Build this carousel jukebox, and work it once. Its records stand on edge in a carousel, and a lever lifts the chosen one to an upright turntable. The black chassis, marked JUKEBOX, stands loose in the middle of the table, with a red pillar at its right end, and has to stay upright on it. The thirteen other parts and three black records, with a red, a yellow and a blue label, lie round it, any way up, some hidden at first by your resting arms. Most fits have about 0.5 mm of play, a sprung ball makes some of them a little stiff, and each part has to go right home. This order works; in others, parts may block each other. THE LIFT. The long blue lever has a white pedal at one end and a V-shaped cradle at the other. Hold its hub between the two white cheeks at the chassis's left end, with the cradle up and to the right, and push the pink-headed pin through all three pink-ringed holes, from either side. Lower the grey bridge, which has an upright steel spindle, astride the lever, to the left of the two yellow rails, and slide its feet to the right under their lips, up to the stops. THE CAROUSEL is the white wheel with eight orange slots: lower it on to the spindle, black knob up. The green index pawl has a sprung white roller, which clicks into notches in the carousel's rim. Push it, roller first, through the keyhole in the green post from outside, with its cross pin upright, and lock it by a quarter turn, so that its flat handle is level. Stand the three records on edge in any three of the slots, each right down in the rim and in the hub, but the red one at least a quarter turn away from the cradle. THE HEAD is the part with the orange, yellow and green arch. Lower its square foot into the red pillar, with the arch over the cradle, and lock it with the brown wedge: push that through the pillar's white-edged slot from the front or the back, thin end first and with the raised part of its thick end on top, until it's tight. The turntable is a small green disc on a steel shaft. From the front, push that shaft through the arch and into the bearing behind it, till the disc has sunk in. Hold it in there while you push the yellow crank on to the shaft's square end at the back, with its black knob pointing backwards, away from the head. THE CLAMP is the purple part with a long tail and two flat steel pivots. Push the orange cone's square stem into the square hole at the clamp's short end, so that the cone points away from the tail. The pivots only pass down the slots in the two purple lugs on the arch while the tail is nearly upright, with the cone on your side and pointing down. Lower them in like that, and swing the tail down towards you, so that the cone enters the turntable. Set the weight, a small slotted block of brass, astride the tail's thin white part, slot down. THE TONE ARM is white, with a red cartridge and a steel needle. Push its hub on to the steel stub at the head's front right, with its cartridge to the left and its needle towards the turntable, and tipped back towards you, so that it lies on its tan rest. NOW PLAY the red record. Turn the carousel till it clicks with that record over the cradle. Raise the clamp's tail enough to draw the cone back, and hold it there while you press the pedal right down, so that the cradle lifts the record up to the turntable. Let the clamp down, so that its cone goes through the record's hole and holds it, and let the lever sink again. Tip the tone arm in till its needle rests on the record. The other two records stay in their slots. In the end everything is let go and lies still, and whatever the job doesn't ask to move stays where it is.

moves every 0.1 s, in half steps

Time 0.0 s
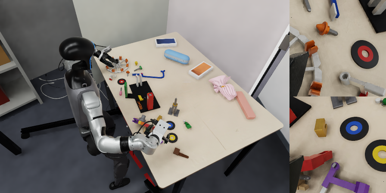C548 R517703379535553578584519450080e457682348 L447705509582551476493468406080e383682485

R498494484500508504500 L485494514498492502500
R499488466501514506500 L470488525498486504500
R496474444503526510500 L448474543497474508500
R497462434505532512500 L439462550495468509500
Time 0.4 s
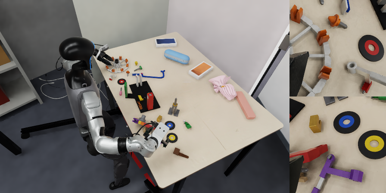C548 R516702373539555574578523442080e455680346 L440703514582555484504467406080e381680485

R490450425505538514500 L427446556495462507500
R490440423507540513500 L423436556492460505500
R485436429509538511500 L429426549494462501500
R484432439511536509500 L436422541494464499500
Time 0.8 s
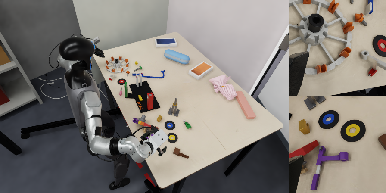C548 R514693359551557565560530426080e451674343 L427694523581559501527464411080e376673484

R481436450511532507500 L447426530495468494500
R482438460511528507500 L456430523495472494500
R483446472511522505500 L465440516497478494500
R484452478511518505500e485468491 L471448511498482496500
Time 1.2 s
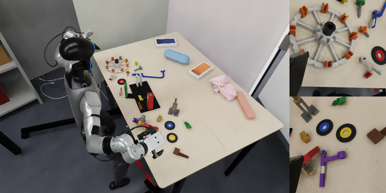C548 R511683353558556559547536419080e449669342 L420682527582557512539461416080e374668484

R488466481508514503500e485472493 L477462508498486496500
R491470489508510501500 L483470508498488496500
R497482494506506499500 L490484505498492498500
R498492496 L494492503e496486496
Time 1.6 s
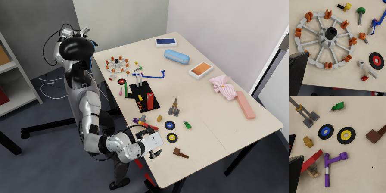C548 R510679351561555558543539418080e447666341 L417678528582555516543460419080e373666483

Le496488496
hold
L504496500
hold
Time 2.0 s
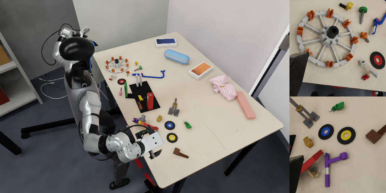C548 R509679351561555558542539418080e447666341 L417678528581556517544460419080e373664483

hold
hold
hold
hold
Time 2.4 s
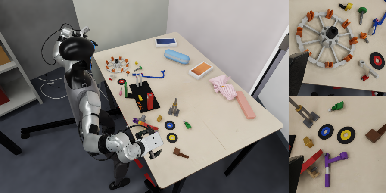C548 R509679350561555557542539418080e447666341 L417677528582555517544460419080e373664483

R506504521502494502500 L521506492498508498500
R513510545506486501500 L543510484494516497500
R518516579509474505500 L571516471492526497500
R518518597509466507500 L589518461490534497500
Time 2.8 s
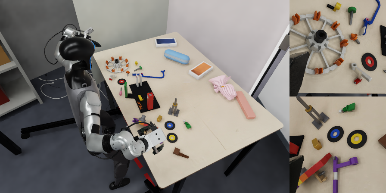C548 R512679359555552565549543424080e451667342 L425678525584553507534456417080e376665485

R516514617507458507500 L605516445490542497500
R511514630505452508500 L612514434490546499500
R503506632501452506500 L605510427492548503500
R494504623497454506500 L597506424497546506500
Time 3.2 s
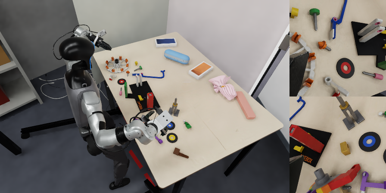C548 R515679381534551579567545441080e460665346 L445678515584551482510453412080e384663491

R487500606492458505500 L577502428501542510500
R483498592490462503500 L566500433501538510500
R481496572488470501500 L549498443503530512500
R480500560486476503500 L537502450503524512500
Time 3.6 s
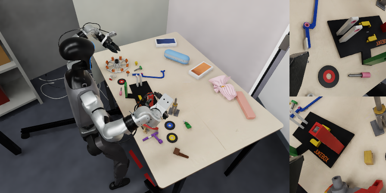C548 R513676398517555582579542456080e466659350 L457675504576555466491457410080e392657493

R481500546486480503500 L524504459505520512500
R483502534486484503500 L517504466505516512500
R488508519488490503500 L510506477505512512500
R491506515490492501500 L508504483505508510500
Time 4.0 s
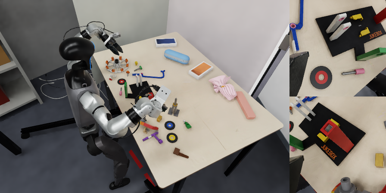C548 R510675404509560580583540461080e470657353 L460674498570560460484459410080e396656495

R495502509494496501500 L505504491503504506500
R499498506 L504504496
hold
R502496504 L504498500
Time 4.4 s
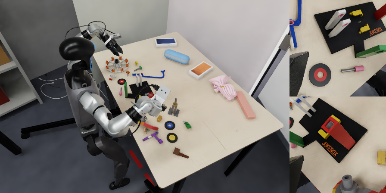C548 R509676404507562578583540461080e470657354 L461675497568562460485458410080e397656495

R502494504 L504496500
R502494504 L504496500
R502496502
hold
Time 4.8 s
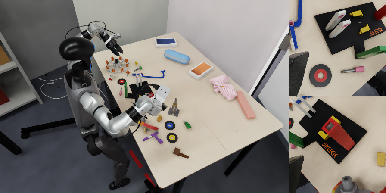C548 R509676405507561579583539461080e471657354 L461675497568562460484459410080e397656495

hold
hold
hold
L516522502506500501500
L535542505515498505500
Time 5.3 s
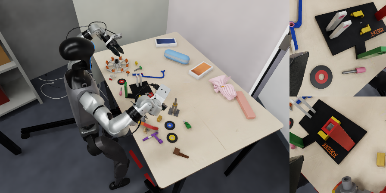C548 R509675405508561579583539461080e471657354 L463677497567562460484460410080e399658495

L557572510523496508460
L568586515531494509460
L578604518535494513460
L584608520539492512480
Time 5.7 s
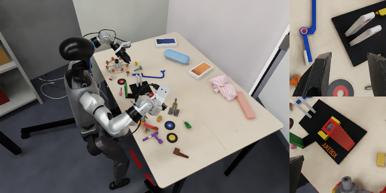C548 R509675405508561579584539461080e471657354 L475693497564571472487474404031e409666496

L581606522537492510492
L573598525537492510500
L565582526533492509500
L559572522529494507500
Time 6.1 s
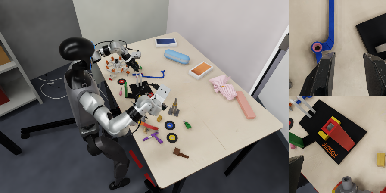C548 R509675405508561579584539461080e471657354 L488710499560579488491492401027e421674493

L546560519525494506500
L540548516522496504500
L532532515518498502500
L527522511514500501500
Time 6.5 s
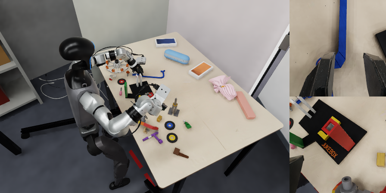C548 R509675405508561579584539461080e471657354 L494719501558582497493502400027e428677489

L515508511510500501500
L508502503
L506494503
L506492499
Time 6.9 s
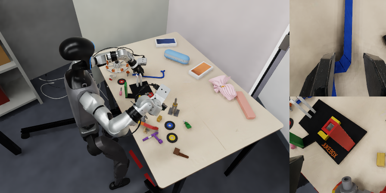C548 R509675405508561579584539461080e471657354 L495720502557582500494504400027e429677488

L506494499
L506492497
L506494497
L504496498
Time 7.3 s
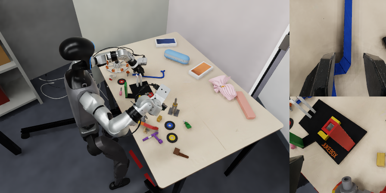C548 R509675405508561579584539461080e471657354 L496719502557582500493505400027e430677488

hold
hold
hold
hold
L506506501
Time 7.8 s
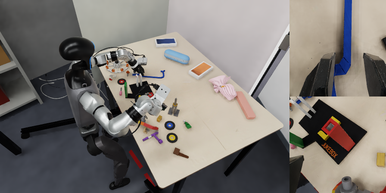C548 R509675405508561579584539461080e471657354 L496719501558582500493505400027e430677488

L512514501
L514522503
L513524505
L511520505
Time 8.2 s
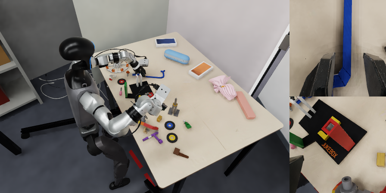C548 R509675405508561579584539461080e471657354 L499722501558582500493506400027e433677486

L509518505
L506516503
L504512502
L502508502
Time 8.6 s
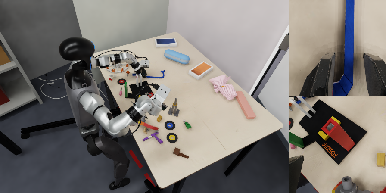C548 R509675405508561579584539461080e471657354 L500725502558582501493506400027e435677484

L502504502
hold
hold
L498502500500502500473
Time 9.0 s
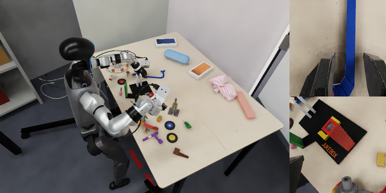C548 R509675405508561579584539461080e471657354 L500725502558582501493506400020e435677484

L498502498500502500473
L498502500500500500486
L498502502500500500492
L498502502500500502492
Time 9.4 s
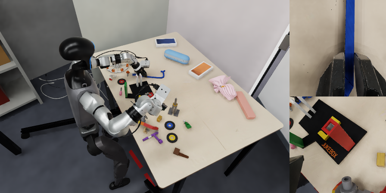C548 R509675405508561579584539461080e471657354 L500725502558581500492506400009e435677484

L498502502500500502492
hold
hold
L498492500
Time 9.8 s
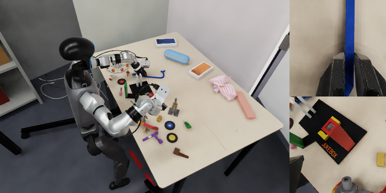C548 R509675405508561579584539461080e471657354 L500725502558582500492506400009e435677484

L498482500
L500454498
L504426496
L506438495
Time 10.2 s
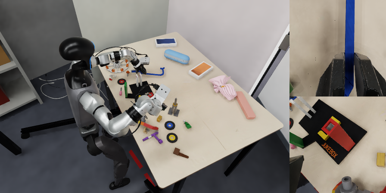C548 R509675405508561579584539461080e471657354 L499718503556583502493508401009e435674486

L505468491
L503492492
L506492495
L506490495
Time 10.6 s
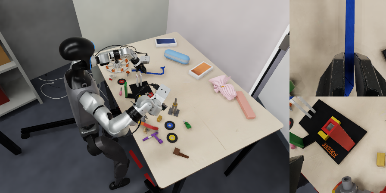C548 R509675405508561579584539461080e471657354 L499716502556583501492507401009e435673486

L504492498
L504494498
L504496498
hold
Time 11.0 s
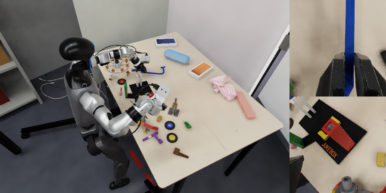C548 R509675405508561579583539461080e471657354 L500715502557582500492506400009e434673486

hold
L504492496503508494492
L503488494507518491492
L505480485515530484492
L502480480518538484492
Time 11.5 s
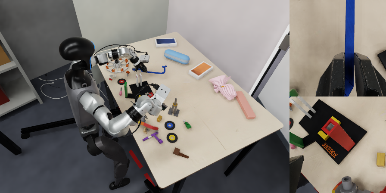C548 R509675405508561579583539461080e471657354 L500713500562578497482511402009e431674488

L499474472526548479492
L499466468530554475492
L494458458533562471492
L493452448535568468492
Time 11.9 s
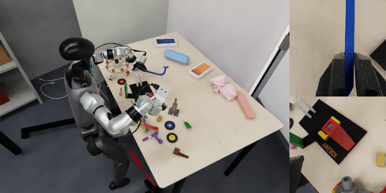C548 R509675405508561579583539461080e471657355 L499707495571569488455531416007e424674492

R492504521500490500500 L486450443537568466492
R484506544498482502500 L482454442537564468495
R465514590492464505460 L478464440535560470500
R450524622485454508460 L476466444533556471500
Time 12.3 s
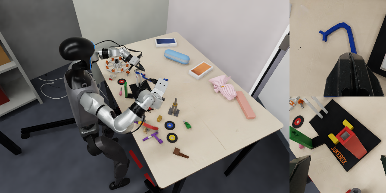C548 R505675417495561579589540476057e476659359 L496699485575560473436556447000e417674494

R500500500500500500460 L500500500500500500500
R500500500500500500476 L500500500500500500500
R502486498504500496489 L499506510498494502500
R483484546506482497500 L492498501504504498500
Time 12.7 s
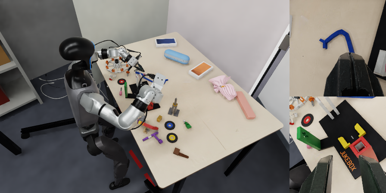C548 R504674421491560579590540481024e479660363 L496699484575559471435558451000e416674494

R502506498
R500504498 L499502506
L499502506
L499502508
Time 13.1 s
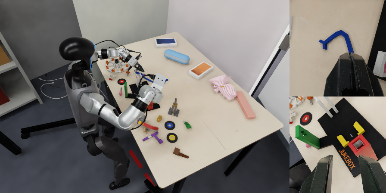C548 R504675421491561579589540480024e479660363 L496698484575559471435558451000e416674494

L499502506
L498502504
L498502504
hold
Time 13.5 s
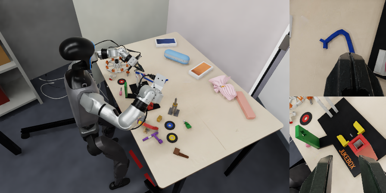C548 R504675420491561579589540480024e479660363 L496698484575559471435558451000e416674494

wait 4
L505500512496494504500
L508500523493488511500
L512516537488480519526
L510532543483474526526
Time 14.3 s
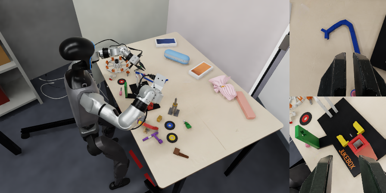C548 R504675420491561579589540479024e479660363 L497700489573563475436552443015e419674493

L504558542481470530519
L498570538481470532500
L493572531485474530500
L493564527489476527500
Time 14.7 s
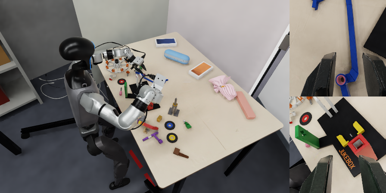C548 R504675420491561579589540479024e479660363 L497711496565573480440534428026e424675491

L494552519492480521500
L495544515492484519500
L497532510495488513500
L497524508497492510500
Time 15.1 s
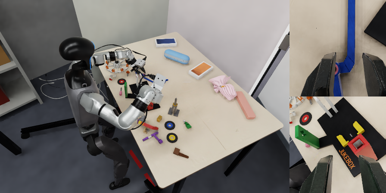C548 R504675420491561579589540479024e479660363 L495718498559579482445524420026e427677490

L500512502499496506500
L502506498
L504500496
L503498494
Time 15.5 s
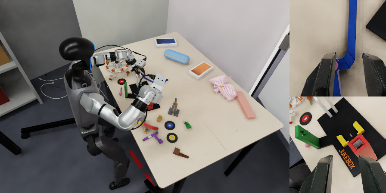C548 R504675420491561579589540479024e479660363 L495719499558580483446522419026e427677489

L503498494
L503498494
L503498494
L504498496
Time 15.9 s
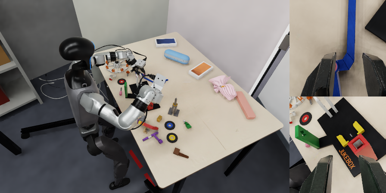C548 R504675420491561579589540479024e479660363 L495719499558580483445522419026e428677489

hold
hold
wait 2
L505510493
L513518489500500498500
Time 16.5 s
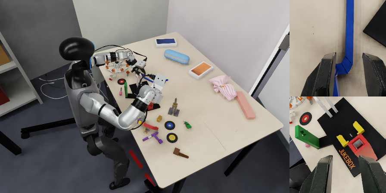C548 R504675420491561579589540479024e479660363 L496720497558580482445522420026e428677489

L517522490
L514522497
L512520501
L510518503
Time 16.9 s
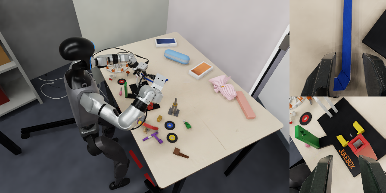C548 R504675420491561579589540479024e479660363 L499723496558579482445523420026e431679486

L508514503
L504510504
L502506502
L502504502
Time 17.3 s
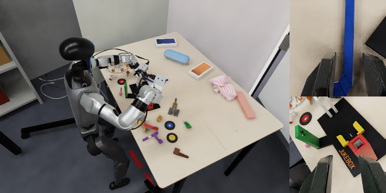C548 R504675420491561579589540479024e479660363 L500725496559579482445523420026e433679485

hold
hold
L500500500502500500474
L500500500502500500474
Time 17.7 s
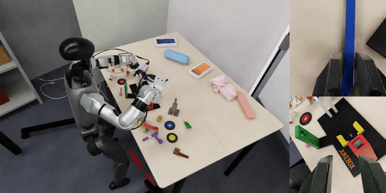C548 R504675420491561579589540479024e479660363 L500725496559579483445523420011e433679485

L500500500502500500487
L498502502500498500491
L498502502500498500491
L498502502500500500491
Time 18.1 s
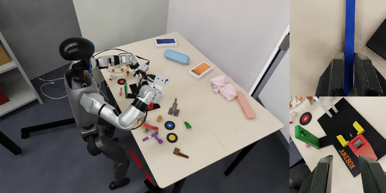C548 R504675420491561579589540479024e479660363 L500725496559579483445524420009e433679485

hold
hold
L500490500
L500480500
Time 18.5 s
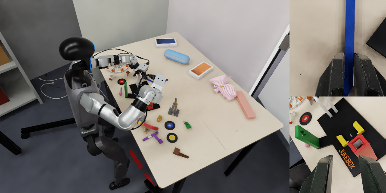C548 R504675420491561579589540479024e479660363 L500725496558579483445523420009e433678485

L500452496
L502426496
L507440491
L507468491
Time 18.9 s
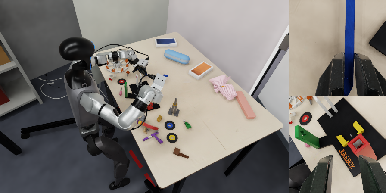C548 R504675420491561579589540479024e479660363 L499717497558580485445524420009e431676488

L505490491
L505492493
L506492495
L506492495
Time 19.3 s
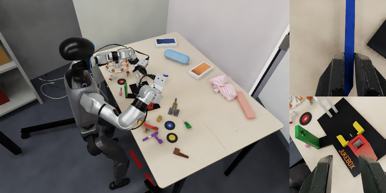C548 R504675420491561579589540479024e479660363 L499716497558580484445524420009e431675488

L506494497
L504496498
hold
hold
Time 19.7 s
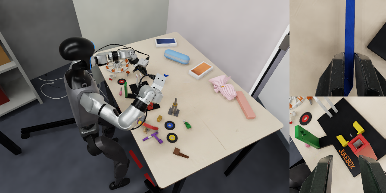C548 R504675420491561579589540479024e479660363 L500716496558579483445524420009e431675488

hold
L499490494504508496491
L499482490507516491491
L498472482513526485491
L496470480514530480491
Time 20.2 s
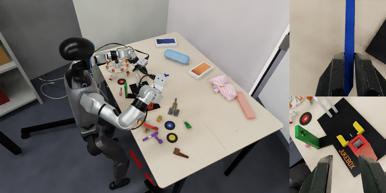C548 R504675420491561579589540479024e479660363 L500712494562576480439530427009e429675489

L493458471518540476491
L491450469523544472491
Re493486493 L484442457527552465491
Re493484493 L479442448530556463491
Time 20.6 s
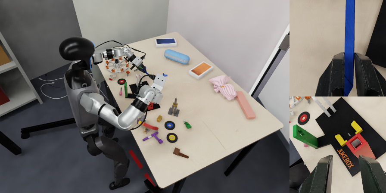C548 R504675420492562578590539479024e479659363 L498704488567568472429549450009e422675492

R498500504 L469450433532562459491
R498502504 L463460427534562458491
R498500504 L450482425532560461491
R497504508498498500500 L446494421532560461491
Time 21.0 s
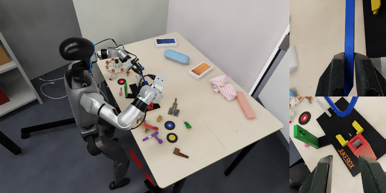C548 R504675421491562578590539479024e479659364 L491699476569559458431572487009e414675494

R473530549491482509500 L442510425531554465491
R453556587482468518500 L442516427529552465491
R444572600474464523500 L457516448521538474491
R453574589472470521500 L468512465514526482491
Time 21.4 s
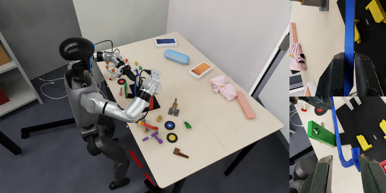C548 R495683436469565569588548494024e484661376 L482701465566553447446583516010e408677494

R458568579474472519500e519494593 L484506485507512491491
R461562572478474516500e509490592 L492506497504504498491
R470552561481478512500 L496504502
R470548557483480514500 L498504504
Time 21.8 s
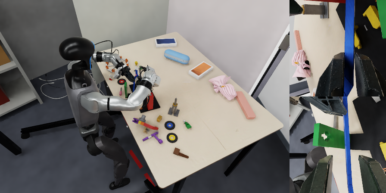C548 R486693450450568554582558503024e486661393 L481701463565553446449584521010e407677494

R483536546487484507500 L498504504
R491530535488488505500 L499504506
R496522524492492501500 L499504506
R498516520494494499500 L500502504
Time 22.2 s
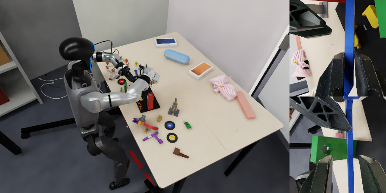C548 R482699457442568546578562506024e484662404 L480702464565553446449584521010e407677494

R503506510
R506500503
R510496499
R508498499
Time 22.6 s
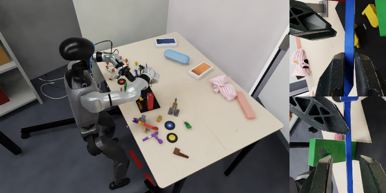C548 R482699457442568545578563505024e483662406 L480702464565553446449583520010e407677494

R506496499
R504496500
R504498500
hold
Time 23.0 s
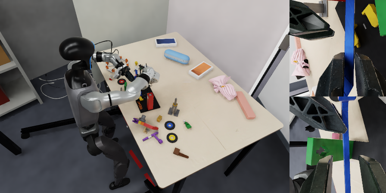C548 R483699457443570544579561505024e483661406 L480702464565553446449583520010e407677494

hold
hold
hold
R497508506505494506500
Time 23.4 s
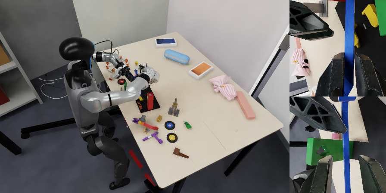C548 R483699458443569544579561506024e483661406 L480702464565553446449583520010e407677494

R493516511507490509500
R489522511505492508500
R489526507
R486522505
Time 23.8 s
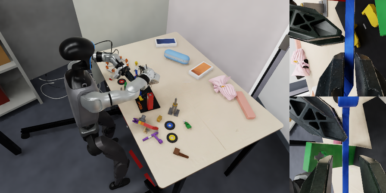C548 R482702460439566544577563510024e482663409 L480702464565553446449583520010e407677494

R485518508
R485512508
R486510505
R490506503
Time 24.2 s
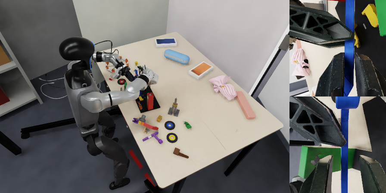C548 R480704461440567544577563510024e482664409 L480702464565553446449583520010e407677494

R492506503
R492504503
R494504501
R496504500
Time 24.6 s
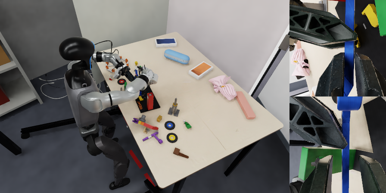C548 R480704461439566544577563511024e482664409 L480702464565553446449583520010e407677494

R496504500
R496502500500500502475
R498502500500500500475
R498500500500500500488
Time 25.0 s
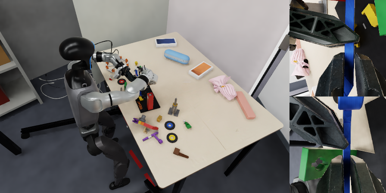C548 R479704461439566544576564511006e482665409 L480702464565553446449583520010e407677494

R500500500500500500495
R500500498500500500495
R500500500500500500495
hold
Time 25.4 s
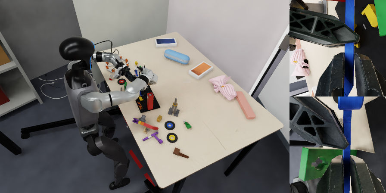C548 R479704461439566544576564511006e482665409 L480702464565553446449583520009e407677494

hold
L500500500500500498514
L500500500500500498510
L500500500500500500507
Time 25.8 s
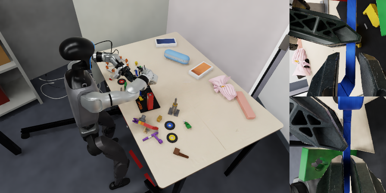C548 R479704461439566544576564510006e482665409 L481702464566552446449584520019e407677494

hold
hold
hold
L496498502
L494496503
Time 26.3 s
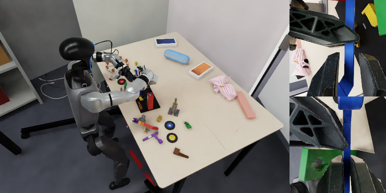C548 R479704461439566544576564510006e482665409 L480702464566553446449583520019e407677494

L487490509
L479484514
L474478519
L472474519
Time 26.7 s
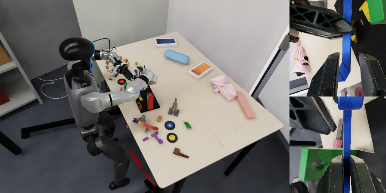C548 R479704461439566544576564510006e482665409 L477699467566554447448583520019e404675494

L481480512
L490488505
L498496498
hold
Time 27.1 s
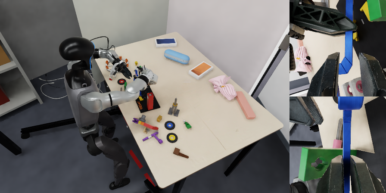C548 R479704461439566544576564510006e482665409 L475698468565553446449584520019e402673495

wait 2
L492506503507496507500
L486512503514494515500
L476520502523490524500
L470526501529486529500
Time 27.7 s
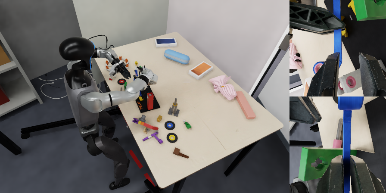C548 R479704461439566544576564510006e482665409 L473700469562564455440576526019e400671495

L458534502536482537519
L450542503540478540519
L448550503542478540511
L450556505544478540500
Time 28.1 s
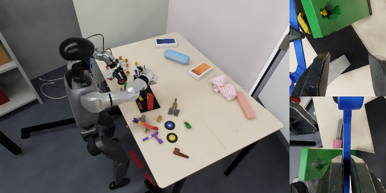C548 R479704461439566544576564510006e482665409 L464706468548585477422553533037e400668495

L460560500540478536500
L465562493537478532500
L473554487533480527500
L476542482532482521500
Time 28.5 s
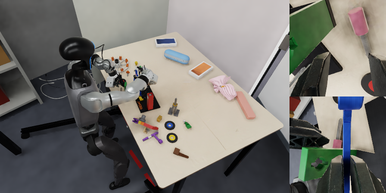C548 R479704461439566544576564510006e482665409 L459716465531595500410530533037e411675494

L483526476527486513500e581516484
L487516473525488508500e601472486
L484512480519492508500
L478518482511492511500
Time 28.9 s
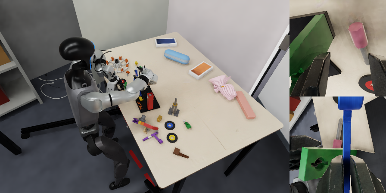C548 R479704461439566544576564510006e482665409 L458717461527595514408521532037e426673491

L481516492505494508500
L491508495
L496504498
hold
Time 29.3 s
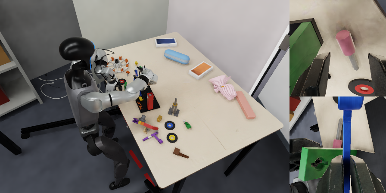C548 R479704461439566544576564510006e482665409 L456719460523596516406518529037e429672490

L504498498
L506498497
L504498498
hold
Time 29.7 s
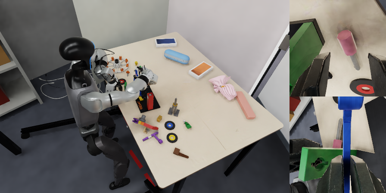C548 R479704461439566544576564510006e482665409 L456718460524596516406519530037e430672490

hold
hold
hold
L504510502
L506518503
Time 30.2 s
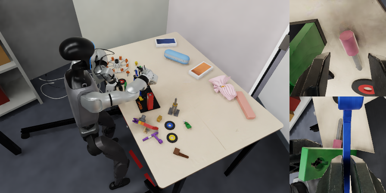C548 R479704461439566544576564510006e482665409 L457719460526595516407520531037e430672490

L507526505
L505528506e504498498
L505526506e506494497
L499526506
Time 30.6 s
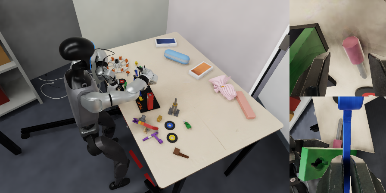C548 R479704461439566544576564510006e482665409 L458723460527595516407521531037e430672490

L499520506
L498516504
L498510502
L498508502
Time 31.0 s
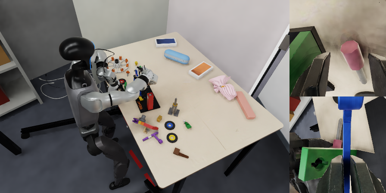C548 R479704461439566544576564510006e482665409 L459725461526595516407520531037e430673490

L496506502
L496506502e506492499
L496504502500498502462e506492499
L492504503500498504462
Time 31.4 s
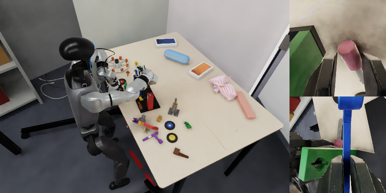C548 R479704461439566544576564510006e482665409 L459725461526595517407520530020e430672489

L494504499500500502477
L498502498500500502485
L498502498500500500485
L498502498500502500485
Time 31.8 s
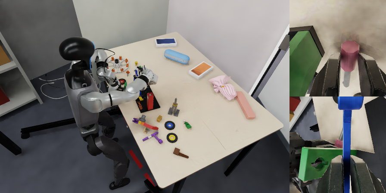C548 R479704461439566544576564510006e482665409 L459725461526595517407520529016e430672489

hold
hold
L498492500
L498482500
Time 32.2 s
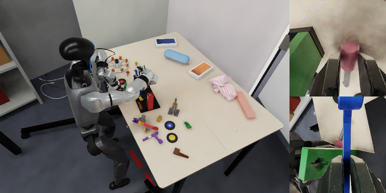C548 R479704461439566544576564510006e482665409 L458725461525595516407519531016e430671489

L500452500
L504426502
L504442502
L502472500e504474502
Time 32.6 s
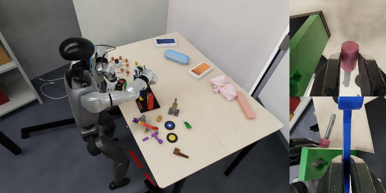C548 R479704461439566544576564510006e482665409 L458716461525595516407519532016e431666490

L502492500e504486500
L504496502
hold
L506496501
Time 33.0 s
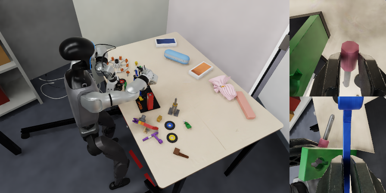C548 R479704461439566544576564510006e482665409 L457716461524596516407519531016e431665490

L506496501
L504496502
L504498502
hold
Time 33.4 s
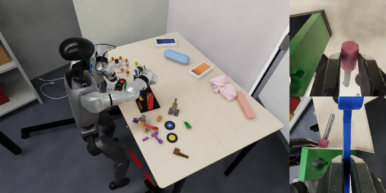C548 R479704461439566544576564510006e482665409 L458715461525595516407519531016e431664490

hold
hold
hold
R504500504503498494495 L503496506498510498490
R507500509507496485495 L507492509496520496490
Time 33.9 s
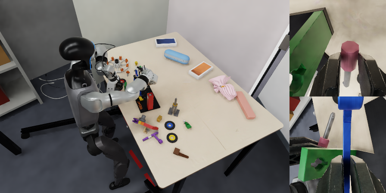C548 R479705461440567544577562511006e482665409 L459715462527595515408521533016e429663491

R514498519510494475495 L510488515493532495490
R519494524513492469495 L515486511491544495490
R527494527516492462495 L518482516489554493490
R529496529518490458495 L520480514487564491490
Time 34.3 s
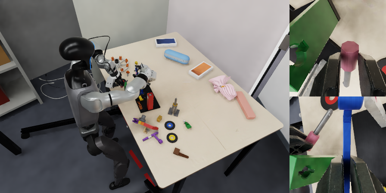C548 R483704465451574546587546519006e482664409 L461712466534594504420527553016e416659496

R533500527520490456495 L516480517485564491490
R535502525520492458495 L517478512485564491490
R530504523518492462495 L515480513487556493490
R526510519517494466495 L514482517489550493490
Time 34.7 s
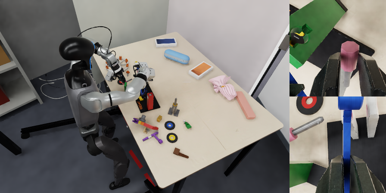C548 R488705469467579552594521528006e482664408 L464708469537592484445536575016e409654496

R520514516513494471495 L510484519491542495490
R516518515511496473495 L510486521493536495490
R509518513510496477495 L508488515493530495490
R505522510508496481495 L507488513495526494490
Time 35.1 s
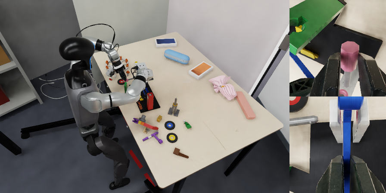C548 R490708471477580555595506532006e483666406 L466707472535589472463541584016e411654496

R505518506505498485495 L507490511498518496490
R504516504503498488495 L507490507498514496490
R504510502503500494495 L505494506498506498490
R502506502 L504494504
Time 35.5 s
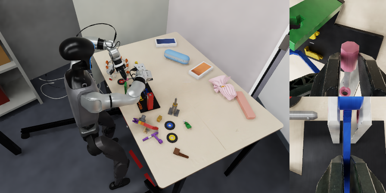C548 R490710472481580556594499533006e483668406 L466706473533589468470542586016e412654496

L504496502
L504496500
L504496500
L504496500
L504498500
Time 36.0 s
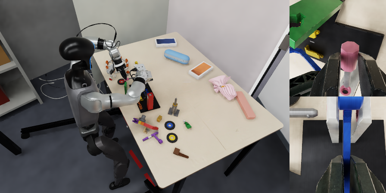C548 R490710472481580557594499533006e483668406 L467706474534589468470542586016e412654496

hold
hold
hold
hold
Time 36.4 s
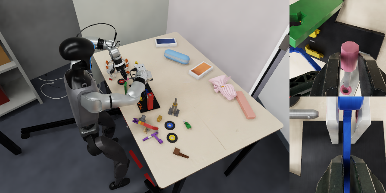C548 R490710472481580557594499533006e483668406 L467705474534589468470542586016e412654496

R502502500498500498495 L500498500
R502504500496500498495
R502510500 L502498502
R502512500 L504500502
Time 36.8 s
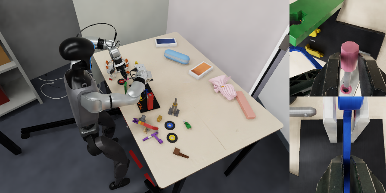C548 R491711472482580557595499532006e483668406 L467705474534588468470542585016e413654496

R500510500 L506500501
R500512500 L506500501
R498516498 L504500504
R498518498 L504500504
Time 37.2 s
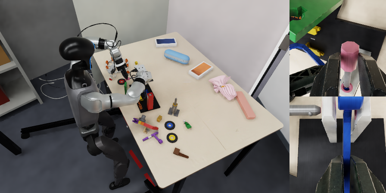C548 R491712472482580556595499532006e482669406 L468705474534588468470542585016e414654496

R498520498 L504500504
R500520500 L506500503
R500518500 L504502504
R500516498 L504502504
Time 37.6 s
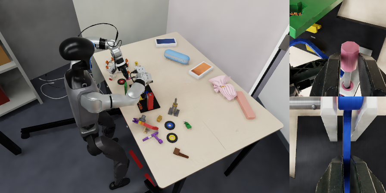C548 R491715472481580556595499533006e482671406 L469705474534588468470543585016e415654496

R500514498 L505502506
R500512498 L507502505
R500510498 L504502504
R500508498 L502502502
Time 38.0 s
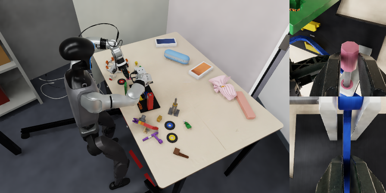C548 R491716472481580556594499533006e482671406 L470705475534588468470543585016e416655496

R500506498 L500500502
R498504498
R500504498
R500504498
R500504498
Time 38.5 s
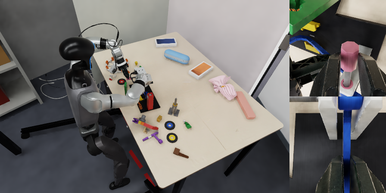C548 R491717472482581556594499533006e482671407 L470705475534588468470542585016e416655496

hold
hold
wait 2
R498500500 L502502500502500498490
R498498502 L504502502502500496490
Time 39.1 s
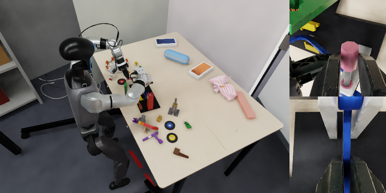C548 R491717472482581556594499533006e482671407 L470705475534588468470542586016e416655495

L506502501
L506500503
L506500503
L506500501
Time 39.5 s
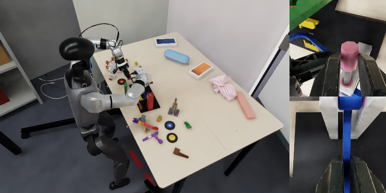C548 R491717472482581556594499533006e482672407 L471706475535588469471542586016e416655495

L506500503
L506500501
L508500503
L508500503
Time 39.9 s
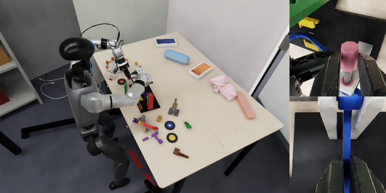C548 R491717472482581556595498533006e482671407 L472705475535588468471542586016e417655495

L510500503
L515498505
L515498505
L517498506
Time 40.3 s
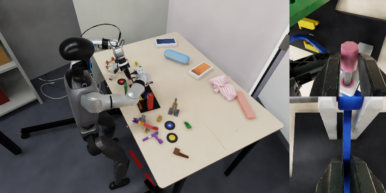C548 R491717472482581556595498533006e482671407 L472706475533589467472542586016e419655495

L519496506
L519496508
L521494510501496494490
L517494508
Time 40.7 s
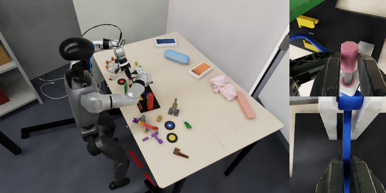C548 R491716472482581556595498533006e482671407 L474706476533589467472542586015e420656495

L517494508
L517494506502496496490
L515494507502496496490
L515494507502496496490
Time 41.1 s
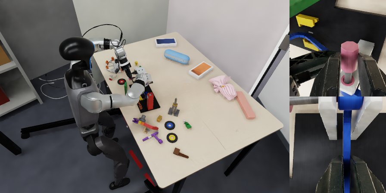C548 R491716472482581556594498533006e482671407 L474706476533589467472542586015e421656495

L513494507502496496490
L513494505502496496490
L511494505502496496490
L511494505500496496490
L509496505
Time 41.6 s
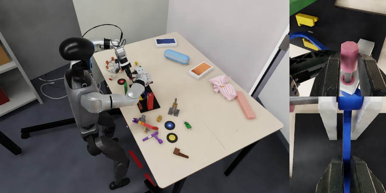C548 R491716472482581556595498533006e482671407 L475706476533589467472542586015e421656494

L509496505
L508496503
L506496503
L506496503
L506496503
L506496503
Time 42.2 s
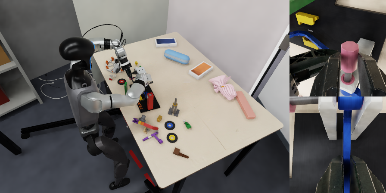C548 R491716473483581556595498532006e482671407 L475706476533588467472542586015e421656494

L504496502
L504496502
L504496502
L504496504
L504496504
L504496502
L504496502
L504496502
L500496502498504504490
L496496500495508513490
L494496501495508513490
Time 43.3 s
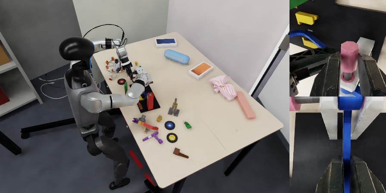C548 R491716472482581556595498532006e482671407 L476706477530589466472542586015e423655494

L492498499497504508490
L492498499
L494498501
L498498500
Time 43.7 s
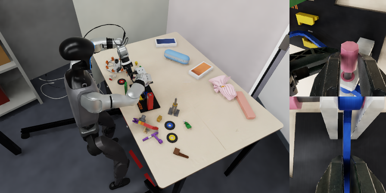C548 R491717472482581556595498532006e482671407 L476706477529589466471542586015e425655493

L500498500
L500498500
L502498498
L496500496
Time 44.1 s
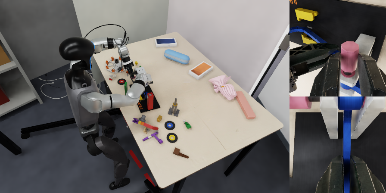C548 R491717472482581556595498532006e482671407 L478705477530589466471542586015e426655493

L494500499498506502490
L490500497498506502490
L490500497498506504490
L489500495
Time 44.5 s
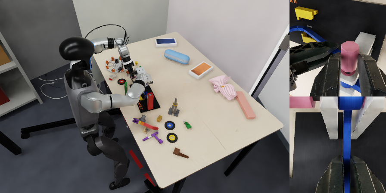C548 R491717472482581556595498532006e482671407 L478705478530589466471542586015e427655492

L490500497
L489502495
L492502497
L494502497
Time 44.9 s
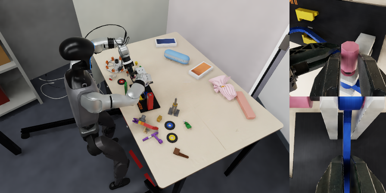C548 R491717472482581556595498532006e482671407 L478705478529589465472543586015e427655492

L496502496
L498502498
hold
L504502500500498498490
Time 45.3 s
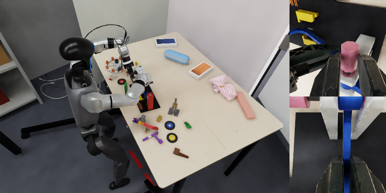C548 R491717472482581556595498532006e482671407 L477705477528589465472542586015e427655492

L510502501501498494490
L512502503
L515502505
L513500505
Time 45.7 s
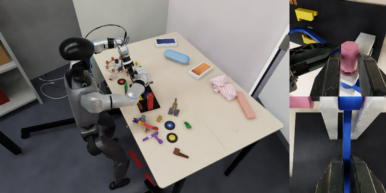C548 R491717472482581556595498532006e482671407 L478705478529589465473543586015e427656492

L512500503
L510500501
L504500500
hold
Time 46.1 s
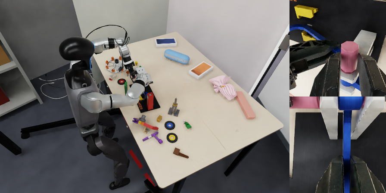C548 R491717472482581556595498532006e482671407 L479705478530589466472543586015e428656492

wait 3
R500500500500502500514 L502500500500500500514
R500500500500502500510 L502500500500500500510
R502500500500502500507 L502500500500500500508
hold
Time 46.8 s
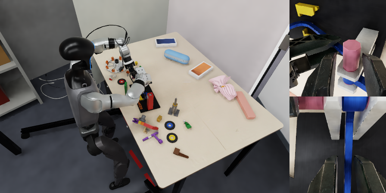C548 R491717472482581556594498533015e482671407 L480705478531589466473543586025e428656492

hold
hold
R503492494 L494492505
R505484487 L491484509
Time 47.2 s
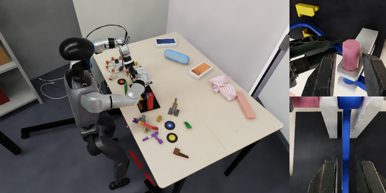C548 R491716472483581556595498532015e482671406 L479704478531589466473543586025e428655492

R504470478 L487468513
R505458473 L482458516
R523456468502504502500 L485470512
R533458469504508502500 L490490503
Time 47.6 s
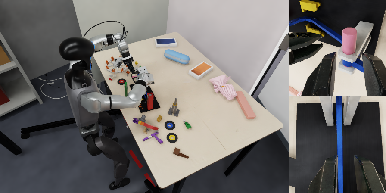C548 R495711466485581556596498529015e484668400 L477699480531589466473542586025e427652492

R561456452504520504515 L496502500
R576448440506526503515
R592444420508532503509
R601442405510536503500
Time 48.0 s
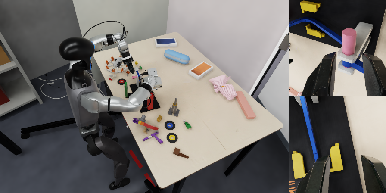C548 R510703453494580560599499512029e486665391 L477699480531589466473542586025e427652492

R598450394510538501500
R587462391512536503500 Le500488498
R576474394510536503500 Le500486498
R567480403510534501500
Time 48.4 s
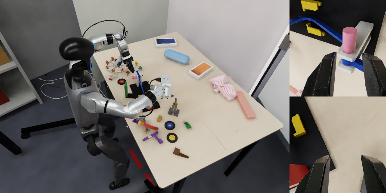C548 R526697433508576564599500488029e486662379 L477698481531589465472543586025e426651492

R560488420510530499500 L498504502
R556494434510528499500
R550502461508524497500
R546508473508524497500
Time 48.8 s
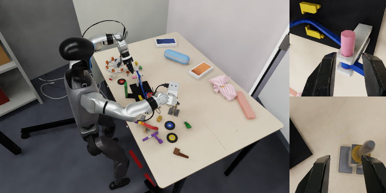C548 R534697423519573565596500472029e485662376 L477699480530589466472543586025e426651492

R537510484506518497500
R529510487504514498500
R517504492502508498500
R510502495
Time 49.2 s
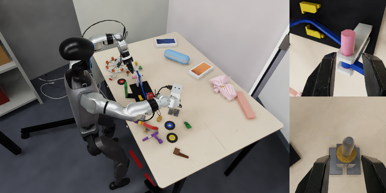C548 R538698422524571566594500466029e485663377 L477699481530589466472543586025e426650492

R504500496
hold
hold
hold
R504508504
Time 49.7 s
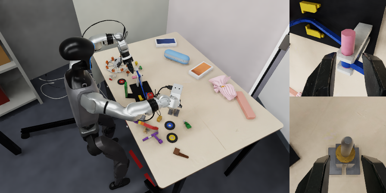C548 R539698422524571566594500465029e485664378 L477699481530589466472543586025e427650492

R509514509
R510520515
R509520511
R507514513
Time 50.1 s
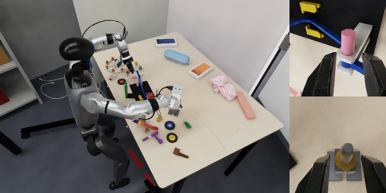C548 R540702424524571566594501465029e486665381 L477699481530589466472543586025e427650492

R507512511
R507508509
R505506508
R502502504
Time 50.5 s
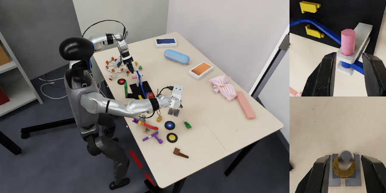C548 R541704426525571566593501464029e486666384 L477699481530589466472543586025e427650492

R500500504
R500500502
hold
R500498502500498498470
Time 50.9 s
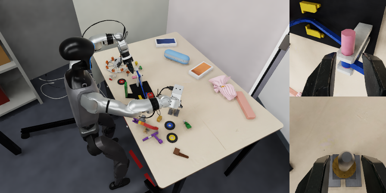C548 R541704426525571566593500464023e486666384 L477699481530589466472543586025e427650492

R500500502500498498470
R500498502500498498484
R500500500498500500489
R500498500500500500489
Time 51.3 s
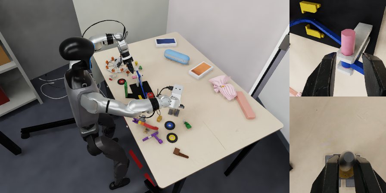C548 R541704426525571566594500465012e486666384 L477699481530589466472543586025e427650492

R500498500500500500489
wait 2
R500490500
R500480500
R500450500
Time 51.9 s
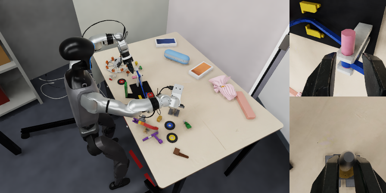C548 R541702426525572565594500465012e486665384 L477699481530589466472543586025e427650492

R500426502
R500444500
R498478500
hold
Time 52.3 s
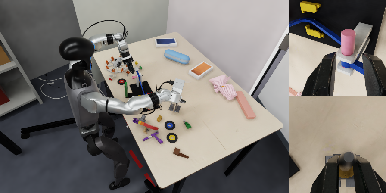C548 R541694426525572565594499465012e486661384 L477699481530589466472543586025e426650492

hold
hold
hold
R486494520500492500490 L486508522506496495500
R470494539500484500490 L474516543513492491500
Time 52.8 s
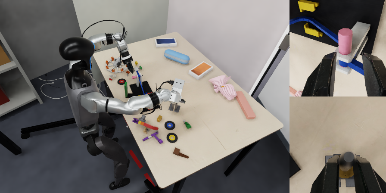C548 R540694427523572565594500467012e486661384 L476699483533589468471542586025e424651493

R444492566500472500490 L457524571520488484518
R430488579502464502490 L450528579526486479518
R411488593502458502490 L441530592534484474510
R402486600500456502490 L436528599539480472500
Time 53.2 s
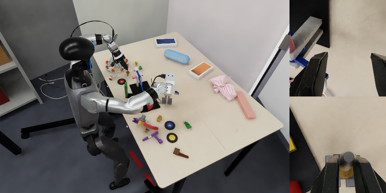C548 R528693441509572568599500487012e486661386 L465705499545588487464532588042e407652495

R392484601502456502490 L432520601544480473500
R393484595502458500490 L436514599544482475500
R403488576502464500490 L441510592540486482500
R407486570504466500490 L441510590537486486500
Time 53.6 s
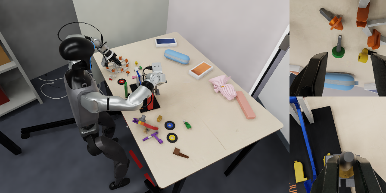C548 R510691456491572568599500512012e486660391 L453708516556581513456516588042e393650492

R417488557504472500490 L448510580533488489500
R425488550504476500490 L447516572529488491500
R436486541504480502490 L453518557525490491500
R445486534504482502490 L457518551521490494500
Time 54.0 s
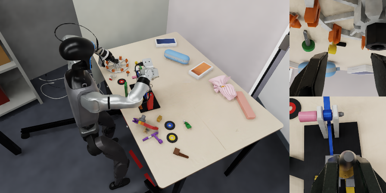C548 R498690464482573566596500526012e486660395 L446710527560574529451506587042e390649491

R460486526504488502490 L466514540518492496500
R468488521504490500490 L469512533514494499500
R481490514504494500490 L478510518508498499500
R489490509e499510506 L485506510
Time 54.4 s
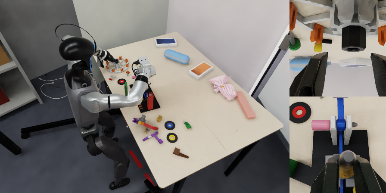C548 R493690466479573565595500531012e486660397 L443712531562570536449502586042e390650491

R495490507 L488506505
R499490506 L488506503
R500494502 L488506503
R498496502 L486506503
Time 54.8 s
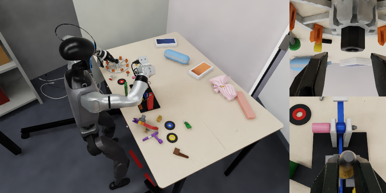C548 R493689467479572566595499531012e486661397 L442712531562570536449501586042e390650491

R496496502 L490504503
L492502503
L494500503
hold
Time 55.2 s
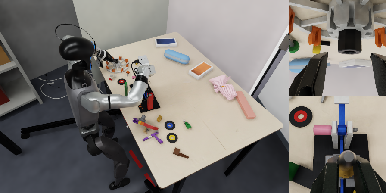C548 R493689467478571567595499532012e486661397 L441712532561570536449501586042e389650491

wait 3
R500502500
R500504500
R500506500
R498506502
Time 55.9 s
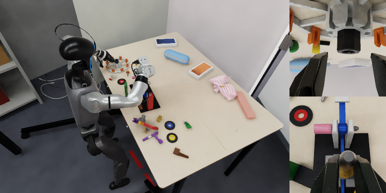C548 R493689467478571566595500532012e486662397 L441712532561570536449500586042e389650491

R498506502
R498506502
R500508500
R500508500
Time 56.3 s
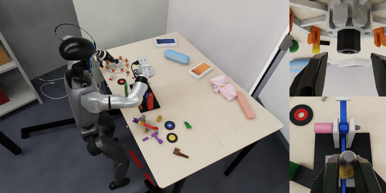C548 R492691467477571566595500532012e486663397 L441712532561570536449500586042e389650491

R500510502
R500510502
R502510502
R502512500
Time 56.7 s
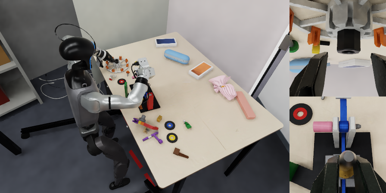C548 R492692467478571567595500532012e486664397 L441712532561570536449500586042e389650491

R500512500
R500514500
R500518500
R500522500
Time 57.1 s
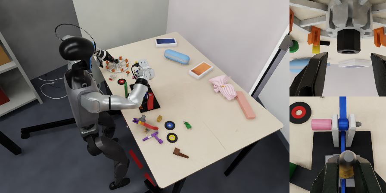C548 R492695467478571567595500532012e486665397 L441712532561570536449500586042e389650491

R500524500
R500524500
R498516500
R500516500
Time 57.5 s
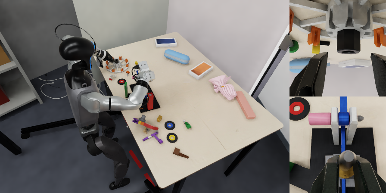C548 R492698467478571567595500532012e486667396 L441712532561570536449500586042e389650491

R500516500
R498516500
R500514498
R500512498
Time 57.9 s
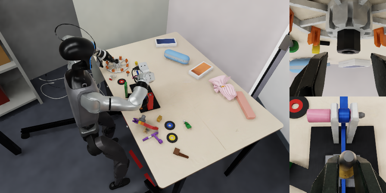C548 R492700467478571567595500532012e485668396 L441712532561570536449500586042e389650491

R500512498
R502512498
R502508498
R500506498
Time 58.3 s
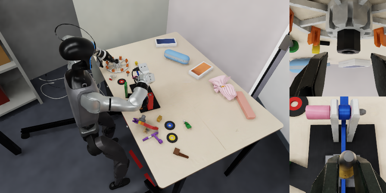C548 R493701467478571567595500532012e485669396 L441712532561570536449500586042e389650491

R500504498
hold
hold
hold
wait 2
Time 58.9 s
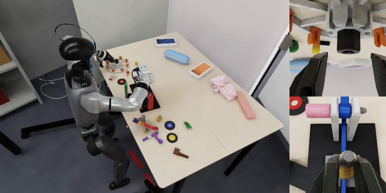C548 R493702467478571567595500532012e485669396 L441712532561570536449500586042e389650491

hold
R502500498500502502490
R504502496
R504502496
R503500494
R503500494
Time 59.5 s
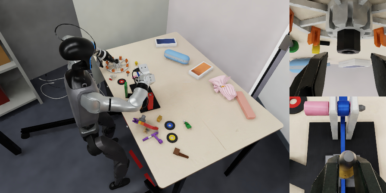C548 R493702466478571567595499532012e485669395 L441712532561571536449500586042e389650491

R503500492
R501500494
R503500492
R503500492
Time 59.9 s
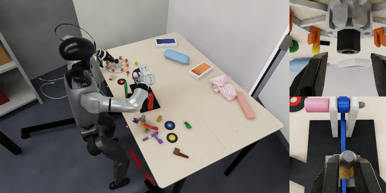C548 R493702465478571567595499532012e486669394 L441712532561571536449500586042e389650491

R503500492
R503500492
R503500490
R507500485
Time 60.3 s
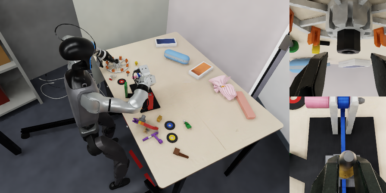C548 R494702463478571567595499532012e486669393 L441712532561571536449500586042e389650491

R508500481
R508500479
R508500479
R505500485
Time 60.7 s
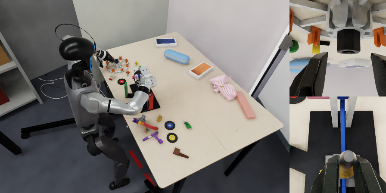C548 R495702460478571567595500532012e486669390 L441712532561571536449500586042e389650491

R505500487
R505500485
R505500485
R505500487
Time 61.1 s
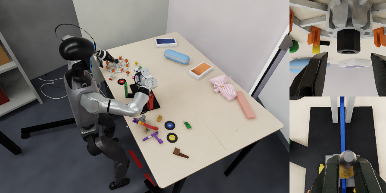C548 R496702458478571567595499532012e486669388 L441712532561571536449500586042e389650491

R503500490
R503500492
R502500496
R504500496
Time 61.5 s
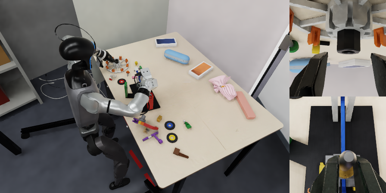C548 R496702457478571567595499532012e486669387 L441712532561571536449500586042e389650491

R504500496
R504500496
R504500498
R504500498
R504500498
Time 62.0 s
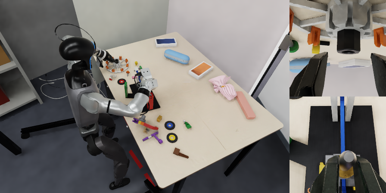C548 R496702457478571567595499531012e486669387 L441712532561571536449500586042e389650491

hold
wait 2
R502500500498500500514
R502500500498500500510
R500500500500500498507
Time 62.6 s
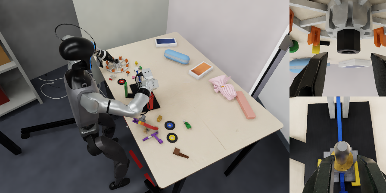C548 R497702456479571567596501529021e486669387 L441712532561571536449500586042e389650491

R492500505
R492500505
R496502504
R499494494 L511512507
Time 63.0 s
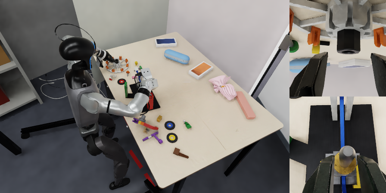C548 R496702457478571567595500531021e486669386 L441712532561571536449500586042e390650491

R503488486 L522524514500498502500
R506474475 L524526516
R507464471 L516520517
R506470479 L513514513
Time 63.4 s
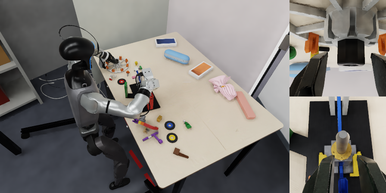C548 R499698452480572567595499530021e486667384 L445717534560571536449500586042e393653493

R499484492 L513512511
R496494500 L511508509
R498494500 L509506507
R500494500 L506506503
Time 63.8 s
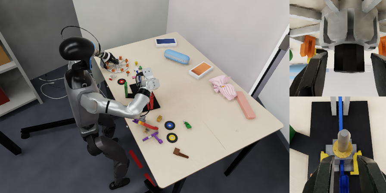C548 R498697452479571567595499531021e486666383 L446718535560571537449499586042e395655494

R500496500 L504504502
hold
hold
L504500498498500498460
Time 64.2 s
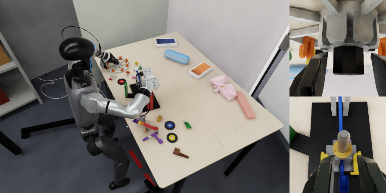C548 R498697452479571567595499531021e486666383 L446719535560571537448499586035e395655494

L504500500498500498460
L502500500500500498472
L502500500500500500474
L502500500500500500474
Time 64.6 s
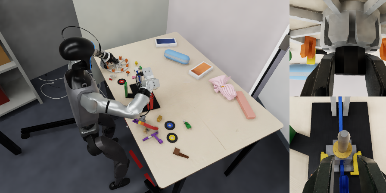C548 R498697452479571567595499531021e486666383 L447719535560571536448500586026e395655494

L502500498500502500474
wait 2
L500490500
L500480500
L500468500
L500462504
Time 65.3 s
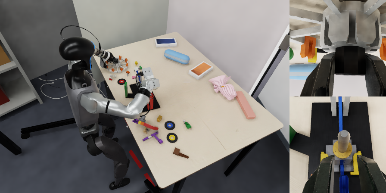C548 R498697452479571567595499531021e486666383 L446716535560572535448501586026e395654494

L502464504
L502470502
L502472504
L502472504
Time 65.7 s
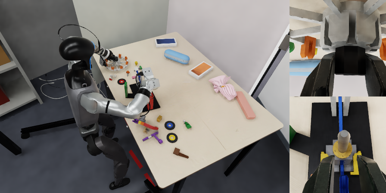C548 R498697452479571567595499531021e486666383 L446713535559572535448501586026e393652493

L502472504
L504472504
L504478504
L504484504
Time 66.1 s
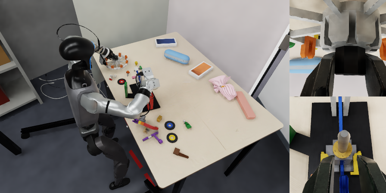C548 R498697452479571567595499531021e486666383 L446710535559572535448501586026e392651492

L502488504
L503488506
L503488506
L503488506
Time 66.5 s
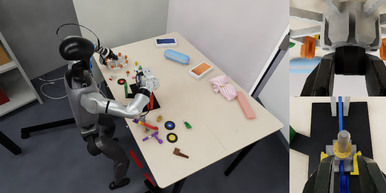C548 R498697452479571567595499531021e486666383 L446710535559572535449501586026e392651492

L505490506
L504492504
L502496502
hold
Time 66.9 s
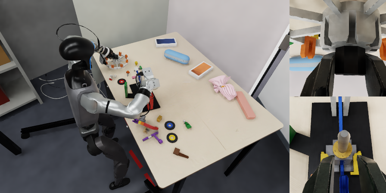C548 R498697452479571567595499531021e486666382 L447709535560571536449500586026e392650492

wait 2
R509494489502506504500 L509476485500508500490
R518490478507512505500 L517452470500516500490
R528484463513520509500 L536432438500528500490
R532484457517524510500 L549430413498536502490
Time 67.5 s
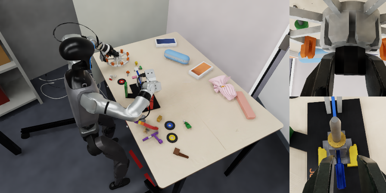C548 R502695447482568571597502522021e485666378 L451699530565570531457500591026e390648491

R537478452521528510500 L565432387496542504490
R539474450523530510500 L574436372496544504490
R537474446525530512500 L579444363498546504490
R539474446525530510500 L580448359496546504490
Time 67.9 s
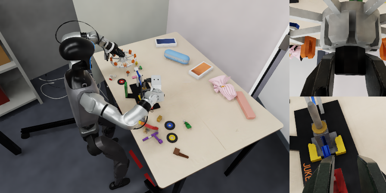C548 R509692436493558581600507504021e481667368 L464687509570570513483499598026e392647491

R539474444525530510500 L582454355498546504490
R541472444525532510500 L578456355498546504490
R542474439523534510500 L578462357498544504490
R542472439523532508500 L578466359496544504490e613508509
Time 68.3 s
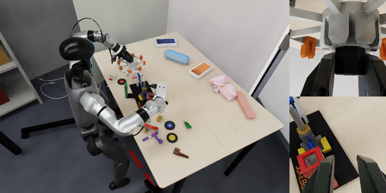C548 R516689426507547588598513485021e476667360 L480679485570571493511498599026e407647494

R538474442523530508500 L573476370496540502490e614510497
R535478444521530508500 L570478378496538500490
R531480451519528506500 L558492402500532498490
R528480455517524504500e482504482 L552506418500526498490
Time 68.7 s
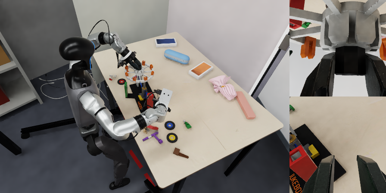C548 R522686416520538590593520471021e472666355 L491677464566571476533501594026e424649492

R524484461514520503500e484506485 L541526444502520500490
R521486466512518503500 L533532452500520500490
R515490472508514503500 L523530468502516500490
R512492479506510501500 L515524474502512498490
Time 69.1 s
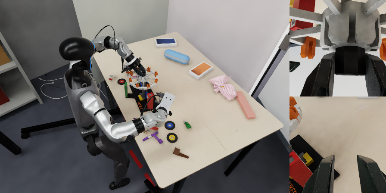C548 R525684412528532590590523464021e470667353 L496683457563571470542501591026e431651490

R509498485502506502500 L508510483502508498490
R505502489 L505504487
R501504492 L501498490
R499504494 L501498490
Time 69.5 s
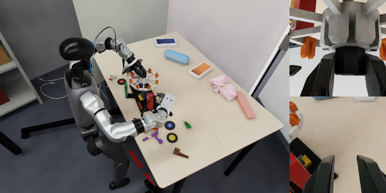C548 R526683411529531590590524463021e470667353 L497684456563571469544500590026e432652489

R499504494 L501498492
R499506494 L501498492
R500504496 L501496494
L502496496
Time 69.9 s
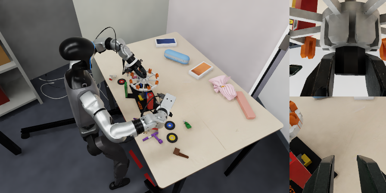C548 R525684410530532590589524462021e470667353 L497684455563571468545500589026e432652489

hold
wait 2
L500502500
L500506502
L500506502
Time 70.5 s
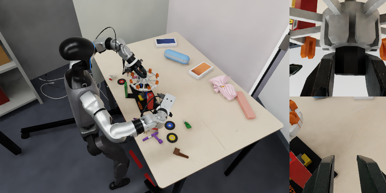C548 R525684410530532590589524462021e470667353 L498683455563571468545500589026e433652489

L500508502
L498510500
L498510500
L498510500
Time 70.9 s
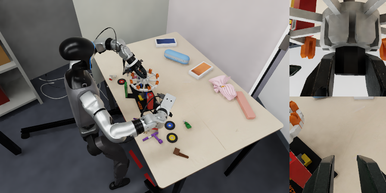C548 R525684410530532590589524462021e470667353 L498684456563571468545500589026e432652489

L498510500
L498510500
L498510500
L500512500
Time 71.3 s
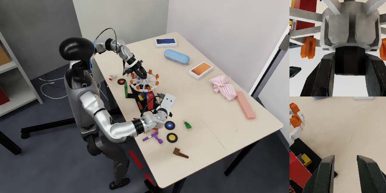C548 R525684410530532590589524462021e470667353 L498686456563571468545500589026e432653489

L498514500
L498518500
L498522500
L500524502
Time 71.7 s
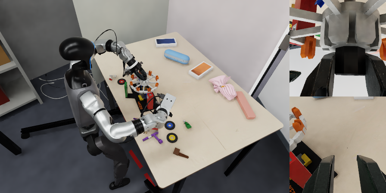C548 R525684410530532590589524462021e470667353 L498689456563571468545501589026e432655490

L500524500
L500524500
L500526500
L500524500
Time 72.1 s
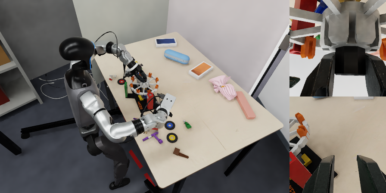C548 R525684410530532590589524462021e470667353 L498693456563571468545501589026e432657490

L500524500
L500516498
L500514498
L498516498
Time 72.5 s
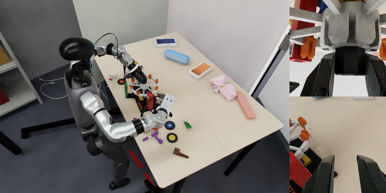C548 R525684410530532590589524462021e470667353 L498695456563571468545501589026e432659490

L498516498
L500514498
L500512498
L500510500
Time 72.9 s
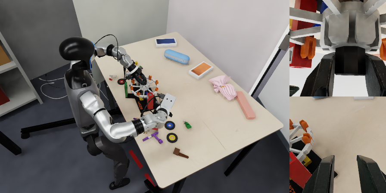C548 R525684410530532590589524462021e470667353 L498698456563571468545501589026e432660490

L498508500
L498506498
L498504498
hold
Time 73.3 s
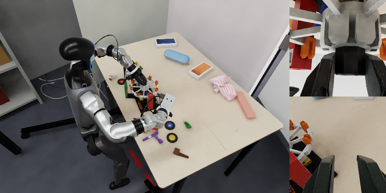C548 R525684410530532590589524462021e470667353 L498698456563571468545500589026e432660490

hold
L500502500500500500514
L500502500500500500510
L498502500500500500508
L496504500
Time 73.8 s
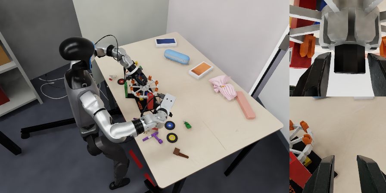C548 R525684410530532590589524462021e470667353 L498698455563570468545500589035e432660490

L496504500
hold
L492494505
L485486508
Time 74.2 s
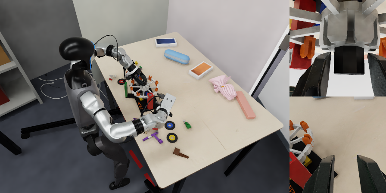C548 R525684410530532590589524462021e470667353 L497698456563571469544500590035e431660491

L475474511
L469464509
R497494486504508504500 L478472502
R493488473507516509500 L487486493
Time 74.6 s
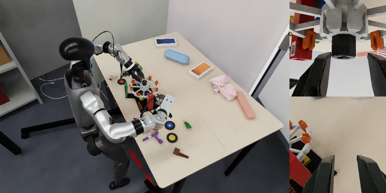C548 R525685408532533589587526459021e468665352 L493693459564571470544499590035e427657492

R490470459513526513505 L495496492
R490454457520530514505 L498498496
R491438449524538518500
R495408448530544515500e449518469
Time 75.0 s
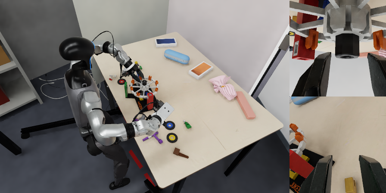C548 R523683397546534582571541443025e460661346 L493693458563571469545500590035e427657492

R513420454534552515500e459550476
R522466460530556523500
R535538486527558533500
R539592506526560540500
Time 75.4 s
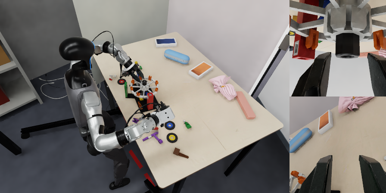C548 R528678391571524567542563434025e456676346 L493693458563571469545500590035e427657492

R541620524520556542500
R542626520516556543500
R546604519520554534500e512586581
R546598515517550532500e515576591
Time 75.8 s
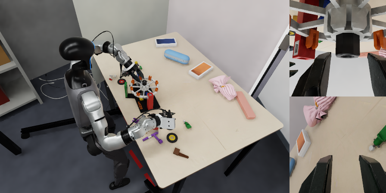C548 R536697394583533545502579438025e458694358 L493693458563571469545500589035e427657492

R543592512515546531500
R543584506511542527500
R539572510511536525500
R537564512508532523500
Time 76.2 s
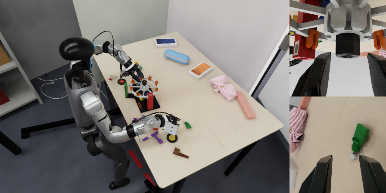C548 R544710394586544526473582450025e462700371 L493693458563571469545500589035e427657492

R534550515508528517500
R532544515506524516500
R528532515505518512500
R524526518503514510500
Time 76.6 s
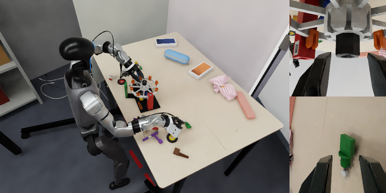C548 R550717394585551514457582461025e466700378 L493693458563571469545500589035e427657492

R518518518501508506500
R514510521500504504500
R508502523
R502496524
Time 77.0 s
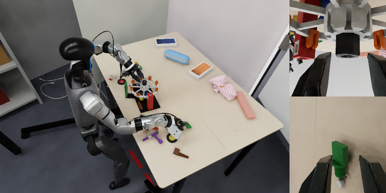C548 R552721393583555510451580466025e469699381 L493693458563571469545500589035e427657492

R500492524496494496500
R502490524496492496500
R502488524496492496500
R502488524496492496500
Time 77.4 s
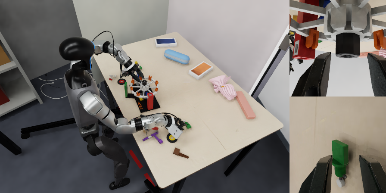C548 R552720394583555510451580465025e469699381 L493693458563571469545500589035e427657492

R500490520498494496500
R501494514
R501496508
hold
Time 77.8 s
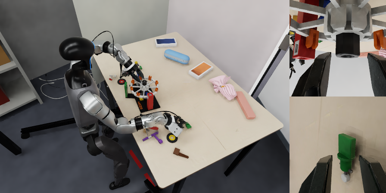C548 R552719396584554511453581464025e469698382 L493693458563571469545500589035e427657492

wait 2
R510508499500500498500
R522514496502502496500
R526518495
R523520494
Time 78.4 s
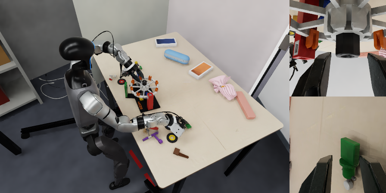C548 R555721397585552512455582465025e471697383 L493693458563571469545500589035e427657492

R518516494
R516514496
R514510497
R512506497
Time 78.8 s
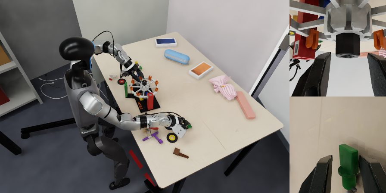C548 R558723397585552512455582465025e474694385 L493693458563571469545500589035e427657492

R508506495
R506502495
R504500496
R502498496
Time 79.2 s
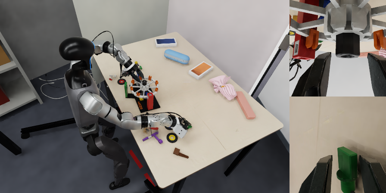C548 R559723397585552512454582465025e475693385 L493693458563571469545500589035e427657492

R502498496500500498474
R502498496500500498474
R500500498500500500487
R500502498500500500493
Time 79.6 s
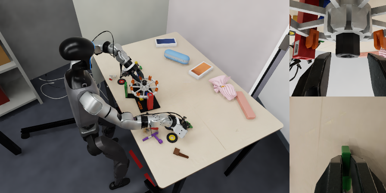C548 R559723397585551512455582465007e475693385 L493693458563571469545500589035e427657492

R500502498500500500493
R500502498500500500493
hold
hold
R496490500
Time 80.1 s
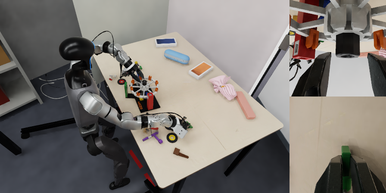C548 R559723396585552511455582465007e475693384 L493693458563571469545500589035e427657492

R492482499
R484452500
R476432502
R484442506
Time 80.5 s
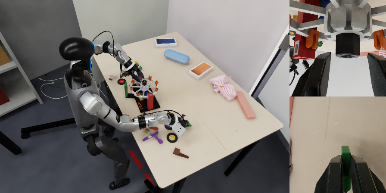C548 R556716396585552511455581463007e473695383 L493693458563571469545500589035e427657492

R494466505
R498494500
hold
hold
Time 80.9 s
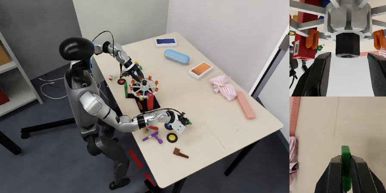C548 R556714396585551511456582464007e472696382 L493693458563571469545500589035e427657493

hold
hold
R495494513498492496493 L496500502
R491488527495482488493 L494500505500502498500
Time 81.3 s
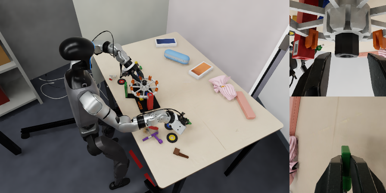C548 R555713396585551513457582463007e472696382 L493693458563571469544500590035e426657493

R483476548492470481493 L489500507499504494500
R478468563489462475493 L485502508499506492500
R468454580487452467493 L483500512499508490500
R459448589484446461493 L481498512499508488500
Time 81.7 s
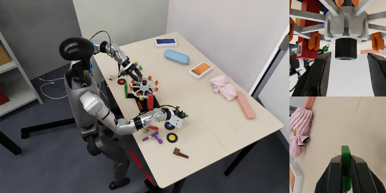C548 R551708407587539530479584450007e469698379 L489693461565568466547500588035e422658494

R448438598484438457493 L480498516499508486500
R440436603481434456493 L476498517499510486500
R428436608481430454493 L477496512498512484540
R422438606481430454493 L475496515498512484540
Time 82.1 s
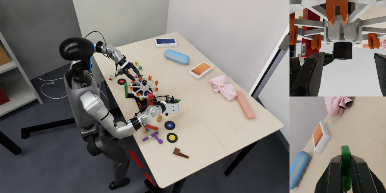C548 R541697424577520560524579443007e468698375 L485694464568563462551498586058e413658496

R416440603481432454493 L475496513498512484529
R414442599479432454493 L475496515498510484509
R409440596481432454493 L475496513498512484500
R405444590481432456493 L475496515498512484500
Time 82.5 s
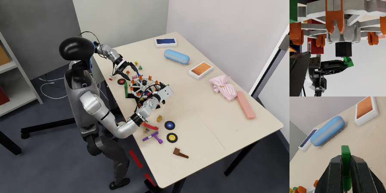C548 R526686441551511586566560454007e472693373 L480694468570557457555495584076e405658496

R400454582482432458493 L475496515498512484500
R397458579479432456493 L476498517499510486500
R394470569477434456493 L474500517499510486500
R394478561478436458493 L474502517499510486500
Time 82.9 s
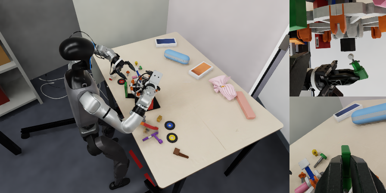C548 R507678456514513598593533482007e478686376 L476693470572550452559492580076e399657495

R392492549476436458493 L474502521499510486500
R396502541474436458493 L474500521499510486500
R400512528472438459493 L470502521499508488500
R404522522470438459493 L470502521499508486500
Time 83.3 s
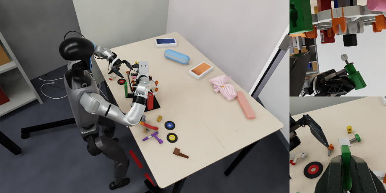C548 R487678463479529593598509520007e483678382 L471693473573543447563488577076e396656494

R409528513470440459493 L470504521499508486500
R413530511470440459493 L470506521497508488500
R412534505470440459493 L464516522495508492500
R416534502468440457493 L464512522497508492500
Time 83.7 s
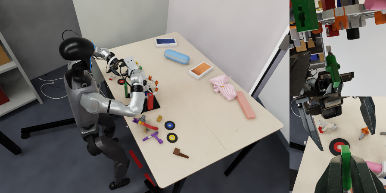C548 R469683465456553572582492556007e486669390 L466693476573536442566484573076e395655494

R423534498470442457493 L466508524499508490500
R427536497470442457493 L468504523497508488500
R443538494472448459493 L470504523497506488500
R451534495474450458493 L474504521495504490500
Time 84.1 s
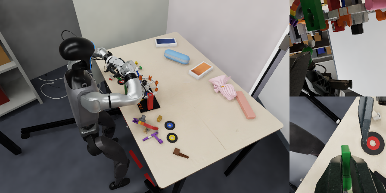C548 R454689463451577541552487585007e485661402 L461693480572530437569480569076e394656494

R471536495476458462493 L476504521497504490500
R479536496478460464493 L476504519495504492500
R496536496480466466493 L478504518497504492500
R502534498483470468493 L480504518497502494500
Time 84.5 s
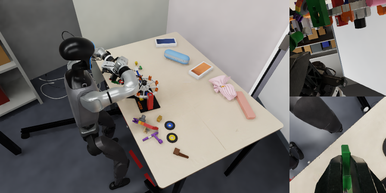C548 R449697461462591517525493597007e481656411 L458693482571525434571476567076e394658494

R508530499487476471493 L482506516497502494500
R510526501489480475493 L483506514
R512520503492484481493 L485506512496500498500
R513516505492486483493 L487504511498500498500
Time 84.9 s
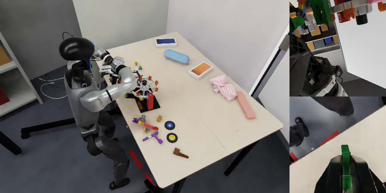C548 R449703459474596503510499600007e478654415 L456693483570522432571475565076e395660494

R513508507497490486493 L489506511
R511504509499494490493 L491506509
R509498509 L495506507
R505494512e496488502 L496506504
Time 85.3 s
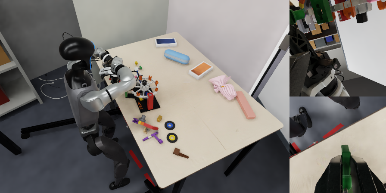C548 R450705458479598499504502600007e477654417 L455693484570521432571473565076e395660495

R505490514 L496508504
R503490512 L496506504
R503492512504504502493 L496506502
R503490512504504502493 L496504500
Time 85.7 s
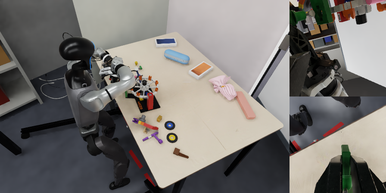C548 R451705458480598499504502600007e476653417 L455694485570521432571475566077e395661495

R503490512
R501492508
R498496504
hold
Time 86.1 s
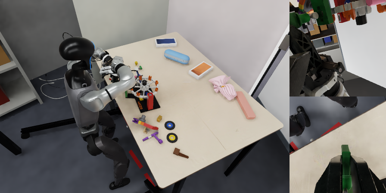C548 R451704459479598500505501600008e476653417 L454694485571521432571475566077e395661494

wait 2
R502500500
R504500500
R506500499
R508502499
R510502499
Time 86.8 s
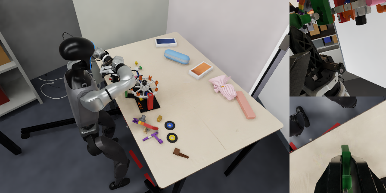C548 R451703459479598501505500600008e476652417 L454694485571521433571475566077e395661494

R510502499e500488498
R510502499e500486498
R510504497
R508506495
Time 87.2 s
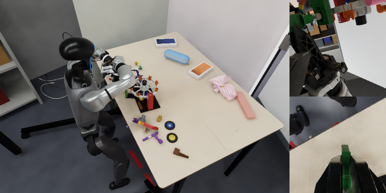C548 R453703459479598501505500600008e476651416 L454694485571521433571475566077e395661494

R510504497
R512504497
R514504497
R520504496
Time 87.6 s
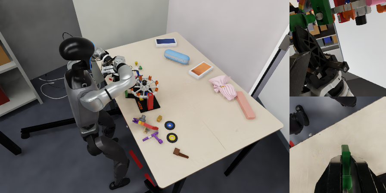C548 R454703459478598501504500600008e477651416 L454694485571521433571475566077e395661494

R522506498
R520506498
R518506498e500490496
R518504498e500488496
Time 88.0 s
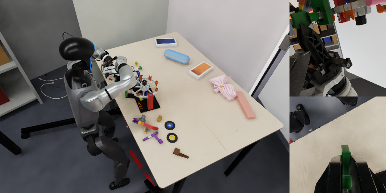C548 R456704459479598500504501600008e477651415 L454694485571521433571475566077e395661494

R516504496
R512502499
R514502499
R516502496
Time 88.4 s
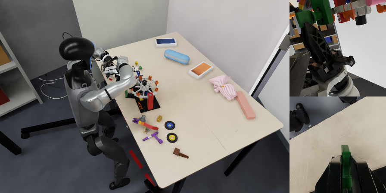C548 R457703459478598501505500600008e477650415 L454694485571521433571475566077e395661494

R514502497
R512504497
R510504499
R510504499
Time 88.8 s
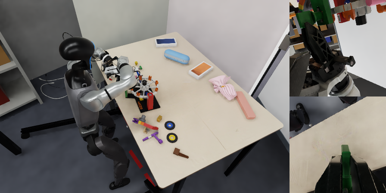C548 R458703459478598501504500600007e477650415 L454694485571521433571475566077e395661494

R510504499
R510504497
R508504497
R506502499
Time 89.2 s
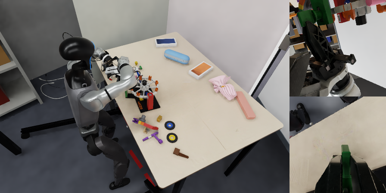C548 R459704459478598500505501600007e478650414 L454694485571521433571475566077e395661494

hold
hold
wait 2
R502500500
R508500499500500498493
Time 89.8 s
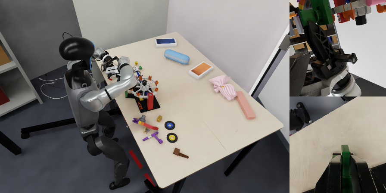C548 R459704459479598500505501600008e478650414 L454694485571521433571475566077e395661494

R512500499
R516500498
R514500499
R514500501
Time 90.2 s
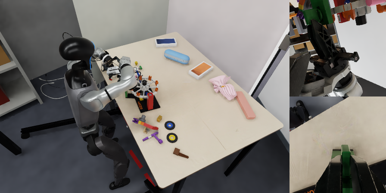C548 R461704458479598500505501600008e478650414 L454694485571521433571475566077e395661494

R510500501
R506500499
R506500499
R504500500
R504500500
R504500500
R504500500
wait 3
R502500500516500498493
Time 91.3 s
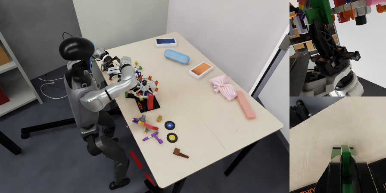C548 R462704458479598501505500600007e479650412 L454694485571521433571475566077e395661494

R500500500534500497493
R498500498546500495493
R500500500548500495493
R498500500546500495493
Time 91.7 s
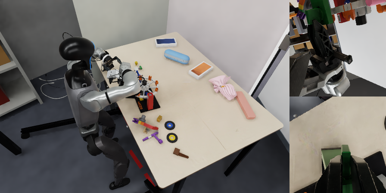C548 R462704458480594526505474597007e483650403 L454694485571521433571475566077e395661494

R498500500546500495493
R498500500548500495493
R498500498548500495493
R498500498548500495493
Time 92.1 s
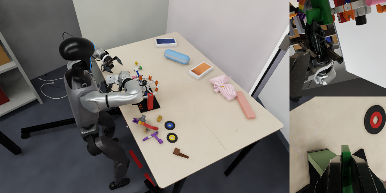C548 R462704458481583552505448585008e486654393 L454694485571521433571475566077e395661494

R496500498548498493493
R496502498548498493493
R496500500548498495493e499544452
R496500500548498495493e495548454
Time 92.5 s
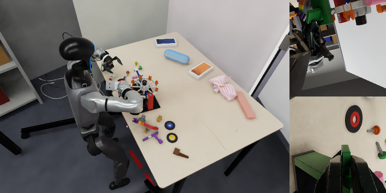C548 R462704457483565574504426567008e486660384 L454694485571521433571475566077e395661494

R496500500548498495493
R496500500548498495493
R496500500548500495493
R496500500548500495493
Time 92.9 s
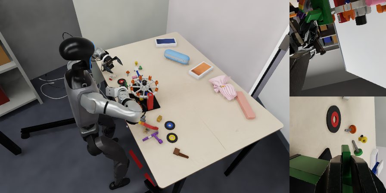C548 R462704457485542589503410543008e485668377 L454694485571521433571475566077e395661494

R496500500548498495493
R496500500548498495493
R496500500548498495493
R496500500548500497493
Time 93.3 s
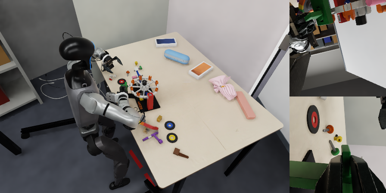C548 R462704457485515598501401516008e483675375 L454694485571521433571475566077e395661494

R496500500548500497493
R498500500530500497493
R498500502514500499493
R496498500
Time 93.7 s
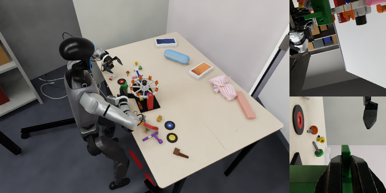C548 R462705457485499599499400499008e481680376 L454694485571521433571475566077e395661494

hold
hold
hold
hold
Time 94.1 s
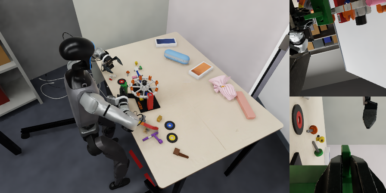C548 R462705457485499599499400499008e481680376 L454694485571521433571475566077e395661494

hold
hold
hold
hold
R498498500500498500514
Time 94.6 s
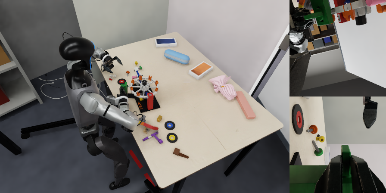C548 R462705457486499599499400499008e481680376 L454694485571521433571475566077e395661494

R498498500500498500510
R498498500500498500507
hold
hold
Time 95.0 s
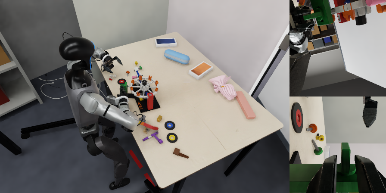C548 R462704457486499599498400499017e481680376 L454694485571521433571475566077e395661494

hold
R501500490
R502500480
R504500463
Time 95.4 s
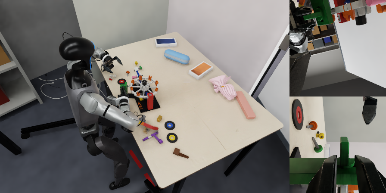C548 R464704455487499599498400499017e481679374 L454694485571521433571475566077e394660494

R499502452
R494504464 L502504502499494506500
R490504483 L502510504499486512500
R490504497 L502518504498478522500
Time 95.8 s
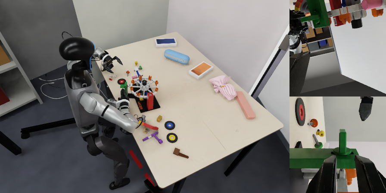C548 R464704450487499599498400499017e480676370 L455695486574525437568478570077e393658494

R494504497 L502522502497474526500
R494504497 L502528502497466534500
R494504497 L504532502496460539500
R496504498 L504540502497454547500
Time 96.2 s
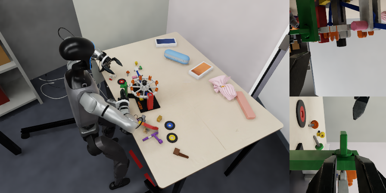C548 R463704450486499599498400499017e480677370 L455699487579540454553491584077e390652492

L504544500495450551500
L502546502495446555500
L500546502493444555500
L498546502493446555500
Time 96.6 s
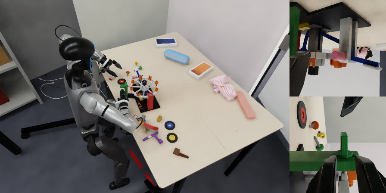C548 R463705450486499599499400499017e480677370 L456706489575563479524504597077e388647489

L496546500495448555500
L496542500495452551500
L494538499495454549500
L494532501494458543500
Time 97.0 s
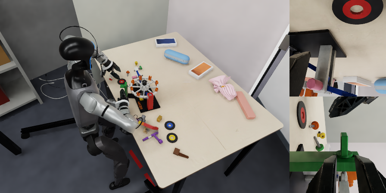C548 R463705450486499599499400499017e480677370 L456712489557582498493508599077e392651492

L492530499496462541500
L493526507498464536500
L496522502497468532500
L498518502497472526500
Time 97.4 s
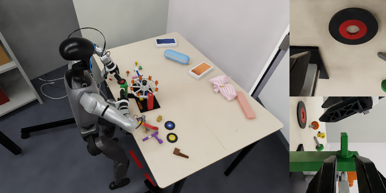C548 R463705450486499599499400499017e480677370 L455716489538592507472505596077e400656495

L498516500496474524500
L498514500498480520500
L500510498498484516500
L500506500499488510500
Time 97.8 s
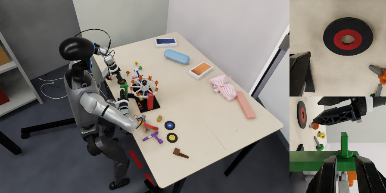C548 R463705450486499599499400499017e480677370 L455719490526596511460501592077e405658496

L502504498497490508500
L504500498498494504500
L506500495
L506498495
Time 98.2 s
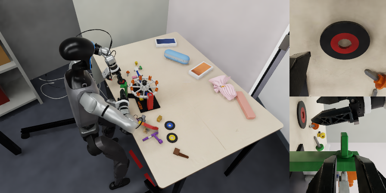C548 R463705450486499599499400499017e480677370 L454720490522597511456500590077e406659496

L507498493
L507498493
L507496493
L506496495
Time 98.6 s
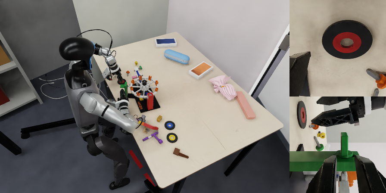C548 R463705450486499599499400499017e480677370 L455719490523597511456500590077e406659496

L504498498
hold
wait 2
L504510502
L506520503
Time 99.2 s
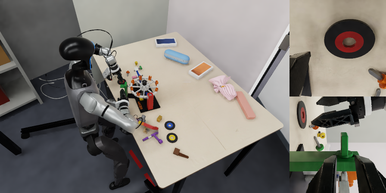C548 R463705450486499599499400499017e480677370 L455720489523597510457501590077e407660496

L507528507
L503530510
L503526508
L501522508
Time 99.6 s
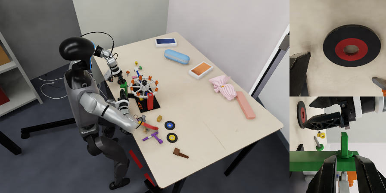C548 R463705450486499599499400499017e480677370 L456724490523597510457501590077e408662496

L501516506
L501514506
L498510504
L498508504
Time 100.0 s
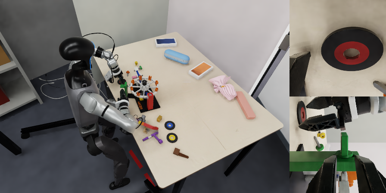C548 R463705450486499599499400499017e480677370 L457726490523597510456501590077e409663496

L496506504
L496504504
L496504502500500500460
L496504502500500500460
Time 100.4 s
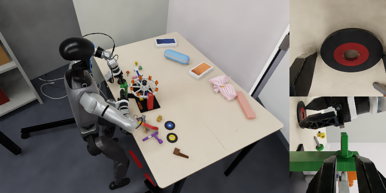C548 R463705450486499599499400499017e480677370 L457726490523597510456501590061e409663496

L498502502502500500460
L498502502502500500460
L496502502502500502460
L496502502500500502460
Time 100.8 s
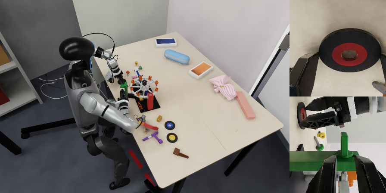C548 R463705450486499599499400499017e480677370 L457726491524597510456501590059e409663496

L496502502
hold
L498492498
L498482498
L500452500
L506426495
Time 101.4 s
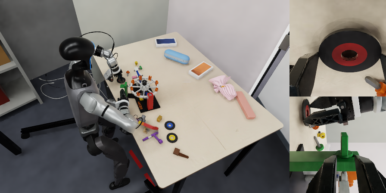C548 R463705450486499599499400499017e480677370 L456722492522597513456498590059e408661496

L507440493
L505472489
L505492489
L507492493
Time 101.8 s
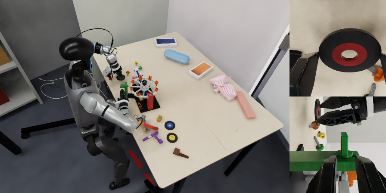C548 R463705450486499599499400499017e480677370 L456718492521597512456499590059e407659496

L507492493
L508492495
L508492495
L506494497
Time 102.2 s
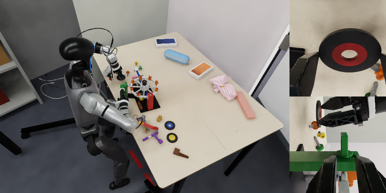C548 R463705450486499599499400499017e480677370 L457717491523597511456500590059e407658496

L502498500
L500500500
hold
R514490497499504506500 L502494500494492497490
R528480495495508513500 L504488498487484493490
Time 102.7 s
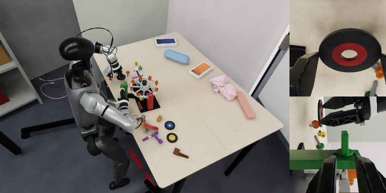C548 R464704449487500599500400500017e480676369 L457716491523597510454502589059e407658496

R541464492494512521500 L507480493475474490490
R543452492495514527500 L511476489469468487490
R547446483493518533540 L517472486460458484490
R548440479492522539540 L520468484456452482490
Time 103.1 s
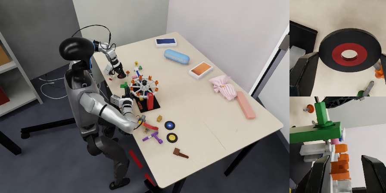C548 R473697446498504600515401504039e479668364 L459712489530595497439521576059e404656496

R558436478492526545540 L528464479448446479490
R566436479493528547529 L532462477445442477490
R580442478493532549516 L536460476441438476490
R590446477495534549506 L538460476441438476490
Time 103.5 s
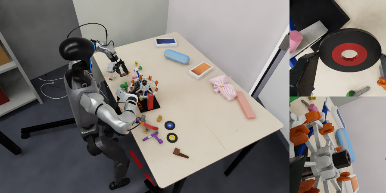C548 R486688442514512598542409505077e475659358 L464706486546587482423549540059e400655495

R599458470495536549500 L538460474441438476490
R609466461495536547500 L540460476441438476490
R612478451495536547500 L538462476441438476490
R611484443494536545500 L538464476441438476490
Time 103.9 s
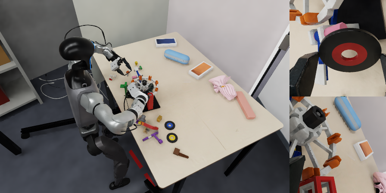C548 R503685434530524592566425499077e471654355 L471699482566571475426566491059e397653494

R604500431496536545500 L536466476441438478490
R601512423496538545500 L536468476441438478490
R588530415496536545500 L536470478442438480490
R579548408493536547500 L536472478442438480490
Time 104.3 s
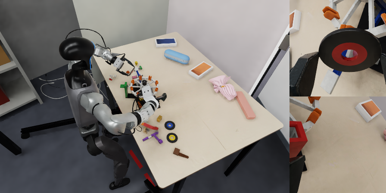C548 R518691421539539584583446487077e470654355 L478692477584552482448564444059e397654495

R568560399494536545500 L534476478442438480490
R562562397494536545500 L534476478444440480490e535546511
R550562396496534543500 L532476483448442481490e545556510
R544558401496534539500e504524500 L532474483452446481490
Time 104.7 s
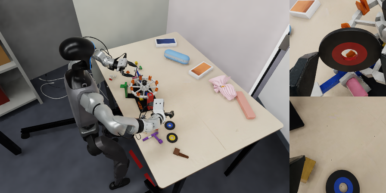C548 R525704404540555573592471472077e471656355 L484689473593537499481543412059e404662496

R537554404497534534500e502526498 L531474489458448482490
R536538414499532528500 L527486485458454484490
R535520428502528520500 L523492490464458486490
R527524427500526520500 L522496496469460487490
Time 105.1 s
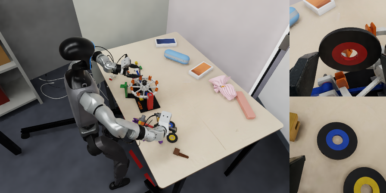C548 R529715390539565565590488458077e472661355 L489686469594530515509521403059e414672495

R519524434500524518500 L518504498473466489490
R516522436499524514500 L512510501475470490490
R512518444499520512500 L508512501481474490490
R511514451499518510500 L506510501485478489490
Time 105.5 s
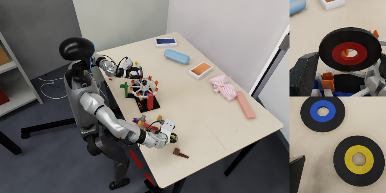C548 R530720382538569561586498449077e473664356 L492688468592529527527505404059e420679491

R512506461499514506500 L502506504491484491490
R509504467498512504500 L500504504493488493490
R508498477498508500500 L500500502497494494490
R508494481500506498500
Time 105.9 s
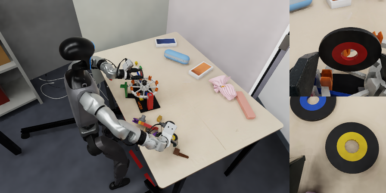C548 R530722379538571559584501445077e473665357 L492689469591528532533500406059e421682489

R509492485 L502496498
R509492487 L502496498
R509490491 L500498496
R507492489
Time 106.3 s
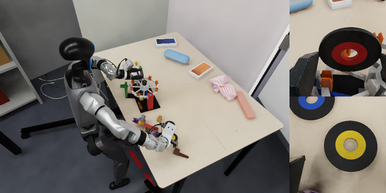C548 R530722378539571559583501445077e473665356 L492689469591527532533500406059e421682489

R507492491
R505494493
R504496496
R502496498
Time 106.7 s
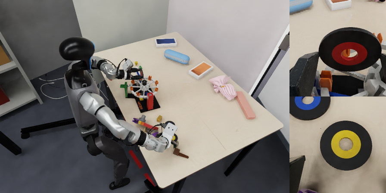C548 R531721377540571558583500444077e473665356 L492689469591527532533500406059e421683489

hold
hold
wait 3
L500508502498498502490
L498514502
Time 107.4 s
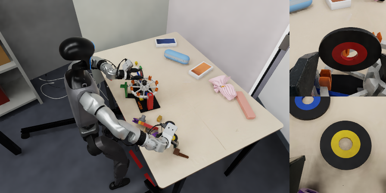C548 R530721377540571558583500444077e473665356 L492690468591527532533500406059e421683489

L498520504
L500520504
L500520504
L502518502
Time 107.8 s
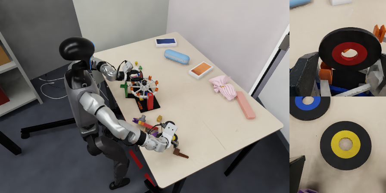C548 R531721377540571558583500444077e473665356 L491693469590528533534499406059e420685488

L502516502
L502514502
L500514502
L500514502
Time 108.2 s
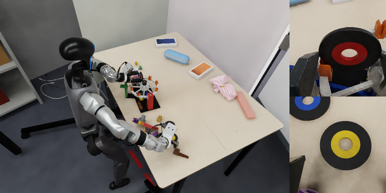C548 R531721377540571558583500444077e473665356 L491695469590528533534499406059e419686488

L500510502
L500508502
L500506502
L500504502
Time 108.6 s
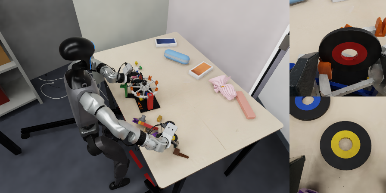C548 R531721377540571558583500444077e473665356 L491696469590528533534499406059e419686488

L500504502502500500514
L500502500502500500506
hold
hold
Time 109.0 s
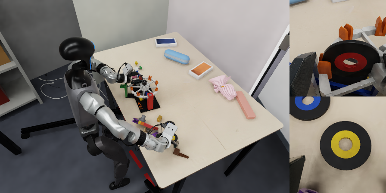C548 R531721377540571558583500444077e473665356 L491697469590527533534500406065e418687488

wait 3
L492498497
L483494494
L483494494
L483494494e490510497
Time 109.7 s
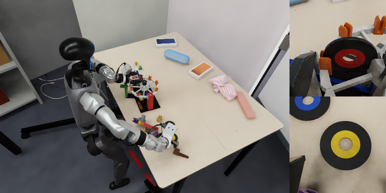C548 R531721377540571558583500444077e473665356 L489696468590528533534500406065e418687488

L483496494e489512495
L483492496
L483488496
L483492494
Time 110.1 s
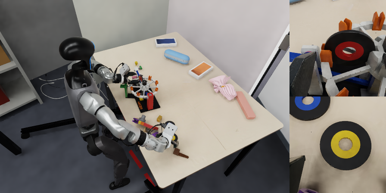C548 R531721377540571558583500444077e473665356 L487696467590528532534500406065e416688487

L483492494
L487494495
L492498497
L496500500
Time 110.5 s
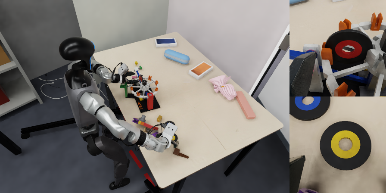C548 R531721377540571558583500444077e473665356 L485695466591527533534500406065e415688487

hold
hold
hold
hold
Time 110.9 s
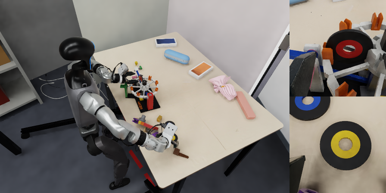C548 R531721377540571558583500444077e473665356 L485695466591527533534500406065e415688488

hold
hold
R505508506
R511516511
R514520515
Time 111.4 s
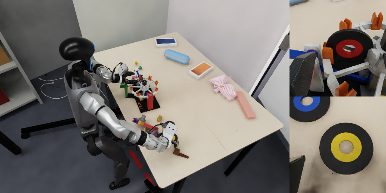C548 R531723379540571559583500444077e474666357 L485695466591527533534500406065e415688488

R513520513
R511516509
R509516511
R507510505
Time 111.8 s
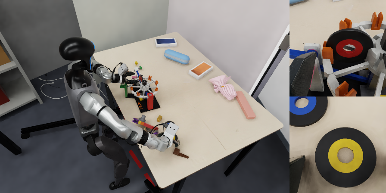C548 R533725381540571558582500443077e476669360 L485695466591527533534500406065e415688488

R505508508
R502506504
R500506504
hold
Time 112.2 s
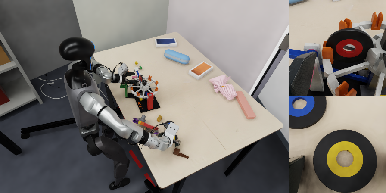C548 R534726381541570558582499443077e476670361 L485695466591527533534500406065e415688488

hold
R500502502498500502460
R500502502498500502460
R498502500498500502460
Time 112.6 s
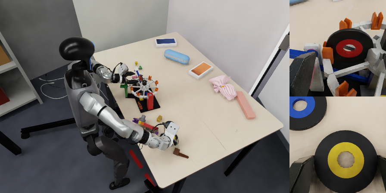C548 R534726382540571558582500443059e476670361 L485695466591527533534500406065e415688488

R498504498498500500460
R498502500500498500460
R498502500500498500460
hold
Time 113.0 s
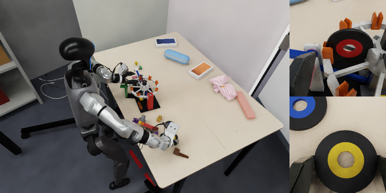C548 R534726382540571558583499444059e476670361 L485695466591527533534500406065e415688488

hold
R498492498
R498482498
R498454500
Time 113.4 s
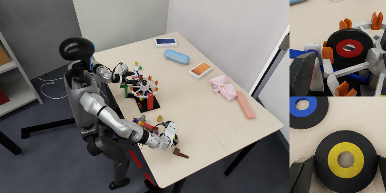C548 R534724381540571558583500444059e476668360 L485695466591527533534500406065e415688488

R500430504
R500448504
R495484507
R497500506
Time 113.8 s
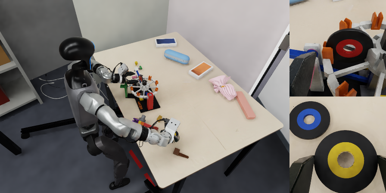C548 R533717382539571558583500444059e475663358 L485695466591527533534500406065e415688488

R500498504
R502496502
R502496502
R502496502
R502496502
R502496502
R502496502
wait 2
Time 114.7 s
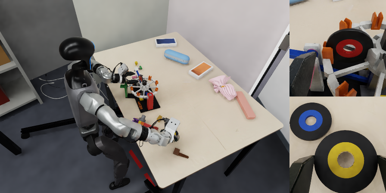C548 R533716382539571559583500444059e475662358 L485695466591527533534500406065e415688488

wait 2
R499494508496492496490 L494496499
R496486519493484491490 L488490497
R491478533490472483490 L482482498
R488474541488462479490 L478476500
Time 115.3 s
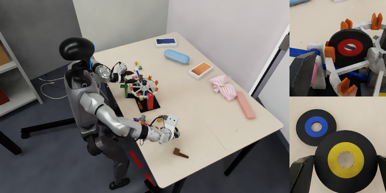C548 R533713385538570560588492453059e474661357 L482693466590527533534500406065e414687488

R481468554483452474490 L478466504
R478462561481446468490 L479456506
R471460569478438464490 L481450510494506497500
R467458576476434460490 L481448514489508493500
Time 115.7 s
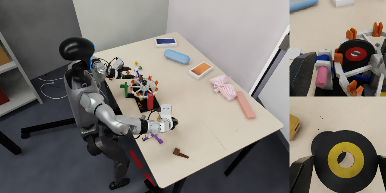C548 R530705396532570563594470485059e474657357 L479685469591527532533500406065e412682491

R466454578475432456490 L484446520487510491500e450464519
R462452580477432454490 L486444520485512489500e448498501
R460452580477430454490 L486440522487514487500
R458452581477432452490 L486432525490514483500
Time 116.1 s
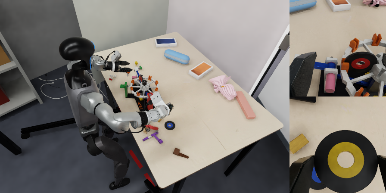C548 R525696409527571565580446527059e474654358 L476678474593526525529490405065e402679493

R454454581477432452490 L489432531492514483500
R450456583477432450490 L491440533488514485500e432444499
R446460582477432450490 L495448549486510485500e437458490
R446462580477432448490 L498452559486508483500
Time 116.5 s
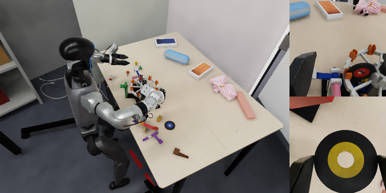C548 R517688422523573565544433560059e475652360 L474671479596522515519483403065e390671492

R442470578477434448490e521504524 L498462562486508483500
R440474578479434448490e523506530 L497468569490508485500
R440476578480436446490 L495482571491508487500
R439480574480436444490 L493492573491506487500
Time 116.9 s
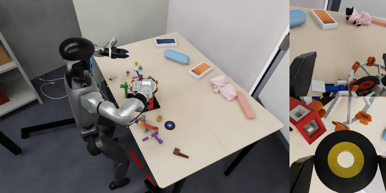C548 R507684435520575563496436577059e479651366 L473667489599514507511473404065e385673490

R437490573480438444490 L491504573491506489500
R437494569480440444490 L489510571491506491500
R438498567482442445490 L489514567491506491500
R440500562483446447490 L488516563491504491500e506520495
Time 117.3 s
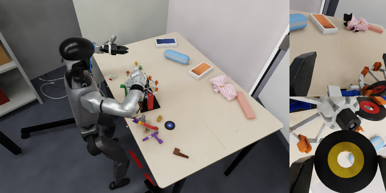C548 R496683448522575563450454573059e483650374 L472669500600508501504467406065e384676488

R449506553485452451490 L488516556493504493500e508518497
R451510549485456455490 L487516552494504497500
R460516540488462459490 L487512548
R464516538488464461490 L488510543
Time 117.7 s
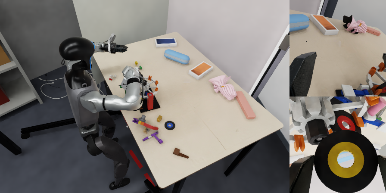C548 R488684456525574563423475559059e485650383 L470671508600506498501463407065e385678488

R477520530490470465490 L490502537
R481522530491474469490e506514542 L489500533
R488522523491480473490e505516534 L491496529
R488520521494482479490 L492494525
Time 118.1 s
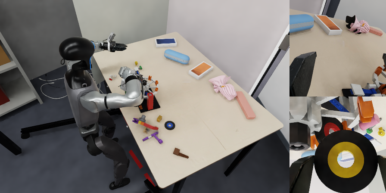C548 R484688460527573563412492547059e486651389 L468672512600506498501463407065e386676489

R496512517496488482490 L494492521
R495512513497490486490 L496494517
R497510506497494492490 L497496510
R496506504 L497496508
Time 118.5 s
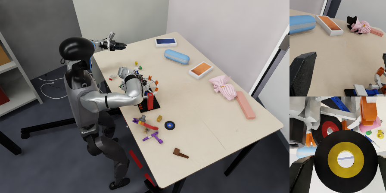C548 R484690462530572563410499543059e486652391 L468672514600506498501463407065e386676489

R496504502 L499496506
R496504502 L499496506
R494504503 L499496506
R494504503 L498496504
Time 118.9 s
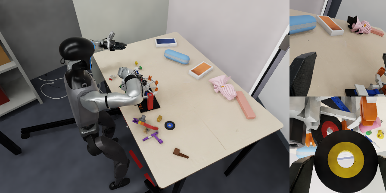C548 R484690462530572563410499543059e486652392 L468672514600506499501463407065e386676490

R496502502 L498496502
L500496500
hold
hold
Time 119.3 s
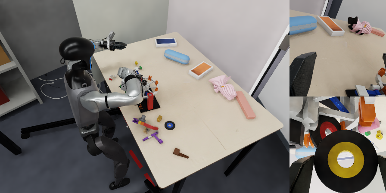C548 R483690462529572563409499542059e486652392 L468671515600506499501463407065e386675490

hold
R502508498
R502516498
R502520498
R502518500
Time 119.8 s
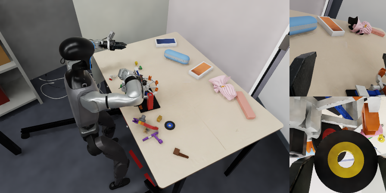C548 R484693462530572563410500543059e486654392 L468671515600506499501464407065e386675490

R500516500
R498516502
R498516500
R498514500
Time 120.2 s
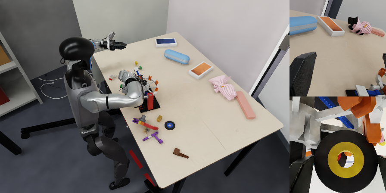C548 R484696462530572563410500543059e486656392 L468671515600506499501464407065e386675490

R498512500
R498510502
R498508502
R500506500
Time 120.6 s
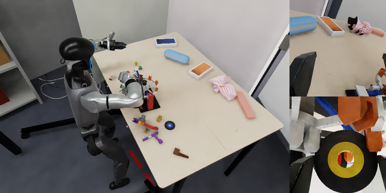C548 R484698462530572563410500543059e486657392 L468671515600506499501464407065e386675490

hold
hold
R500498500500500500514
R500498500500500500506
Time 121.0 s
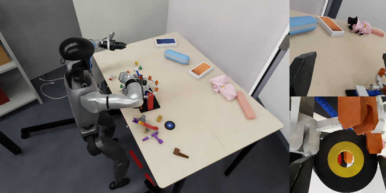C548 R484698462529572563410500543063e486657392 L468671515600506499501464407065e386675490

hold
hold
hold
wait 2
R497492494
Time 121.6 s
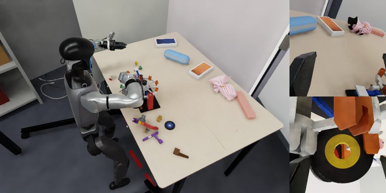C548 R484698462529572563409499542065e486657391 L468671515600506499501464407065e386675490

R495484486
R488472477
R481462472
R482474482
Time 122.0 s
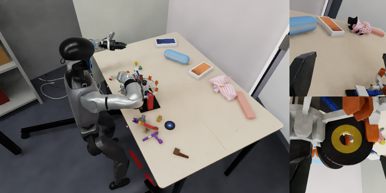C548 R483693458531571563410500544065e486654389 L468671515600506499501464407065e386675490

R487488491
R494498501
R496498500
R496498502
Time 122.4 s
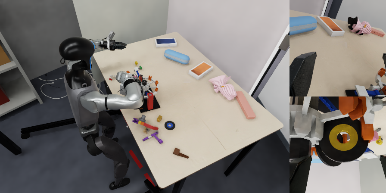C548 R482693457530572563410500543065e486654387 L468671515600506499501464407065e386675490

R496498502
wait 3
R511496487498508504500
R525492473497518506500
R546490459495530511513
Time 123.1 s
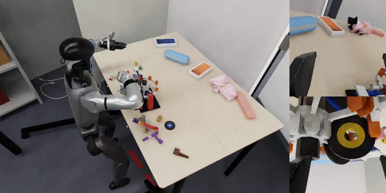C548 R484692455532573560413498549067e486653385 L468671515600506499501464407065e386675490

R557490452493536513513
R579494446491546515508
R591498443492554517500
R606514433490562521500
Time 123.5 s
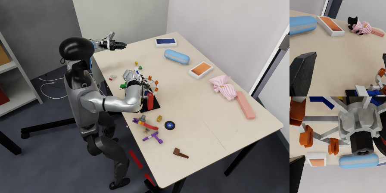C548 R498690446541578547430494571077e485651380 L468671515600506499501464407065e386675490

R613528422488568525500
R608546415489570527500
R599562408489570529500
R581570407489566527500e503534494
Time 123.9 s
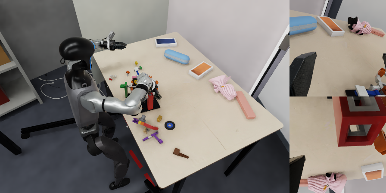C548 R516697432543587525465491593077e485653378 L468671515600506499501464407065e386675490

R569570407488564525500e504536496
R552562414492556523500
R546552421494552519500
R535552424494546517500
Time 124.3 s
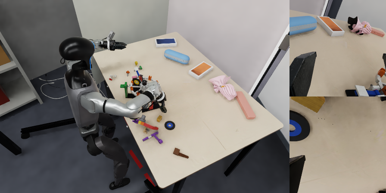C548 R526708418536593508498493600077e485658378 L468671515600506499501464407065e386675490

R527552427492542517500
R519546434491538515500
R516542440493534513500
R511534449493528511500
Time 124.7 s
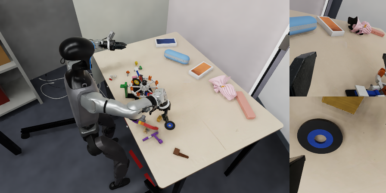C548 R529715408529596498520496598077e485661379 L468671515600506499501464407065e386675490

R507530453495524509500
R503524466495518507500
R501520470495514507500
R502512480496508504500
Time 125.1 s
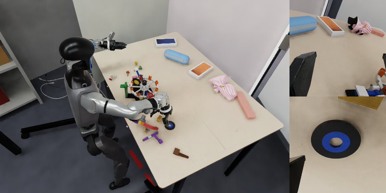C548 R530718404526596494529498596077e485663379 L468671515600506499501464407065e386675490

R498510484496504502500
R497508488
R497508490
R499506488
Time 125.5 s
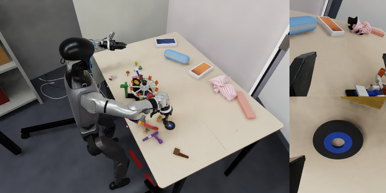C548 R530719404526596493530499595077e485663379 L468671515600506499501464407065e386675490

R499506488
R499504492
R499502494
R500502496
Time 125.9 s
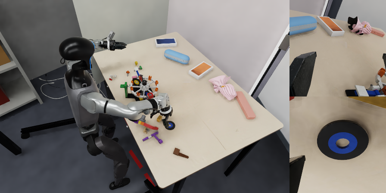C548 R530719402525596492530500595077e485663379 L468671515600506499501464407065e386675490

hold
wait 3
R502510498
R504524496
R506530495
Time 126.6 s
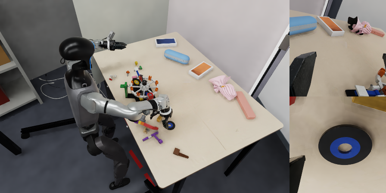C548 R530722402524597492531500595077e485664379 L468671515600506499501463407065e386675490

R506528497
R508522497
R508520497
R506514497
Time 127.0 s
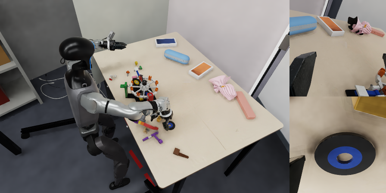C548 R531726402524597492531500595077e486666381 L468671515600506499501463407065e386675490

R504512496
R502508498
R502506500
hold
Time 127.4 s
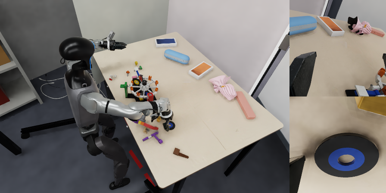C548 R532727401525597492531500595077e486667382 L468671515600506499501463407065e386675490

hold
R498504500500498502460
R498504500500498502460
R496504500500498502460
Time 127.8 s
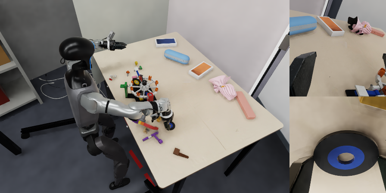C548 R532727401525596492531500595059e486667383 L468671515600506499501463407065e386675490

R498502500500500502460
R498502500500500502460
R498502500500500500460
hold
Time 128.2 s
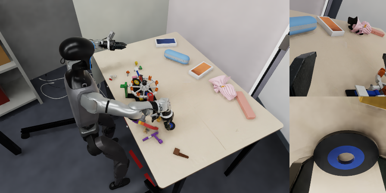C548 R532727401525596492531500595059e486667383 L468671515600506499501463407065e386675490

hold
R498492498
R498482500
R498454500
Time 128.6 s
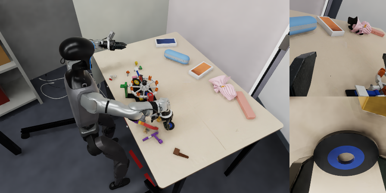C548 R531726401524597491530501595059e486666382 L468671515600506499501463407065e386675490

R502424502
R507434507
R505464512
R503486508
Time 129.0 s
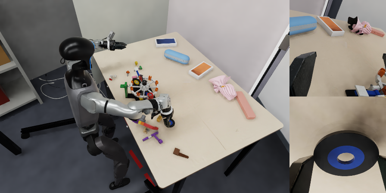C548 R531719401523597491530502595059e486663380 L468671515600506499501463407065e386675490

R505486508
R507486507
R509486505
R506488503
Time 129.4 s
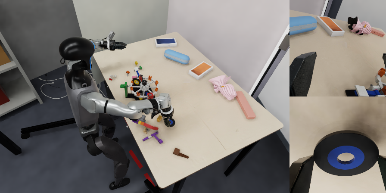C548 R531718401524597492530501595059e486663380 L468671515600506499501463407065e386675490

R502492504
R502496502
hold
hold
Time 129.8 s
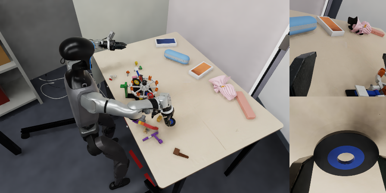C548 R532717401525597492531500595059e486662380 L468671515600506499501463407065e386675490

hold
hold
R493488529508494503490 L501502494506506499500
R485474554515490507490 L503502486510512501500
R473458589527484509490 L506504475516518502500
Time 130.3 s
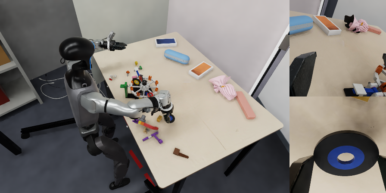C548 R531714407523597499527495596059e486661381 L468671513600506494497466406065e386675490

R465448608535480513490 L507506469520524502500
R453436629544476514490 L508508461524528502513
R446428640548472515490 L508510459528532503513
R436422643550470515490 L508510457529534505508
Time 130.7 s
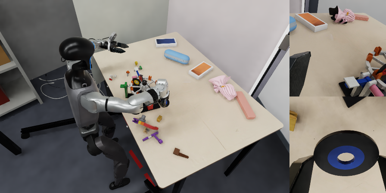C548 R523703429514596525515473595059e486659386 L469672506597509478480480404077e388674491

R430422642552470517490 L508512457531534505500
R421422637552470519490 L508514455529534505500
R411420636554468521490 L509516453531536505500
R404426626552468521490 L510514455529534505500
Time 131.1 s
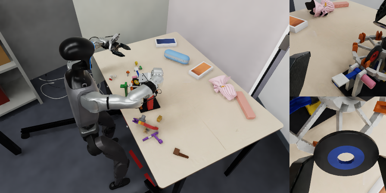C548 R510691453497585553503447585059e486658392 L471672497590516459459496409077e392672493

R401434617550468521490 L508516457529534505500
R404448602544472520490 L506516463525530506500
R407456590542474520490 L505514467524528504500
R415466573536478518490e495528529 L505514471521524504500
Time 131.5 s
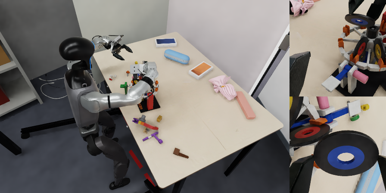C548 R493683470478567571496427568059e485660398 L472674490580524446443508418077e396670494

R422474562532480517490e493532529 L505512473518520502500
R435476551525484514490 L504512478514516503500
R448476541523488510490 L504510481512514503500
R459484530517492508490 L504506483510512501500
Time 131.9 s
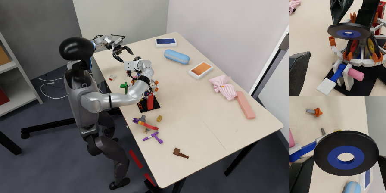C548 R482679479467554577496418557059e484664403 L473675486574531440435514426077e398670495

R468490523513494507490 L503504488506510501500
R481494512507496505490 L501504494504506502500
R488496505504496504490
R496498500
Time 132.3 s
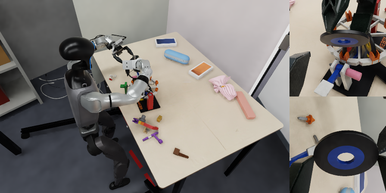C548 R480678481464551578497416554059e484664404 L473675485572533439432515428077e399670495

R494498501
R496498502
R496498502
hold
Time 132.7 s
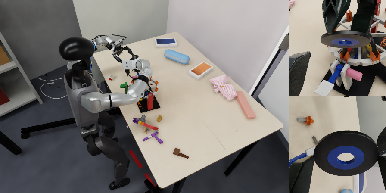C548 R479678481464551578497415553059e484664404 L473675485572533439432515429077e400670495

hold
hold
L510504495498500498500
L519508492
L525510487
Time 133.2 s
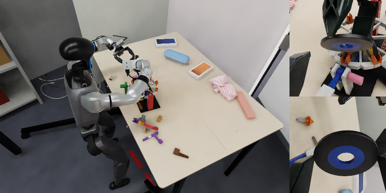C548 R479678481463550578497415553059e484664404 L475676484572531438432516429077e401671495

L521512488
L517512486
L515510484502500500500
L511506489
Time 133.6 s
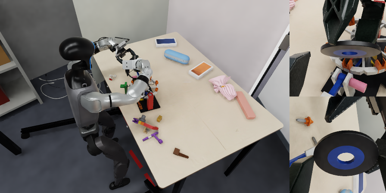C548 R479678481463550578497415553059e484664404 L478677482572531438432516428077e403672495

L507506491
L505502493
L503500494
L502500496
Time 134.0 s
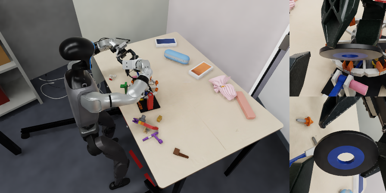C548 R479678481463550578497415553059e484664404 L479678481572531439432516428077e404673495

hold
hold
hold
L502500498500502500460
L500500500500500500460
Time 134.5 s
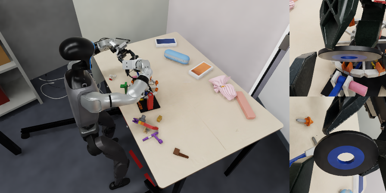C548 R479678481463550578497415553059e484664404 L479678481572531438432516429062e404673495

L500500500500500500460
L500500500500500500460
L500500502500500500460
L500500502500500500460
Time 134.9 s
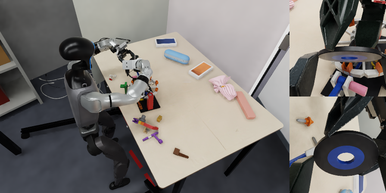C548 R479678481463550578497415553059e484665404 L479678481572531438432516429059e404673495

hold
hold
R500500500500500500514
R500500498500500500510
R500500498500500500508
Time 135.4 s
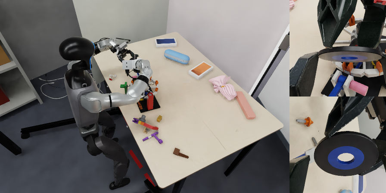C548 R479678481463550578497415553068e484665404 L479678481572531438432516429059e404673495

hold
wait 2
R504500498
R503498494
R507492485
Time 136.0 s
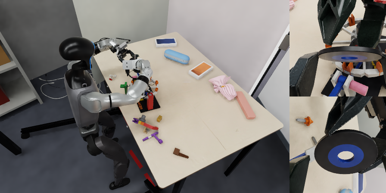C548 R480678481463550579498415553068e484664403 L479678481572531438432516429059e404673495

R510486477
R511482471
R513478467
R504486479
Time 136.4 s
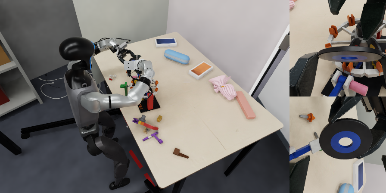C548 R482675476464550579498415553068e485663400 L479678481572531438432516429059e404673495

R499494490
R496500498
hold
hold
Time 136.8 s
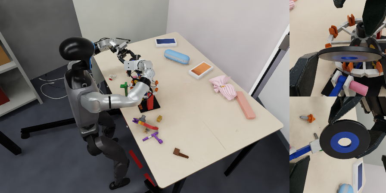C548 R482674475463550579498415553068e485663399 L479678481572531438432516429059e404673495

hold
R510510475498502500465 L501502488502504502490
R519522448496506502465 L504504478506508503490
R529534411492508505478 L506506463513512505490
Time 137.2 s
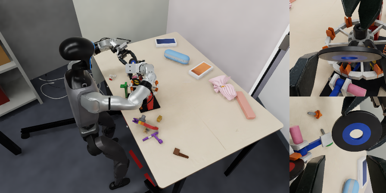C548 R485677469465551579500416555037e486665392 L480678478570533437429517431059e405672495

R528540395492508505495 L510510457517514506490
R526542375492512505500 L509514449519516508490
R520546363492514505500 L509516445521518510490
R516544358490516505500 L506518443523518510490
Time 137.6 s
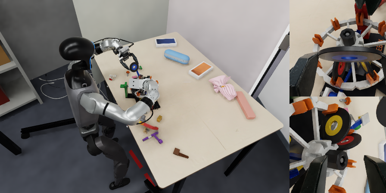C548 R492687445472556578510421560034e483667372 L482678469562542434422523442059e410671495

R510540358490518505500 L506520443523518510490
R506538359488520503500e438482404 L507524445523518510490
R504536357486522503500e433470418 L507526447523516510490
R501530369488522501500 L504530455521514510490
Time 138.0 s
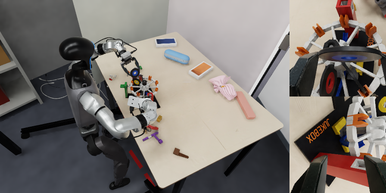C548 R494696418481563576523428566034e472663356 L483681459552554433415526455059e417669495

R502528379488522499500 L502532462521512510490
R502536397486522501500 L503534470519510508490
R501544411486520501500 L504530476517510506490
R501546430488518501500 L502528484515506507490
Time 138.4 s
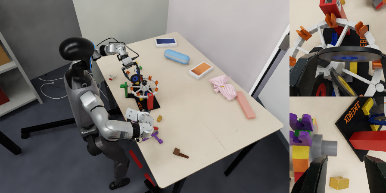C548 R494702400490568573532433567034e466657350 L483686453544563436410526464059e421669494

R500550440488516501500 L501524486513506505490
R500540456490512501500 L501518490510504503490
R500534462490510503500 L501514492506504501490
R499522474492506503500 L502508498
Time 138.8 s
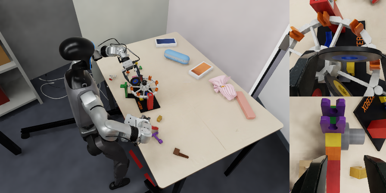C548 R494707394495570571536435567034e464656350 L483689451541567438409526468059e423669493

R498516480494504503500 L502504500
R495512486494502503500
R495512486494502503500
R495512488494502505500
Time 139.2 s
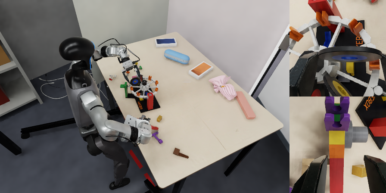C548 R494708394495570571536435567034e464656350 L483689451541567438409526469059e424669493

R497512488494502503500
R499508490
R499504494
R500502496
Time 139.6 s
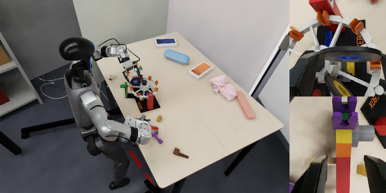C548 R494709393495572570538437568034e464656349 L483689451541567438409527469059e424669493

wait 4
L500506500
L500514500502498500490
L500520500
L500522500
L500522500
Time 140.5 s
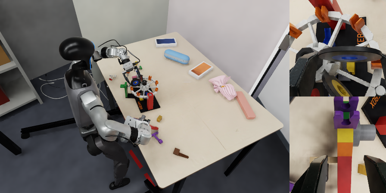C548 R494709392495572569538437568034e464656349 L483692451542567439409527468059e423670493

L500520500
L498520500
L498518500
L500514500
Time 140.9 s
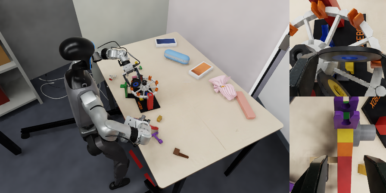C548 R494709392495572569538437568034e464656349 L483695451542567439409527468059e423672493

L500512498
L500512500
L498512500
L498508500
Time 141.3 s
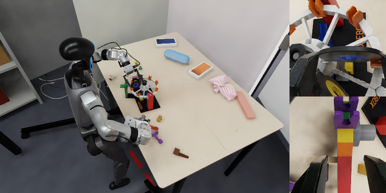C548 R494709392495572569538437568034e464656349 L483696451542567439409527468059e423672493

L498504500
L498502500500500502514
L498502500500500502506
hold
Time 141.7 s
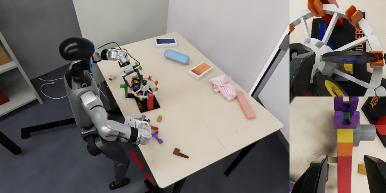C548 R494709392495572569538437568034e464656349 L483696451541568439409527468066e422673493

hold
hold
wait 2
L497494506
L491486513
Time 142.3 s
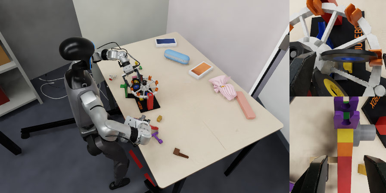C548 R494709392495572569538437568034e464656349 L483696452541568440409526468065e422672493

L486472523
L481462526
L485470516
L492482505
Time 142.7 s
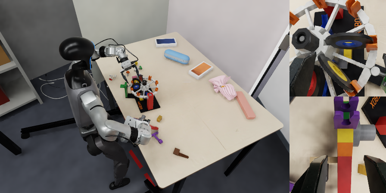C548 R494709392495572569538437568034e464656349 L480692456541569440409526468065e419670494

L498492496
L500494498
L500496498
L500496500
L500496500
hold
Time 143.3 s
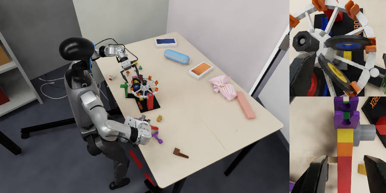C548 R494709392495572569538437568034e464656349 L480692456541568439409527468065e419670494

hold
hold
R499506506
R495514515
R496520521
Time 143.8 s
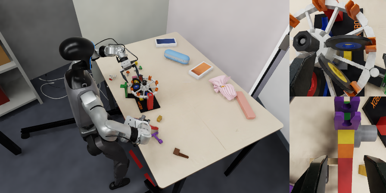C548 R493710393495572569538437568034e464656349 L480692456541568439409527468065e419670494

R496522522
R498518518
R500516516
R499510514
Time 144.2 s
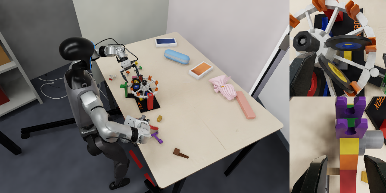C548 R493714396495572569538437568034e465658349 L480692456541568439409527468065e419670494

R499508512
R501504508
R501502508
R501500506
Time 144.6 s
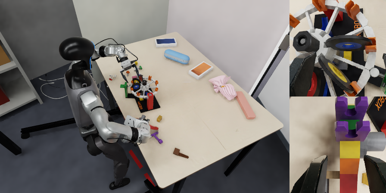C548 R493714397496572569538437568034e465659349 L480692456541568439409527468065e419670494

R501500506
R501500506502498502466
R500500504502498502466
R498498502502500502480
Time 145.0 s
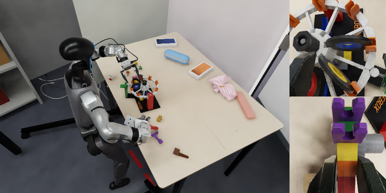C548 R493714398494572570538437568016e465660350 L480692456541568439409527468065e419670494

R500500500500502500485
R500500502500500500485
R502500500500500500485
hold
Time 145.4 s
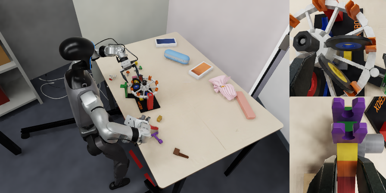C548 R493714398495572570538437568016e465659350 L480692456541568439409527468065e419670494

hold
R500490500
R500480502
R498450502
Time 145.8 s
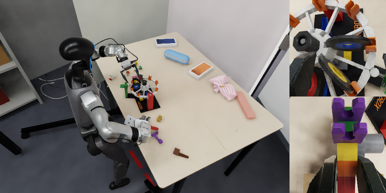C548 R493713397495573568539438569016e465658350 L480692456541568439409527468065e419670494

R499426506
R499442506
R499470510
R499492506
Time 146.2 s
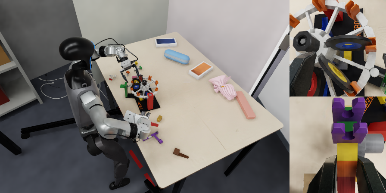C548 R493705397494572569539438568016e464653350 L480692456541568439409527468065e419670494

R500494504
R500494504
R500494504
R502496502
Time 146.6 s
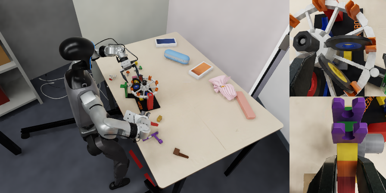C548 R493705397494572569538438568016e464653350 L480692456541568439409527468065e419670494

R502496502
R502496502
hold
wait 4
R503482512499506508490 L496492521496494498500
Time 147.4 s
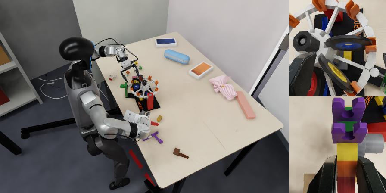C548 R493704398494572569539438568016e464652350 L480691456542568439409527468065e418669495

R504462522498512516490 L490482539492486497500
R507438546497520528490 L482470564485478493500
R508428559493526535490 L480462576481472492500
R510416583492532545490 L476450597477466486500
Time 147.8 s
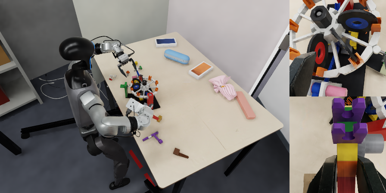C548 R495693406492573568555446564016e465652351 L477687468552562441416526453065e409668496

R508412596491536553490 L473442607472462485500
R508416602490538557490 L473436613472460483500
R511426593486538556490 L477434609474460483500
R514446583483536552490 L478440601476464484500
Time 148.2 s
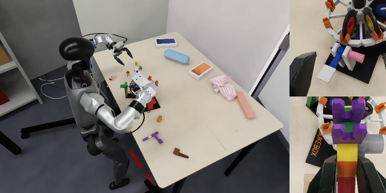C548 R496676426483570569578466553016e476658360 L472679487570549448432523430065e398664495

R521462572481538546490 L477448593478466486500
R520482562484534540490 L480456582483470488500
R518492557485528534490 L479462574485474489500
R517506545489524527490 L484470562487478493500
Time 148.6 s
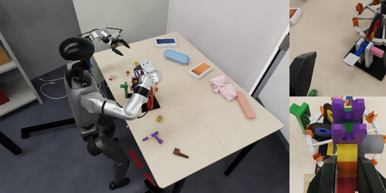C548 R498671438478570567591490541016e484656374 L469671501581539456446519418065e396662495

R514512541490518521490 L483478554487480495500
R511514529493514515490 L488484539490486497500
R508508523495510509490e502488522 L489488531494490499500
R505502514498506502490e499486510 L494496519496494500500
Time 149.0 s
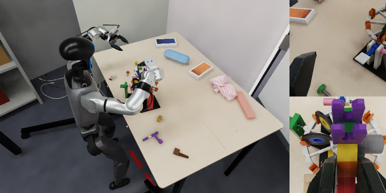C548 R501673443477571567595500532016e485655380 L467668508585534461453517413065e396662495

R499500508 L495504509
R498500504 L496508504
R498498504 L496508502
R498498504 L496506504
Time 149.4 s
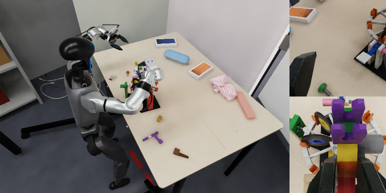C548 R501674443477570567595501531016e485654380 L467668508586534461454516413065e396662495

R498496504 L498506502
R498496504 L498504502
hold
hold
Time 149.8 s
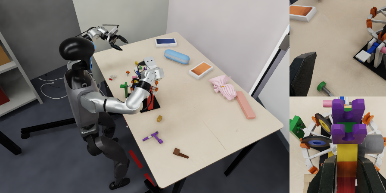C548 R500673444477570567595500532016e485654380 L467668508585535461454516413065e396662495

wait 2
R500502500
R500506502
R500506502
R502508500
R502510498
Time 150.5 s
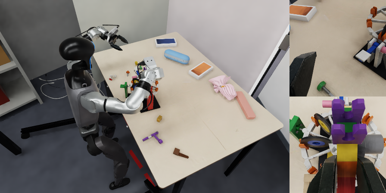C548 R500673444477570567595500533016e485654381 L467669508585535462454515412065e396662495

R500512498
R500512498
R500510498
R502508498
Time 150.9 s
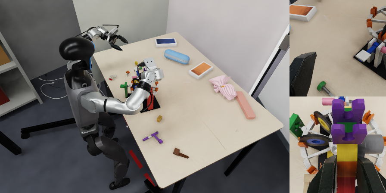C548 R500675444477571567595500533016e485655380 L467669508585535462454515412065e396662495

R502508498
R502510498e497496494
R500512498e497496492
R500518498
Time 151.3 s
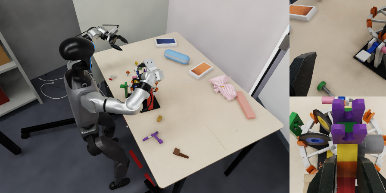C548 R501676444477571567594499533016e485655379 L467669508585535462454515412065e396662495

R500524500
R502526498
R502522498
R502516498
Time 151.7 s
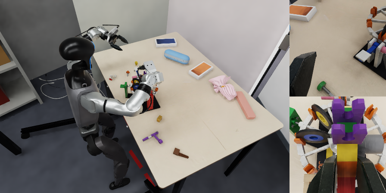C548 R500680444477571567594499533016e485656379 L467669508585535462454515412065e396662495

R502516498
R502518498
R502516498
R502512498
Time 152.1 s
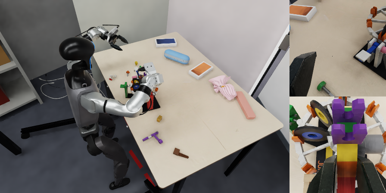C548 R500682444477571567594499533016e485658378 L467669508585535462454515412065e396662495

R502510498
R502508498
R502506498
R502506498
R502506498
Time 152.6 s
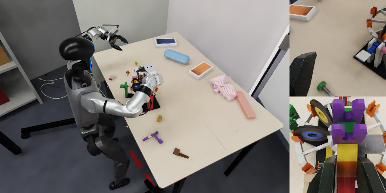C548 R500683444477571567594499533016e485658378 L467669508585535462454515412065e396662495

R502506500
R502506500
R502506498
R500506498
R500506498
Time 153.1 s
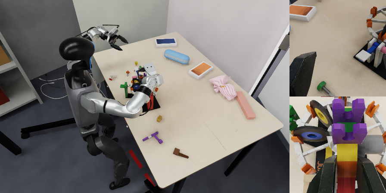C548 R500683444477570568594499533016e485658378 L467669508585535462454515412065e396662495

R500504500
R500504500
R500504498
R498504500
R498504500
R500504500
R500504500
hold
R498504500498500500514
R498504500498500500510
R498502498498498500507
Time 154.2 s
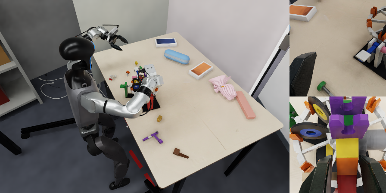C548 R501685443477571566595501531025e485659378 L467669508585535462454515412065e396662495

R498490502
R500490502
R498490502
R501486494
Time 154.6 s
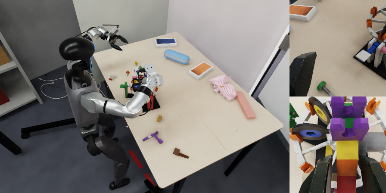C548 R501684444477571567595500532025e485658378 L467669508585535462454515412065e396662495

R505480487
R510470475
R513464467
R518484458495498494500
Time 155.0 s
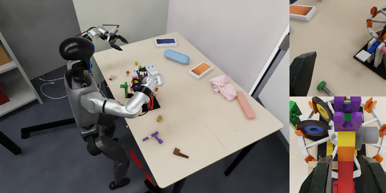C548 R502679439477571567594499533025e484656376 L467669508585535462454515412065e396662495

R520506456489492489500
R524530443480486482523
R531542431474484479523
R539552410467480473513
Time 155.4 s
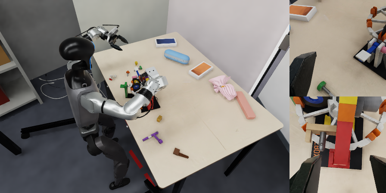C548 R506683430481580557591493541046e483655373 L467669508585535462454515412065e396662495

R544562397463476470500
R548570381456470464500
R551574372452468461500
R555574366450466459500
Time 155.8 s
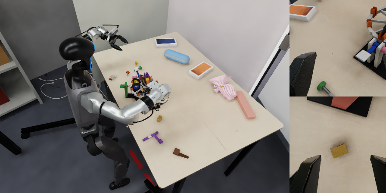C548 R515694410492594532580487558047e481656368 L467669508585535462454515412065e396662495

R555574366450466459500e485500473
R550570374454466462500e488500477
R546568377454470466500
R539562390461472470500
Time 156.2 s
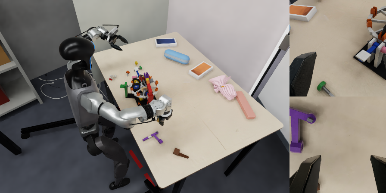C548 R524705389512599507564487576047e479657364 L467668508585535462454515412065e396662495

R538556394461476472500
R533548404465480475500
R531544412468482477500
R526540419472484481500
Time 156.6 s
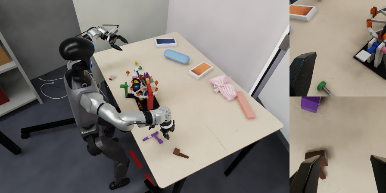C548 R530713375527596492550493586047e478658362 L467668508585535462454515412065e396662495

R523536425474486483500
R518528436478490486500
R514524442481492488500
R509518453485496491500
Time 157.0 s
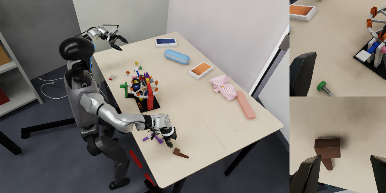C548 R533718367537592485542498591047e477660361 L467668508585535462454515412065e396662495

R506516459487498493500
R503510470492502497500
R500506476494502499500
R496504480
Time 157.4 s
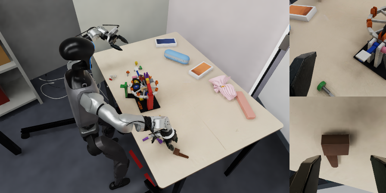C548 R535719365540590483541500591047e477660361 L467668508585535462454515412065e396662495

R494506484
R494506482
R494506482
R497504486
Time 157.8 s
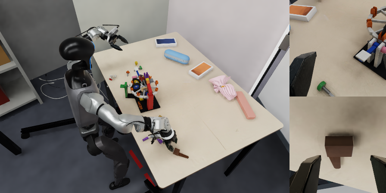C548 R534719364539590482541501591047e477660361 L467668508585535462454515412065e396662495

R499502490
R499500494
hold
hold
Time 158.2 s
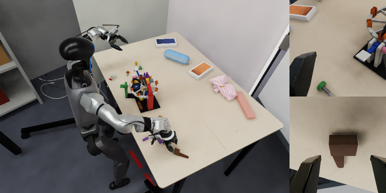C548 R534719363539590481542501591047e477660361 L467668508585535462454515412065e396662495

hold
R504510498500498500500
R507520493502494500500
R511526491
R511524491
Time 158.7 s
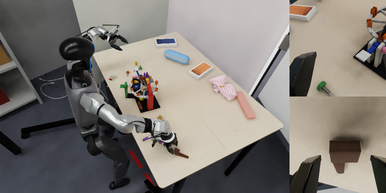C548 R535723362540590483540500592047e478662362 L467668508585535462454515412065e396662495

R510520495
R509518493
R508514495
R506512495
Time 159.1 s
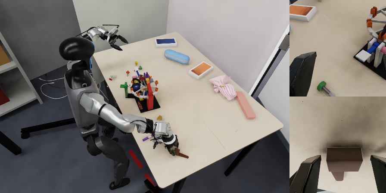C548 R537725361540590483540500592047e479664364 L467668508585535462454515412065e396662495

R502506496
R502504498
hold
hold
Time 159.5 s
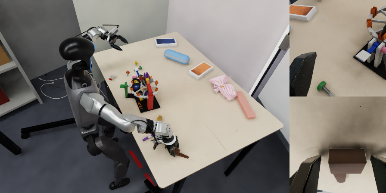C548 R537726361540590482540500592047e480665365 L467668508585535462454515412065e396662495

R500502500498500500460
R500502500498500500460
R500500502500500498466
R500500502500498500470
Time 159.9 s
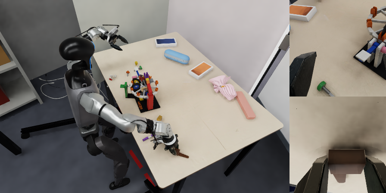C548 R537726361540590482540500592031e480665365 L467668508585535462454515412065e396662495

R500500502500500500470
R500500498500500500470
hold
hold
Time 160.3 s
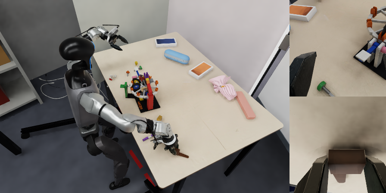C548 R537726361540590483540500592031e480665364 L467668508585535462454515412065e396662495

R500490498
R500480498
R500452500
R502428504
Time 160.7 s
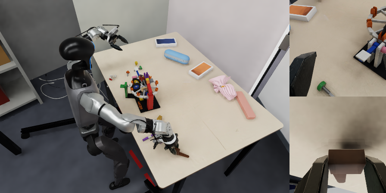C548 R537721360540590481539502592031e479663363 L467668508585535462454515412065e396662495

R503444506
R501474510
R501494508
R503494508
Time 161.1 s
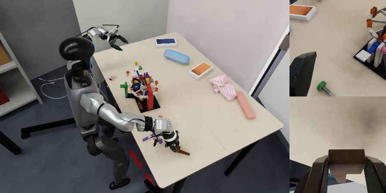C548 R536717360540590481539502592031e478660362 L467668508585535462454515412065e396662495

R505494508
R505494508
R504494504
R502496502
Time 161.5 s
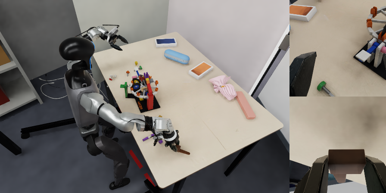C548 R537717361540590482539501592031e478660362 L467668508585535462454515412065e396662495

hold
hold
hold
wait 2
R493500515510496501490
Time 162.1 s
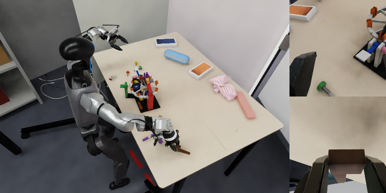C548 R537716361541590483539500592031e478660362 L467668508585535462454515412065e396662495

R485502530518492500490
R473502549532486501490
R464506566540482502490
R455500589552478501490
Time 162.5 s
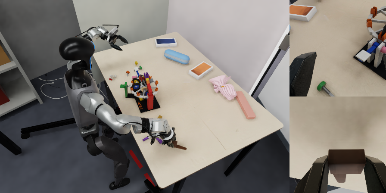C548 R532716368541591503532483593031e474658358 L467668508585535462454515412065e396662495

R446498604560474500490
R432488621570472499490
R423484634576470500490
R411474636578470500490
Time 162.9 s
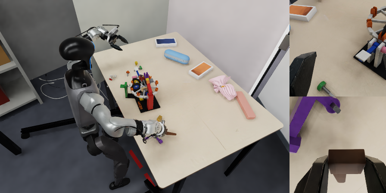C548 R520714388537581545518446583031e468655353 L467668508585535462454515412065e396662495

R405468632580470500490
R399464615576474498490
R396464603572476501490
R398460585564480500490
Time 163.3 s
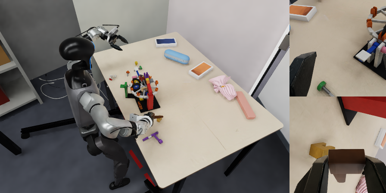C548 R504708407529552580507415552031e465653351 L467668508585535462454515412065e396662495

R401460572560482498490
R410464559554486499490
R417470553548488499490
R435476549542490502490
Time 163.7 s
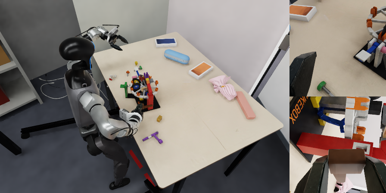C548 R491701418523523595502403523031e465655350 L467668508585535462454515412065e396662495

R446480546538492502490
R464486538530494503490
R473492533526496501490
R480496524518496502490e504536502
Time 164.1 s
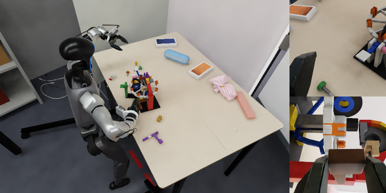C548 R486698424521506598501400505031e468660351 L467668508585535462454515412065e396662495

R484496520514496503490e502532500
R491492513510498499490
R493490511508496499490
R490498503
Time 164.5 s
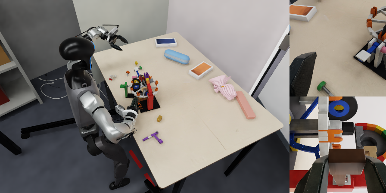C548 R485698426521501598500400501031e468664351 L467668508585535462454515412065e396662495

R490500501
R490500501
R490500501
R492500501
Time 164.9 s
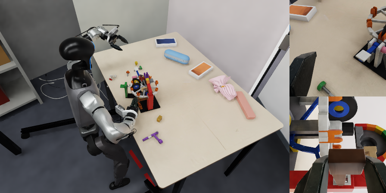C548 R485698426521500598501400500031e468664351 L467668508585535462454515412065e396662495

R494500503
R496500502
hold
hold
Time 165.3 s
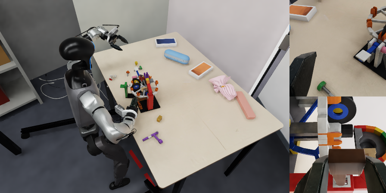C548 R485698426520500598501400500031e468664351 L467668508585535462454515412065e396662495

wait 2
R500500500498496498490
R500500500498490498490
R502500500498492498490
R504500498
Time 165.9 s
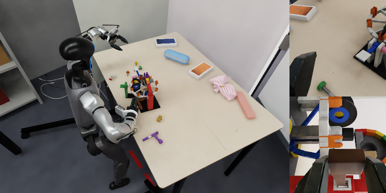C548 R484698426516501599502400501031e468664351 L467668508585535462454515412065e396662495

R504498500
R508498501
R510498501
R510498501
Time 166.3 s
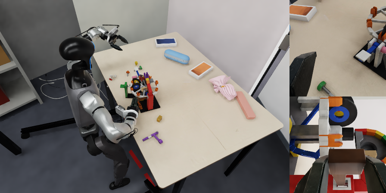C548 R485698426515501599501400501031e468664352 L467668508585535462454515412065e396662495

R508498503
R508498503
R510498503
R510498503
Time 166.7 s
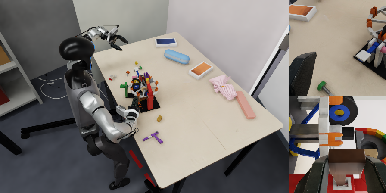C548 R486698427515501599500400501031e468664352 L467668508585535462454515412065e396662495

R510498503
R510498503
R512498503
R515496505
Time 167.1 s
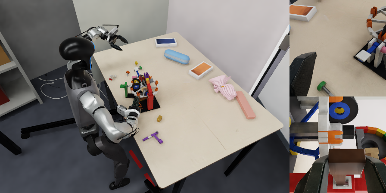C548 R487698427515501599501400501031e469664352 L467668508585535462454515412065e396662495

R513496505
R510496503
R508498501
R506498501
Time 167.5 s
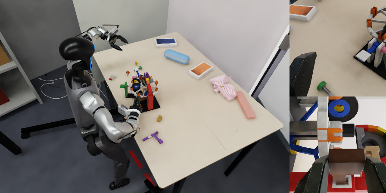C548 R488698427515501599501400501031e469664352 L467668508585535462454515412065e396662495

R506498501
R504498502
R504498502
hold
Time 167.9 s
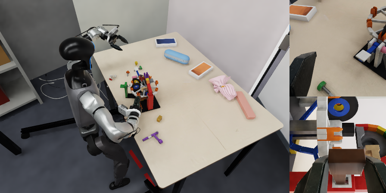C548 R488698428515501599501400501031e469665353 L467668508585535462454515412065e396662495

hold
hold
hold
R504500500500498500506
R508498501
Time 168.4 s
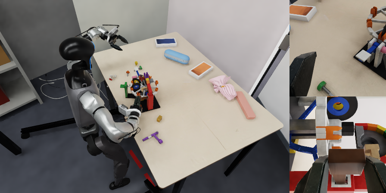C548 R489697428515501599501400501031e470665353 L467668508585535462454515412065e396662495

R515498505
R519498506
R521500506
R521500506
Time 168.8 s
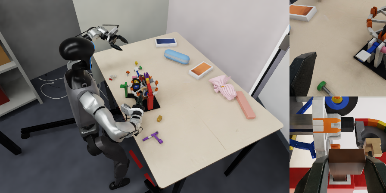C548 R492697429515501599500400501031e471665354 L467668508585535462454515412065e396662495

R521500506
R519500504
R514500503
R514500503
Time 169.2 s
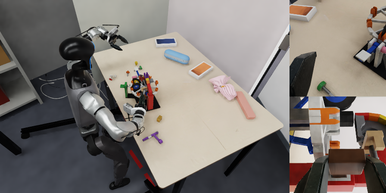C548 R495697430514500599501400500031e472666355 L467668508585535462454515412065e396662495

R515500505
R515500505
R512500503
R510502503
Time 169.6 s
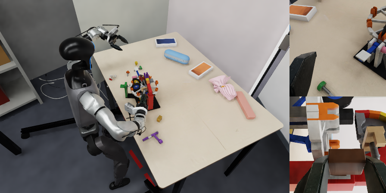C548 R496697430513501599502400500031e472667356 L467668508585535462454515412065e396662495

R508502503
R506500503
R506500501
R506500501
R508500501
R506502501
R506502501
R506500501
R506500501
R506500501
R508502501
R508502501
R508502501
R506500501
R502502500500498498500
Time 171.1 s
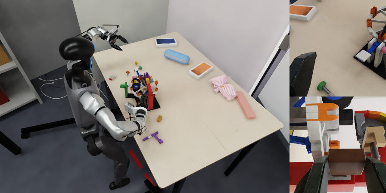C548 R496697430513500599502400500031e473667356 L467669508585535462454515412065e396662495

R496502498500496498500
R498502498
R498502498
R502502500
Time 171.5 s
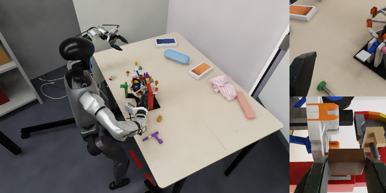C548 R496697430512500599501400500031e473667356 L467669508585535462454515412065e396662495

R504502502
R508502499
R508500499
R508502501
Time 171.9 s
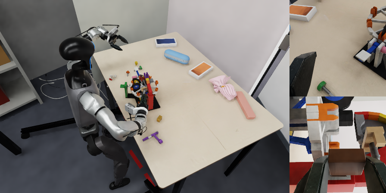C548 R496697430511500599502400500031e473667356 L467669508585535462454515412065e396662495

R510502501
R510502503
R510502503
R510502503
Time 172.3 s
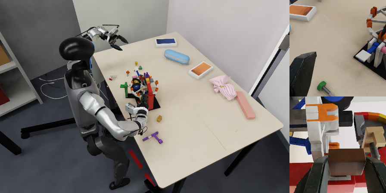C548 R496697430510500600502400499031e473667356 L467669508585535462454515412065e396662495

R510502503
R510502501
R510502501
R510502501
R510502501
R510502501
R510502501
R510502501
R510502501
R510502501
R510502501
R510502501
R502502500498500498500
R496502498498496498500
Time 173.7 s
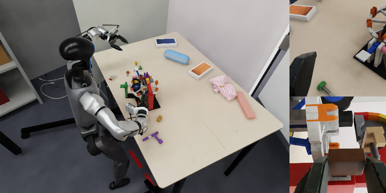C548 R496697430509500600502400499031e473667357 L467669508585535462454515412065e396662495

R494502499
R494504499
R498504498
R500502500
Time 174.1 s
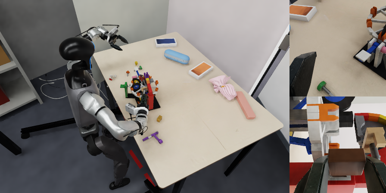C548 R496697430509500600501400500031e473667357 L467669508585535462454515412065e396662495

R500502502
R504500502
R506500499
R508500499
R508502499
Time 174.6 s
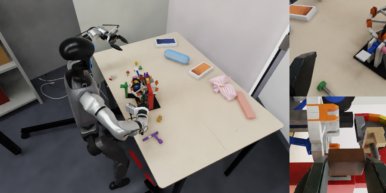C548 R496697430508500600502400500031e474667357 L467669508585535462454516412065e396662495

R508502503
R509502505
R509502505
R508502503
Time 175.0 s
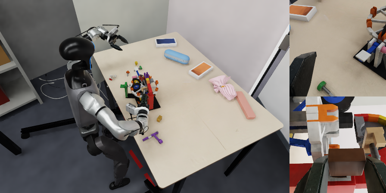C548 R496697431507500600503400500031e474668357 L467669508585535462454515412065e396662495

R508502503
R508502503
R508502503
R508502503
R506502503
R508502503
R506502503
R508502503
R508502503
R508502501
R508502503
R506502503500502498514
R506502503500502498510
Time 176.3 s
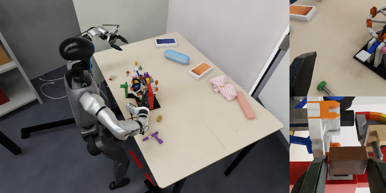C548 R497697431508500600501400500038e474668357 L467669508585535462454516412065e396662495

R504500500500500500505
hold
hold
hold
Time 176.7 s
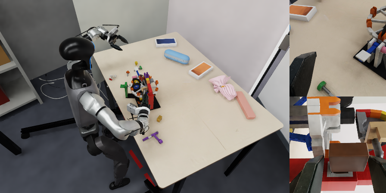C548 R498697431508500600501400500041e474668358 L467669508585535462454515412065e396662495

R499500490
R498500480
R498500480
R496506480
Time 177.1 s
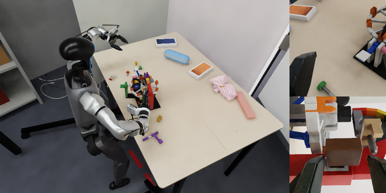C548 R498696429508499600501400499041e474667357 L467669508585535462454516412065e396662495

R496506480
R496508476
R496508478
R496508478
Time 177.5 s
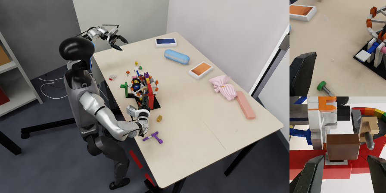C548 R498696426508499600501400499041e473666356 L467669508585535462454516412065e396662495

R498506478
R498508482
R497508488
R497508492
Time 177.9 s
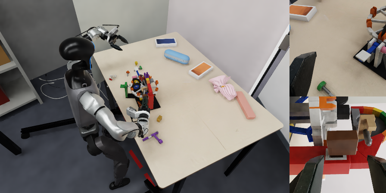C548 R498696424508499600501400499041e472666355 L467669508585535462454516412065e396662495

R497508494
R497508494
R497508494
R498506496
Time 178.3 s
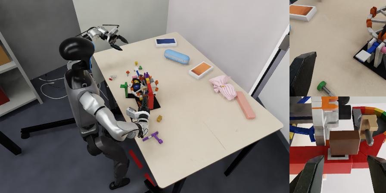C548 R497697424508500600501400500041e472666355 L467669508585535462454515412065e396662495

hold
hold
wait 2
L507518505498490502500
L515536511496480504500
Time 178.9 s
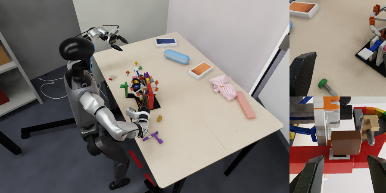C548 R497697424508500600501400500041e472666355 L467671510586537465458514410065e395662495

L525558514494468505483
L534568517492462505483
L540590520491452507490
L545602526489444507500
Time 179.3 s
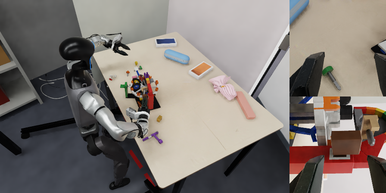C548 R497697424508500600501400500041e472666355 L472685514591539487482509402048e394668494

L543612526489442511500
L541608526489444511500
L537598524491450513500
L532592523493456513500
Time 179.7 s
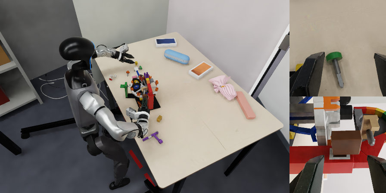C548 R497697424508500600501400500041e472666355 L480703518588545513515501401048e399678493

L526580523497460510500
L520574520497464510500
L518556516499472508500
L517544512499478506500
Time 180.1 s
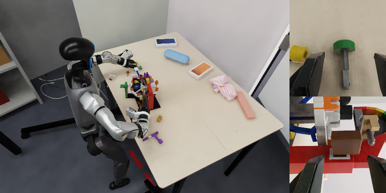C548 R497697424508500600501400500041e472666355 L483716521581550530535499406048e405685490

L513534509501484506500
L513524505500488504500
L510510501502494502500
L510502497
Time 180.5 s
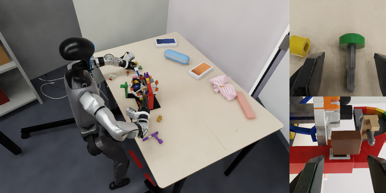C548 R497697423508500600501400500041e472666355 L484720523577553536543499410048e408687489

L508496495
L509496493
L509494493
L509494493
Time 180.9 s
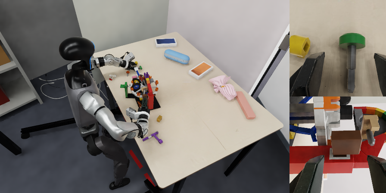C548 R497697423508500600501400500041e472666355 L484720523577553536543500410048e408687489

L508494495
L506496495
L504496496
hold
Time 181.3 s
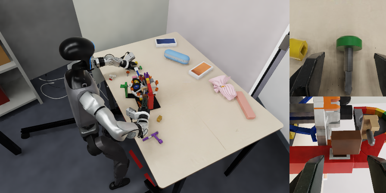C548 R497697423508500600501400500041e472666355 L485720522578552536542500409048e409687489

hold
hold
hold
L507506505
L515512509
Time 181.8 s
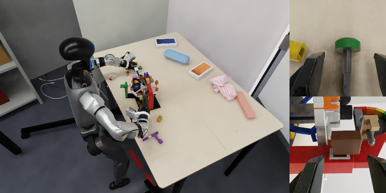C548 R497697423508500600501400500041e472666355 L486720522578552536542500409048e410688489

L517518512
L517520512
L513518513
L511516511
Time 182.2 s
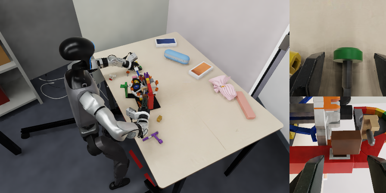C548 R497697423508500600501400500041e472666355 L489722524578552536542500409048e414688488

L507512509
L509510505
L504506504
L504506502
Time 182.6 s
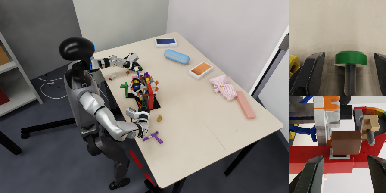C548 R497697423508500600501400500041e472666355 L490723525578552536542500409048e417688487

hold
hold
L502500498500502500460
L502500498500502500460
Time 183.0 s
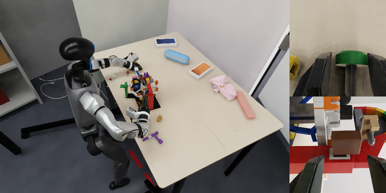C548 R497697423508500600501400500041e472666355 L491724525578552536542500409032e417688487

L502500498500502500466
L500500500502500500471
L500500500502500500471
L500500500500500500471
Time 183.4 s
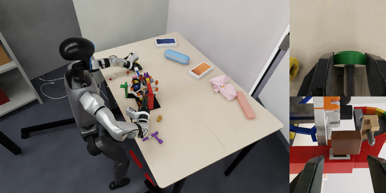C548 R497697423508500600501400500041e472666355 L491723525578552536541500409030e417688487

hold
hold
L500490500
L500480500
L500450500
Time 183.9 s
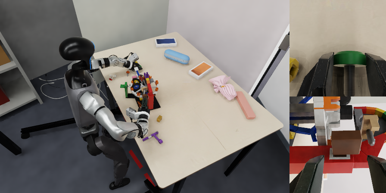C548 R497697423508500600501400500041e472666355 L491722525577552535541501409030e416687488

L498426502
L500442500
L504470496
L502490498
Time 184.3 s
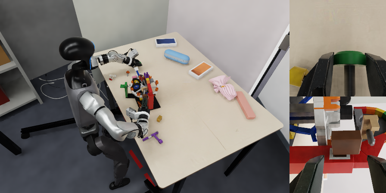C548 R497697423508500600501400500041e472666355 L490715525577553535541501409030e415684490

L502492502
L502492502
L500492504
L500496502
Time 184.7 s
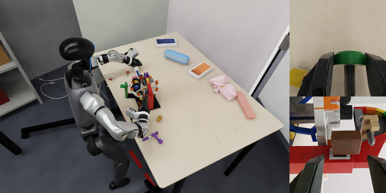C548 R497697423508500600501400500041e472666355 L491714525578552535541500409030e415684490

L500496502
hold
hold
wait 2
R497498494497498494500 L501490492504510498490
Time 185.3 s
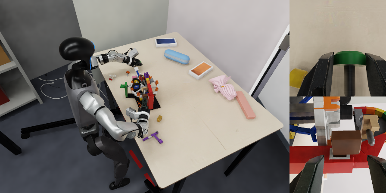C548 R497697423508500600501400500041e472665355 L491713525578552535541500409030e415684490

R495496488495496490500 L504482481510520497490
R489488489490490483500 L509468465516534494490
R483484492488488481500 L511464453520542496490
R478472502485484473500 L510454441523552494490
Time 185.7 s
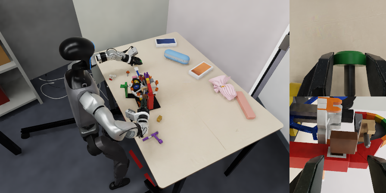C548 R495696421504506600492401507041e470662354 L492707520585546523523507403030e412682492

R475468509483482472500 L511446429525560491490
R472462519480480466507 L505440413529570491490
R470460523480480464507 L502438401531574491490
R469460527478478462500 L495446392533578489490
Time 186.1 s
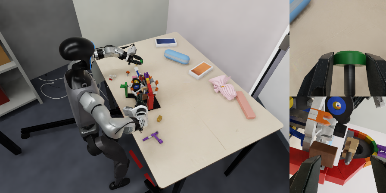C548 R491689423495519598472406517046e468656352 L493696505591540493483522404030e408677494

R471462527478478462500 L493454386533578489490
R471464529478478462500 L484466385535578488490
R471466529476478462500 L478472384535578488490
R471466531476478462500 L472480384535578486490
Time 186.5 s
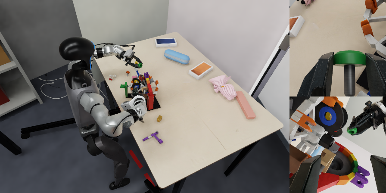C548 R486683428489534593449418524047e467652353 L491689485583538459445542428030e408675495

R473468531476480462500 L469482389533576487490
R473470533480482466500 L467486395531572487490
R473472535481482468500 L468490399529570489490
R479480532483484472500 L469494411527564489490
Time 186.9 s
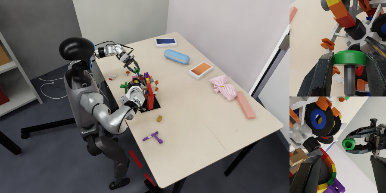C548 R481679434487549586430434526047e470652355 L486685467562542434425557466030e412674494

R481484532483484474500 L470498419523558492490
R485492530485486475500 L471502431521550492490
R487494529488488477500 L471502437519546494490
R494500523488492481500 L476502446516540494490
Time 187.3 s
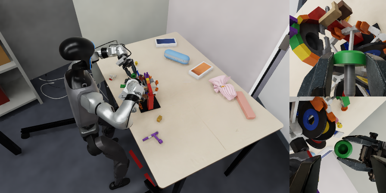C548 R478678439487558580419448525047e476652361 L481684455542548423423564498030e418674494

R496502522490492483500 L479502450514536495490
R498504518491494487500 L482504460510530497490
R501506514493496487500 L485502467510526497490
R503504510495498490500 L490502477506518497490
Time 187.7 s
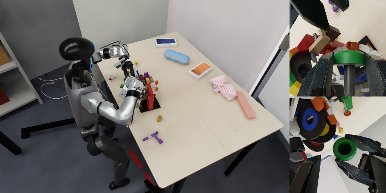C548 R477679442489564576414455525047e479652365 L478684448530552420426566516030e422674493

R501502510497496492500 L492502483506514499490
R503498508499498494500 L495504490502508500490
R505496506 L499502492
R504496504 L500504496
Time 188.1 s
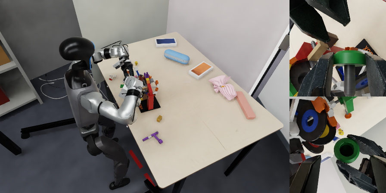C548 R477680442489565575413457524047e479652366 L477684447527554420428566520030e423673492

R504496504 L502504498
R504494504 L502504498
R502496504 L502504498
R502496502
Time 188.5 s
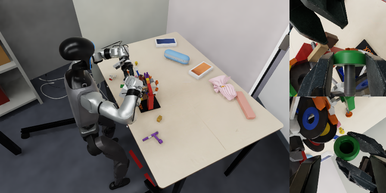C548 R477680442490565576413458524047e479652366 L477684447526554420428566520030e424674492

hold
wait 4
R497506508497500494500
R493510515497500486500
R494516521497500490500
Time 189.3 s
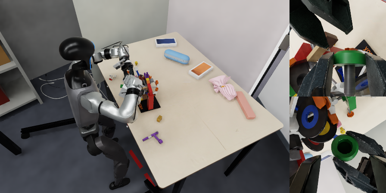C548 R477680444492566575411462524047e480652367 L477684447526553420428566520030e424674492

R498518518
R502518516
R501518514
R503514510 Le496488504
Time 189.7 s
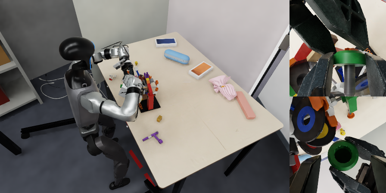C548 R476683447493566575410463524047e482653370 L477684447526553420427566520030e424674492

R501512508 Le496486504
R502508504
R502508502 L498496498
R502506500
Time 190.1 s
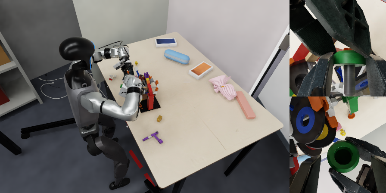C548 R476683448493566575410463524047e482654371 L477684447526554420427566520030e423672492

R500506500
R500504500
R500504500
R500504498500500500460
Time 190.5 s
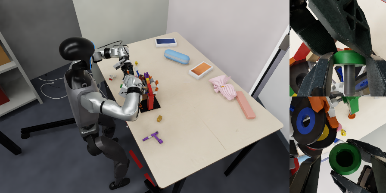C548 R476684448493566575410463524040e482654371 L477684447526553420427566520030e423672493

R500502500500500500460
R500500500500500500466
R500500500500500500471
R500500500500500500471
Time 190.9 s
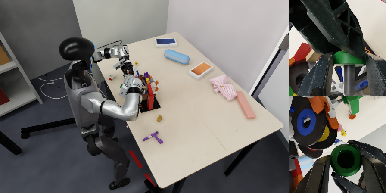C548 R476684448493566575411463525030e482654371 L477684447526553420427566520030e423672493

R500500500500500498471
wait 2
L502500500500500500514
L502500500500500500510
L502500500500500500508
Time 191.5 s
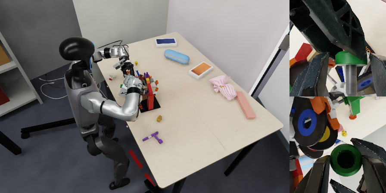C548 R476684448494566575410463525030e482654371 L477684447526553420428566520039e423672493

hold
hold
hold
L498500504
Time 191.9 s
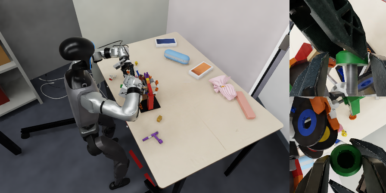C548 R476684448494566575410463525030e482654371 L477684447526553420428566520039e423672493

L497498506
L494490517
L492484525
L491478533
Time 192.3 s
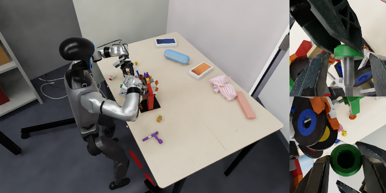C548 R476684448494566575410463525030e482654371 L476683449526554420427566520039e422671493

L489474535
L492480525
L495490513e492484505
L498496502e496488504
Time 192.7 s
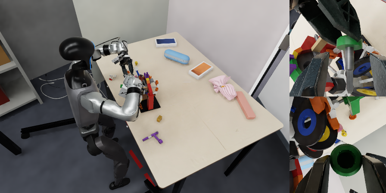C548 R476684448494566575410463525030e482654371 L475680453526553420428566520039e421669494

hold
hold
hold
hold
R502490498498506498490 L497498514494492503500
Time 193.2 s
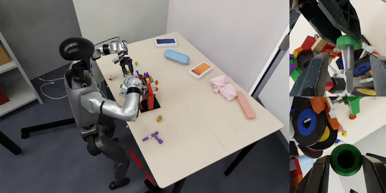C548 R477684448494566575410464525030e482654371 L475680453527553420427566520039e420668494

R504482496496514496490 L495496529490484503500
R503484490494526497490 L489492547484474504500
R501492486492534497490 L488484556480470502500
R504506481489546493490 L483480568474462503500
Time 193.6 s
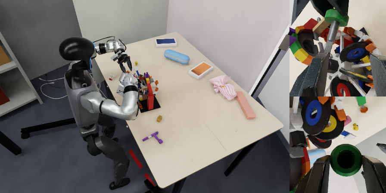C548 R477681447509568572413470539030e482651371 L473679462538547420423564501039e412668496

R504518479487554489490 L482476578470458501500
R510526481485560489490 L479474587468452501500
R514528482485562489490 L479470587468452499500
R523524486487562489490 L478470585470452499500
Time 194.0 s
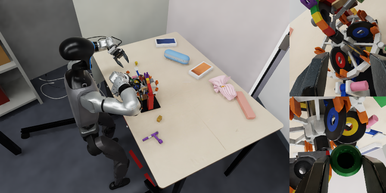C548 R478684445536572559429480567030e484651377 L468677476558535426425558468039e400665496

R529520487487560487490 L480470578472456497500
R533512489489554487490 L481474570476460496500
R533510491491548489490 L481476566478464498500
R534506495493542491490 L482478558482470498500
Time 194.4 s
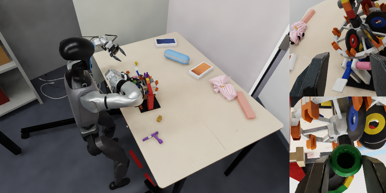C548 R482686445556572542449489586030e485651389 L464675488574525437435550443039e393661494

R532508495491536491490e486454544 L483480554484472498500
R530510495491530495490 L487484546488476499500
R527514493492526499490 L488486539490478499500
R524510496494518499490 L491490529494484499500
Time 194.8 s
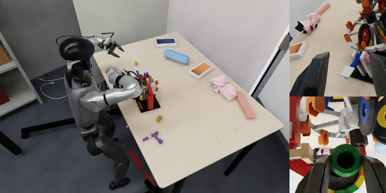C548 R486686445563571531463493592029e483645395 L462673495582520446443545431039e391657493

R520504498496514496490e489476513 L492492525496488500500
R512502497498508498490e491478507 L496494517498492500500
R508506495 L497498510
R505510493 L497502506
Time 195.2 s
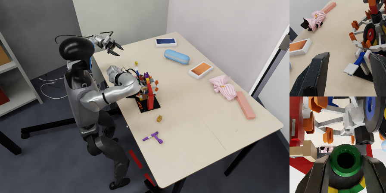C548 R488686445566570527466495594029e482642397 L462672497584519449446544428039e390656493

R504506496 L498500504
R504504496 L496502504
R504504496 L496502504
R502502498
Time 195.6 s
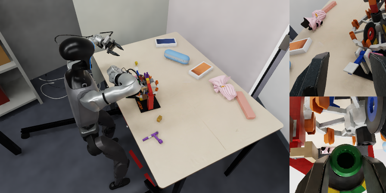C548 R488687445566570527467495594029e482642397 L461672497584519449446544428039e390656493

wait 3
R500502500
R500502500498500502490
R502502500
R504502502e490478501
R504500504e486472501
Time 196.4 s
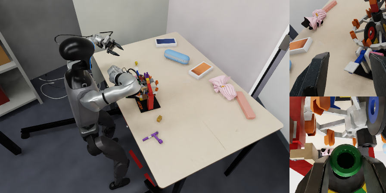C548 R488687445565571527467495594029e482641396 L461672497584520450447544428039e390656492

R508500499
R506506499
R506500501
R506498503e488478503
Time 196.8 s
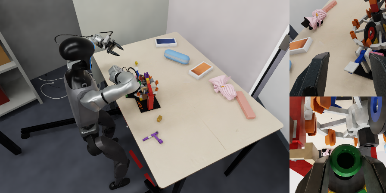C548 R489687445565572526467496594029e481639397 L461672497584520450447544428039e390656492

R506498503e486474503
R508500499
R508504499
R508500503
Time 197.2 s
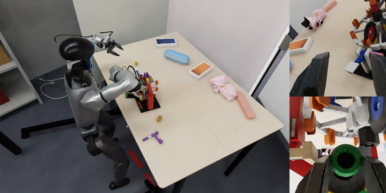C548 R490687445565572526467496594029e479636397 L461672497584520450447544428039e390656492

R512498503
R517498504
R521500506e494490499
R523500506e494490501
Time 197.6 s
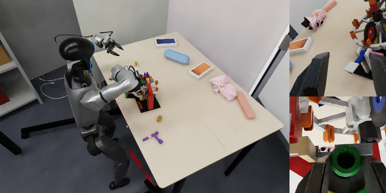C548 R493687446565571526467495594029e479636396 L461672497584520450447544428039e390656492

R521500504
R517500504
R515500505
R515500505
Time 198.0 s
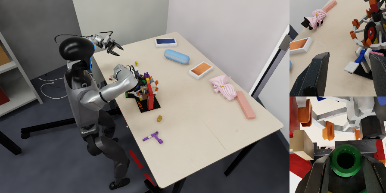C548 R496687447565571526467496594030e479635396 L461672497584520450447544428039e390656492

R515500505
R512500503
R510500501
R506502499
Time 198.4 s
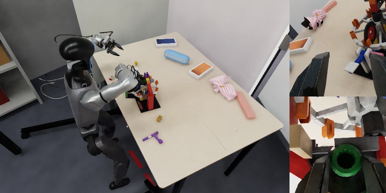C548 R497687448565571526467496594030e479635396 L461672497584520450447544428039e390656492

hold
hold
hold
R502500500500502500514
R502500500500502500507
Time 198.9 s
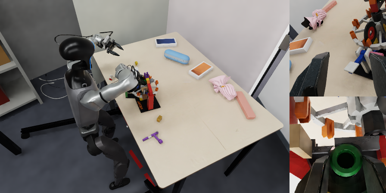C548 R498687448565571526467496594034e479635396 L461672497584520450447544428039e390656492

R502500500500502500505
hold
hold
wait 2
R492492497
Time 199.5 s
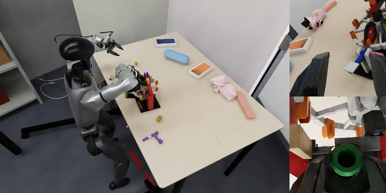C548 R498687448565572526468495595036e479635396 L461672497584520450447544428039e390656492

R485484495
R473472491
R467462489
R473472493
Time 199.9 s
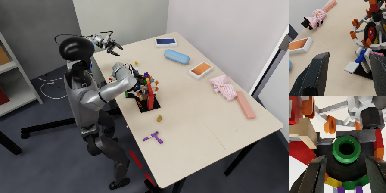C548 R494683446565571526468496595036e478633395 L461672497584520450447544428039e390656492

R486486497
R496494500
R498494502
R498494502
R498494502
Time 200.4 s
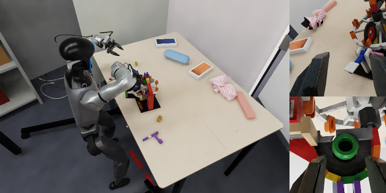C548 R493682446565572526468495595036e477632394 L461672497584520450447544428039e390656492

R498496502
hold
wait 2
L505512510496492502500
L510524519492484505500
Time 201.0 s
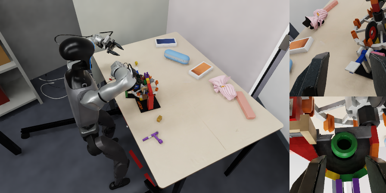C548 R493682446565571526468495594036e477632394 L462672498585519452449543426039e390656493

L515542533489474509494
L516556539485468514494
L521568550482460518500
L524578556480454520500
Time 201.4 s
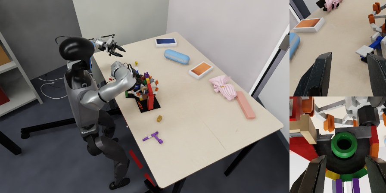C548 R493682446565571526468495594036e477632394 L465681506593521469463533413034e390659493

L527588564478448522500
L527592568476444523500
L527592568476446523500
L525592566476448523500
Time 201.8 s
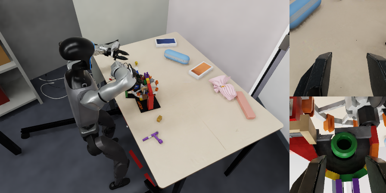C548 R493682446565571526468495594036e477632394 L470695517596529496491516402034e393666494

L520584560480452522500
L518578555482456522500
L515568547484462520500
L514566543486464518500
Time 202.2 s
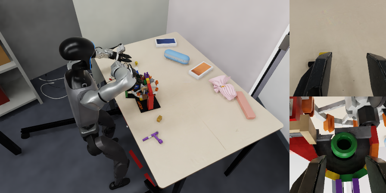C548 R493682446565571526468495594036e477632394 L474707526590540517516504401034e398672494

L512556537487470515500
L511548531489474513500
L509538525491478511500
L510534519493482509500
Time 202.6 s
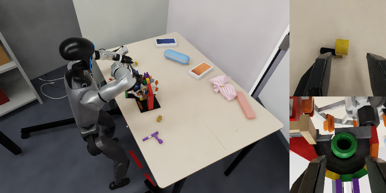C548 R493682446565571526468495594036e477632394 L475715533583548529533500406034e403676494

L509524513495488507500
L509516509496492504500
L506508503
L508504497
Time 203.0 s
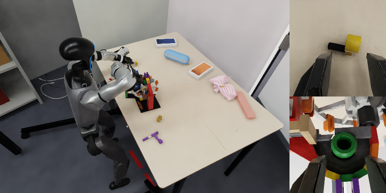C548 R493682446565571526468495594036e477632394 L475718535580550533539498408034e406677494

L509500493
L509498493
L509498493
L509498493
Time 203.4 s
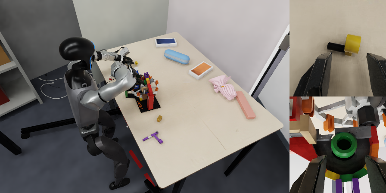C548 R493682446565571526468495594036e477632394 L476718535580550533539498408034e406677494

L507498493
L504500496
L504500496
hold
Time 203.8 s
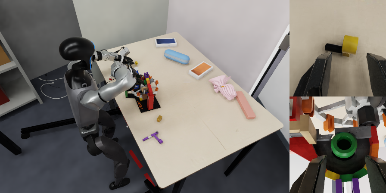C548 R493682446565571526467495594036e477632394 L476718535580550532538499408034e406677494

hold
hold
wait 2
L508504503
L517508506500502498500
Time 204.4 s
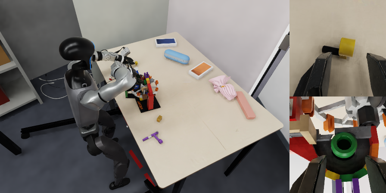C548 R493682446565571526468495594036e477632394 L478718534581550531537498407034e408678494

L517514512
L514516515
L511514513
L509514513
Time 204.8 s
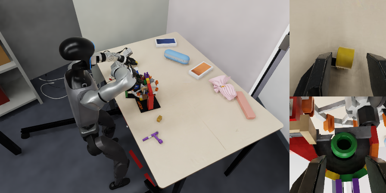C548 R493682446565571526468495594036e477632394 L482720535581549531537498407034e414680492

L505512512
L501510510
L499506506
L500504504
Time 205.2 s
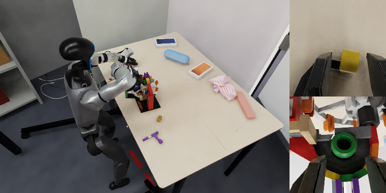C548 R493682446565571526467495594036e477632394 L482721537581550532537498407034e417680492

hold
hold
L498500500500500502466
L500500500500500502466
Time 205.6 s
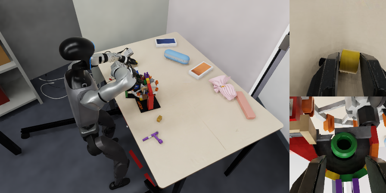C548 R493682446565571526467495594036e477632394 L482721537581550531537498407018e417680491

L500500500500500500481
L498500502500500500485
L498500502500500500485
L500502500500500500485
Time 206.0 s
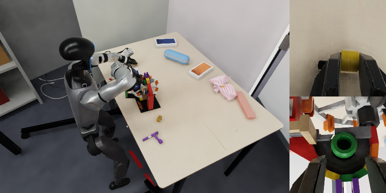C548 R493682446565571526467495594036e477632394 L482721537581550532537499407016e417680491

hold
hold
L500490498
L500480498
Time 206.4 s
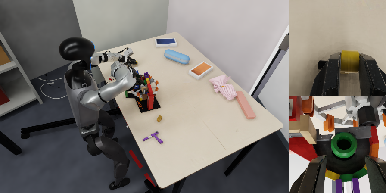C548 R493682446565571526467495594036e477632394 L482721537581550532537499407016e417679492

L502452496
L500432498
L500448498
L503476494
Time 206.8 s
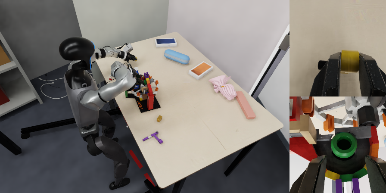C548 R493682446565571526467495594036e477632394 L482713537580551532537500407016e413675494

L506492495
L502492500
L500492502
L500492502
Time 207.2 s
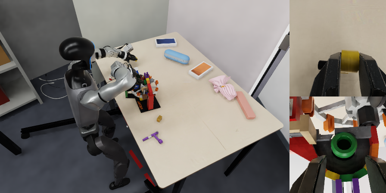C548 R493682446565571526467495594036e477632394 L482712536581550531536499407016e413675494

L500494502
hold
hold
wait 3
R496498504507498507500 L499494490495504494490
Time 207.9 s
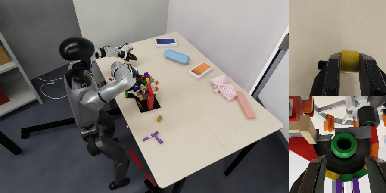C548 R493682446565571526468495594036e477632394 L482711537581550531537498407016e412675494

R491498509512496515500 L498488482493508487490
R483496516519494526500 L501478468488512477490
R478496520524492534500 L504468457485514469490
R474492525530492541500 L502458443480518460490
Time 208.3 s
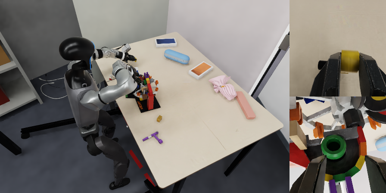C548 R490681448553577536467479592036e478634389 L481710531588542522530487406016e407676494

R469490529533490547500 L502444438477520454490
R463488536540488554493 L499432426472524446490
R460484540544486560493 L496422418470524441490
R458480542549486563500 L489418411469524437490
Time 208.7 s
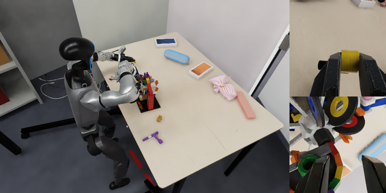C548 R485679454525578557474449582030e481639383 L479702518598518505511464407016e398678492

R456476545549484563500 L485410409471524433490
R456474543549484563500 L479412408471524435490
R458472540548486561500 L473414410469524437490
R462470538546488558500e515554492 L469420415472522443490e470546465
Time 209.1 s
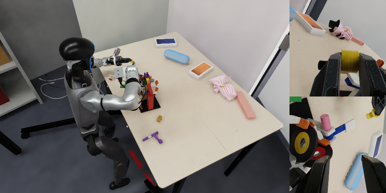C548 R479677460493564577493423563030e483647379 L475689503598482492483448417016e392683489

R463468536544488554500e514554499 L468426421474520444490e476552460
R467466533541490548500 L469430429479518450490
R469464529539490544500 L469440431483518455490
R472470525534490541500 L469450437484516461490
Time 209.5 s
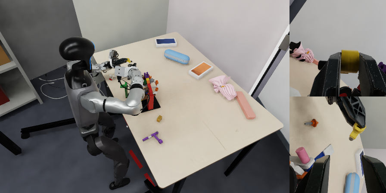C548 R474675466474541587514412546030e485655380 L470678491587453487460445427016e389690482

R474472523532492537500 L470456441482514466490
R478474518527492533500 L473462448485512469490e494534464
R480476516525494530500 L475468452485512473490e498534462
R485478512521494526500 L480476460490510479490
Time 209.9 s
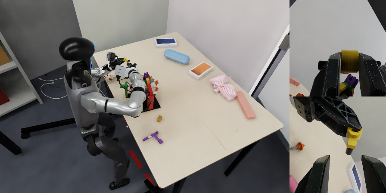C548 R470673469464523591529410534030e486661382 L466672483577437488445446436016e388695477

R487480509518496522500 L484480461494510482490
R491482507514496517500 L487486469495508486490
R490484505511498513500 L489490473495506490490
R492484503509498509500 L492496481497504494490
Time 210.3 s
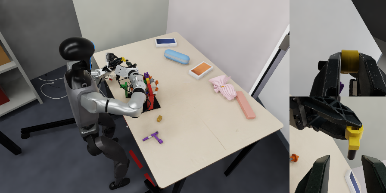C548 R469672470462514591535411529030e486663383 L465669480571431488439449439016e388697475

R494486501507498507500 L495500486
R496488500505498506500 L497504490
R498490500 L497504490
R496490500 L499504490
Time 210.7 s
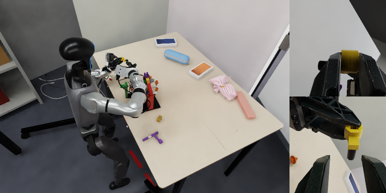C548 R469671470461513591536411528030e486664383 L464668479570430487439449439016e388697475

R496490498 L499506490
R498492500 L499504492
R498494500 L497502494
hold
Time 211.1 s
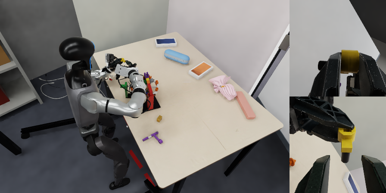C548 R469670470461511591538411527030e486664384 L464669478570430487438449440016e388698474

hold
hold
hold
R495500509
R490500517
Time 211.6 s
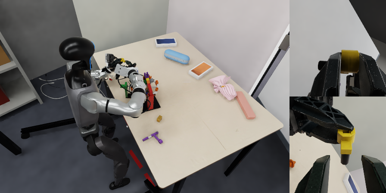C548 R468670471460511591538412527030e486664384 L464669478570430487438449440016e388698474

R488500523
R492502525
R496504522
R498506520
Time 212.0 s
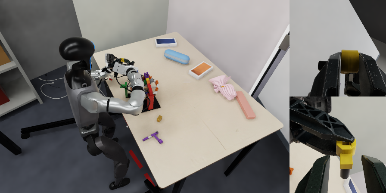C548 R466670475460510591539412527030e486665388 L464669478570430487438449440016e388698474

R500506516
R499504512
R501504508
R501504506 Le501508490
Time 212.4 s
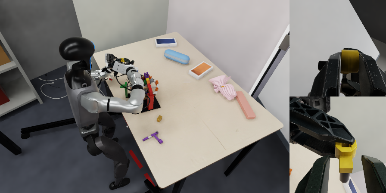C548 R466670477460510591539412527030e486665390 L464669478570430487438449440016e388698474

R502504504 Le501508490
hold
hold
hold
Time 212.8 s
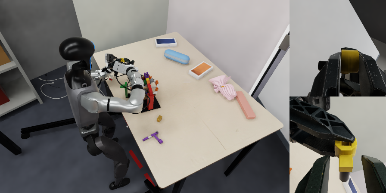C548 R466671477461510591539412527030e486665390 L464669478570430487438449440016e388699473

R500502500500500498470
R500500500500500500470
R500500500500500500484
R498500500500498500489
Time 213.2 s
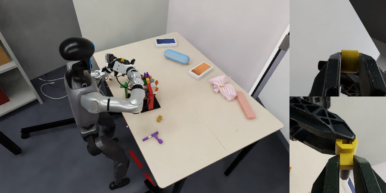C548 R466671477461510592538412526011e486665390 L464669479570430487439449439016e388699473

R498500500500498500489
R498500500500498500489
hold
hold
L500500500500502500514
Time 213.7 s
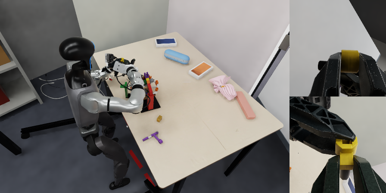C548 R466671477461510591538411526011e486665390 L464669478570430487439449439016e388699473

L500500500500502500510
L500500500500500500507
L501500506
L501500506
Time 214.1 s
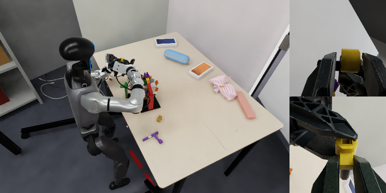C548 R465671477460511591538412527011e486665390 L464669478570430486438450440025e388699473

hold
L498504502
L496506502
L486514503
L480520504
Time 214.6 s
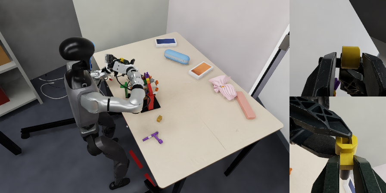C548 R466671477460510591538412527011e486665390 L463670478570430486438449440025e387698472

L473526507
L469528509
L479520508
L490510505
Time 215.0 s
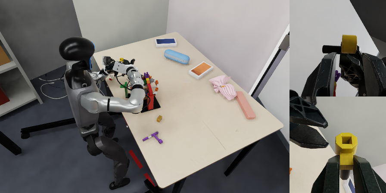C548 R466671477460510591538412527011e486665390 L459674479570430486438449440025e385698471

L496502502
hold
hold
R511472507498504498490 L501498506494500501500
R523446514498506496490 L503496510490498501500
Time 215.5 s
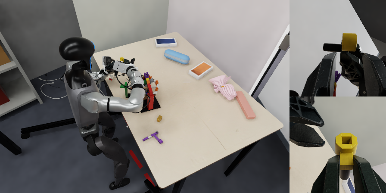C548 R467668478461512591537411527011e486663391 L459674480570430488438449440025e385698471

R530404517498508498490 L529482505482500502500
R534380517498510500490 L552468499478500500500
R527354509504508498490 L583448484474504501475
R524340502508508495490 L598440472474506505475
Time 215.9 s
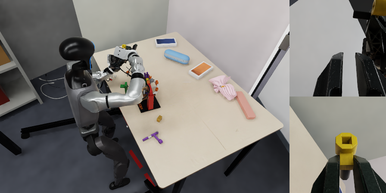C548 R471647480466513593534409525011e485652393 L469668480570429497439441447006e393701471

R535338492520512484490 L602426454479510508488e600524494
R549342485529516473490e485458516 L600420440483512512500e608516491
R572368479532524461490e489472511 L594412416490516517500
R588382475533532450490 L591408402494516521500
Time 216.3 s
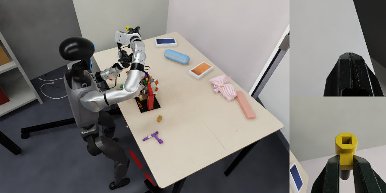C548 R480620478477502597518402506011e483644395 L487652470574433500439432459000e412703471

R614422470524542441490 L577442386504510538500
R634454468516550438490 L566478379513504551500
R649512467496552442490 L540522393522496558500
R655554466479554450490 L522542415526492556500
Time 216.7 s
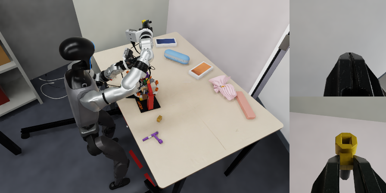C548 R501613472504497600483401498011e481640396 L498649452591458496461419455000e426700469

R643602465462546464490 L502552436527488550500
R627624465453540475490 L493550446525488544500
R599648464446526487490 L482550462524484538500
R585664461443522496490 L477548470524484536500
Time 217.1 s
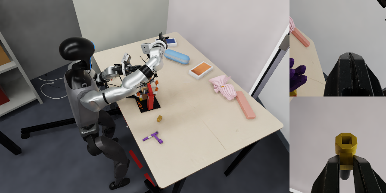C548 R522632466526520595472408527011e482642396 L497659445599486500489419442000e429699467

R558672458444512504490 L472550483524480534500
R538672456446506507490 L469552489521480532500e501510474
R516660458455498511490 L476562496519480528500e487518473
R498650464461492512490 L482568502517482526500
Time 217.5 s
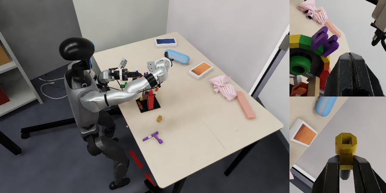C548 R528660459527546584478418552011e485648394 L492670444599506511512426434000e428701464

R477626474473486511490 L495570507514484519500
R468610477479486510490 L505570506511490511500
R464586482487486507490e508542459 L513562507508494503500
R459572490491486507490e505538469 L515548507506498497500e463516492
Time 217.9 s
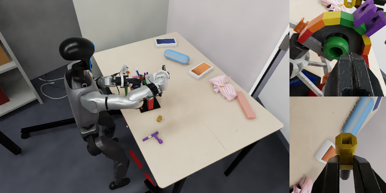C548 R523680454517557580479423560011e486655388 L492683446597514518523432431000e421704463

R467544493494490505490 L512532503503500494500e473512491
R476526496496492502490 L510522503504500496500
R486516499498494502490 L506506499503500494500
R494510497 L504500496
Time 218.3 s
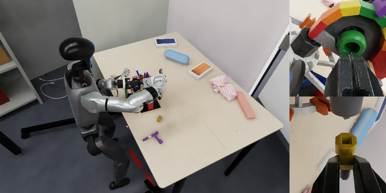C548 R520684454513559580477423560011e486658385 L494687447597512519522432430000e418705463

R498506498 L499496494
R500506498 L499494494
R498506498 L499494494
R498506498 L499494494
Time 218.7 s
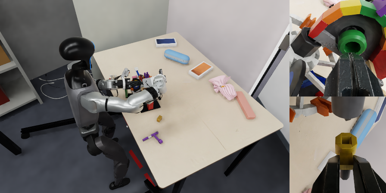C548 R520684453512559580477423560011e486658385 L494688447597512519522432430000e417705462

R498504500 L499494494
L500496496
L500496498
hold
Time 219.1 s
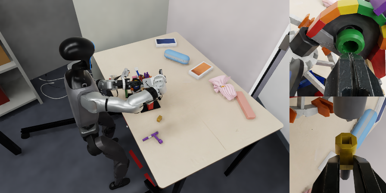C548 R520684453512559580477423560011e486658385 L494687446598511519521432429000e418705462

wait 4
L506500501
L510498503
L515500505
L515506507
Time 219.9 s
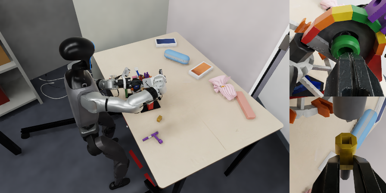C548 R520684453512559580478423560011e486658385 L495686447598510519520432429000e419705462

L515506505
L513506505
L513504505498498504500
L513506505
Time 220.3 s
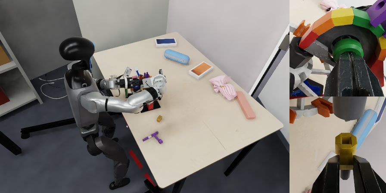C548 R520684453512559580478423560011e486658385 L497686447598510519521432430000e420705462

L511504505499498506500
L511506507499500506500
L511504505497500506500
L511504505497500506500
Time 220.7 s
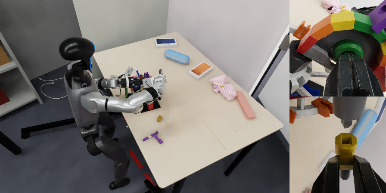C548 R520684453512559580478423560011e486658385 L499686448597513519523432430000e422704462

L511504505499500506500
L511504505499500506500
L511504505
L511504505
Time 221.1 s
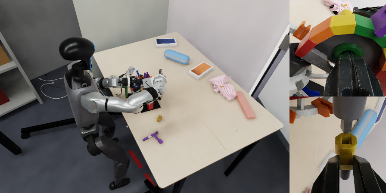C548 R520684453512559580478423560011e486658385 L500686448597515519524432431000e424703462

L509502505
L506502503
L504502502
hold
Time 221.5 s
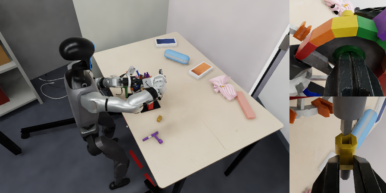C548 R520684453512559580478423560011e486658385 L501686449597516519525432431000e424703463

hold
hold
hold
hold
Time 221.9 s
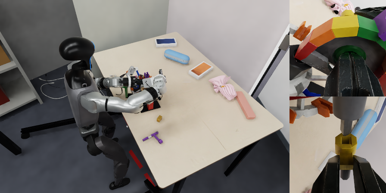C548 R520684453512559580478423560011e486658385 L501687449597516519525432431000e424703463

hold
L500500500513500505500
L500500500527500509500
L500500500537500512500
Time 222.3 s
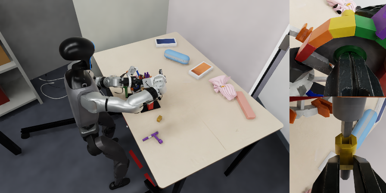C548 R520684453512559580478423560011e486658385 L501687449596518521527439425000e426702464

L500500498539500512500
L498500498541500512500
L498500498541502512500
L498498498527502507500
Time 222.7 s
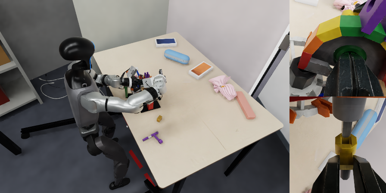C548 R520684453512559580478423560011e486658385 L501687449595520525531460414000e429699466

L500498498512502503500
hold
hold
hold
R500502498494502499490
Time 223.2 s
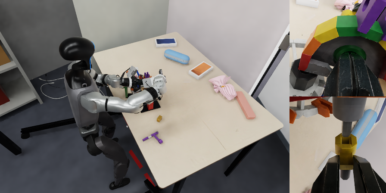C548 R520685453512559580478424561011e486658385 L501687449595520525531463412000e430699467

R500502498488506499490
R498500498490504499490
R498492500
R498492498
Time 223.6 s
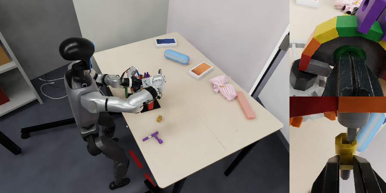C548 R519686453513564576479427565011e486658385 L501687449595520525531463412000e430699467

R498492498
R496492498
R496494498
R496494496
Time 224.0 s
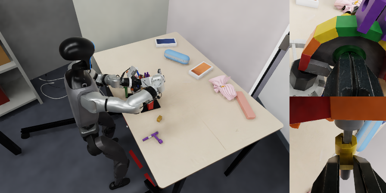C548 R518685453514563576478427565011e486658384 L501687449595520525531463412000e430699467

R496498496
R496496496
R496496498
R494496497
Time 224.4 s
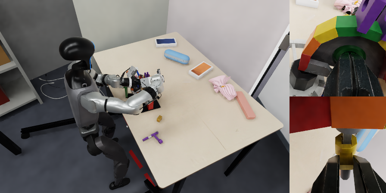C548 R517685452514563576479427565011e486657382 L501687449595520525531463412000e430699467

R491498495
R489498495
R490498497
R494498497
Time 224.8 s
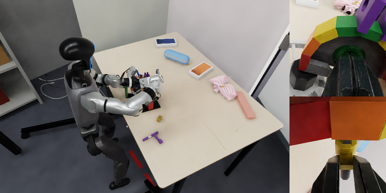C548 R516685452514563576479427565011e486658381 L501687449595520525531463412000e430699467

R498498498
hold
hold
hold
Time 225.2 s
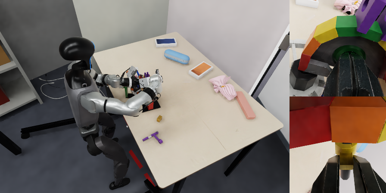C548 R515685452514563576478427565011e486658380 L501687449595520525531463412000e430699467

R496498498502502502490
R494498497
R487498495
R487498493
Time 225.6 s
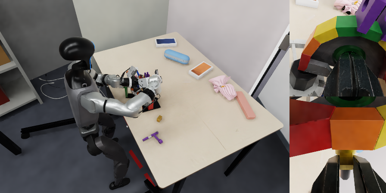C548 R514685451514563577480426564011e485658379 L501686449595520525531463412000e430699467

R487498493
R494498497
R496498498
hold
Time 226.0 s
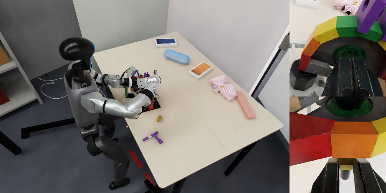C548 R513685451515563577480426564011e485658377 L501686449595520525530463412000e430699467

hold
hold
hold
R500498498500500500514
R500500500500500500507
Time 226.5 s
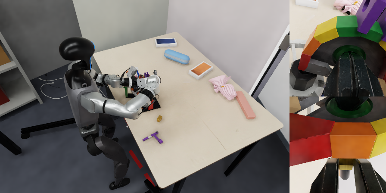C548 R512685451514563576480426564016e485658377 L501686449595520525530463412000e430699467

hold
hold
hold
hold
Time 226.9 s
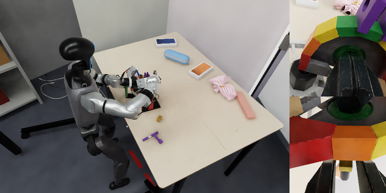C548 R512685451514563576480426564018e485658376 L501686449595520525530463412000e430699467

hold
R499492490
R498484480
R493476471 L492500499
R489474471 L488500497
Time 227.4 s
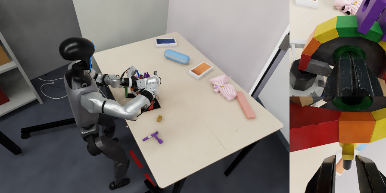C548 R512682447515563576481426565018e484657374 L501686448595519524530463412000e430699467

R489474475 L483500496
R490478483 L486504497
R493486493 L484504498
R496490498 L482506500
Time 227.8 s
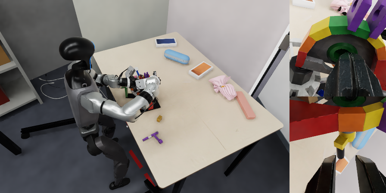C548 R511680444515563576480426565018e483655371 L499685447596518523528462412000e429699467

R498494500 L478506502502496504500e484514485
R500494500 L478508502502496504500e482516484
R500494500 L480506504502494504500
R500496500 L482504506
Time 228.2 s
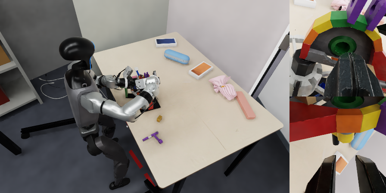C548 R511679444514563576480426564018e483655371 L496684446596518523529462412000e427701465

L486506503
L490510503
L494512505
L496512504
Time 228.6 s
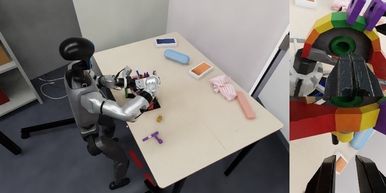C548 R511679444514563577480426564018e483655371 L495684446596518524529462412000e427701465

L496512504
L496512504
L496510504
L498506502
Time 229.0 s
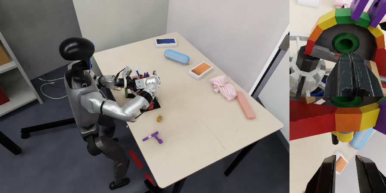C548 R511679444514563577480426564018e483655371 L495685446595519525530463412000e427701465

hold
hold
hold
R501506488498500496500 L490472505502500498540
R502512476495500494500 L481444508504502496540
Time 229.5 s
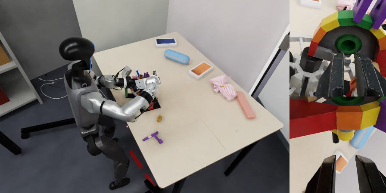C548 R512679443515563576479426565018e482655370 L494683447595518526531464412020e427701465

R504524457493500489500 L467422529507496489533
R501536450489498487500 L459420552509486487513e519486506
R502544438486498483508 L461454596510468495500e498500504
R499548432484498482508 L467484628508454503500
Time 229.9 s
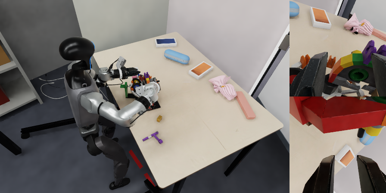C548 R513684433521566572474432569023e478654364 L488672458592512538540467415042e430699466

R493552428482498482505 L483520654502444518500
R489554433480496482500 L498534659492444525500e497498510
R483560433478494482500 L510544662481446534500
R481564432476494482500 L514546663474448539500
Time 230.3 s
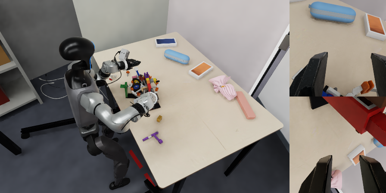C548 R511692420528570565466443575025e472653356 L487677486571526565571472435042e430697468

R476574422472496481500 L507546646462450544500e588454453
R472576420472494481500 L497556631455452549500e594436454
R469576417470494481500 L480572599448458558500
R467572417470494481500 L468572580448464560500
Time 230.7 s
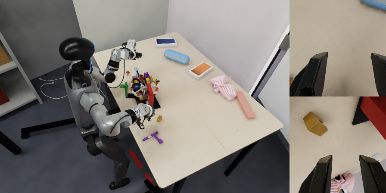C548 R507704406535576554460460582025e464650351 L487684507540560569592480465042e445686463

R465568417470494481500 L468574539443476552500
R464562423472494483500 L464570526444484546500
R465552427473496487500 L467562511445490536500
R465546429475496488500 L472554505446494526500
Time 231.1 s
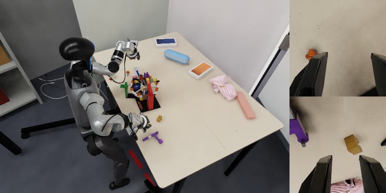C548 R502712393543580542455478587025e458646349 L481696512514588546598495481042e450674465

R463542435477496492500 L474558499451496517500
R464538437479496492500 L470560501457494510500
R464532445481498494500 L466558501464492506500
R467528449483498496500 L464558502470490505500
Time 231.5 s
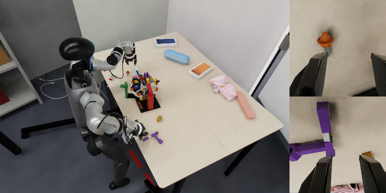C548 R498717384548580535453491588025e455644349 L473709512504598520599499488042e448671472

R470524457486498497500 L464550502478490504500
R470522459488500499500 L468542503482492502500e490502517
R473518467490500501500 L480528504488496499500e495494511
R475516472490500503500 L482518506492496501500
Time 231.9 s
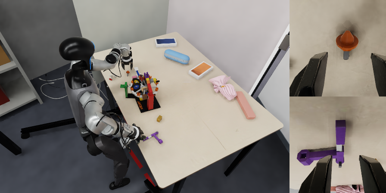C548 R496718380551580532452496587025e454643349 L466718511500600507600500495042e446673475

R478516480492500505500 L496504504
R480514484495500507500 L505492508
R482514486495502507500 L507488509506502497500
R483514488495502507500e507494505 L507488509506504497500
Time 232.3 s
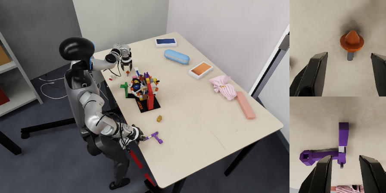C548 R496718378551580530452498587025e454643349 L466720511500600505600501495042e445673475

R483514488495502507500 L507488509506504497500
R487508493 L507486509506504497500
R496502500 L507488505
R491506495 L506490503
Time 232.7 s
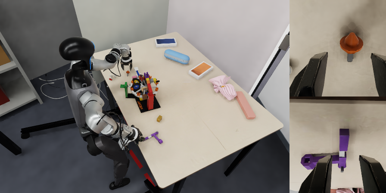C548 R495719378550581530452498588025e455642350 L466719512500600507600501494042e445673476

R491506493 L506492503
R493506495 L504496502
R498502496
hold
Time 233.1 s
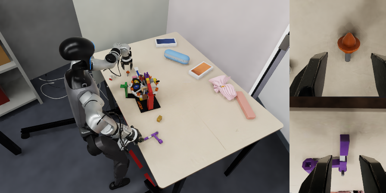C548 R494720377549582529452498588025e455642350 L466718512501600508600500494042e445673476

hold
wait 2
R506508503 L500510502
R511518507500502498500 L500520502
R515524509 L500528502
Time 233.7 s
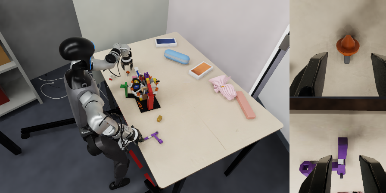C548 R495722379549582529452497588025e456644349 L467720512501600508600499493042e445673476

R517522506 L500530502
R512518503 L500526502
R513516505 L498522502
R511510505 L498518502
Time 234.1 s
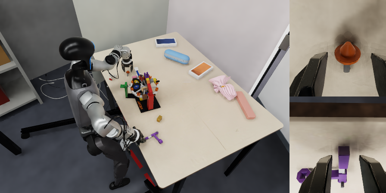C548 R496725379550582529453498588025e459648349 L467724513501600508600499493042e444676477

R508508503 L498516502
R506504501 L498512500
R504502504 L496510500
R504500504 L496506500
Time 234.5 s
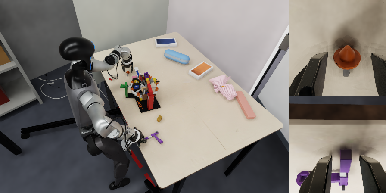C548 R497726379550582528453498588025e460649349 L467725513501600508600499493042e443676477

R502500504 L496506500e504496498
R502500504500500498474 L496506500500498502460
R502500504500498500474 L492506499500498504460
R500500504502498500487 L496504498500498502472
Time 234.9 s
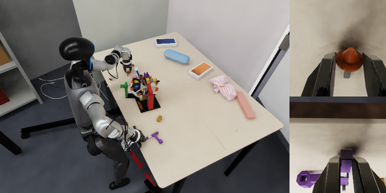C548 R498726379550582528453499588010e460649349 L467725513501600508600499494025e443676477

R500500502500500500491 L498502498500500500476
R500500502500500500491 L498502498500500500476
R500500500500500500491 L498502498500500500476
hold
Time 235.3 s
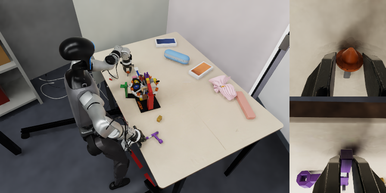C548 R498726380550582528453499588010e460649349 L467725513502600508600499494025e444676476

hold
R500490500 L500492498
R500480500 L500482498
R500452500 L500452500
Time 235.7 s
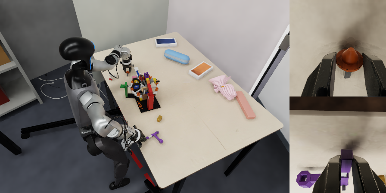C548 R498724379551582528453500588010e459647349 L466724512501600508600500494025e444675476

R500430502 L502426502
R500448502 L502444502
R493480509 L496476502
R495500507 L496496502
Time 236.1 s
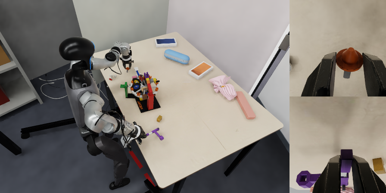C548 R498716379551582527453500588010e454642350 L467716512501600508600499494025e446670475

L500494504
L500494504
L502494504
L502494504
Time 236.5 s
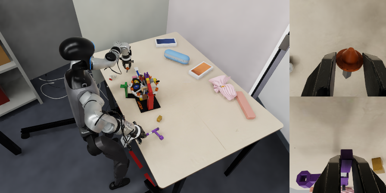C548 R498716379550582528453499588010e454641350 L466716512501600508600500494025e446670476

L502496504
L502496502
hold
hold
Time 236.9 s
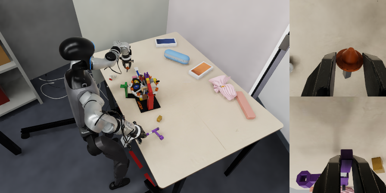C548 R498716379551582528453499588010e454641350 L467716513501600508600499494025e446670476

hold
hold
hold
hold
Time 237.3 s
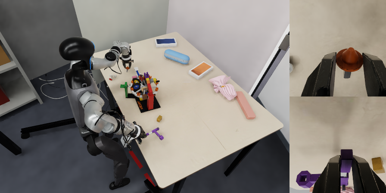C548 R498716379551582528453499588010e454641350 L467715513501600508600499494025e446670476

hold
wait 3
R503500512504496502491 L520494500501506492490
R504502524508490503491 L538488500504510483490
R506500540517482504491 L562480502509516471490
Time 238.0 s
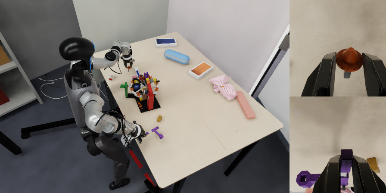C548 R498717382548582532450495586010e455642350 L470714513508599510599493491025e446670476

R509494545521478504491 L575474505512520463490
R505480554527472505491 L585472504515526452490
R498470561529466505491 L589472503515528446490
R491456565533462507491 L587464501516530438490
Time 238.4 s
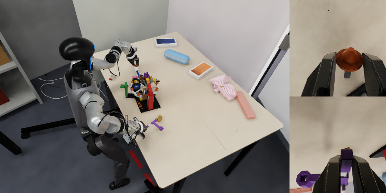C548 R497713391537577552437479575010e456644349 L485710514537592514591467475025e445672476

R485446568537458508491 L586454495517536430490
R478436564539456508491 L573444483517540428490
R474430563539454508491 L561434472517544426490
R468424560539454508491 L545426451515548426490
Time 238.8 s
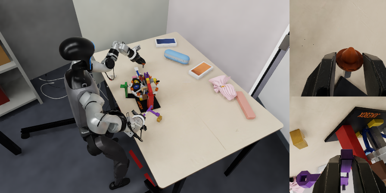C548 R493703402516563576423460549010e456644349 L496703510573568508562438453025e440680478

R467420556539456508491 L528424441513548428490
R463420552539456508491 L514418420511552431490
R461420552541456508491 L503414409511554431490
R461428552541456510491 L488416397509556431490
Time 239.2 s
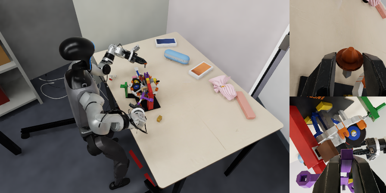C548 R486690411490544589417447517010e458646350 L499691496592534484517425436025e432689479

R463436552539456510491 L479420392509556433490
R465452552537460510491 L469426391508554437490e442534506
R467464550535462511491 L463432393508552443490e448526503
R467478548531466511491 L458438400505548447490
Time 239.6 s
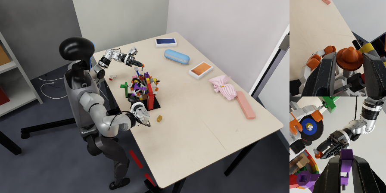C548 R479684419465522591422439485010e465652351 L494682477588505453470430436025e423695479

R470486543529468509491 L457446408505544451490
R470494539525472508491 L454458426506536457490
R474496537523474506491 L455464436506532461490
R475500531519478506491 L461472452507524465490
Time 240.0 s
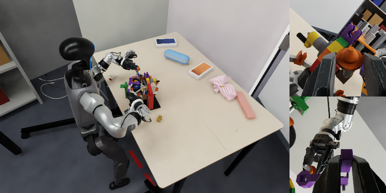C548 R473683426449507586431438463010e472659355 L487675461572487432439442446025e420697478

R477502528517480506491 L466476461507520469490
R480500524515484505491 L473482473507514473490
R482500520514488503491 L478486478506512477490
R485500514510490503491 L483490490504506483490
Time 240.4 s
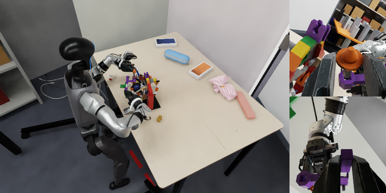C548 R470685430441498581437438453010e475664358 L483672454561480423425453453025e418698477

R489498511508492501491 L485490495503502488490
R495496507506496499491 L490494505501498492490
R497494506 L495496511499496494490
R498494504 L499496514500494496490
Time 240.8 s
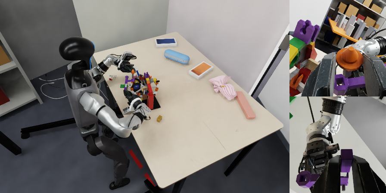C548 R469685430440496580438439451010e476666359 L481671452557479421422457455025e418698477

R498494504 L499498514500494498490
R498494504 L500498516498492498490
R498494504 L500498516498492498490
R498494502 L501496514500494498490
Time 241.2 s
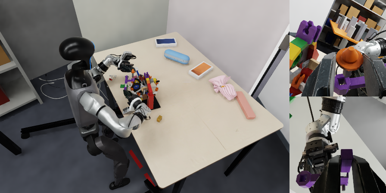C548 R469685431440496580439439450010e476666359 L481671453559478422423456454025e418699477

R498494502 L501498508
R498496502
hold
hold
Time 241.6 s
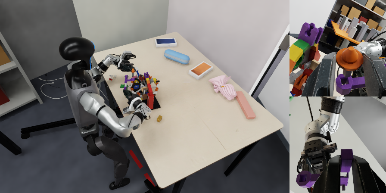C548 R469684431439495579438439450010e476666359 L481671454559478423423457453025e418699477

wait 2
L500502502498500500490
hold
L500504500
L500504498
L500506496
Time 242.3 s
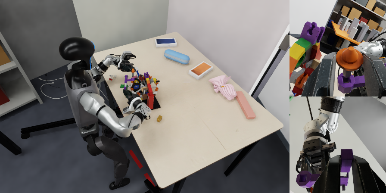C548 R469684431439495579438439450010e476666359 L481672454560478423423457453025e417699477

L499506494
L499506494
L499504492
L499504492
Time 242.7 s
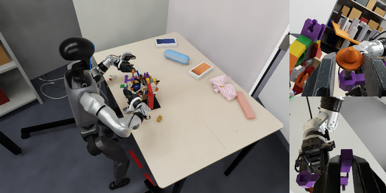C548 R469684431439495579438440450010e476666359 L481673454560478423423457453025e417699476

L499504492
L499504492
L499504492
L499504492
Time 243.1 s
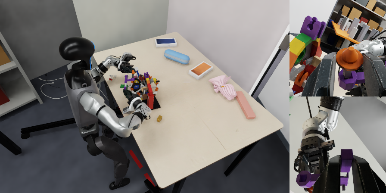C548 R469684431440496580438440450010e476666359 L481673453560478423423457453025e417700476

L499506490
L499508490
L499508490
L499506492
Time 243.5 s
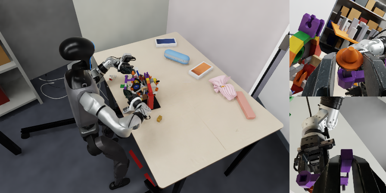C548 R469684431440496580438439450010e476666359 L481674452560477423423457453025e416700475

L499506492
L499504494
L500502496
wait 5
L500502496
L499506494
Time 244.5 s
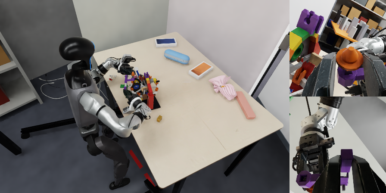C548 R469684431440495579438440450010e476666359 L481675451559477423423457453025e416701474

L499510492
L499512490
L501510492
L501510492
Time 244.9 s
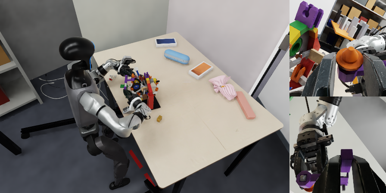C548 R469684431440495579438440450010e476666359 L481677450560478423423457453025e415702473

L499508494
L499506494
L500504496
L499504494
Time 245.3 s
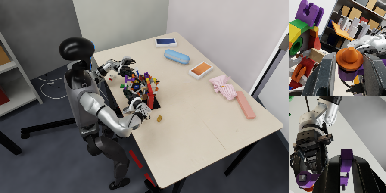C548 R469684431440496580438439450010e476666359 L481678450560477423423458453025e415702473

L500504496
L500502496
L500502496
L500502496
L500502496
L500502498500502502514
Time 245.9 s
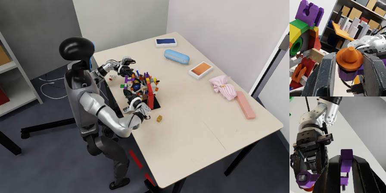C548 R469685431440496580438439450010e476666359 L481678450560477423423458453025e415702472

L500502498500502502507
L500502498500502502505
L500494504
L500494504
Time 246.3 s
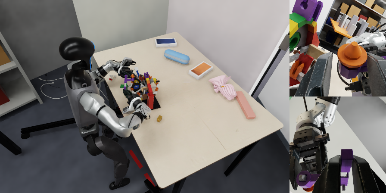C548 R468684431439495579439440449010e476666359 L481679449559478422423456454032e415702472

L500496504
L498498502
L493500511
L488504517
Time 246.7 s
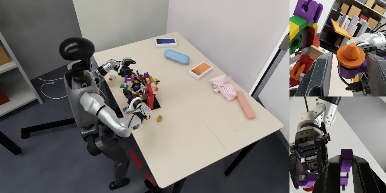C548 R468684431439495579438440449010e476666359 L481678450559478422423457453032e414702473

L477508530
L472512537
R502490500495502509491 L479506528
R504478500488506517491 L489502513
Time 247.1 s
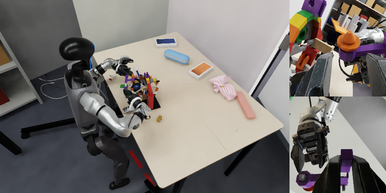C548 R469684431440496580439437451010e476665359 L477680454559478422423457453032e411701475

R504462502481510530491 L496500504
R502454504478512538491
R505444508473516549491
R507438509467518556491
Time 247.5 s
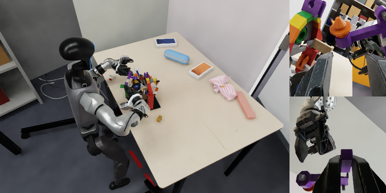C548 R471675432449496586450420467010e474659357 L477680455559478422423457453032e411701475

R511428511462520564491
R513424513459522570491
R520420514457522575491
R523420514457524577491
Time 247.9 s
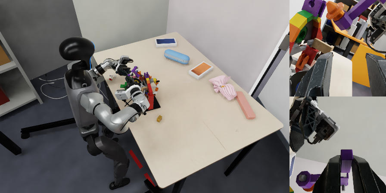C548 R474662435463503593480402496010e472652356 L477680455559478422423457454032e411701475

R528424515457524577491
R532424517460526578491
R538428520458526581491
R542432522458528581491
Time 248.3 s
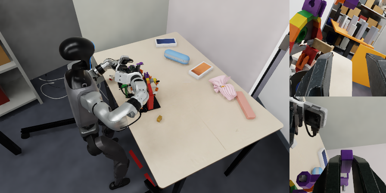C548 R480648438475515596522404520010e471648357 L477680455559478422423457454032e411701475

R547440525456526579491
R549448527456526579491
R557454528459528572491
R559466530461528568491
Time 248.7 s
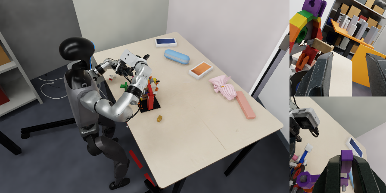C548 R487639444480530593561430536010e475643364 L477680455559478422423457454032e411701475

R559492526464526560491e531482563
R557510522467524556491e526490560
R544526516473520547491
R537534510474520541491
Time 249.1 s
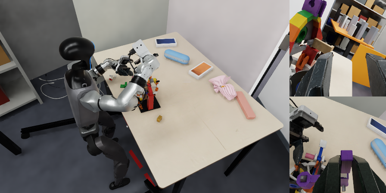C548 R495642448479542588584461539010e479641374 L477680455559478422423457454032e411701475

R522536504477518534491
R515536505479514532491
R508530501483512526491
R506526501486510522491
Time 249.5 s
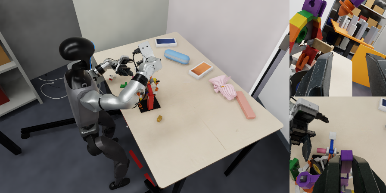C548 R497648449477548585592482535010e480640377 L477680455559478422423457454032e411701475

R504518502489508515491
R502512504493506511491
R502508504495504507491
hold
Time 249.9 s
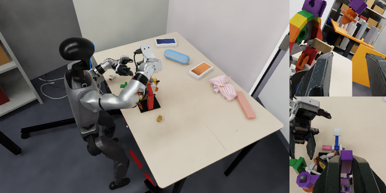C548 R497651449476551583594490533010e480640378 L477680455559478422423457454032e411701475

hold
hold
hold
hold
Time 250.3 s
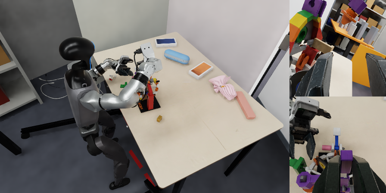C548 R497651449477551583594490533010e480640378 L477680455559478422423457454032e411701475

hold
hold
R502500500502500500491
R500500500502498502491
R500502500
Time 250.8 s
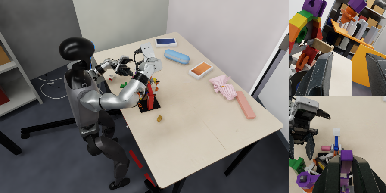C548 R497650449477550583594489533010e480640378 L477680455559478422423457454032e411701475

R500504500
R500508500
R498508500
R500508500
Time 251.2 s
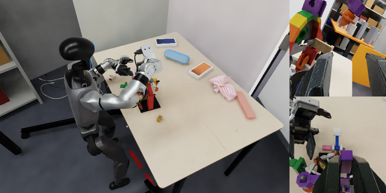C548 R497651449476550583594490533010e481641378 L477680455559478422423457454032e411701475

R500506500
R500506500
R500506500
R500506500
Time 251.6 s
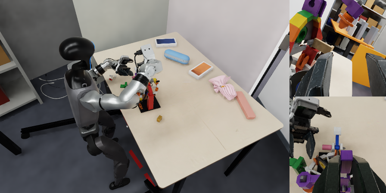C548 R497652449476550583594490533010e481641378 L477680455559478422423457454032e411701475

R500506500
R500510498
R500510498
R500512500
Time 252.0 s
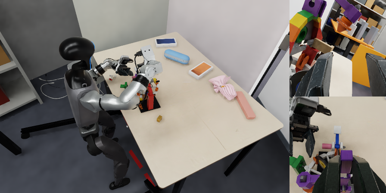C548 R497654449476550583594490533010e481642377 L477680455559478422423457454032e411701475

R500512500
R500510500
R500508500
R500504500
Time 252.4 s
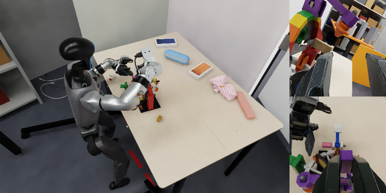C548 R497656449476550583594490533010e481643377 L477680455559478422423457454032e411701475

hold
hold
hold
R494502497505500489491
R487500495506500481491
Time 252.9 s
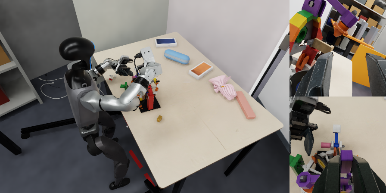C548 R497656449477549584593487533010e481643375 L477680455559478422423457454032e411701475

R481504494511500469491
R475506494512500463491
R473508493514500458491
R471510495514498456491
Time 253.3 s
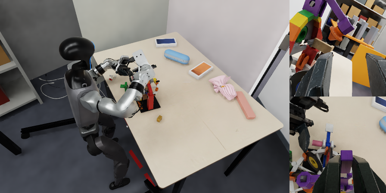C548 R493656447488546588589465530010e478644367 L477680455559478422423457454032e411701475

R471514495514498456491
R471514495514498456491
R473516495514498456491
R475518494514498456491
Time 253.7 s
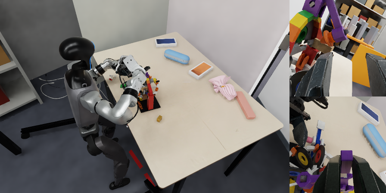C548 R489659446499540592577442527010e474646361 L477680455559478422423457454032e411701475

R478520496514498456491
R478520496514498456491
R479524496514498456491
R481524494514498456491
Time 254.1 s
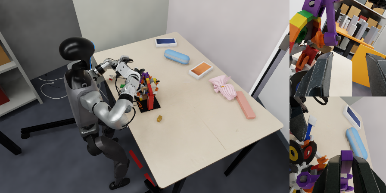C548 R486662445508531595559422521010e471648357 L477680455559478422423457454032e411701475

R481526496514498456491
R483528496514498456491
R485530495514498456491
R487528495514500456491
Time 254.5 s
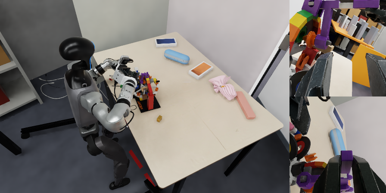C548 R483666444514520597537408513010e469649355 L477680455559478422423457454032e411701475

R490528497512500461491
R492526497511500465491
R494522499509500471491
R496518498508500475491
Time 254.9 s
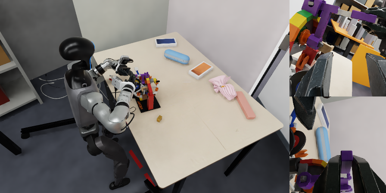C548 R482670444517510598519402507010e470651355 L477680455559478422423457454032e411701475

R498512498502500484491
R500508498501500492491
R500504498500500498514
R500504498500500500510
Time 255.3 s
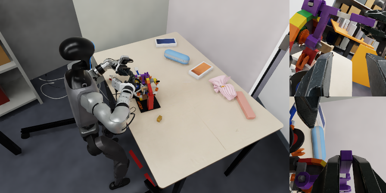C548 R482670444518508598514401506015e471652355 L477680455559478422423457454032e411701475

R500504498500500500507
R498504498
R500506498
R500504498
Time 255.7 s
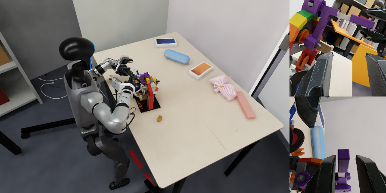C548 R482670443518508598513401505019e470652355 L477680455559478422423457454032e411701475

R499502488
R496500480
R494500482
R491500487
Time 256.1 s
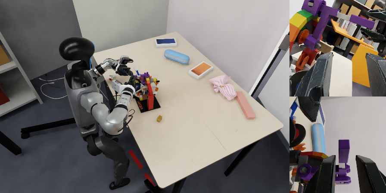C548 R482670441519508598513401506019e467651353 L477680455559478422423457454032e411701475

R491500487
R494500482
R492500485
R492500485
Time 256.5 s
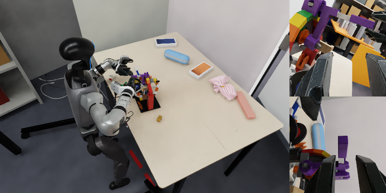C548 R481670438519508598513401506019e464650351 L477680455559478422423457454032e411701475

R492500485
R495502488
R495502494
hold
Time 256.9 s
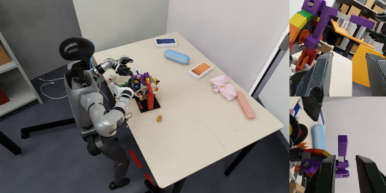C548 R481670436518508598513401505019e462649350 L477680455559478422423457454032e411701475

hold
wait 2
R507512493501506510500
R515522486502510518500
R526536477503516530500
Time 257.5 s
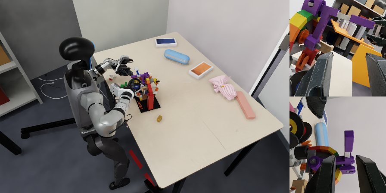C548 R482672435520509598519402505019e462649350 L477680455559478422423457454032e411701475

R533542473504520538500
R541554466507526550516
R544562461508530556516
R552574455509534565509
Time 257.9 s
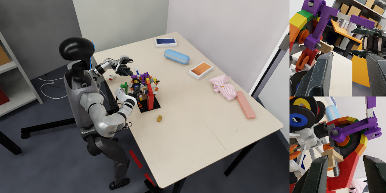C548 R489683428532514594547412497033e463650350 L477680455559478422423457454032e411701475

R555578450511536569500
R559580446511538571500
R559580446511540571500
R557574448511538567500
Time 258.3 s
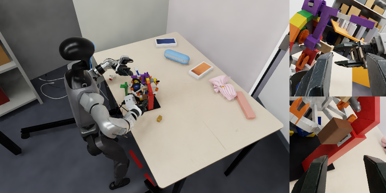C548 R498698419544525586576439479034e466654351 L477680455559478422423457454032e411701475

R553570452511536565500
R550564455510534557500
R546558459509530553500
R543552464509528547500
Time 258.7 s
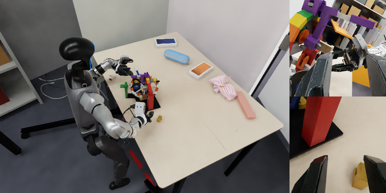C548 R506710412549538578587469461034e469657352 L477680455559478422423457454032e411701475

R541546466508526543500
R533540471506522538500
R531536473505520534500
R526530477505516528500
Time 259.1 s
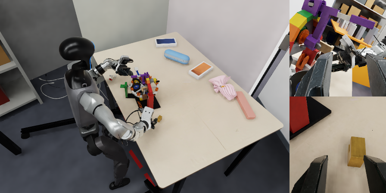C548 R511717407549547574586490449034e471660354 L477680455559478422423457454032e411701475

R522526480504514524500
R517518484502510518500
R513512489501508514500
R508506495501504506500
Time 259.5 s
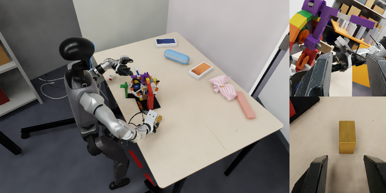C548 R513721404548551571583500444034e471661354 L477680455559478422423457454032e411701475

R506498499
R504496502
R504496502
R504496502
R502496502
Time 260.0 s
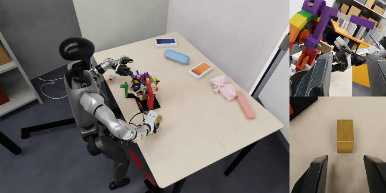C548 R514721404548551571583500444034e472662355 L477680455559478422423457454032e411701475

R502496502
R502496502
R502496502
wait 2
R507502507
R512506515
R516512520
R516512518
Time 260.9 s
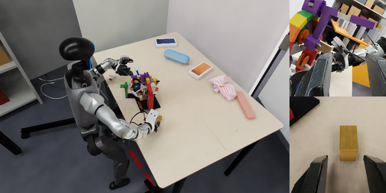C548 R515722407547551572584501445034e473663356 L477680455559478422423457454032e411701475

R516512517
R513508513
R511506509
R509504507
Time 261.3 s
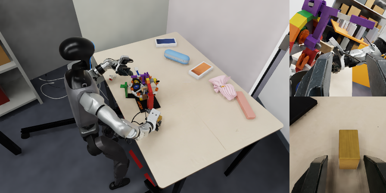C548 R517724409547551572583501445034e475665358 L477680455559478422423457454032e411701475

R507502505
R504502504
R504500504
R502498504
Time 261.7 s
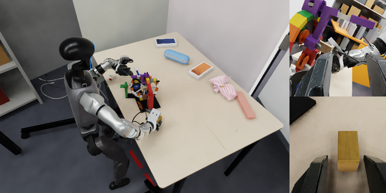C548 R517724410547551572583501445034e475665358 L477680455559478422423457454032e411701475

R502498502500500500466
R502498502500500500466
R502498500500500500480
R500500500500500500482
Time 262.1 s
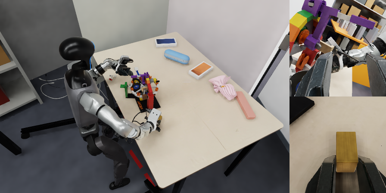C548 R517724410548551571583500444018e475665358 L477680455559478422423457454032e411701475

R500500500500500500483
R500500500500500500483
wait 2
R500490500
R500480500
R500450502
R496430504
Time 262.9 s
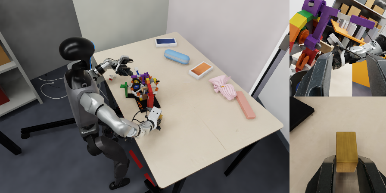C548 R518719409549551571582499443018e474662357 L477680455559478422423457454032e411701475

R495448507
R489482509
R493502507
R498498504
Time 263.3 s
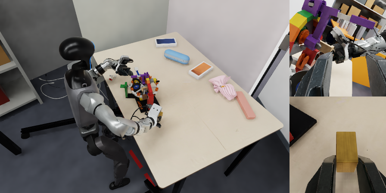C548 R518714409548552571583500444018e472658355 L477680455559478422423457454032e411701475

R500498504
hold
hold
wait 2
R500490504499494490490 L494500503506498499500
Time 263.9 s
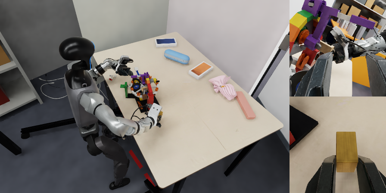C548 R518714410548551571583500444018e472658355 L477680455559478422423457453032e410701475

R499482510498490482490 L489502507510496499500
R500470516495482468490 L479504512518494500500
R500460518494478460490 L473504515522492502500
R498448524493470448490 L468506519528490501494
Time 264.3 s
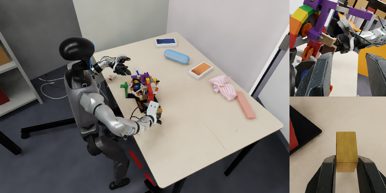C548 R517709412548545575587484453018e472658355 L473681457562487423425461446031e406700477

R497438530492466441490 L462508522530490501494
R495432535491462433490 L458510524534488501500
R493428535491462429490 L454510527538486500500
R491426533492460424490 L452510527540486500500
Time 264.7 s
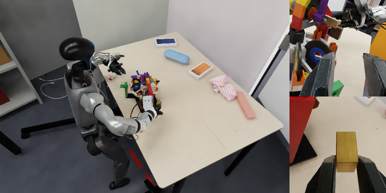C548 R516698419545530584582449475018e472657355 L465683461567503426430472435027e397697479

R487428533492458424490 L453508529542484500500
R483430532492458424490 L453510529542484500500
R481434532492456424490 L453510531542484498500
R475440533493456426490 L455512533542486498500
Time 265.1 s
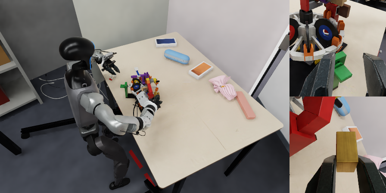C548 R513687424531517593556417497018e472656356 L456686465573520434436487425027e387693478

R473444531493454428490 L455512535542484500500
R471446529493454428490 L455514535544484500500
R471448527493454428490 L453516535544484500500
R471450527491454431490 L455516537544484500500
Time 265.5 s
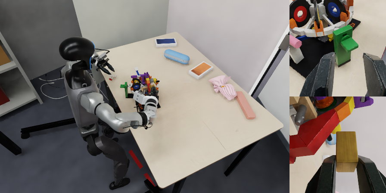C548 R507678430509514599516402512018e475655359 L448689470577535447442506419027e377690474

R470450525491452431490 L456518539544484502500
R470452525491452433490e521500526 L456520539544484502500e450476461
R470454523491452433490e521498530 L456522539544484502500e451474455
R472452523491452433490 L456524539544484502500
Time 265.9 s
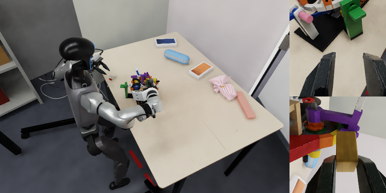C548 R500672435484521596473405517018e479654364 L440693475580547463448525418027e369687467

R474454521489452431490 L460524540544484502500
R476462523485452433490 L460528540545484504500
R478472522483452435490 L458532540543486504500e477488450
R480480522482454438490 L462538540543486506500e479490452
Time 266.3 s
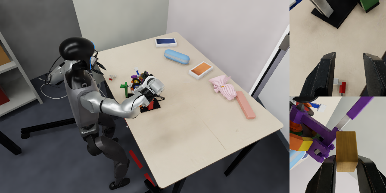C548 R494665439466539585435424509018e482649373 L434697481583554483455545423027e366687458

R484486520480454438490 L464540542543484506500
R486492520480456440490 L476542539539484504500
R488500517478456442490 L478546538537486506500
R493506513479460448490 L487546533533488509500
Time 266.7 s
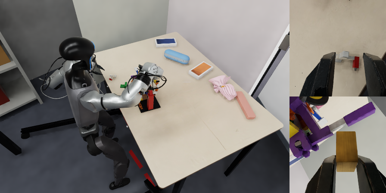C548 R491664443461561569413451494018e482642382 L430703487583556503461561431027e366689451

R493506513479462452490 L495544529531488507500
R497506508479466456490e481456534 L500538524527488507500
R499506506482468460490 L504536520525490506500
R500508504482474466490 L506530516521492506500
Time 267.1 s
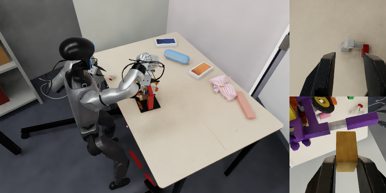C548 R488664445465577554406472479018e479635388 L432709491582555517464572440027e369693448

R504506504485478471490 L507528511519492506500
R504502504487482475490 L507522509515494507500
R506502503490484477490 L507520507513494507500
R506500501492488483490 L504514504509496505500
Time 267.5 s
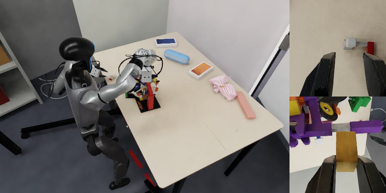C548 R488665446469584544407482469018e477632392 L434712493580555524465576446027e372695446

R506498499494490484490 L500512502506496503500
R508496499497496490490 L498508500
R508496499499498492490 L496506498
R506496499 L496504498
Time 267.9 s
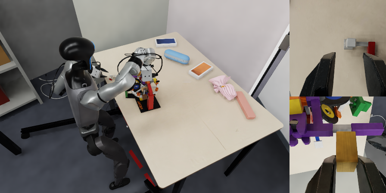C548 R488665446470586542407484467018e476631393 L435713493580554527465577447027e372696446

R506494499 L496504498
R506494499 L496504498
R506496499 L496504498
R506498499 L496502498
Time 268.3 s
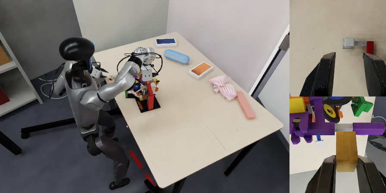C548 R488665446472586542407486467018e476630393 L434713493579555527464577447027e372696445

hold
hold
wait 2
R498500498
hold
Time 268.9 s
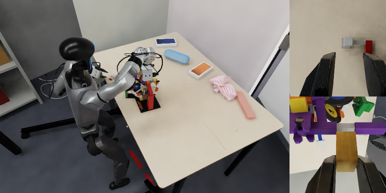C548 R489664446473587542407487467018e476630392 L434713493579555527464577447027e372696445

hold
R498504498
R498506498e490488501
R498506500e488486501
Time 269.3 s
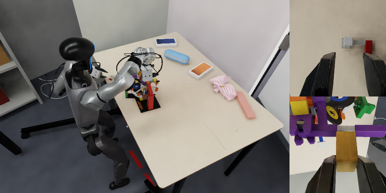C548 R489665445474587542406488467018e475630392 L434713493579555527464577447027e372696445

R498508500
R500512500
R498510500
R498510498
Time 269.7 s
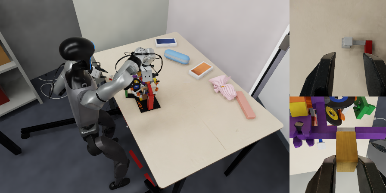C548 R489666446474587542407488467018e474628392 L434713493579555527464577447027e372696445

R498510498e490490503
R498510498e488488505
R498508500
R500512498
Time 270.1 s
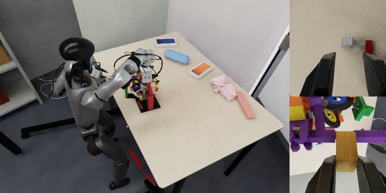C548 R488667445473587541407487466018e473627392 L434713493579555527464577447027e372696445

R500510500
R498510500
R498514500
R498518498
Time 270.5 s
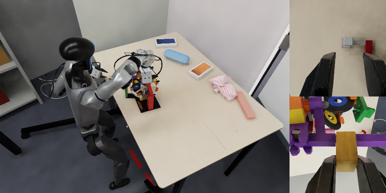C548 R488668445473587541407488466018e473627392 L434713493579555527464577447027e372696445

R498518498
R498516498e498498502
R498516500e496496502
R498514500
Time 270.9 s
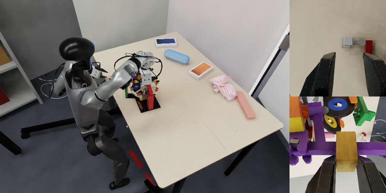C548 R488671445473587541407487466018e473627392 L434713493579555527464577447027e372696445

R498510500
R498506500
R498506498
R498506498
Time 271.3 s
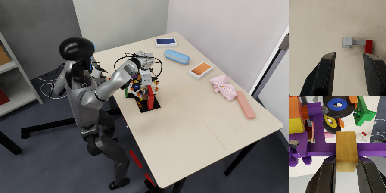C548 R488671445473587542407487466018e473627392 L434713493579555527464577447027e372696445

R498506500
R500504500
R500504498
hold
hold
R500504500
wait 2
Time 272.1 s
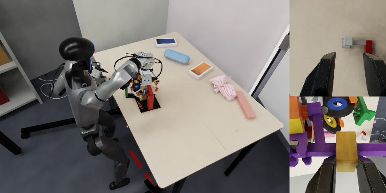C548 R488671445473586542407487466018e473627391 L434713493579555527464577447027e372696445

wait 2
R500498500498500498490
R498496500
R500494500
R498494502
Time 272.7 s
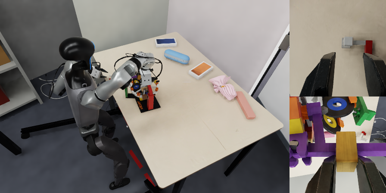C548 R488671445473587542407487467018e473627392 L434713493579555527464577447027e372696445

R498496504
R500500504
R500502502
R500504502
R498506500
R498506500
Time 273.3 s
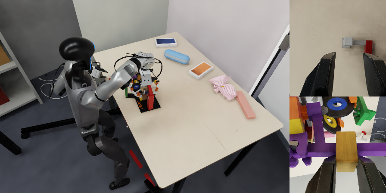C548 R488671445473586542407487467018e473627392 L434713493579555527464577447027e372696445

R498506500
R498506500
R498506500
R498506500
R498506500
R498506500
R498504500
R498504500
R498504500
R498506500
R498506500
R498504500
R498504500
R498500500496498498490
R498496500494498497490
R498496500494498497490
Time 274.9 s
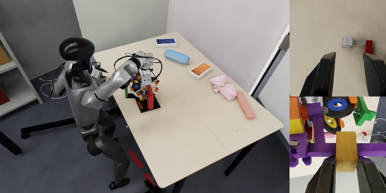C548 R488671445473587541406487467018e472626392 L434713493579555527464577447027e372696445

hold
R500500502
R498502504
R500504504
R500506502
R500508500
R498510498
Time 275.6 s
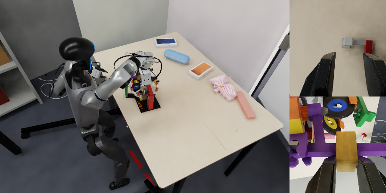C548 R488671445474587541406487467018e472626392 L434713493579555527464577447027e372696445

R498510498
R496510500
R498510500
R498508500
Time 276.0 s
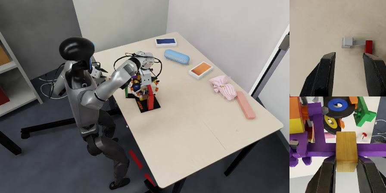C548 R488671445474587541407488467018e472626392 L434713493579555527464577447027e372696445

R498508500
R498508500
R498508500
R498508500
R498508500
R498508500
R498508500
R498508500
R498508500
R498508500
R498508500
R498500502
R498490504
R496492502
R498494502
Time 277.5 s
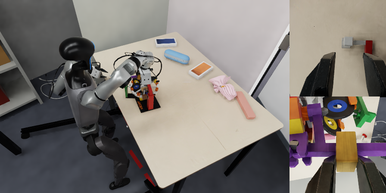C548 R488671445474588540406487468018e472626393 L434713493579555527464577447027e372696445

R498496504
R499498506
R500502504
R500504504
R498504500
R498506498
R496508498
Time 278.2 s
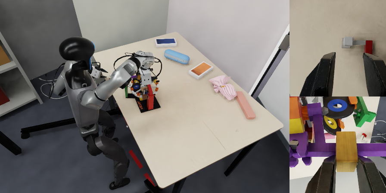C548 R488671445474587541407487467018e472626392 L434713493579555527464577447027e372696445

R496508500
R496508502
R496508502
R496508502
R498508500
R498508500
R498508500
R498508500
R498508500
R498508500
R498508500
R498508500
R498508500
R498506500
R498504500498500500514
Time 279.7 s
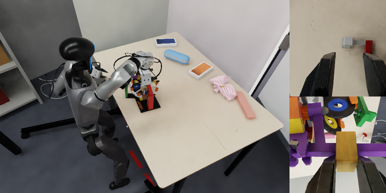C548 R488671445474587541406488467018e472626392 L434713493579555527464577447027e372696445

R500500500500500500508
R502492496500500500506
R505482489
R510466483
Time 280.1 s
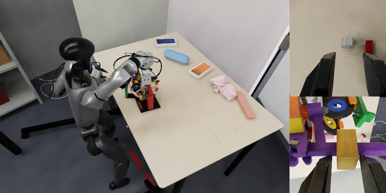C548 R488671444473588540407487466026e472626392 L434713493579555527464577447027e372696445

R514454480
R513458489
R510474495
R504484500
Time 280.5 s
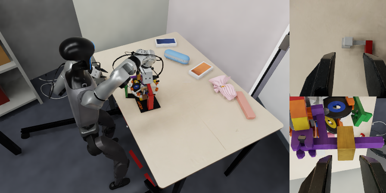C548 R489667442473588539407486467026e471625392 L434713493579555527464577447027e372696445

R502486502
R502486502
R502488502
R502490502
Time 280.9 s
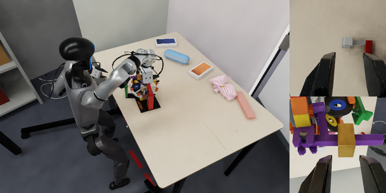C548 R489666442474588540406487467026e471625392 L434713493579555527464577447027e372696445

R500494502
hold
hold
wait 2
L515510505
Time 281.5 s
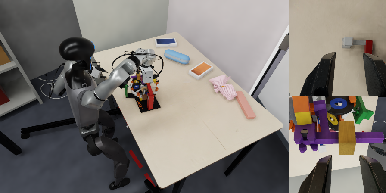C548 R489665442475588540406488467026e471625392 L434713493579555527464577447027e372696445

L527518511
L529524513
L521524510
L517520506
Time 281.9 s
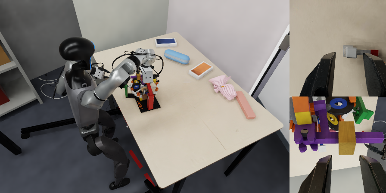C548 R489665442475588540406488467026e471625392 L439716495579555527465577447027e375699448

L517516506
L513512505
L511508505
L506506503
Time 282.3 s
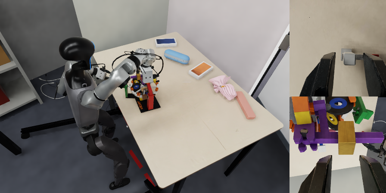C548 R489665443475588540406488467026e471625392 L441718495579555527464576446027e377700448

L506504503
L504502502
hold
L502502502502500500473
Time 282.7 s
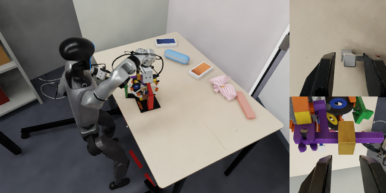C548 R489665443475588540406488467026e471625392 L441718496579556527464576446020e377700449

L502502502502502500473
L502500500502502500487
L500500500500500500491
L500500500498500500491
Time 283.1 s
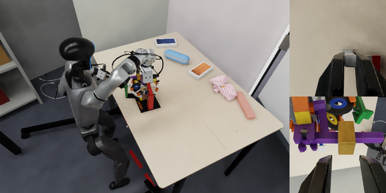C548 R489665443475588540406488467026e471625392 L441718496579555527464577447010e377700449

L500500500498500500491
hold
hold
L500490498
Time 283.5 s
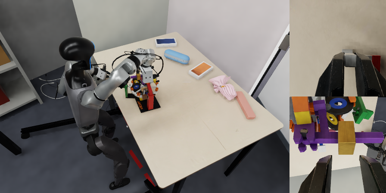C548 R489665443475588540406488467026e471625392 L441718496579555526464577447010e377700449

L500480498
L500450500
L500426502
L500442502
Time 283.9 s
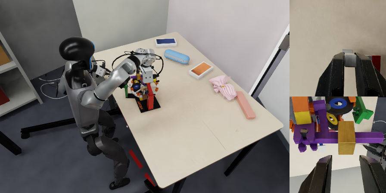C548 R489665443475588540406488467026e471625392 L441711496579556526463576447010e377700451

L502470500
L500492500
L500496502
L500496502
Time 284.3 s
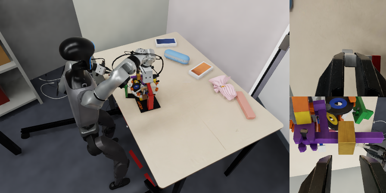C548 R489665443475588540406488467026e471625392 L441709496579556526464576446010e377700452

L500496502
hold
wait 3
R509502493502502500500 L501470510
R519504486506502501500 L500440520502498500491
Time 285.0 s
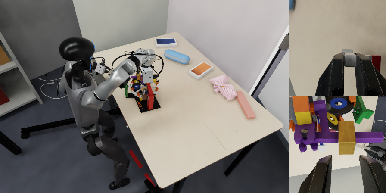C548 R490665442474587542406488467026e471625391 L441706497579555526464577447010e377699455

R530508477512504501500 L514406515500506496491
R539514472514504501500 L522390502495512492491
R547518465516506500500 L556392474494532484491
R552520461518508500500 L582406452494548479491e540462596
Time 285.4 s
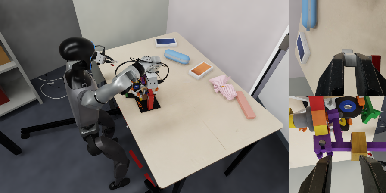C548 R496666437475582551405490469026e474628384 L449686495586549516463581454010e383696472

R554520456522508498500 L601422429498562476491e551458587
R556520454524510498500 L612428418500570478491
R553522452526510495500 L613430402506574477491
R552522453526510495500 L606436397512574481491
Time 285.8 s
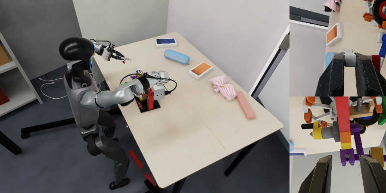C548 R506670428480573565403495476026e476634375 L469670480592534478461589476010e397688486

R547520451526510495500 L595446384519574486491
R545520451525510493500 L588450377525574489491
R541516450525512493500 L576458372536570494491
R537514450527512493500 L568464373544568498491
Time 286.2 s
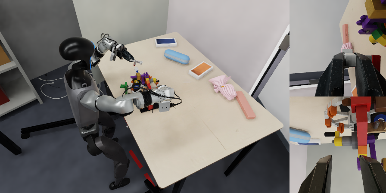C548 R515674418488564576401501484026e477641368 L483658456576532444468594510010e420677491

R535512450527514491500 L556484380553556511491
R535510448527514489500 L551498390560546520491
R531508447527514487500 L544544399566534534491
R531506447525514485500 L539576404567528542491e583410425
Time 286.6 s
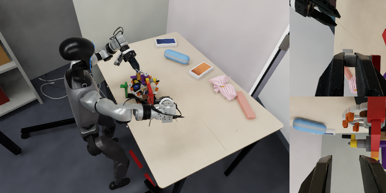C548 R520678408499554584400507494026e476646363 L490658434551561439469579553010e441662483

R525504449523514486500 L528594423568520539491e561424424
R525502449523516486500 L520594440570514533491
R519500454521516488500 L510580459565510524491
R518500458519516486500 L510566477564504514491
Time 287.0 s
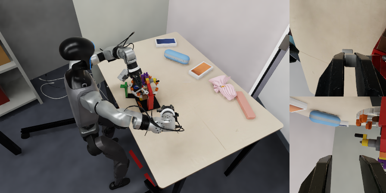C548 R524680399510544589401514505026e475651360 L491675421529589464466545583010e450652469

R514498462517514488500 L512546497559500504491
R513500465515512488500 L512534503554500501491e508456443
R511498469513510491500 L512520515546498497491e500456460
R511498471513510491500 L508516519538498498491
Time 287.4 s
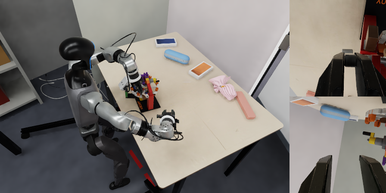C548 R526682393518537591402518512026e475654359 L492682421528596493467516593010e452647459

R508498475511510493500 L502512524528498497491
R506498479509508493500 L503502526524498496491
R504496483506506495500 L504492524517498492491e490468499
R505500485504506496500 L506488519513498493491e488464497
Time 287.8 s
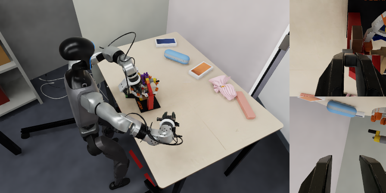C548 R527682391522533592403520516026e475655358 L491684425528596506468504595010e452645458

R503498492 L505490512508496495491
R501500494 L504494504
R499500494 L508488503499496494491
R499500494 L508484499499498494491
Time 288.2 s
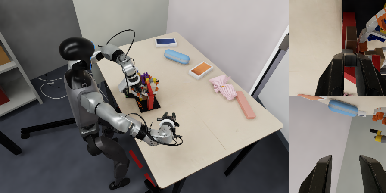C548 R527681390524532592404521517026e474656358 L490685426527596508468501595010e451643458

R499500494 L508484499499498494491
R500502496 L510484501499498494491
L508488499
L506490499
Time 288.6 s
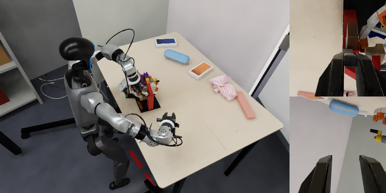C548 R527682390524532592404521518026e474656358 L491684426529595508467502595010e451642458

L504494500
L502496502
hold
hold
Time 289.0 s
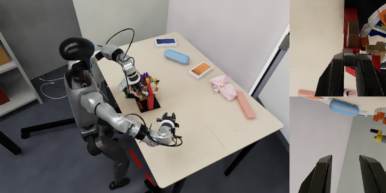C548 R527682390524532592404521518026e474656358 L491683426529595507467503595010e451642458

L502500502
L504500502
L502500504
L500500504e492478499
L496502504e490474499
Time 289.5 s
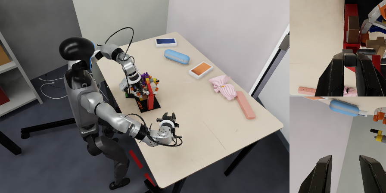C548 R527682390524532592404521518026e474656358 L492682426531595508467503594010e451641458

L493506507
L492512505
L495506507
L495506507e492484501
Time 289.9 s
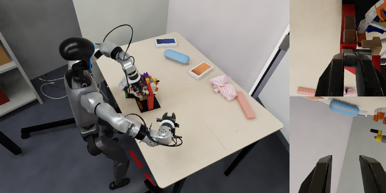C548 R527682390524532592404521518026e474656358 L492683427531595508467503595010e449638458

L495504507e490480499
L493508507
L493510509
L493506511
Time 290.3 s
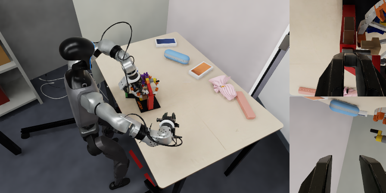C548 R527682390524532592404521518026e474656358 L491683427531595506468504595010e448636458

L493506515
L493506515
L494506517e492488503
L496506517504496502491e494488499
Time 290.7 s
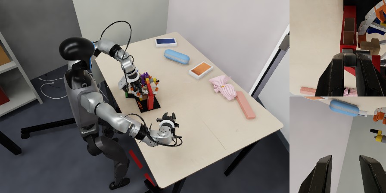C548 R527682390524532592404521518026e474656358 L491682427532595505470506595010e448635459

L496506517506496503491
L498508516504494504491
L498508516504494504491
L498506516504494504491
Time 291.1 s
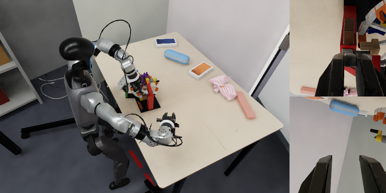C548 R527682390524532592404521518026e474656358 L491683427532595504469506595010e447634459

L498506516506496503491
L497504514506496503491
L497504512504498504491
L497504510
L497504510
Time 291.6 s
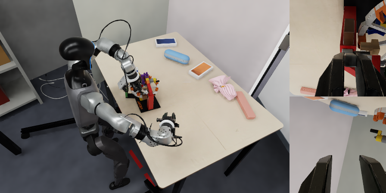C548 R527682390524532592404521518026e474656358 L491683428532595504469506595010e447634459

L499504512504496502491
L497504510
L497504510
L499504512
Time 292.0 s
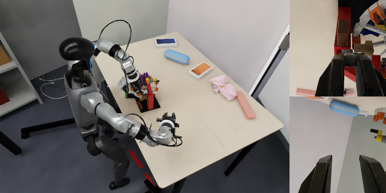C548 R527682390524532592404521518026e474656358 L490683430530595508467502594010e447634459

L500498504
L503498490
L503498492
L503500492
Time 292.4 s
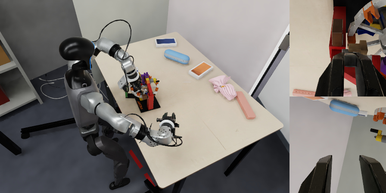C548 R527682390524532592404521518026e474656358 L490683431529595509467501594010e447634459

L501498494
L502498496
hold
hold
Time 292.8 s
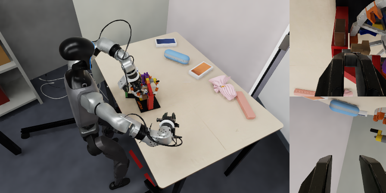C548 R527682390524532592404521518026e474656358 L490683430530595508467503594010e447634460

hold
L498500504
L499498508500502502491
L497500512
L495500515
L495500515
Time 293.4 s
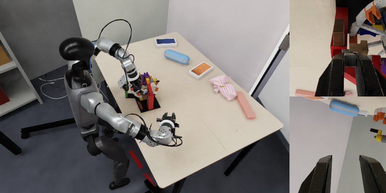C548 R527682390524532592404521518026e474656358 L490683431529595506468504595010e447634461

L496500517
L495500515
L497500512
L497500508e494490497
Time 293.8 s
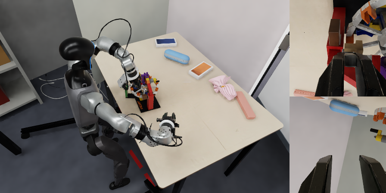C548 R527682390524532592404521518026e474656358 L490683432529595506468504595010e446634462

L499500506e495490494
L499500506
L499500506
L498500504
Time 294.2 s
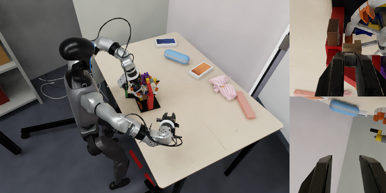C548 R527682390524532592404521518026e474656358 L489683433529595507468503595010e446633461

hold
hold
hold
hold
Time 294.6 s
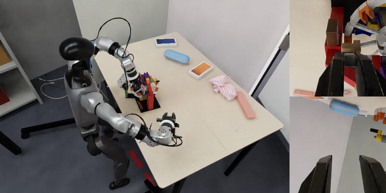C548 R527682390524532592404521518026e474656358 L489683433529595507468503595010e445633461

L498502502503500492491
L498504502507500485491
L496506502510500479491
L496506502512500479491
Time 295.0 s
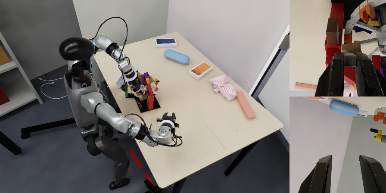C548 R527682390524532592404521518026e474656358 L489684432537592509468503595010e444631462

L498504502509500485491
L500502504505500493491
L500500504504500498514
L500500504502500500510
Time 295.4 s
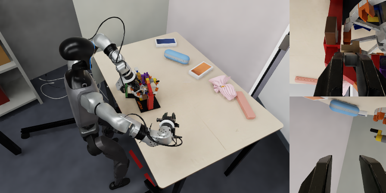C548 R527682390524532592404521518026e474656358 L489684433541590512467502594015e443630462

L500500502502502500507
L502502496
L502502496
hold
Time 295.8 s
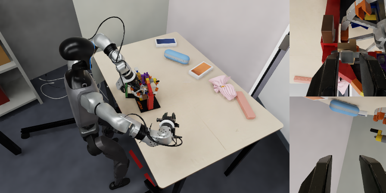C548 R527682390524532592404521518026e474656358 L489684434541590513468501595019e443630462

L495492494
L489482495
L483466494
L475458492
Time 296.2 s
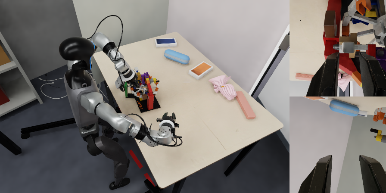C548 R527682390524532592404521518026e474656358 L488680433542590513468501595019e442628462

L481470492
L487488495
L494500499
L496500498
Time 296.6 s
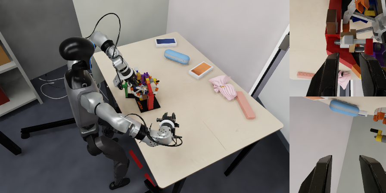C548 R527682390524532592404521518026e474656358 L486678432542590513468501595019e440627462

hold
hold
hold
hold
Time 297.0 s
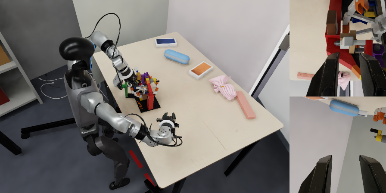C548 R527682390524532592404521518026e474656358 L486678432541590512468502595019e440627462

hold
hold
L486500499500508500500
L472502499502516502500
L462514498502528504480
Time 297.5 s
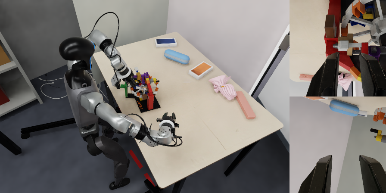C548 R527682390524532592404521518026e474656358 L483678432541591510473501596013e439626464

L456526498502536504480
L463544514504538500493
L471560529504538498500
L484570540506534495500
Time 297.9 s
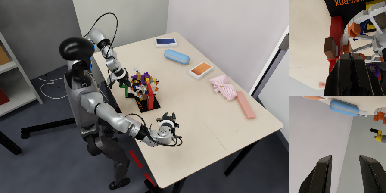C548 R527682390524532592404521518026e474656358 L477685435542591502493501600000e436628471

L492570543508530495500
L500560536508522495500
L505552532508516495500e507538529
L507538525506510495500e506532523
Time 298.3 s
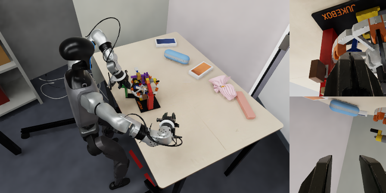C548 R527682390524532592404521518026e474656358 L476695442544590499504499600000e436633477

L506528518506508495500
L503512508504508496500
L500508502
L498504500
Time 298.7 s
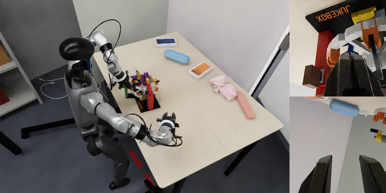C548 R527682390524532592404521518026e474656358 L477697444546589499507497600000e436636479

L498506498
L498504500
L498504498
L498504498
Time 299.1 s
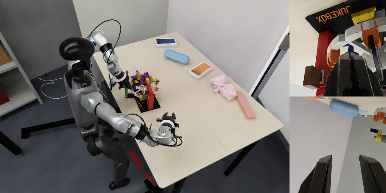C548 R527682390524532592404521518026e474656358 L477697444546589499507497600000e436636479

L498504498
hold
hold
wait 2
L508514501
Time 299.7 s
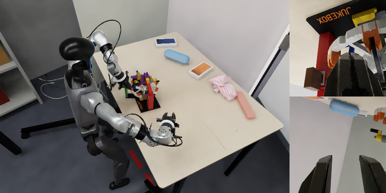C548 R527682390524532592404521518026e474656358 L477698443545589499508497600000e437636479

L515528505
L517528508
L515518513
L506508518
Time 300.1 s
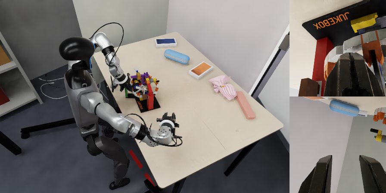C548 R527682390524532592404521518026e474656358 L478702444545589499508497600000e438639479

L496502524
L489498535
L482500544
L485502550
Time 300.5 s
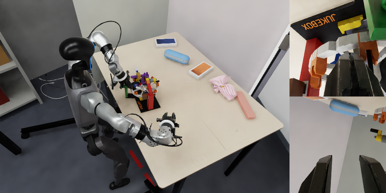C548 R527682390524532592404521518026e474656358 L477702451546589499507498600000e434639483

L487502552
L495502553
L501502552
L509502551
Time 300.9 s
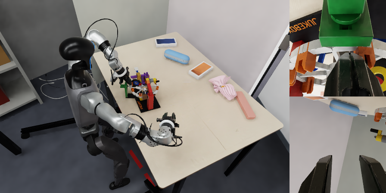C548 R527682390524532592404521518026e474656358 L476702460546589499508498600000e428639487

L513502551
L521500550
L525498552e495512509
L531498549e501514506
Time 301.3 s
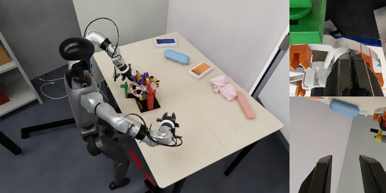C548 R527682390524532592404521518026e474656358 L479703468545589499508498600000e427640488

L536494543
L544490538
L546492534
L549492529
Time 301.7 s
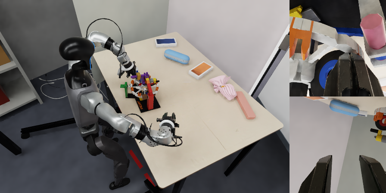C548 R527682390524532592404521518026e474656358 L486703473544590498508498600000e430642487

L551492529
L554492521
L554492521
L548494513
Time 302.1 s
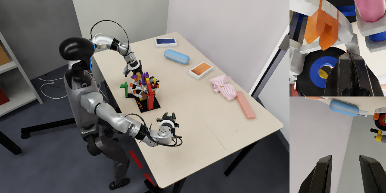C548 R527682390524532592404521518026e474656358 L495703475544590498509498600000e437643483

L541492512
L531492507
L525492508
L519492506
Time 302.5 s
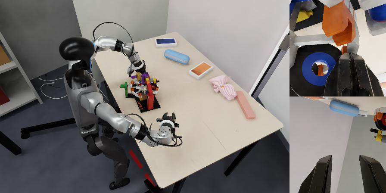C548 R527682390524532592404521518026e474656358 L500703476545590498509498600000e441645480

L517492506
L513492507
L511494505
L507494505
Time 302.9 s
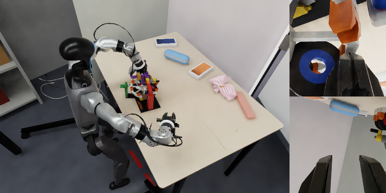C548 R527682390524532592404521518026e474656358 L502703476545589498508498600000e443645478

L505494506
L499494508
L495494511
L483474508
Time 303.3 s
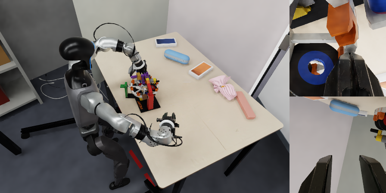C548 R527682390524532592404521518026e474656358 L501703476544590498508498600000e442645479

L475456507
L480460502
L491478493
L499490494
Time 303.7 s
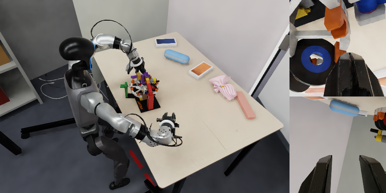C548 R527682390524532592404521518026e474656358 L498699477544590499508497600000e439642481

L504488498
L504488498
L504488500
L504490500
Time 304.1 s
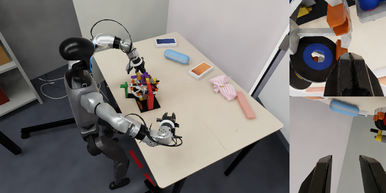C548 R527682390524532592404521518026e474656358 L498698477545589499508497600000e439642481

L502494502
hold
hold
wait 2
L487494493508500497500
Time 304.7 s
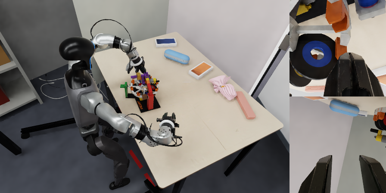C548 R527682390524532592404521518026e474656358 L498697477545589500507497600000e438641481

L475488488516502494500
L457490476523504494500
L449494473527506493500
L445504473525506493500
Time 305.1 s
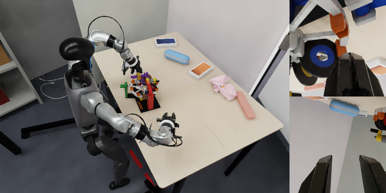C548 R527682390524532592404521518026e474656358 L491695476550586512507482598000e432638484

L447512475526506495500
L456518480522506496500
L460520484518506496500
L469518493512504497500
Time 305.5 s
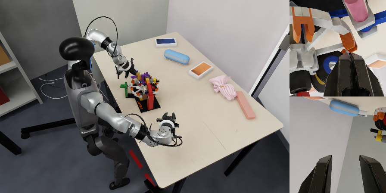C548 R527682390524532592404521518026e474656358 L484696473553582521509470595000e429637486

L475516494510504499500
L486512497508502499500
L492510499
L496508500
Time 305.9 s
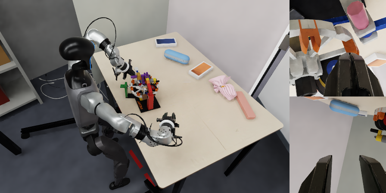C548 R527682390524532592404521518026e474656358 L482697473554581523509467594000e428638486

L496508498
L496508498
L496508498
L498506500
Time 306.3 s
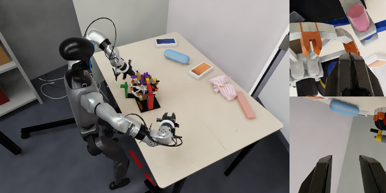C548 R527682390524532592404521518026e474656358 L482697473554581524509466594000e428638486

hold
hold
hold
hold
L510514503
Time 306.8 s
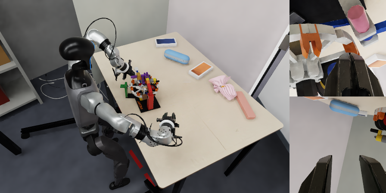C548 R527682390524532592404521518026e474656358 L482698473554581523510466594000e429639486

L519526508
L525524514
L528514515
L529504513
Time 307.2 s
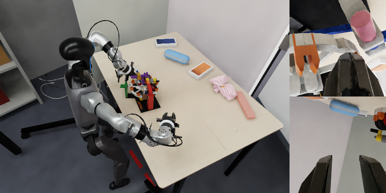C548 R527682390524532592404521518026e474656358 L485702474553581523511467594000e432641486

L532500515
L536496518
L542496518
L548494517
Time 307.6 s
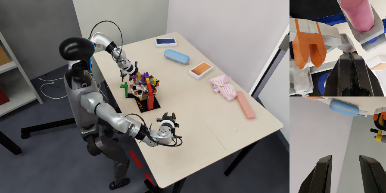C548 R527682390524532592404521518026e474656358 L491703475554581523511467594000e435642484

L550496513
L545494512
L541492512
L531492509
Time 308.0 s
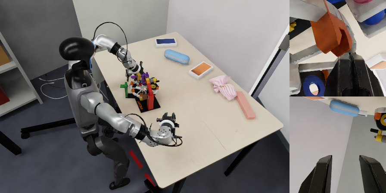C548 R527682390524532592404521518026e474656358 L499703476553581523511467594000e440643480

L527492505
L519494506
L517494504
L513494505
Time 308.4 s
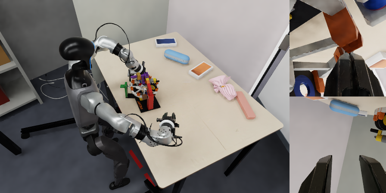C548 R527682390524532592404521518026e474656358 L502703476553581523511467594000e442644478

L511494505
L507494507
L507494505
L501494508
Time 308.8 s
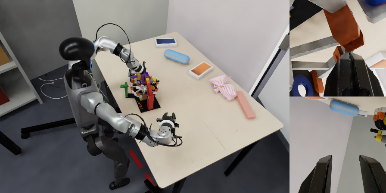C548 R527682390524532592404521518026e474656358 L502703476553582523511467594000e442644478

L495494511
L480476504
L470458497
L477464492
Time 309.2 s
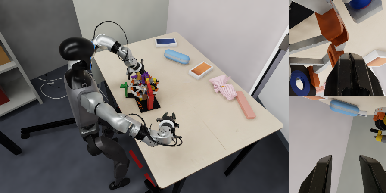C548 R527682390524532592404521518026e474656358 L499699477554581524510465593000e440642480

L489482491
L500494496
L502492500
L502492500
L502492500
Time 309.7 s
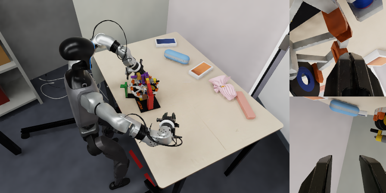C548 R527682390524532592404521518026e474656358 L498699476553581524510466593000e439640480

L502492500
L502494500
hold
hold
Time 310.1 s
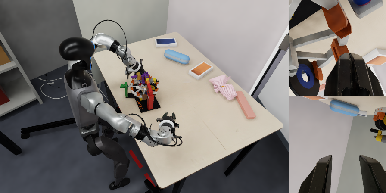C548 R527682390524532592404521518026e474655358 L498698476554581524510466594000e438640480

hold
R486496503505498510500 L497498506498498500500
R471492507510498517500 L491498511496498498500
R448492521515494529474 L483498514494498497500
R435498533516494535474 L479498512491498495500
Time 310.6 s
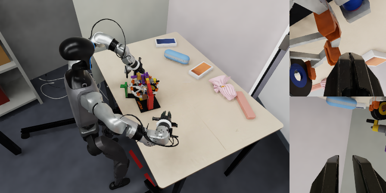C548 R522679390522527594402511519006e470653355 L496697478554581523507469595000e436640482

R417504559519490544487 L475498515489498495500
R409506574521490550500 L474498519489496493500
R399508593526486558500 L468498523487496493500
R394506603528484559500 L466498522485496493500
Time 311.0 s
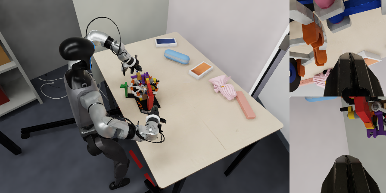C548 R507679401512519597403480516000e462650350 L491695483557580520500476597000e428640487

R400500605528486557500 L468498521485496493500
R406494600528488555500 L470500519487496493500
R415494593525488552500 L472500517489498493500
R422494586525490548500 L474500517489498495500
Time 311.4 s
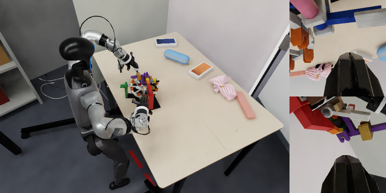C548 R493679417504506600414450506000e461650349 L486694488560578516495484599000e420640491

R434494579523492544500 L475502513490498497500
R441494572520494540500 L477504512492498497500
R456494563518496534500 L479506510492500499500
R463494556517496530500 L483506508494500499500
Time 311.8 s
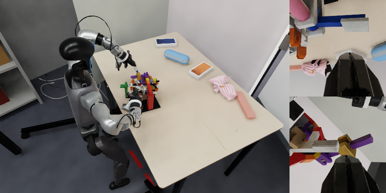C548 R484678430499495600427432496000e468651353 L482693491562577513491490599000e414641492

R473492547515496525500 L487506507494500499500
R478492540512496521500e526522517 L486508505
R485492530508498515500e515520509 L490508503496502500500
R485482528509496509500 L492508501
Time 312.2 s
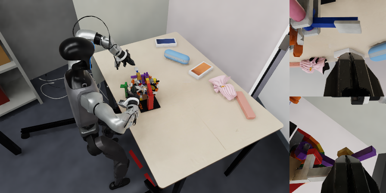C548 R482679435501491600436423493000e472654356 L481692493564576512490493599000e411642493

R486478522508494501500 L494508499
R487488511506496501500 L496508496
R488492505 L496510496
R488494505 L498508496
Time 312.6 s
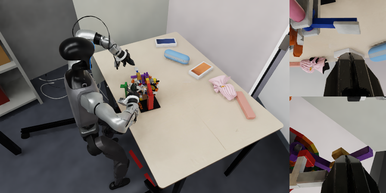C548 R482678437501488599436423492000e473655357 L480693493564576512490493599000e411642493

R486494505 L498508496
R486494503 L498506496
R490496503 L498504498
R494498503
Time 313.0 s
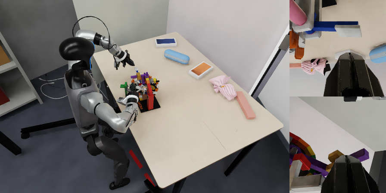C548 R480677437500487599437423490000e474655357 L480693493563577511491493599000e411642493

hold
hold
hold
R499496514
R499490530
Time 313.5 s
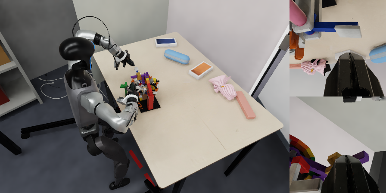C548 R480677439499488599437423490000e474655358 L480693493563577511491493599000e411642493

R501486532
R505482526
R505478514498500504500
R505472508497500510500
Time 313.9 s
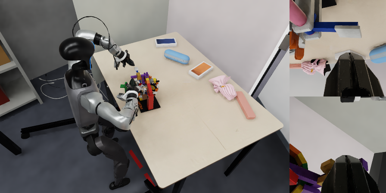C548 R480674443499488599438422490000e476655360 L480693493563577511491493599000e411642493

R504472504495500515500 L510514501
R502474502496500517500 L521528504
R502476504496500519500 L525528508
R504474504494500519500 L519522512
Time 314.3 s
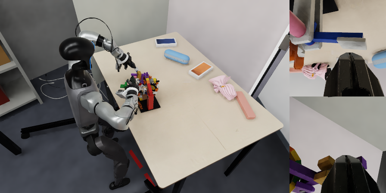C548 R481670443500491600446416493000e474652358 L482698493562578510492493599000e414643493

R506476503494500519500 L511516511500498496500
R506476503496500517500 L505514510496498496500
R508480503497500514500 L503510508493498495500
R510482503497502510500 L501508506491498495500
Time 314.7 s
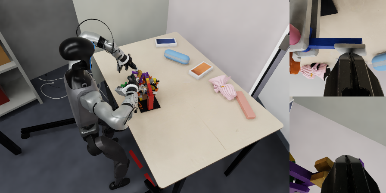C548 R481667444500495600454411495000e472650358 L483701493563577508491496600000e415645494

R508488501499502506500 L501508506489498495500
R508492499 L499510506489500495500
R506494499 L499510508489500495500
R506492499 L499510508489500495500
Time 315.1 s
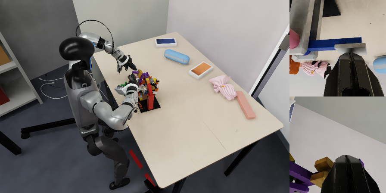C548 R481667444500496600456410496000e472649357 L483703494565576503492503600000e414646494

R506492499 L501510506490498497500
R506494499 L501510506490498497500
R506496501 L499510506489498495500
R504496502 L498510504489498495500
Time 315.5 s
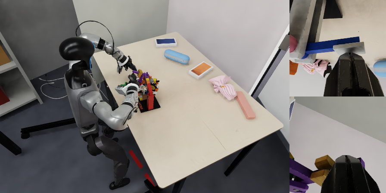C548 R482666444501496600456410496000e472649357 L483705494567574498491510599000e414648494

R502496500 L500508504491500495500
L500506504492500497500
L500506504494498497500
L498506504494498499500
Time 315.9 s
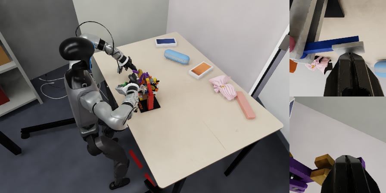C548 R482666444501495600455411496000e472649357 L484706495569572495492515599000e414649495

L496506502
L494506503
L494506501
L494506501
L494506501
L494506501
L496506500
L496506500
L496504500
L498504500
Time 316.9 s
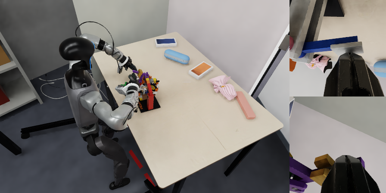C548 R482666444501495600455411496000e472649357 L484706495570571494492516598000e413649495

L498504500
hold
R500504502502502496500
R498508502503504494500
R498516500505504489500
R494522499505502487500
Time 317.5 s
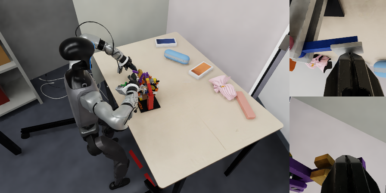C548 R482666444503492600452413495000e473650358 L484706495570571494492516598000e413649495

R494524497505500485500
R494524497505500485500
R496524496503500486500
R496522498503500486500
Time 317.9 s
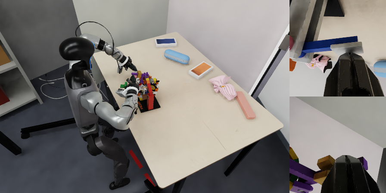C548 R481670444502489599444417492000e474652359 L484706495570571494492516598000e413649495

R498520498503500488500
R498520498503500490500
R498518498503500492500
R498514498501500492500
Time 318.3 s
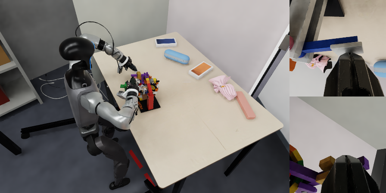C548 R481672444501487599439421490000e476654360 L484706495570571494492516598000e413649495

R498514498 L498498500506500503500
R498518498 L494496501511500507500
R496520476 L496490498515500509500
R495520454 L500482496517500506500
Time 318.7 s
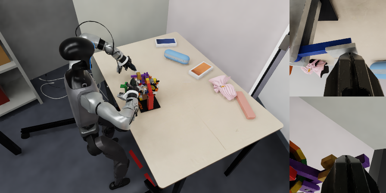C548 R481674441501486599437423490000e476655360 L482706496566575500489509599000e414648495

R496518462 L503476494517500504500
R490514483 L507470493516502500500
R490510497 L513468493516502498500
R494510499 L515464492516502498500
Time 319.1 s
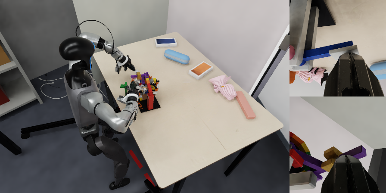C548 R481675438501486599437423490000e473654357 L481705495561579507490499599000e414646494

R496510498 L515466492514502497500
R496510498 L515466492512502495500
R496508498 L515468492507502493500
R496504500 L517466492503502492500
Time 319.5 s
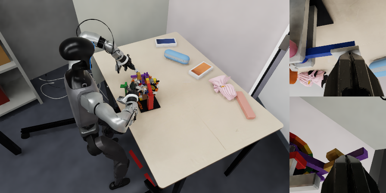C548 R481676438501487599438422490000e473654357 L481703494559580511490493599000e415645493

L511462493501502492500
L507460493501500490500
L503460494501500490500
L503464494501500492500
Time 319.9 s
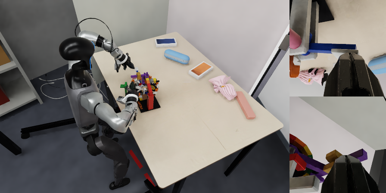C548 R480676438501487599438422490000e473654357 L479700494559580512490493599000e413644493

L505464493501502492500
L506464495501502490500
L506464495501502490500
L510468495501502490500
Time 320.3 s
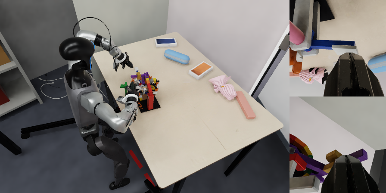C548 R480676438501487599438422490000e473654357 L478698493559580512490493599000e411643493

L514472495501502490500
L516476496501500490500
L516476498501500490500
L516476498501500490500
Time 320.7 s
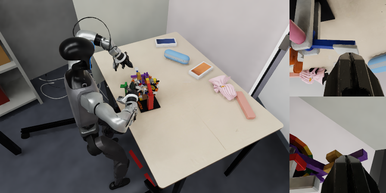C548 R480676438501487599438422490000e473654357 L477697493559580512490493599000e411643493

L516476498501502490500
L514480499499500490500
L508488499499500494500
L504494502
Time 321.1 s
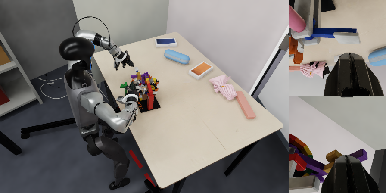C548 R480676438501487599438422490000e473655357 L479695493562578512490493599000e411642493

hold
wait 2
R497508486508498503500
R491516473517494504500
R496528462525494506500
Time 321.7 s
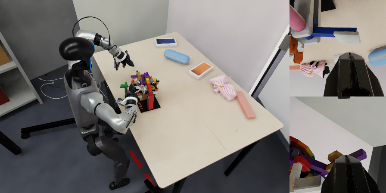C548 R479678435499481598441421484000e474657358 L479695493562578512490493599000e411642493

R504534459531494505500
R516538464531498505500
R529536469528502503500
R532526477524504502500
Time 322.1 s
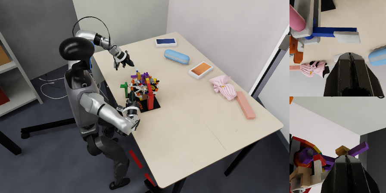C548 R480685430497465593446422469000e477665361 L479695493562578512490493599000e411642493

R532518481522506500500
R526512483516504500500
R521508488512504501500
R513502493506502499500e493514495
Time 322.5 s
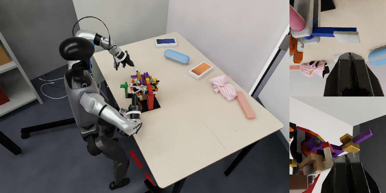C548 R483688427499456590446424463000e478670363 L479695493562578512490493599000e411642493

R508500497e493510493
R506496499
R504494502
R504498500
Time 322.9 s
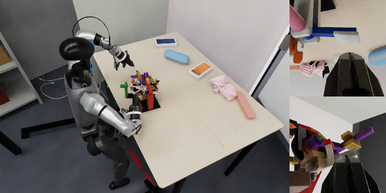C548 R484688427500455589446425462000e477671362 L479695493562578512490493599000e411642493

hold
hold
hold
hold
R501490512
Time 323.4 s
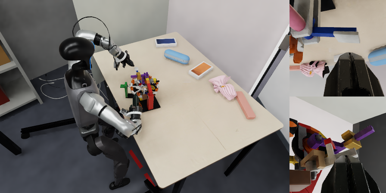C548 R484688427500456590446425463000e477671362 L479695493562578512490493599000e411642493

R501480526
R501476530
R503478526
R506478518499500506500
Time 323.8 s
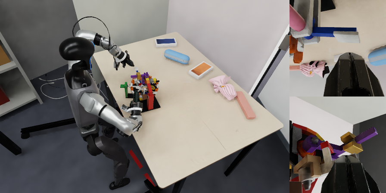C548 R485685431500456590445425463000e478669363 L479695493562578512490493599000e411642493

R509476513497500514500
R513474509494500525500
R517476508491500531500
R517476508489500533500
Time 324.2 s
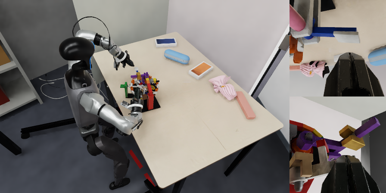C548 R488680433505460592455417467000e478665362 L479695493562578512490493599000e411642493

R517480510491500535500
R517482510491500535500
R521484512491500535500
R521486510491500533500
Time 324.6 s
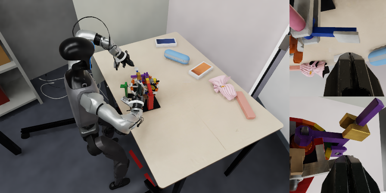C548 R491677434512468594471408472000e476660360 L479695493562578512490493599000e411642493

R521490510491500531500e491492491
R517492508492500525500e493496491
R515490509496498521500
R513490509497500514500
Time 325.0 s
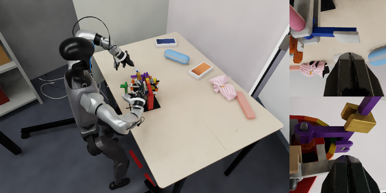C548 R494677435516475595484404477000e475659358 L479695493562578512490493599000e411642493

R513492505499500512500
R508494503501502508500
R504494502
R500496500
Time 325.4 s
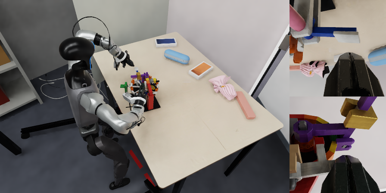C548 R495676436517476596488403478000e475658358 L479695493562578512490493599000e411642493

R494494499
R493498491
R492502483
R494504481
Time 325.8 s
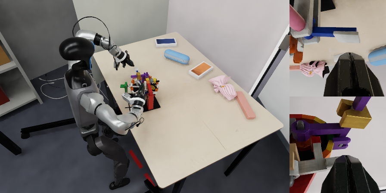C548 R494676434518476595488403478000e474658357 L479695493562578512490493599000e411642493

R492506483
R494506484
R494506484
R494506484
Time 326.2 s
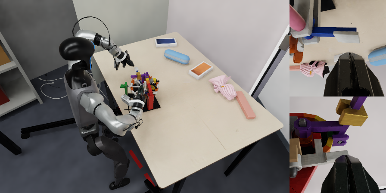C548 R493676431518475595488403477000e472657356 L479695493562578512490493599000e411642493

R497506490
R498504496
hold
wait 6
R499494492500500500540 L496494498500500500540
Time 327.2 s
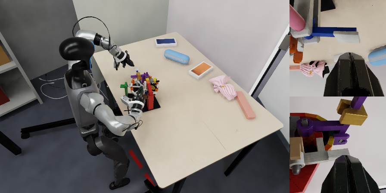C548 R493677430518476595488403477005e471657355 L479694493562577512490493599005e411642493

R496486484500500500540 L490488497500500500540
R496478478500500500540 L485484495500502500540
R496474480500500500530 L483486492500502502529
R496476482502498498517 L485490491500502502516
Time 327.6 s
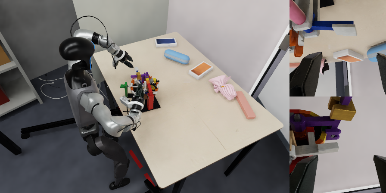C548 R493674426519476595489403478055e468654353 L477691493563577512490493599056e408642493

R495478486502498498507 L487492491498502502506
R497482490 L489496493
R499484492 L491496495
R498488496 L493500495
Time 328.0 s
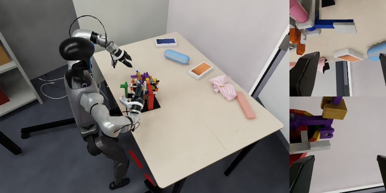C548 R492672424519476595489403478059e466653352 L476690493563577512490493599058e406641493

R500490498 L495500494
R500492500 L497502494
R502494500 L497502494
R502494500 L498504496
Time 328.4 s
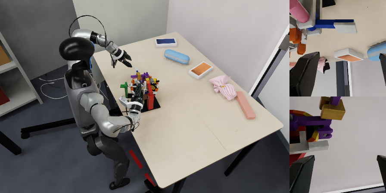C548 R492672424518476595489403477059e466652351 L476690493563577512490493599058e406641493

R502494500 L498502496
R502496500
hold
hold
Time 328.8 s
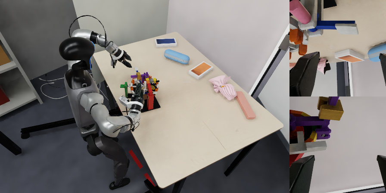C548 R492671424518475595488403477059e466652351 L476690492562577511491493599058e406641493

hold
hold
hold
hold
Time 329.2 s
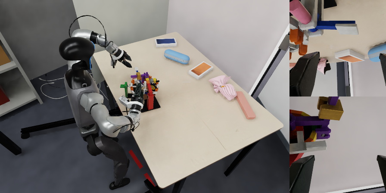C548 R492671424518475595488403477059e466652351 L475690492562577511491493599058e406641493

hold
hold
hold
hold
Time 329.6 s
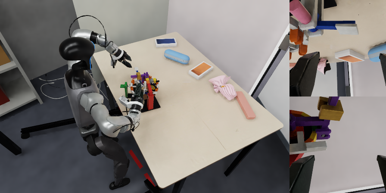C548 R492671424518475595488403477059e466652351 L475690492562577511491493599058e406641493

hold
hold
hold
hold
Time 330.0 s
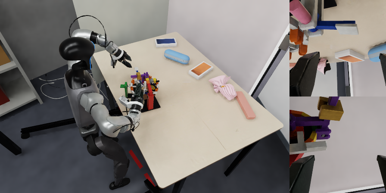C548 R492671424518475595488403477059e466652351 L475690492562577511491493599058e406641493

done
